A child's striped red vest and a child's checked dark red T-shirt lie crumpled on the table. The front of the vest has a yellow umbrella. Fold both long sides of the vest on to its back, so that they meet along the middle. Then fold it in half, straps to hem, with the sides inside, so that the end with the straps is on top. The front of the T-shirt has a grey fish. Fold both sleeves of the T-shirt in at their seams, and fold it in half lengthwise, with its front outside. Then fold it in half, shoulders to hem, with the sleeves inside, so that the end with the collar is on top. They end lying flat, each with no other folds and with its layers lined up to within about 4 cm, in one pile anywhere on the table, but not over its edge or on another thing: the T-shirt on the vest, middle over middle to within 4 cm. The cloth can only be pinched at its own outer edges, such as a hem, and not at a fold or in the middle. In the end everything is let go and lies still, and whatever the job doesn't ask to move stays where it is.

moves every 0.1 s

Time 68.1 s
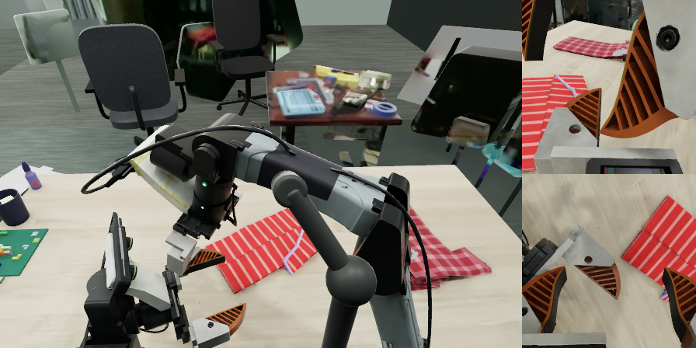C538 R469622353477596516537494593109 L485631337592505540540496408108

R507499506500502500488 L498497504498497500488
R514497512500505501488 L495494507496495501488
R532494527500511502460 L489487516492488502460
R549487542501517504465 L484476524491482503465
R562476548503521507471 L477464533493477506471
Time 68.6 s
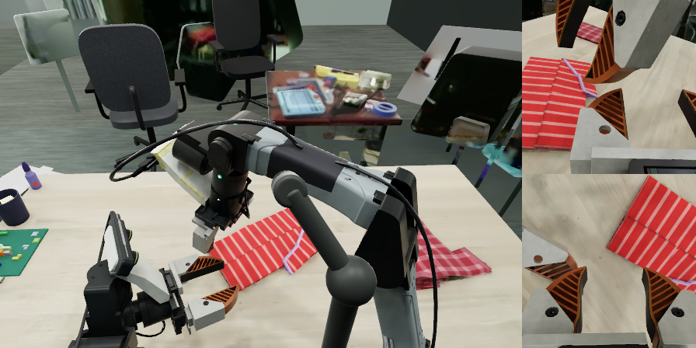C538 R480625363482597516549495587059 L482631341587513548550483415060

R567469547505522509486 L471463540491474507486
R570471539506522509494 L465466542490472509494
R572476534506522508500 L462470541489472510500
R575481526505522507500 L458473540489472512500
R576483521505522507500 L455475539489473513500
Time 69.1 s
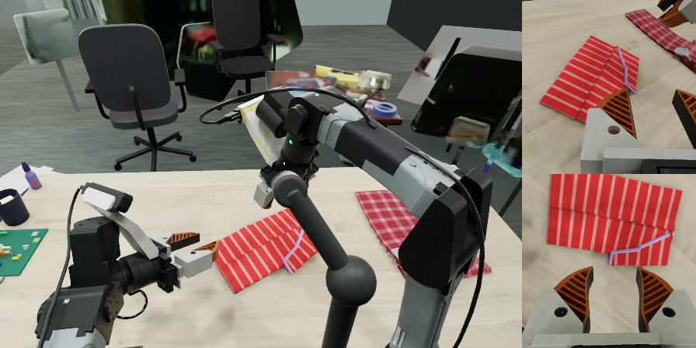C538 R511619382483595528577495564049 L470622354565536567576470443050

R578484514505523507500 L450478537488473515500
R578484508506523506500 L447479534487473517500
R578486500507523506500 L443480531486474518500
R578488495508524505500 L439481529485474520500
R577490487508524504500 L434483526484475521500
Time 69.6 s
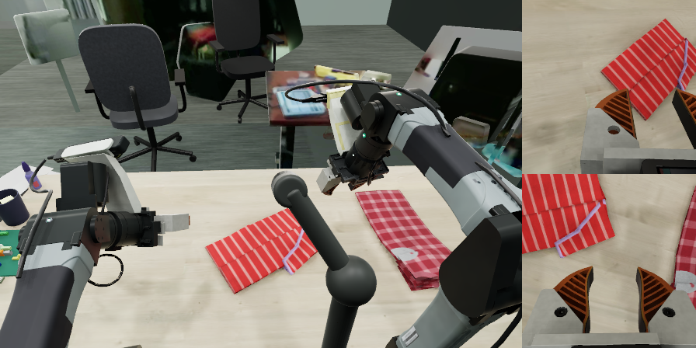C538 R546616385490592538595498530049 L451619365533567567594473481050

R576492481508523503500 L430484522484477522500
R567495477508522503500 L433485517484479522500
R559496476508521502500 L439486513484482522500
R539496481506514501500 L453485510489487519500
R526496487505509501500 L463486508494490515500
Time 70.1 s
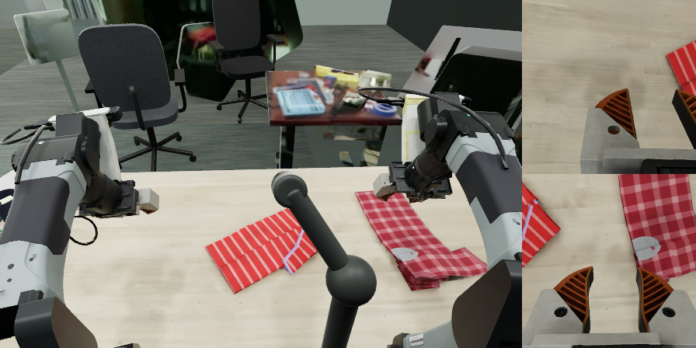C538 R573616378502589545600499496049 L431618369503588548599492508050

R511496494504503501500 L475487504498494510500
R504496497503500500500 L484487503501496507500
R499495498503498500500 L490488503503498505500
R499495498504498499500 L493489503503499504500
R499495499504498499500 L495489504503499503500
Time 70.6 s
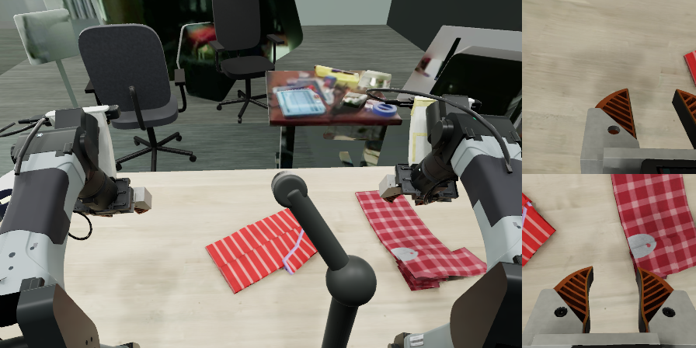C538 R575616377503589546600500494049 L427618369497589546599498512050

R499494498503498499500 L495489504503499502500
R500494499503498500500 L496490503503500502500
R500497500 L498494502
R500498500 L499497501
L499498501
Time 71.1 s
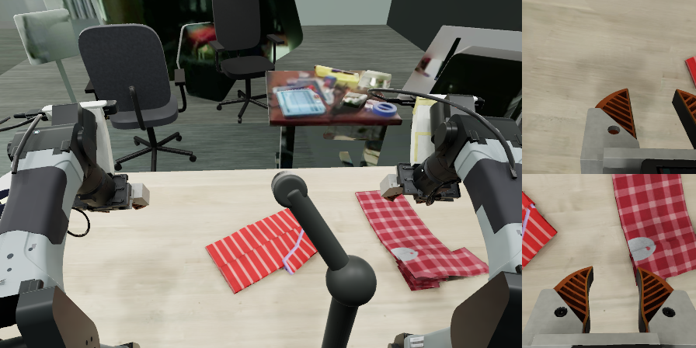C538 R575615377502587549600500496049 L426616370495588548599499512050

hold
hold
hold
hold
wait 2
R491504502499499500500 L497501501
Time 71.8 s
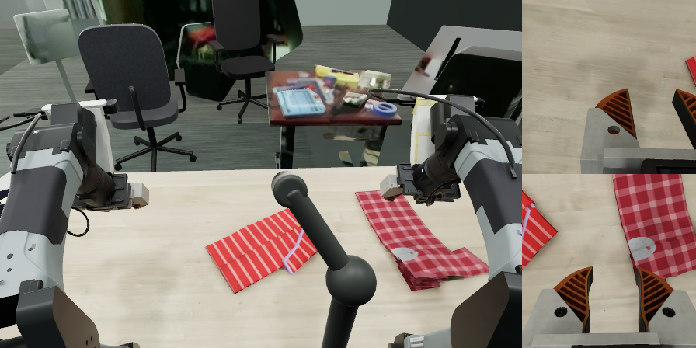C538 R575615377502587549600500496049 L425615370494588548599500512050

R482508503499497500500 L495502502499499500500
R460518505497493501500 L489505505497500499500
R442526506496490502500 L485507508496500499500
R430532507496490502500 L480510510496501499500
R428535507495492501500 L480511510496502499500
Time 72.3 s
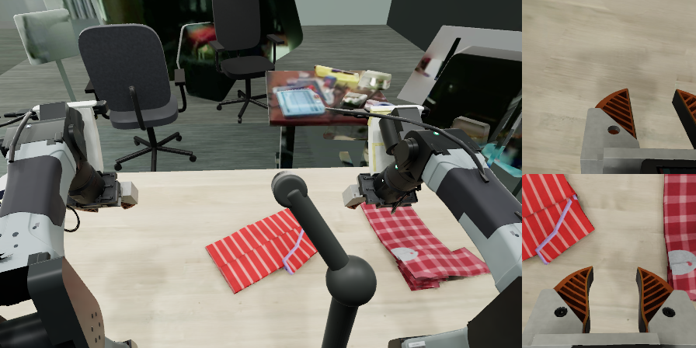C538 R552623379490588547599503515049 L418618372492590544599501516050

R428537508494494500500 L479510511496503499500
R430541509494495499500 L480509512497503498500
R430542509495495498500 L481508513497504498500
R430542508496495498500 L481508513497504498500
R430542509497495498500 L482509513498504498500
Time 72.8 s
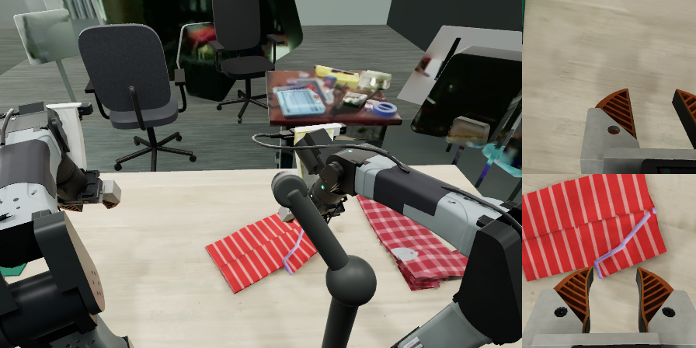C538 R519637383480589542594506532049 L406621376492592538599502515050

R430542508498495497500 L482510511497504498500
R429541509499495497500 L482510511497503497500
R426536511501494498500 L481510512498503497500
R422529516504494500500 L482511511497503497500
R420527517506494501500 L482511511497504497500
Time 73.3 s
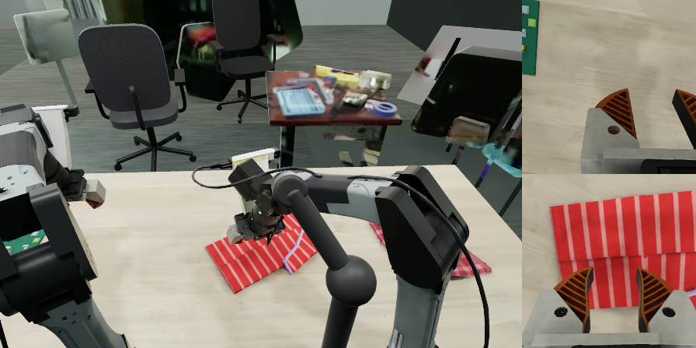C538 R488656384476590537589505546049 L396625380493594535599502515050

R427526516506495500500 L484510511498504497500
R434526513505495500500 L486510509498504497500
R452518511505497500500 L492508507498503497500
R464511510505499500500 L497506505499503497500
R479503508504500500500 L501505503499502497500
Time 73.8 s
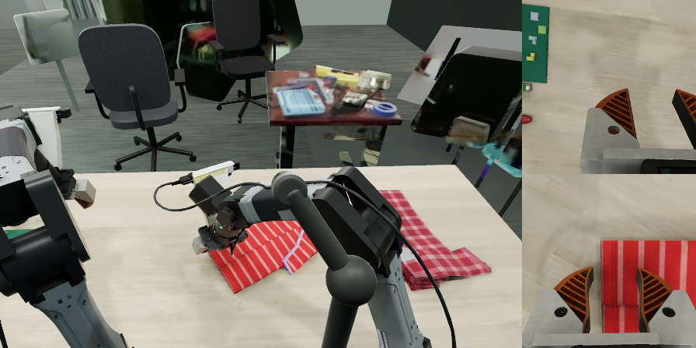C538 R468665386472588537584505553049 L389627383494594532599502512050

R485499508504501500500 L503504502500502497500
R490499506503502500500 L504503502500501497500
R490499505503502499500 L505504502500501497500
R490500505 L505504502500501497500
R491500505 L505504502500501496500
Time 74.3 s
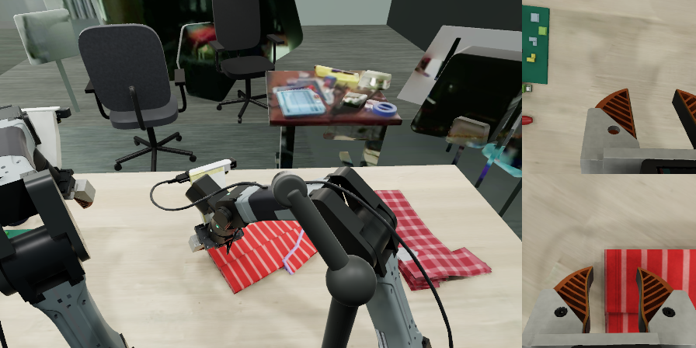C538 R466665388471587539585504553049 L389627383495594532599502512050

R494502502 L505504502500501497500
R498503500 L503503501
L502501500
hold
hold
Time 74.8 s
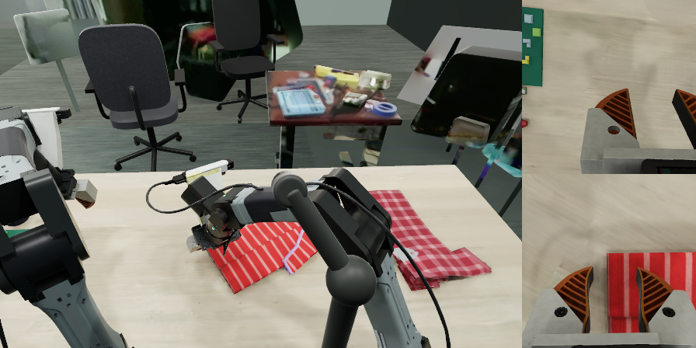C538 R465665388472587541585503552049 L390628384497594533599499511050

hold
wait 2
R500504500
R500507500500499499500
R500515500501498498500
R500522501502498497500
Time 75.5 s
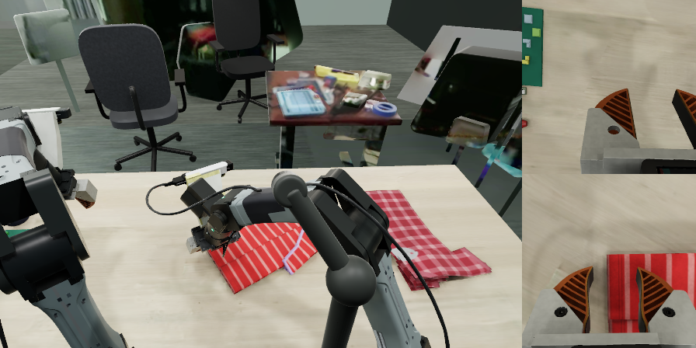C538 R464667389472587541585502552049 L390628384497594533599499511050

R501523500502498497500
R505523497501498495500
R508519495500498495500
R509515495499498495500
R509513495499498496500
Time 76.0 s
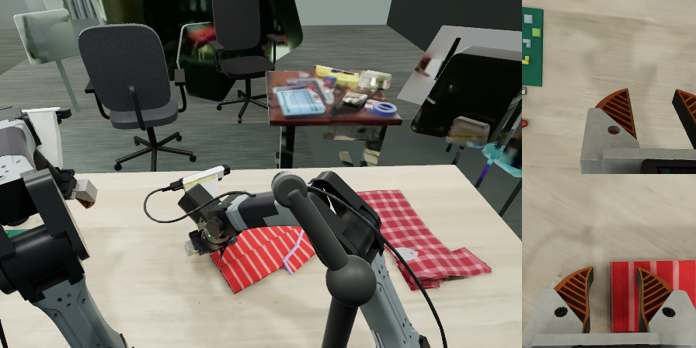C538 R462670390473586543585501552049 L390628384497594533599499511050

R509512495499498497500
R508512495499498497460
R509512495499498496460
R507508496499498497474
R504505498500499498489
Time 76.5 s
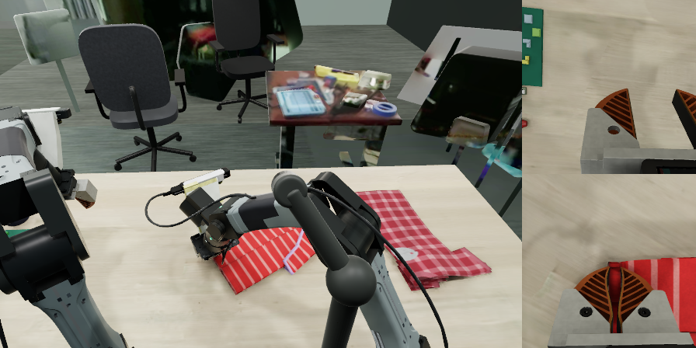C538 R464672389475587542585499553012 L390628384497594533599499511050

R503503499500499499489
R503503499500500499489
R503502499
R503502499
R503502499
R502502499
R503502499
R502502499
R502502498
R502502498
R504493500501499498490
R506483502502499497490
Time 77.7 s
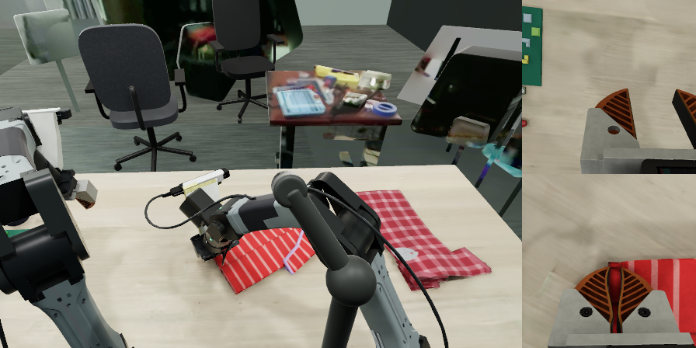C538 R464673389475587543584497554012 L390628383497595533599499511050

R511459507506497493490
R513433513511495490490
R510409524517494492490
R506385536523493495490
R509372543527493496490
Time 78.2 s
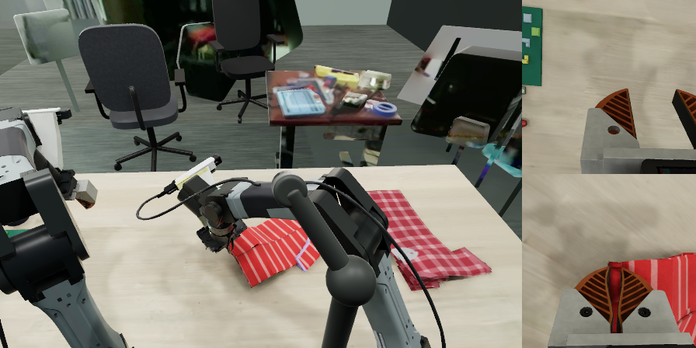C538 R474659390492588546576475560012 L390628383497595533599499511050

R515371544528493496490
R525378544527493493490
R534386544526494490490
R538389545527495488490
R540389543527495488490
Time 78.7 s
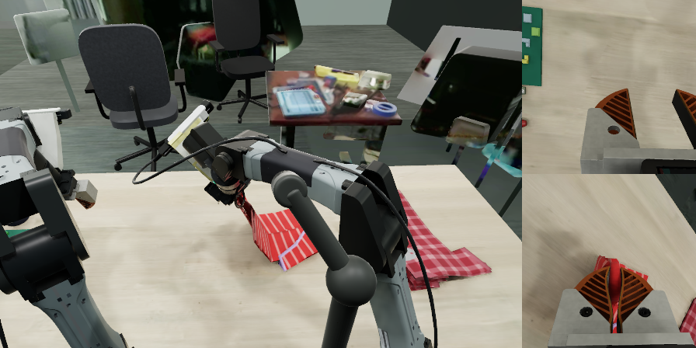C538 R482627405499574567563449558012 L390628383497595533599499511050

R544388541527495487490
R547387540527495486490
R550387539528495485490
R551388539528496485490
R554390537528496483490
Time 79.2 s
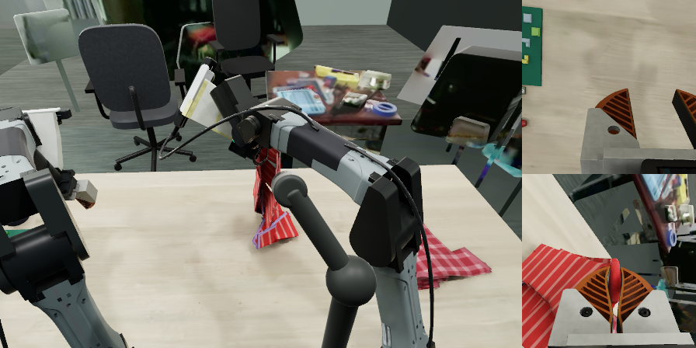C538 R496600424506552585545423544012 L390628383497595533599499511050

R556391535527497483490
R558393533527497482490
R558393532527497483490
R558395530527496483490
R555397529527494484490
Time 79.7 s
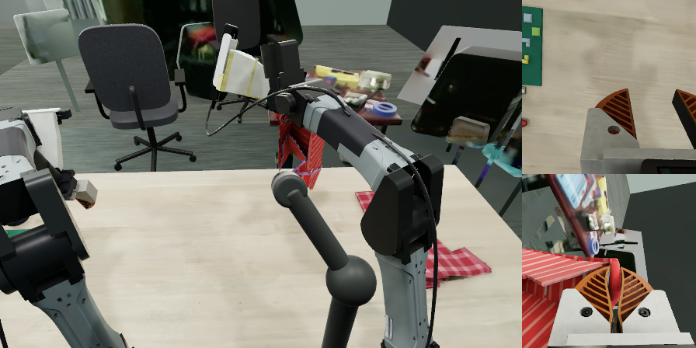C538 R517574444513522597526405518012 L390628383497595532599499511050

R547407526524493485490
R539418524522493486490
R523438519517493489490
R511459515512493491490
R501471507508493495490
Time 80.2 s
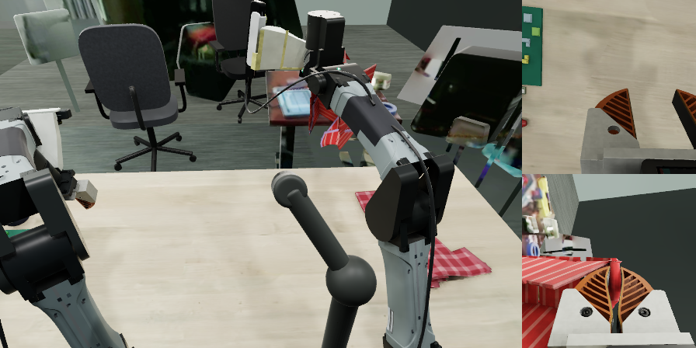C538 R532555455513502599511401501012 L390628383497595532599499511050

R497472500507494498490
R499467494508495501490
R501464492509496502490
R502466492508497503490
R503466492508498503490
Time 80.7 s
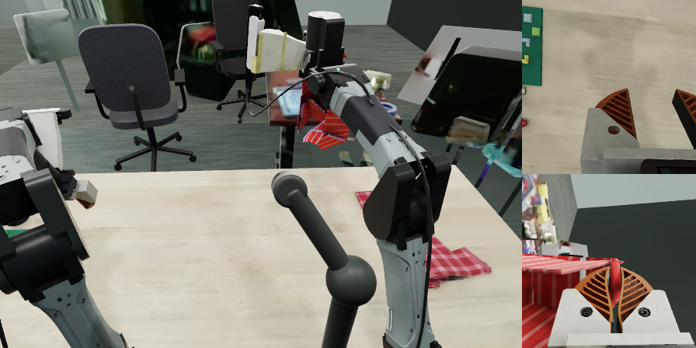C538 R531554456509500600509400499012 L390628383497595532599499511050

R504470492507498503490
R503483495504499502490
R502493498
R501494498
R500495498
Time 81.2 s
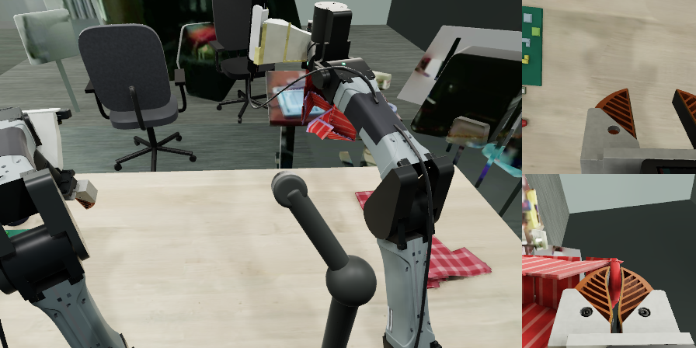C538 R532548455508496600510401495012 L390628383497595532599499511050

R501497498
hold
hold
hold
hold
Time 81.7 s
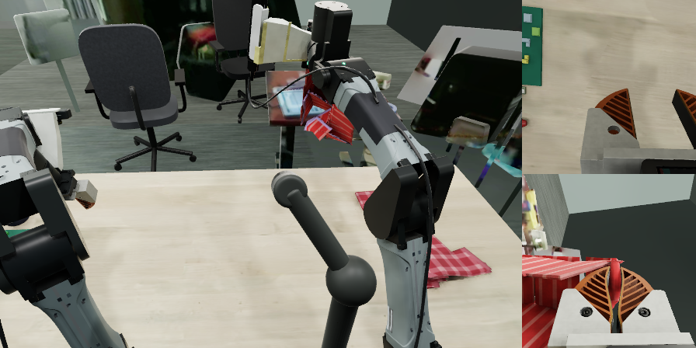C538 R532548455508496600511401495012 L390628383497595532599499511050

hold
hold
hold
hold
hold
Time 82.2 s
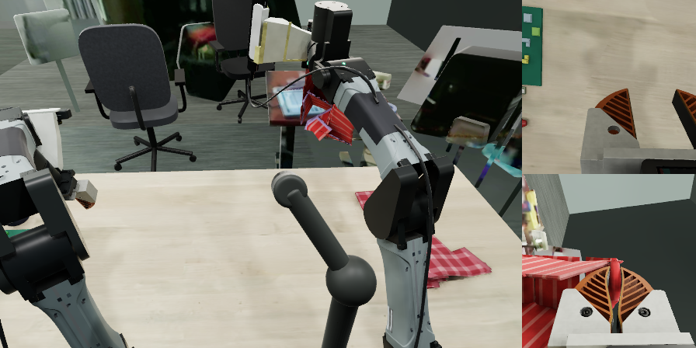C538 R532548455508496600511401495012 L390628383497595532599499511050

hold
hold
hold
hold
hold
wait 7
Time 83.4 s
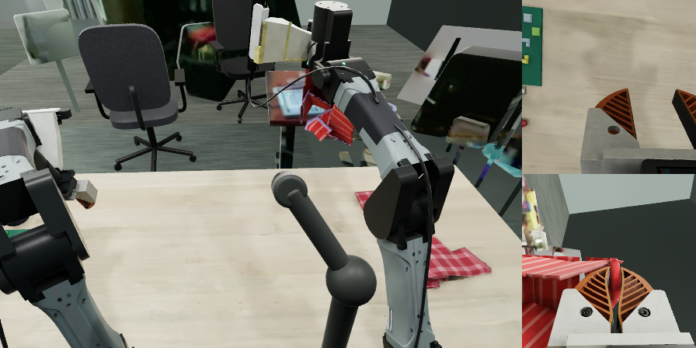C538 R532548455508496600511401495012 L390628383497595532599499511050

hold
hold
hold
hold
R500498499
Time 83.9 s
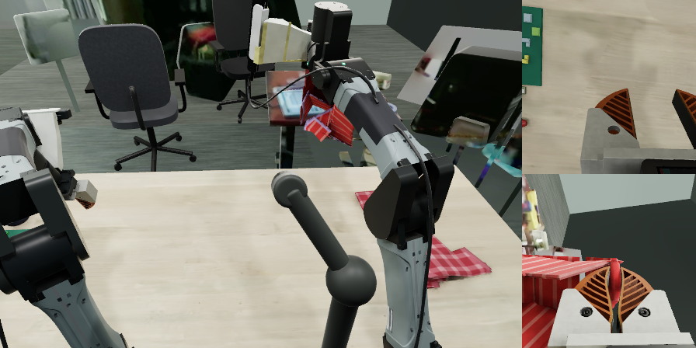C538 R532548455508496600511401495012 L390628383497595532599499511050

hold
hold
hold
hold
hold
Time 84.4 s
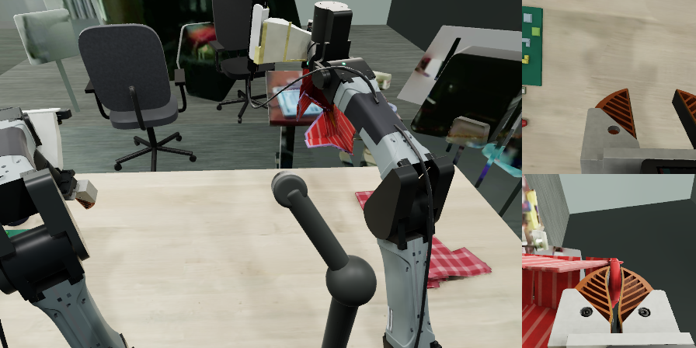C538 R532548455508496600511401495012 L390628383497595532599499511050

hold
hold
hold
hold
hold
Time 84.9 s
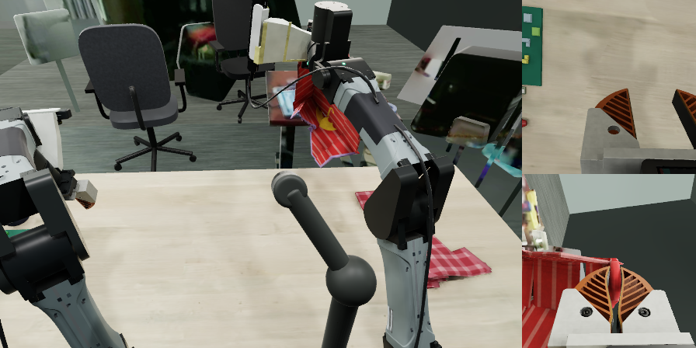C538 R532548455508496600511401495012 L390628383497595532599499511050

hold
hold
hold
hold
hold
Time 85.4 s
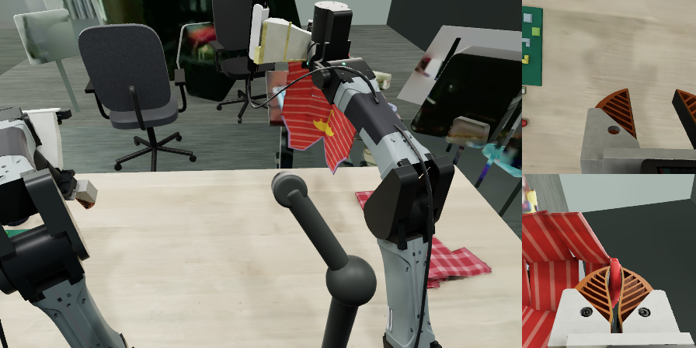C538 R532548455508496600511401495012 L390628383497595532599499511050

hold
hold
hold
hold
hold
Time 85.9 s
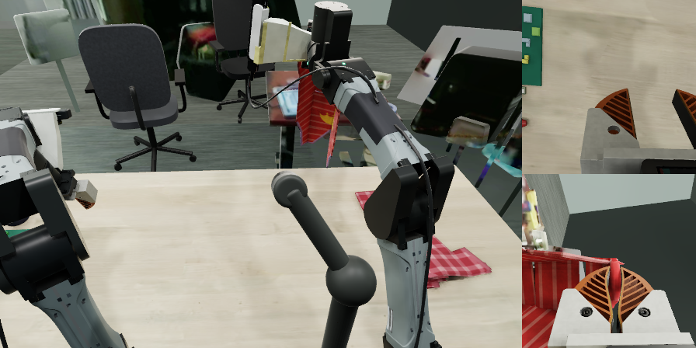C538 R532548455508496600511401495012 L390628383497595532599499511050

hold
hold
hold
hold
hold
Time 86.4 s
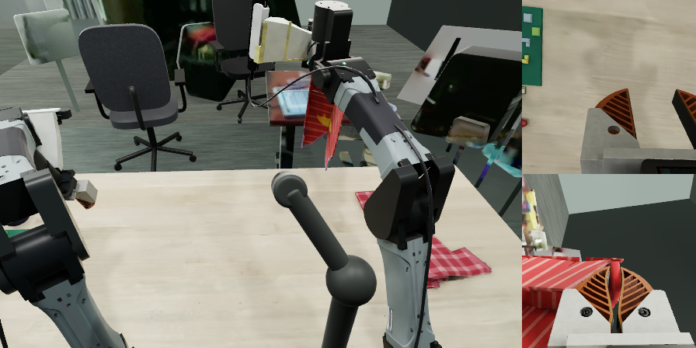C538 R532548455508496600511401495012 L390628383497595532599499511050

hold
hold
hold
hold
hold
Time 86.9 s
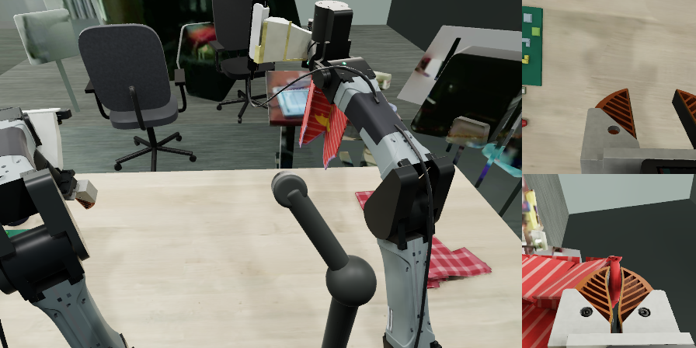C538 R532548455508496600511401495012 L390628383497595532599499511050

hold
hold
hold
hold
hold
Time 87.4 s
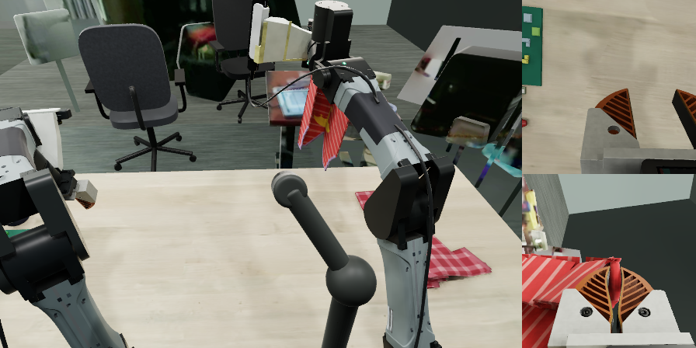C538 R532548455508496600511401495012 L390628383497595532599499511050

hold
hold
hold
hold
hold
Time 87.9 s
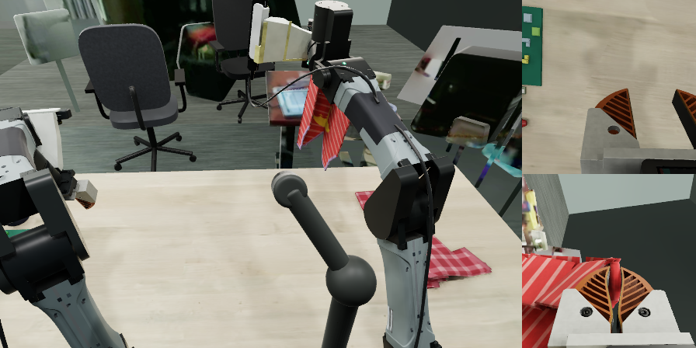C538 R532548455508496600511401495012 L390628383497595532599499511050

hold
hold
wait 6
R490502491498500501490
R481504481496500502490
R460510456491500506490
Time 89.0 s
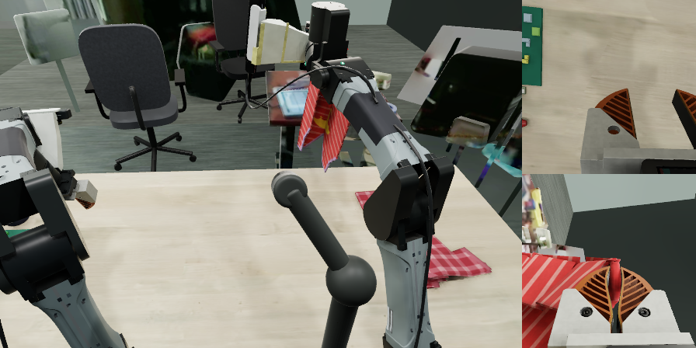C538 R529550453508500600511401499012 L390628383497595532599499511050

R439514433487500509490
R433537425481501515490
R440559430478504519490
R453585442473508522490
R456600451471510523490
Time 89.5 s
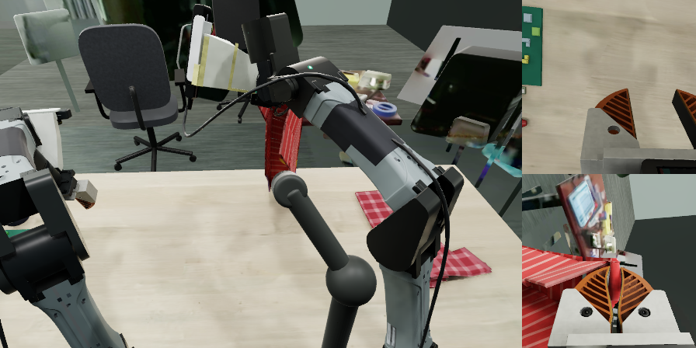C538 R502568421500533594522408533012 L390628383497595532599499511050

R452600451473511524490
R443593445476509524490
R436593441477508524490
R435598439475507522490
R442598445476508518490
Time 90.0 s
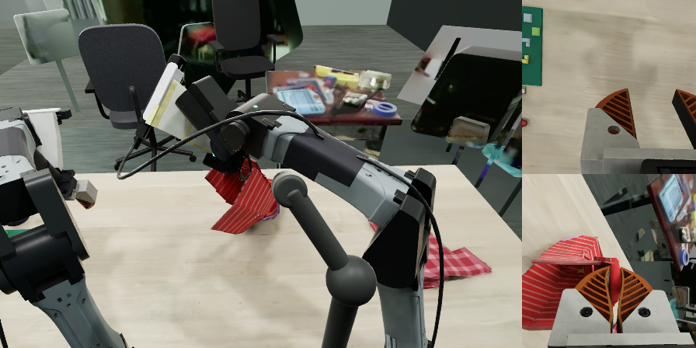C538 R479597395490560579546432557012 L390628383497595532599499511050

R449599452477508513490
R455601457478508509490
R458602458479507507490
R459601458480506506490
R462602457480505505490
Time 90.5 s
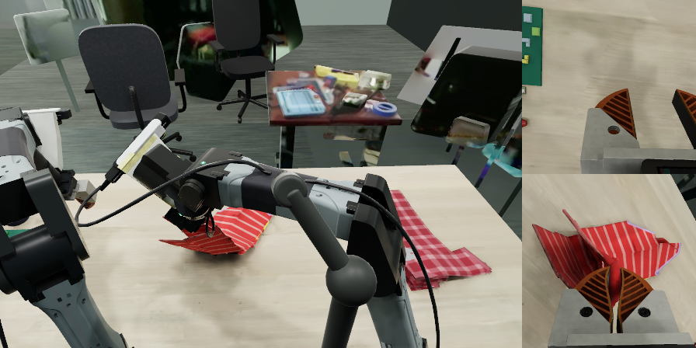C538 R460626378482575564558456568012 L390628383497595532599499511050

R469599460481505503490
R476597463481505502490
R482594467483505500490
R486592469484505499490
R490588471485504498490
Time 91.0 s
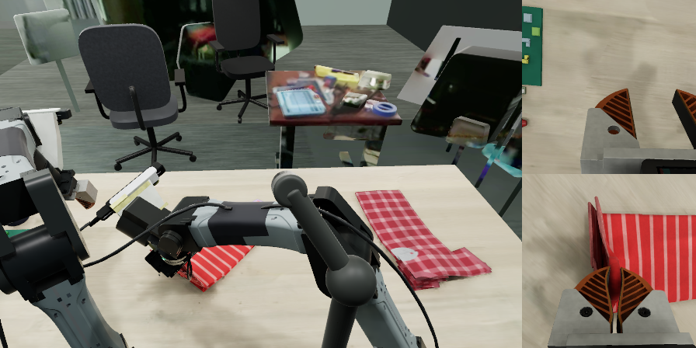C538 R448652367476583550564475572012 L390628383497595532599499511050

R494584473486503497490
R500570477489502496490
R505559481491502494490
R509547485494502493490
R510539489496501493490
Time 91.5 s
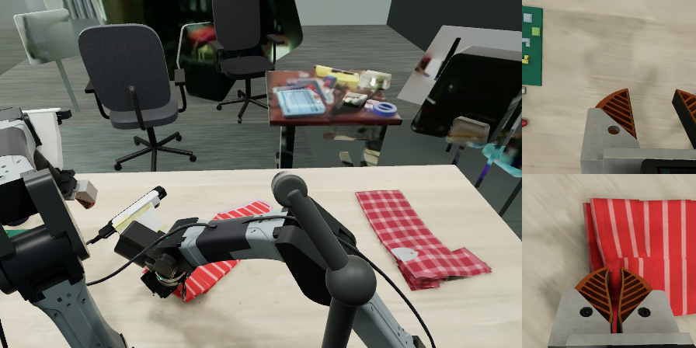C538 R444665362475587543566484573012 L390628383497595532599499511050

R510535491497501493538
R511534491497500493538
R512534491497500493524
R512534491497500492500
R511530492497500493500
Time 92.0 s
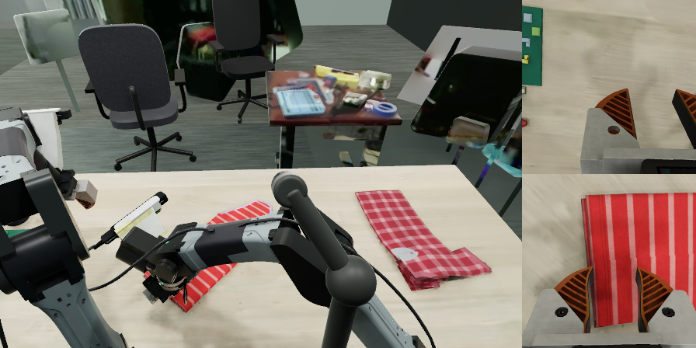C538 R446670361477588541566483573048 L390628383497595532599499511050

R507520494498500495500
R504508497
R502504499
R502504500
R502503500
R502503500
R502503500
R502503500
R502503500
R502503500
R502503500
R502503500
R502503500
R502503500
R502503500
R502497500500500500500
R502491500500500501500
R501475500499499504500
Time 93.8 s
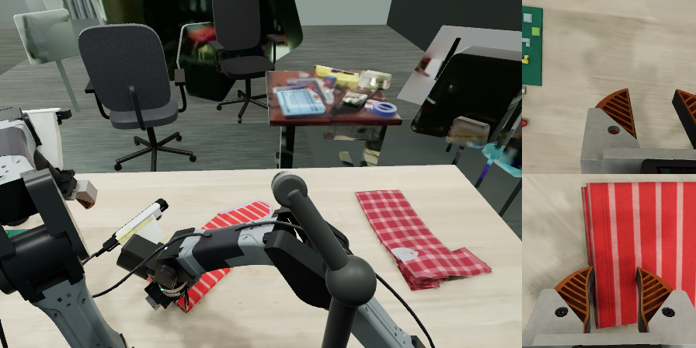C538 R447673360480589541566482573048 L390628383497595532599499511050

R500460500498499506500
R484446509497498513500
R462434518497497521500
R447442528498497525500
R444460533500497525500
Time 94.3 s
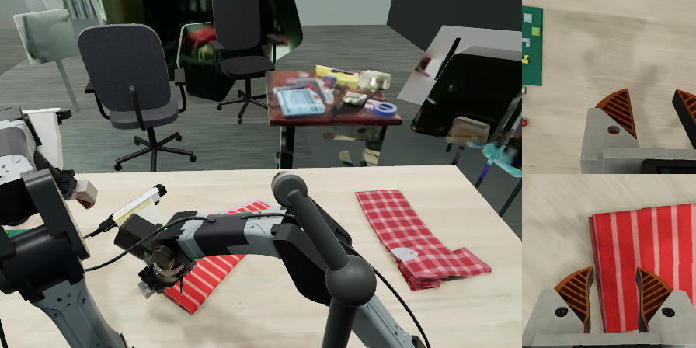C538 R440664362470589535566493575048 L390628383497595532599499511050

R459484524499497517500
R474497514498497510500
R480486510500497509500
R478468512503498512500
R479459514504499512500
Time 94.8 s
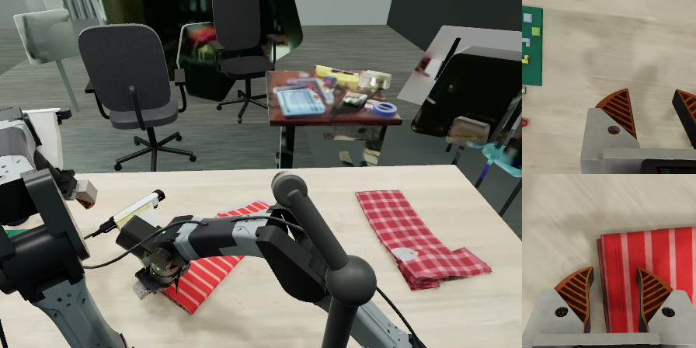C538 R436672364467590530565498576048 L390628383497595532599499511050

R481460513504499511500
R482460514504499511500
R484463513504499510500
R487467512503500509500
R491473508503500507500
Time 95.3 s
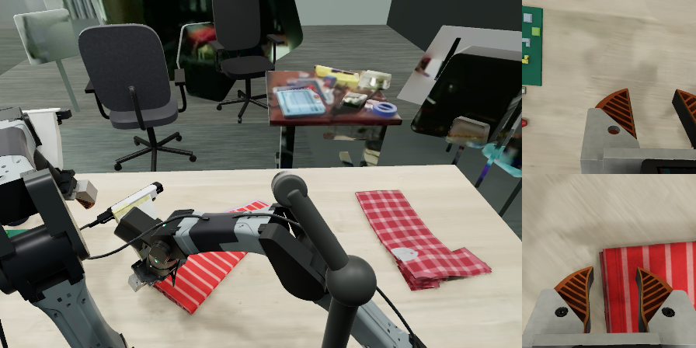C538 R433668367462587531565501576048 L390628383497595532599499511050

R494478504502500505500
R496482501502500504500
R497483500501500504500
R498485500501500503500
R499491500
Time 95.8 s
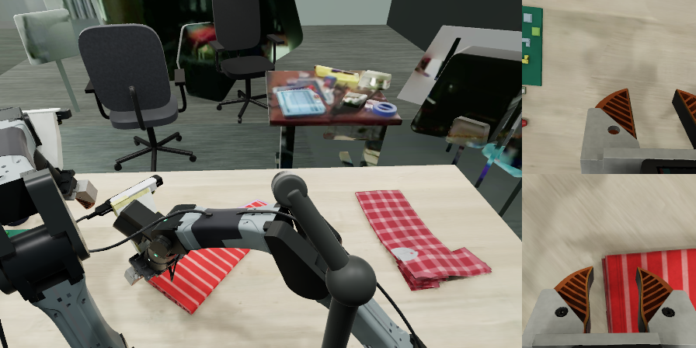C538 R431663367458585532564503576048 L390628383497595532599499511050

hold
R501504499
R501504499
R501504499
R501504499
R501504499
R501504499
R501504499
R501504499
R501504499
R501504499
R501504499
R501508499
R501512499501500498500
R502521498
R505531497502500496500
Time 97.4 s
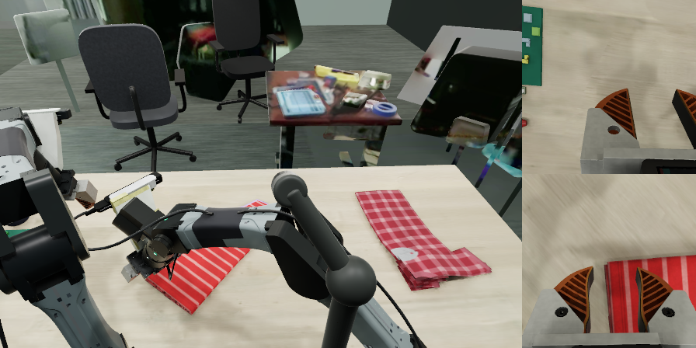C538 R429662368455583533564504576048 L390628383497595532599499511050

R509535496502500494500
R511535496501500492500
R508528496501500493500
R507525496501500494500
R507525496501500494500
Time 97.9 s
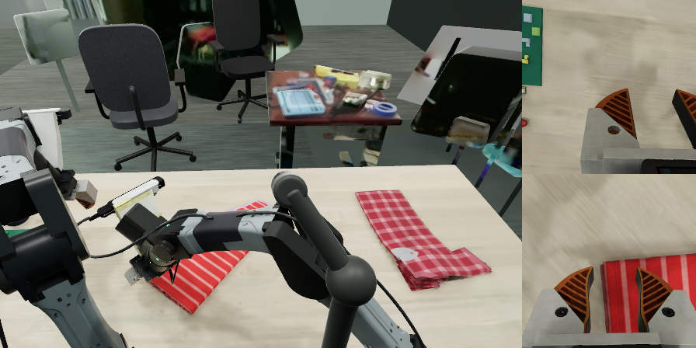C538 R430665369456583535565502576048 L390628383497595532599499511050

R507526495500499494500
R507525495500499494460
R506524494500499494460
R506522495500499494475
R504518496500499496493
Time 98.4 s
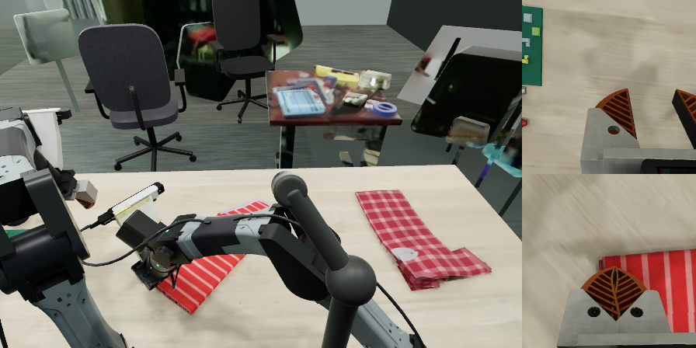C538 R432669367459584535565500576000 L390628383497595532599499511050

R503511499
R501503501
R500498501
R499498501
R499498501
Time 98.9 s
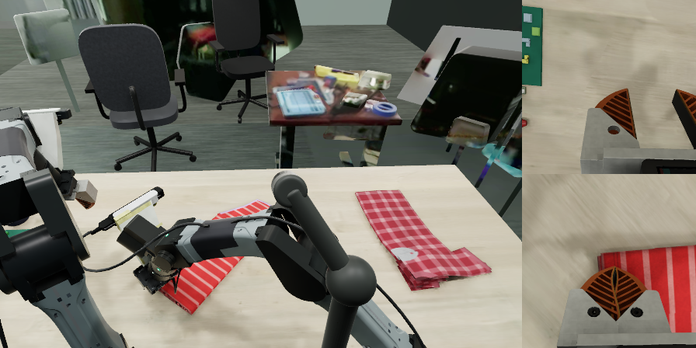C538 R432671367461585535564498577000 L390628383497595532599499511050

hold
R499498501
hold
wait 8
R500499500500500500540
R500499500500500500540
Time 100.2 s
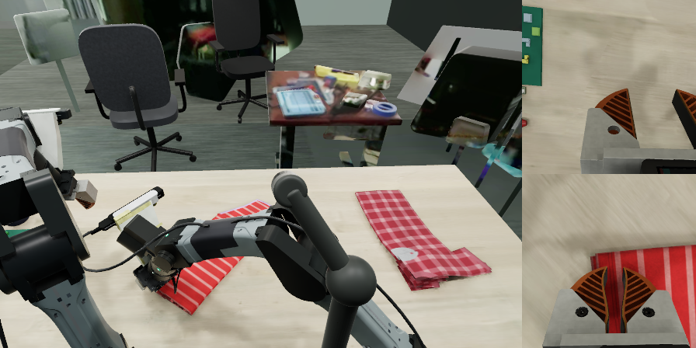C538 R432671367461585535564498577029 L390628383497595532599499511050

R500499501500500500523
R500499501
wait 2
R498502499
R497506498
R498506498
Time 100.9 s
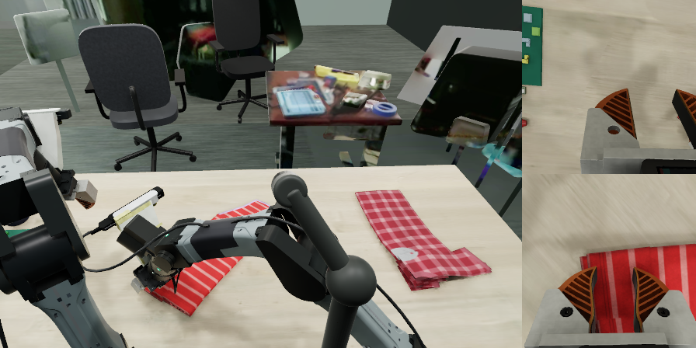C538 R432671367460585535564498577041 L390628383497595532599499511050

R498506498
R499505498500500500460
R499505498500500500460
R499506498499500499486
R500506498
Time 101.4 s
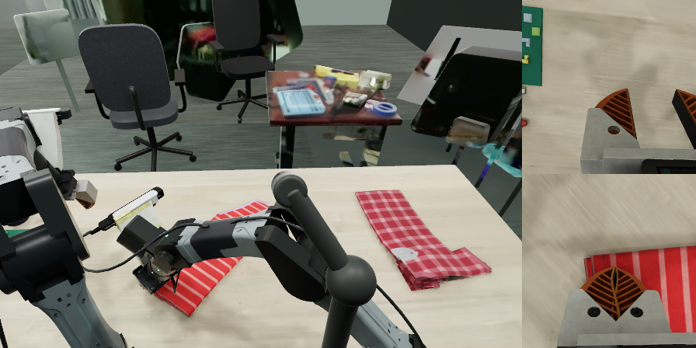C538 R432672367460585535564498577000 L390628383497595532599499511050

R500505498
R499502498
R499502498
R499502498
R499501498
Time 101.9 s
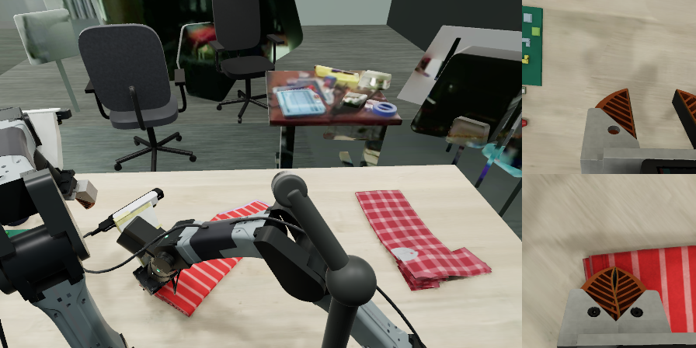C538 R432672367461585535564498577000 L390628383497595532599499511050

R499501498
R500501498
R500501498
R500501498
R500501498
R500501498
R500501498
hold
R500501498
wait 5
R500494499
R500487499
R501476493495496496530
R501465488490492493530
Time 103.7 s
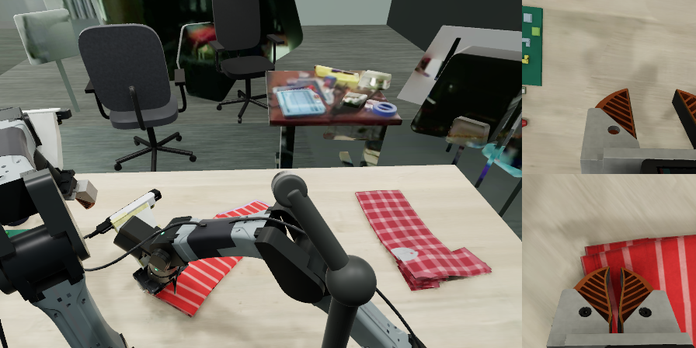C538 R435671364468590529563497578021 L390628383497595532599499511050

R495463491490491496536
R490467495491490500519
R492480501495493501508
R494489505499495502500
R497493508501497502500
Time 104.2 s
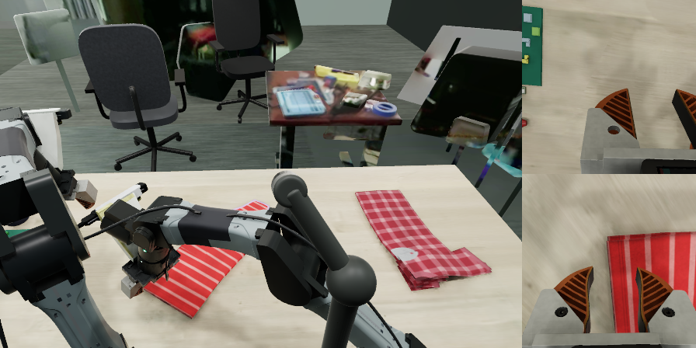C538 R433664358470594516556504583049 L390628383497595532599499511050

R500491510502499502500
R500490512502499502500
R501490512502499502500
R499490509502499502500
R500492509
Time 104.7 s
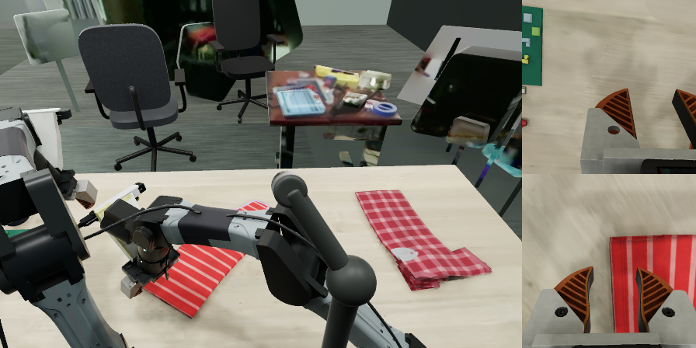C538 R432664359469594516554504584049 L390628383497595532599499511050

R500492508
R501495505
R501497502
R501498500
R501498500
R500498500
R500498500
R500497500
R500498500
R500498500
R500498500
R500498500
R500498500
R500498500
R500498500
R500498500
R500498500
R500502500
R501506499502500500500
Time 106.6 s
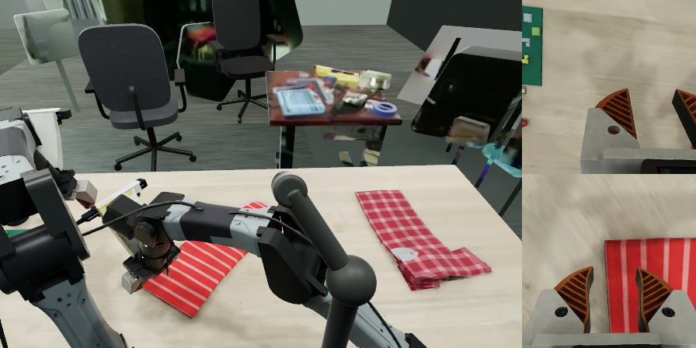C538 R432663360468593517555504584049 L390628383497595532599499511050

R502516497503500499500
R507525494503500496500
R508522495503500496500
R506515494503500497500
R503507494
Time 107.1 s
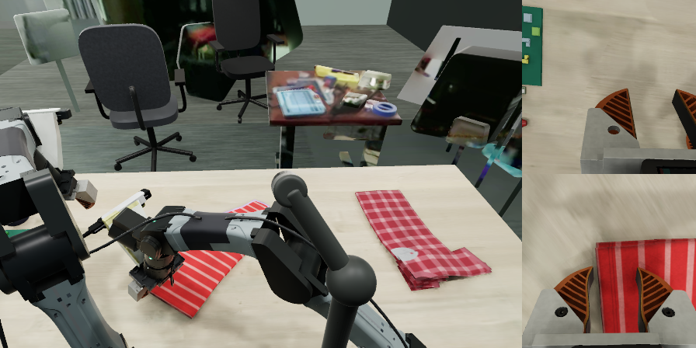C538 R434672361471594519556500583049 L390628383497595532599499511050

R501501493
R500498494
R500498494
R500498494501499500460
R500498494501499500460
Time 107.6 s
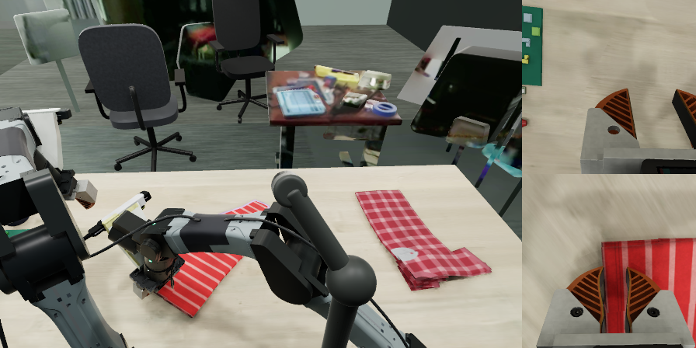C538 R434672361471594520555499583019 L390628383497595532599499511050

R500497495501499500475
R500497497500500500489
R500497499500500500489
R500499500500500500489
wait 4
R502492501501500500490
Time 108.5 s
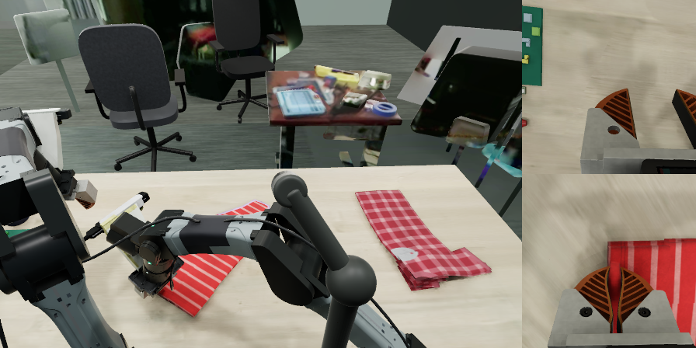C538 R434672360471593521555498584012 L390628383497595532599499511050

R504484503503500499490
R508468507507499498490
R509454512510499498490
R504452514511498500490
R499455515511498502490
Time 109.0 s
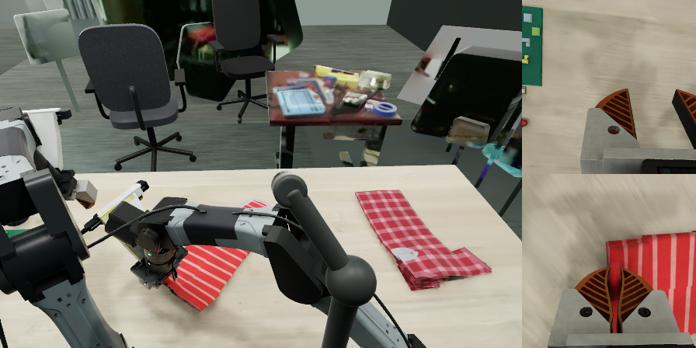C538 R439661361476593527554490583012 L390628383497595532599499511050

R497470511508498502490
R497484507505498501490
R496493505
R496495503
R496495503
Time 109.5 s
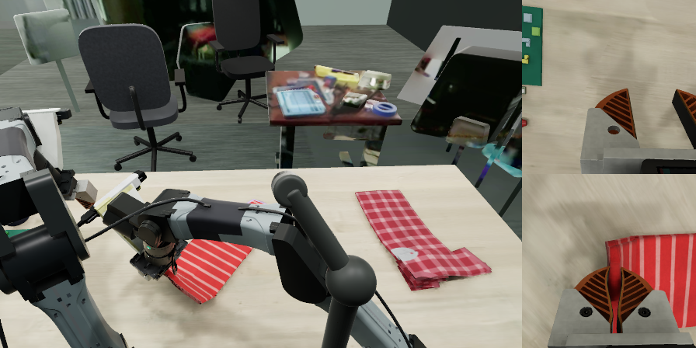C538 R439656363475592531554487583012 L390628383497595532599499511050

R495495503
R496496503
R497499502
R499503501
R499503500
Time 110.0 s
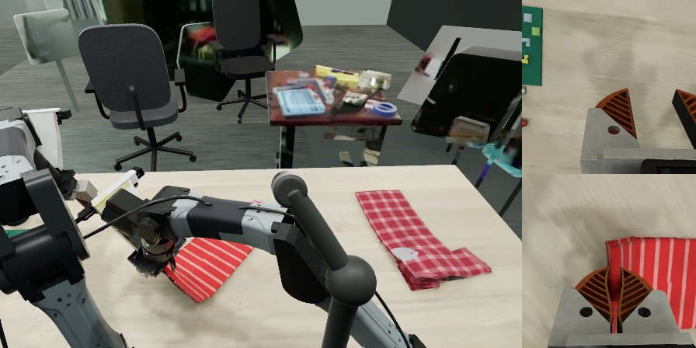C538 R438654364473591532553487584012 L390628383497595532599499511050

R500504500
R500505500
R501506500
R501505500
R501505500
R501505500
R501505500
R501505500
R501505500
R501505500
R501505500
R501505500
R501505500
R501505500
R501504500
R500504500
R500503500
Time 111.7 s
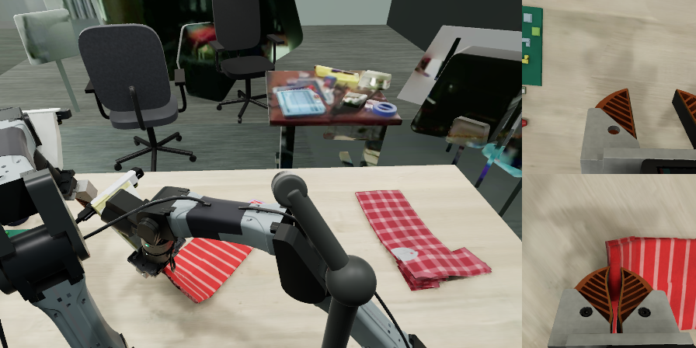C538 R438655364473591531553486584012 L390628383497595532599499511050

hold
hold
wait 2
R505491504502501500490
R509483508504501499490
R522463518509500497490
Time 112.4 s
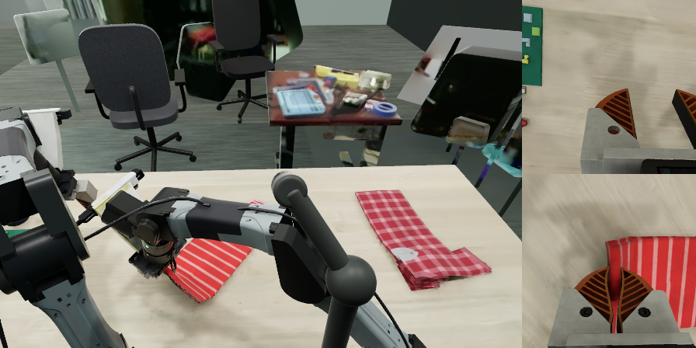C538 R440656364476592532552484584012 L390628383497595532599499511050

R531442528515500496490
R537419539520500498490
R541398548524500500490
R544387553527501501490
R548389554529501499490
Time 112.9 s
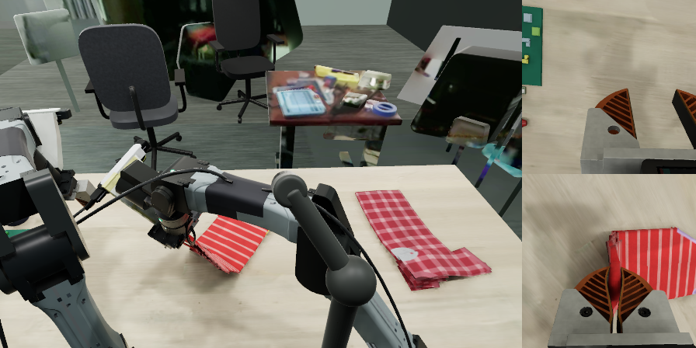C538 R453636377485586549548463580012 L390628383497595532599499511050

R552398551528501496490
R556407549527501493490
R559411549526502492490
R562410548527502491490
R563408548527503491490
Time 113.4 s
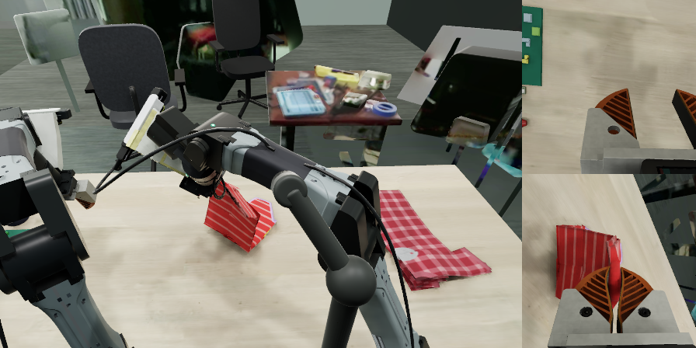C538 R471612397493570571543438565012 L390628383497595532599499511050

R565407546527504489490
R568410545526505488490
R569412544526505487490
R571414542525506485490
R574417538524506483490
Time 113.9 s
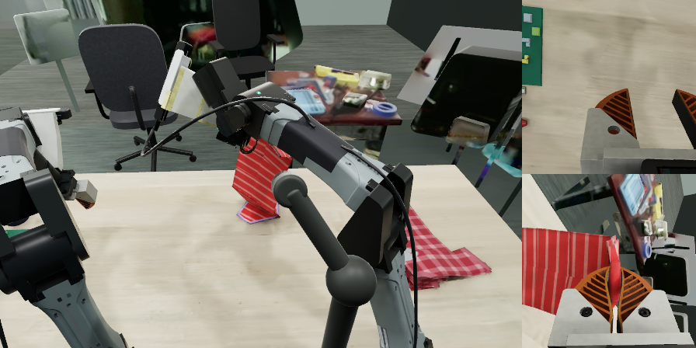C538 R491586421505544590537416539012 L390628383497595532599499511050

R574423536522506482490
R574430534520506481490
R573438534518506480490
R571443534517505479490
R568445534517503480490
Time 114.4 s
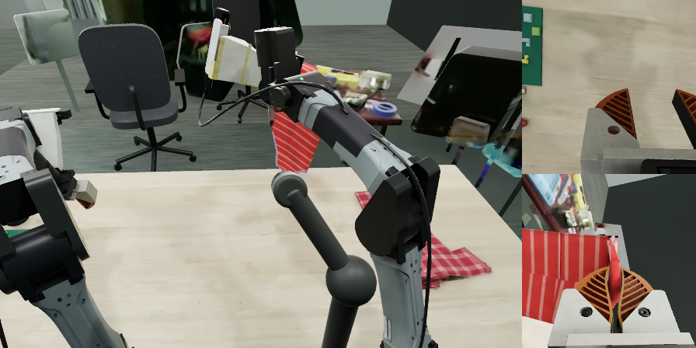C538 R517563442521512597525403507012 L390628383497595532599499511050

R564447534517501480490
R554454533515500481490
R543465534512499482490
R524477529508497485490
R513482521506496489490
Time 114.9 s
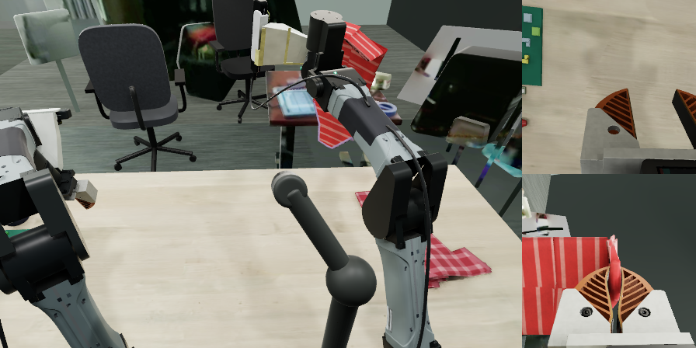C538 R540551458527491596506401489012 L390628383497595532599499511050

R503480508505496493490
R499475498506496497490
R500474493506496499490
R501476493506497500490
R502478493505498501490
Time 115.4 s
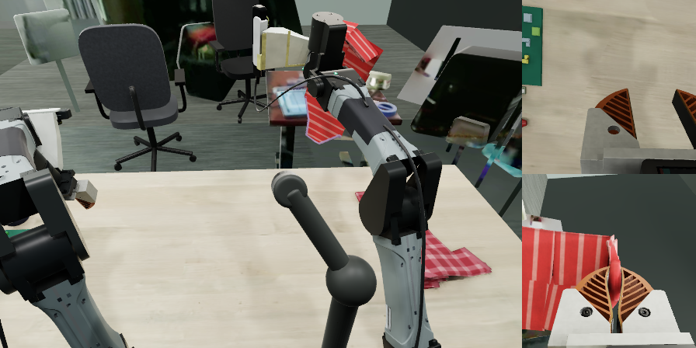C538 R539550460524489597502401488012 L390628383497595532599499511050

R503478492505498501490
R504482494505499501490
R503490496
R503493496
R502495496
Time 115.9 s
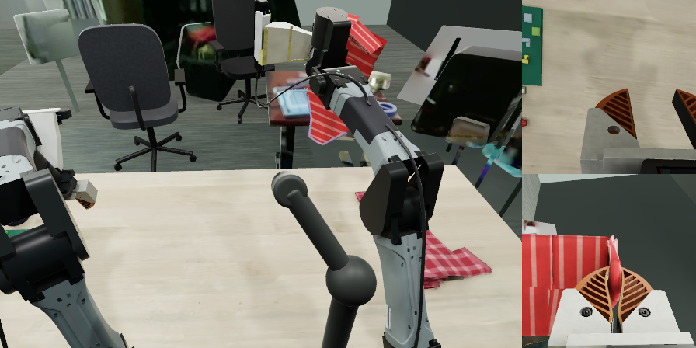C538 R540546460523486596503401485012 L390628383497595532599499511050

R501495496
R501495496
R502495496
R501495496
R501496496
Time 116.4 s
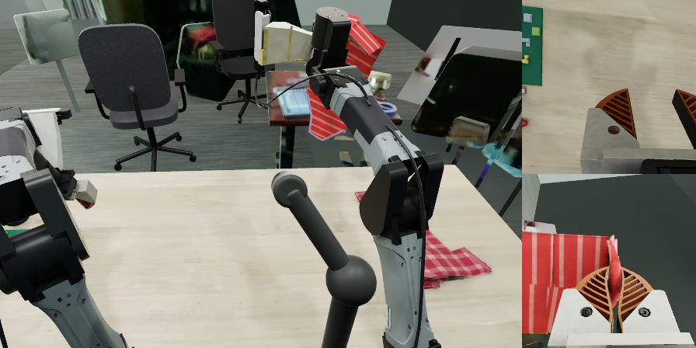C538 R539546460523486596503401485012 L390628383497595532599499511050

R501496497
R502496497
R501497497
R501499498
hold
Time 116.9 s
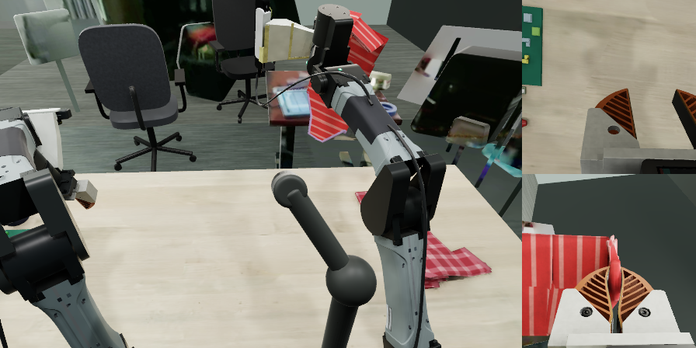C538 R540544458523484596503402483012 L390628383497595532599499511050

R500503501
R500506503
R499506503
R499506503
R500505503
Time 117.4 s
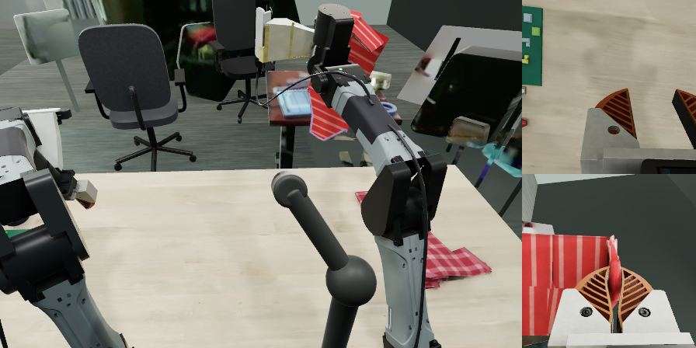C538 R540544458523484596503401483012 L390628383497595532599499511050

R499504503
R499504502
R500503502
R499503502
R499503502
R499503502
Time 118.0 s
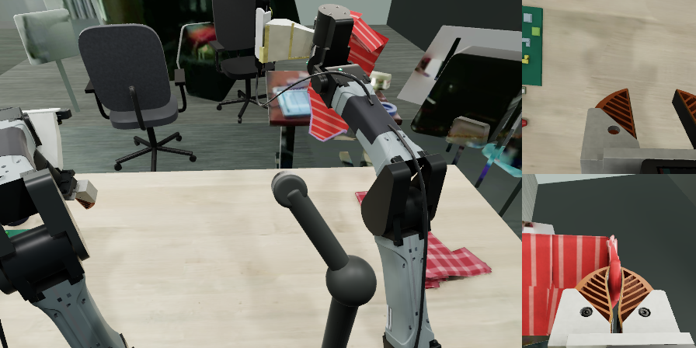C538 R540544458523484596503401483012 L390628383497595532599499511050

R499503502
R499502502
R499502502
R499502502
R499502502
R499502502
R499502502
R499502502
R500502502
R500502501
R500503497498499503490
R500504493497499507490
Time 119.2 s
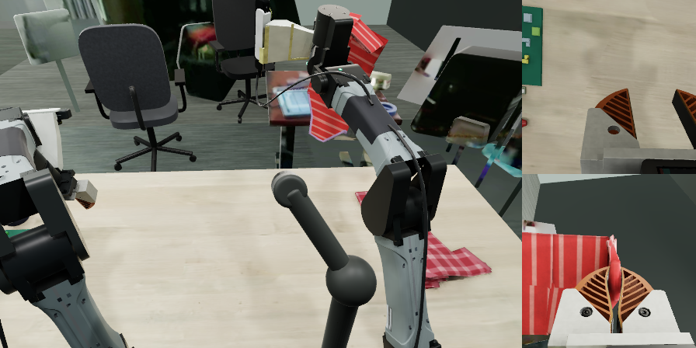C538 R540546458523487597503401486012 L390628383497595532599499511050

R501504481496497516490
R502498468497496525490
R503492454498496533490
R505480445501496538490
R503475441502496541490
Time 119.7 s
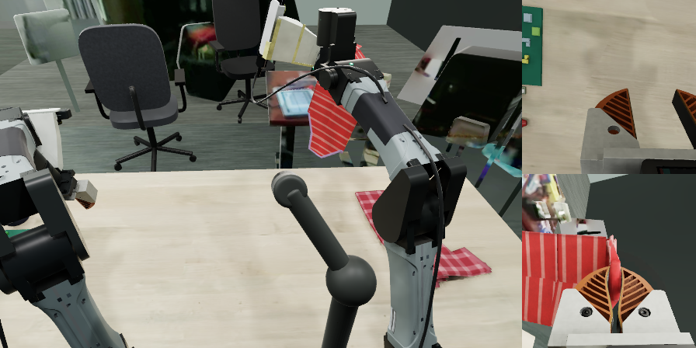C538 R543555450522509597528404503012 L390628383497595532599499511050

R499478443501496542490
R496486448500495543490
R493493454499494543490
R492494461497494546490
R493494465495493549490
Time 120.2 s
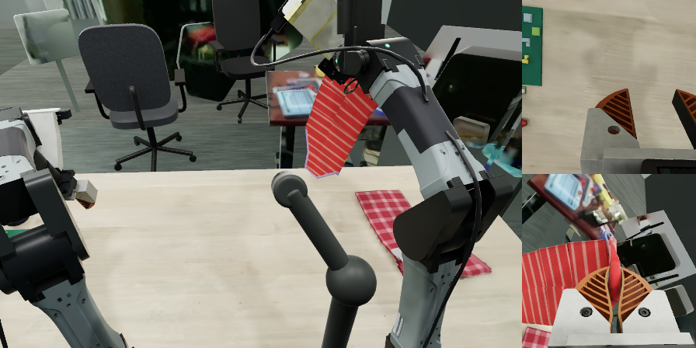C538 R543557432510529595568428515012 L390628383497595532599499511050

R494489470496494552490
R496483472497495553490
R494484473497495550490
R491485473497494546490
R489484475498494536490
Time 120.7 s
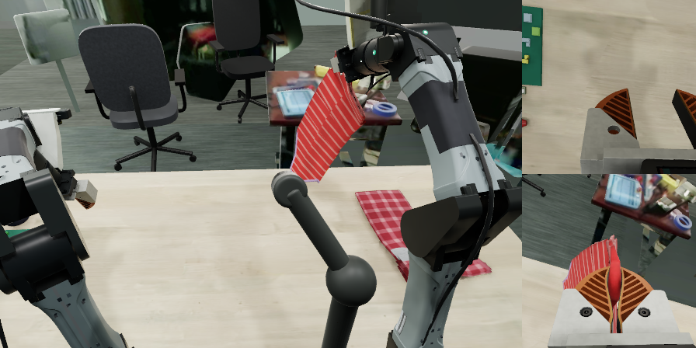C538 R545558426489540591595477522012 L390628383497595532599499511050

R490483476499494528490
R491485480500495518490
R493487484501497511490
R495488486502498507490
R497487487502499505490
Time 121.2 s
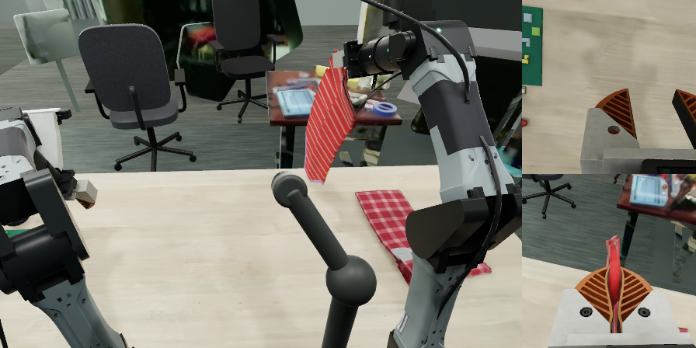C538 R543557424479540589596494526012 L390628383497595532599499511050

R498488487502499504490
R499487487502499503490
R500488489503500502490
R500490492
R500496496
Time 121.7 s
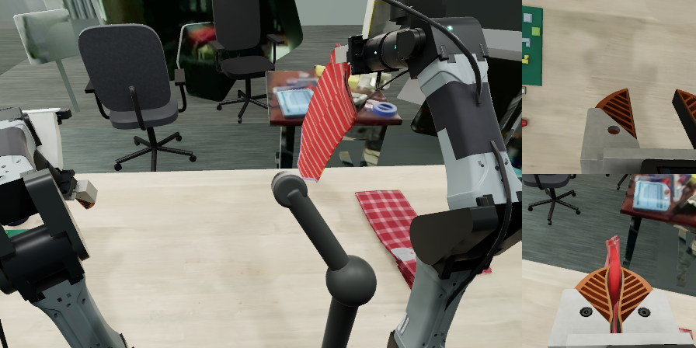C538 R543553419477537590596496526012 L390628383497595532599499511050

R500503502
R499508506
R499508506
R499506505
R499506505
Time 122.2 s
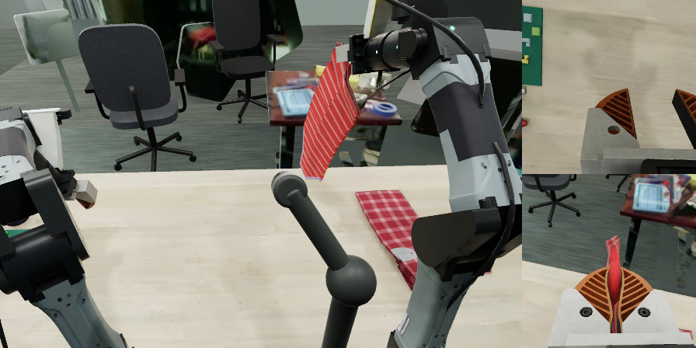C538 R543553419477536590597496526012 L390628383497595532599499511050

R499506505
R499504504
R500504504
R500504504
R500502503
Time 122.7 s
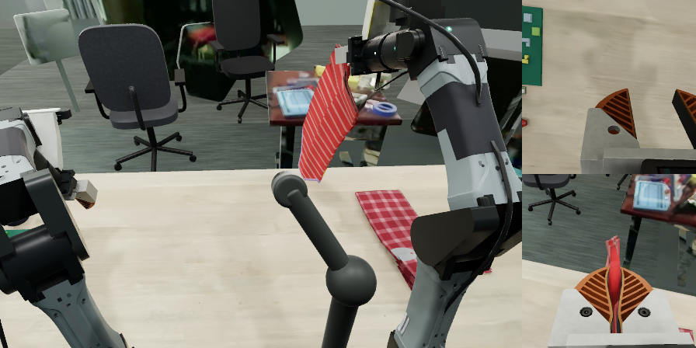C538 R543554420477537590597497526012 L390628383497595532599499511050

hold
hold
R500498499
R500497498
R501497498
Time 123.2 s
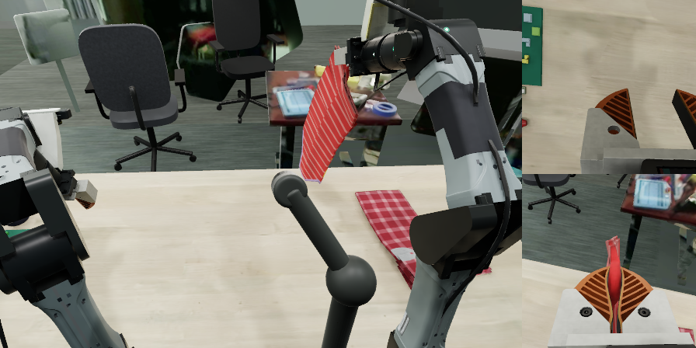C538 R543555421477538590597497526012 L390628383497595532599499511050

R501497498
R500497498
R500497498
R501497498
R501497498
R501497498
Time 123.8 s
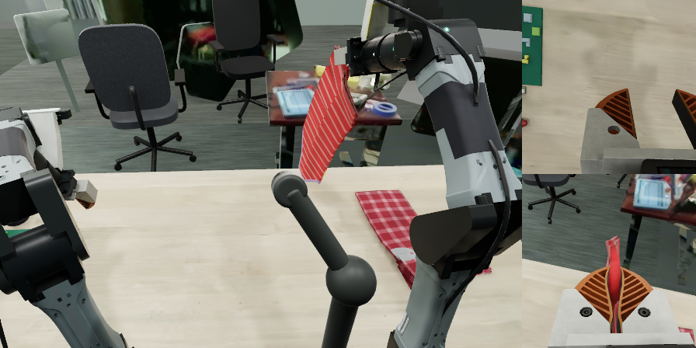C538 R543555421477538590597497526012 L390628383497595532599499511050

R500497498
R500497498
R500497498
R501497498
R501497499
R501497498
R500497499
R498498503502500496490
R496498507504501492490
R491501519508503482490
R484506529511504472490
R482519537510506463490
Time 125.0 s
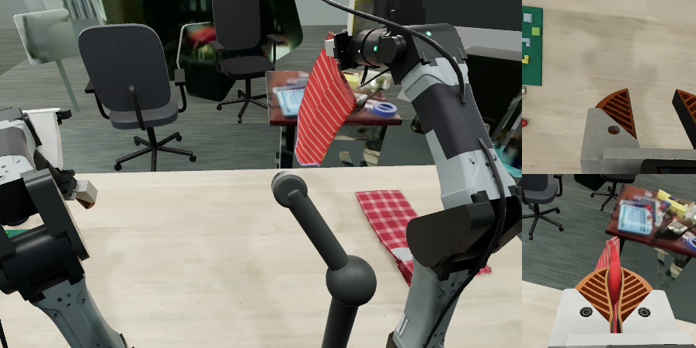C538 R538549426484525595596480521012 L390628383497595532599499511050

R485527541508509458490
R488528542508505455490
R489533545506501453490
R487538546503497452490
R480538546502493451490
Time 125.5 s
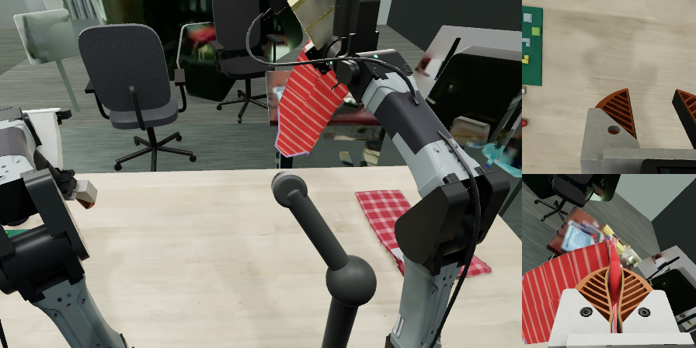C538 R532549440495508600575435509012 L390628383497595532599499511050

R476537546503491451490
R474535546504489451490
R474534543503488454490
R474530539503488457490
R482519530504490467490
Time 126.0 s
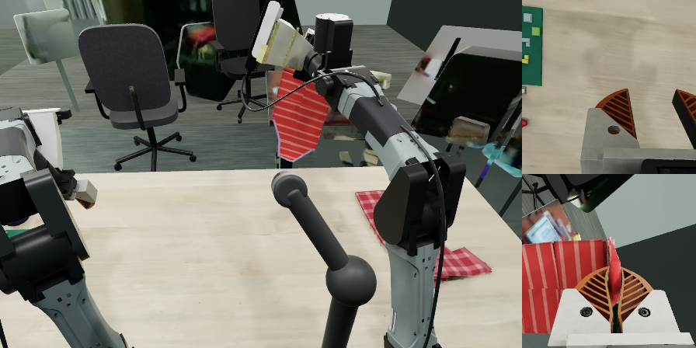C538 R523558455486505599531405509012 L390628383497595532599499511050

R488508521504492475490
R493502512503494485490
R496502508502496491490
R497509507500497494490
R498512508499498495490
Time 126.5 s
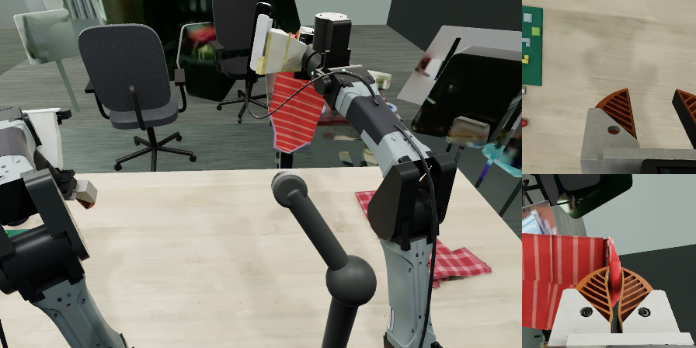C538 R521556457482502598517402505012 L390628383497595532599499511050

R499512508499498496490
R499512508498498497490
R499512508498499498490
R498512507
R498507504
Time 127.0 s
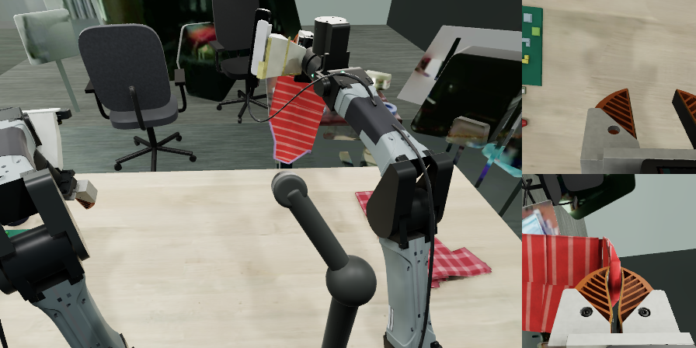C538 R520559459481504598514401506012 L390628383497595532599499511050

hold
R501498499
R501497499
R501497499
R501497499
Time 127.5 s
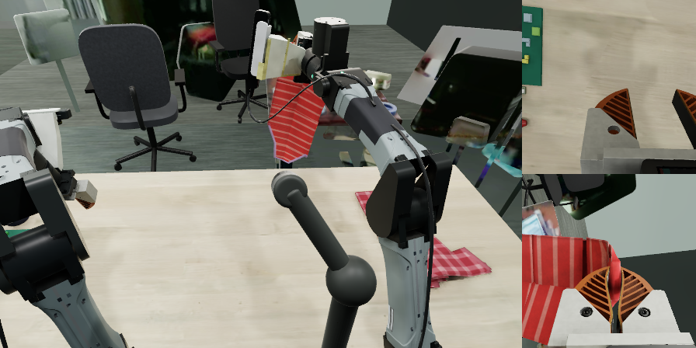C538 R520559459480504598514401506011 L390628383497595532599499511050

R501498499
hold
hold
hold
hold
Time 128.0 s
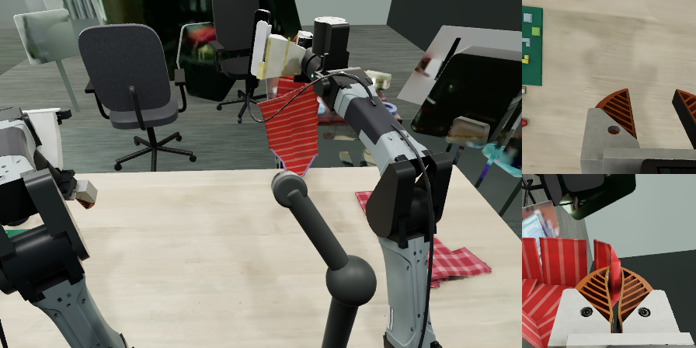C538 R520559459480504598514401506011 L390628383497595532599499511050

hold
hold
hold
hold
hold
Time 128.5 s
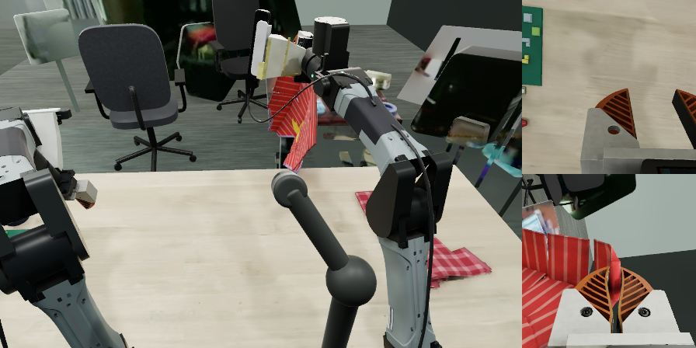C538 R520559459481504598514401507011 L390628383497595532599499511050

hold
hold
hold
hold
hold
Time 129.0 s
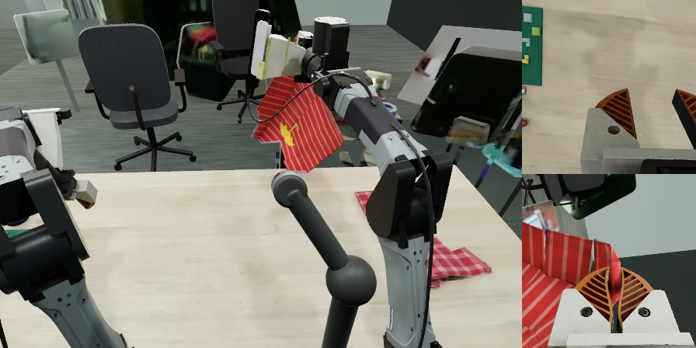C538 R520559459481504598514401507011 L390628383497595532599499511050

hold
R500506487497497498490
R500512475494495496490
R501530444485488492490
R500537416480482488490
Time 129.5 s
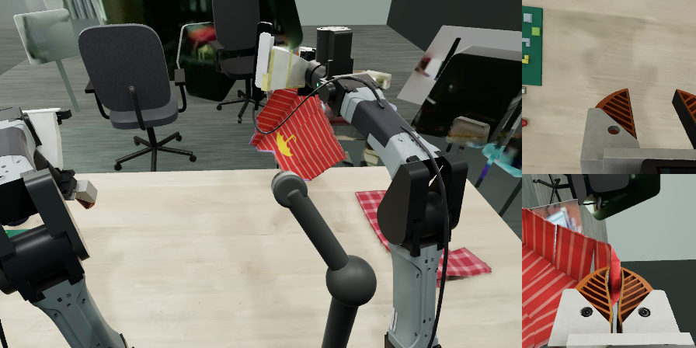C538 R522571450476521595508403523011 L390628383497595532599499511050

R499547403475481491490
R496555404473483495490
R493571409469487499490
R492587413464490500490
R492580405464493503490
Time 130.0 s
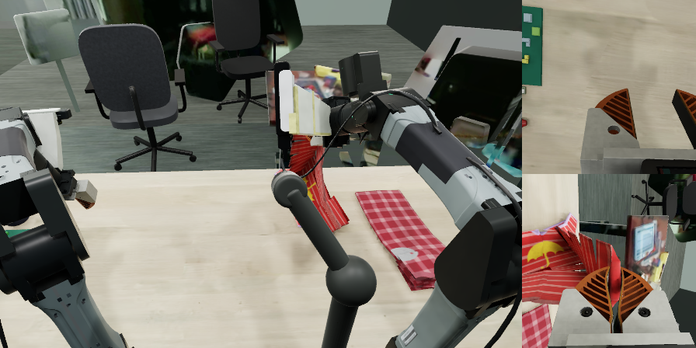C538 R526596411467561572495423564011 L390628383497595532599499511050

R492565395467495505490
R489554403474496506490
R489552417479496505490
R491567431478497503490
R493581435476497501490
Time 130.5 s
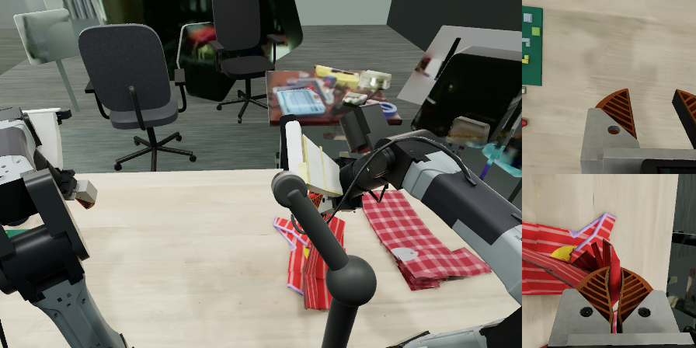C538 R527619377464580547494447585011 L390628383497595532599499511050

R494584436476498501490
R494581436477498501490
R494573444480498502490
R494570449481498502490
R495569455483498501490
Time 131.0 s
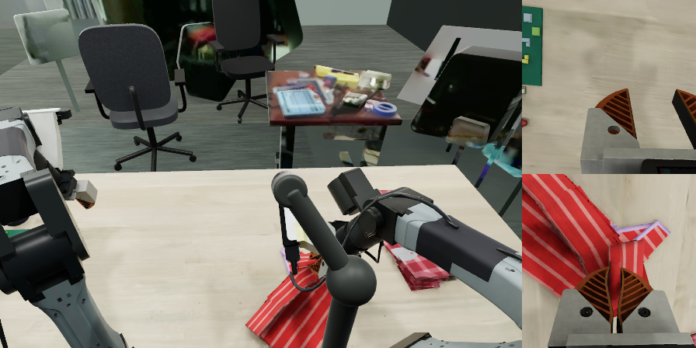C538 R527648357465590526493470595011 L390628383497595532599499511050

R496568456483498501490
R497562459484498500490
R497558461485498500490
R497547467487498500490
R500538469488498500490
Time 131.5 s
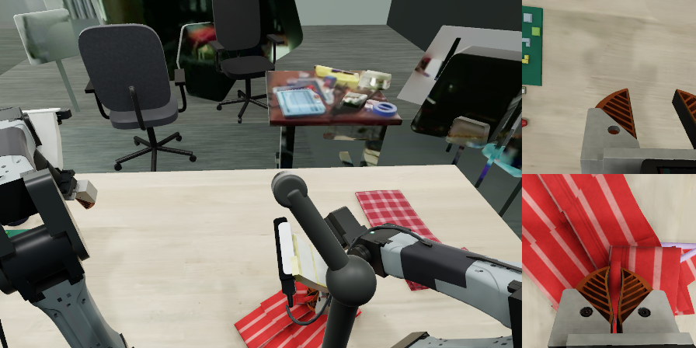C538 R526667348466593515493482598011 L390628383497595532599499511050

R500525475491498500490
R500519478492497500490
R501517479492497499538
R501517479492497499538
R501517480493497499524
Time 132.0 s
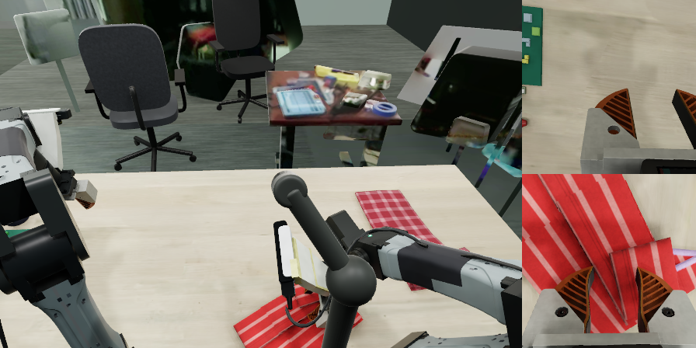C538 R526669347466593513493484598048 L390628383497595532599499511050

R501515481493497499500
R501511485495498500500
R502510488496499499500
R504510490496499498500
R505509490497500498500
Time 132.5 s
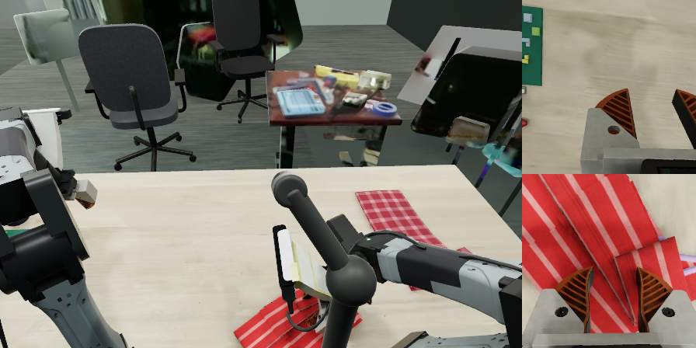C538 R525670345463593510492486599048 L390628383497595532599499511050

R505509491497500498500
R506509491497500497500
R506509492497500497500
R506509492497500497500
R506509492497500497500
R506509492497500497500
R507502492496500497500
R509495491495500497500
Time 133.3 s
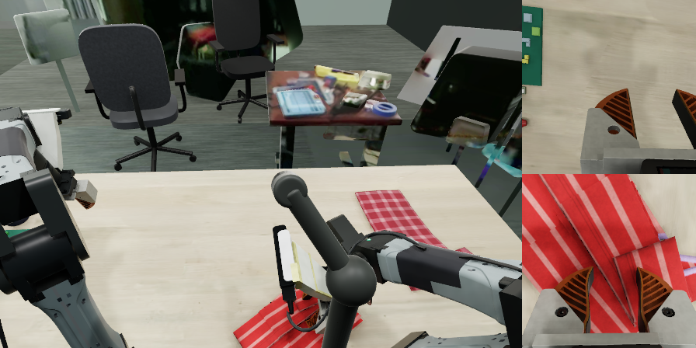C538 R525670344464593508491488599048 L390628383497595532599499511050

R513475495494500499500
R515456502495500500500
R523440525499500504500
R528431546503499507500
R533440550503498507500
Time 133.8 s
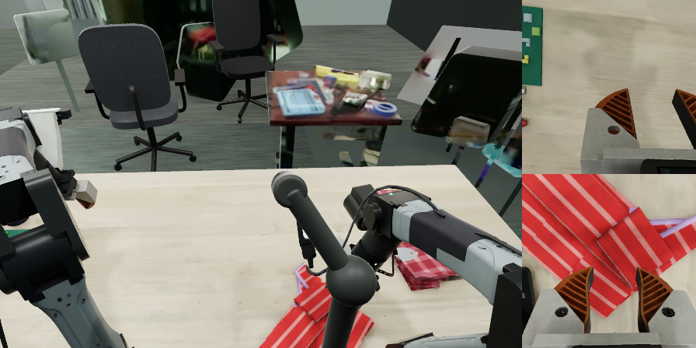C538 R538653346466594495500506600048 L390628383497595532599499511050

R533450545503495506500
R525464533504493505500
R517473526506493504500
R508483516506494503500
R504488511506495502500
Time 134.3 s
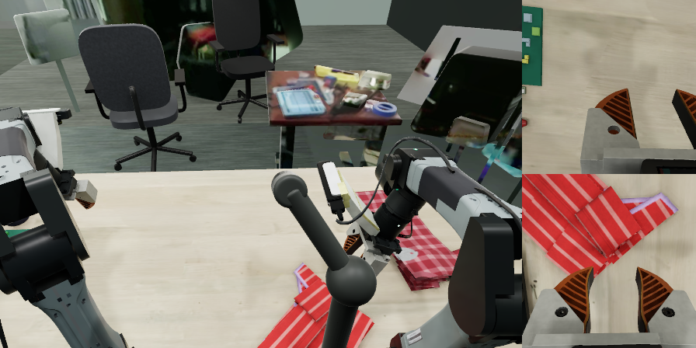C538 R546643355462592492498507600048 L390628383497595532599499511050

R502491508505497502500
R502491507504498501500
R502491507504498501500
R502491507504499501500
R501494506503499501500
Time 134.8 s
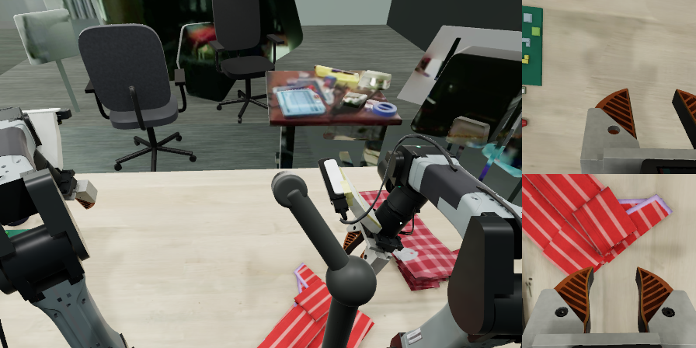C538 R546642356462592494496504600048 L390628383497595532599499511050

R500496503
R500498501
hold
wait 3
R499501499500505499500
R497503497500510498500
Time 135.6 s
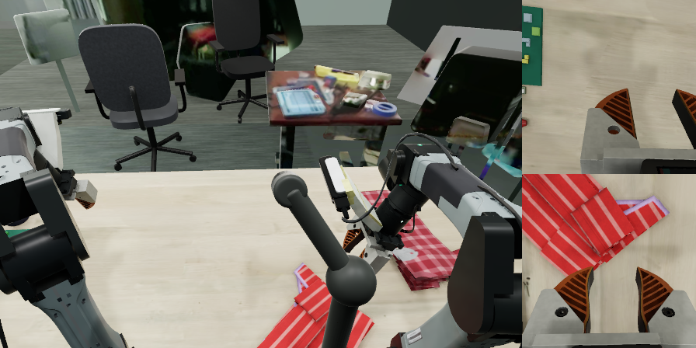C538 R546641357461592495496503600048 L390628383497595532599499511050

R493506492499523495500
R490509485497534493500
R487513476494544492500
R489517475492551492500
R491520475490556492500
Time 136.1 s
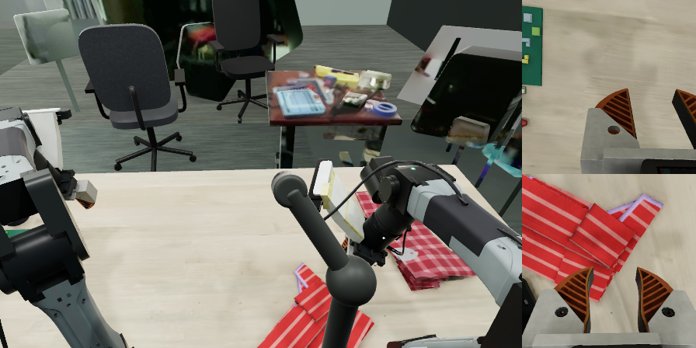C538 R539642352468594510533501594048 L390628383497595532599499511050

R494521477490559492500
R496521480491561493500
R498520482493562493500
R499519485495563494500
R499519486498563495500
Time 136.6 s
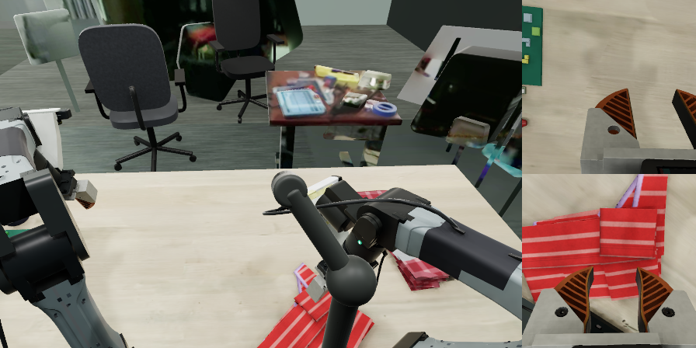C538 R532648342482597514582507557048 L390628383497595532599499511050

R500519488500564495500
R500519489501564495500
R500520491502564495500
R500520492504563495500
R500519493507562494500
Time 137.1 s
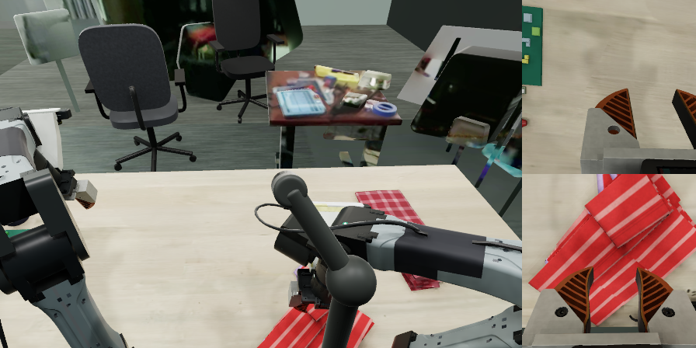C538 R527654335499599515600502493048 L390628383497595532599499511050

R499518493508561494500
R499514497510556495500
R498509500511552497500
R497503504512540498500
R498501506511529499500
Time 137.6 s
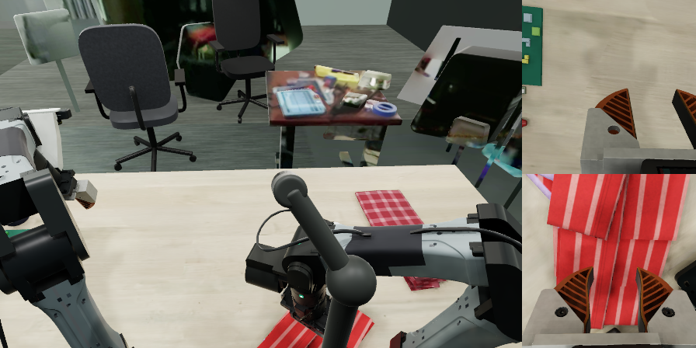C538 R525660330516598512578495438048 L390628383497595532599499511050

R500499507510518499500
R501498508509510499500
R502497508508505499500
R502497508508502498500
R502498508507501498500
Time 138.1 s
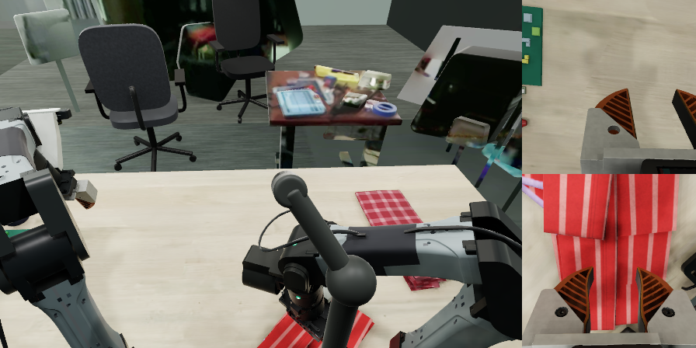C538 R525660330517598513571497429048 L390628383497595532599499511050

R502498508507501498500
R503498508506500498500
R502498506504500499500
R501499504
hold
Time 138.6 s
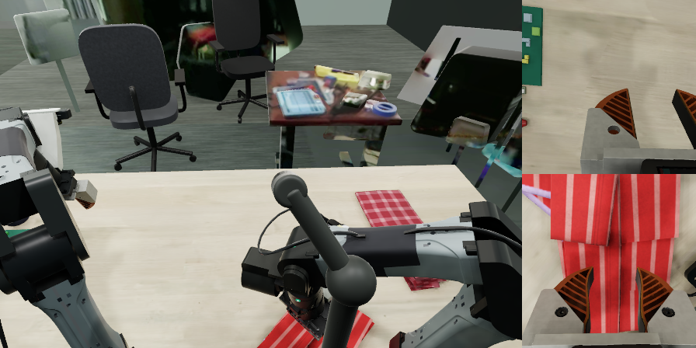C538 R525660332519597518570500429048 L390628383497595532599499511050

hold
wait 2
R500504499
R499508499
R500517499
R502525498499499498500
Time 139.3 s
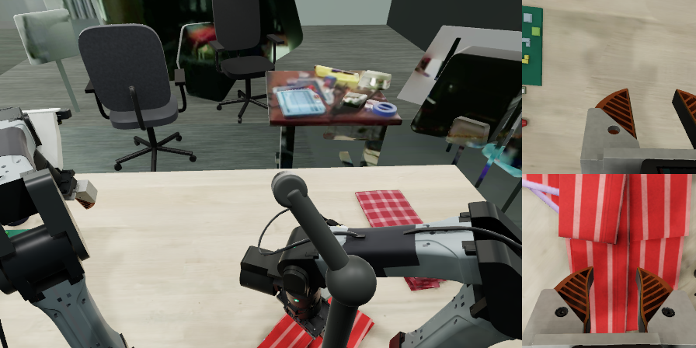C538 R523661333515597520570503429048 L390628383497595532599499511050

R509527495498499495500
R511524494497499495500
R510516495498499496500
R509511496498499497500
R509509496498499497500
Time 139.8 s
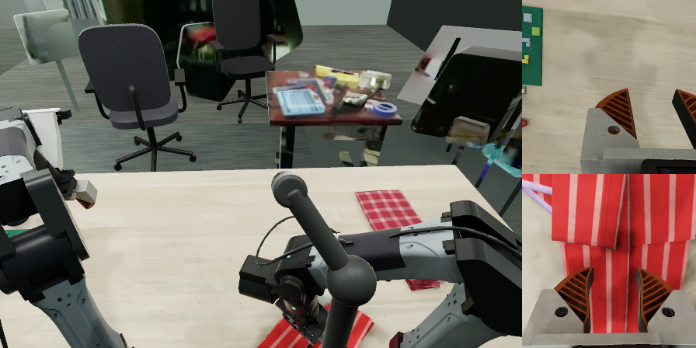C538 R523666333517597519571502429048 L390628383497595532599499511050

R509508496498499497500
R509508496498499497460
R509508496498499497460
R507506497498499497475
R504504498499499498493
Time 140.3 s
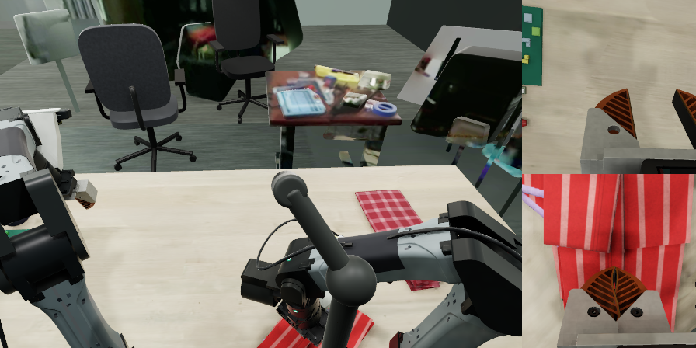C538 R525668332519596518571499429000 L390628383497595532599499511050

R502502499
hold
hold
hold
hold
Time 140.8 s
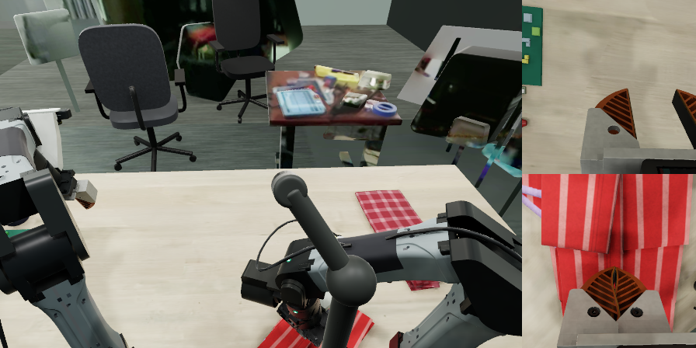C538 R525668332520596518571499430000 L390628383497595532599499511050

hold
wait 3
R499500500500501500540
R500500500500501500540
R499500500500501500531
R499500500500501501509
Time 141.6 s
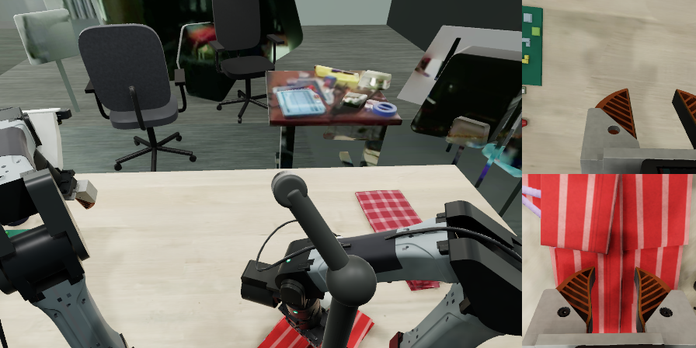C538 R525668332520596518571498430047 L390628383497595532599499511050

hold
hold
hold
hold
R500506499
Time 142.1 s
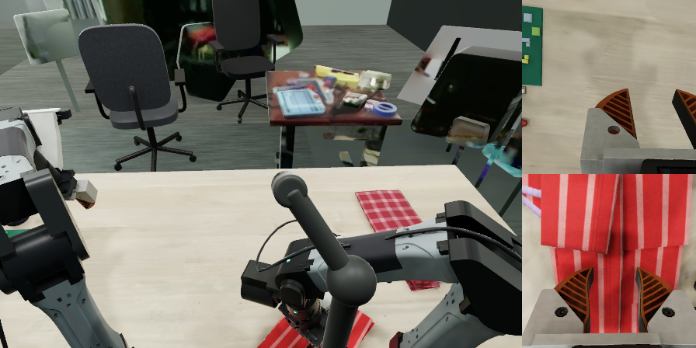C538 R525668332519596518571499430048 L390628383497595532599499511050

R500511499
R501510499
R502505498
R501502499499500499460
R501502499499500499460
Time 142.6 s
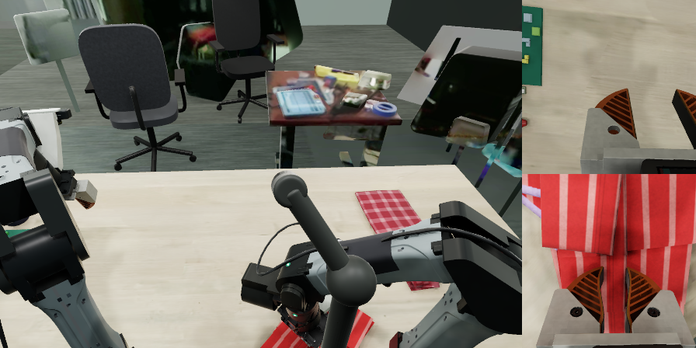C538 R525670332519597518571500430019 L390628383497595532599499511050

R501502499499500499475
R501501499500500499489
R501501499500500500489
R501501499500500500489
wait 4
R500494500
R499488502
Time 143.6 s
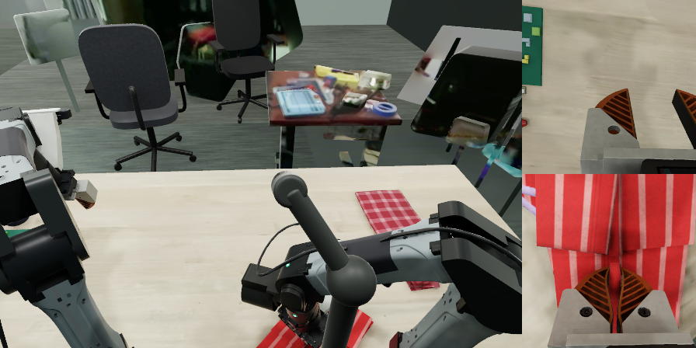C538 R525671332520596518571499430011 L390628383497595532599499511050

R496470505500497500490
R490454510500496502490
R478440517502492507490
R477435521503489508490
R480435522503485507490
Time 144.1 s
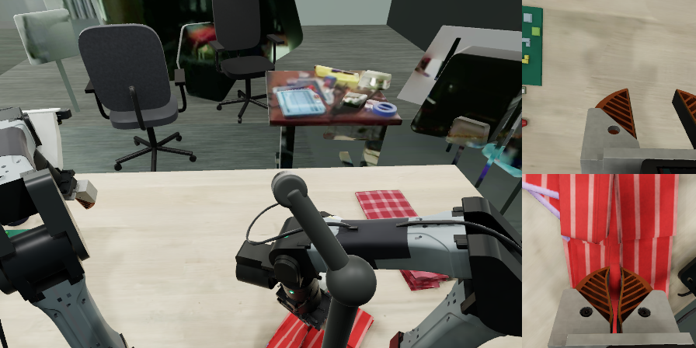C538 R524654333522596517575494434011 L390628383497595532599499511050

R482435524503483506490
R483436526503480506490
R483437529504478505490
R484443530504471503490
R485450531505465501490
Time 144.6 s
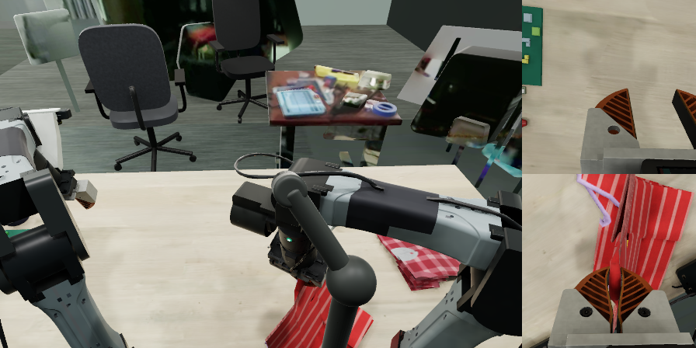C538 R518632341511597521589500454011 L390628383497595532599499511050

R486454533505459499490
R487455535505457499490
R488457536505453498490
R488461535505450497490
R488467532504447496490
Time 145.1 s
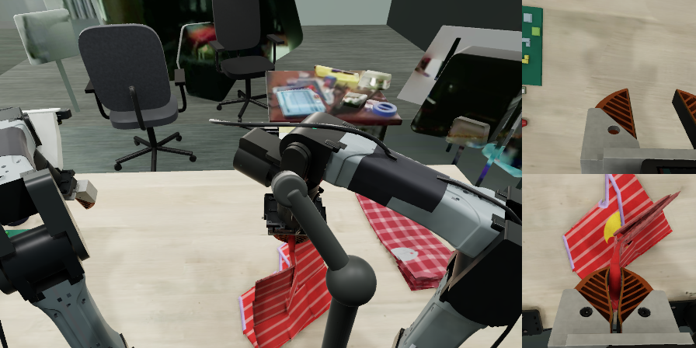C538 R512619354499596527600500502011 L390628383497595532599499511050

R488473529503445495490
R489479528503444495490
R488482527503444496490
R489484529504444497490
R488485530505444499490
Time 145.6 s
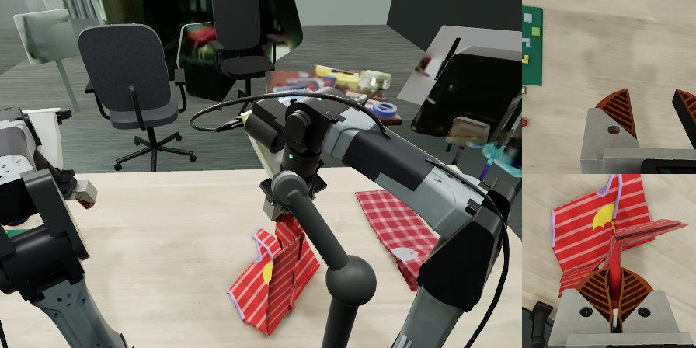C538 R510615365491597523580493560011 L390628383497595532599499511050

R489489532506443500490
R490491533506443500490
R490496537507444500490
R489500540507445501490
R489507546508455502490
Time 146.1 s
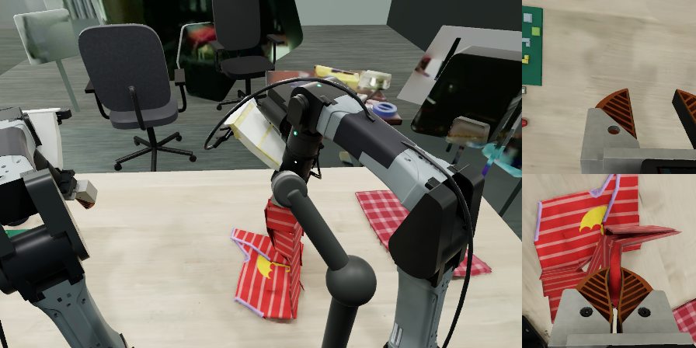C538 R509619380483597516531490595011 L390628383497595532599499511050

R489512552509464503490
R491516554508472503490
R493518555508476503490
R493521554508479504490
R493523553507481504490
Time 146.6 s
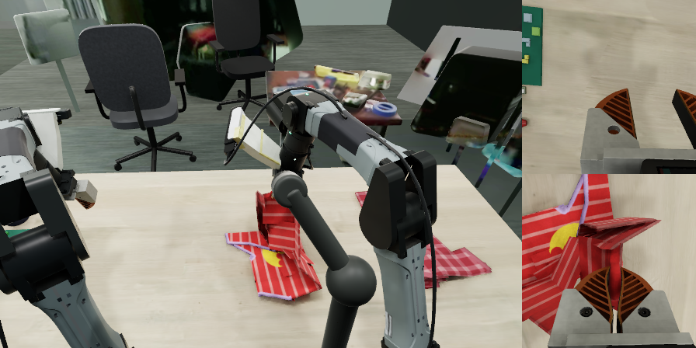C538 R507633401479596516503485599011 L390628383497595532599499511050

R493525550506486504490
R493528550506490504490
R494531547505493504490
R495533546505495504490
R496534545505496505490
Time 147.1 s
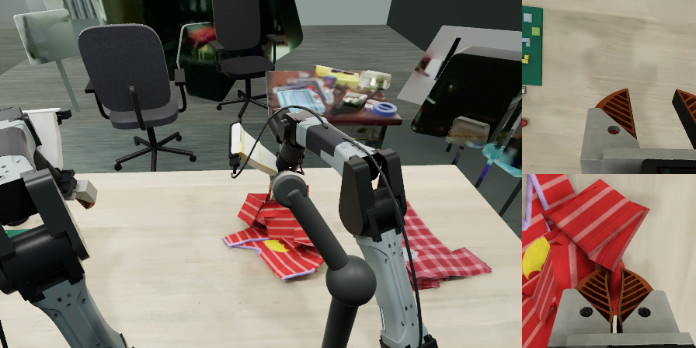C538 R506652419477596517495481598011 L390628383497595532599499511050

R496535543504497505490
R496533540504497504490
R495532538505498505490
R495527534505498505490
R496522530504498505490
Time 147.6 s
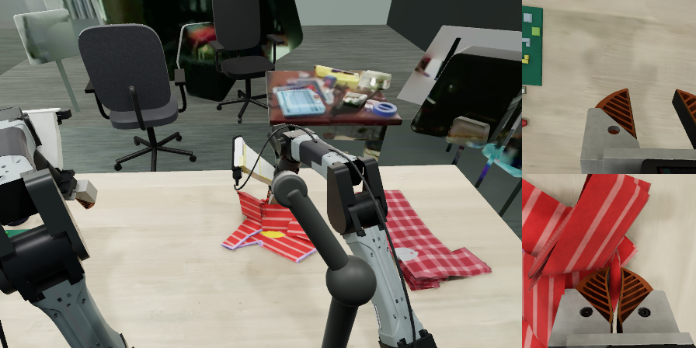C538 R505668433475594522496477597011 L390628383497595532599499511050

R498518522502498503490
R498519514500498502490
R498512509500498502490
R499506506501498502490
R499506505
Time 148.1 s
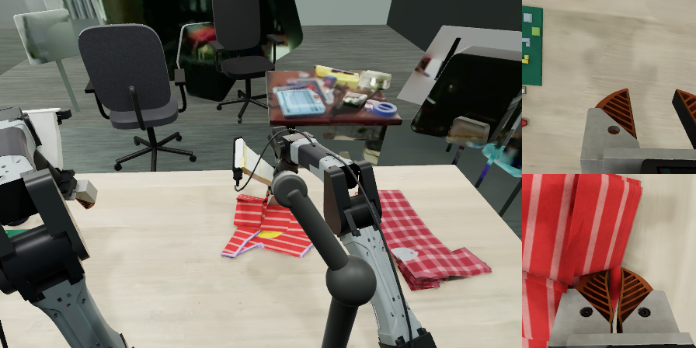C538 R504672437474594523497475597011 L390628383497595532599499511050

R500506503
R501506501
R500506501
R500505501
R500505500
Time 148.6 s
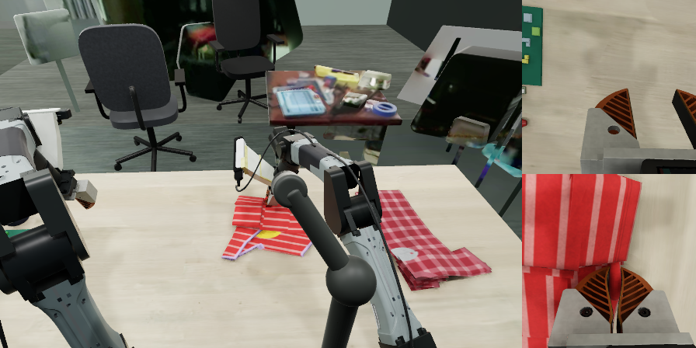C538 R504672438473593524496475597011 L390628383497595532599499511050

R500504500
R500504500
R500504500
R500504499
R501503499
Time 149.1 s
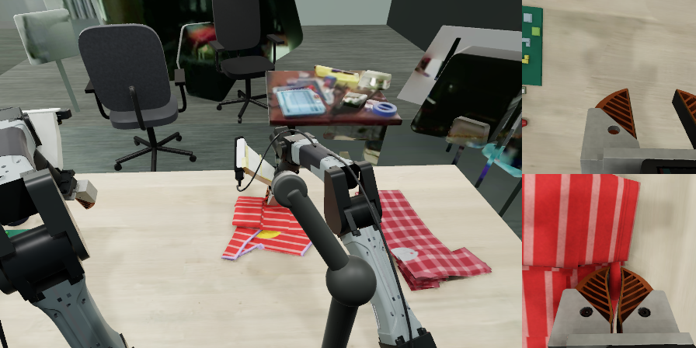C538 R504673438472593523496474597011 L390628383497595532599499511050

R501503499
R501503499
R501503499
R501503498
R501503498
R501503498 L508503500499505500500
R501503498 L517506500498510500500
R501503498 L535514498496522500500
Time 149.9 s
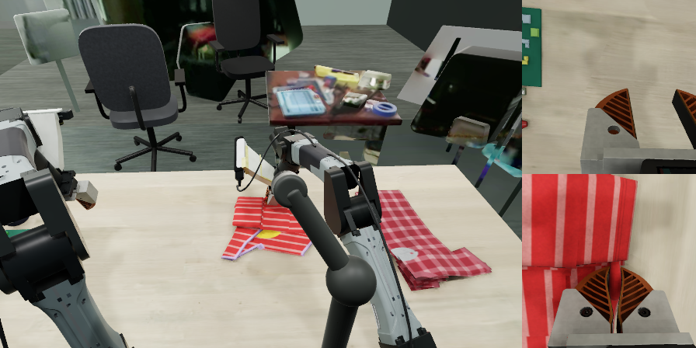C538 R504673438472593524496474597011 L391630383498595531600499507050

R501503498 L554521498495534499500
R501503498 L571524498496542500500
R501503498 L579523497497546501500
R501503498 L582522497499548501500
R501503498 L580522498499549501500
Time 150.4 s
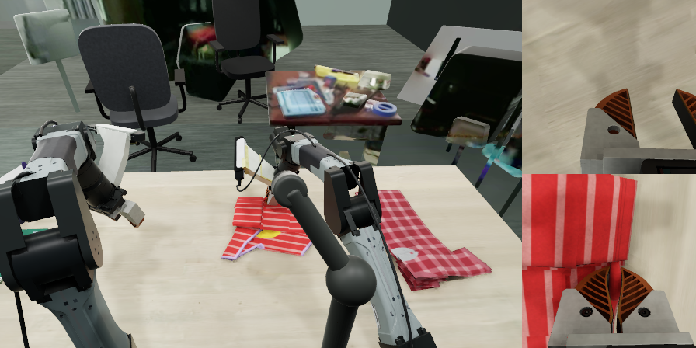C538 R504673438472593524496474597011 L420641383513597519589497455050

R501503498 L578523497500549501500
R501503498 L577525496500549501500
R501503498 L576527495500548501500
R501503498 L575529494499548502500
R501503498 L575535494498548502500
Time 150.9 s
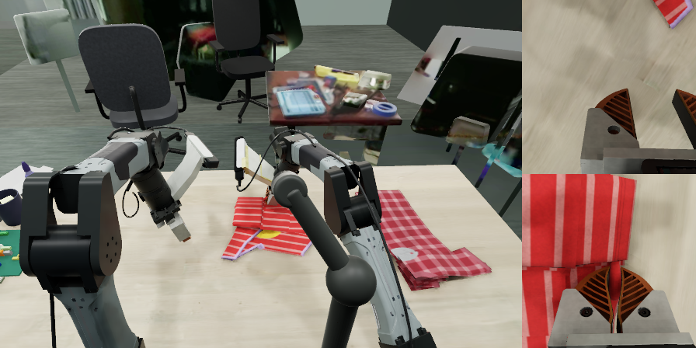C538 R504673438472593523496474597011 L452649384519598510544501410050

R501503498 L574542492497547502500
R501503498 L563540491498543502500
R501503498 L552536490499540503500
R501503498 L535526492499530502500
R501503498 L524520494499523502500
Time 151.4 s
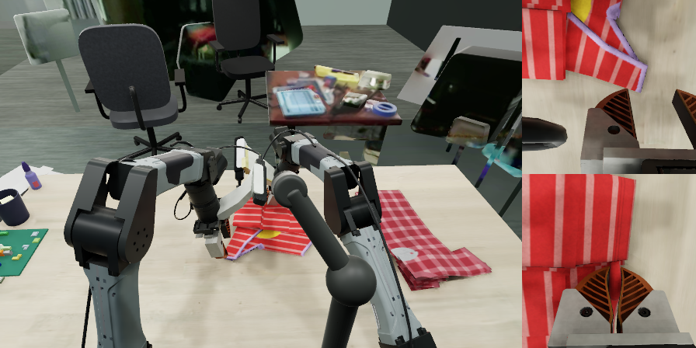C538 R504673438472593523496474597011 L475662382519598499494500400050

R501503498 L512512499500514501500
R501503498 L507507502500508500500
R501503498 L504504503501505500500
R501503498 L504504502500503500500
R501503498 L504503502
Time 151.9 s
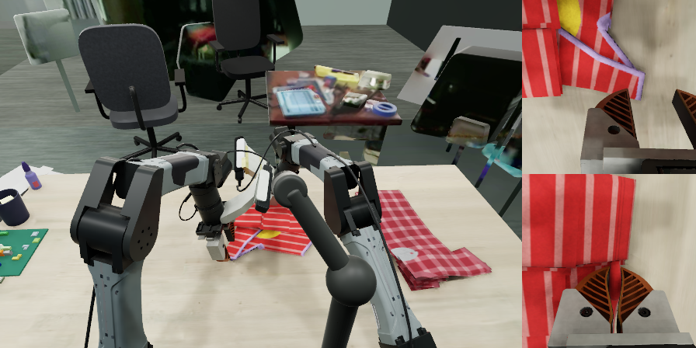C538 R504673438472593524496474597011 L476663382519598498486500401050

R501503498 L504503502
R501503498 L503502502
R501503498 L503501502
R501503498 L502500501
R501503498
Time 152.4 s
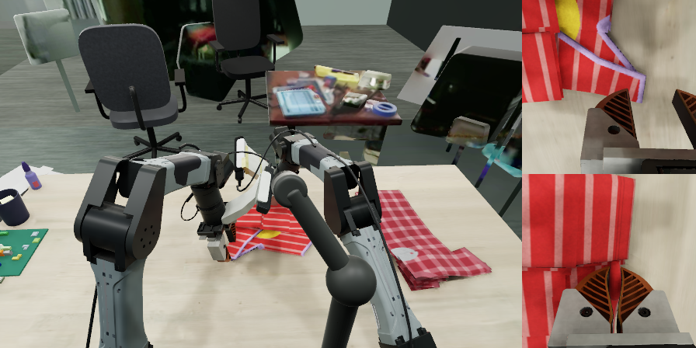C538 R504673438472593524496474597011 L477664382519598497485500401050

R501503498
R501503498
R501503498
R501502498 L501504501
R501503498 L501508502
R501503498 L500518502499500499500
R501503498 L500526501
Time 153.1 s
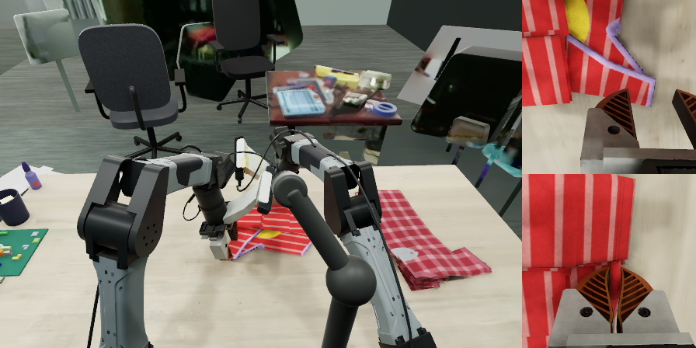C538 R504673438472593524496474597011 L478666386520598500484503401050

R501503498 L498527497497500499500
R501503498 L496526490495500500500
R501503498 L495518487495500500500
R501503498 L495512488495500499500
R501503498 L495508488495499499500
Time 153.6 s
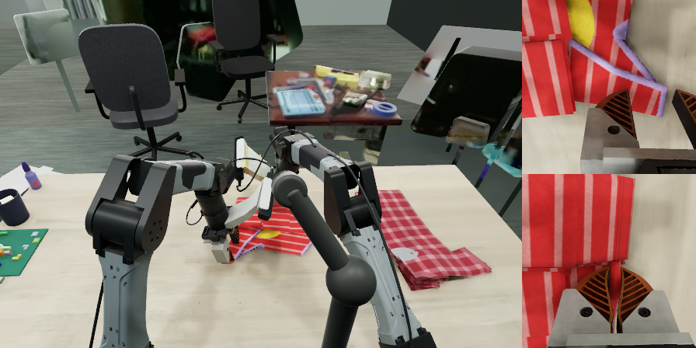C538 R504673438472593524496474597011 L479671387520598500483504401050

R501503498 L496508489496499499500
R501503498 L496508489496499500460
R501503498 L496508489495499500460
R501503498 L496506491496499500473
R501503498 L498504494498499499488
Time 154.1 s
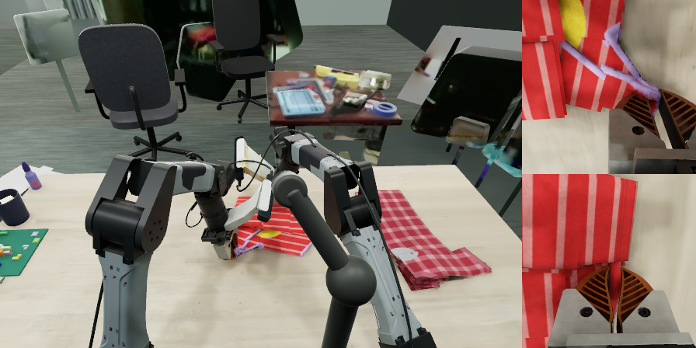C538 R504673439472593524496474597011 L479672385521598498483502401013

R501503498 L498504494498500500488
R501503498 L498504494498500500489
R501503498 L498504494
R501503498 L498504494
R501503498 L498504494
R501503498 L497504494
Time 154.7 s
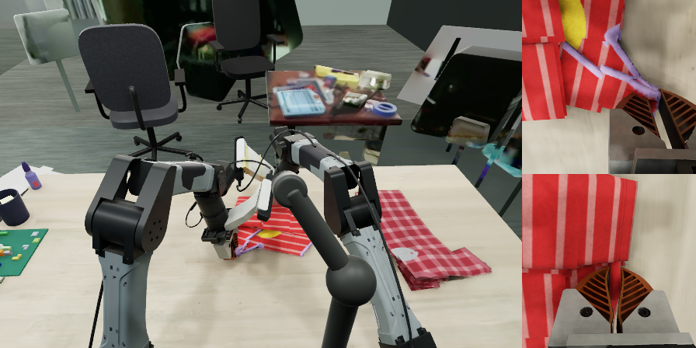C538 R504673439472593524496474597011 L479672385522598498483502401012

R501503498 L497504494
R501503498 L496505494
R501503498 L495505495
R501503498 L495505495
R501498497 L495503494
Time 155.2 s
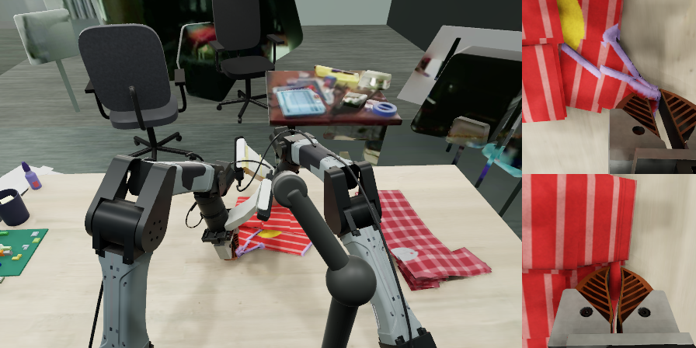C538 R504673439472593524496474597011 L480672385523597498483501401012

R501493496 L495502492
R501480494501500499490 L496499486
R500467493503500500490 L496496481500499501490
R500453490503501500490 L497494474499498501490
R501440487504501500490 L500492469
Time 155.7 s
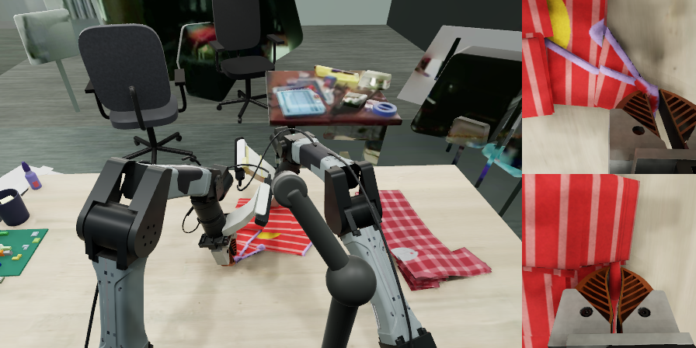C538 R506672435474595519495479598011 L478672379523597496483500401012

R500434492507501501490 L504492465
R497427498511501502490 L506492463500497501490
R494432503512501503490 L506492464500497501490
R493440505512501503490 L506492464500496501490
R492457508511500503490 L506493465500496501490
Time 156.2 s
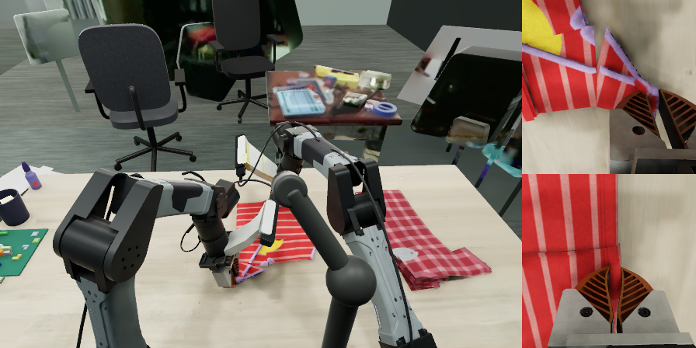C538 R507668432476595518495480598011 L481672363521597492483496402012

R492469511510500503490 L506494465500496501490
R493481513509500503490 L506497466500496500490
R494495512506500502490 L505498466499497500490
R495505511504500501490 L505500468499497501490
R496514510 L504501471498497501490
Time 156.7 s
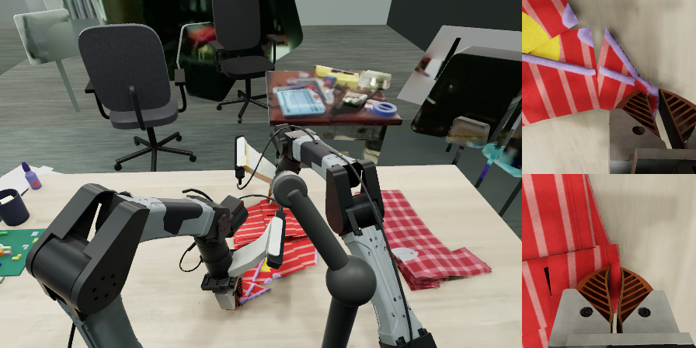C538 R506672436475594521495477597011 L484672350521597491483494402012

R496509510503500501490 L503502478498497501490
R497500506 L500502484498497501490
R498499502 L499502490499497501490
R498498502 L497502493
R498498500 L496502494
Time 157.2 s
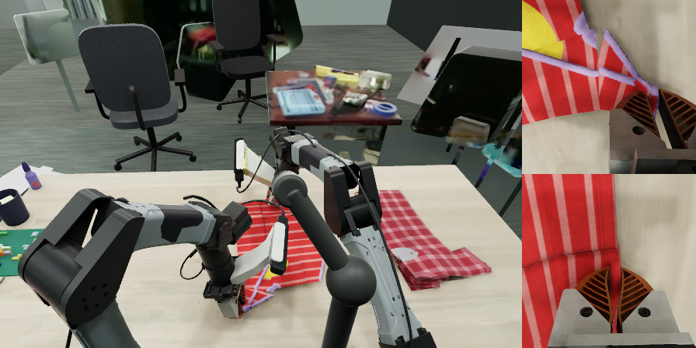C538 R505673438474594523495475597011 L485672346522597489485492401012

R498498500 L496502495
R498498500 L496502496
R498498500 L496502496
R499498501 L496502496
L496502496
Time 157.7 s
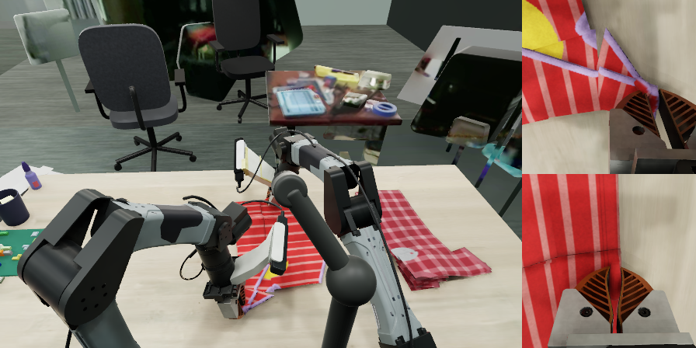C538 R505673438474594523495475597011 L485672346522597489485492401012

L496502496
L496502496
L496502496
L496502496
L496502496
L496502496
L496502496
L496501493
L495500490
L495498483
L495496478
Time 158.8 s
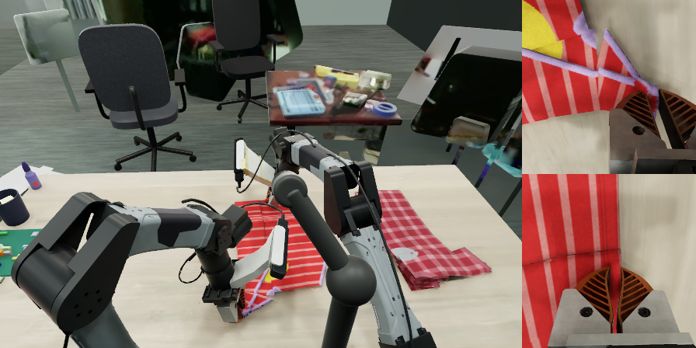C538 R505673438474594523495475597011 L485672342522597488484492402012

L495496480
L496495486502498502490
L497495493502498501490
L497496497502498501490
L497496500502498501490
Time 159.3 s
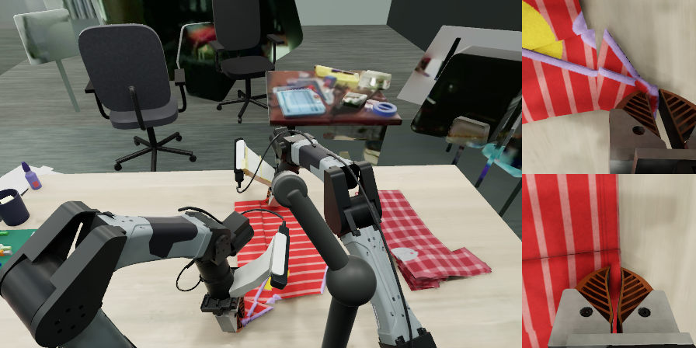C538 R505673438474594523495475597011 L485672338522597488484491402012

L497496500503498501490
L497496500503498501490
L497496500502498501490
L498497501
L499498500
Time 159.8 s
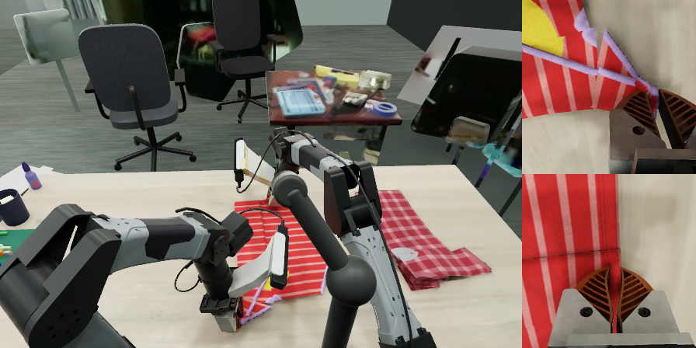C538 R505673438474594524495474597011 L485671338521597490486493401012

hold
hold
hold
R499499500500500500538 L500500500500500500538
R499499500500500500538 L500500500500500500538
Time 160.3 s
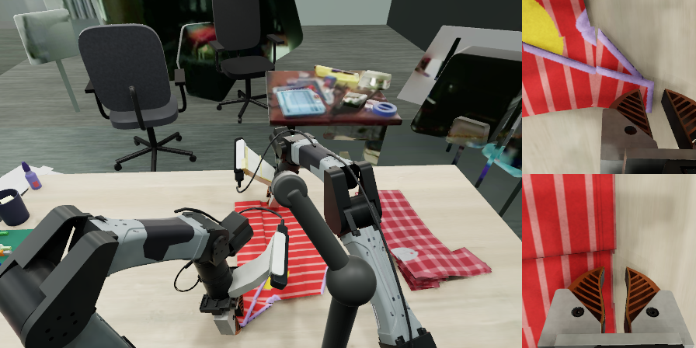C538 R505673439474593525495473596036 L485671338521597490486493401036

R500500499500500500525 L500500500500500500525
R500504496
R500504496
R500504496
R500504496
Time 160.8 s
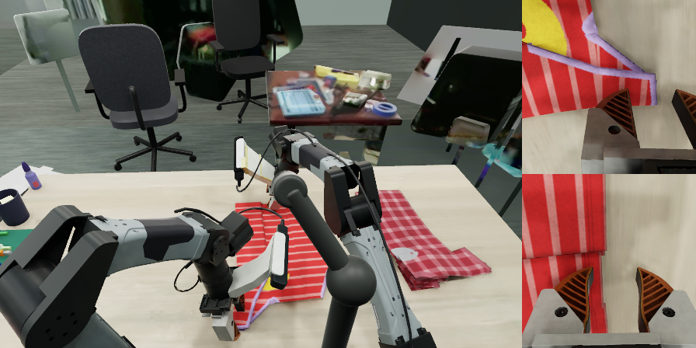C538 R505672439474593525496473596049 L484671338521597490486493401049

R501497495 L499494500501499500500
R502491494499501501500 L499487501501498500500
R507474490499501502500 L500472507503493500500
R513457485499501503500 L503458515505488500500
R528448474496499504500 L513457536507477498500
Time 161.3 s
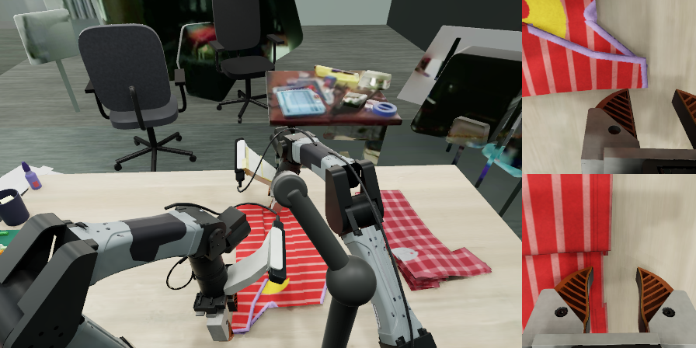C538 R508672434476595519495480598049 L482663337518598490494491401049

R543440470497498506500 L519464551508468498500
R553436471499498508500 L517478556504460499500
R555437471500497509500 L513488557500455501500
R552445467500495509500 L512494559499452501500
R549454464500494509500 L514495562500451500500
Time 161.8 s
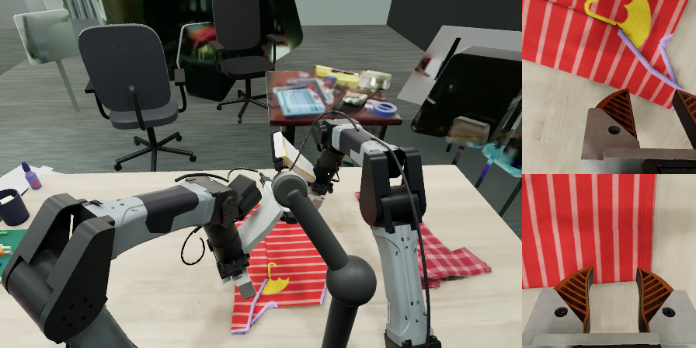C538 R532661419472596505496494600049 L489656355519598503539495408049

R549459462500494508500 L514497563500451499500
R550460463501494508500 L513500563500450499500
R550460464503495506500 L512503563501450501500
R550462465505496505500 L511505563501450502500
R549463465506498503500 L510509562501450504500
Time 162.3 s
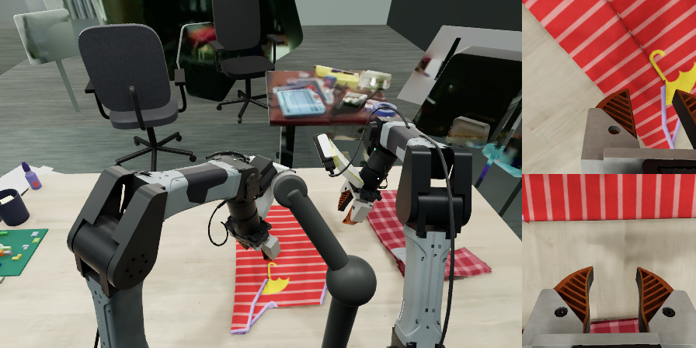C538 R557654401467594494495505600049 L496657376513599511583495445049

R549465465506499502500 L508513560501450504500
R542468470506499501500 L504515554501453505500
R536471475506499500500 L502515547501457505500
R524476483507498499500 L500511538502466504500
R517479488506498498500 L499508531503474503500
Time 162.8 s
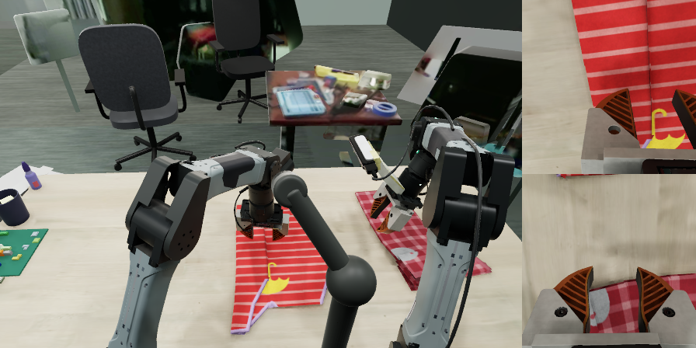C538 R573649391465594493497506600049 L499663391501599512600500491049

R509480493506498498500 L497505523503483502500
R505481496506499498500 L496503518503490502500
R503481498506500499500 L495503514502494502500
R503481499506500499500 L495504514502496502500
R502481499506500499500 L496504514502497502500
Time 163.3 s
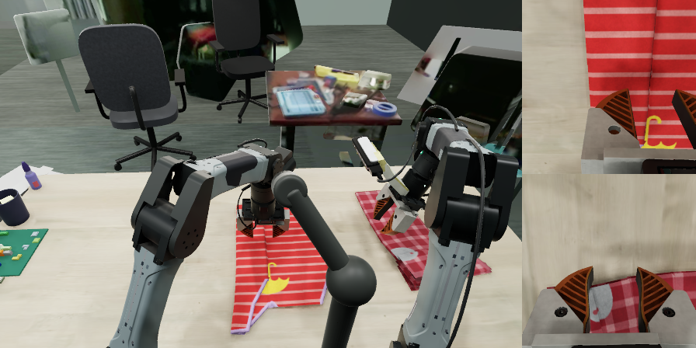C538 R574649389465594493495506600049 L499663392499599513600500501049

R502481499506500498500 L496504514502497502500
R501483500506501499500 L495504511501498502500
R501489500504501499500 L495503507
R500497500 L497501504
hold
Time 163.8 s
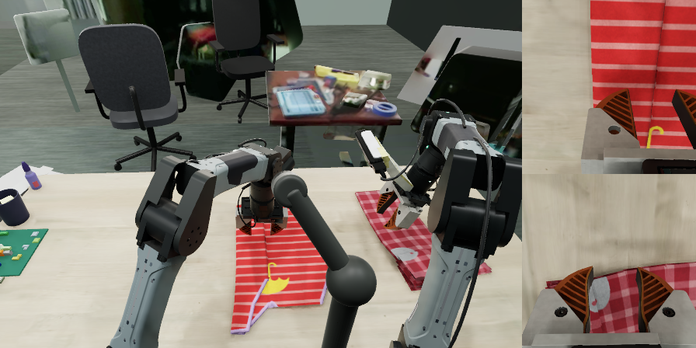C538 R575644389467594498496500600049 L498664395497599514600502503049

R499502500
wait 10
L501504498
L502508496
L503518490500500498500
L503529484
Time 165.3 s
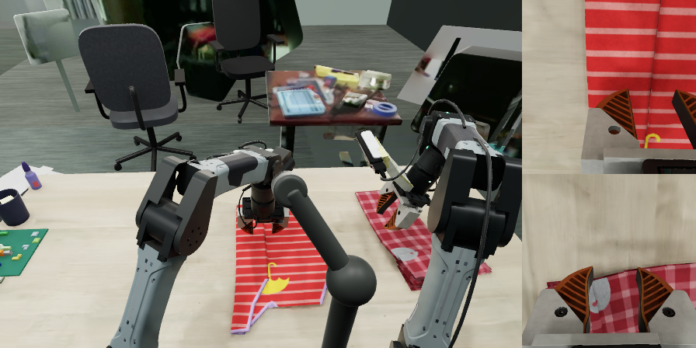C538 R575644389467594498496500600049 L499667397499599516600501503049

L499528478497499500500
L501517481
L504507485
L505501487
L504500488
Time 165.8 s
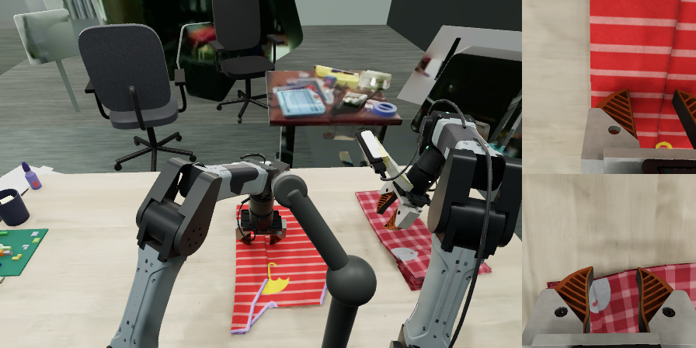C538 R575644389467594498496501600049 L498673394497599515600502505049

L504500488
L504500488499501498460
L504500487499501498460
L505502487498501498471
L502501491498501499489
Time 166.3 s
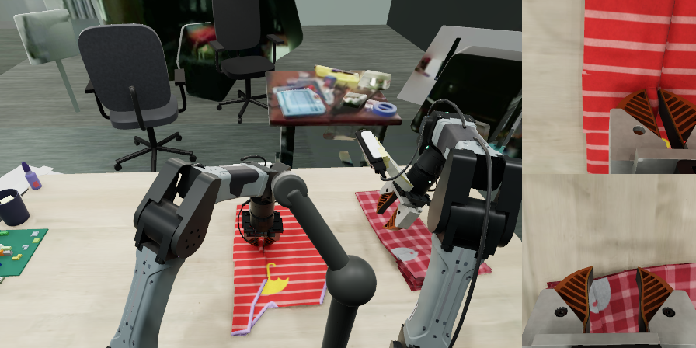C538 R575644389467594498496501600049 L498673393498599516600501504011

L501500494498500499490
L501500496498500499490
L500500497
hold
hold
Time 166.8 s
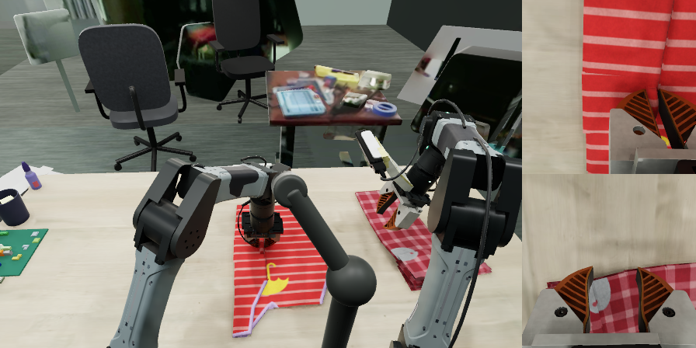C538 R575644389467594498496501600049 L499673392499599515600500504011

hold
hold
L500494501501500499490
L501487501501500498490
L499470502501500493490
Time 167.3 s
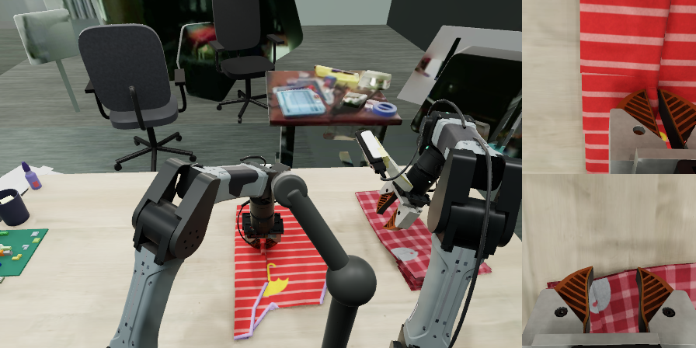C538 R575644389467594498496501600049 L500672390501599512600498504011

L497453504502500489490
L488440509505500485490
L477435513507500483490
L462444513506500483490
L455456509504501483490
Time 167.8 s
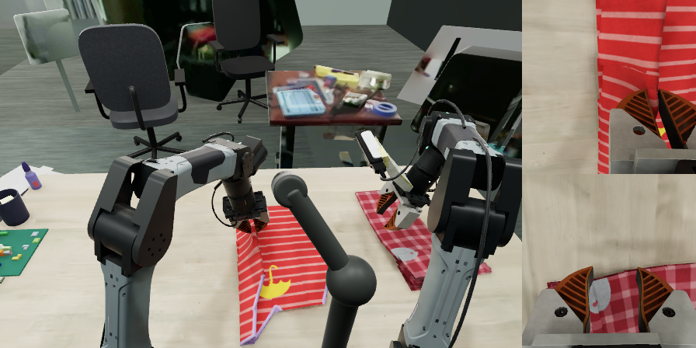C538 R575644389467594498496501600049 L492653389521597514597478508011

L449473506503503482490
L447483504503504480490
L450497504504505478490
L454505505506506476490
L469514504506507477490
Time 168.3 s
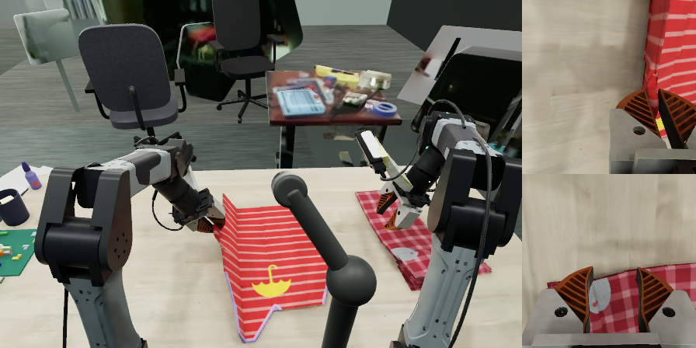C538 R575644389467594498496501600049 L468653389546588514587453513011

L482518504506507478490
L495514505506507483490
L500514504504506488490
L499509505503504493490
L497505506503503497490
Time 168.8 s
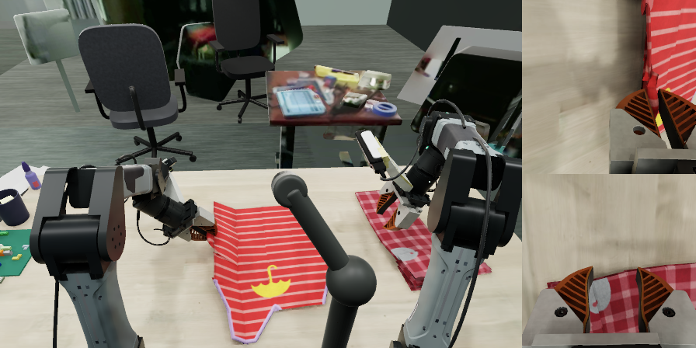C538 R575644389467594498496501600049 L467658388562577514577437508011

L496503507503502499539
L494504508503501500539
L493505508503501500525
L493505508
L494504505
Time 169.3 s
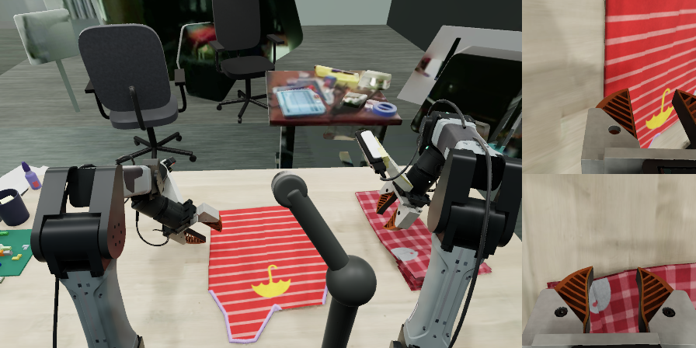C538 R575644389467594498496501600049 L466659389563576515576435506049

L497502504
L498500504
L499499503
L499499502
L499499502
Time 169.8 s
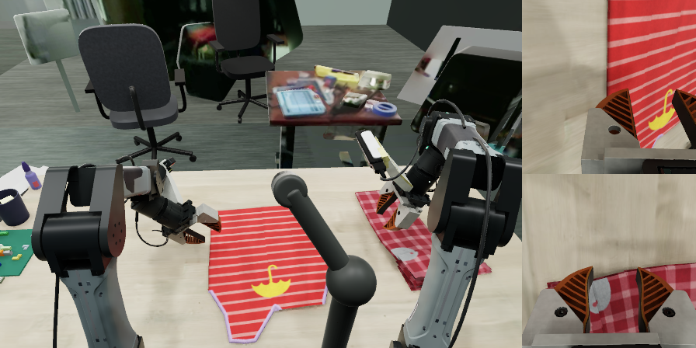C538 R575644389467594498496501600049 L466659389563576515576436505049

L499499502
L499499502
L500499502
L500499502
L500499502
L500499502
L500499502
L500498502
L500498502
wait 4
R495502505500499501500 L498493499500501503500
R489504509 L496487498501502505500
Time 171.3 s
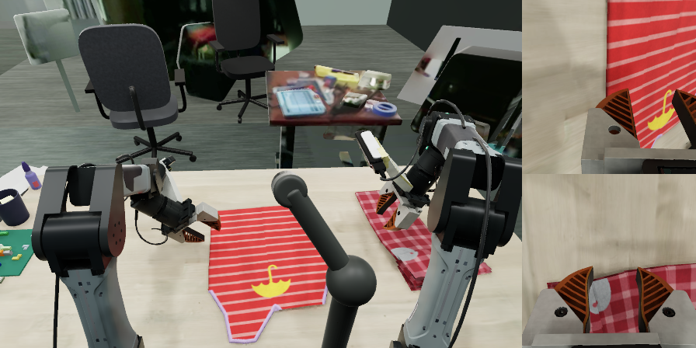C538 R574645389466594497496502600049 L465658389562577515577436506049

R475508523500500503500 L493477501505507510500
R460509536501500504500 L491468503509512514500
R449509547502501505500 L495475517514520516500
R445506552503502506500 L502487526517527516500
R447504550503504506500 L510503531517535516500
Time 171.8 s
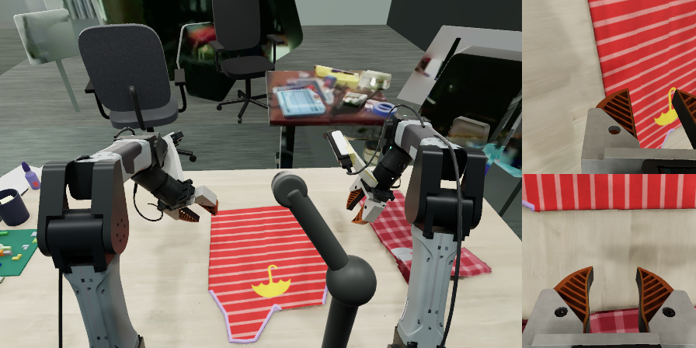C538 R557653403462592495493503600049 L463648396553584514585449484049

R450503548504505506500 L512517529514539516500
R456502543504505506500 L511519530516542515500
R459502540504505505500 L511516532519543513500
R462502537504505505500 L511514533521544511500
R462504536504504505500 L512515532521545509500
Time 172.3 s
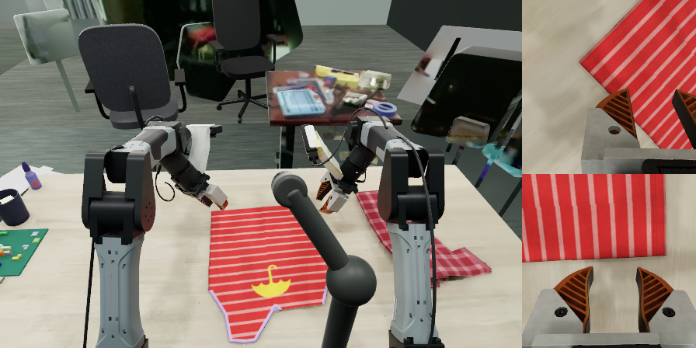C538 R540658418457590499497500600049 L467654412544590508571471436049

R463506534503504505500 L513521530520545507500
R463509534503504505500 L514525529520546505500
R468509529503503505500 L513525522518543503500
R472507525503503504500 L513523517516540501500
R480501519503502504500 L512515510512532500500
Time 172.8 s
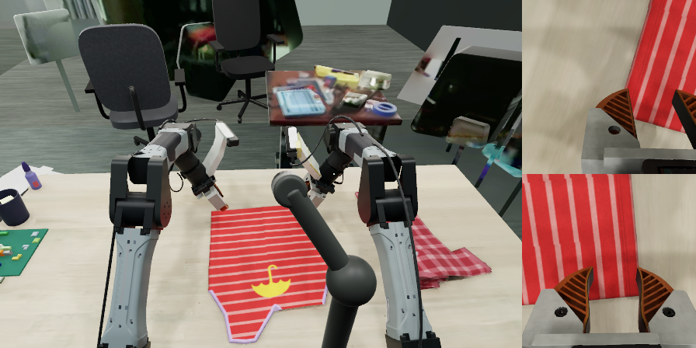C538 R528666427453588501501499600049 L469663424543590508532493406049

R485497517504502503500 L511510506510525499500
R490493513504501502500 L511504501506516498500
R492491510504500502500 L511502497502510497500
R493491507503500502500 L510502495500506497500
R493491506503499501500 L510503495499505497500
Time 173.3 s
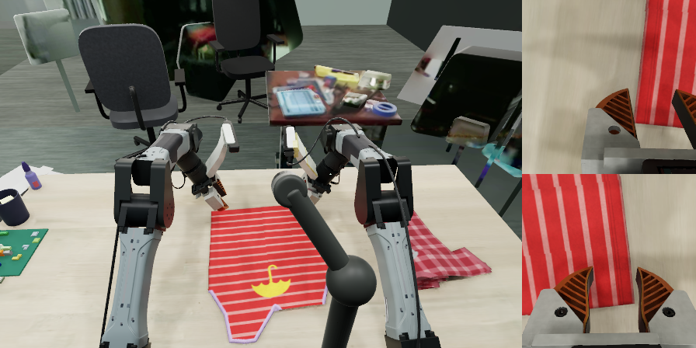C538 R526667429452588503503499600049 L470664427544590509517501402049

R493492507503499501500 L509504493498504498500
R494492507503499501500 L509504494498503498500
R495494503 L508504495498502498500
R497497500 L507503496
L504502497
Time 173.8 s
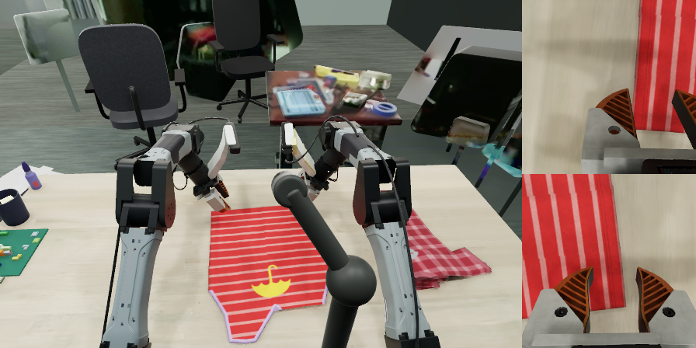C538 R525665432451587505502495600049 L472665425546589506515499401049

L501501499
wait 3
R500504501 L499503501
R500507502 L499507501
R500516503499501500500 L499516500500501501500
R500524505 L499525500
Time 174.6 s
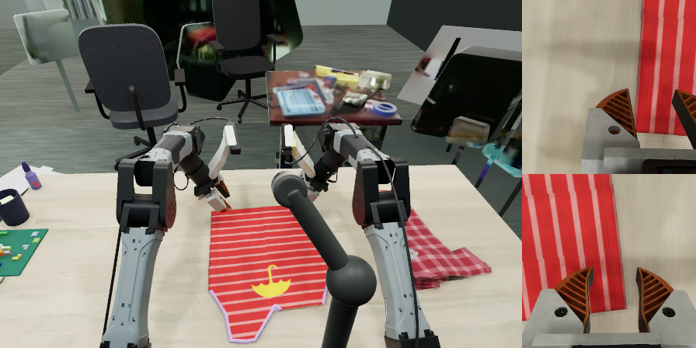C538 R524667432451587505502495600049 L472666427546588508514502401049

R500524505 L499529496498502501500
R501522500497501500500 L498529493496502501500
R501516497497501500500 L498521493497501501500
R501510498 L499513494
R501506499 L499509494
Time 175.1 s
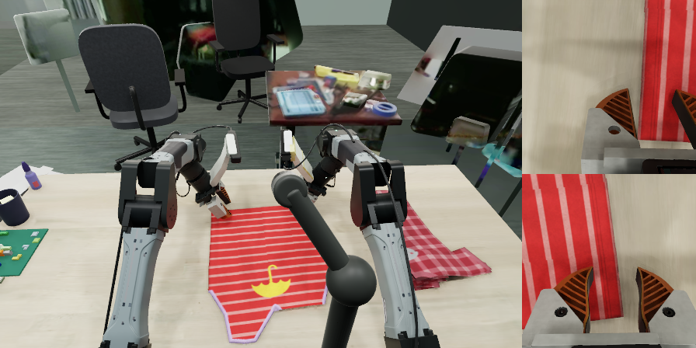C538 R524672434451587505503496600049 L472672427546589506513501401049

R501505497 L499506495
R502505497499500500460 L499505495498500501460
R502506496498500500460 L499505495498500501460
R502503498499500500474 L499504496499500501473
R501501499500500500488 L499503497499500500489
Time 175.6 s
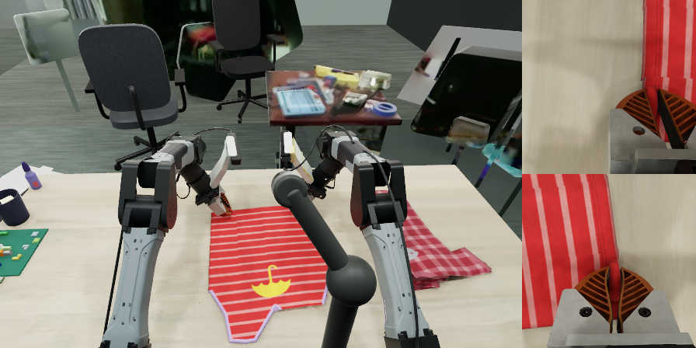C538 R524673433451587504503497600012 L472674426546589505513499401012

R502501499500500500489 L499500498500500500490
R501499500500500500489 L499500498500500500490
hold
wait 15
R500489501502500500490 L499490499501500501490
R500480502504500500490 L499481500504500501490
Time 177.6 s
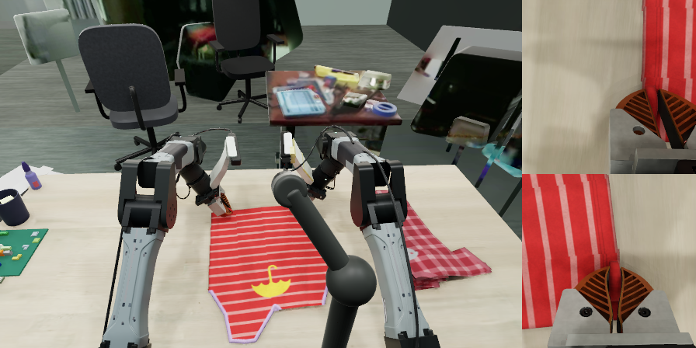C538 R524674433451587504503497600012 L472674426546589506512500401012

R500454504510499500490 L499455503510501501490
R500429505516498500490 L498430505516501502490
R500404507524498501490 L498404511525501502490
R500391509529499501490 L498389515530501501490
R499392509531499500490 L497386517533500501490
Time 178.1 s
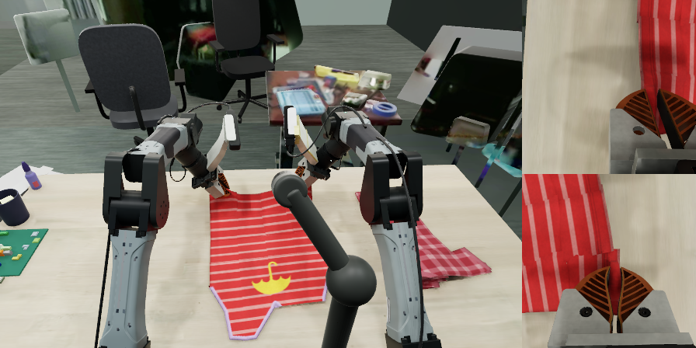C538 R524647436448583523503475597012 L472650428545586524511521403012

R499401507529499499490 L496394516532499502490
R499411506528500499490 L495402515531498502490
R498415507529501499490 L494405514531498502490
R498414508531503499490 L493404515533497502490
R498411508532504499490 L493400515534496502490
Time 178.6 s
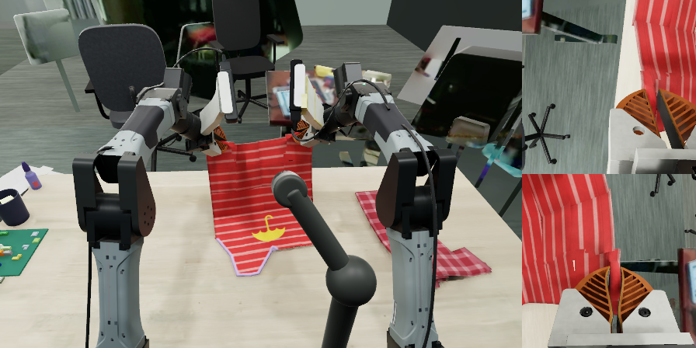C538 R522611443446564555504437577012 L471615437543569558511560421012

R499409508532505499490 L493398515535495501490
R500411510532507500490 L493398515535495501490
R500412513532509500490 L491397517534494500490
R501412514532510501490 L490394518535493500490
R502415514530511502490 L490394518534492499490
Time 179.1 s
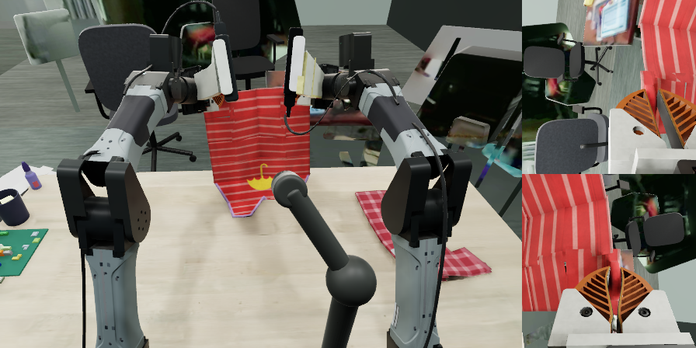C538 R520580451448532579508410542012 L470581447540536584513589456012

R503413513529511504490 L490405516531491498490
R504432509522510504490 L492432514522493498490
R504456509515509503490 L492460513514493499490
R504485511506507502490 L493481511507495499490
R505497511502506502490 L493487507504495499490
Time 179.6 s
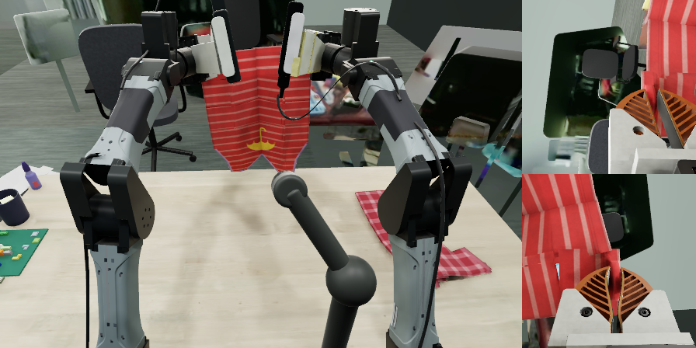C538 R519558453451510587513402518012 L470563452537516592514596477012

R504498508501505501490 L494484502504496499490
R504495505502505502490 L494480499505496499490
R504492504502505502490 L495480498505497499490
R504493504502505502490 L495480498505497499490
R503494503502504501490 L495483499504497499490
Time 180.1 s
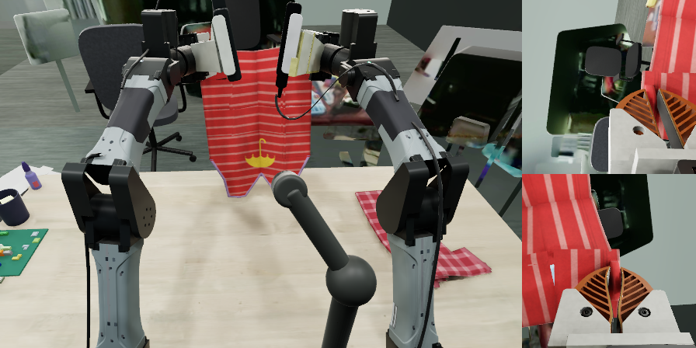C538 R520558454454509588514402517012 L469560452535514593515597480012

R502496502501503501490 L496489499503498499490
R501498501 L498496501
hold
L500502500
L500502500
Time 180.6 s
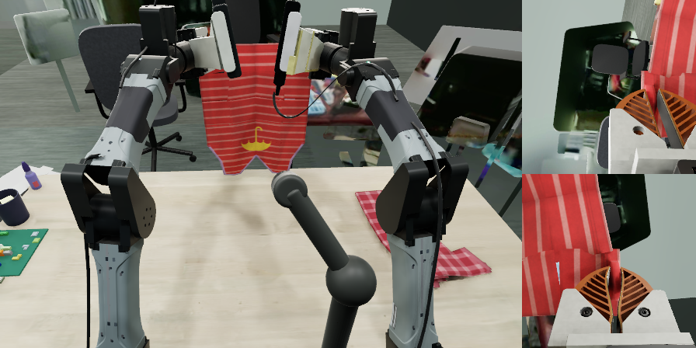C538 R520557455456508589515402516012 L468558452534512593515597483012

L500502500
L500502500
L500502500
L500503500
L500503500
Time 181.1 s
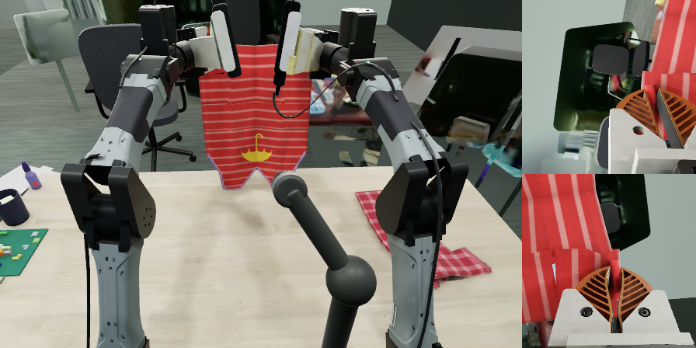C538 R520557455456508589515402516012 L468558452534511594516597483012

L500504500
L500503500
hold
hold
hold
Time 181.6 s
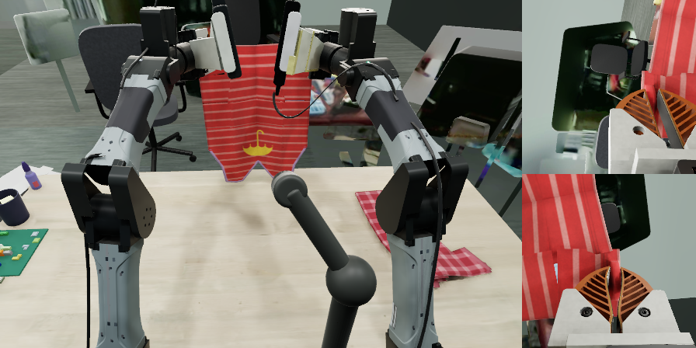C538 R520557455456508589515402516012 L468559453534512593516597482012

hold
hold
hold
hold
hold
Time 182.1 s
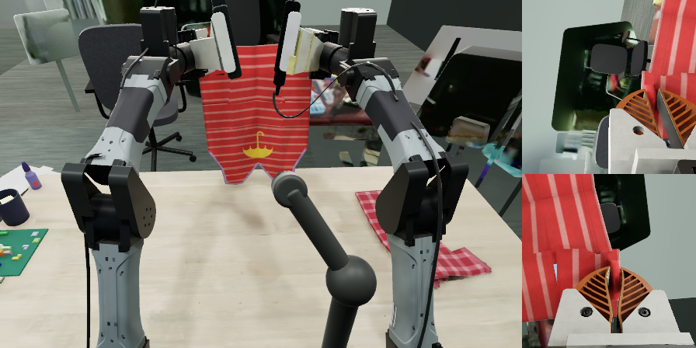C538 R520557455456508589515402516012 L468559453534512593516597482012

hold
hold
hold
hold
hold
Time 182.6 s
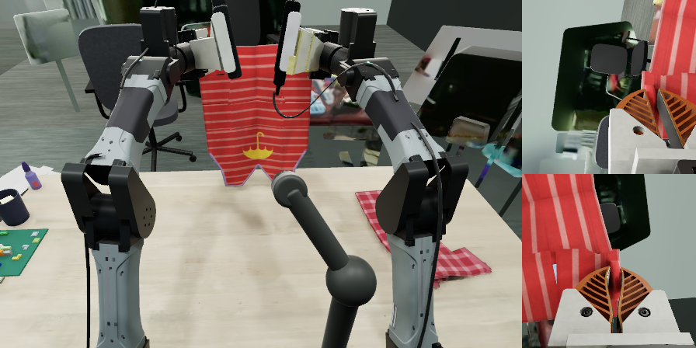C538 R520557455456508589515402516012 L468559453534512593516597482012

hold
hold
hold
hold
hold
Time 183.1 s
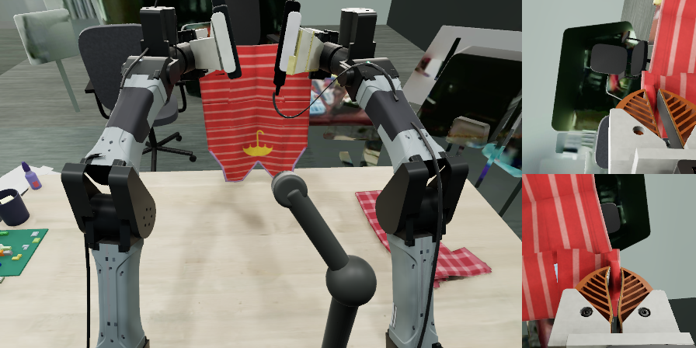C538 R520557455456508589515402516012 L468559453534512593516597482012

hold
hold
hold
hold
R500507489497499499490 L500505487497501501490
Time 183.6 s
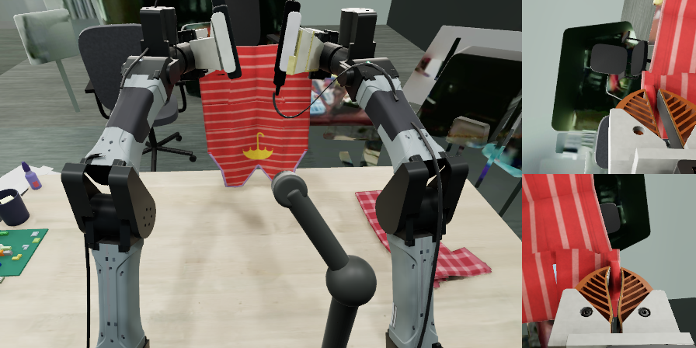C538 R520558455456508589515402516012 L468560453534513593516597481012

R501513477495498499490 L500511475495502501490
R501528444488496498490 L501523445490503502490
R502524412487494497490 L502526419487506502490
R501525395486493498490 L504536407485507502490
R500532395486492498490 L508547409485509502490
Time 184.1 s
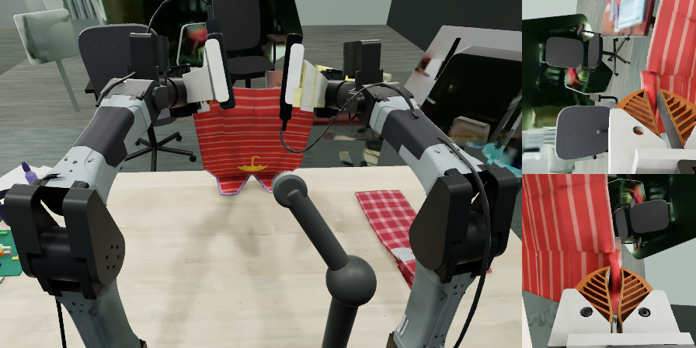C538 R522579431454532583509409540012 L467578426535535587513590458012

R500554404482492498490 L510566416482509502490
R500576413478493497490 L510582423478509503490
R500575409479493498490 L510578417480509502490
R500563400483494499490 L510564409485509501490
R500549407490494501490 L510551415491508500490
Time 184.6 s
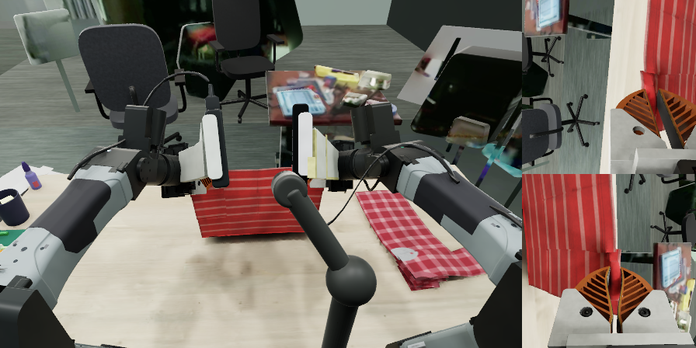C538 R523610392450557565499425566012 L469610388540559570507574433012

R499544419494495502490 L509546427495508500490
R501555433493496501490 L508556440494507500490
R501565439491497500490 L507566445492506500490
R502568443492498500490 L506567448492505500490
R503566446493498500490 L505564450493504500490
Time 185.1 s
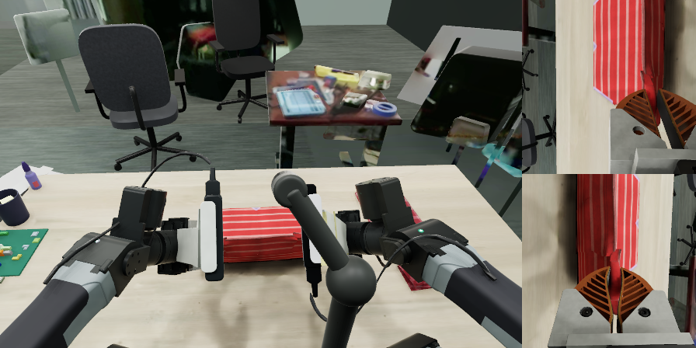C538 R524635364446564555493431572012 L471636360545565561501568426012

R503562453494499500490 L503560457495504500490
R503560459495499500490 L502558463495503501490
R504553468496499500490 L502550472496503501490
R505548474496500500490 L502545477497503501490
R503533483 L501531485
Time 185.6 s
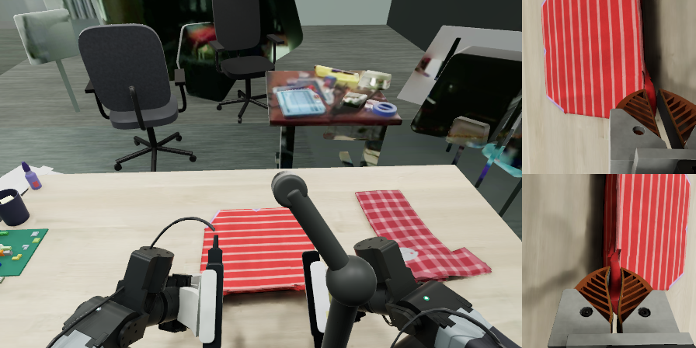C538 R524656349444566550489435575012 L472658345548568555496565424012

R502526487498501500490 L501521490
R502514494 L501510496
R502508497 L501505498
R502505499 L502501499
R502505499 L502501499
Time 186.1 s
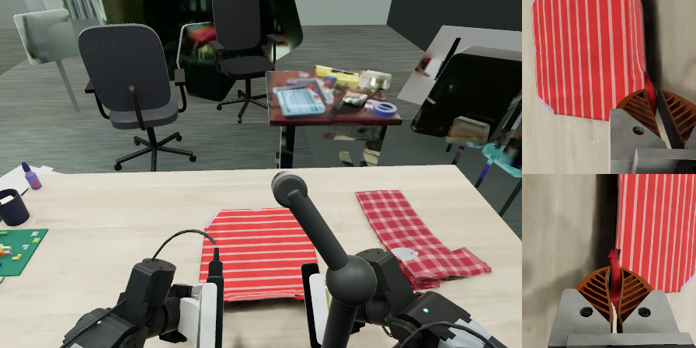C538 R524660347444567550489435575012 L472661344547568555496565424012

R502505498
R502505498
R502504498
R501503499
R501502499
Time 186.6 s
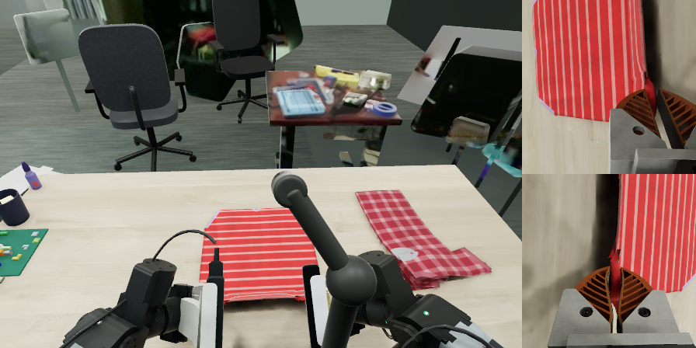C538 R525661347444566550490435575012 L472661344548568555496565424012

R501502499
hold
hold
hold
hold
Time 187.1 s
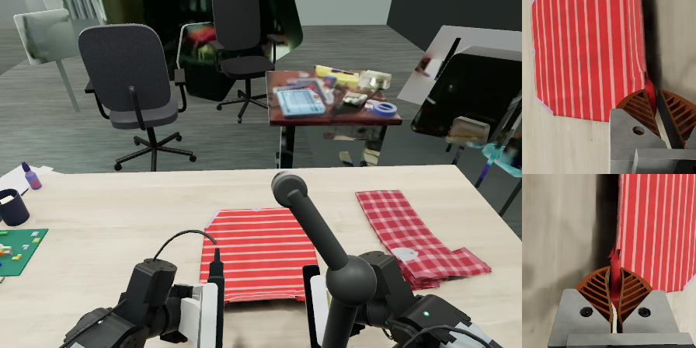C538 R525661346444566550490435576012 L472662344548569555496564424012

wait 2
R500495507 L500494507
R500489515 L500488515
R498472533502501500490 L500472532501499500490
R494451549506500501490 L502451548505499499490
R491433562510500503490 L503435561509499498490
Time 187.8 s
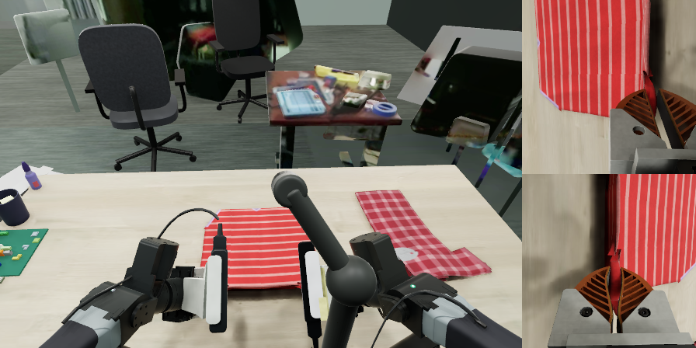C538 R526657356449570551493438578012 L471657354544571554498561421012

R491430565511499503490 L503432563511500498490
R492430565512498502490 L502432564511501499490
R492430566512498502490 L502431564512501499490
R493430566513498502490 L501430565513501499490
R493430567514499502490 L500429565514500499490
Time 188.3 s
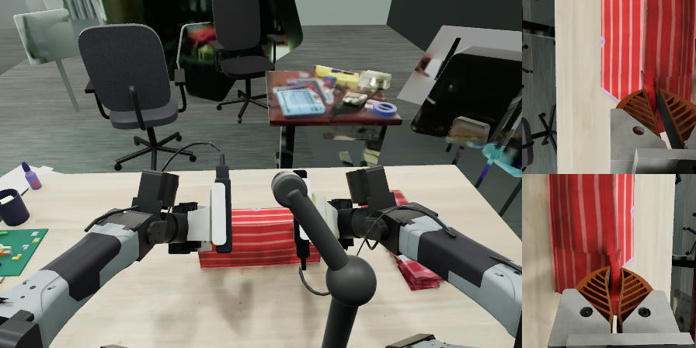C538 R524634382451565558497432573012 L472636379542567561501567426012

R495433566515499502490 L499430566515500499490
R496434567516499502490 L498431565516500499490
R496434568516499501490 L497432565516501499490
R496433568517499501490 L497432564516501500490
R497432567518499501490 L497431564518500500490
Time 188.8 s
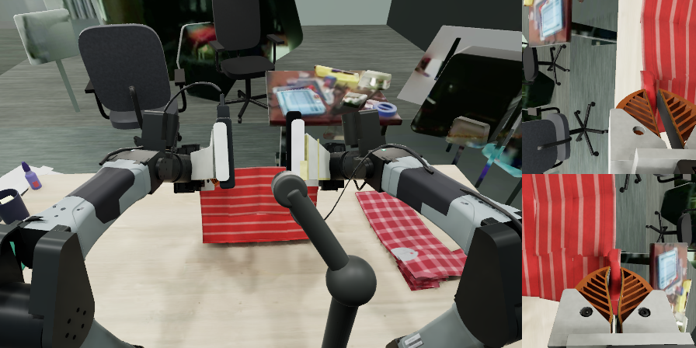C538 R522613408451554569500421562012 L472614407541556572503578437012

R499431566519499501490 L496429563519500500490
R499430565521500502490 L494429561520499500490
R499430564522500502490 L493428561521499500490
R499430561522501501490 L493427557521499500490
R500429559522501501490 L492425555522498500490
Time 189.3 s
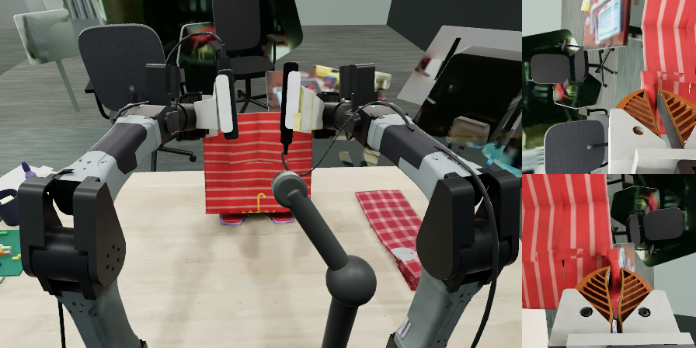C538 R519589434451534580505409541012 L472591433541537583505590457012

R502425555523503501490 L491421551523497499490
R504422552524504502490 L490419547523496499490
R506426545523505502490 L488423540521494499490
R507431539521506502490 L486428534520493498490
R508448529516506501490 L486445523515494499490
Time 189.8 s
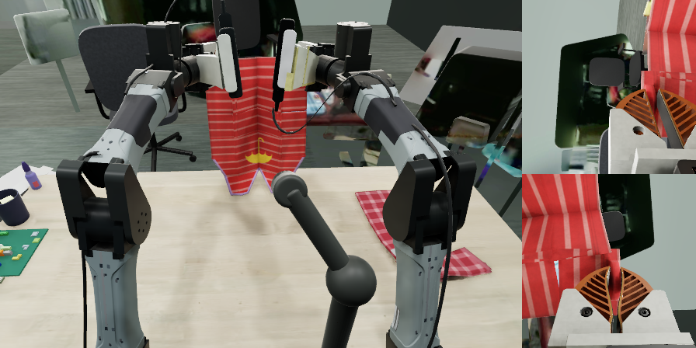C538 R517562453452509587510402515012 L473564452540512591508598484012

R509463520512505500490 L486460515510494499490
R508480512507504500490 L486475508506495499490
R507488508505503499490 L487482503504496499490
R507492507503502499490 L488487501503497500490
R507492506503502499490 L488486500503497500490
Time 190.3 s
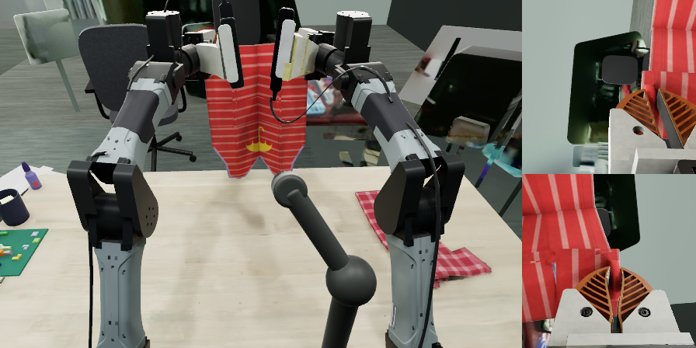C538 R517557455454504589511401510012 L472559455538508592508599488012

R506492505504502499490 L488487500503497500490
R506492505504502499490 L488488500503497500490
R506493505503502499490 L489490501502497500490
R506495504503502499490 L491493501
R504498502 L495495500
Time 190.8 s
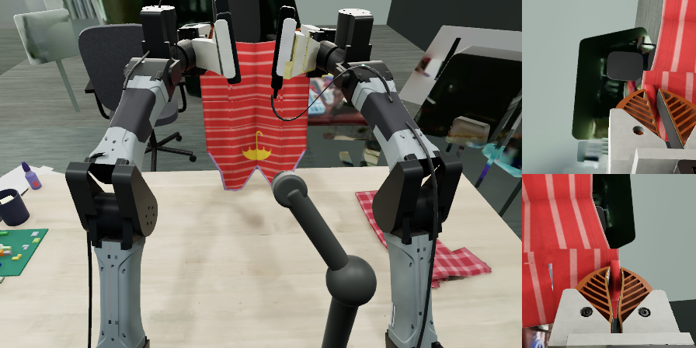C538 R519555457455501589511401507012 L470556455536505593509599491012

hold
R500503500
R499503500
R499503500
R499503500
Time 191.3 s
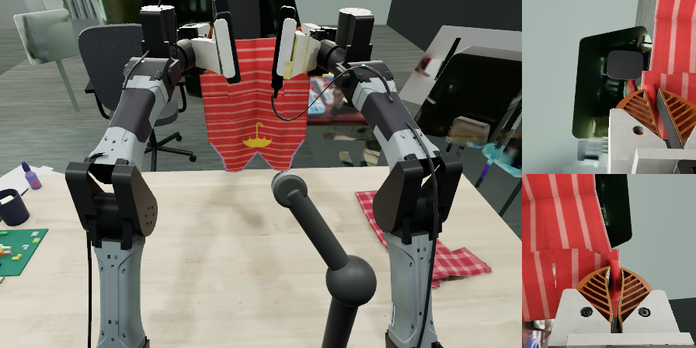C538 R519554457456500590511401506012 L469556455536506593509599491012

R499503500
R499503500
R499503500
hold
hold
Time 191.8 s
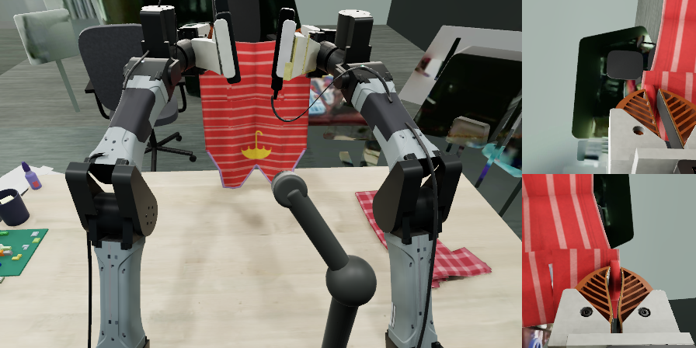C538 R519556457456501590511401507012 L469556455536506593509599491012

R500498499
R500498498
R500497498
R499498498
R500497498
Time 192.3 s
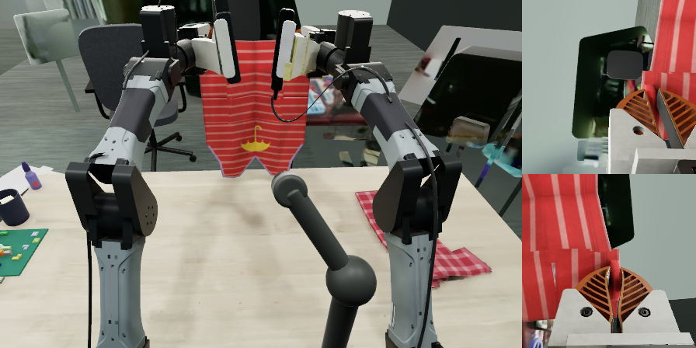C538 R519556457456502590511401507012 L469556455536506593509599491012

R500497498
R500497498
R500497498
R500497498
R500497498
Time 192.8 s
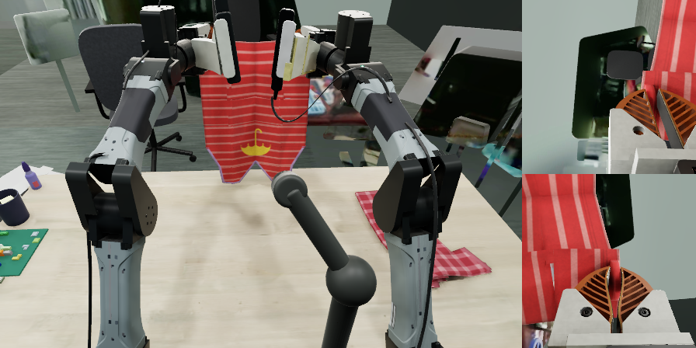C538 R519556457456502590511401507012 L469556455536506593509599491012

R500497498
R500497498
R500497498
R500497498
R500497498
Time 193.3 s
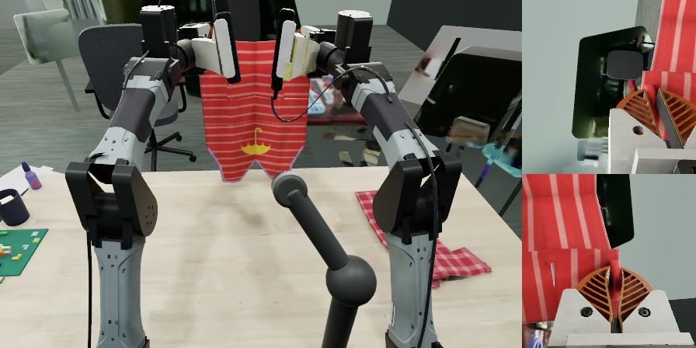C538 R519556457456502590511401507012 L469556455536506593509599491012

R500497499
R500497498
R500497498
R500497499
R500497499
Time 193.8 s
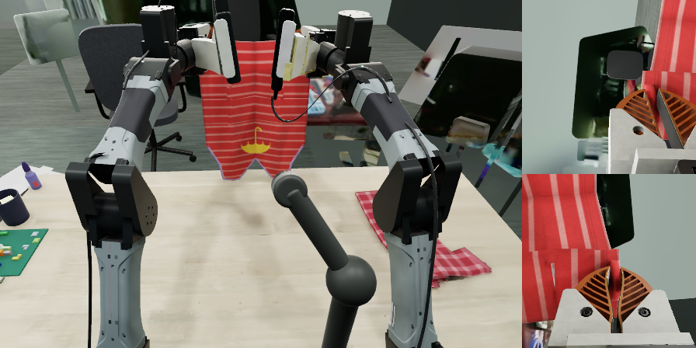C538 R519556457456502590511401507012 L469556455536506593509599491012

R500497499
R499497499
R500497499
R500497499
R500497499
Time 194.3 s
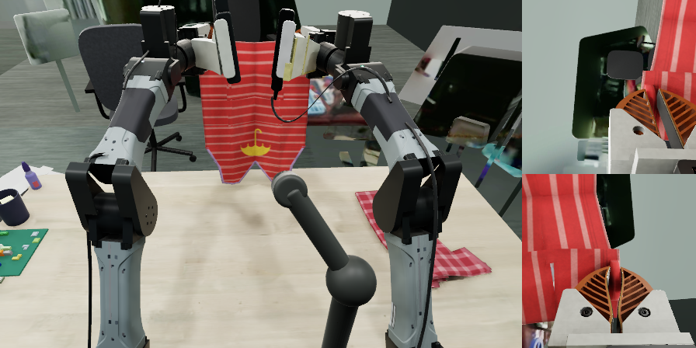C538 R519556457456502590511401507012 L469556455536506593509599491012

R500497499
R500497499
R500497499
R500497499
R500497499
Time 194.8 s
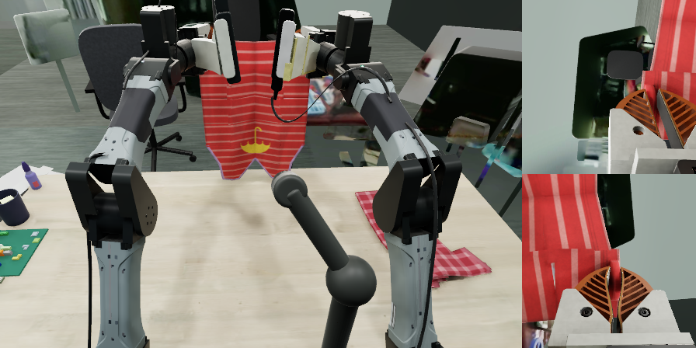C538 R519556457456502590511401507012 L469556455536506593509599491012

R500497499
R500497499
R500497499
R500497499
R500498499
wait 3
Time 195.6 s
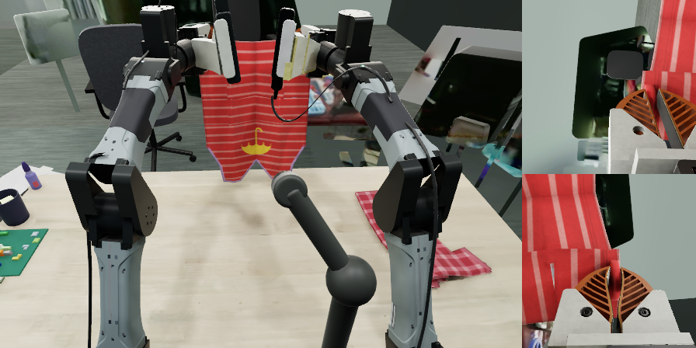C538 R519556457456501590511401507012 L469556455536506593509599491012

hold
hold
hold
hold
hold
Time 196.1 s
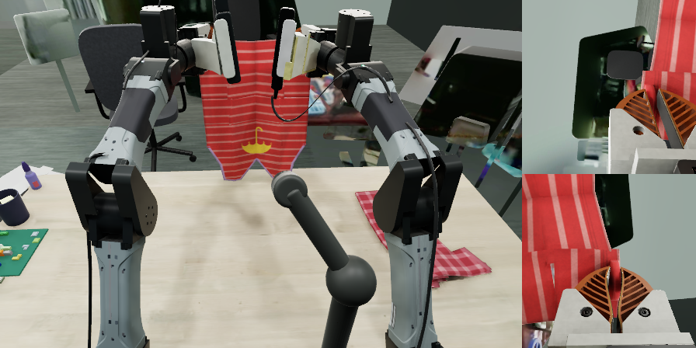C538 R519555457456501590511401506012 L469556455536506593509599491012

hold
hold
hold
hold
R499502501
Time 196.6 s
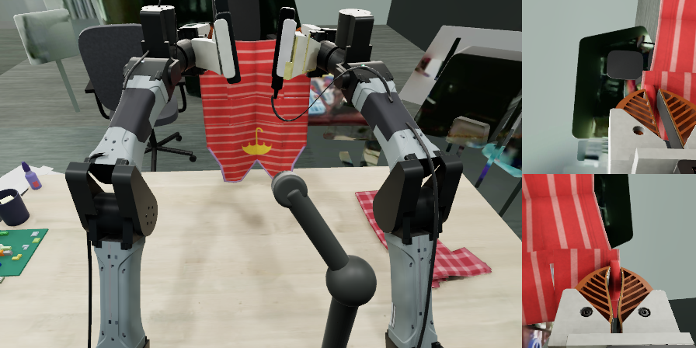C538 R519555457456501590511401506012 L469556455536506593509599491012

hold
hold
R500502501
hold
hold
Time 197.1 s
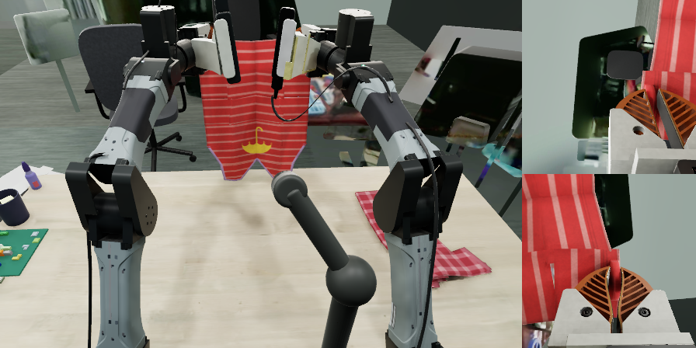C538 R519555457456501590511401506012 L469556455536506593509599491012

hold
hold
hold
hold
hold
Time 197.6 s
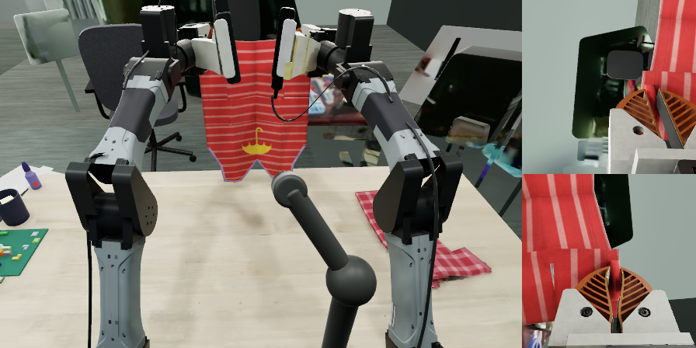C538 R519555457456501590511401506012 L469556455536506593509599491012

hold
hold
hold
hold
hold
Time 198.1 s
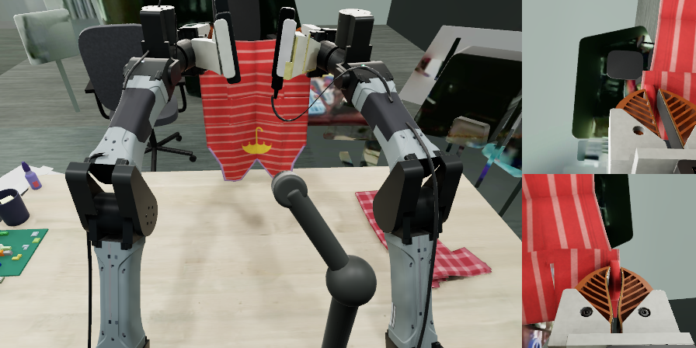C538 R519555457456501590511401506012 L469556455536506593509599491012

hold
hold
hold
hold
hold
hold
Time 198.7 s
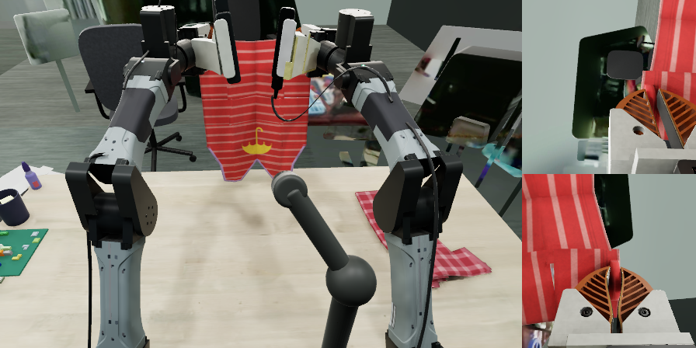C538 R519555457456501590511401506012 L469556455536506593509599491012

hold
hold
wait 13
R500539467481496497490 L501538467483503501490
R500577434462492494490 L501576434466505502490
R501592405461490494490 L502594403463505502490
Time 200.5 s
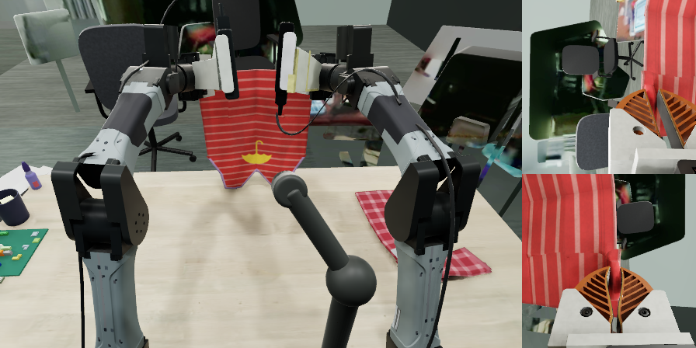C538 R520577445454531583504407537012 L469578444536533587506592462012

R500578394473491497490 L504577389474505500490
R499577394477491499490 L506571389479505499490
R497581401476492500490 L508573395479505498490
R496577399482492500490 L511572393483505497490
R494573392487492500490 L511571388488504497490
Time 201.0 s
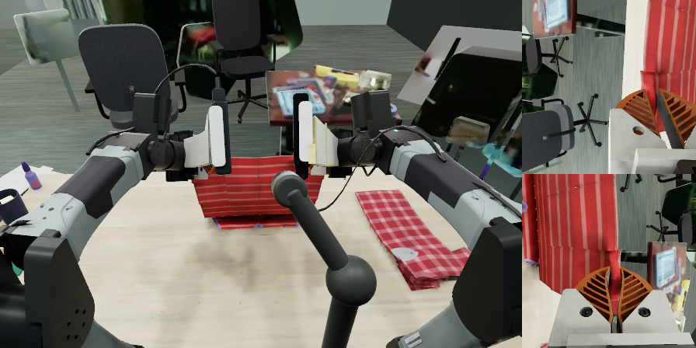C538 R525611401451558565498425566012 L468612399538560570503575434012

R493563395493493501490 L510562392494504498490
R494554405497494501490 L507554402498503498490
R496558418496495501490 L504559415497501499490
R499566424494496500490 L502566421495500499490
R500571436493497499490 L500573433494500500490
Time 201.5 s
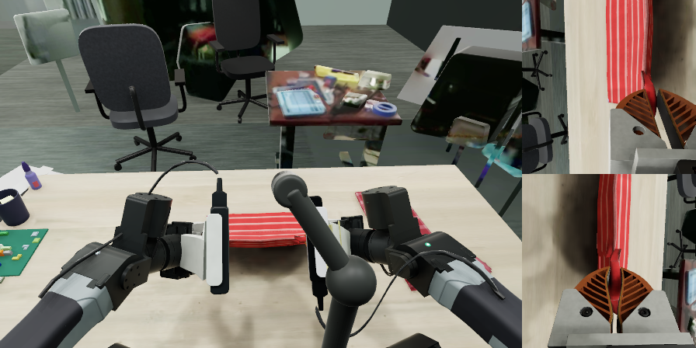C538 R524635361444559558492427568012 L473635359544562565498574432012

R501574445493497498490 L498575445494499500490
R502574460494497498490 L497575461495499500490
R504575470494497498490 L496577471495499501490
R503550483496498498490 L495552484497498501490
R501525491497499498490 L497527493498497500490
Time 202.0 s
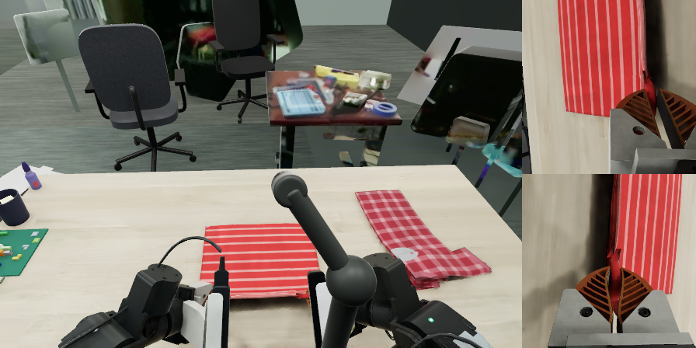C538 R525659347442562553489430570012 L473659344545565562494571430012

R499507496 L498510499499497499490
R499505497 L499510498
R499506497 L500510498
R499506497 L500510497
R500506497 L500508498
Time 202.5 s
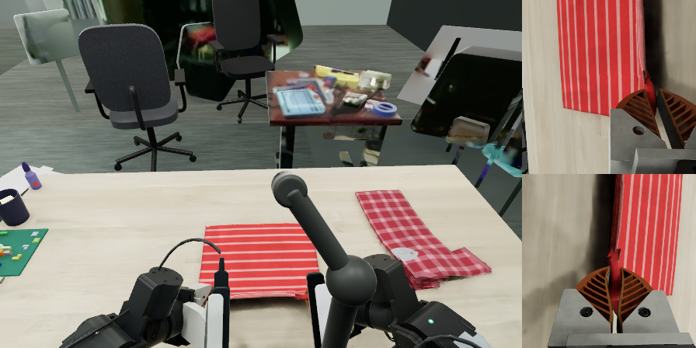C538 R525660347442562553489430570012 L472661344544565562496571429012

R501506498 L500505499
R501504498 L500503499
R500503499
R500502499
R500502499
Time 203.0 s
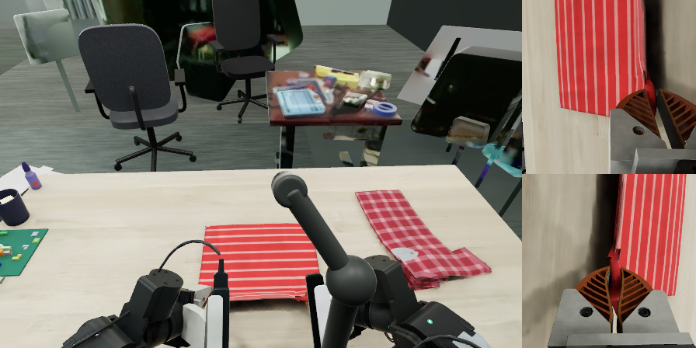C538 R525661347442563552488430571012 L472662344544565562497570429012

hold
hold
hold
hold
hold
R500494507 L501494507
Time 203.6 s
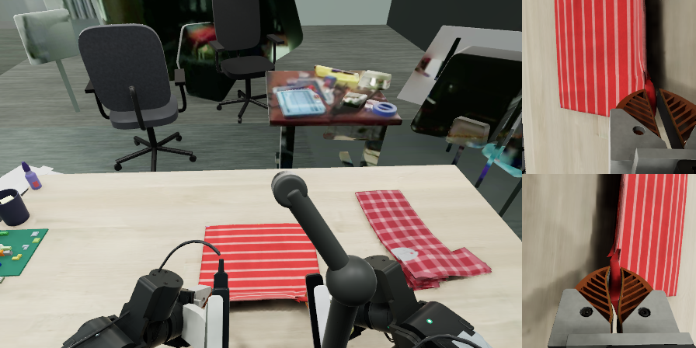C538 R525661347443564552488431571012 L472661344544565562497571429012

R500488515501501500490 L500488514501499500490
R499469533504502501490 L500473531502499501490
R497447549508502502490 L500455546504499500490
R494430562512502503490 L503437558508500499490
R493426565513501504490 L505433560509502499490
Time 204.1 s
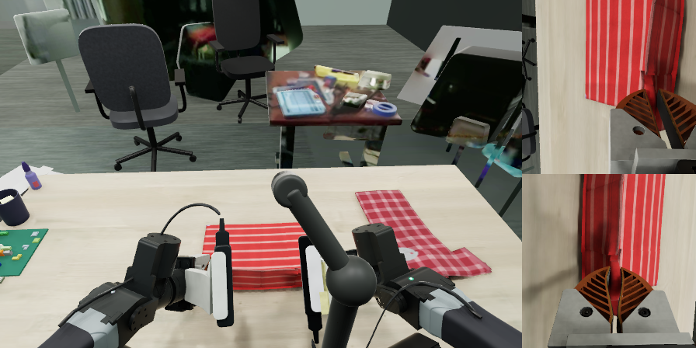C538 R525651362447564556492431572012 L471651360539564566502572430012

R495426565514501503490 L505433561510503499490
R496426565514501503490 L504433563510502499490
R497426565515501503490 L503433564512502499490
R497424567516501503490 L502432565513501499490
R498426567517501503490 L500432566514501499490
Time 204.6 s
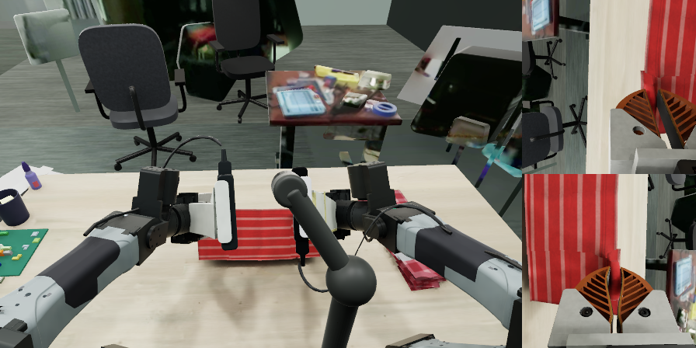C538 R523629388449556565497423563012 L471628386538556573504578438012

R499427568518501503490 L499433567515501499490
R500427567518502503490 L498434567515501499490
R501427566518502502490 L498435567515501499490
R501425565519502502490 L498434567516501499490
R503424565521502502490 L497433566517500499490
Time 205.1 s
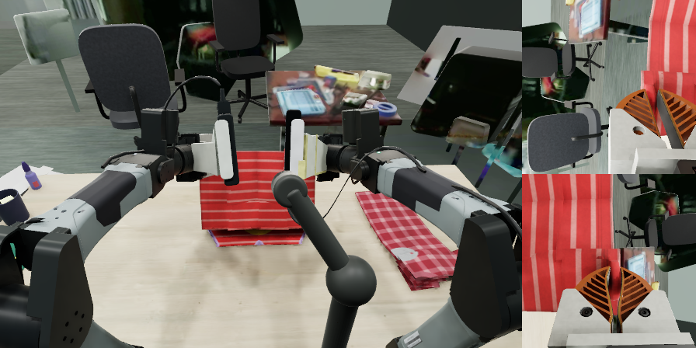C538 R520607416449540576502412547012 L471605413539541583506588453012

R504424564522503502490 L496433565518500499490
R505425563522504502490 L495433564519499499490
R506423560522504502490 L494432562519498499490
R509421559522505502490 L494431560519498499490
R511417556523507502490 L492427556520497498490
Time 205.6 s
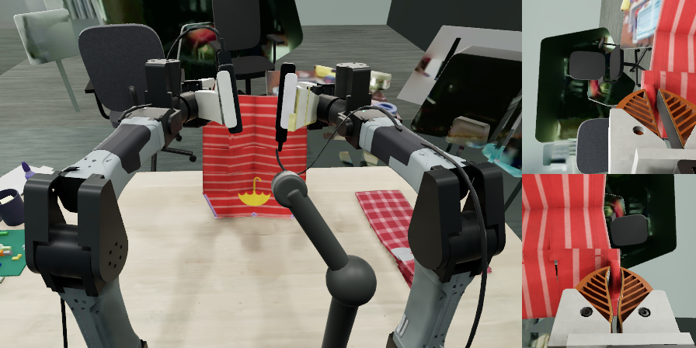C538 R517582442450517585508403524012 L472580439538519590509597476012

R512414552524508503490 L491425554520496498490
R512418544522508503490 L490430546518496498490
R513424537520508503490 L488436541516495497490
R514441526515507502490 L487455529511495498490
R514457517511506501490 L486469522508495498490
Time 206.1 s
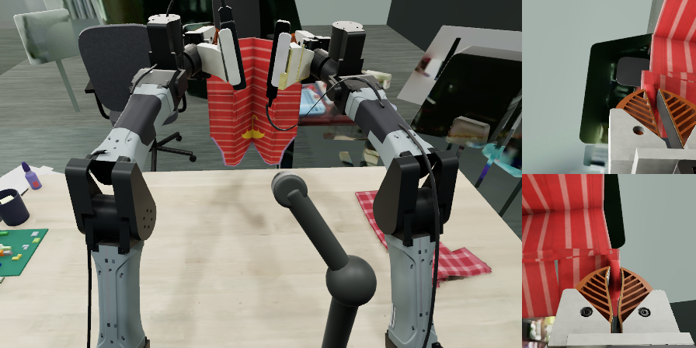C538 R516557459454495589513401501012 L473555456538498593512599498011

R513473509507505500490 L486484514504495499490
R513480504505504500490 L486491510502496499490
R513485501504504500490 L486496507501496499490
R513485500504504500490 L487496506501496499490
R513485500504504500490 L487497506501496499490
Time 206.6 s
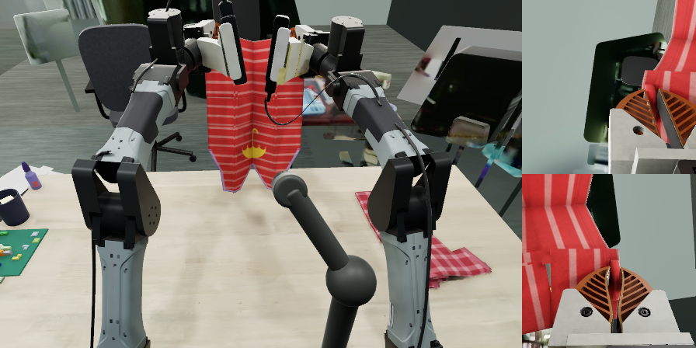C538 R516555461455493589514401499012 L473553457537496593512599500011

R513485500504503500490 L487497506501497499490
R512486500503503500490 L488498506501497499490
R509490500503502499490 L492499504
R504496501 L497500502
R501502502
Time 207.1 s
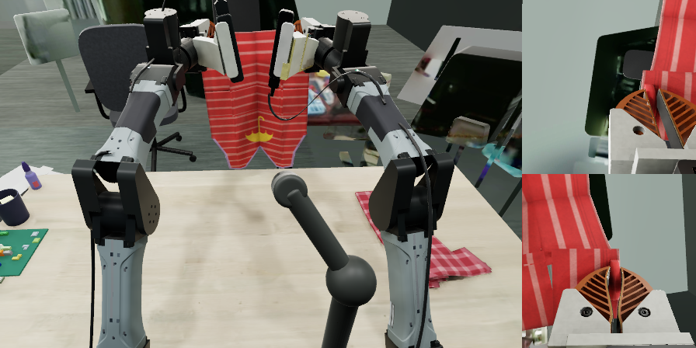C538 R519551461457489590513401495012 L469553459534495594513599500011

R500502501 L501498500
L501498500
hold
hold
hold
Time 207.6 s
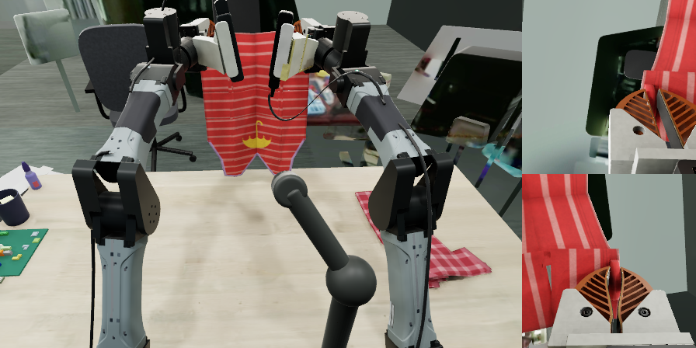C538 R519551461457490590513401495012 L469552459534495594513599501011

hold
hold
hold
hold
hold
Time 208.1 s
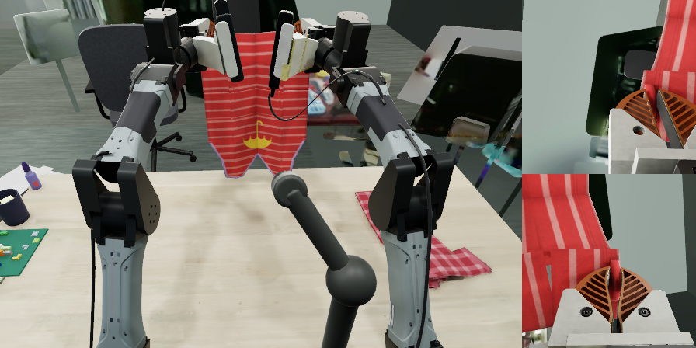C538 R519551461457490590513401495012 L469552459534495594513599501011

hold
hold
hold
hold
hold
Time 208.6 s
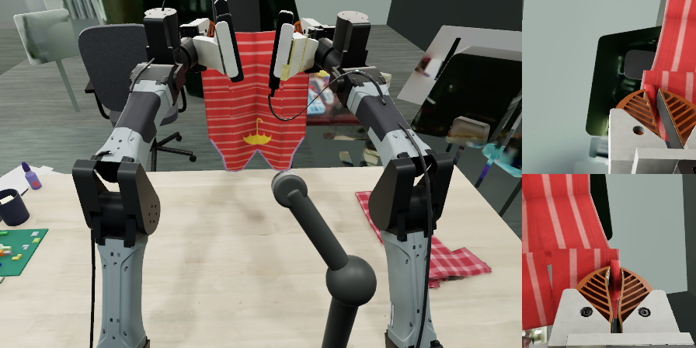C538 R519551461457490590513401495012 L469552459534495594513599501011

hold
hold
hold
hold
hold
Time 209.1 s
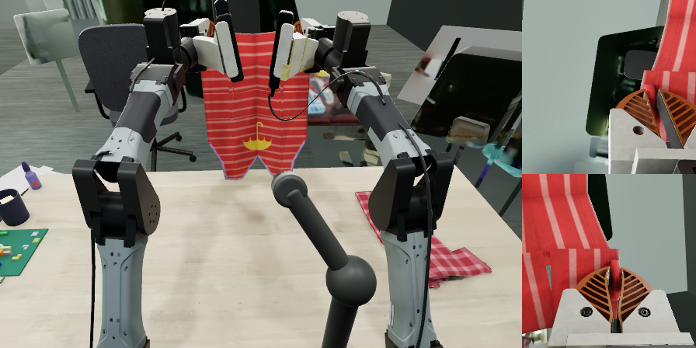C538 R519551461457490590513401495012 L469552459534495594513599501011

hold
hold
hold
hold
hold
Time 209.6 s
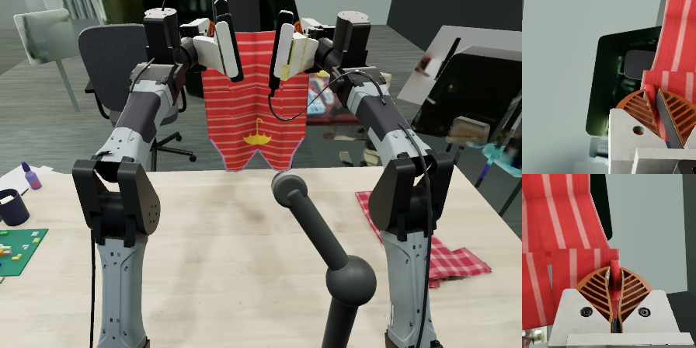C538 R519551461457490590513401495012 L469552459534495594513599501011

hold
hold
hold
hold
hold
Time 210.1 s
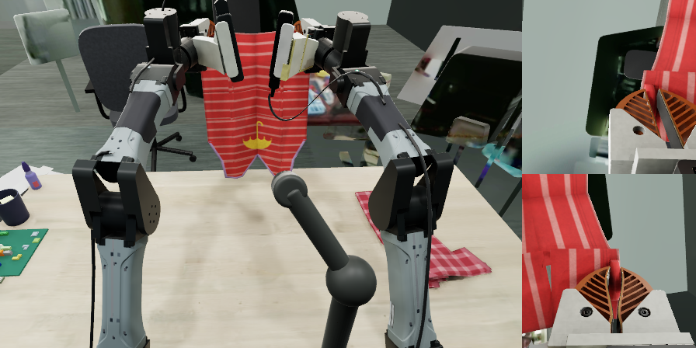C538 R519551461457490590513401495012 L469552459534495594513599501011

hold
hold
hold
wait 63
R500521463488498499490 L501521463489503501490
R501542427476495498490 L501541426478505502490
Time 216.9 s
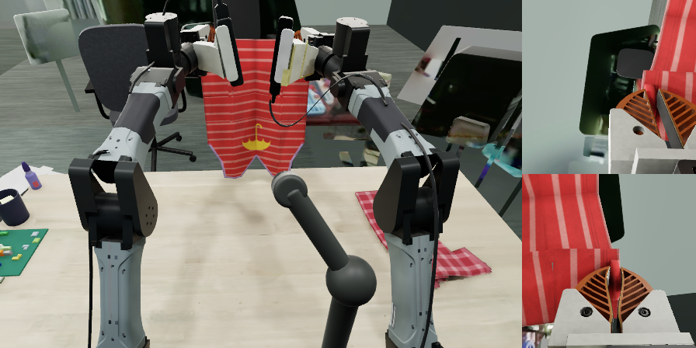C538 R520562457457503590510401508012 L469561455534505594512599490011

R501550400473493498490 L501558399472507503490
R499537391479492500490 L502546387477508501490
R497543397481492501490 L503551391480507500490
R494560407480493501490 L505569401478507501490
R491563411480493500490 L507572405478506501490
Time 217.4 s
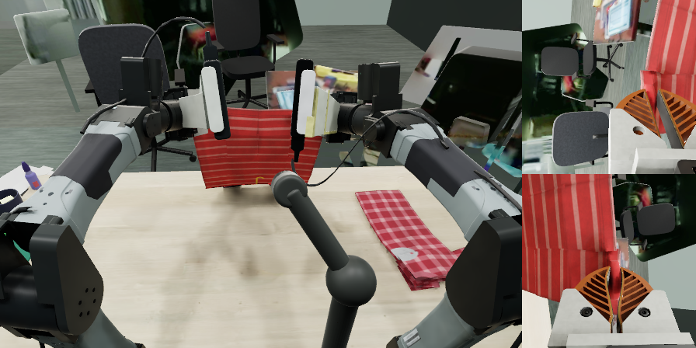C538 R525588414453537580505411545012 L468586413539539584508589455011

R491557410481494500490 L508565404480506500490
R492535413487494501490 L507545406485505499490
R493521418491495502490 L506532410489504499490
R495527426493496502490 L506537418491503499490
R496541431492497501490 L503551424491502499490
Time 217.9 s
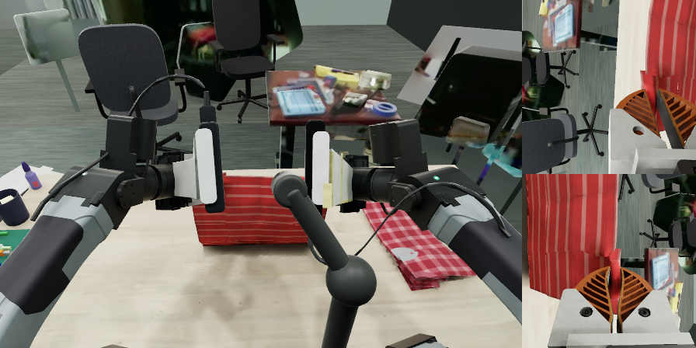C538 R524605376447552567500421561012 L472603375544553572504579439011

R498556438491498499490 L500566433489501500490
R499561445491498498490 L499573439489501501490
R501568453491499498490 L499581446488502502490
R502573458490499498490 L498586451488501502490
R502577469490499498490 L497588463488501502490
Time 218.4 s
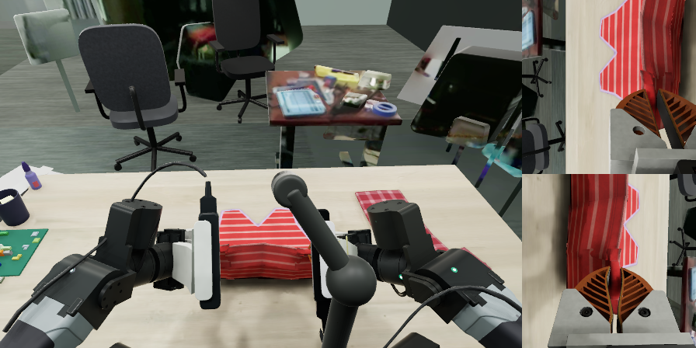C538 R525633353445560558495428570012 L473631351548561563500572431011

R501575479491498498490 L496589473488501502490
R500573485492497498490 L496586480490502502490
R498569485494496498490 L498583480492504502490
R496543488496496500490 L500557484494504501490
R495519492498496500490 L501533488495504501490
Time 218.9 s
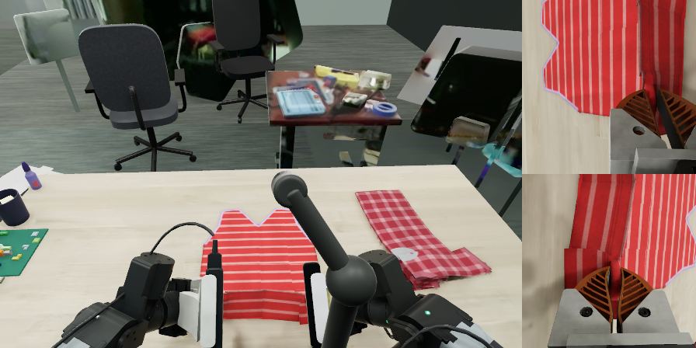C538 R526661347447567552492435576012 L472658346547568557498565424011

R495502496499497501490 L503514492498503500490
R494500497499497502490 L502513492498503500490
R494500497499497501490 L501513492498503500490
R495500497499497501490 L501514492497502501490
R496501497 L501511494498502501490
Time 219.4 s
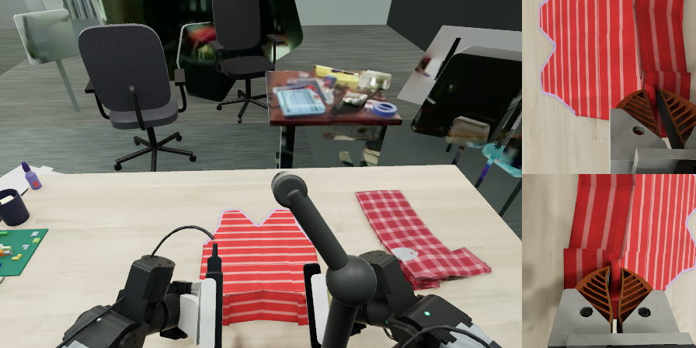C538 R526661347445566551491435576012 L472660345548568556497565424011

R497501497 L501508496
R498501498 L500505498
L500502499
hold
hold
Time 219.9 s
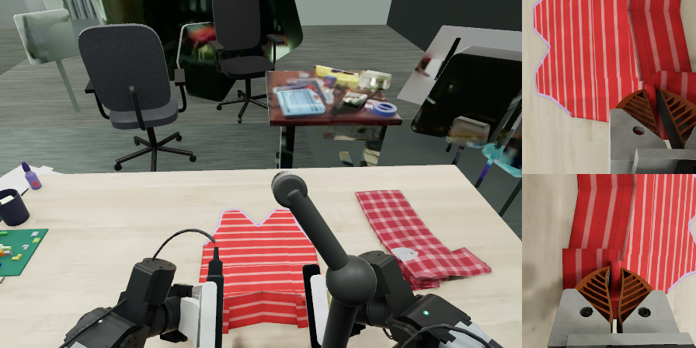C538 R525661346445567549490436576012 L472662344548568555496564423011

hold
hold
R500495498499499501490 L500495497498501500490
R500491496497499501490 L500491495497501501490
R500482486492497502490 L501481486493501502490
R499470480489495504490 L503467481491502502490
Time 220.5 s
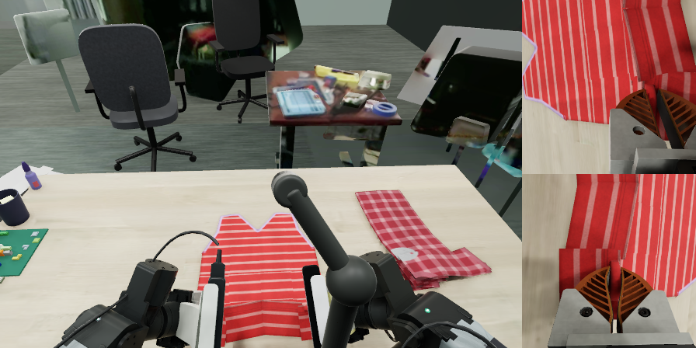C538 R526662341445573541487444582012 L472662338547575546491556418011

R497471476489493506490 L504472478489502503490
R495482472489491506490 L502485477488501503490
R495496472490490505490 L500499478488500504490
R495500477492491504490 L499504482490499504490
R495498485496493504490 L500500490493498503490
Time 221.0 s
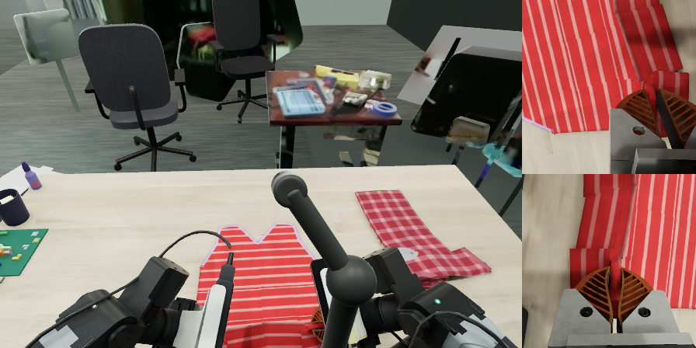C538 R526661330440577522482460590012 L473662326546584528480540411012

R497500489497495503490 L500498495495497502490
R499500494498497502490 L499496501498496501490
R500500496 L500494503500496500490
R500500497 L499493504500496500490
R501501498 L499493504500496500490
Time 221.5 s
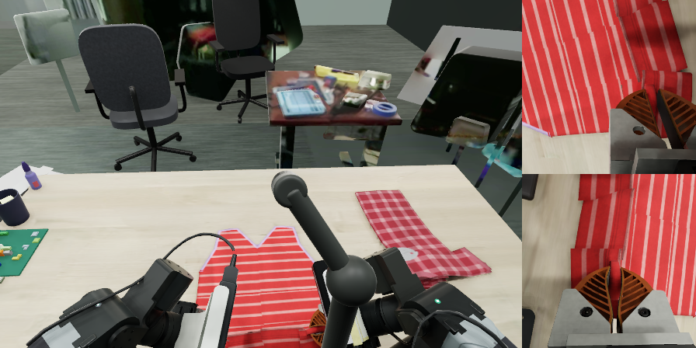C538 R525660329437576519480461590012 L473663324544586525480537409012

R501501498 L499493504500497500490
R501501498 L499493504500497500490
R501501499 L500493505501497500490
L500494504
L500496504
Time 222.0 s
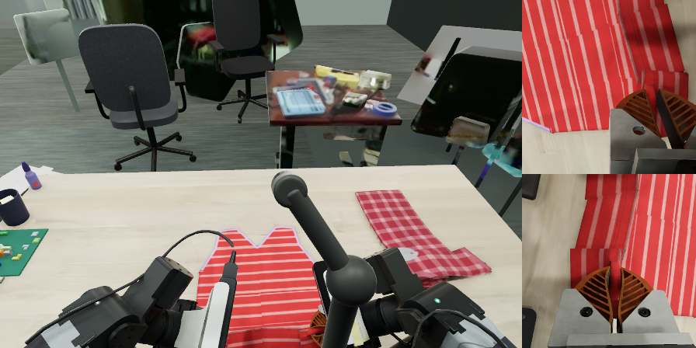C538 R525661328437576518479461590012 L473662325544586526482537409012

L500497502
hold
hold
hold
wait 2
R501503504 L500503504
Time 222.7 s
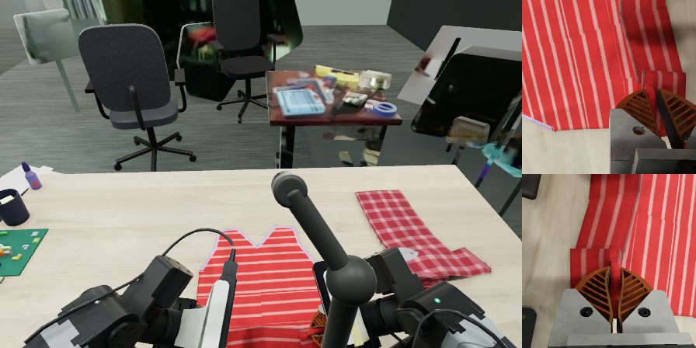C538 R525661328437576518479462590012 L473661326543586527483537409012

R500505507500501499490 L500505508500499500490
R499509518501502498490 L501510518500498500490
R499512528501503498490 L501514525499498501490
R501513536500505496490 L499517530498498501490
R502511539500505496490 L498518532497499501490
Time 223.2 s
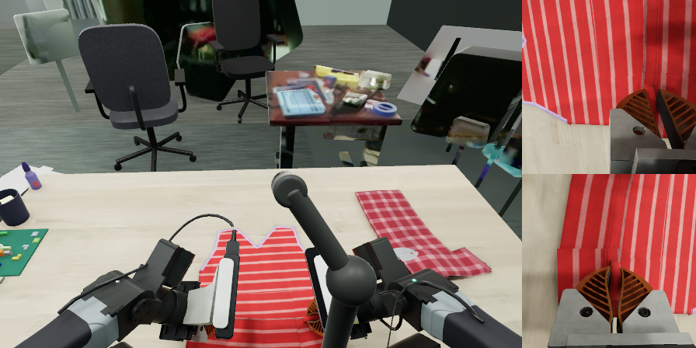C538 R525665338440578519483464592012 L473663338540586532492538408012

R501505543502505496490 L499514534498500501490
R501498549504505497490 L501509535499501500490
R499489556507505497490 L503501540502501499490
R499486559508505498490 L503496543503500498490
R499486560508505498490 L503496544503500498490
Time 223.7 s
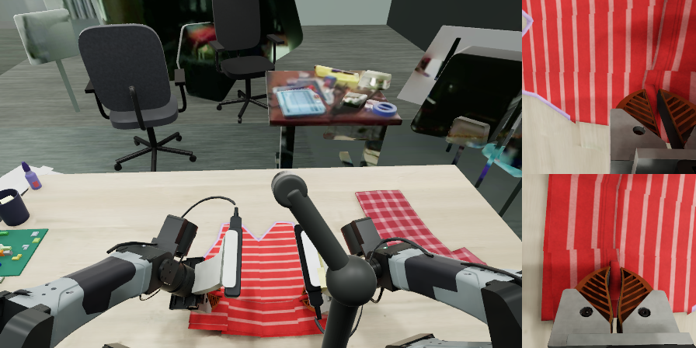C538 R524669354444581520488468594012 L471668355536588532497535406011

R500487559508505498490 L502497544503500498490
R500488556508504498490 L502497540503500498490
R500487552508504498490 L502497535502501498490
R500488542507503498490 L503497526502501497490
R500487534507502498490 L503497519502502497490
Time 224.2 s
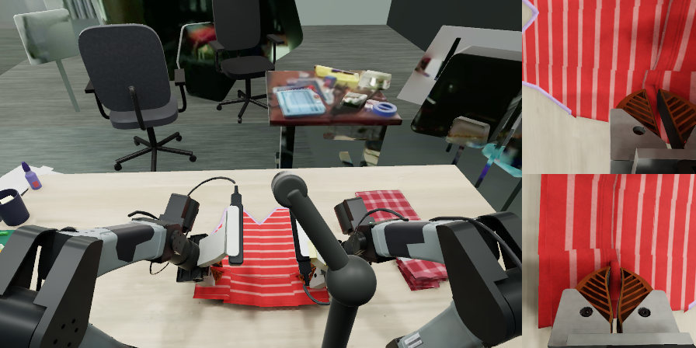C538 R524670368447581523491467594012 L471668370535587534500536407011

R500488526507502498490 L502498509502502498490
R500488522507501499490 L502498505502502498490
R500488519507501499490 L502498502502502498490
R500487518506501499490 L502498502501502498490
R500487518507501499490 L502498501501502498490
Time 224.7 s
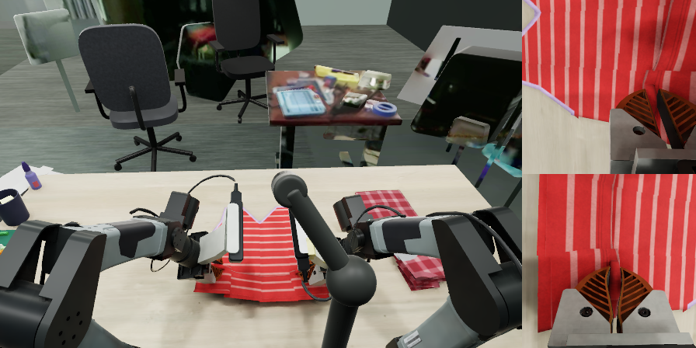C538 R524669371447581524492467594012 L471667371535587534500537407011

R500487518507501499490 L502498502501502498490
R500491513505501499490 L502498501
R500494508503501499490
R500497504
R499498502
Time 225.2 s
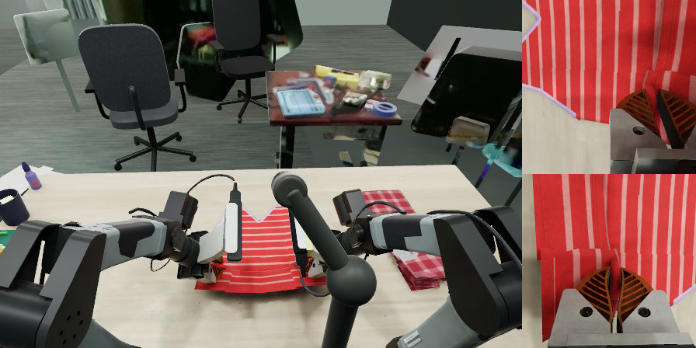C538 R524667374448581529492462592012 L472667371537586534499537407011

R499498501
R499498501
R498498500
hold
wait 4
R500491504 L500492505501500500490
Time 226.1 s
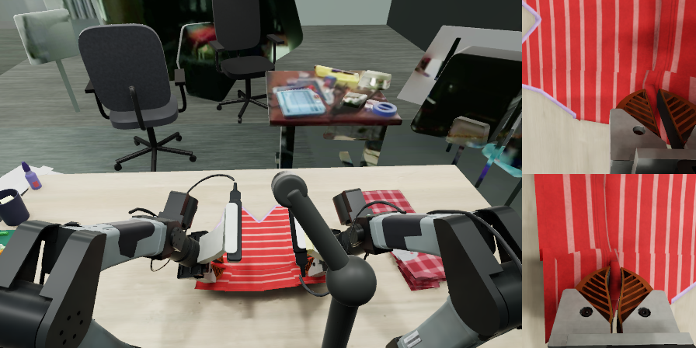C538 R524667375449581529492462592012 L472667371538586535499537407011

R500483509501501501490 L499484509502500499490
R499463521505501502490 L499464521505500498490
R499448529508502502490 L500449529507500497490
R500436539510503503490 L502436539510500496490
R501431544511503503490 L502432543511500495490
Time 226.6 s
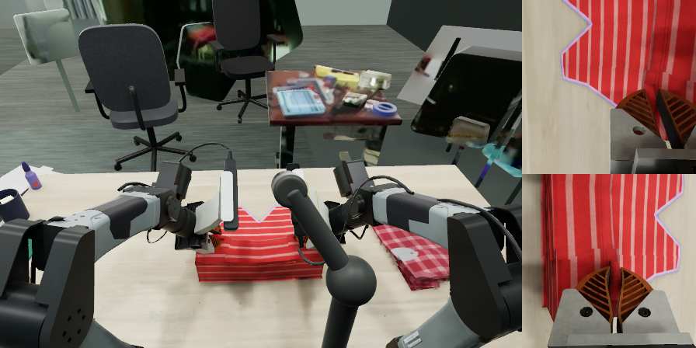C538 R522648386447577537494454588012 L471648384539581543502546411011

R502434546512504503490 L502436544511500495490
R501441548511504502490 L501441545511500496490
R502450549509504502490 L501444547511500496490
R503455552508504502490 L501446549511500496490
R504457555509505502490 L501448551512499496490
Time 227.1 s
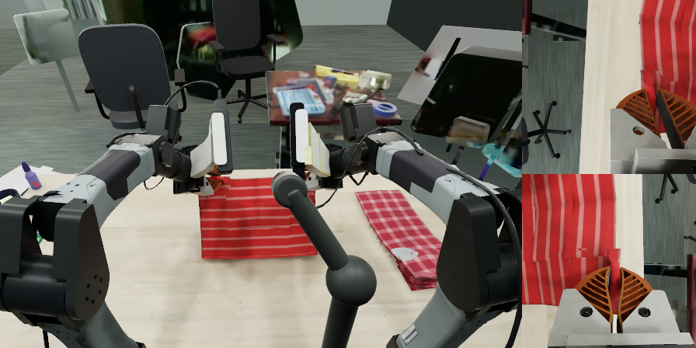C538 R520619408445564554500435576012 L470621406542569559507562422011

R504457557510506502490 L501450552512498496490
R504459559510506502490 L501451554512498496490
R505460561510506502490 L500451558512498496490
R505462564511506503490 L500454560512496496490
R505465566511507503490 L500457561513495495490
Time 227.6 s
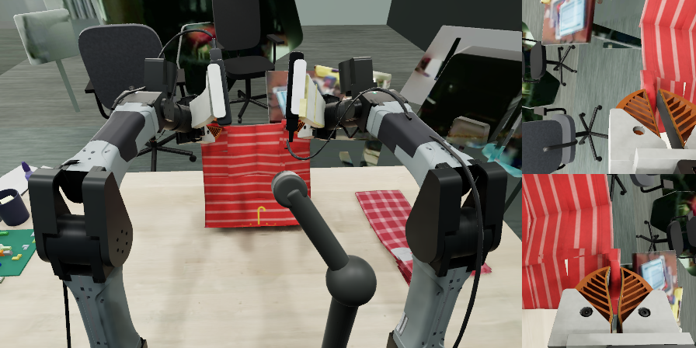C538 R519596433446549569507421561012 L470598432543552573511578438011

R505471563510507503490 L500463556511495495490
R506475559509507503490 L498468552509495495490
R507486544506506503490 L497479538506495496490
R507496532503505502490 L497489526503495497490
R507504519500504501490 L497498514499496498490
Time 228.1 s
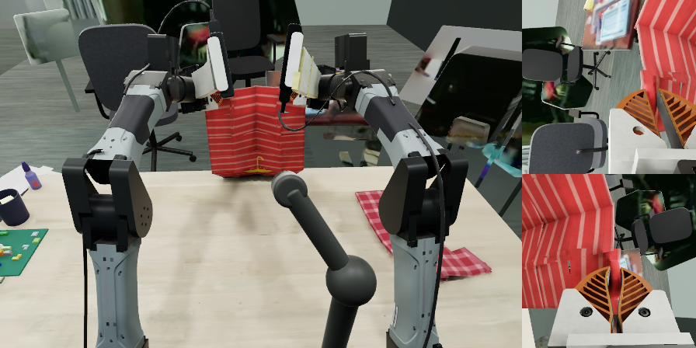C538 R518583451448536577513414549012 L470586450543539581515585450011

R506508513498503500490 L497502507498496498490
R506512509497503500490 L497506504498497498490
R506514508497503500490 L497507503497497499490
R506516508496502500490 L497508502497497499490
R505516508496502500490 L497508502497497499490
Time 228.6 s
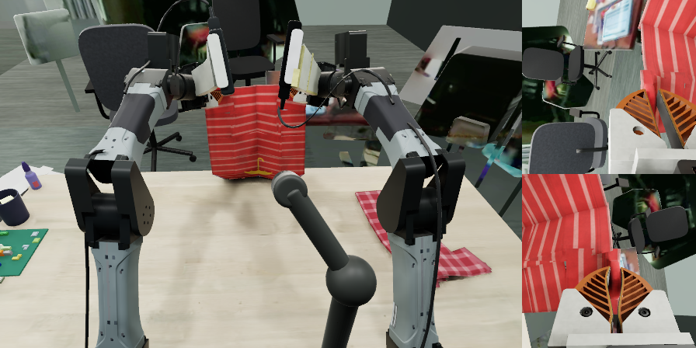C538 R518582452448535578514414548012 L470585451543539582517585451011

R505515507497502500490 L497507503498497499490
R504511505 L498507502
R502506501 L499507502
R501505500 L500507501
R500505500 L501507500
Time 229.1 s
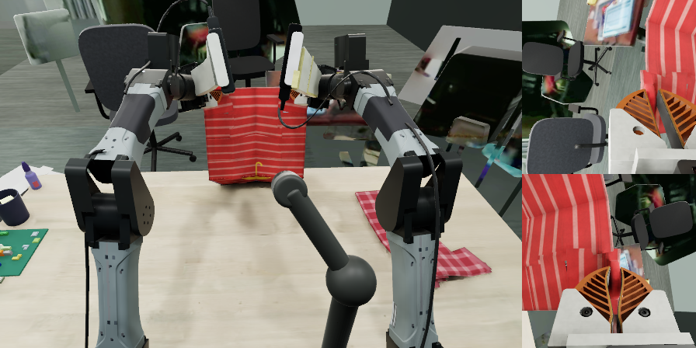C538 R520585454450537578515415550012 L469585451541539582519585450011

R500505500 L501506500
R500504500 L501503500
hold
hold
hold
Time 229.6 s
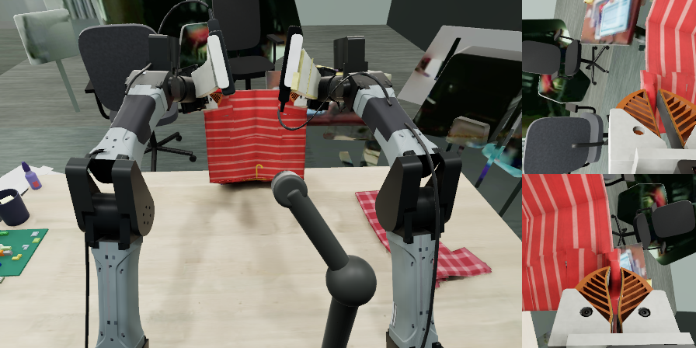C538 R520586454450537578515415551012 L469587451541540582519584449011

hold
R500498499
R500498499
R500498499
R500498499
R500498499
R500498499
R500497499
R500498499
R500498490499499499490 L501500490499501501490
R500499480 L501501481498501501490
R500499455496498498490 L501502456495502502490
R501490433496497498490 L500489432496504502490
R499482418497495498490 L500477415498504502490
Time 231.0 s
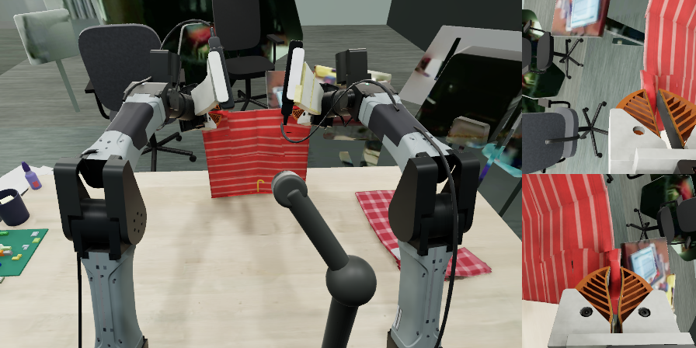C538 R522595441451548573513421560012 L468598439540552575517577438011

R498483412497494497490 L503475408500506502490
R496498414496493497490 L505491410498506502490
R492514417494492497490 L508510413495507503490
R491529421493492496490 L508525418493507503490
R491535423493492496490 L507531422494506503490
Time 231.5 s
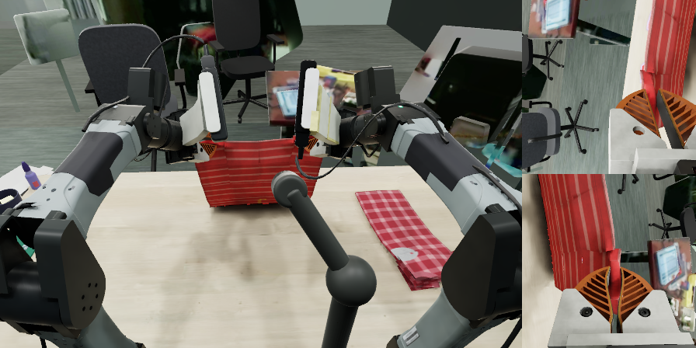C538 R524599407450556566508428568012 L469601404542559569513571431011

R492539426494493497490 L506535425495506503490
R494541429495493497490 L505537426496506503490
R495547434496494497490 L503544432497505503490
R496551439497494497490 L502550436498505503490
R496555444497494497490 L502554442498505503490
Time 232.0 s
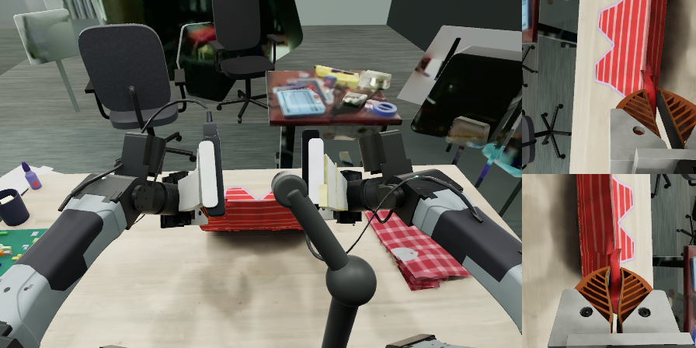C538 R525620378448563557501433575012 L471621375545566561506565425011

R496558447497494497490 L502557445498505503490
R496560449497494498490 L501558448499505503490
R497561449497495498490 L501561448498504502490
R498558455498496498490 L500557455499503502490
R498554461498496498490 L500554462499503501490
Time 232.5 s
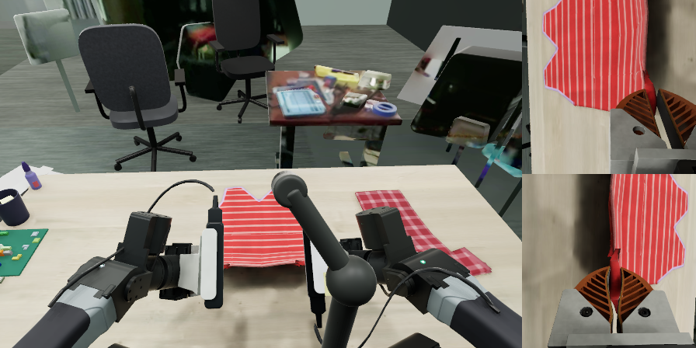C538 R525646356446567551493436576012 L472647353547569555498563423011

R499548471499497499490 L499547471
R499543475499497499490 L500543475500502501490
R498530483 L500531483
R498521487 L499521489
R498509494 L499509495
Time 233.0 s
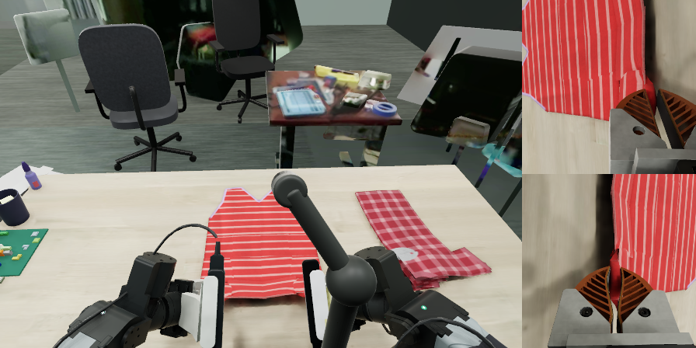C538 R526660348446567551491435576012 L472661345548569554495563423012

R498504496 L500504498
R497501497 L500502499
R497501497 L500502498
R497501497 L500503498
R497501497 L500502498
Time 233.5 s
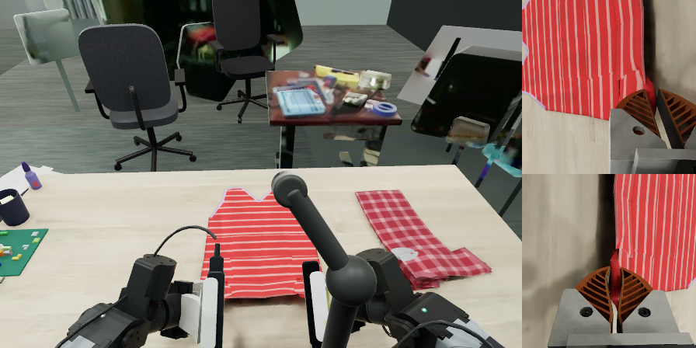C538 R526661348446567551491435576012 L472661345548569555496564423012

R497501497 L500502498
R498501498
hold
hold
hold
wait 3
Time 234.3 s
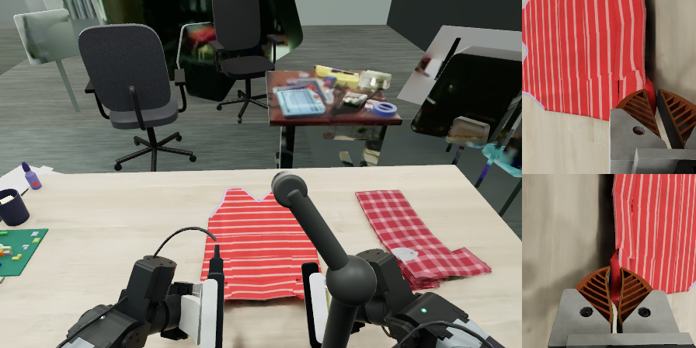C538 R525661348445567550491435576012 L472661345548569555496564423012

R500501494498498501490 L500501494499501500490
R500501489496497502490 L500501489498502500490
R499501484495495503490 L501500487498502500490
R499500483495495504490 L502499487498502500490
R498498489497496503490 L502497493
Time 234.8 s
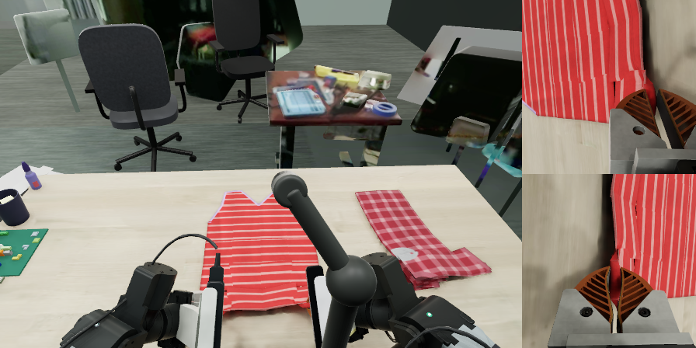C538 R525662343442569545489440579012 L473663339549572550492561421012

R498497494499497502490 L501495499
R499498497500497501538 L500495502501499499539
R499498498500498501538 L500495502501499499539
R500498499500498500524 L501495502501500499525
R500498499 L501495502
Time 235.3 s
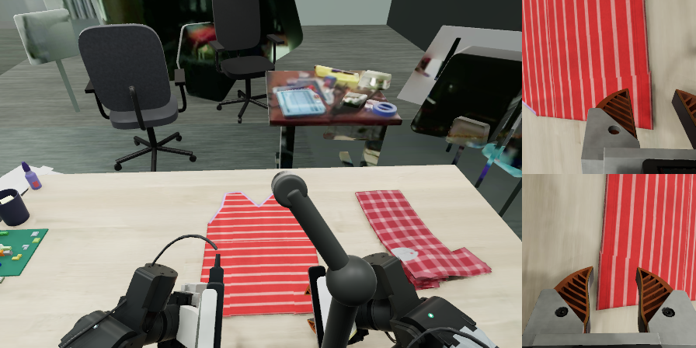C538 R525662342441568543489440580048 L473663339549572550493560421049

L501495502
R500498500 L501495502
R500497501 L501495502
R500497501 L501495501
R500497501 L501495501
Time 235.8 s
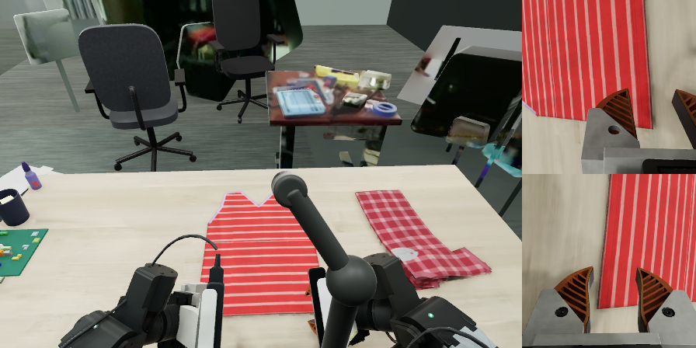C538 R525662342440569542488441579048 L473663339549572550493560421049

R500497501 L501495501
R500497501 L501496501
R500496501 L501497501
R499496502
R499496502
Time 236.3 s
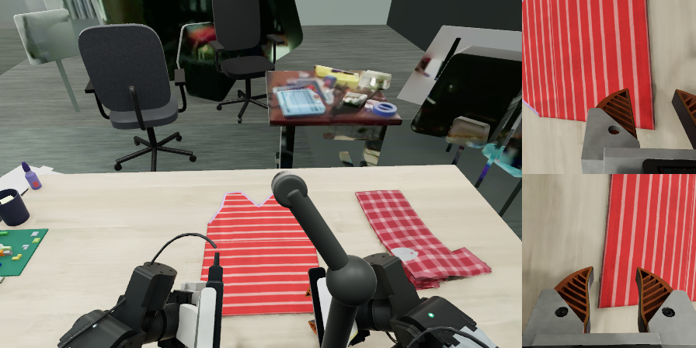C538 R525662341441569542488441580048 L473662339549571550493561421049

R499497501
R499498501
R499498501
R499498501
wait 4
R503493499499501499500 L498493498498499501500
R505487498497501499500 L496487497497499502500
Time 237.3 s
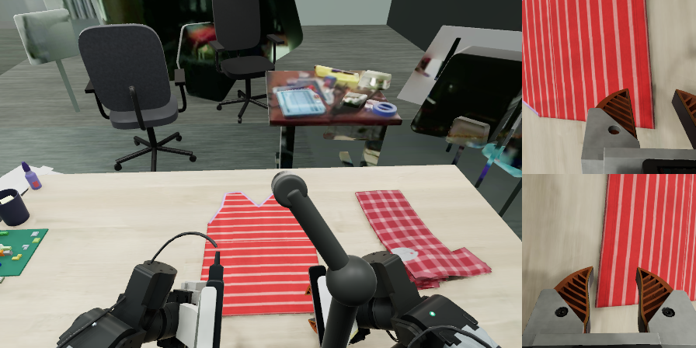C538 R525660342441569542488441580048 L473661339549572549492560420049

R516475499493502495500 L492476500492494504500
R527469501488503492500 L489470504488490506500
R539473513488505491500 L489479519484478504500
R546481522489504492500 L489492533484468502500
R550491524489503492500 L487506538482459500500
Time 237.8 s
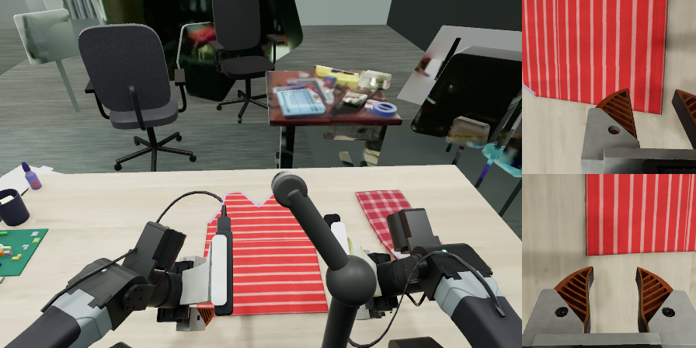C538 R542650347458584535497460592048 L471652344537583542505544410049

R550493523490500493500 L485508540483454499500
R548493523491499495500 L485506539485451496500
R547493522491500497500 L485504538487450495500
R546495520490502498500 L485505535489449493500
R546495519489503498500 L487506536491448492500
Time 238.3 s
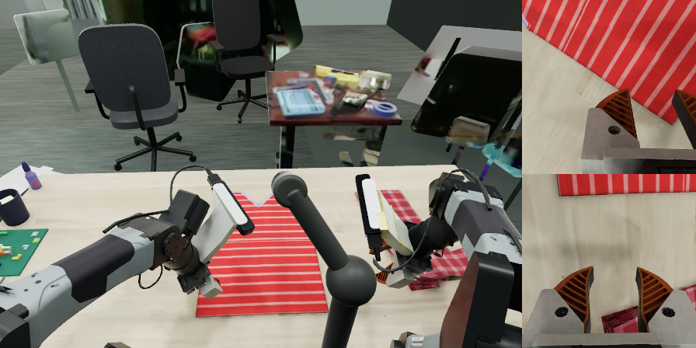C538 R564647360464591523504477597048 L468656360517591538556522420049

R547496519489504498500 L487509534491448491500
R549497518488505499500 L486511534492448491500
R546498515488506500500 L486512531493448490500
R543499513488507500500 L488513529495448490500
R535500509489507500500 L489513524496452490500
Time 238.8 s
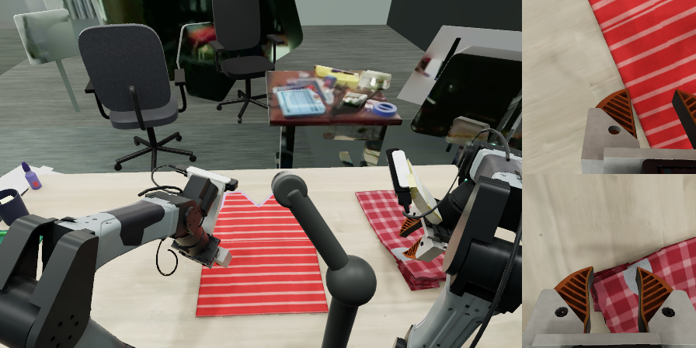C538 R583644371467593513514491599048 L466661373507594534594505465049

R530501507489507500500 L489513520497455491500
R521502502491506501500 L489509514498464493500
R515503500493505501500 L490506510499473496500
R507503495494504501500 L492503506501482498500
R503503494495503501500 L493501504501489500500
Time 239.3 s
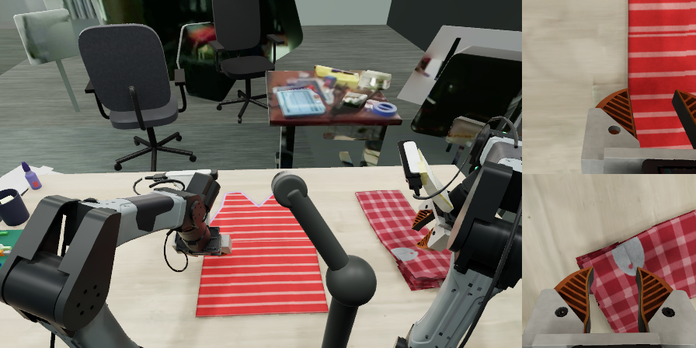C538 R590643375468594509518496598048 L464664378505594533600496499049

R501504492495502502500 L492501501501493502500
R500504492495502502500 L492501500500495503500
R500505492496502502500 L492501500500496503500
R500504493496502502500 L492501500500496503500
R500504494496502502500 L493501500500497503500
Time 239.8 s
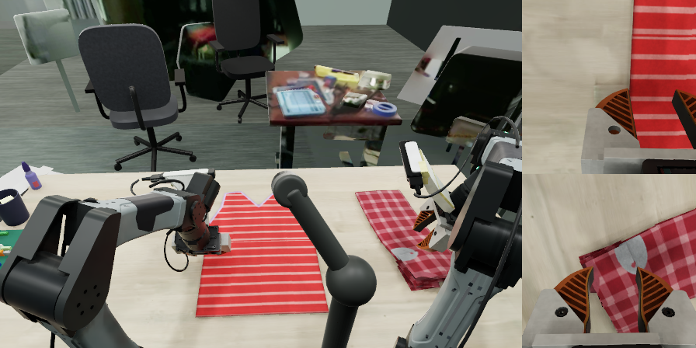C538 R591644374468594508519499598048 L464664378503594533600496502049

R499504495497501501500 L495502500500498502500
R500502498 L497502499
R499501498 L498501499
R499501499
hold
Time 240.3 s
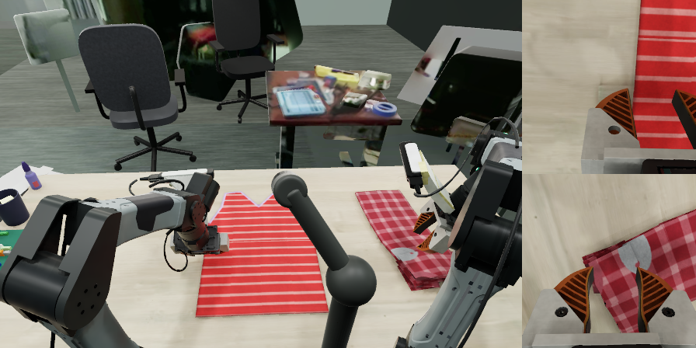C538 R591644373467594506520501598048 L462664379501594534600497504049

R499501499
R499501499
L501501498
R499501499
hold
R499501499
R499501499
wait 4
L500505501
L500509503500500501500
L500519508499500502500
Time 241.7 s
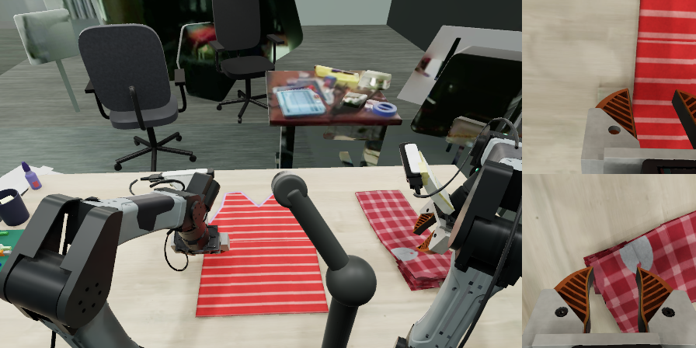C538 R590644373467594506520501598048 L463665380501594534600497504049

L498528512499500504500
L497527509498500504500
L496521506499500504500
L496512503500500503500
L496507501
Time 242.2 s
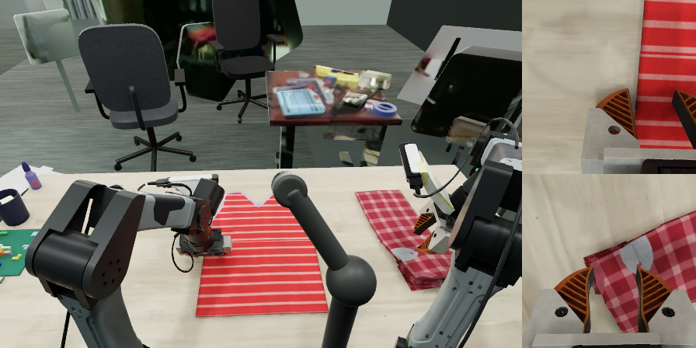C538 R590644373467594506520501598048 L463672384499594534600499505049

L496506498
L496505498
L497505498499501502460
L497505498499501502460
L497505498499501502473
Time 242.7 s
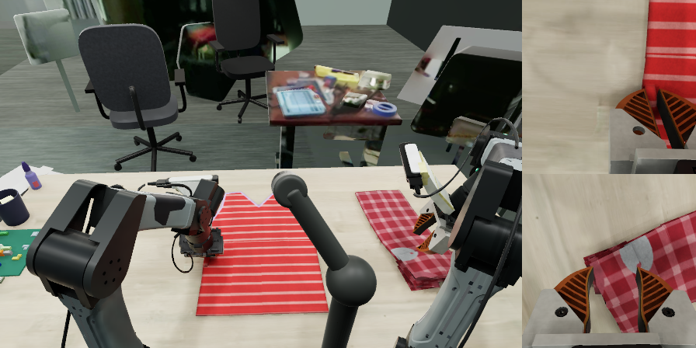C538 R590644373467594506520501598048 L462673383498594533600501505012

L498504499500501501489
L499502499500500501490
L499501500500500500490
L500500500
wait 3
L499493500500500502490
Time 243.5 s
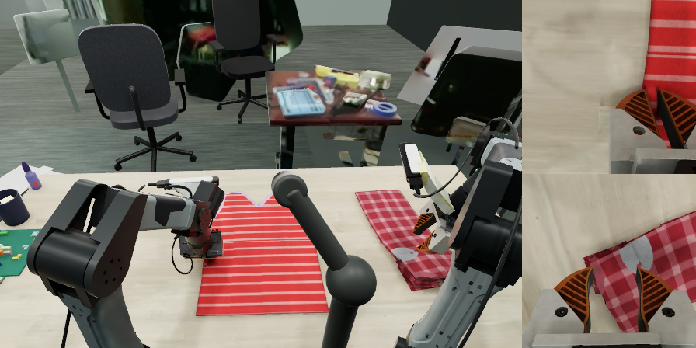C538 R590644373467594506520501598048 L462673383497594533600502504011

L498487500499500503490
L501468502500500507490
L506450507502500509490
L520438515506501511490
L531432519510500511490
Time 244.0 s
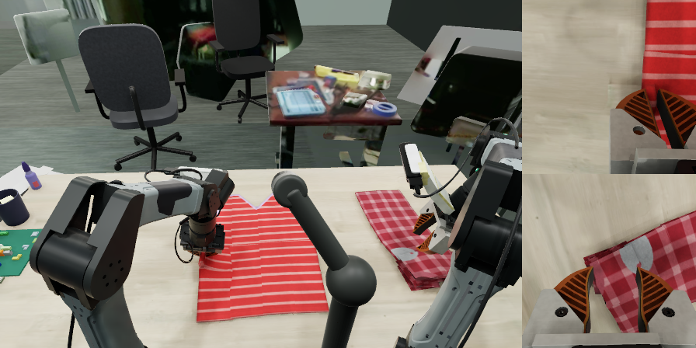C538 R590644373467594506520501598048 L462663379484596525599516501011

L541439518510499512490
L545452516509497514490
L551469514508497516490
L554479513509496517490
L555494513510497518490
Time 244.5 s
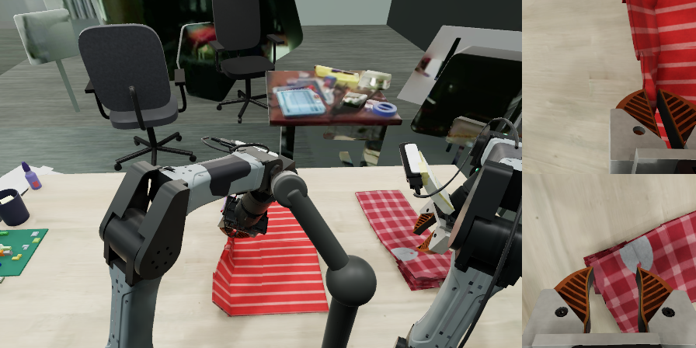C538 R590645373467594506520501598048 L482650382463589527592540495011

L553505513512497519490
L539514512512497519490
L527519511512498518490
L514512511511498512490
L510504511511498507490
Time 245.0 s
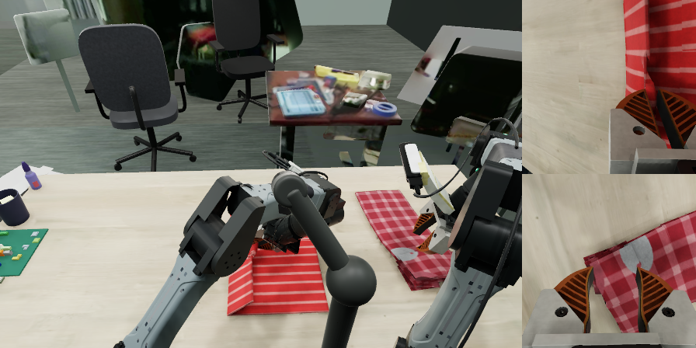C538 R590645373467594506520501598048 L494661383440574530577564495011

L507494509509498502490
L508491508508499499490
L508491505507500499539
L508492504506500499539
L508493504505500498525
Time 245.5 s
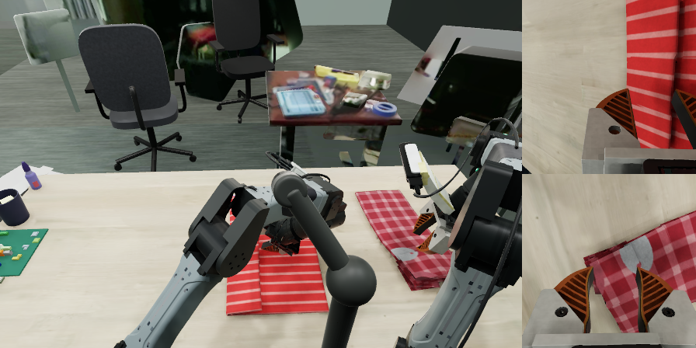C538 R590645373467594506520501598048 L494661385438572532575566498049

L508493503505500498500
L506495502504500499500
L504496501
L502498501
hold
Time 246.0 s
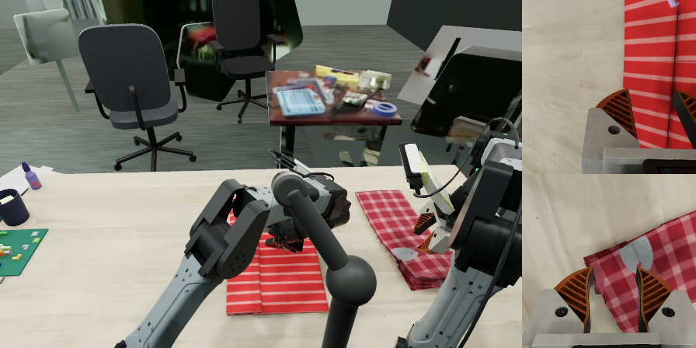C538 R590645373467594506520501598048 L496659386439571535576565501049

hold
hold
hold
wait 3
L501494499499500498500
L503489498499500496500
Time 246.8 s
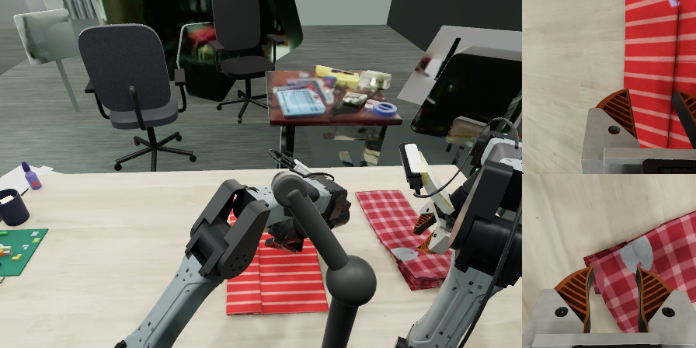C538 R590644373467594506520501598048 L496659386439571535576565501049

L512477496498501490500
L521467493497502484500
L542476496495502474500
L558487498493501466500
L569500499491500461500
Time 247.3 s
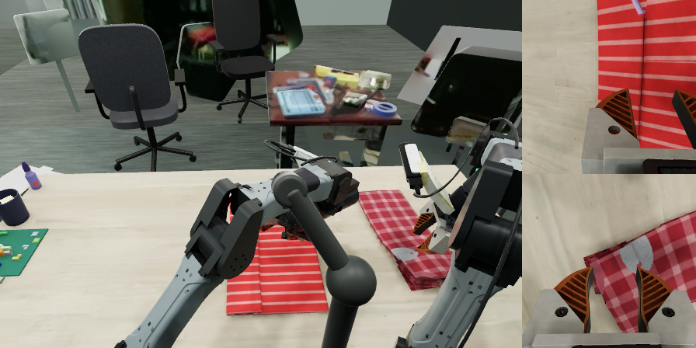C538 R590644373467594506520501598048 L509654387458584534590544501049

L572513497487500461500
L561527494485499467500
L551537493483498472500
L534534491484497480500
L521525493487497485500
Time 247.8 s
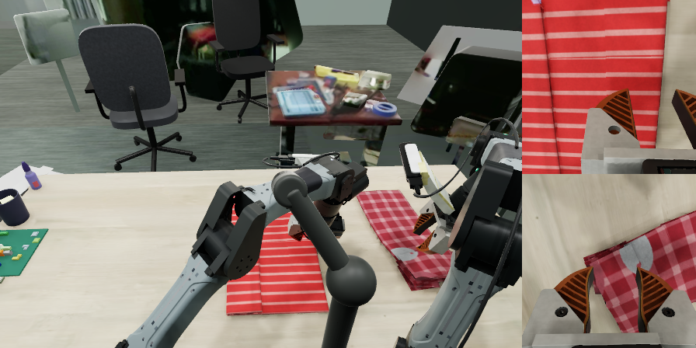C538 R590644373467594506520501598048 L531662388494597524600507500049

L510513496491497490500
L503508497494498494500
L498507497495498498500
L496507498496498499500
L496506498496499499500
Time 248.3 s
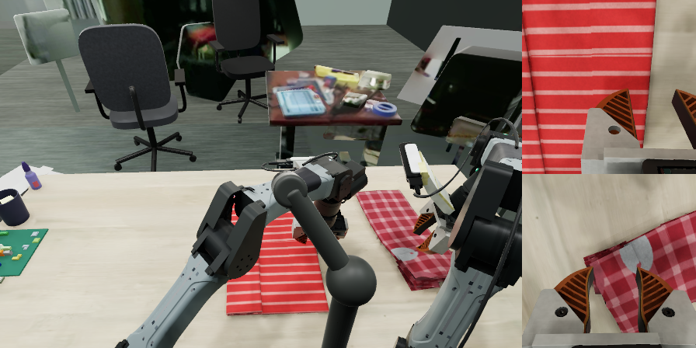C538 R590644373467594506520501598048 L534664387499598521600501501049

L496506498496499499500
L495506498496499500500
L496504499
L498503499
L499503498
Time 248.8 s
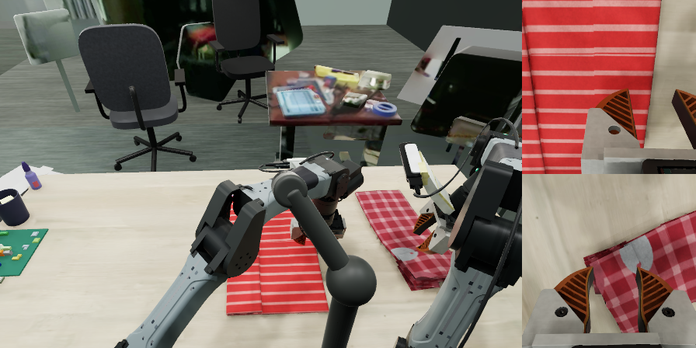C538 R590644373467594506520501598048 L533664387500598518600499502049

L499503498
L499502499
hold
hold
hold
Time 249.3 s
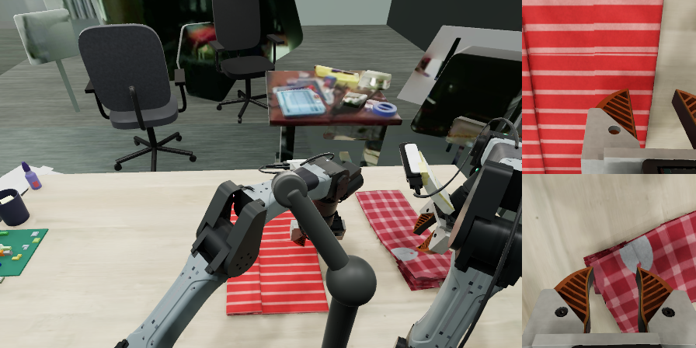C538 R591644373467594506520501598048 L533665387500599517600500502049

L501498501
L501498501
L501498501
L501498501
L501498501
L501498501
L501498501
L501498501
L501498501
L501498501
L502502501
L502507501
L502517500
L502528499
L498531495
L497528494498499503500
L497519494
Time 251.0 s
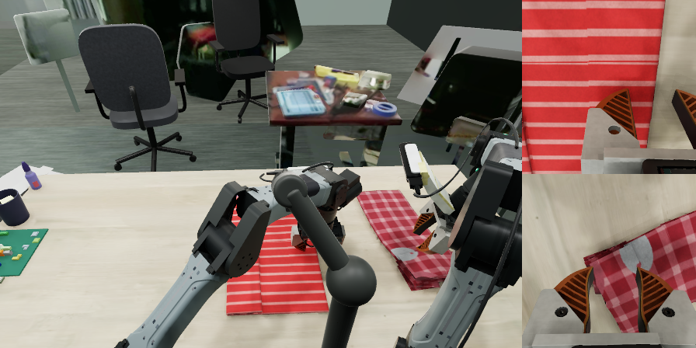C538 R591644373467594506520501598048 L534672388501598518600499503049

L497512496
L497508496
L497508496
L497507496499500501460
L497507496499500502460
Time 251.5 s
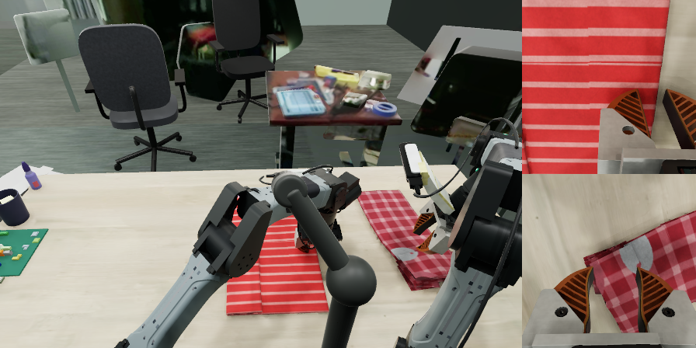C538 R591644373467594506520501598048 L534674388501598518600499503020

L498504497500500501473
L497504497500500502489
L496503498500500502490
L496503498500500502490
L496503498
L496503498
L496503498
L496503498
L496503498
L496503498
L496503498
L496503498
L497496499500500500490
L498490498500500498490
L496472498501500494490
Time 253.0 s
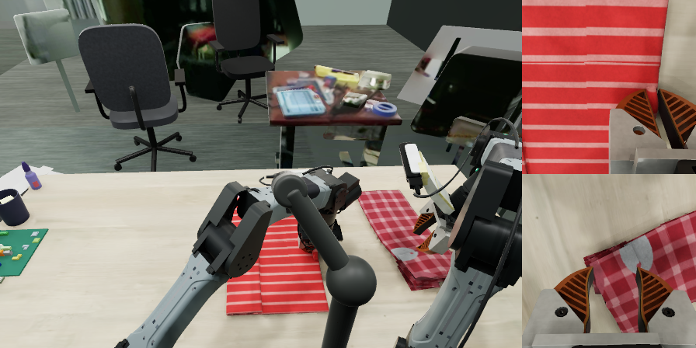C538 R591644373467594506520501598048 L534674388501598518600498503011

L496454498501500489490
L489438498501500484490
L484425503502500478490
L471424505503500476490
L464432504503502476490
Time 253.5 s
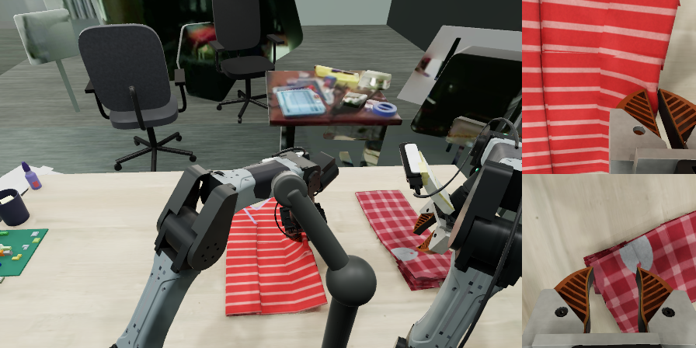C538 R591644373467594506520501598048 L524658387517597518598482508011

L457452499501504476490
L455468496500505476490
L455485493500506475490
L458495492500507473490
L473504491500508474490
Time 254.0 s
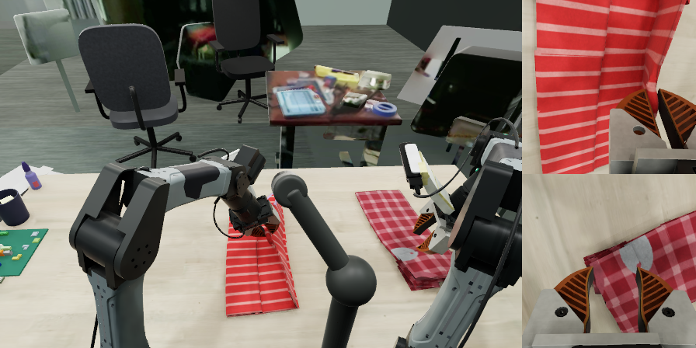C538 R591644373467594506520501598048 L501657388542589520589456512011

L488509491501509475490
L503502491502509480490
L508494491502509484490
L509486495503507489490
L507485498503505492490
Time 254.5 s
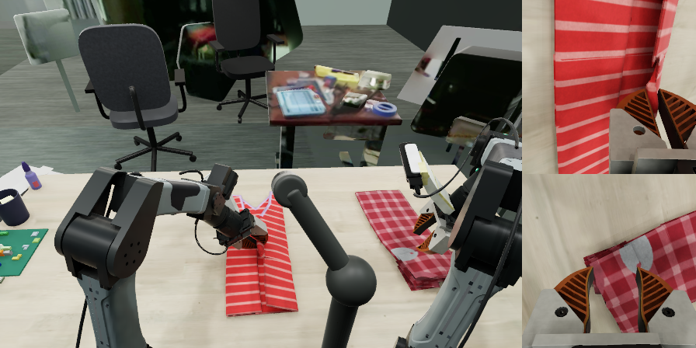C538 R591644373467594506520501598048 L499663385557581517580441510011

L506484500504504494539
L505484501504504494539
L504484501504504495525
L504484502504503495500
L504485502504503496500
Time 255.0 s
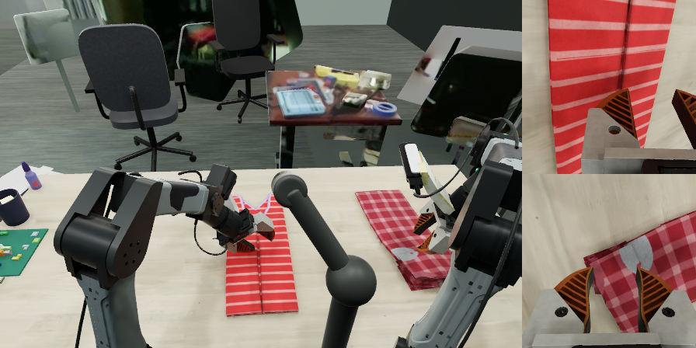C538 R591644373467594506520501598048 L499662385560579516579439508049

L503487502504502497500
L502490502503501498500
L501495502
hold
hold
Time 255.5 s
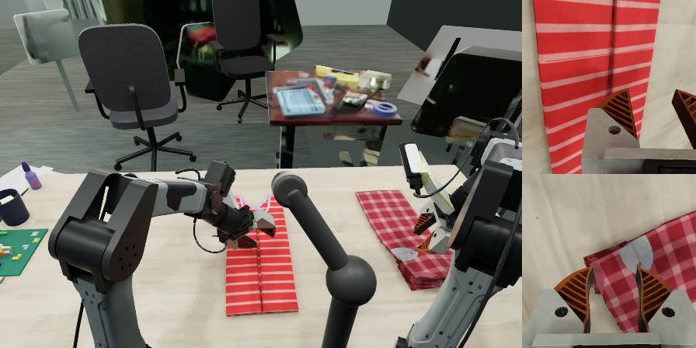C538 R591644373467594506520501598048 L500659385562577517577437505049

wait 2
R493501506500500501500 L498495500501501502500
R487502512501499502500 L497491500502502503500
R470506528501498504500 L493478502505504507500
R455509543501498507500 L491464507510506509500
R444512553501499509500 L492464520514510510500
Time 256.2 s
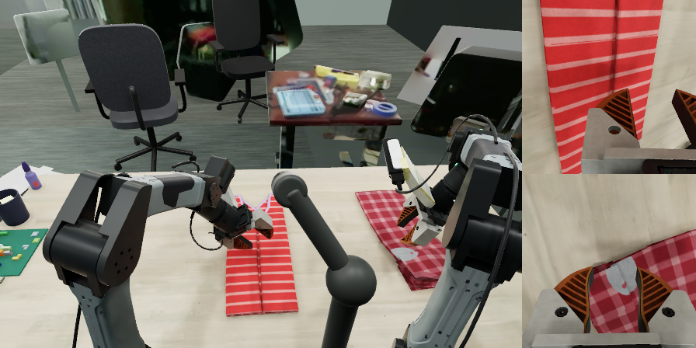C538 R581646381466594507515498599048 L498655382557581513581442502049

R442514558500501511500 L493473529516513510500
R442512560500502511500 L491490538516516512500
R441511561501503511500 L489506542514518514500
R440511562501503510500 L487517548515522516500
R439511560501504511500 L486519552516526516500
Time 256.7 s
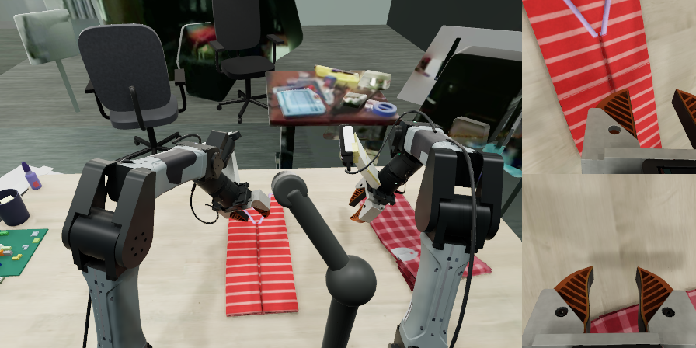C538 R557650405458590510513495599048 L494649397551584517585454474049

R439512560501504511500 L485517558520530516500
R439514558501505511500 L484517563523533515500
R439516558501505511500 L483520565525535514500
R438518557501505511500 L483523566525537513500
R439522556501505511500 L483528565525537511500
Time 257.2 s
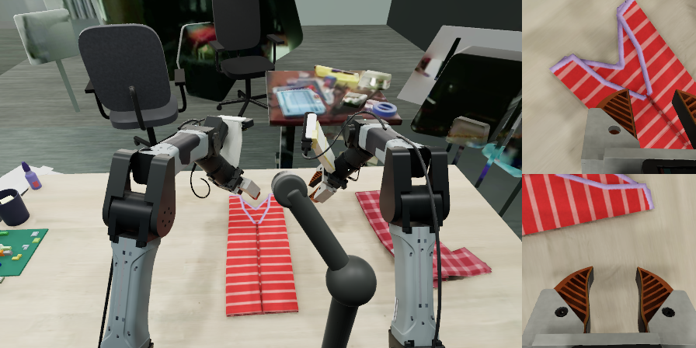C538 R532655429449584519516487598048 L488653423546585525572481433049

R439525555501505510500 L484532565525537508500
R446527548500505510500 L488533555523535504500
R452527542500506509500 L492533546522533501500
R465523529499505508500 L498527531516527499500
R475519521498504506500 L504521521512521498500
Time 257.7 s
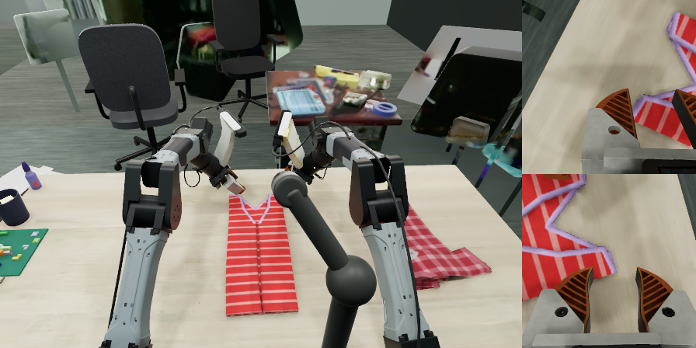C538 R514662446443578526523484596048 L480662445552579531543507410049

R485513512498502505500 L507514510507514498500
R490510507499501503500 L508511502503509498500
R492510503 L507511500500505498500
R492511502 L506512499499503498500
R493512501 L505513500498502499500
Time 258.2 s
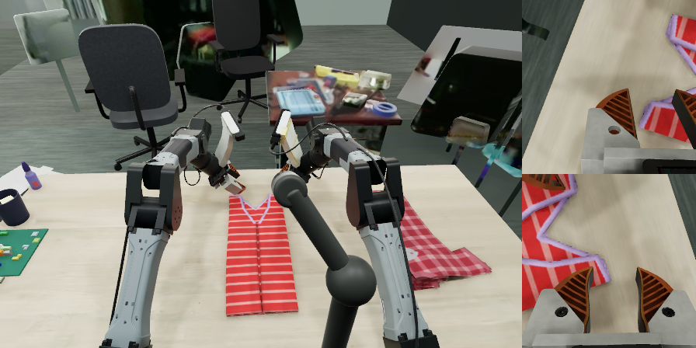C538 R512662448442577528526485595048 L481662446556577531535512407049

R493511501 L504514499497502499500
R493510501 L503513499497501499500
R495508500 L502510498
R497503501 L502504499
R499499502
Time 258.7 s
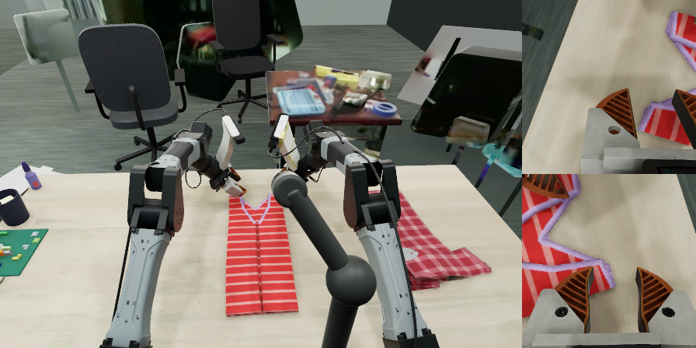C538 R510665448441576526525486596048 L482665446557577529534510406049

R500498502
hold
hold
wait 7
R500504499498501501500 L499504499
R499508498497501501500 L498508497498500500500
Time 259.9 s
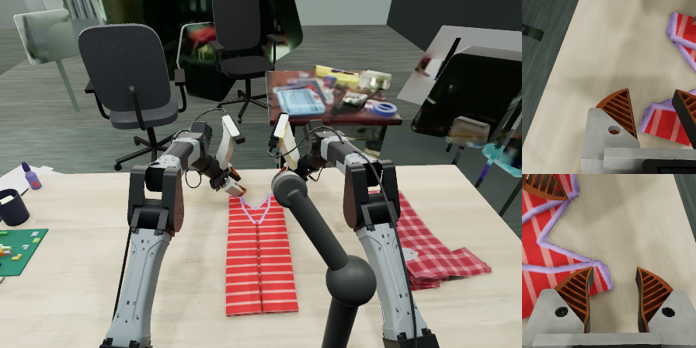C538 R510665448441576526525487596048 L482665447557577529534510406049

R497516497494503502500 L495517494496501499500
R495522497492504502500 L493526491493501499500
R495521497493504502500 L492528491493501499500
R494516497494503502500 L491524493495501499500
R494506498497501502500 L492512497
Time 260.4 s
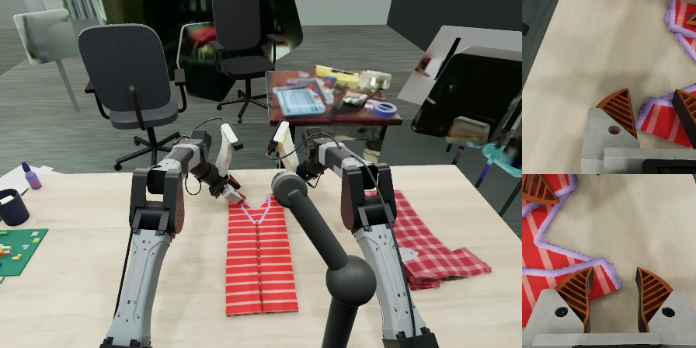C538 R510672448440577523530495595048 L481672444559577524533504406049

R495505498 L493506497
R496504497 L494507497
R496504497 L494507497
R496505497499500500460 L494507497499501501460
R496505497499500500460 L494507497499501501460
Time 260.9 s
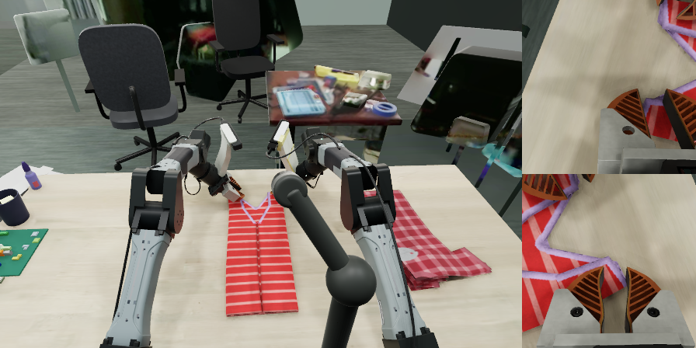C538 R509672448440576523530495595021 L481672444559577524533504406021

R498505497499500499475 L495507497499500501473
R501506496498500499484 L497507497498500501487
R502506497498500499484 L499506497498500501487
R502505497498500499484 L499505498499500501487
R502504497 L499505499
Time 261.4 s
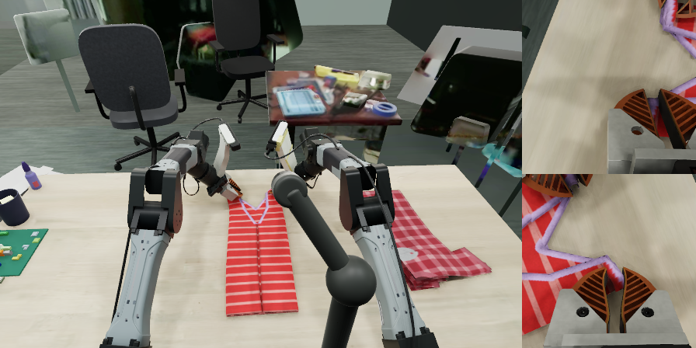C538 R508672448439576522530495595017 L480672444559577524532504405014

R502503498 L499505498
R502503498 L499505498
R502503499 L499505498
R502503500 L499505498
R502503500 L499504498
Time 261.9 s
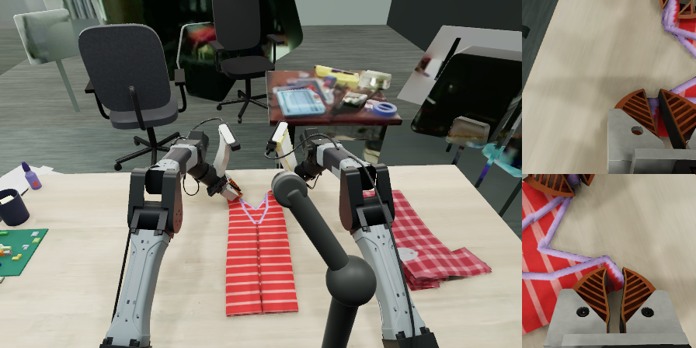C538 R508672447439576522529496596017 L480672444559577524532504405014

R502502501 L499504498
R502502501 L499504498
R502502501 L499504498
R502502502 L499504498
R502502502 L499504498
R502502502 L499504498
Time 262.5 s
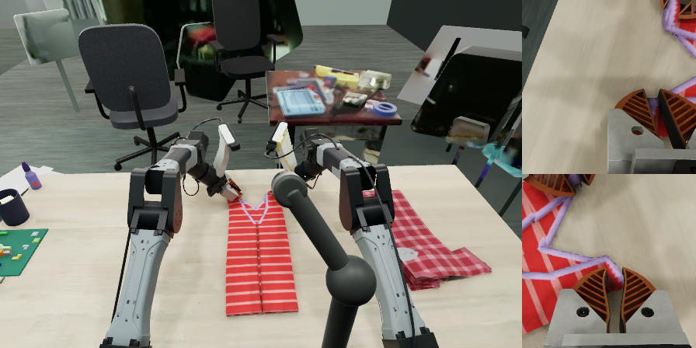C538 R508672447439577521529497596016 L480672444560577524532504405014

R502502501 L499504498
R502502501 L499504498
R502502501 L499504498
R502502501 L499504498
R502502501 L499504498
R502502500 L499504498
R501502500 L499504498
L499504498
R500494499503497500490 L499497498501502502490
R500487498506494500490 L499489497504505502490
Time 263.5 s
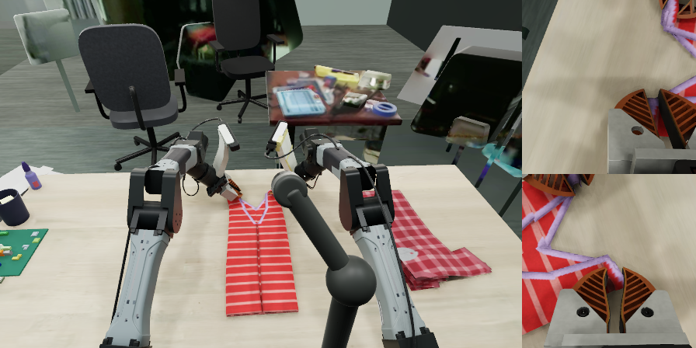C538 R508672447439576521529496596016 L480672444560576523531504405014

R500467496514486499490 L500468497512511501490
R500447493521479499490 L500448494518516501490
R500427486522479499490 L499429489519517501490
R499408482523481500490 L501409489522515500490
R498390482523485503490 L504392490524513499490
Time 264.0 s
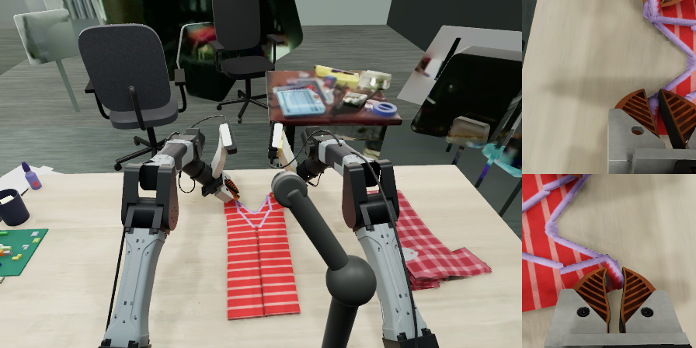C538 R509667442440578518509483598016 L478665437560578518516511402014

R496379480523487505490 L506385486524511498490
R496381472521490505490 L507389479522509498490
R495391464517491506490 L507399470519507498490
R494402455514493506490 L507408462515505498490
R493408451512494506490 L508414458514504498490
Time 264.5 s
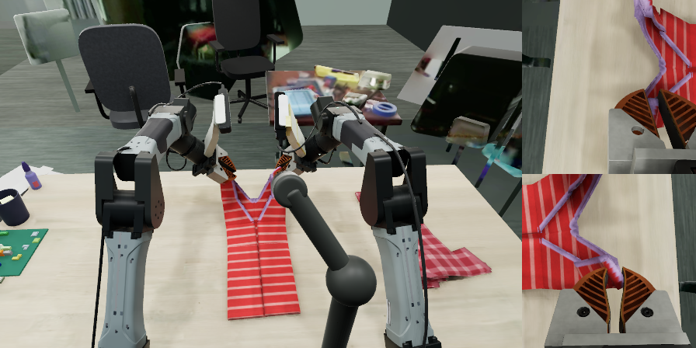C538 R511638432439575525501469595016 L478637426561576525508525404014

R494414444511495506490 L507419453514503498490
R492418440511496505490 L508424448513503498490
R491428432511496505490 L509434442512503498490
R491438427510496505490 L510444437512503498490
R492451426510496505490 L510457434512502499490
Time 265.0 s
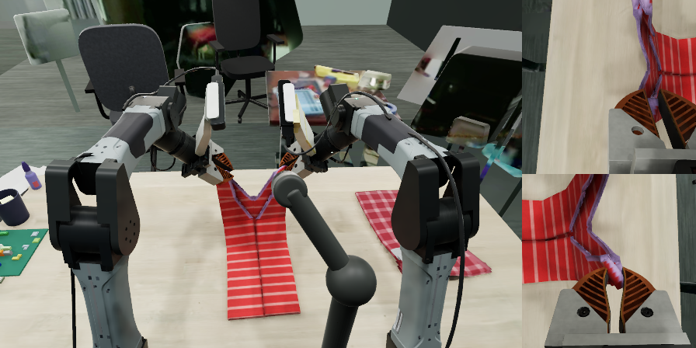C538 R512621409439574527497464593016 L478621404561574528506531405013

R493461427510497506490 L509465435512502499490
R494476427509498506490 L509479436511501499490
R494487428508498506490 L507490438510501498490
R495500433509498506490 L506504441510500498490
R495509437509498506490 L506512446510500498490
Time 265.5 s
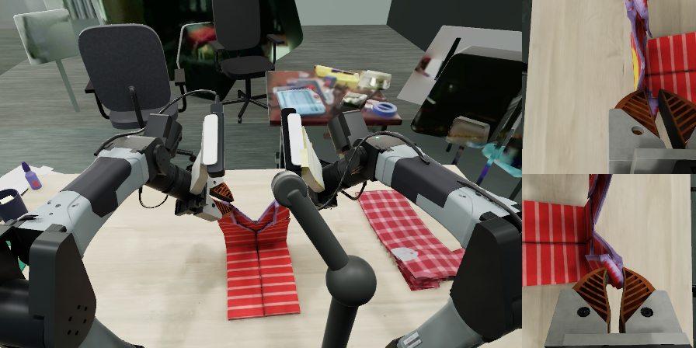C538 R512624383438571533495455589015 L480624377560573533503539408013

R496519441509498506490 L506520451510500498490
R496524445509498506490 L505525455510499498490
R497529450508498507490 L504530459510499498490
R497533454507497507490 L504532462510499498490
R497535459507497508490 L504533468510499498490
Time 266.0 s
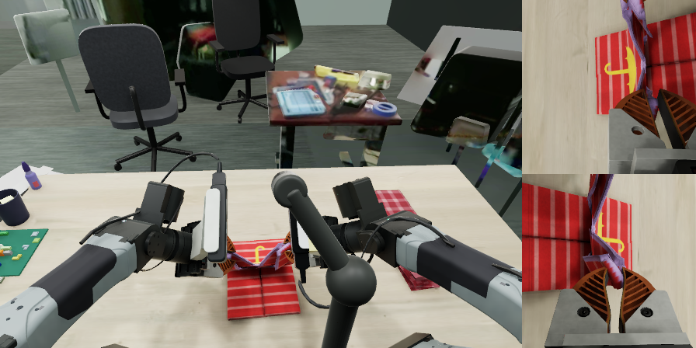C538 R513643364436566539494446584015 L482643358560570539500548413013

R496536461506496508490 L504535471509499497490
R495530467504496509490 L503529478508498497490
R495525473502495509490 L503524483506498497490
R494513481501496509490 L503510492506498497490
R492504484501495508490 L504502497505498497490
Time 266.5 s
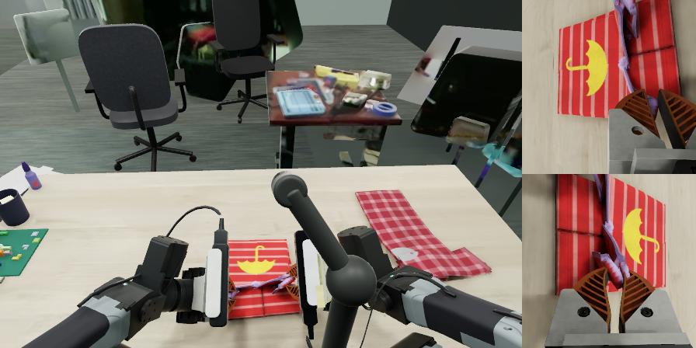C538 R514658355433562541494441580015 L481661347559569542499553415013

R493499486499496507490 L505492502505499496490
R494499486498496506490 L505487504505499496490
R494498487498496505490 L506485505505499495490
R495498488498496505490 L506484505505499495490
R495498489499497505490 L506484505505499496490
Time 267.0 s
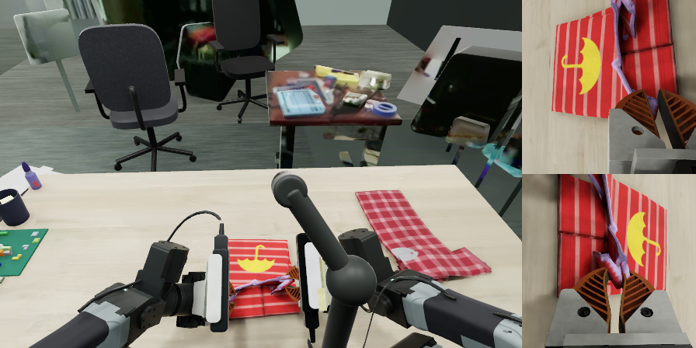C538 R513658354431560540495441580015 L481662347559569543499553415013

R495498489499497505490 L506484505505500496490
R495497491499497504490 L505486505504500496490
R496497494499498503490 L504489503502500497490
R497497497 L503492502
R498497498 L503493502
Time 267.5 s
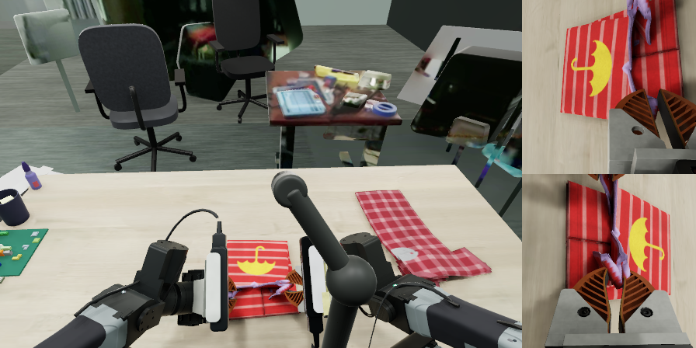C538 R513658352428559538495442581015 L482660348560566545502555417013

R498497499 L503494502
R499497500 L503494502
R499497501 L502494502
R499497501 L502494502
R499498501 L501495501
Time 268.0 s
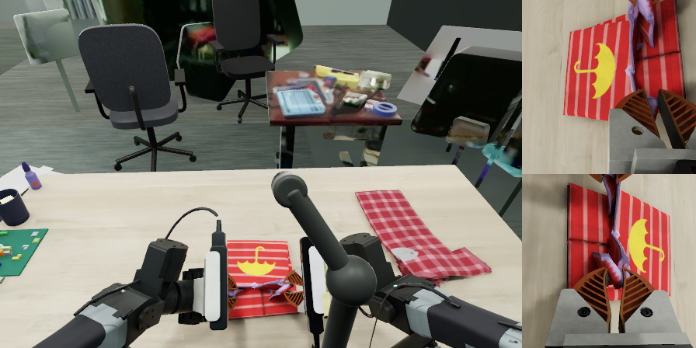C538 R512658351428559537495442581015 L483658348561565545502556417013

R500498501 L500498501
R500498501
R500498501
R500498501
hold
R500498501
R500498501
R500498501
R500498501
R500499501
R500498502501500500535 L500500500501500501537
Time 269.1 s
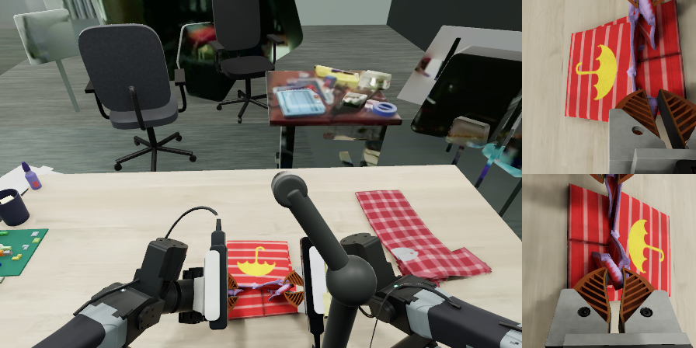C538 R512658351428558537495442581020 L483658348561565545502556417019

R499499501500500500535 L500500500501500500537
R499499501500500500523 L499501500500499501525
hold
R500499502
R500499502
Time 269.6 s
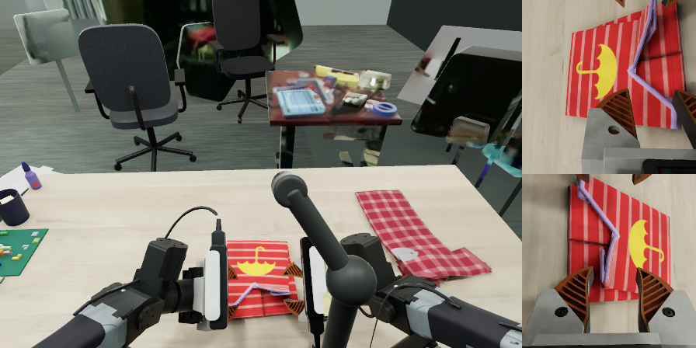C538 R512658351428558537495442581049 L483658348561565545502556417049

R500499501
R499499494499499501500 L500502493499501500500
R500500487498499501500 L500503486
R500501482497498502500 L501503481
R499502479496498502500 L500506479497501499500
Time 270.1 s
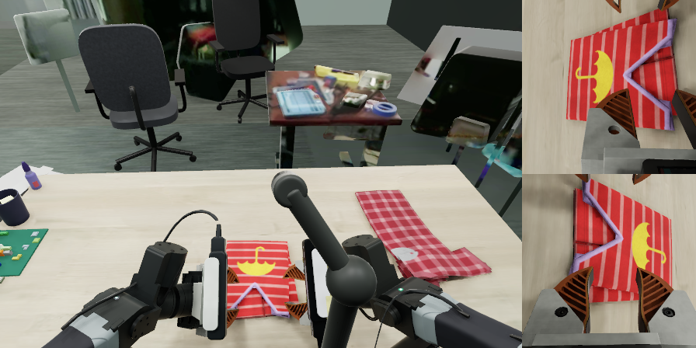C538 R512656348427558536494443582049 L484655345563563545499559419049

R500506483496499501500 L498512485496499500500
R500509489496500501500 L496515491495498501500
R502511493496501500500 L496516494495498501500
R502513494496500499500 L496517495495498501500
R502511494497500499500 L496516495495498501500
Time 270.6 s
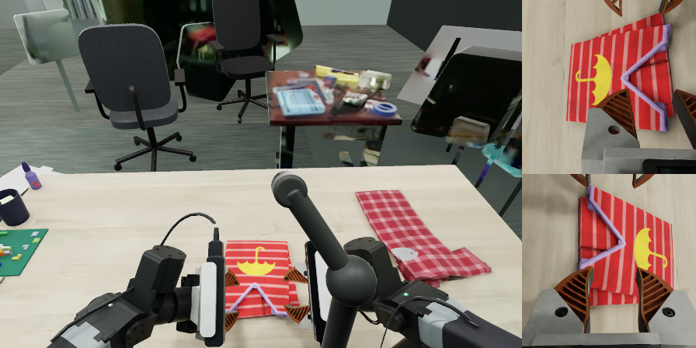C538 R512656346425557535495443582049 L484655343563563545500559419049

R502511494 L496516495495498501500
R502508495 L497511497496499501500
R501505497 L498507498
R500502499 L499504499
L500503499
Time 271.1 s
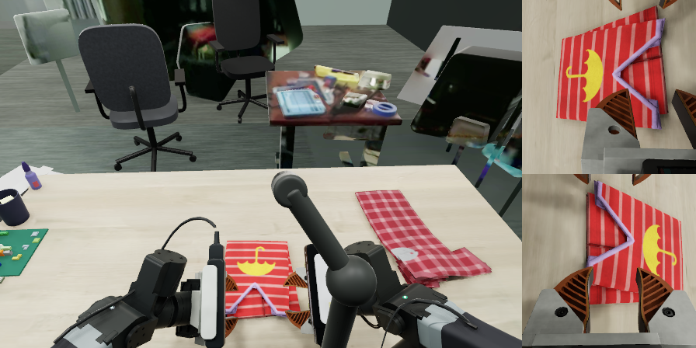C538 R513658345426559533494445584049 L483658342562564544500556417049

L500502499
hold
hold
hold
R502494499499501499500 L499494498498500500500
R505488498498501497500 L496488496496500500500
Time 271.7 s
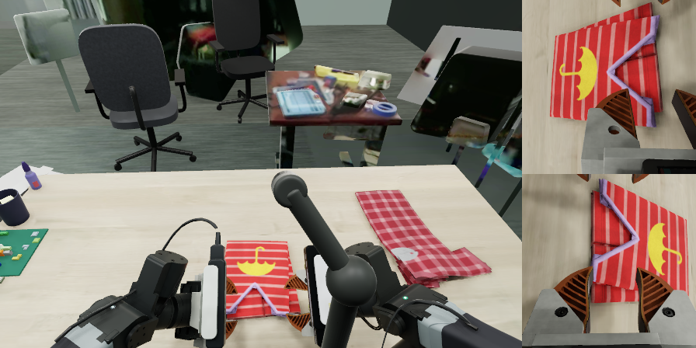C538 R514660343427562531493449586049 L482660340561568541499552415049

R516472500495504494500 L496472497489500501500
R524451508496507492500 L500453502487502501500
R543449520498513490500 L514458509484506505490
R559459526498517487500 L524475512482509508490
R569473526495519486500 L528492512481507516491
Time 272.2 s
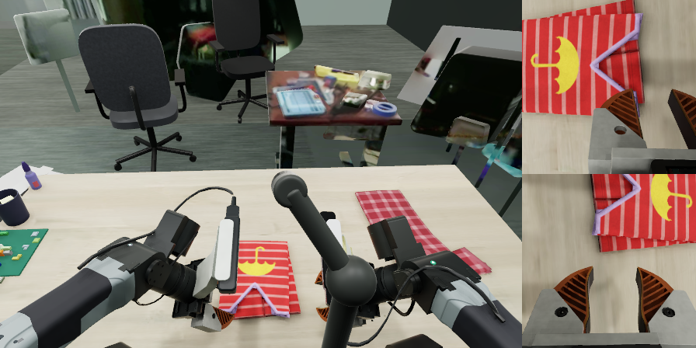C538 R532651343446579529506469595049 L483655339551585513493520402039

R571478525492519485500 L529497510484504520495
R571479524491518488500 L527498515492498526500
R574480524490518489500 L525501519497492531500
R573484521489516491500 L521508520502488535500
R570486519488515492500 L519512522507486537500
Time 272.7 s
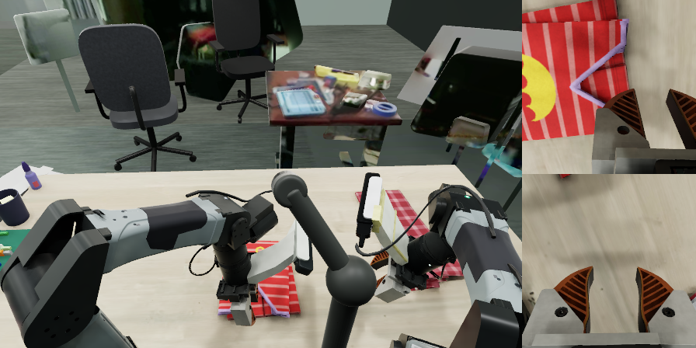C538 R560647351464591522537492593049 L493660339512599492489493401035

R558489514490512494500 L515511522510486535500
R547490511492510495500 L513508522512487532500
R534491507495507496500 L510503521512490523500
R526493506497505496500 L510500519512493515500
R518493505499502497500 L508496516510496507500
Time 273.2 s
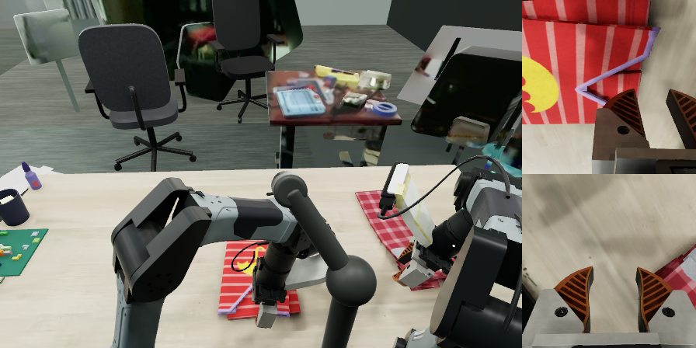C538 R573646354468594516549502587049 L496665341474596494503494400035

R513493504500501497500 L508494513508498502500
R511493504 L507494510506500500500
R510493503501500497500 L507494509505501500500
R510493504 L507494508505502500500
R509494504 L507494508504502500500
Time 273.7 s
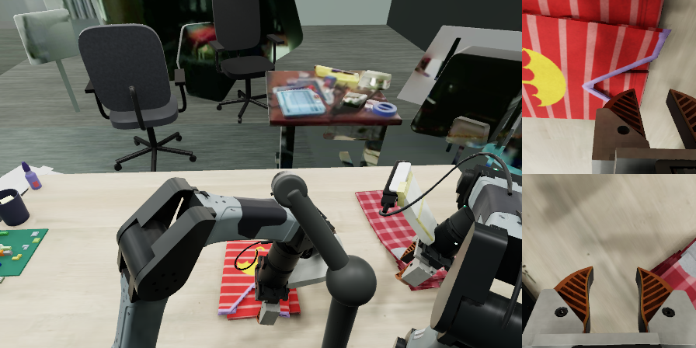C538 R575645354469594515549502587049 L497665343473596497505498400035

R507495503 L505496506503502500500
R504498501 L503498504
R503499500
hold
hold
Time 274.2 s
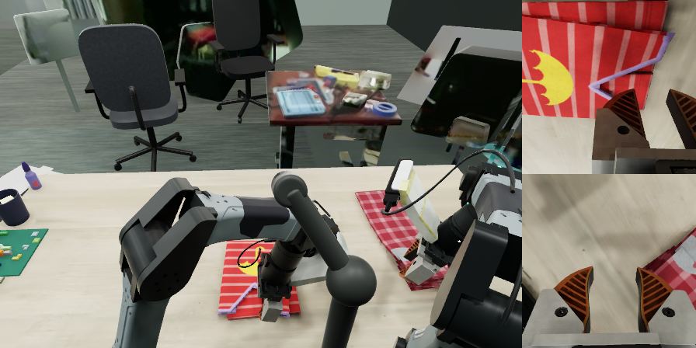C538 R576644355471594516549501587049 L497664344472596499504500400035

hold
hold
L498504499500500501500
L495508499500499503500
L490518499499498508500
L485526498498497513500
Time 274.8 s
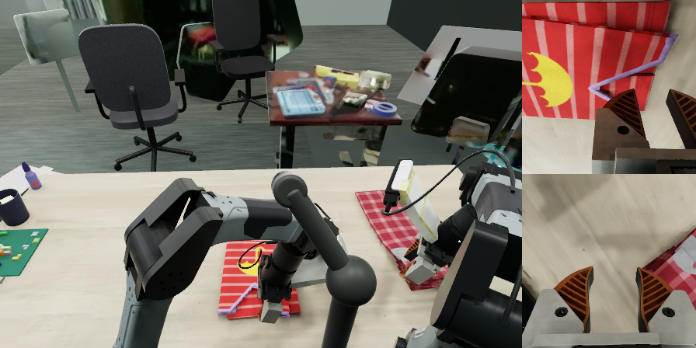C538 R576644355471594516549500587049 L496667344468595498504500400035

L485525498498497512500
L487519498499497510500
L491508499501498505500
L494504499501499503500
L496503499
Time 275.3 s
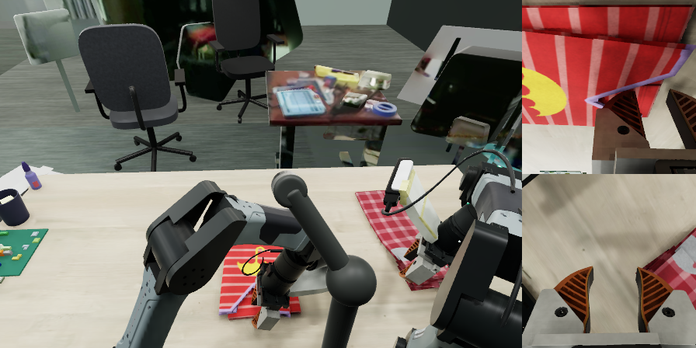C538 R576644355471594516549500587049 L494672344459591497505499400035

L496503498
L496503498500499501465
L496503498500499501465
L496503498500499501489
L496503498499499501489
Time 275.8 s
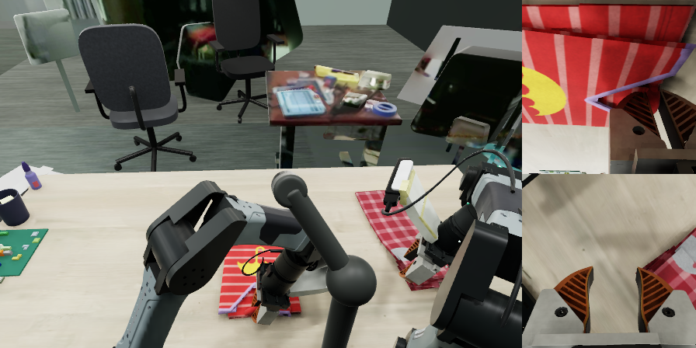C538 R576644355471594516549500587049 L493672344459591497506499400012

L496502498499499501489
L497501498
L497501499
L498501499
hold
L492498500
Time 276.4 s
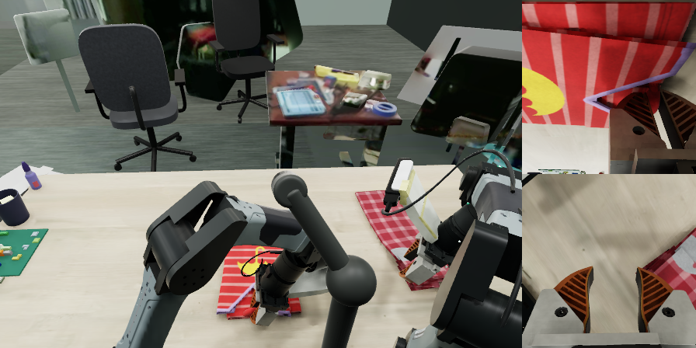C538 R576644355471594516549500587049 L493673344458591497506499400012

L484496500499501500490
L466494500497502500490
L452492502496503498490
L442492505495504497490
L439492507495506497490
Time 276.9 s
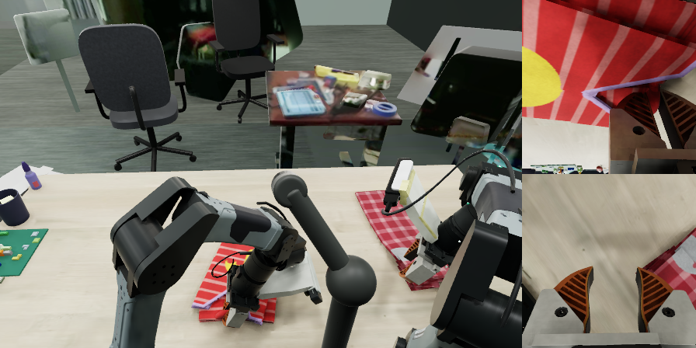C538 R576644355471594516549500587049 L474672342456590492507494400012

L437492507496507498490
L437492508496509499490
L436492508497510499490
L435492509497510500490
L434492509497511500490
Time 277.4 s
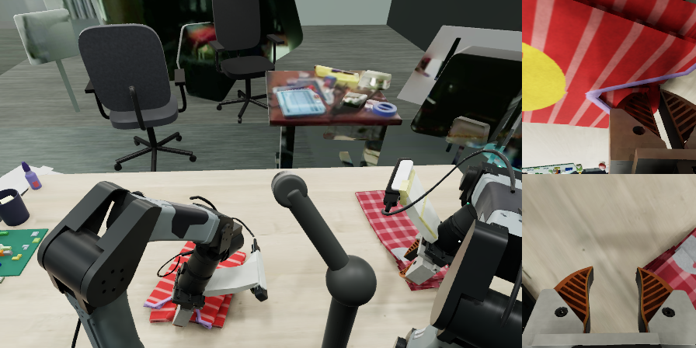C538 R576644355471594516549500587049 L447672342457589486506488401012

L433493510497511501490
L432493509497512502490
L431493508496513503490
L431493506495513504490
L430494505493513505490
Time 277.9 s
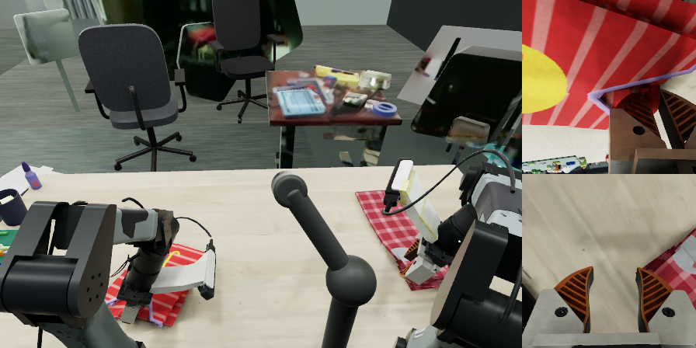C538 R576644355471594516549500587049 L419672344456588485504485401012

L436494503493513504490
L442495501492513504490
L458496499492512502490
L471496498493510502490
L484497499494508501490
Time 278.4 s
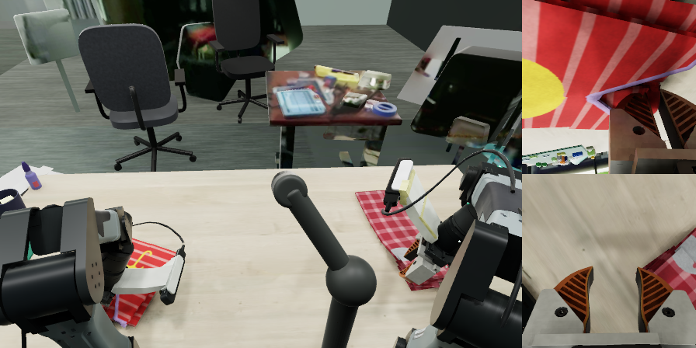C538 R576644355471594516549500587049 L401672344452586485497481402012

L491497500496505500490
L495497500498503500490
L496497502
L497497502
L497497502
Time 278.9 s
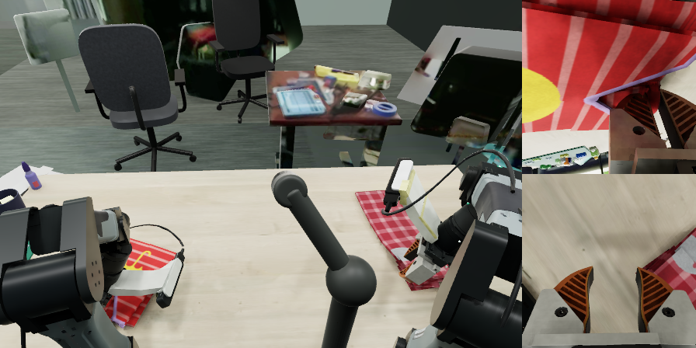C538 R576644355471594516549500587049 L400672344451586484494478403012

L497497502
L498497503
L498497503
L499497504
L499497504
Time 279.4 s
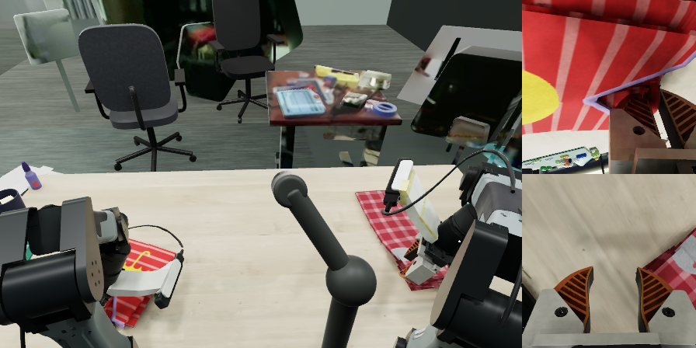C538 R576644355471594516549500587049 L399672343451586483493477403012

L499497504
L499498504
L499498503
L499498502
L500498502
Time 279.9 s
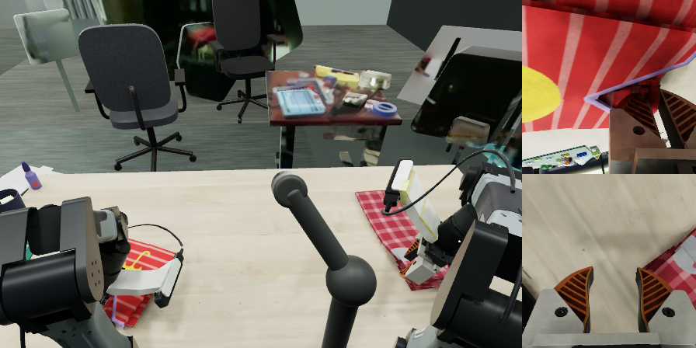C538 R576644355471594516549500587049 L399671344451586484493478403012

hold
hold
hold
hold
hold
L500500501500500500538
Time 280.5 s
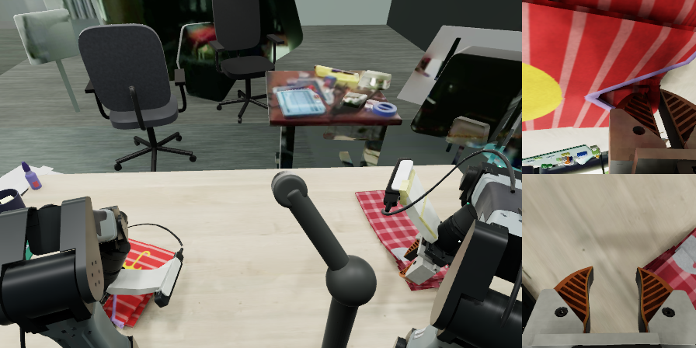C538 R576644355471594516549500587049 L399671344451586484493478403018

L500500501500500500538
L500500500500500500525
hold
hold
hold
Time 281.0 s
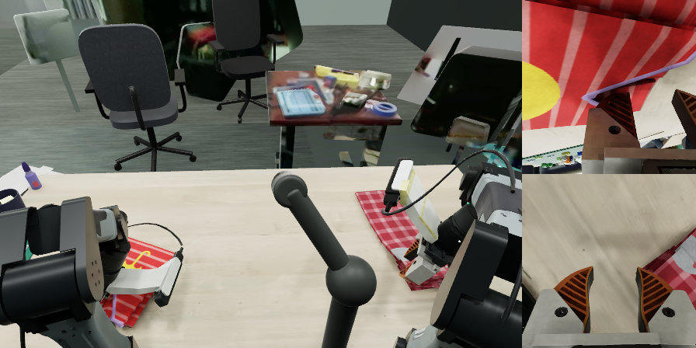C538 R576644355471594516549500587049 L399671344451586484493478403049

hold
R502502509499498498500 L502495500500500498500
R504503517499496496500 L503489501500499496500
R510507538497491489500 L507475504501497491500
R516511555496487483500 L510465506501495487500
R521514566495486478500 L512467511504495486500
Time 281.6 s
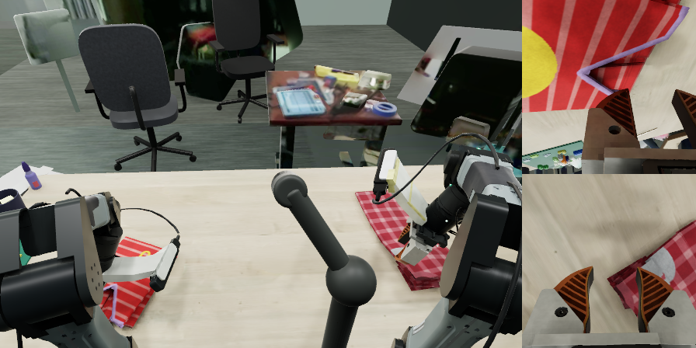C538 R578646370477597512539498592049 L400662344459589480494476403049

R524516567495487476500 L513476515506495485500
R526514569497486474500 L518483514505495483500
R528513571498485472500 L522486515504495481500
R529513572499484471500 L526488519505495479500
R529513572500482470500 L528492521505495476500
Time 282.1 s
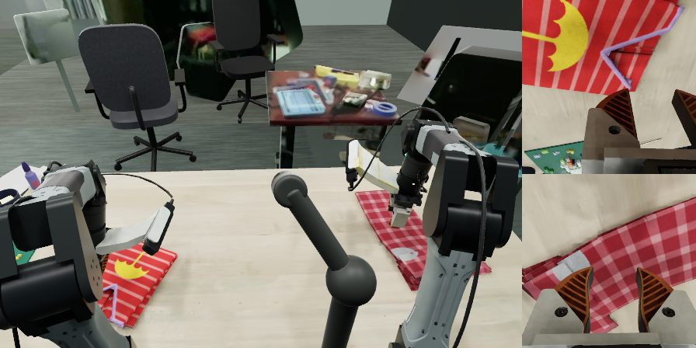C538 R586652401504599510519490598049 L406652351478597486496484401049

R529514572501481469500 L531493523505494474500
R529514572501480469500 L534493524506493472500
R528517572501480469500 L537493526506492471500
R528519571501480469500 L538493526507491470500
R525521563500482469500 L536493525507491471500
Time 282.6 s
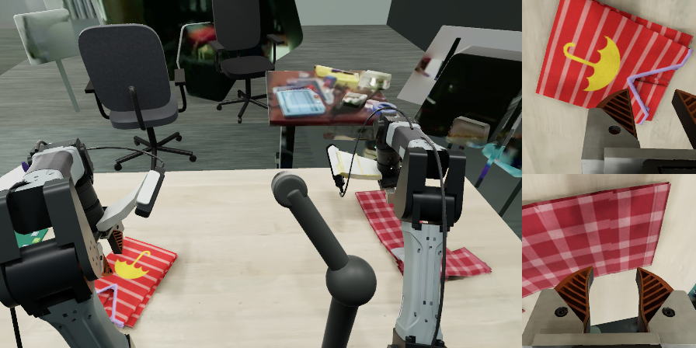C538 R594659434532592522493480598049 L416646360509599494500494400049

R522521555499483470500 L533493522506491471500
R516516538497486475500 L527495517504493477500
R511510525496490480500 L521498513503494481500
R507503513497493486500 L515500508501496487500
R504498509499495490500 L510501505500497491500
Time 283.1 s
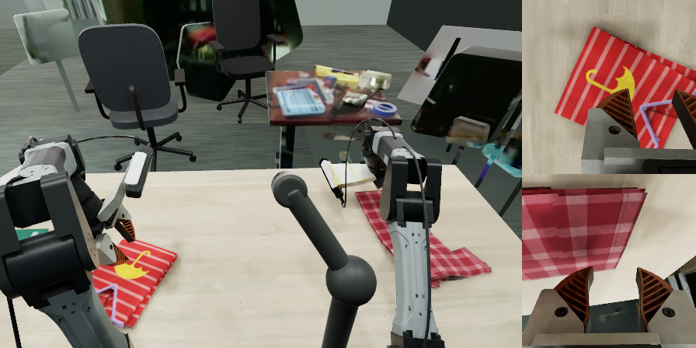C538 R599666447547584527476482595049 L422644366530595502506500400049

R501498504498497492500 L508502503499498494500
R500500502498497494500 L506503501499499495500
R499500502498498494500 L505503501498499495500
R499502501498498494500 L505503501498499496500
R498503501498498495500 L504503501499499497500
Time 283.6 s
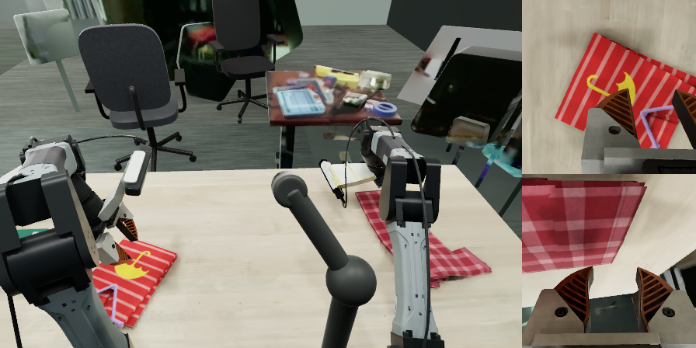C538 R600664448550582528474483595049 L424644366533594502507500400049

R499504501498499497500 L502501500
R500505499
R501504499
hold
R501496500
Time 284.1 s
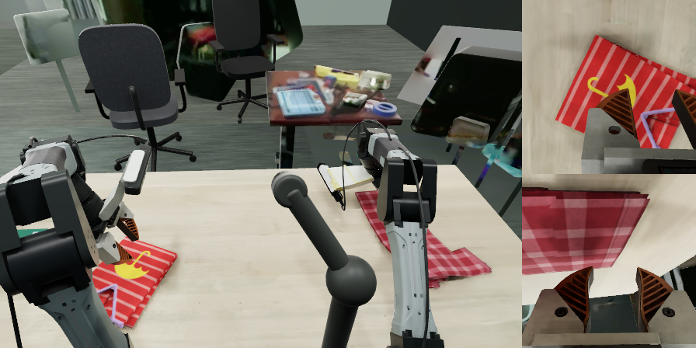C538 R599666448552581527473486595049 L424644366534594502508500400049

R500497500
R500497501
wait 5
R500503500499499500500
R500507501498498500500
R500516502494497499500
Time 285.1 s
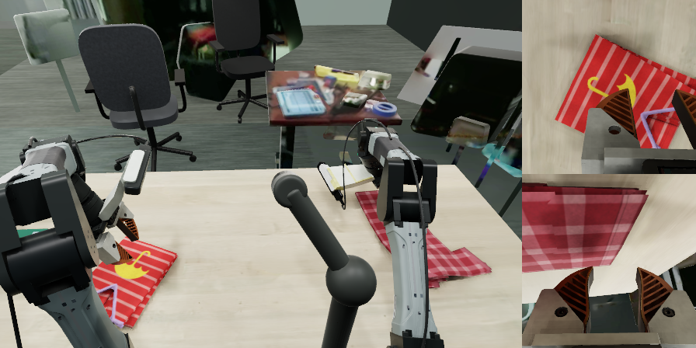C538 R599665448552581527472486595049 L424644366534594502508500400049

R500526502491495498500
R500529501491495498500
R500526499492495497500
R500513500495496498500
R500504501498498498500
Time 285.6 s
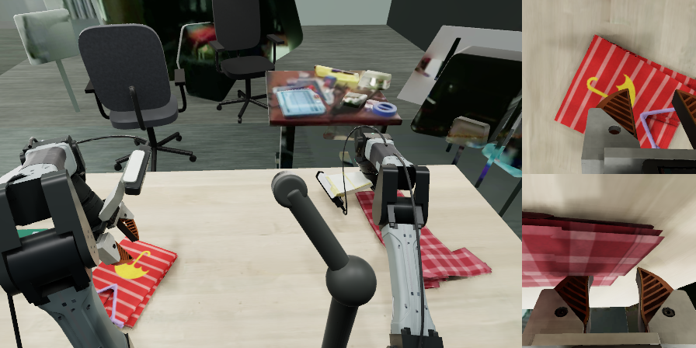C538 R600673449552582523468494594049 L424644366534594502508500400049

R499503501
R499505499
R499505499498499499460
R499506499498499499460
R499505499498499499475
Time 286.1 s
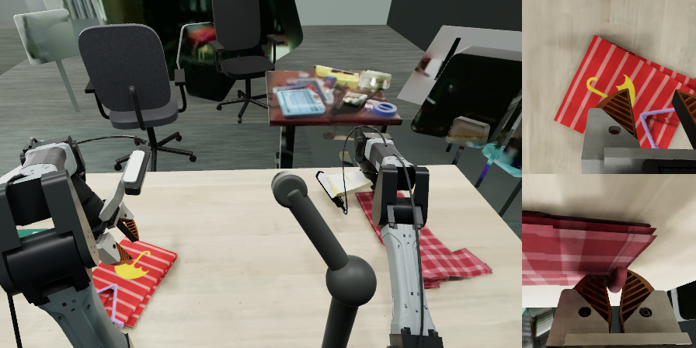C538 R600673449552582523467495594014 L424644366534594502508499400049

R499503499499499499487
R499503499499499500487
R499503499499500500487
R499503499
R499503499
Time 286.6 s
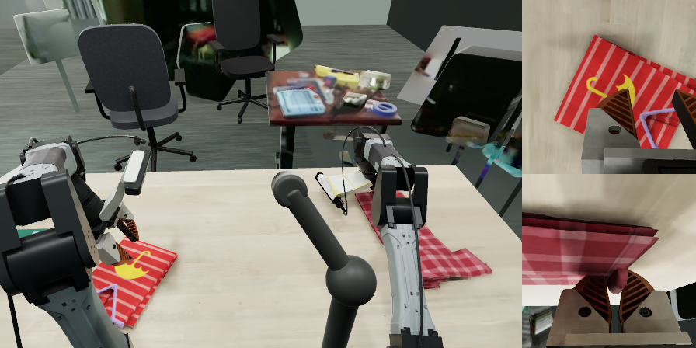C538 R600673449553582522467496594014 L424644366534594502508499400049

R499502500
R499502500
hold
hold
hold
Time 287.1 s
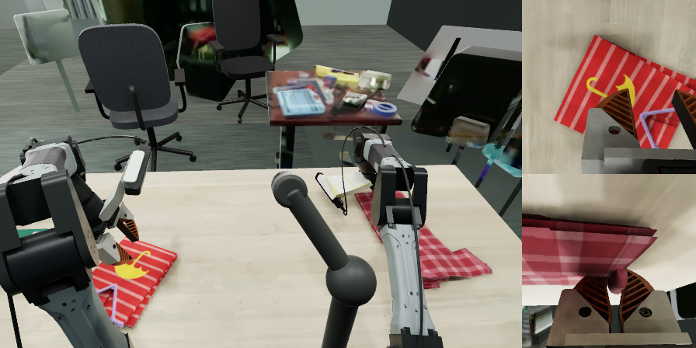C538 R600673449553581522467496594013 L424644366534594502508499400049

hold
hold
hold
R498492500503501501490
R497482500506502501490
R491458500512504502490
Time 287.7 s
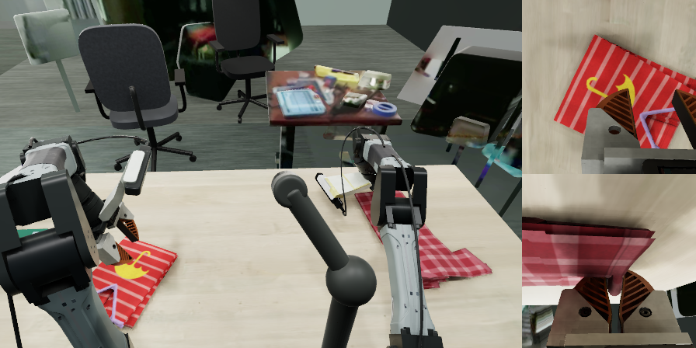C538 R600673449554581523468495594013 L424644366534594502508499400049

R484433500519505504490
R476408504526505505490
R473387508533504505490
R469380508535504506490
R468385504534504507490
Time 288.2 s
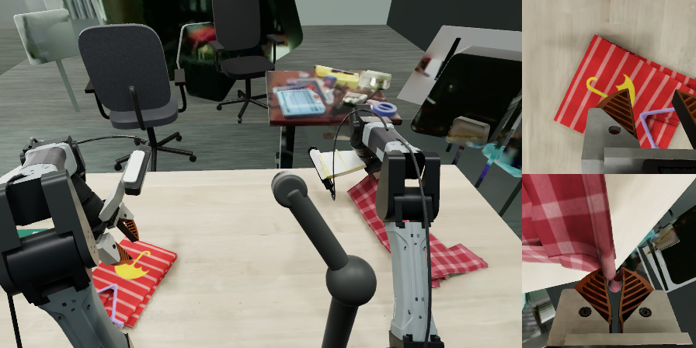C538 R589647451550575544472467590013 L424644366534594502508499400049

R465396503534504507490
R463404501534503508490
R461407499534503508490
R461405497534503508490
R462402496536503507490
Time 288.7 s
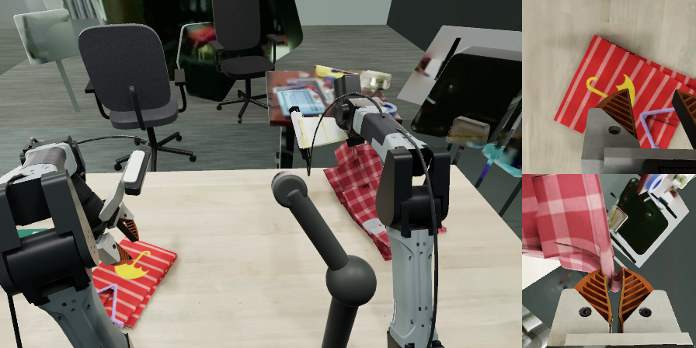C538 R570617457542555572477430568013 L424644366534594502508499400049

R464400495537503507490
R464402493537503507490
R465404492537503507490
R464407491536502507490
R464409489535502507490
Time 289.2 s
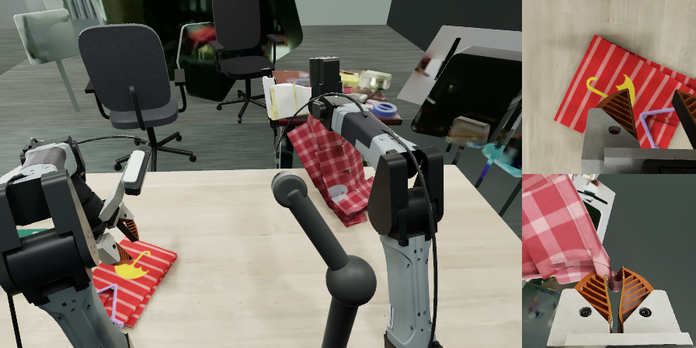C538 R548587462535520592484405527013 L424644366534594502508499400049

R463410490535500506490
R462410492535499506490
R464420496531498504490
R467436499526499503490
R478456499517500501490
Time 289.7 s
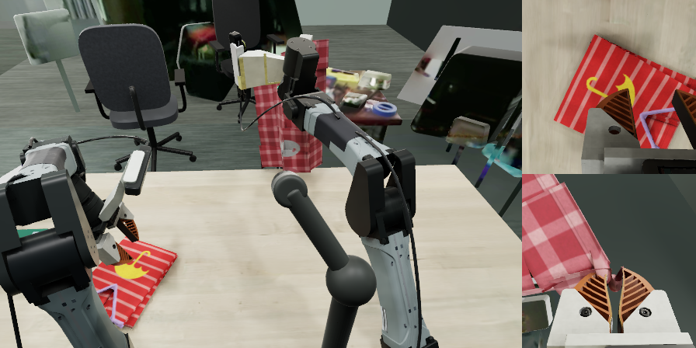C538 R528559464528482594493402483013 L424644366534594502508499400049

R488467497512501500490
R501471493509502500490
R509470489508503501490
R511470487507503502490
R511471487507503502490
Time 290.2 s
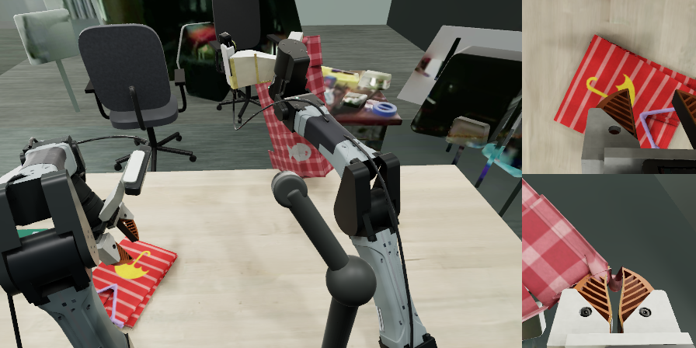C538 R524558465527477594492403479013 L424644366534594502508499400049

R510474488506503502490
R510477489505503502490
R509480490504502502490
R507485492503501501490
R505488494
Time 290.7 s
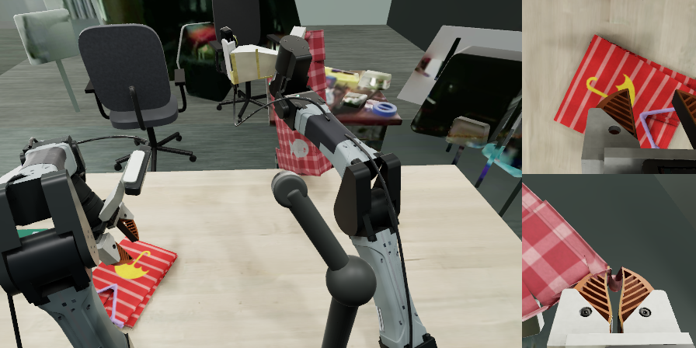C538 R525554464529475592493403476013 L424644366534594502508499400049

R505489494
R504490494
R504490494
R503490494
R503491494
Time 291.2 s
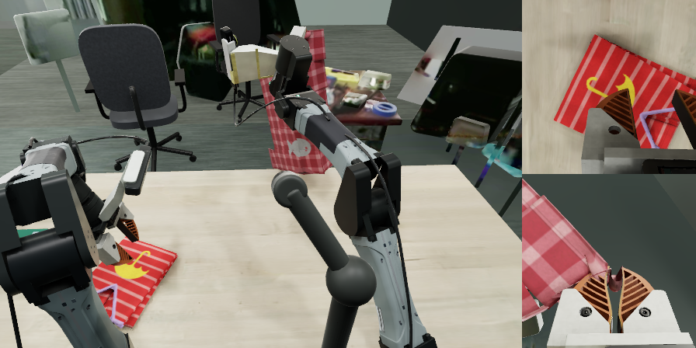C538 R525554464529474592493403476013 L424644366534594502508499400049

R502491495
R502494496
hold
R499504502
R498508504
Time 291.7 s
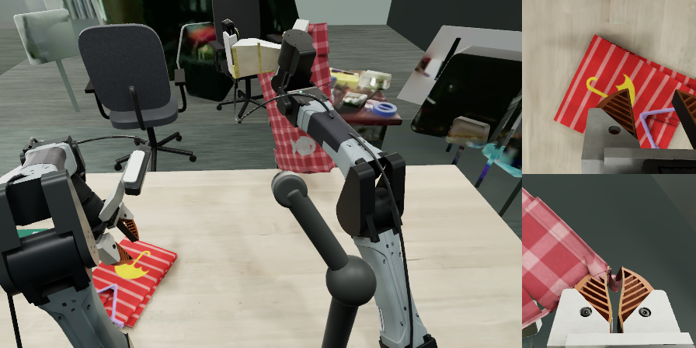C538 R526550462529473592494404473012 L424644366534594502508499400049

R498508504
R498508504
R498508504
R498507504
R499507503
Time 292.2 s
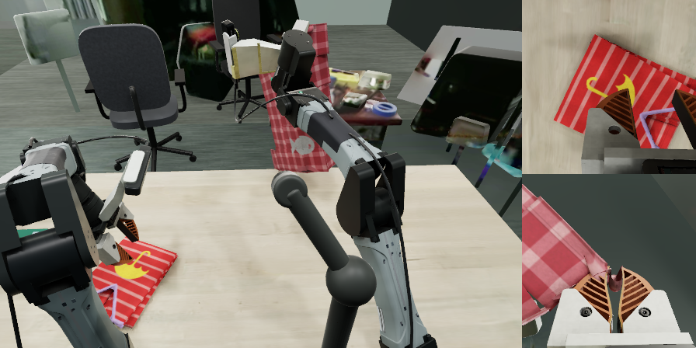C538 R526550462529473592493404474012 L424644366534594502508499400049

R499506503
R499505503
R499502502
R499502501
R499502501
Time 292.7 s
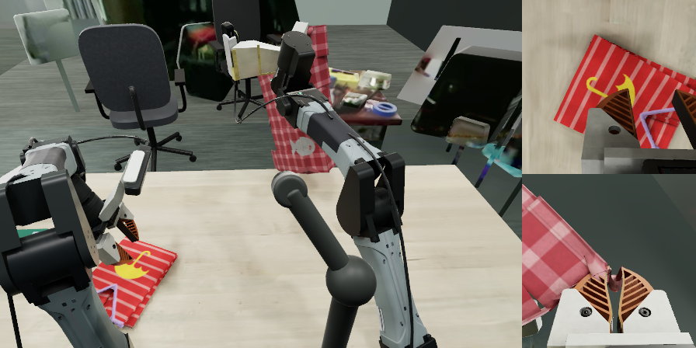C538 R526551462529473592493404474012 L424644366534594502508499400049

R499502502
R500502502
hold
R499501501
R499501501
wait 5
L506494505503500498500
L511488510507501497500
L526470522515502493500
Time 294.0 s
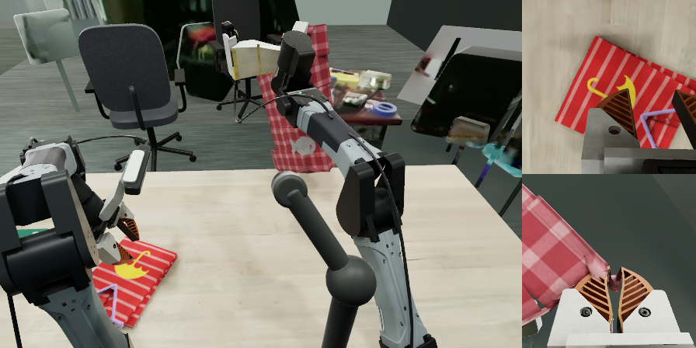C538 R526551462529473592493404474012 L425644367535594504508501400049

R499502501 L540453532523504489500
R500503502 L553436537528506486500
R500502501 L560426537531508483500
L563421529531509480500
L564420521529511479500
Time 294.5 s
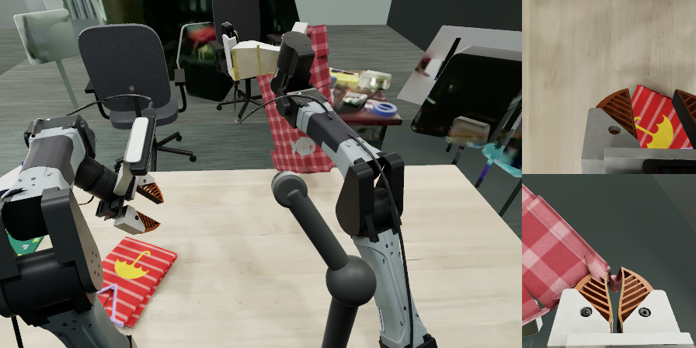C538 R526551462529474592493404474012 L442623378549582529503532405049

L564417510527513478500
L564416502525514478500
L559420494523514479500
L554425488521515480500
L542441487516512484500
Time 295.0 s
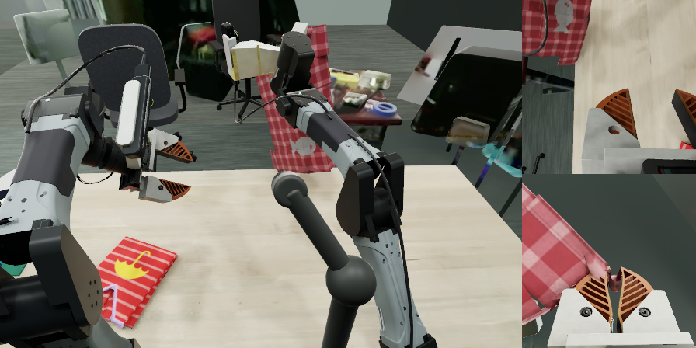C538 R526551462529474592493404474012 L462598378570559541499558419049

L532454490512510488500
L521470493507507492500
L514479496505505494500
L510483497504504496500
L509485498504503497500
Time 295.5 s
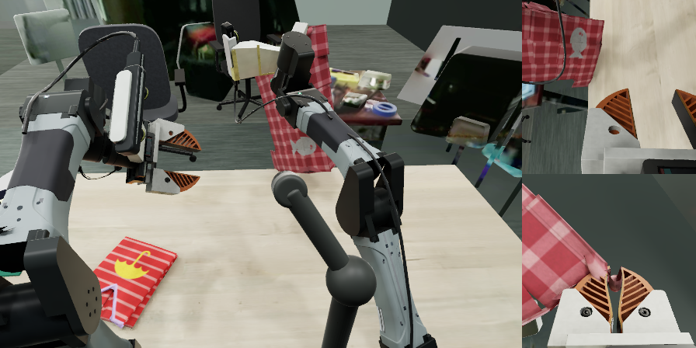C538 R526551462529474592493404474012 L466592377575552541499563422049

L508486498504503497500
L508486498504503498500
L507488498503502498500
L505492498502502499500
L502496499
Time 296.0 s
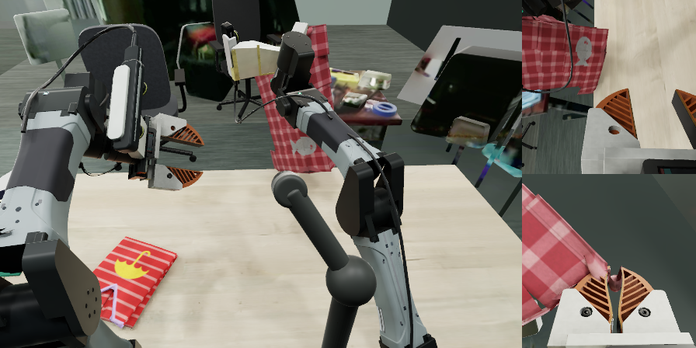C538 R526551462529474592493404474012 L468588377577549540499565424049

hold
hold
L500503500
L500502500
L500502500
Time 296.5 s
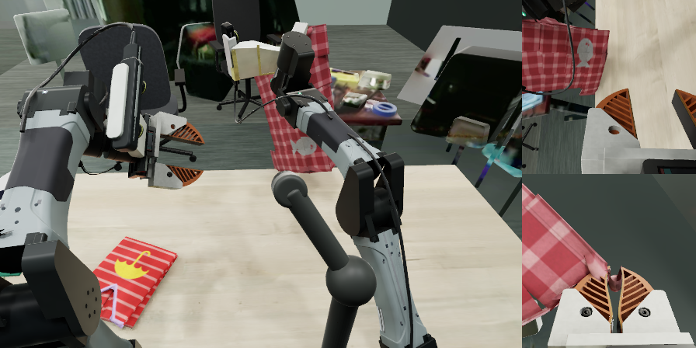C538 R526551462529474592493404474012 L468587376578548540499565424049

L500502500
L499502501
L499502501
L499502501
L499502501
L499502501
L499502501
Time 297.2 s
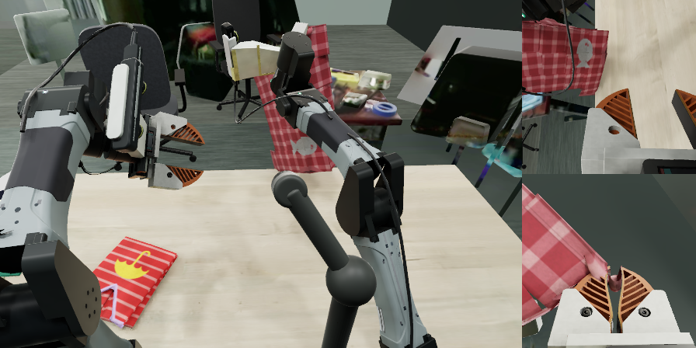C538 R526551462529474592493404475012 L468588376578548540498566425049

L499502501
hold
hold
hold
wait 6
R499501486496502501490 L493506502499497502500
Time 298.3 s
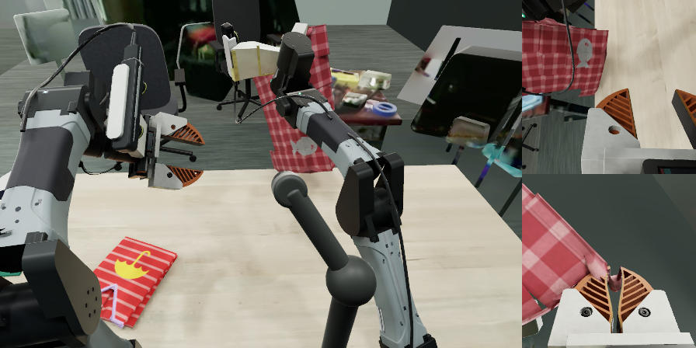C538 R526553463529474592493403475012 L468588377578549540498566424049

R498503473492504501490 L485512505497494503500
R496507439481510502490 L468526508493488507500
R494501406475514504490 L451540512490483510500
R497514388477517508490 L439550509487479513500
R504533388482520512490 L434555506485478515500
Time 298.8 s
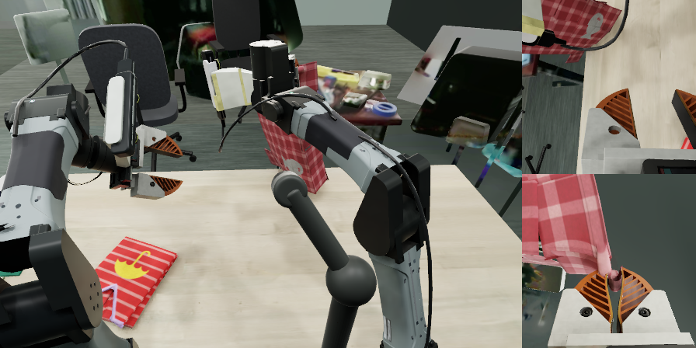C538 R520570436538513592483404520012 L453599379564560548507558419049

R510559396484520514490 L432556498483478515500
R506575406487519516490 L430555492482478515500
R499574407492515520490 L436551486483480514500
R491566406497512525490 L442547482484483512500
R491561414500513526490 L458535484487488510500
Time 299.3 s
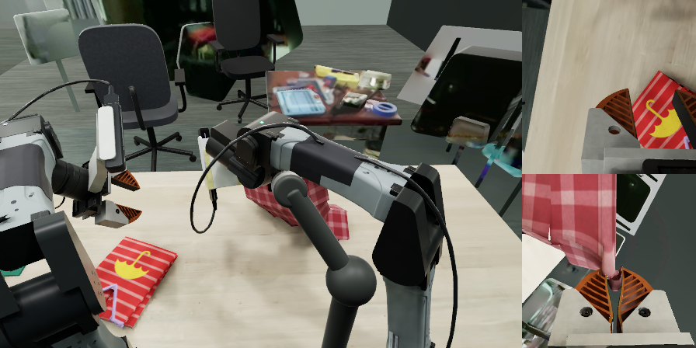C538 R521604393551543575487418556012 L429617376540579547523541412049

R493562425499514524490 L469526487490491507500
R495570436496514519490 L483516491494495505500
R496577440493513513490 L490510494496497503500
R497578440490512509490 L495507496
R496579439488512506490 L496505497
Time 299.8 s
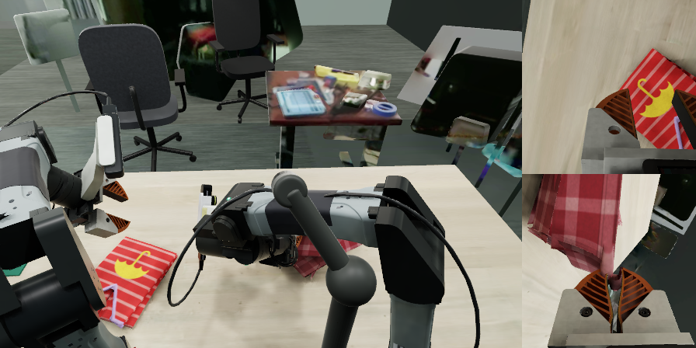C538 R519634366551559563507424565012 L424621373534583544525537410049

R495574443487517504490 L497505498
R496569446486523502490 L497504498
R498558451487527502490 L498504498
R499549454489527502490 L498503499
R498534464492521502490
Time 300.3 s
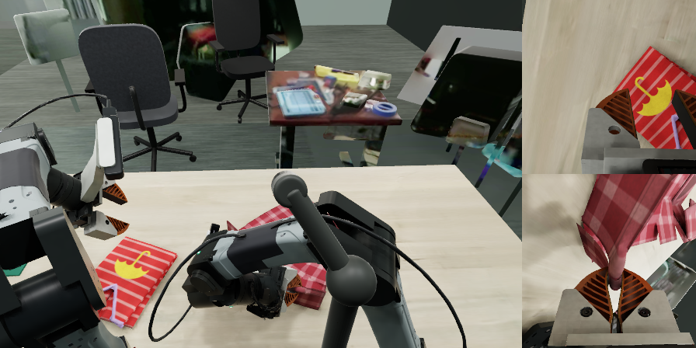C538 R519657348563568538527435571011 L423622372533584543526536410049

R497522473494515501490
R495515481495510502490
R495509489497505501490
R495505494
R495503496
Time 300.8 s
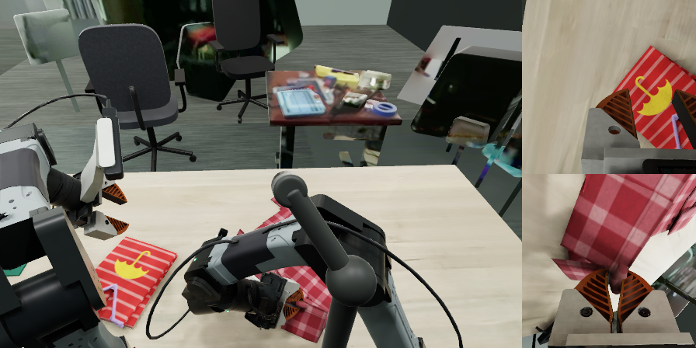C538 R519661343565570529536438570011 L423622373533584543526536410049

R495503497
R495503497
R495502498
R497501499
hold
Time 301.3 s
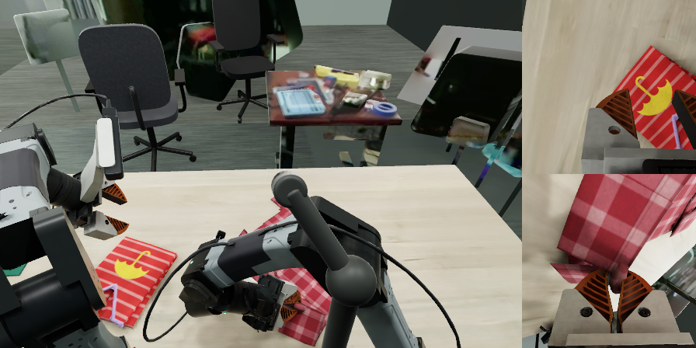C538 R518662343565570528536439571011 L423622373533584543526536410049

hold
hold
hold
hold
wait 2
R500499500500500500538
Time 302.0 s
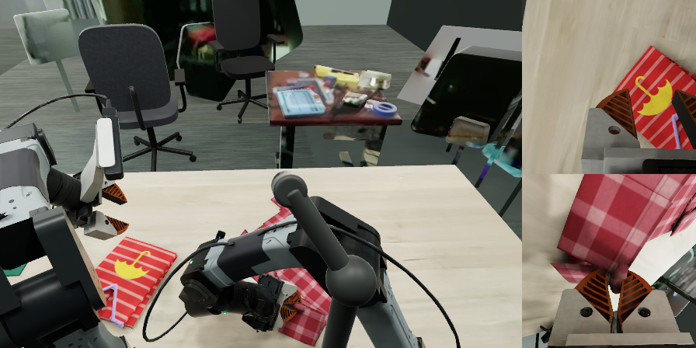C538 R518662343566570528535439571018 L423622373533584543526536410049

R500499500500500500538
R500499500500500500524
hold
hold
hold
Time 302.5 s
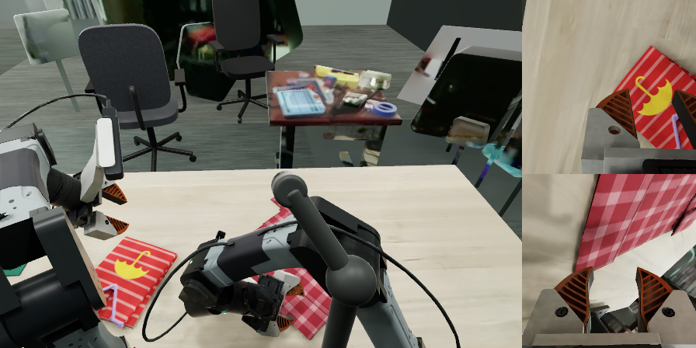C538 R518662342566570527536439571048 L423622373533584543526536410049

R500493501501500502500 L508504501499504499500
R500486501500501505500 L516508503497508499500
R500473502500502513500 L534519507492517499500
R499460502500503521500 L551527510487526499500
R501465504500503524500 L563534511485531500500
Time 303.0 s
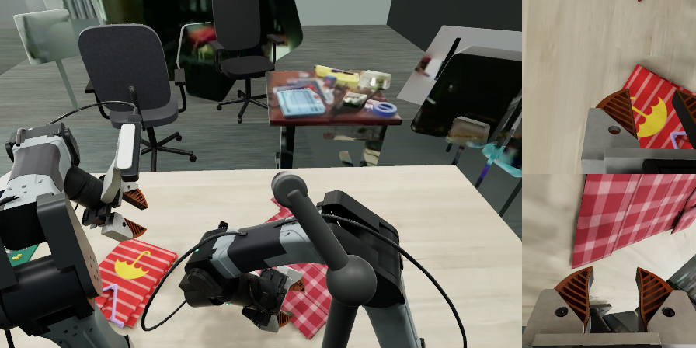C538 R517655342558577527543444570048 L435630375543586527509525404049

R505479506500504522500 L566533514486532503500
R509498506499503521500 L567530516489532505500
R515508504498502520500 L568529517490532506500
R518509503498502524500 L567531517491532507500
R518508505500502527500 L567532517492531508500
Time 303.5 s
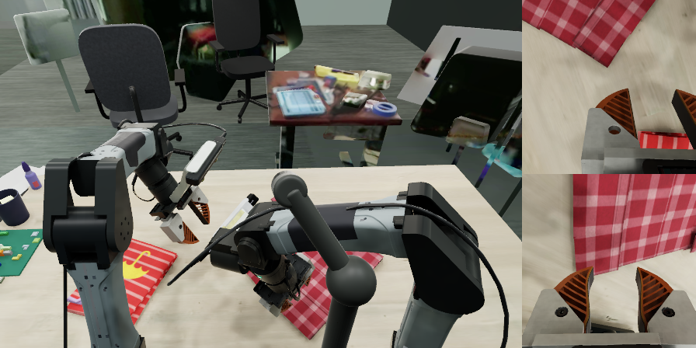C538 R518654346529592525565462566048 L464647381543589487463504407049

R519511504500501530500 L566534517495530509500
R519516503500499532500 L567534517497529510500
R517519500500497531500 L557530515501526511500
R514520497499496529500 L548527514505523511500
R508518493498494522500 L531517510506517509500
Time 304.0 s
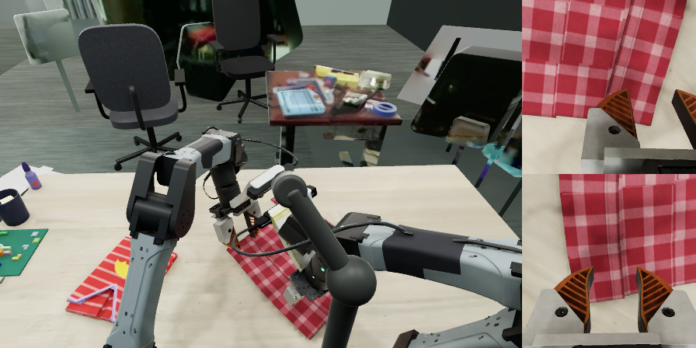C538 R524659351487595530580492560048 L489662386524592470432493427049

R504515491498493516500 L521510509506512508500
R499510491498493510500 L510503506504507505500
R499506493499495506500 L505500505503504503500
R499504495500496503500 L503499503502503502500
R501503497500498502500 L504498503502502502500
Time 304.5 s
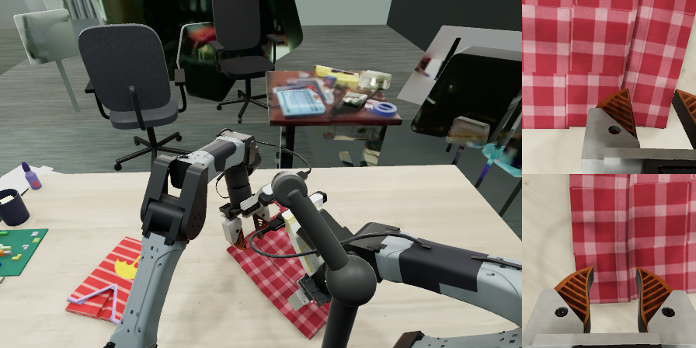C538 R524662349477594527577501564048 L492664388518594471428492431049

R502503498 L504498502
R502503498 L504499501
R502503498 L504500500
R502502499 L502500500
hold
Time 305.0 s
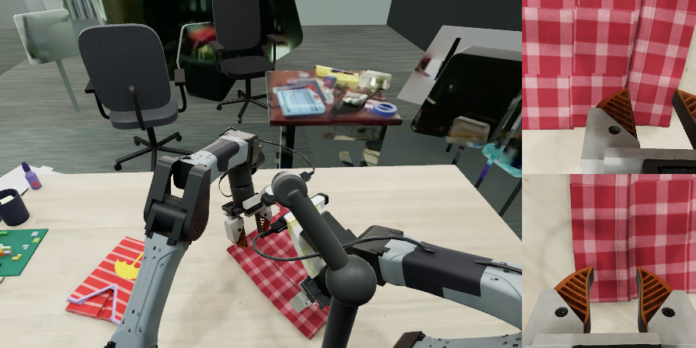C538 R525663348476593527577501564048 L493664388516595472427492432049

hold
hold
hold
R501504501502500501500 L502504500499499498500
R501508502503500502500 L503508500498498496500
R504516504505499502500 L506517501496496491500
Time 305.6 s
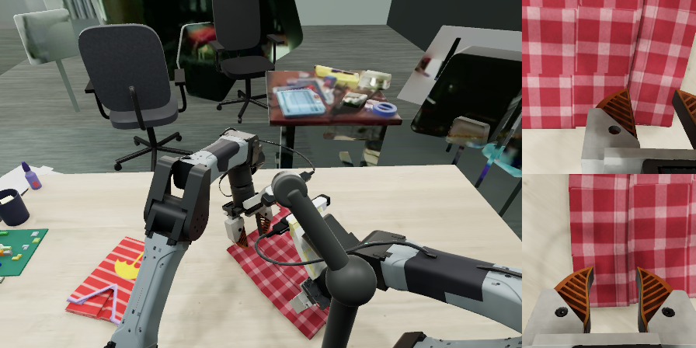C538 R524664350473592530576501564048 L494664389518595473427494432049

R506523506507498503500 L509526499493493487500
R507522503506498502500 L507527494491493488500
R506518499503497500500 L502523493490494490500
R502509499 L500512494493495493500
R501503500 L500506495495496494500
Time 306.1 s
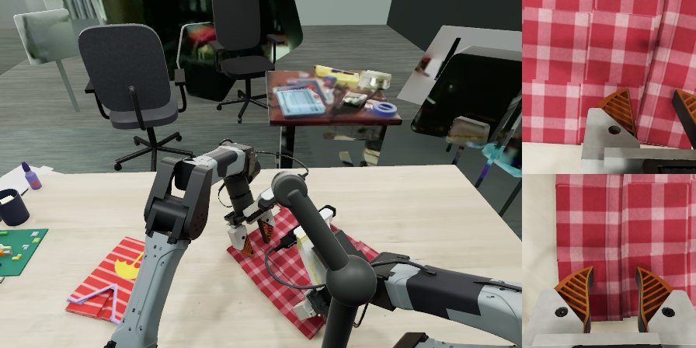C538 R526671351470588536575499566048 L497672389529591470430498429049

L499503496496497496500
L498502496497498497500
R499500500500500500460 L497503497497498497460
R499500500500500500460 L497503497498498498460
R500501500500500500475 L497502499498498498474
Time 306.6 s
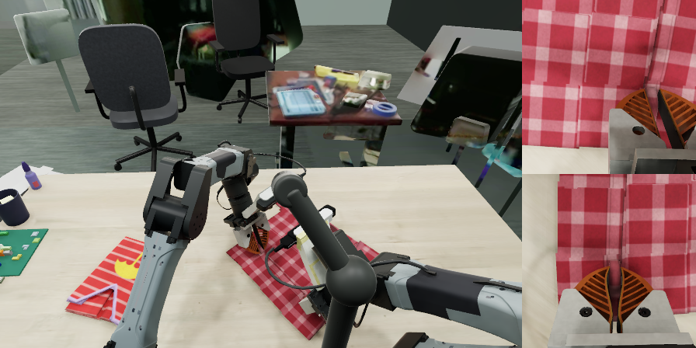C538 R526671351470588536575499566012 L497672389531590468431499428012

R500501500500500500489 L498500499499499499489
R500501499500500500489 L499500498499500500490
R500500499500500500489 L499500498500500500490
L499500498
L499500498
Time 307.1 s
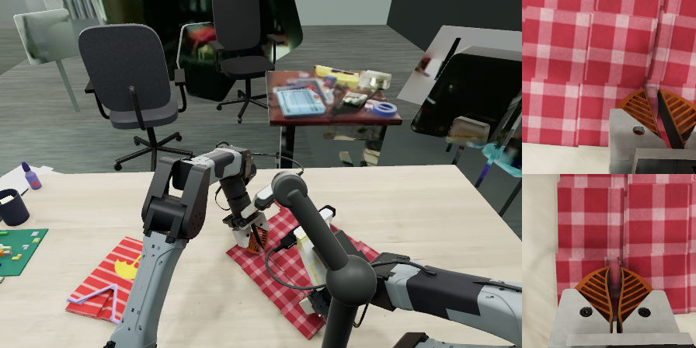C538 R526671351470588536575499566012 L497672389533589468432499427012

L499500498
L499500498
L499500498
L499500498
L499500498
L499500498
L499500498
R500491503501499499490 L498490500502500500490
R501482505503498497490 L498481502504499498490
R499456516508495495490 L495456509509496494490
R495428531514491493490 L494431517515493489490
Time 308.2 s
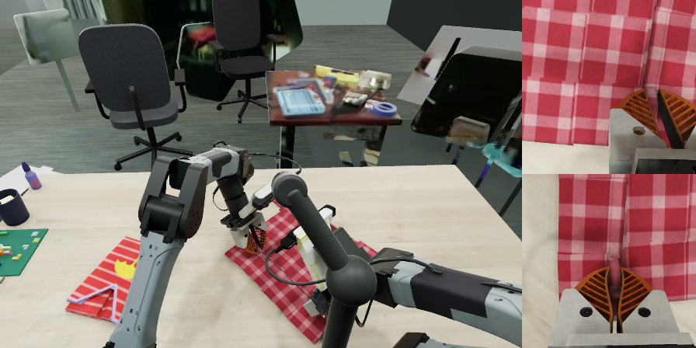C538 R528667350474591533573496568012 L495670388535588469433501425012

R493410547521488492490 L493409528522490485490
R495407552524487490490 L494399533526488483490
R500413554524487487490 L493402533525487483490
R504419556523488485490 L492410532523486483490
R505422559524487483490 L492414536524485484490
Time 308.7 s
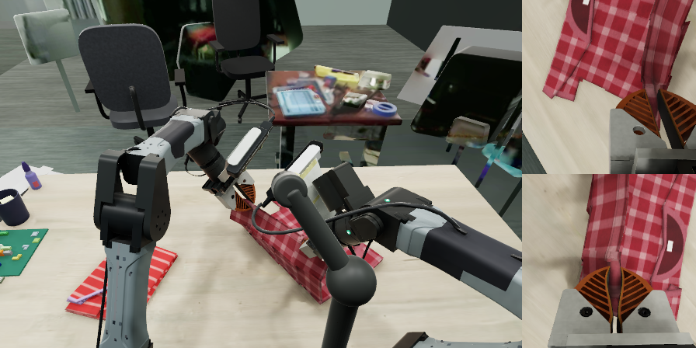C538 R525633368475581553561471574012 L490638401554584503449535422012

R505423561525487483490 L491410538526485484490
R505424562525487482490 L491406537526485484490
R505426563525487482490 L490404537527485484490
R504426566527487483490 L489405537527485485490
R503427567527487483490 L488407535526484485490
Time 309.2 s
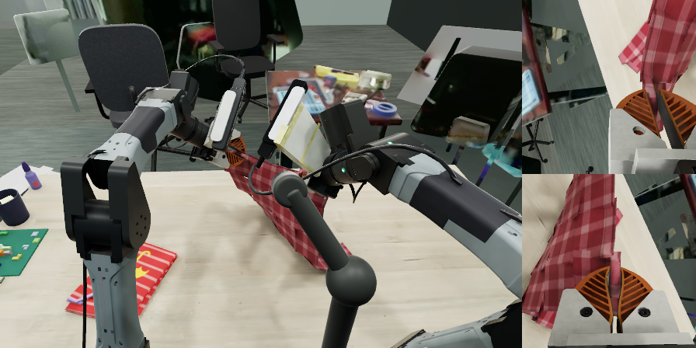C538 R525605393477564574543439566011 L485612419563566541472568433012

R502430567528487483490 L488408534526484486490
R500432567528487484490 L487410532526484487490
R498435567528486485490 L486410533526484487490
R496436567528486485490 L484410535526483488490
R494438568528487487490 L482413536526482489490
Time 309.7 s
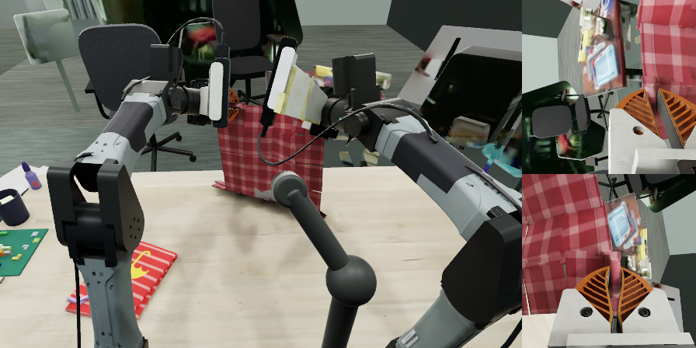C538 R525580422474535590525412541011 L481585436562536570493591459012

R492440568528487489490 L482418537525482489490
R491442569528488491490 L482430540523481489490
R491445570528488493490 L482440544521481489490
R491451564525489494490 L482451543517481490490
R492456557523490495490 L484453539516482491490
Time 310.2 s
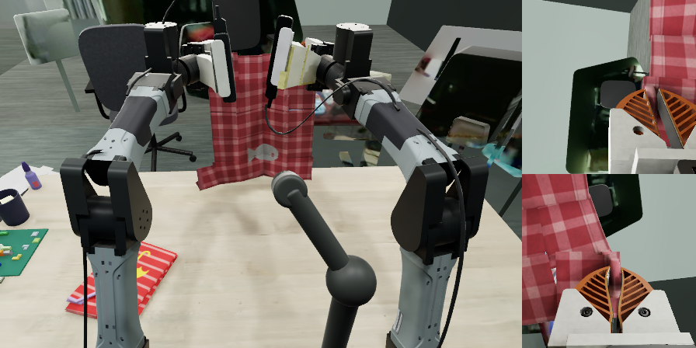C538 R521560452464502593515402509012 L476563453550505587506599490012

R493465540518492496490 L486458527514486492490
R495472527514494497490 L489461517512489493490
R497480512509496498490 L493468506508492494490
R500485505506498499490 L495472501506494495490
R502490502504499499490 L497476498505495496490
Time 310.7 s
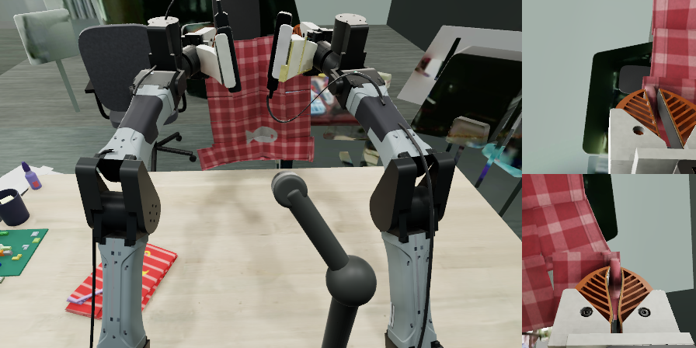C538 R519553460458492590514401497012 L473558460542497591510599499012

R503492503504500499490 L499478498505496496490
R504494504503500499490 L499480498504496496490
R504494504503501499490 L500480498504497496490
R504496504 L501483498504498497490
R502499503 L502490498502499498490
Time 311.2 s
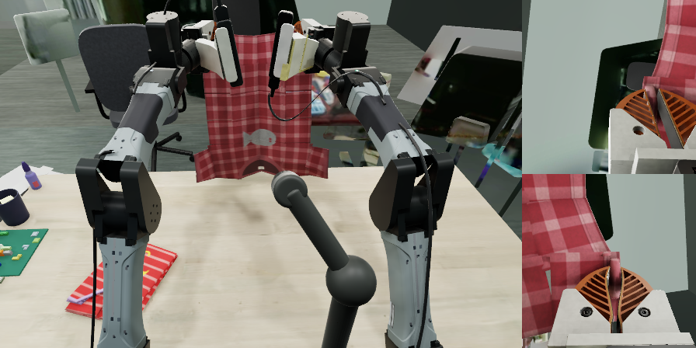C538 R519551461458490590513401495012 L472553460540492592512599503012

R501500502 L501497500
hold
R501498500
R501498500
hold
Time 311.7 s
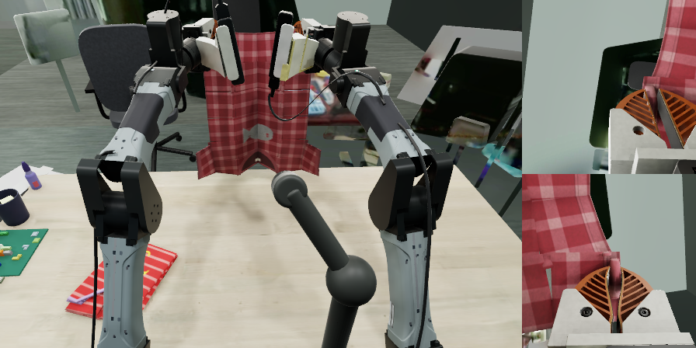C538 R519551461458490590513401494012 L472552460539491592513599504012

hold
hold
hold
hold
hold
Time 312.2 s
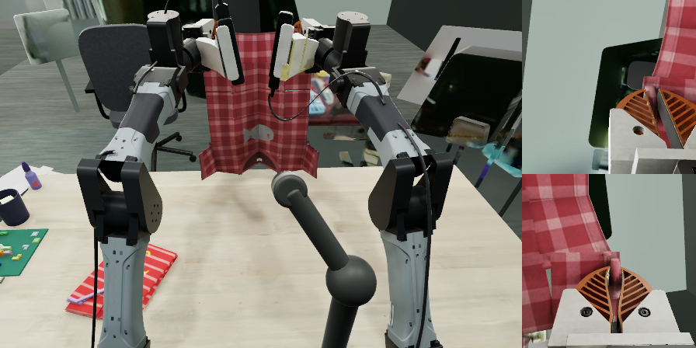C538 R519551461458490590513401494012 L472552460539492592513599503012

hold
hold
hold
hold
hold
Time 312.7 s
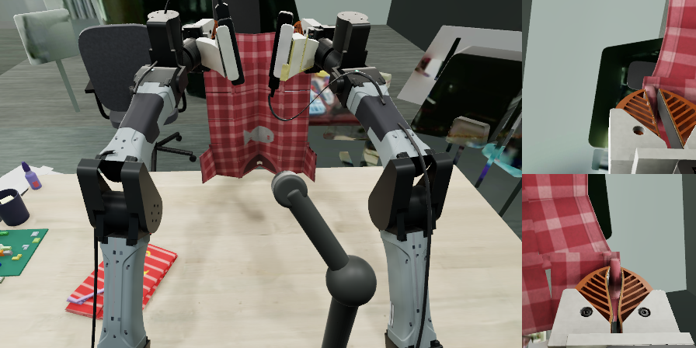C538 R519551461458490590513401494012 L472552460539492592513599503012

hold
hold
hold
hold
hold
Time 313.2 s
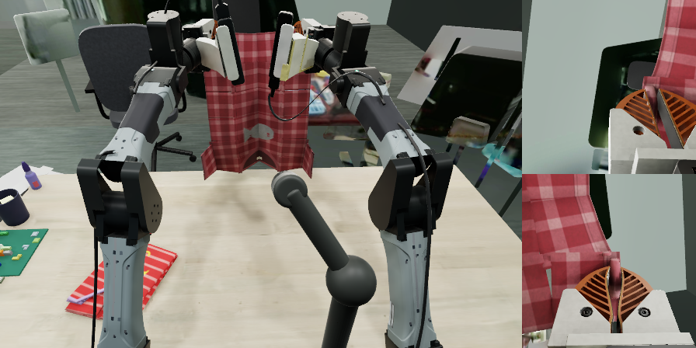C538 R519551461458490590513401494012 L472552460539492592513599503012

hold
hold
hold
hold
hold
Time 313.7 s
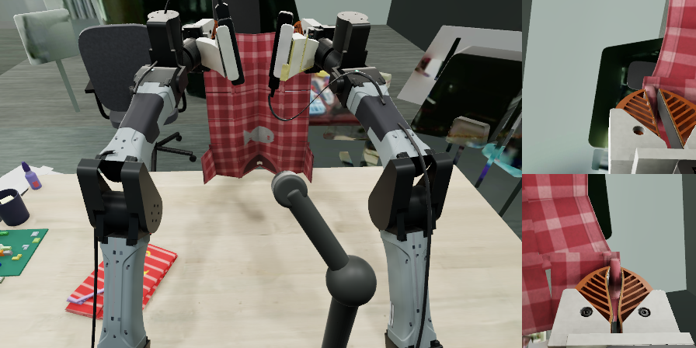C538 R519551461458490590513401494012 L472552460539492592513599503012

hold
hold
hold
hold
hold
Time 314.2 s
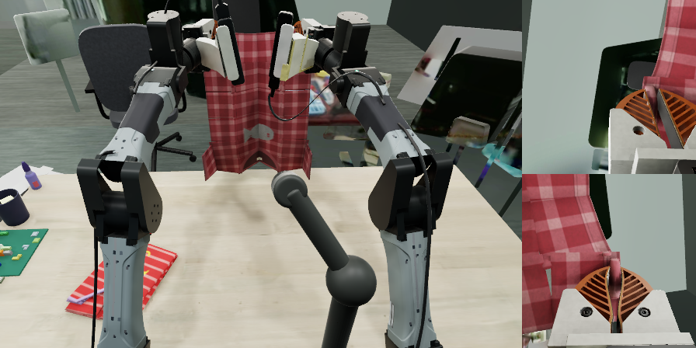C538 R519551461458490590513401494012 L472552460539492592513599503012

hold
hold
hold
hold
hold
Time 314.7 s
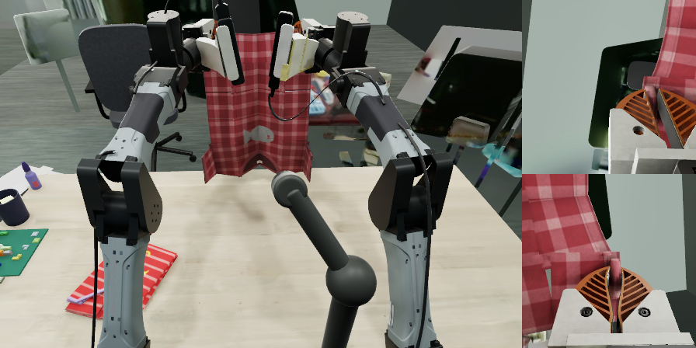C538 R519551461458490590513401494012 L472552460539492592513599503012

hold
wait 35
R501504489497499500490 L500504489498500500490
R501508478494498501490 L500508478496500500490
R502527453482496501490 L500527453484502501490
R503529428475493501490 L501530429476504500490
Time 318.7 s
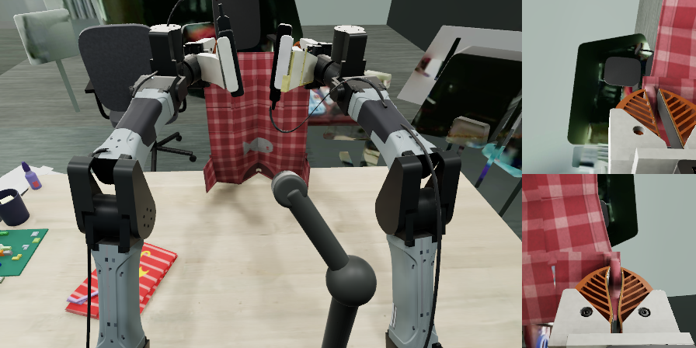C538 R520567457457508590510402514012 L472567454539509592511598485012

R503533407470490502490 L502536410471506500490
R502537402469489503490 L505542405469507498490
R501550418468489503490 L508555421468507498490
R498563437467489502490 L509567440467507498490
R497569452464490501490 L509571454464507498490
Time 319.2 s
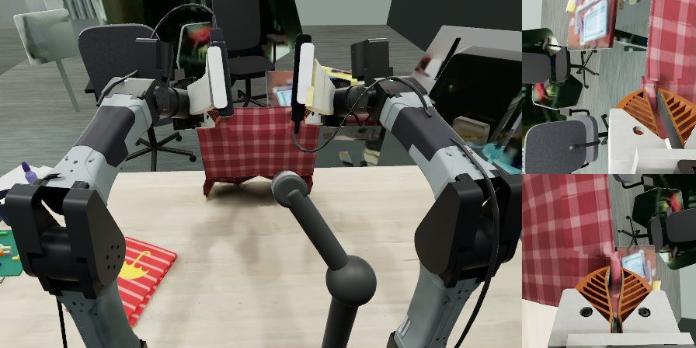C538 R523588424448550570505421561012 L472589422543552574508580440012

R497568455462491500490 L508569457461508498490
R495551457468491500490 L508552459467507498490
R495537460474492500490 L508539463473507497490
R495525457484492500490 L507527459482506498490
R495518455491493501490 L507521457489506498490
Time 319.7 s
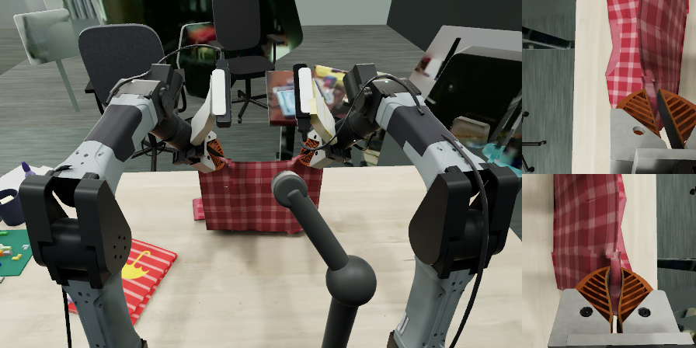C538 R524611407447577537499456590012 L473611404547578541504544411012

R496522448494493501490 L506524452493505498490
R496520443496494501490 L505524446495505498490
R495516446500494501490 L506519448498505498490
R495517448500494501490 L508520449499506498490
R494521450499494500490 L507523452498505499490
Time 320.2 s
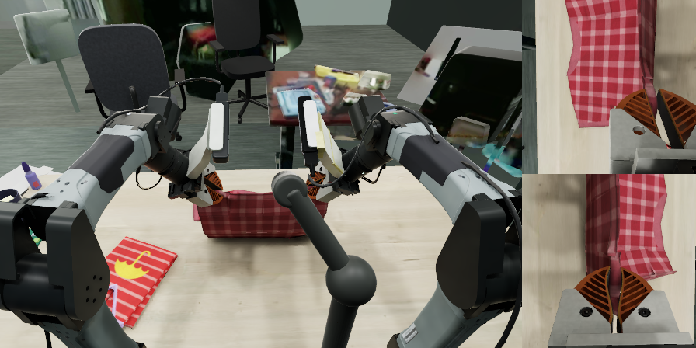C538 R526622389448579531497462592012 L473622386548581534501538408012

R493524451498493500490 L507526454497505499490
R494527452498494500490 L506528455497504499490
R495528453498495500490 L505530455497503499490
R495531451498495499490 L504533453497503500490
R496534451497496499490 L504536453496502500490
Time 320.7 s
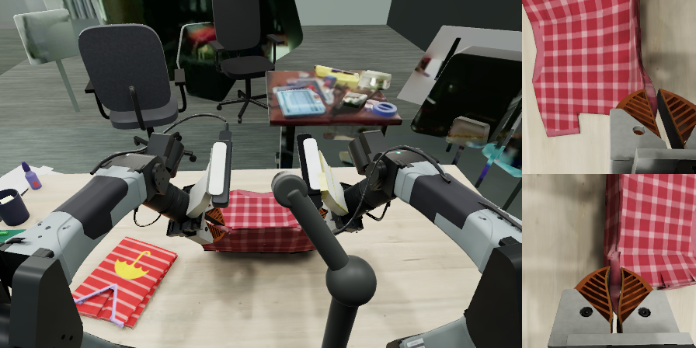C538 R526633372447581526493465593012 L475633369549582529496536407012

R497539450501497499490 L503540452500501500490
R498542450505498499490 L502544452504500500490
R499545447509498499490 L500547450508499500490
R501548448511499499490 L499550450510499500490
R502553449513500499490 L498554450511498501490
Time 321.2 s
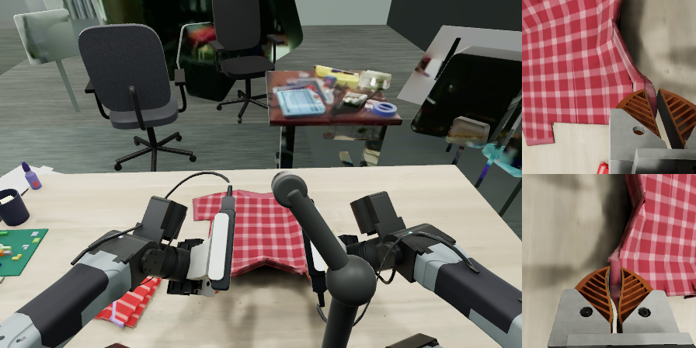C538 R525649353446576536489451586012 L478649350550577539491550414012

R503557450513500499490 L496558452511497501490
R505541467507502499490 L494542470506495501490
R506524487502504498490 L492526490501493501490
R506512498499505498490 L493513501499492501490
R504512497498502498490 L495512499498495500490
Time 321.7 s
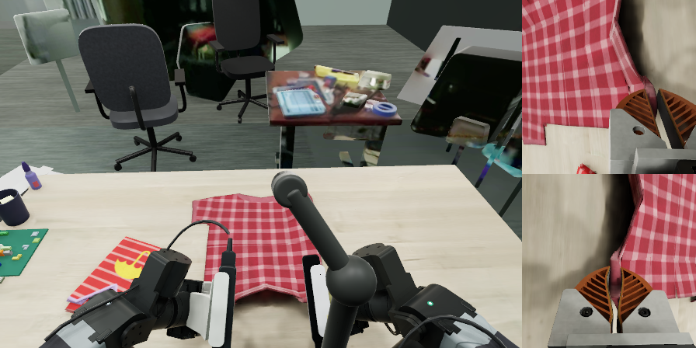C538 R525658344445571545490441580012 L477659341549573547492558419012

R503511496 L496512497498497500490
R502511495 L497512497
R501509496 L498509497
R501505497 L499504498
R500502498
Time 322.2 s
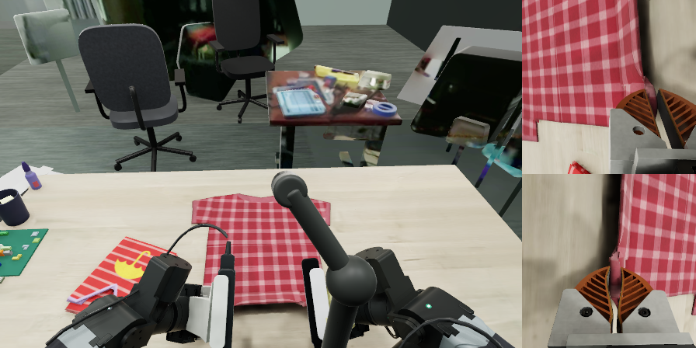C538 R526661343446572544490443581012 L476661341548574548494557418012

hold
hold
hold
hold
hold
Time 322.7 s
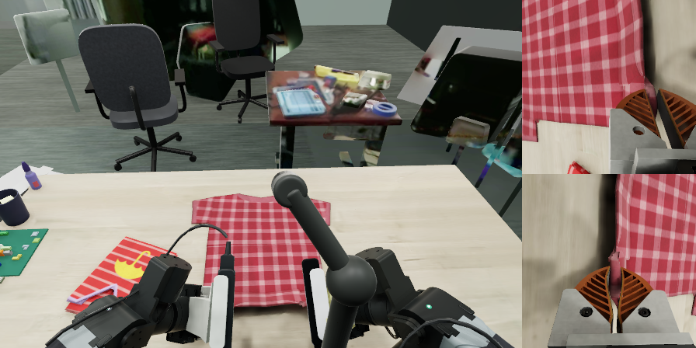C538 R526661343446572544490443581012 L477661341548574548494557418012

hold
R500501499500500500538 L500501500500500500539
R500501499500500500538 L500501500500500500539
R500501500500500500524 L500500500500500500525
hold
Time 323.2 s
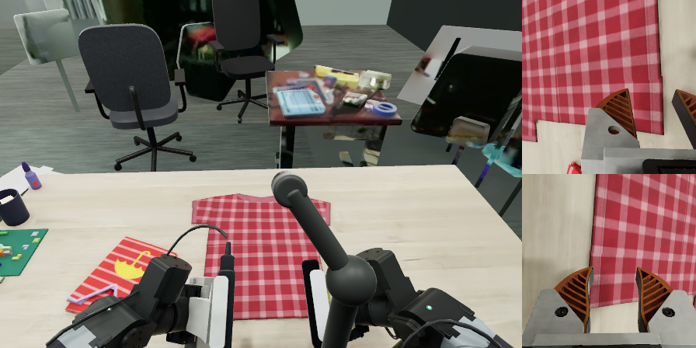C538 R526661343446572544489442581048 L476662340548574547494557418049

hold
hold
hold
R502493499 L499493499499500500500
R504487497498502500500 L497486497498500500500
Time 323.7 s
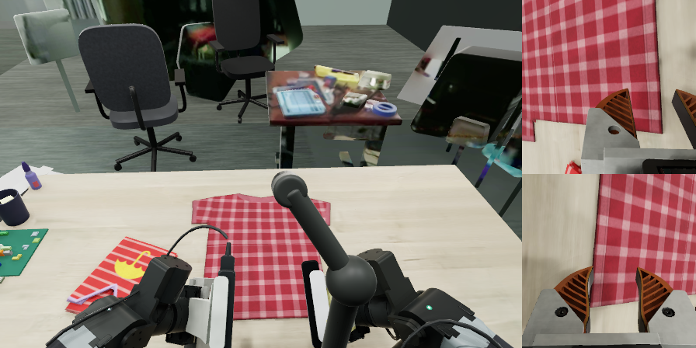C538 R527662342447574542488445583048 L476663339547576546493555417049

R508472505496507500500 L492472505494495500500
R509452517496512501500 L492453516493491498500
R511456542494523501500 L490460541491481498500
R512472558491530500500 L488477557489475499500
R516488565488537499500 L485492564486468500500
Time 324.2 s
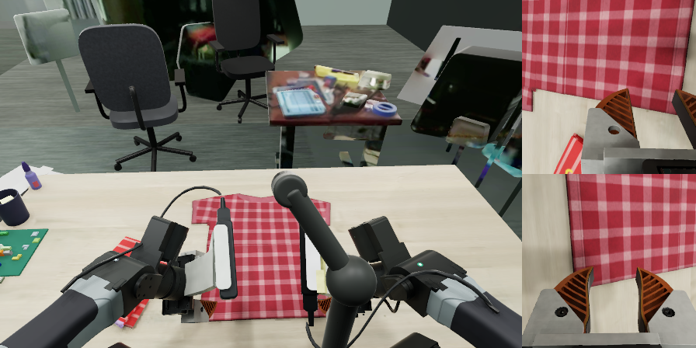C538 R531655351460583540505458591048 L470655350535584541511540409049

R518491567488541500500 L482494566486464499500
R519488569490544501500 L480493569488460498500
R519487571491546503500 L479491571490457498500
R519487572492548504500 L478493571491456497500
R519489571492548504500 L476495571491455497500
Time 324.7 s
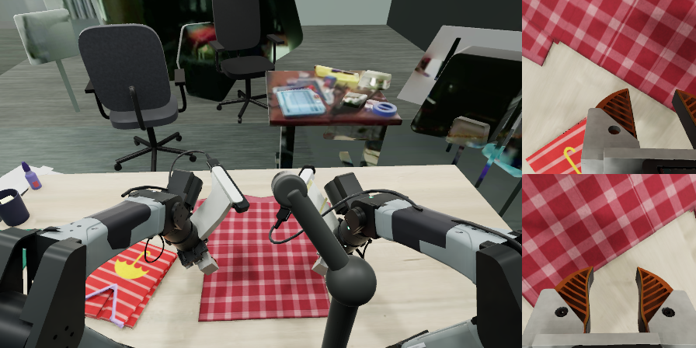C538 R536657375484592535552478582048 L464656375516592535554521419049

R519491570493548505500 L475498570491454496500
R520494569493549506500 L475500569491453495500
R521498568494549507500 L474503569492453494500
R521500569495549507500 L473504570493452494500
R521503567496549508500 L474508568495452493500
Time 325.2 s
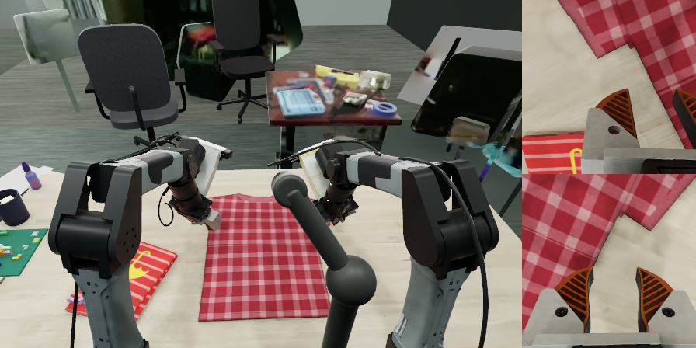C538 R542660400497597525591492541048 L456659402505597525591507458049

R520505566497549508500 L475510565496452493500
R518506558498545508500 L476511556496455493500
R516506552499542508500 L477512551497458493500
R513503539500533506500 L480509538499467495500
R510501531501525505500 L484506528500475496500
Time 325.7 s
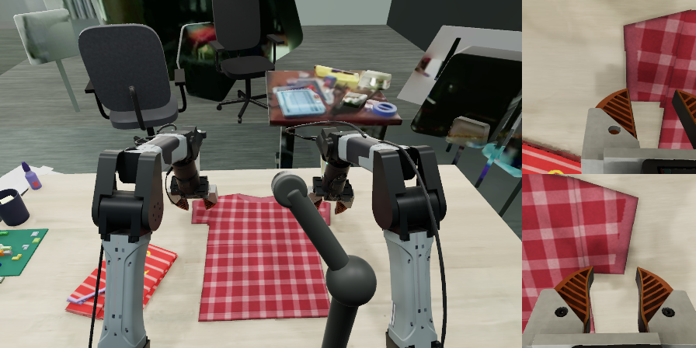C538 R546665418500598518600501493048 L451665420501598520600497505049

R507498520502515503500 L487503517500484498500
R505497515503509502500 L489501512501490499500
R504496511502505501500 L489502508500494500500
R504496511502503500500 L489502506500496501500
R504496511502502500500 L489502507500497501500
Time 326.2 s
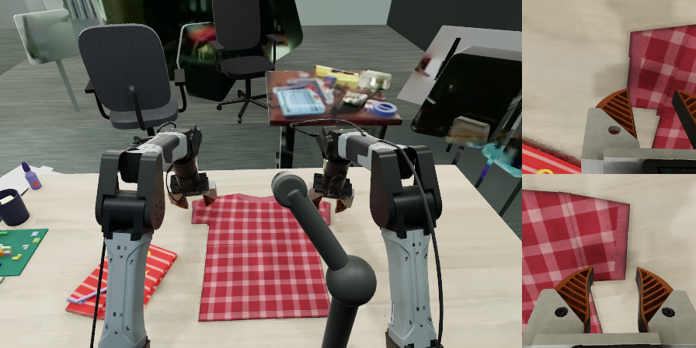C538 R547665420500598518599503484048 L450664422501598520599496514049

R504497511502502500500 L489502507500497501500
R504499507 L491502505
R504500504 L494502502
R502500502 L497501501
R501499502
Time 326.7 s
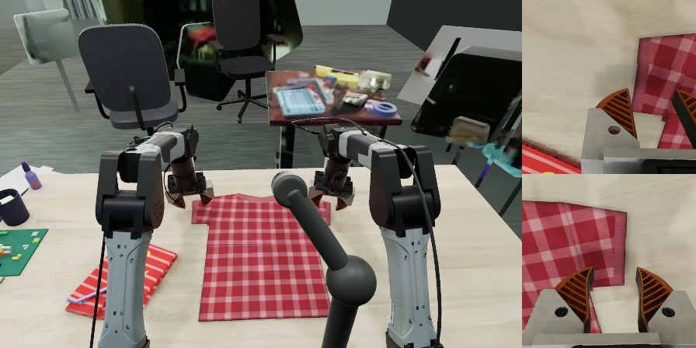C538 R548665422500598519598503482048 L448665424500598520599496517049

hold
hold
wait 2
L500504501
L500508502500500501500
L500518505499501503500
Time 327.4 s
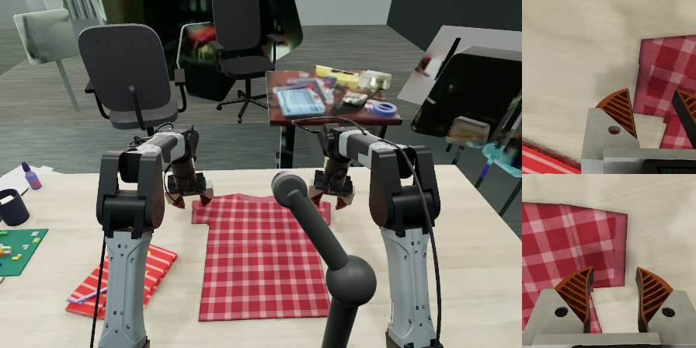C538 R548664423500598520598503482048 L447666424499598520599497517049

L500526507499501504500
L501525506499501504500
L501519504500502503500
L502508503
L502503501
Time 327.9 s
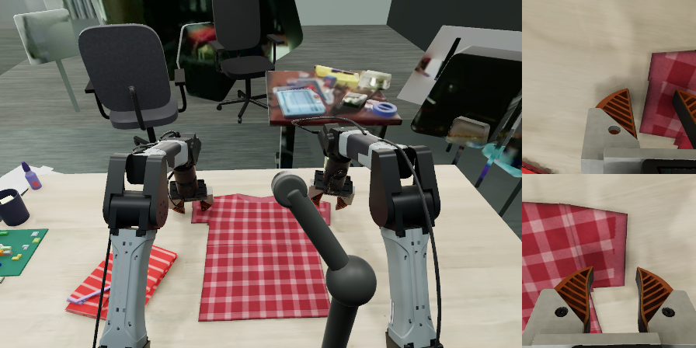C538 R548664423500598519598503482048 L446674427496598520598501517049

L503503498
L503503498
L503503498500501500460
L504503498500501500460
L503503496499501500473
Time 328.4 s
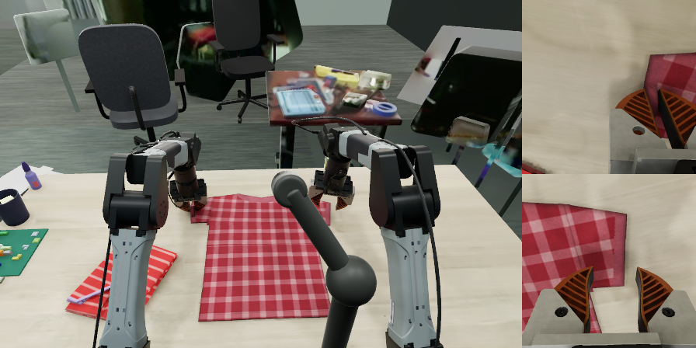C538 R548664423501598519598503482048 L446674427496598521598501517012

L503504495498501500489
L503503496499501500490
L503503496499501500490
L503502496
L503502496
L501496497499502502490
L500489497500502504490
L502471497502503509490
L504454499505504513490
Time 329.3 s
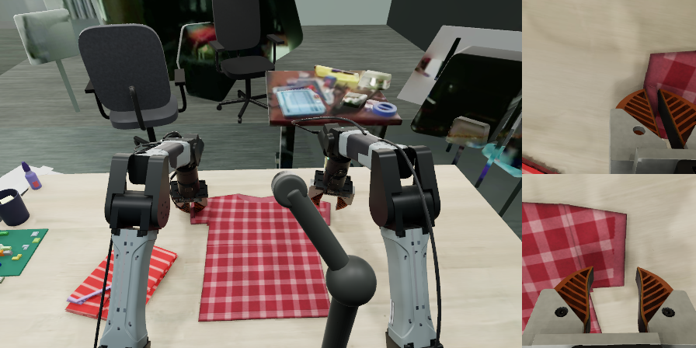C538 R548664423501598519598503482048 L446674425491598517599507516011

L516440502508506517490
L526427512513508518490
L538427518517509520490
L546435517517508521490
L547457512515507523490
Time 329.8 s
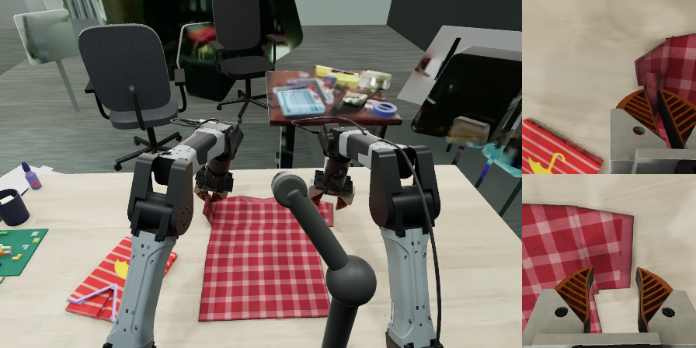C538 R548664423501598519598503482048 L462657425469592526595532501011

L546481512513505526490
L527512508508502527490
L511528507506500528490
L497519508506498521490
L492503511508497515490
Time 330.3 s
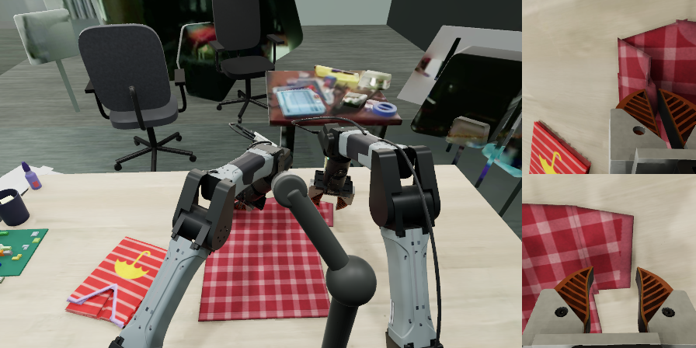C538 R548664423501598519598503482048 L475666424445577533580560492011

L491488512509497508490
L494484511508497503490
L495487509506497501539
L496488508505497500539
L496490507505497500525
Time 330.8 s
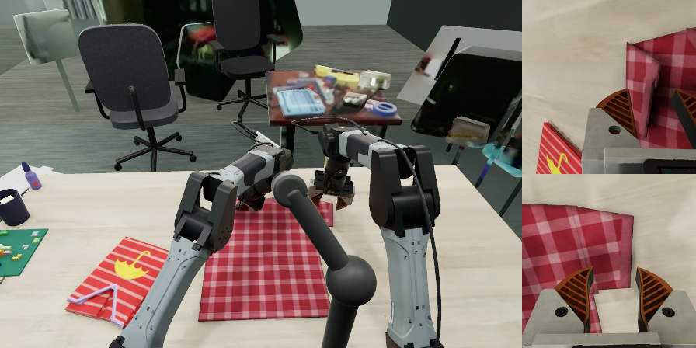C538 R548664423501598519598503482048 L474664426442573536577564495049

L496492506504497500500
L497495504503498500500
L499497503
L499499501
hold
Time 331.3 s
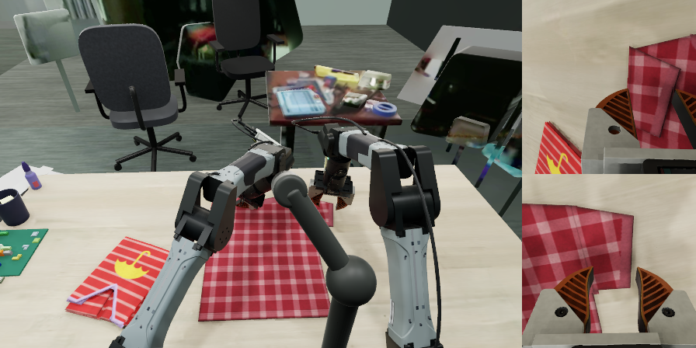C538 R548664423501598519598503482048 L474663427441572537577564498049

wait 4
L501493499500501498500
L503487498500501495500
L504475484498503488500
L506464470497504481500
R502505501 L498464446494502476500
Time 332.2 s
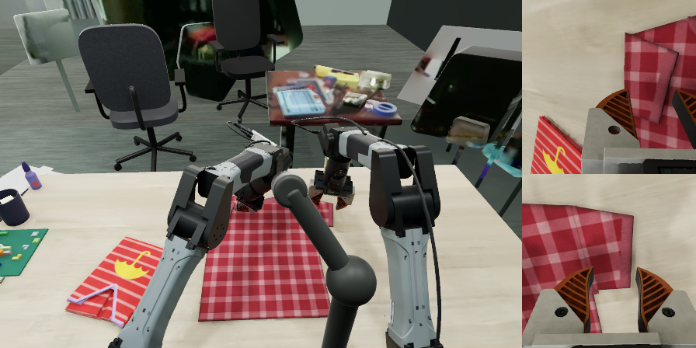C538 R548664423501598519598503482048 L474661421447578534582558495049

R503509502500500499500 L492468431493499473500
R508519503500499497500 L487484419489497472500
R512529504499499496500 L487500415488495472500
R513532499497498496500 L488511414488494471500
R512531495495498496500 L490515413488493471500
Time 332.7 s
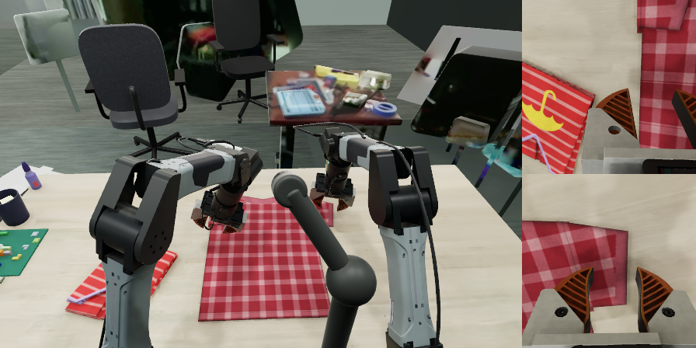C538 R550670426503598521598501481048 L466658390471593522595530496049

R507521494496497497500 L493516421490493471500
R504512495498497497500 L497518430492493472500
R502508496499497498500 L501516448494495477500
R501508495499497498500 L504513460495497482500
R501508494498497499460 L507507477497499487500
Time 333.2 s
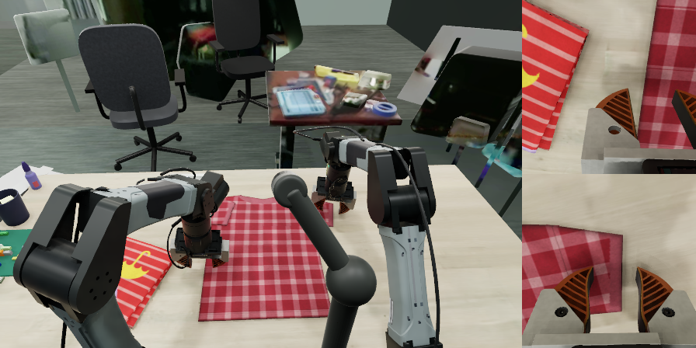C538 R552672426504598520598499482037 L462664368494599513600506504049

R501507494498497499460 L507502485498500491500
R500505496499498499475 L506499491500501493500
R500503497499499500489 L505499492500501495500
R500501499500499500489 L503499492500501495500
R499500499500500500489 L503498492500501496500
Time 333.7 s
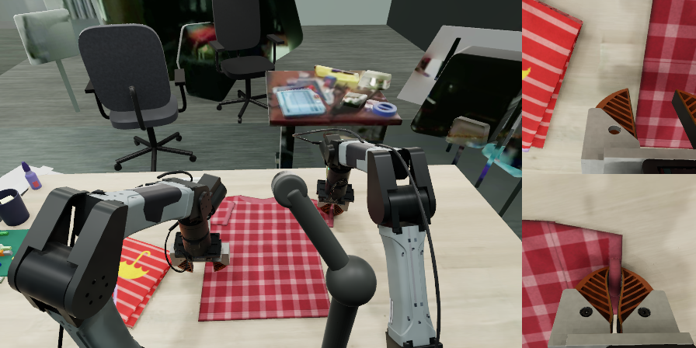C538 R552674425505598519599498484011 L463664367498599512600502504049

L502498494500501496500
L502499496
R501493499500500498490 L501501498
R502487499501499496490
R500469499504497490490
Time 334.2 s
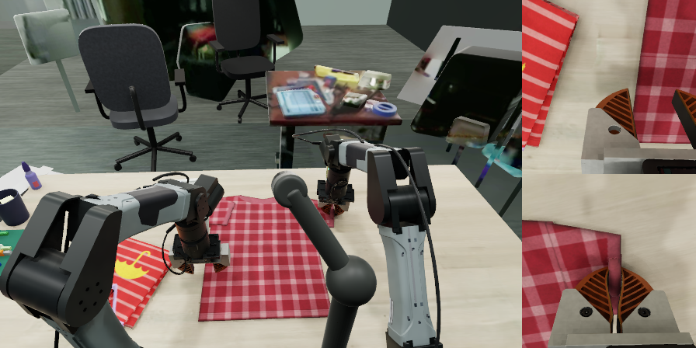C538 R553674424507598518599496484011 L464664365501599512600498505049

R498452500507496486490
R484438505510493482490
R471426511514491480490
R457429517516490479490
R451437518517491479490
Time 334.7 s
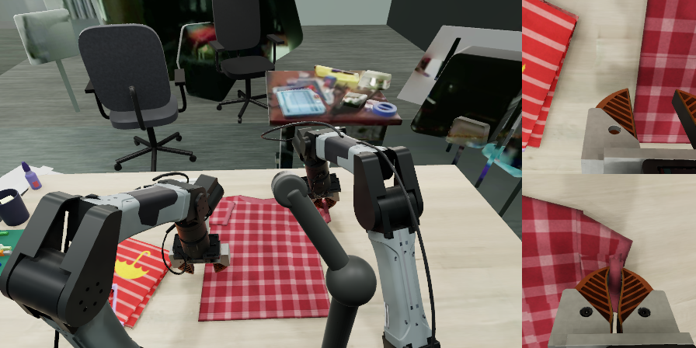C538 R543661421527593523596472497011 L464664366501599512600498504049

R450459516515492477490
R452483514512494474490
R467511510507496472490
R481527508505498473490
R495518509506500480490
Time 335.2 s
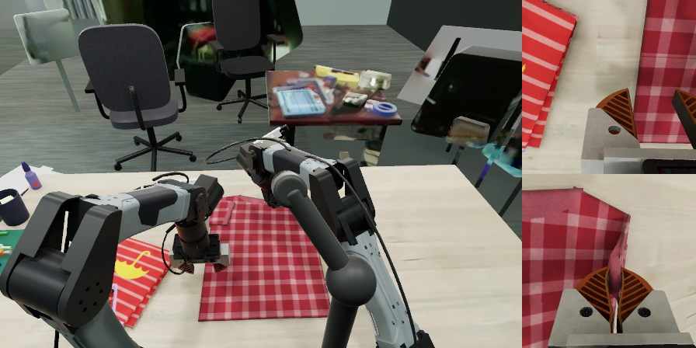C538 R525663422551579534582443509011 L464664366501599512600498504049

R501503511508501486490
R502488512510502493490
R500484512509503497490
R498486510508503499538
R497489509507502500538
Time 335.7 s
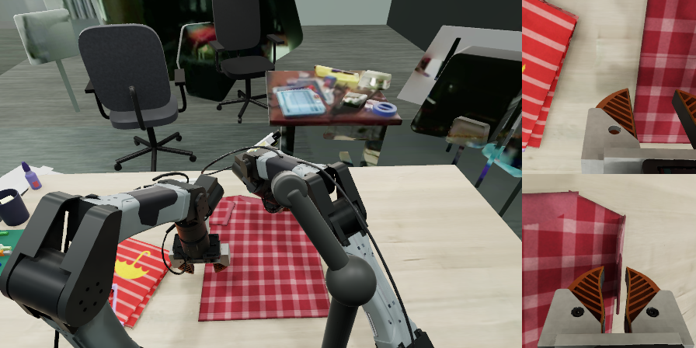C538 R527664423558573537576436507036 L464664366501599512600498504049

R497492507505502500524
R497493507505502500500
R497494506504501501500
R498497503
R498499501
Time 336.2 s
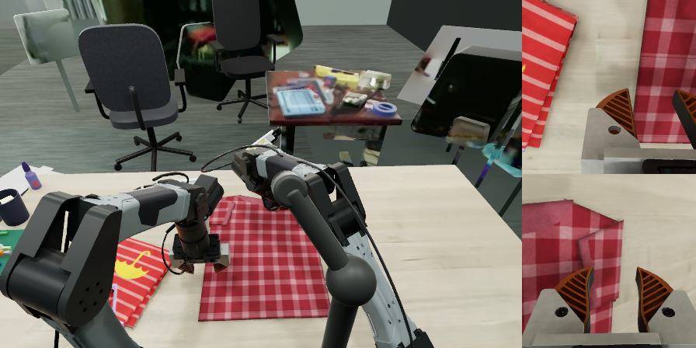C538 R527662424559571538576436503048 L464664366501599512600498504049

R498499501
R498499501
R498499501
R498499501
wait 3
R497493499501499502500
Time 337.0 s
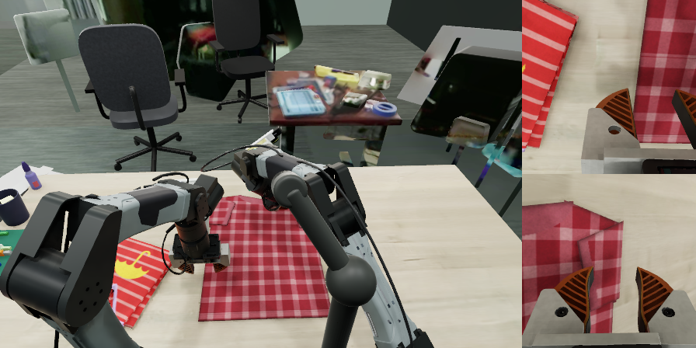C538 R527662425558571539577436502048 L464664366501599512600498504049

R495486497501499504500
R499468487500498511500
R504451477500497517500
R524438462499498522500
R540434453500500524500
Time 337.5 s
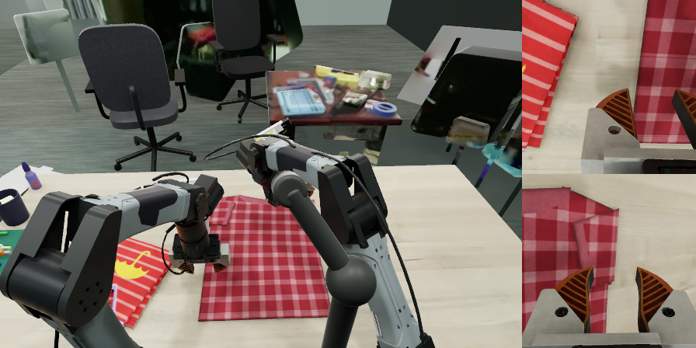C538 R528651418546579540585448504048 L464664366501599512600498504049

R557442446498502524500 L500504500
R561455443497502523500 L500509500500500501500
R556464440497500522500 L501518500
R550467439498498522500 L501527499499501503500
R548466440501497522500 L501526497498501503500
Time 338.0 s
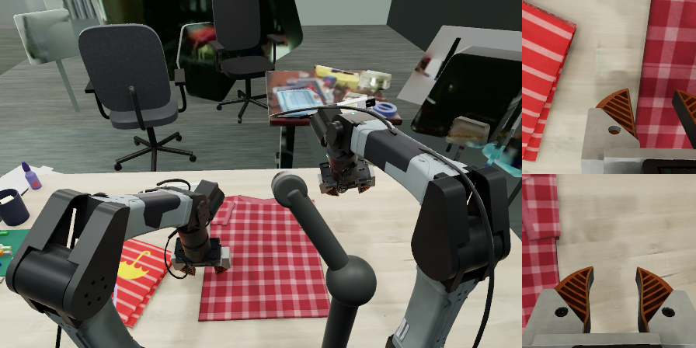C538 R555628398526588540596474494048 L463670367500599514600499504049

R548466439503496521500 L500521495498500503500
R541471442504495519500 L502511497
R532477447505493518500 L503505497
R516488461503492514500 L504503497
R505497471502491511500 L504502498
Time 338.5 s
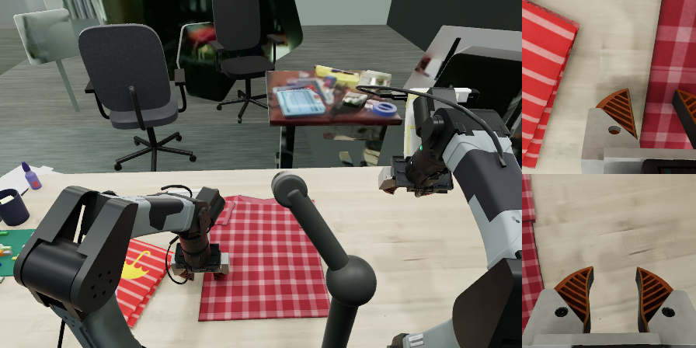C538 R577613381512586549599493487048 L463673367498599513600501504049

R493505483500490509500 L504502497499501500460
R491509487498491507500 L504503497499501500460
R489509489498493505500 L504502498499501500473
R491508490498495504500 L502502498499500500489
R493508490498496504500 L501501499499500500490
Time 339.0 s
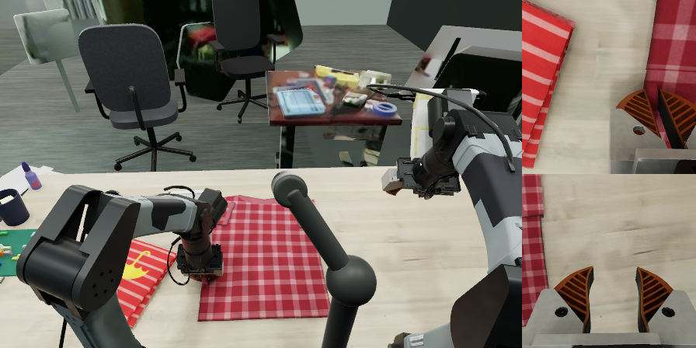C538 R576613379506587550600497492048 L463674366498599512600501503011

R493508490498496503500 L501500500500500499490
R494505492499497503500
R496502495
R499500497
hold
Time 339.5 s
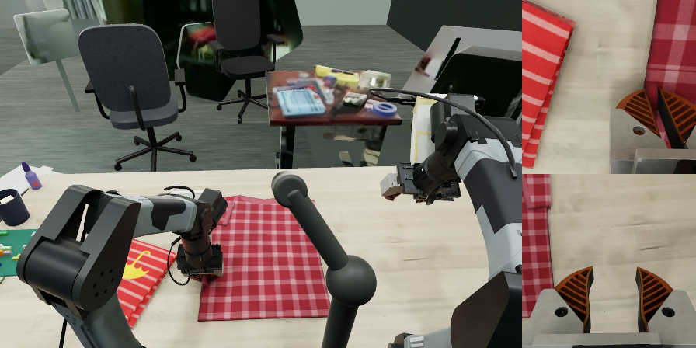C538 R575614377502587549600500496048 L463674366498599512600501503011

hold
hold
L499492500500501500490
L497485500500501501490
L490467503500502503490
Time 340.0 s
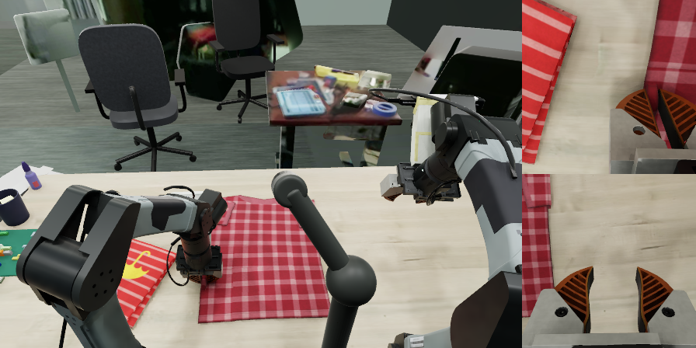C538 R575615377502587549600500496048 L462673364497600508600503503011

L485448509503504503490
L478434520508507503490
L469430525510508504490
L459435523509509505490
L454440521508510506490
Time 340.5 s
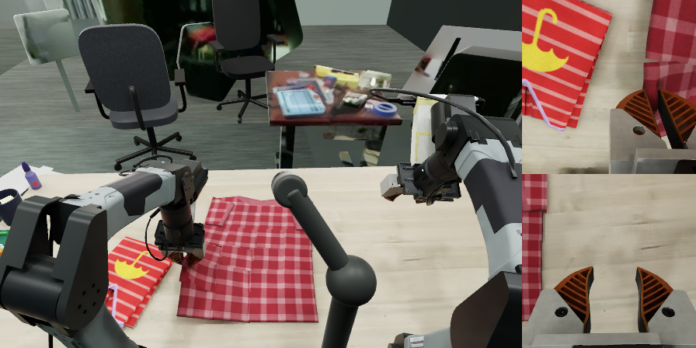C538 R575615377502587549600500496048 L452653365494600507600506498011

L448444519508511507490
L445447519508512507490
L440453518507512507490
L437458516507511507490
L435473516506511506490
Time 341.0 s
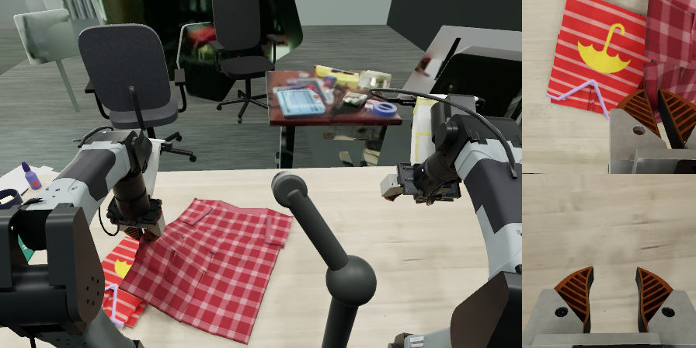C538 R575615377502587549600500496048 L430638369490599512599511492011

L435486515504511505490
L439506515501510504490
L445520516500509502490
L453533513500508499490
L460542508499507497490
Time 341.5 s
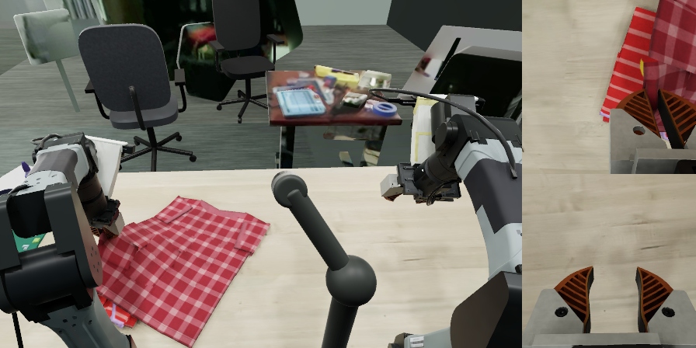C538 R575615377502587549600500496048 L405645375487598516598515489011

L471549502496506496490
L480550500496506495490
L487545499497505495490
L490539498498504495490
L493528498498502496490
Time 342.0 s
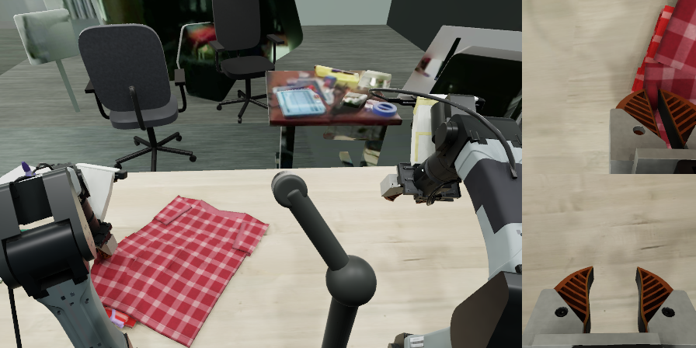C538 R575615377502587549600500496048 L397664376492599513598510484011

L495519498499502497490
L497510499
L497505499
L498503499
L497503498
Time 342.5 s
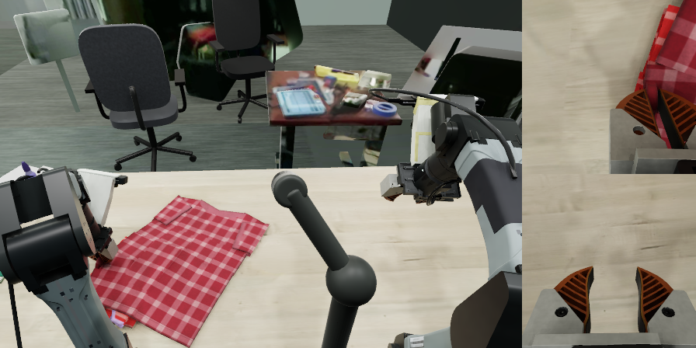C538 R575615377502587549600500496048 L397667376493599513598509483011

L497503498
L497503498
L498502498
hold
hold
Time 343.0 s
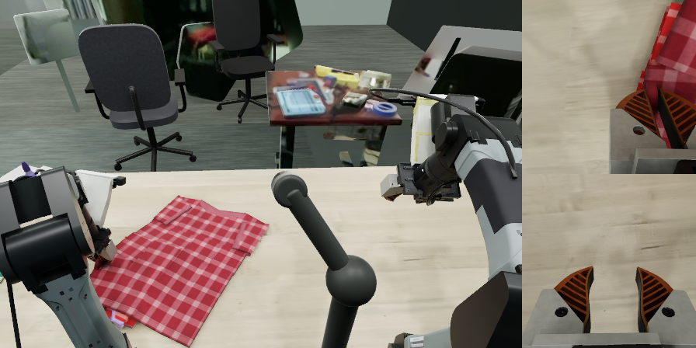C538 R575615377502587549600500496048 L396668376494599513598508483011

hold
hold
L500500500500500500539
L500500500499500500539
L500500500499500500525
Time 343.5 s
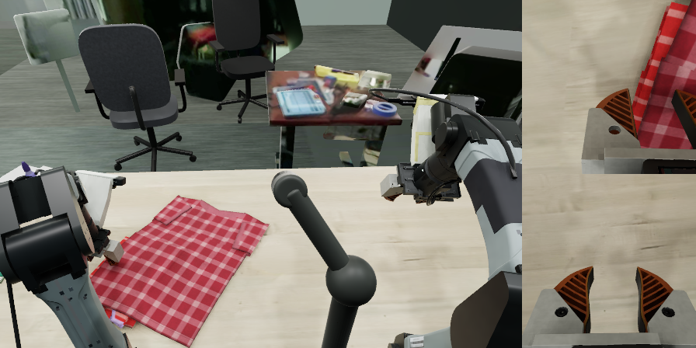C538 R575615377502587549600500496048 L396668375495599512598508483049

hold
hold
L499498501
L499498501
L499491501501500501500
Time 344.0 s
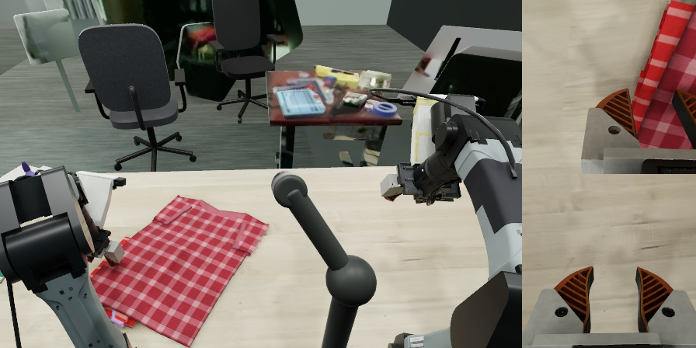C538 R575615377502587549600500496048 L397668375495599511598507483049

L499484501502500501500
L506468502506501502500
L512451504510502503500
L536450506513504503500
L559459508514506501500
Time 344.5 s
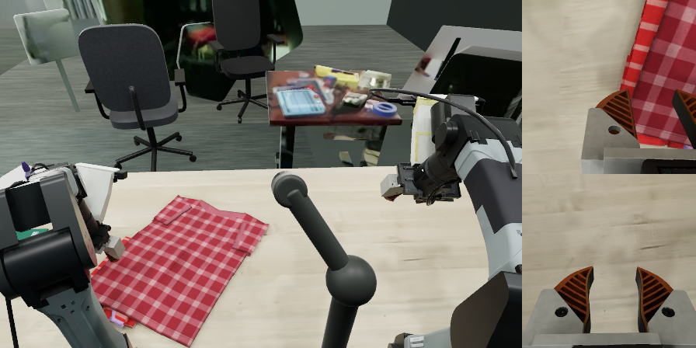C538 R575615377502587549600500496048 L403658373494599515597509480049

L580479502511507498500
L585493495508506495500
L583499493507504493500
L581498494508503492500
L581500494508503492500
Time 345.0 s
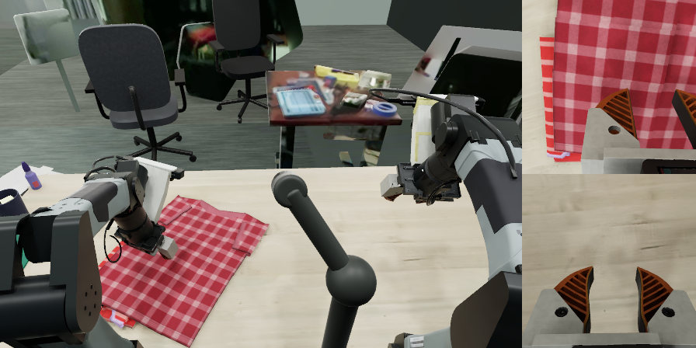C538 R575615377502587549600500496048 L437656373501597525593508465049

L581503493508503491500
L580508491507502491500
L578511490506501492500
L568514490505500492500
L559516491505500493500
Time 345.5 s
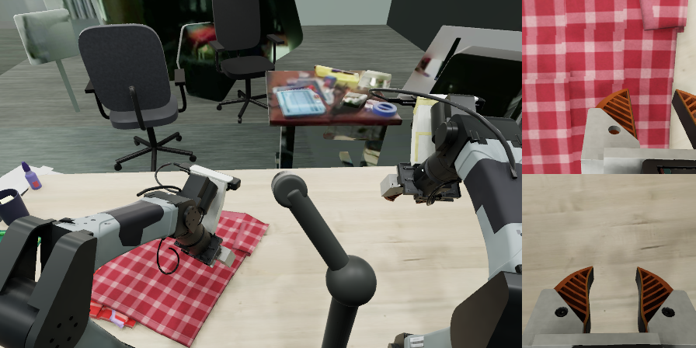C538 R575615377502587549600500496048 L471660372516592535588503453049

L538517491502498496500
L524516491500497498500
L509509495500496500500
L503505497500496500500
L500503498
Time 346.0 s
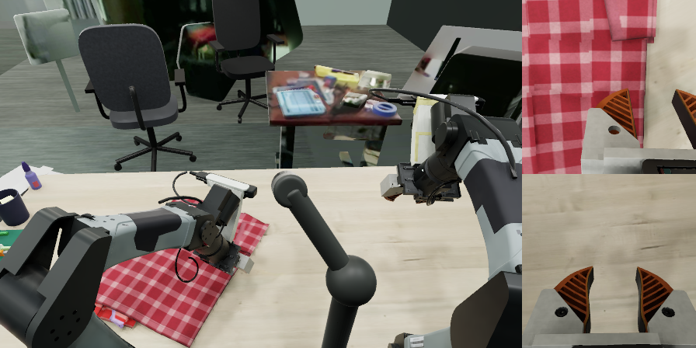C538 R575615377502587549600500496048 L480663371519592535588500453049

L500503498
L500503498
L500503498
L499503498
L499502499
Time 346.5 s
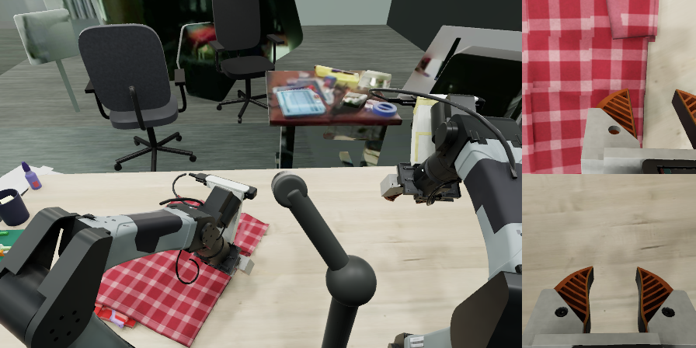C538 R575615377502587549600500496048 L480664370518592536589500455049

hold
hold
hold
hold
L500503500
L500507500
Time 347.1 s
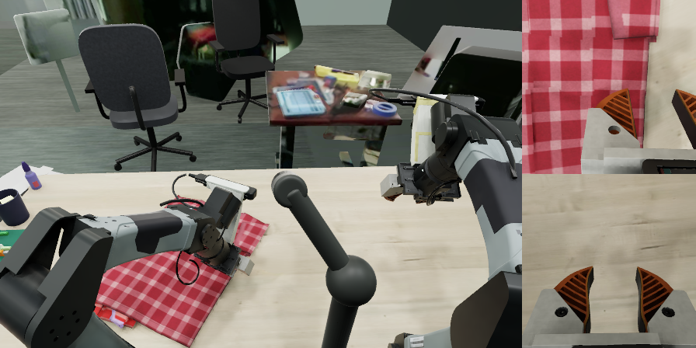C538 R575615377502587549600500496048 L480665371518591537589501455049

L499517500
L497525499499501499500
L496524497
L496519497497501500500
L499509499
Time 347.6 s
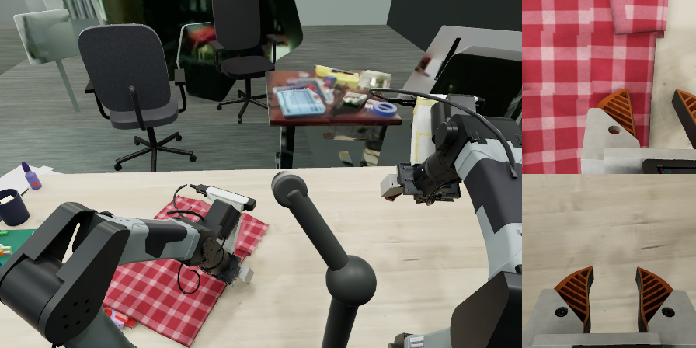C538 R575615377502587549600500496048 L479672370518591537589501455049

L499504500
hold
hold
L499501500499501499460
L499501500499501499460
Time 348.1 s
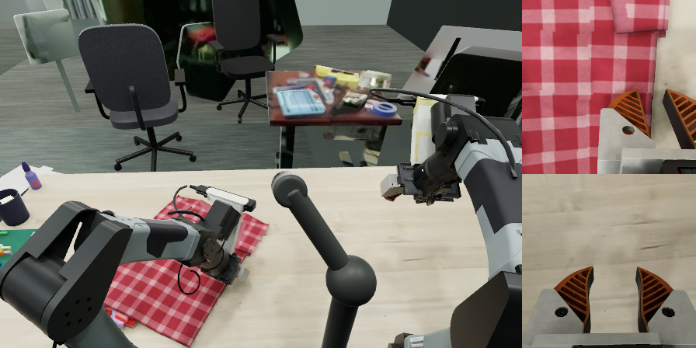C538 R575615377502587549600500496048 L479673370518591537589501455020

L499501500499501499473
L500501500499501500489
L500500500500501500490
L500500500500500500490
hold
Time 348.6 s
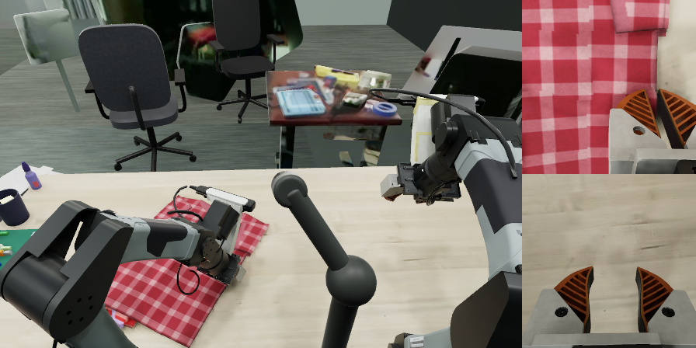C538 R575615377502587549600500496048 L479673370519592536589500454012

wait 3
L499492501
L499484502499500499490
L497464505499500496490
L497444511500500494490
L497426520504501491490
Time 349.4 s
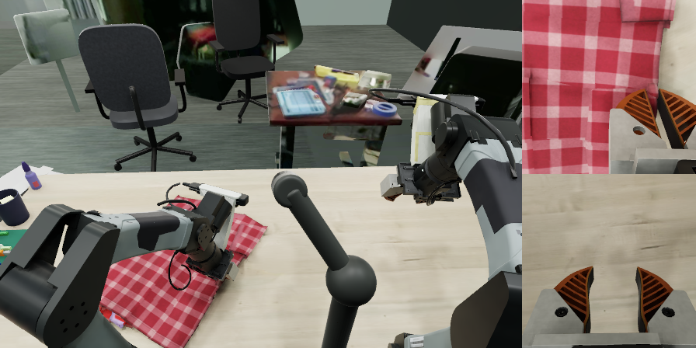C538 R575615377502587549600500496048 L474667367517595527590496457011

L497419526506502489490
L491422525505502489490
L487425524505503490490
L483427524505504490490
L481429525505505490490
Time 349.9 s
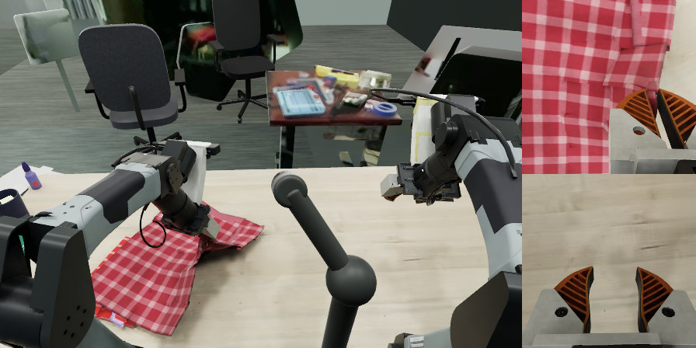C538 R575615377502587549600500496048 L465640375526593526591486461011

L477437528504505491490
L473445529503506491490
L466456531503506490490
L461464533504506490490
L458481534503506489490
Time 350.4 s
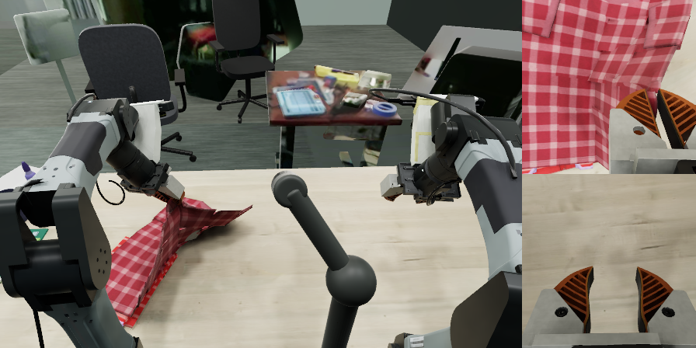C538 R575615377502587549600500496048 L447624385535591524590474464011

L458494535503506488490
L460510533501506487490
L463519531501506486490
L468527528501506485490
L471532526501505484490
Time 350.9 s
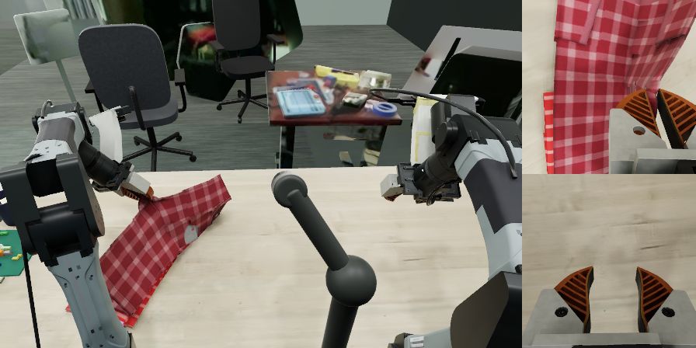C538 R575615377502587549600500496048 L427635396550585518584457466011

L475537524501503483490
L476540524502501482490
L481535521503500482490
L485529519504499483490
L491515517506499487490
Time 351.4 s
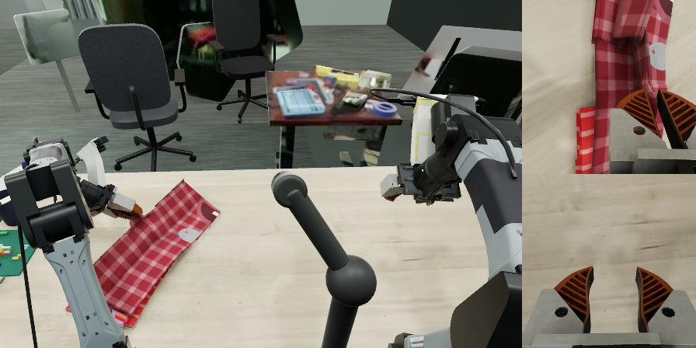C538 R575615377502587549600500496048 L415655401567573515573438471011

L496505515507499490490
L500496512506500494490
L502492511505500496490
L502492509505500497490
L502494508504500498490
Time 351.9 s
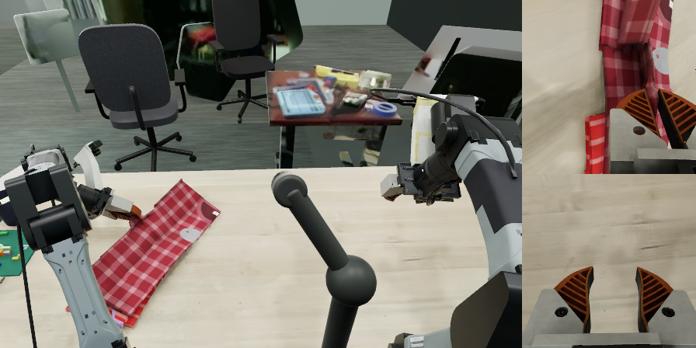C538 R575615377502587549600500496048 L414656403571569517570435470011

L502495507503500498490
L502495507503500498490
L502496506502500498490
L502497503
L502499502
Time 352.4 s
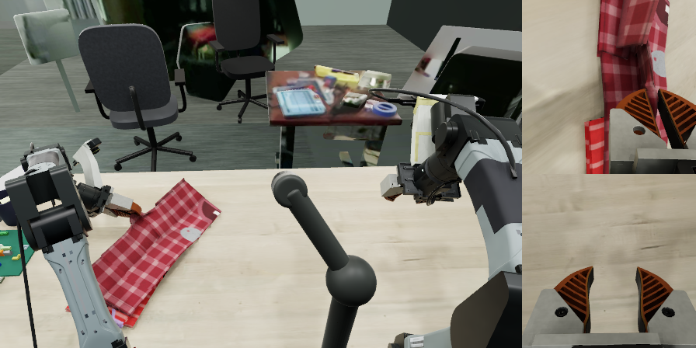C538 R575615377502587549600500496048 L414655404572567519569435469011

L502499501
hold
hold
hold
hold
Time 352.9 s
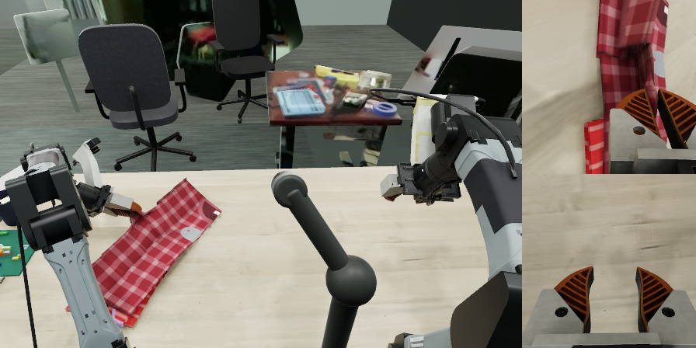C538 R575615377502587549600500496048 L415655404572567519569435468011

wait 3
L498502501500498498490
L496503501500496496490
L494506504500492490490
L490509505499488485490
L489509504499488485490
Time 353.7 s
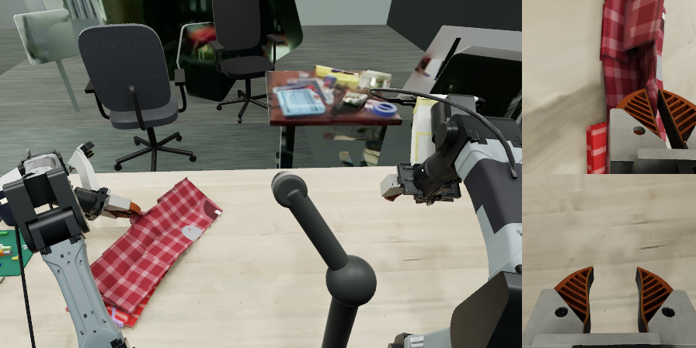C538 R575615377502587549600500496048 L413657405576560524565429473011

L491507504499490488490
L497502503499493492490
L501499503500496495490
L501499502499497497490
L500501500499498498490
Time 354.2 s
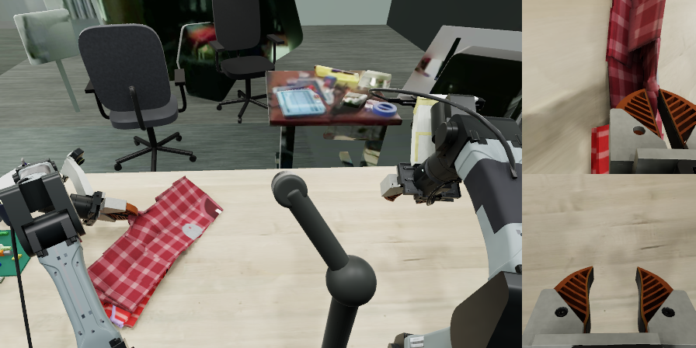C538 R575615377502587549600500496048 L411658406579554529561424476011

hold
hold
hold
L500502498
L501502498
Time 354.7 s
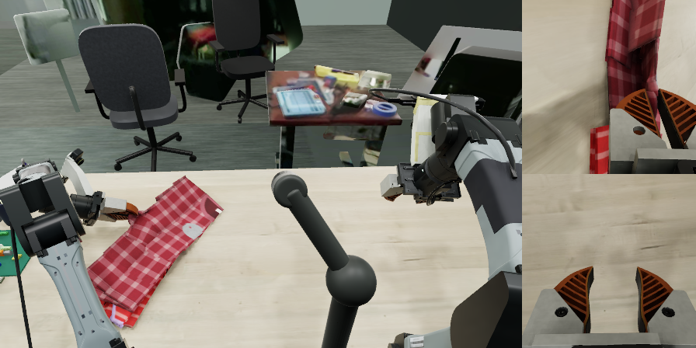C538 R575615377502587549600500496048 L412658406579553529560423477011

L500501498
hold
hold
hold
hold
hold
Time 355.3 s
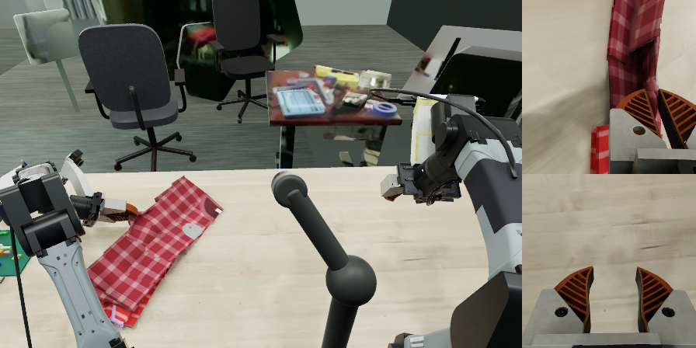C538 R575615377502587549600500496048 L411658406579553530560423478011

hold
hold
hold
hold
hold
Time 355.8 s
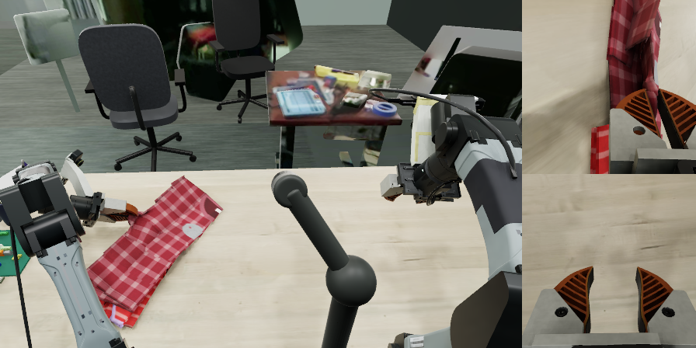C538 R575615377502587549600500496048 L411658406579553530560423478011

hold
hold
hold
hold
hold
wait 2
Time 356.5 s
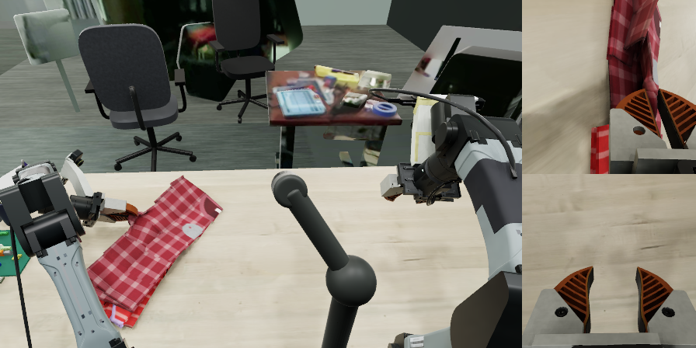C538 R575615377502587549600500496048 L411658406579553530560423478011

L500500500500500500539
L500500500500500500539
L500500500500500500525
hold
hold
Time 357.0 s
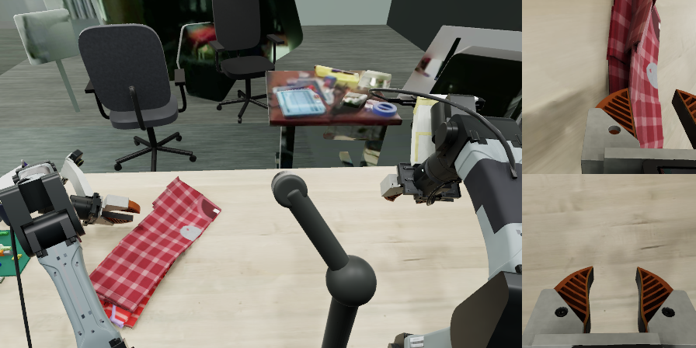C538 R575615377502587549600500496048 L411658406579553530560423478049

hold
hold
L497493499498497503500
L494487498496495505500
L500475501488488513500
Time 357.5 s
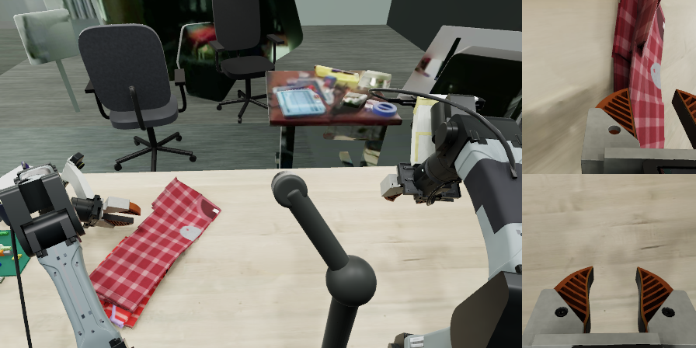C538 R575615377502587549600500496048 L411660406578555530561423483049

L505462505483482522500
L530465517477476527500
L558478527473474528500
L577500530470468527500
L576517528470462527500
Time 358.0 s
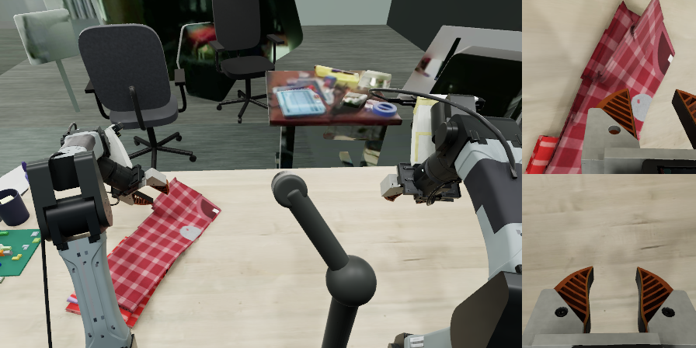C538 R575615377502587549600500496048 L431652418548583528585448511049

L563524527475455529500
L551521532484451533500
L536520538493452533500
L527525534497454531500
L510521524500462525500
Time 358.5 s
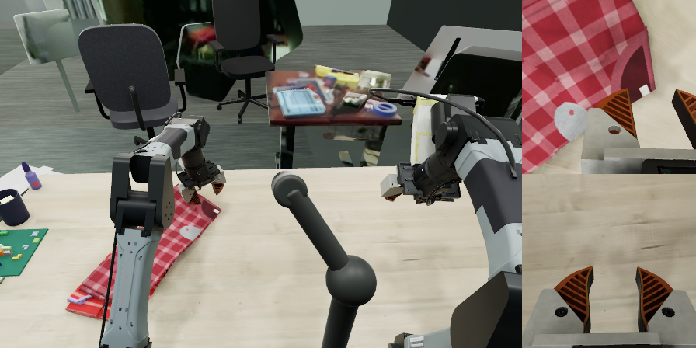C538 R575615377502587549600500496048 L460663428506598518582485555049

L499513522503470520500
L492501516505480514500
L489493515507486510500
L490492510505491508500
L492493509505494506500
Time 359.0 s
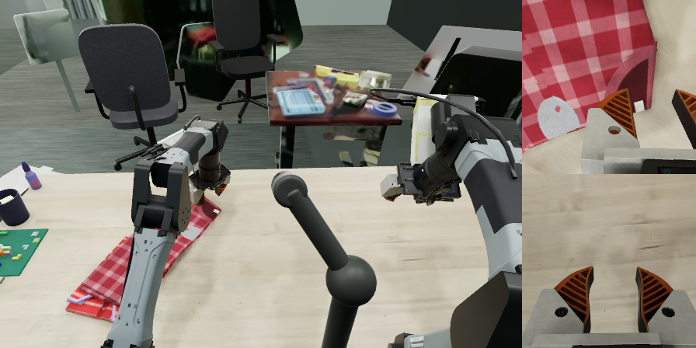C538 R575615377502587549600500496048 L460665431492598518572493570049

L493496507504496506500
L494498505503497506500
L495498503502498505500
L498499503501499503500
L501499502
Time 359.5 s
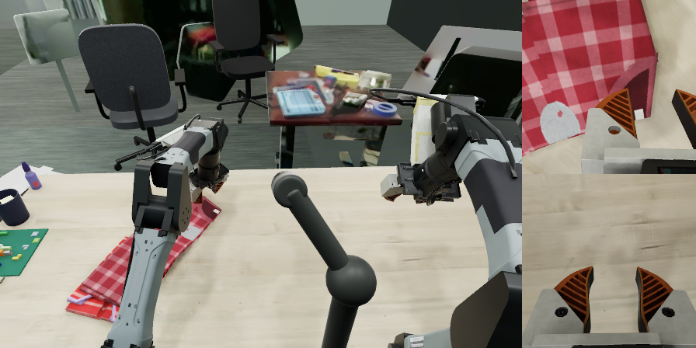C538 R575615377502587549600500496048 L457665433486597521569495572049

L502500501
L503500499
L502500500
hold
hold
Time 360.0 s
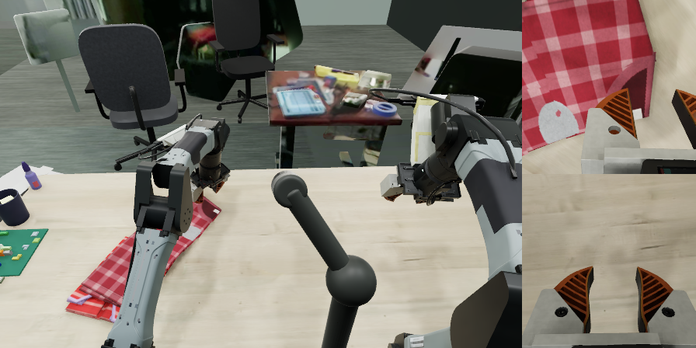C538 R575615377502587549600500496048 L458664433486597521570495572049

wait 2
L500504500
L500508501500501500500
L500519503499502501500
L498530502497503502500
L497533499495503502500
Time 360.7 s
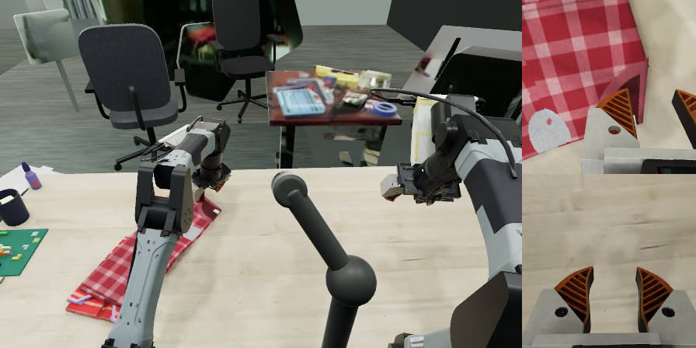C538 R575615377502587549600500496048 L458668436486596523570493571049

L497531497494503503500
L497520496496503502500
L497509498498502502500
L497505498
L497505499
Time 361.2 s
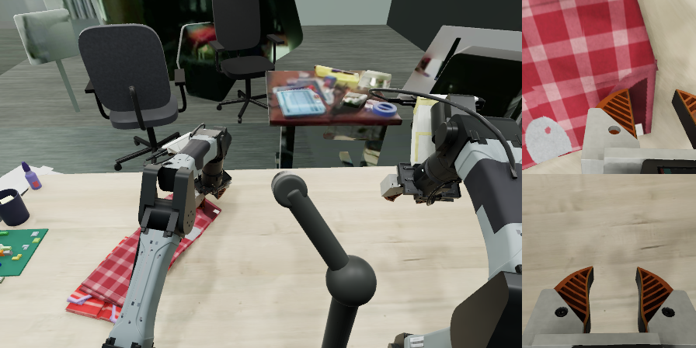C538 R575615377502587549600500496048 L458673435485597519571496571049

L497505499499502501460
L498505499499502501460
L500505500499502499473
L500506497498501499488
L500505497498501499489
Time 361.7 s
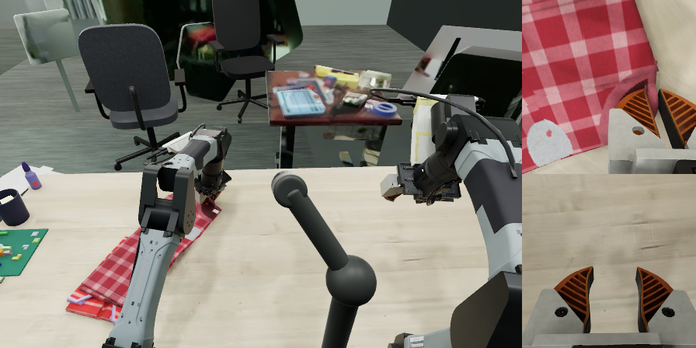C538 R575615377502587549600500496048 L458673435484597520572497570013

L500505497498501499489
L500505497
L500504497
L500504497
L500504498
L501504498
L501504498
L501504498
L501503498
L501503498
L500503498
L500503499
L500503498
L500502499
L500503499
L500502499
L500502500
L500502499
L500495499502498501490
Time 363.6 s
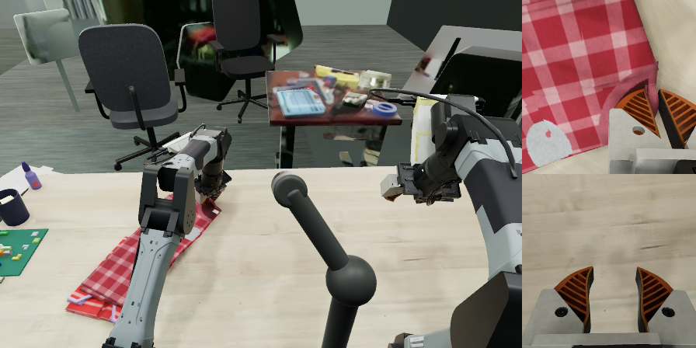C538 R575615377502587549600500496048 L458673435485597520572497569012

L499487498503497502490
L497468495507493505490
L496448495512490507490
L493428490515488508490
L491408490520488508490
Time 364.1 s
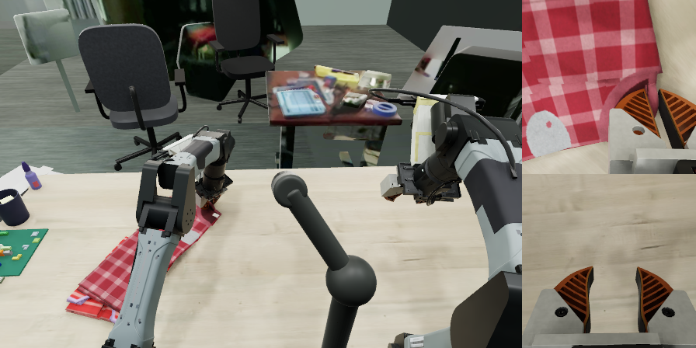C538 R575615377502587549600500496048 L458671430479596518568501573012

L486391491525488507490
L482381491528488507490
L479384486527489505490
L477393480525490504490
L476402473523491503490
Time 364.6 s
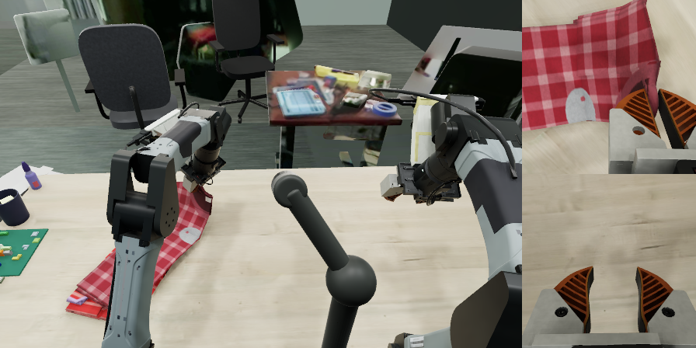C538 R575615377502587549600500496048 L453644421472591531561492579012

L475406469523492502490
L473408466523493501490
L471408464523493500490
L467418459522494499490
L463429452521493499490
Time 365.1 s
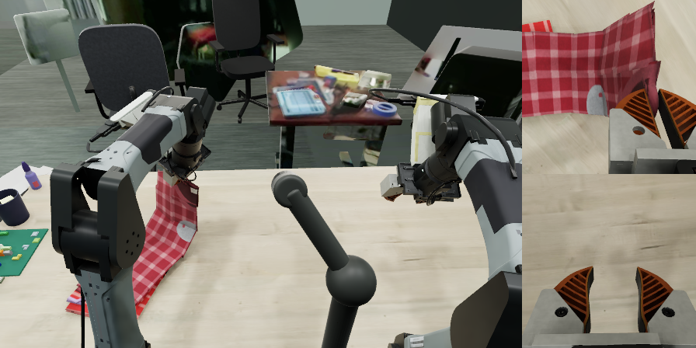C538 R575615377502587549600500496048 L447623404473586542558479579012

L459441447520493498490
L461447446520494497490
L463460444519496497490
L465470444519497497490
L467483444518498496490
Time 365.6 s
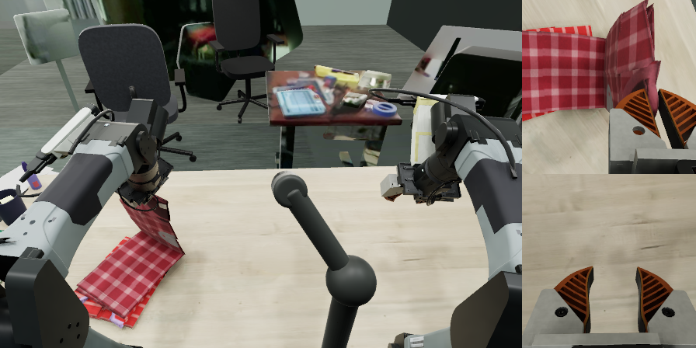C538 R575615377502587549600500496048 L433617381475581553550464579012

L469491445517498496490
L473502450517498496490
L477510455517499495490
L480519459517499495490
L484523462517500495490
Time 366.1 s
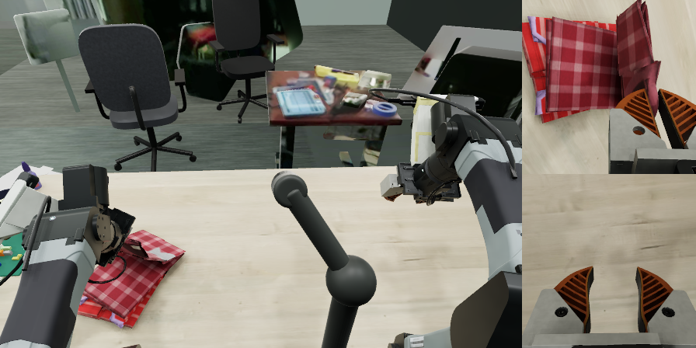C538 R575615377502587549600500496048 L422630360478576561538449577012

L488526467516500496490
L491527472515500496490
L493526478514501497490
L494527482512501499490
L496520489510503502490
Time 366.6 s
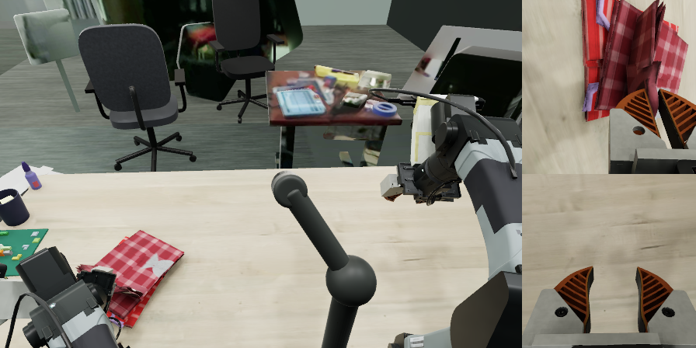C538 R575615377502587549600500496048 L416652345481573566520437575012

L496514493509504505490
L494504497507504507490
L494501497505503508490
L495498498503502508490
L494495498502501508490
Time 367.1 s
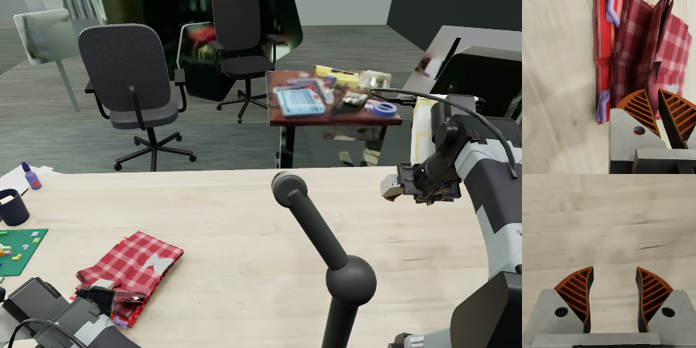C538 R575615377502587549600500496048 L417656344485568571521432570012

L493495498501500508490
L493495498500499508490
L493495497500498508490
L492495497500498508490
L492495498500498506490
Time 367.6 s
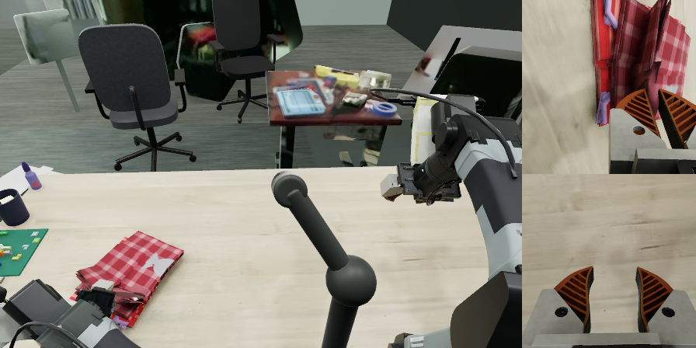C538 R575615377502587549600500496048 L416656344483567572524432569012

L494495498499499505490
L496496499500499504490
L496495500500499503490
L498496500
L499497501
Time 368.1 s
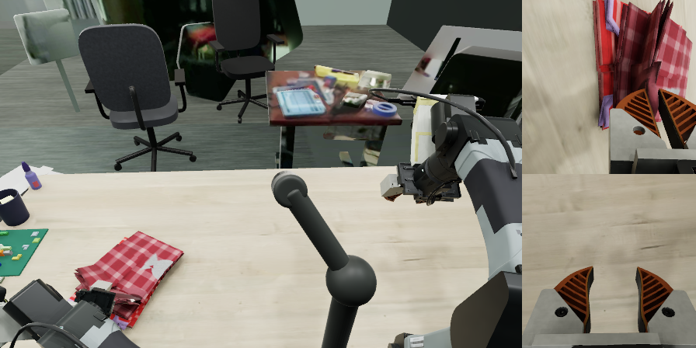C538 R575615377502587549600500496048 L415656343480568571525433570012

L499496501
L499496501
L499496501
L499496501
L499496501
L499497501
L500497501
L500498501
L500498501
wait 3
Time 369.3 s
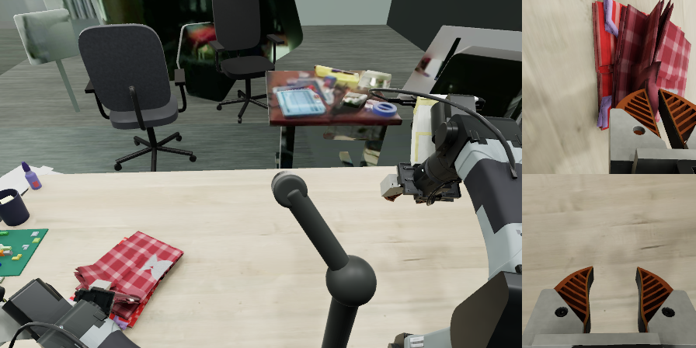C538 R575615377502587549600500496048 L415655343480567571525433570012

hold
L500499500500500500538
L500499500500500500538
L500500501500500500525
L501500501
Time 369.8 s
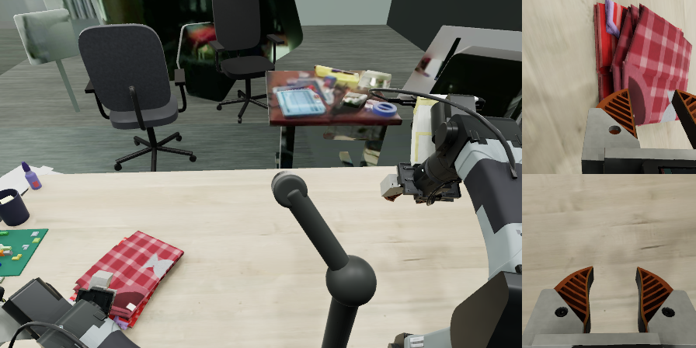C538 R575615377502587549600500496048 L414655343479568571525434571049

hold
hold
hold
L497501494497500501500
L494502487493499502500
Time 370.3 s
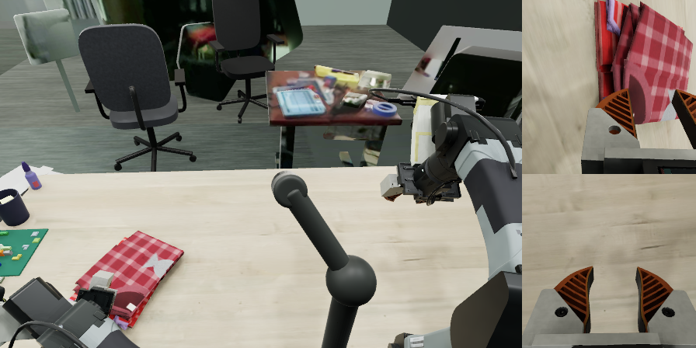C538 R575615377502587549600500496048 L415656342480569569523435572049

L491502483490499504500
L488502481488499506500
L490502486491500506500
L493502491494501505500
L496502495497501503500
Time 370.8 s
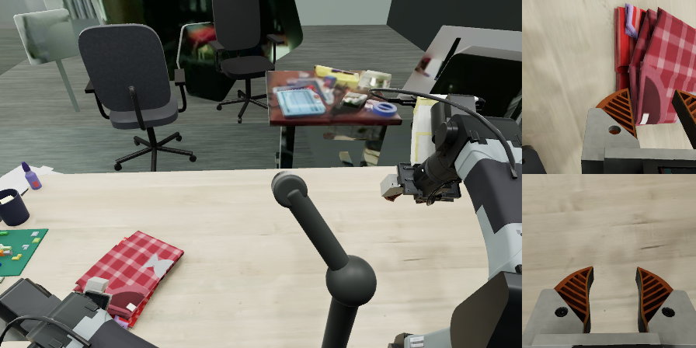C538 R575615377502587549600500496048 L413656338477575562525443578049

L498501496
L498501497
L498500498
L499500499
hold
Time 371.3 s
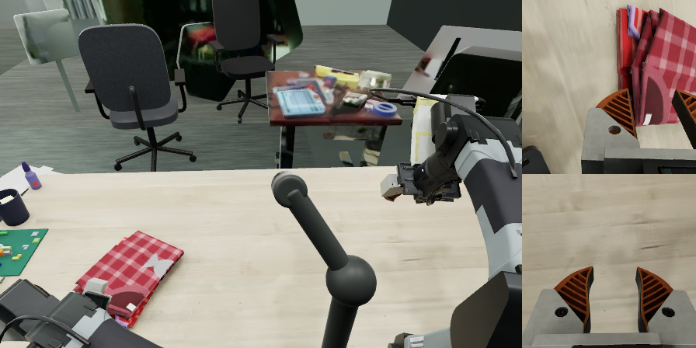C538 R575615377502587549600500496048 L412656337476575561526444579049

hold
hold
L500494499499500501500
L500487499497501501500
L500471503494505504500
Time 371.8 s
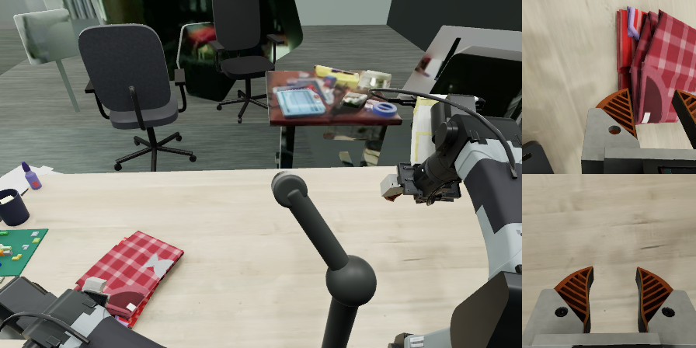C538 R575615377502587549600500496048 L412653336476577559526446580049

L501459506491509505500
L506457518489519507500
L509462528488526509500
L513469533487531511500
L513471533488532513500
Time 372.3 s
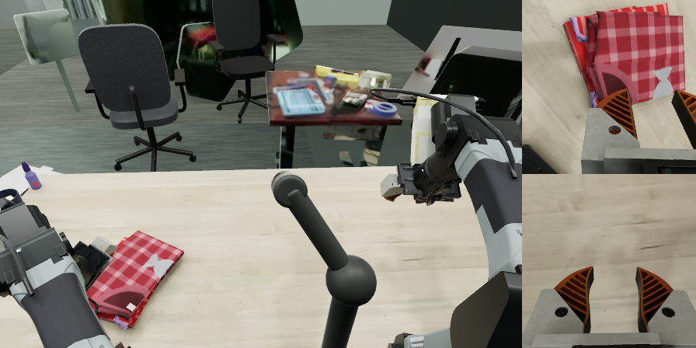C538 R575615377502587549600500496048 L417635347489583554557461572049

L513469533490533516500
L513468534491534517500
L514467536493536519500
L514467537495536520500
L513470532498534520500
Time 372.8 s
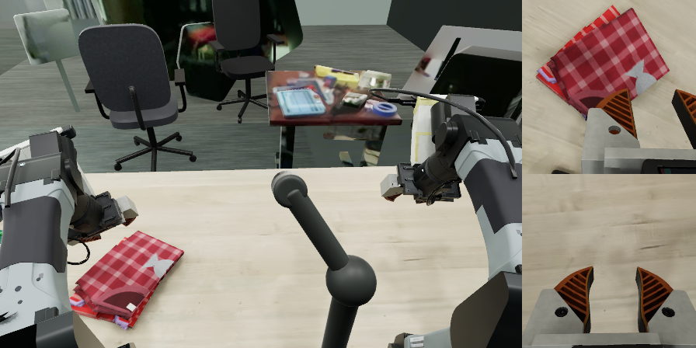C538 R575615377502587549600500496048 L422621363496588548590483539049

L512475527499531519500
L509484518499523515500
L507490513499517512500
L504496506499510507500
L503499502499506504500
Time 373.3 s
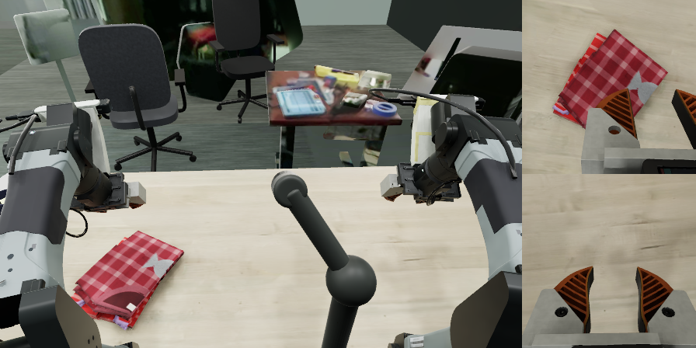C538 R575615377502587549600500496048 L424615370494587548599498516049

L503500500499503502500
L504500500
L504500501
L504501501
L503501501
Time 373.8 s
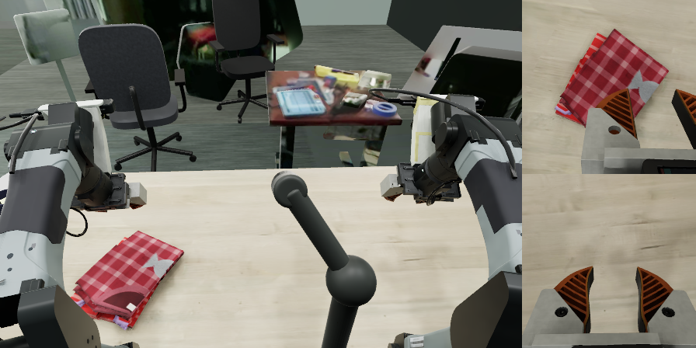C538 R575615377502587549600500495048 L425615370494588548599499514049

L502501501
hold
hold
hold
hold
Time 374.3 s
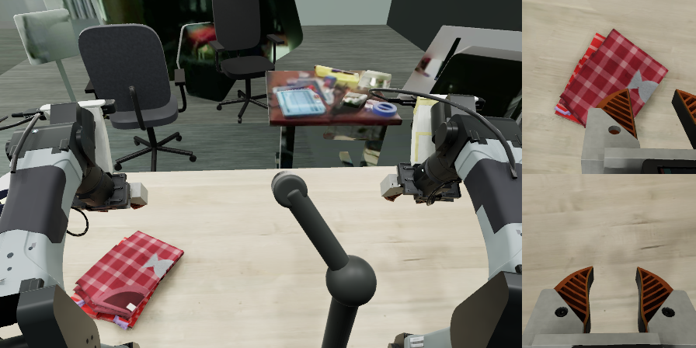C538 R575615377502587549600500495048 L425615370494588548599500513049

hold
hold
hold
hold
hold
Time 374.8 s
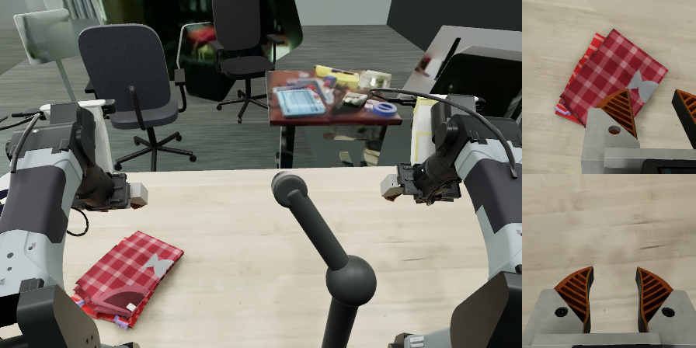C538 R575615377502587549600500495048 L425615370494588548599500513049

hold
hold
hold
hold
hold
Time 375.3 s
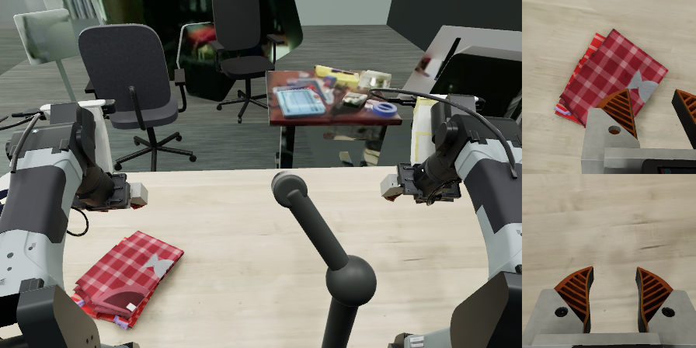C538 R575615377502587549600500495048 L425615370494588548599500513049

done
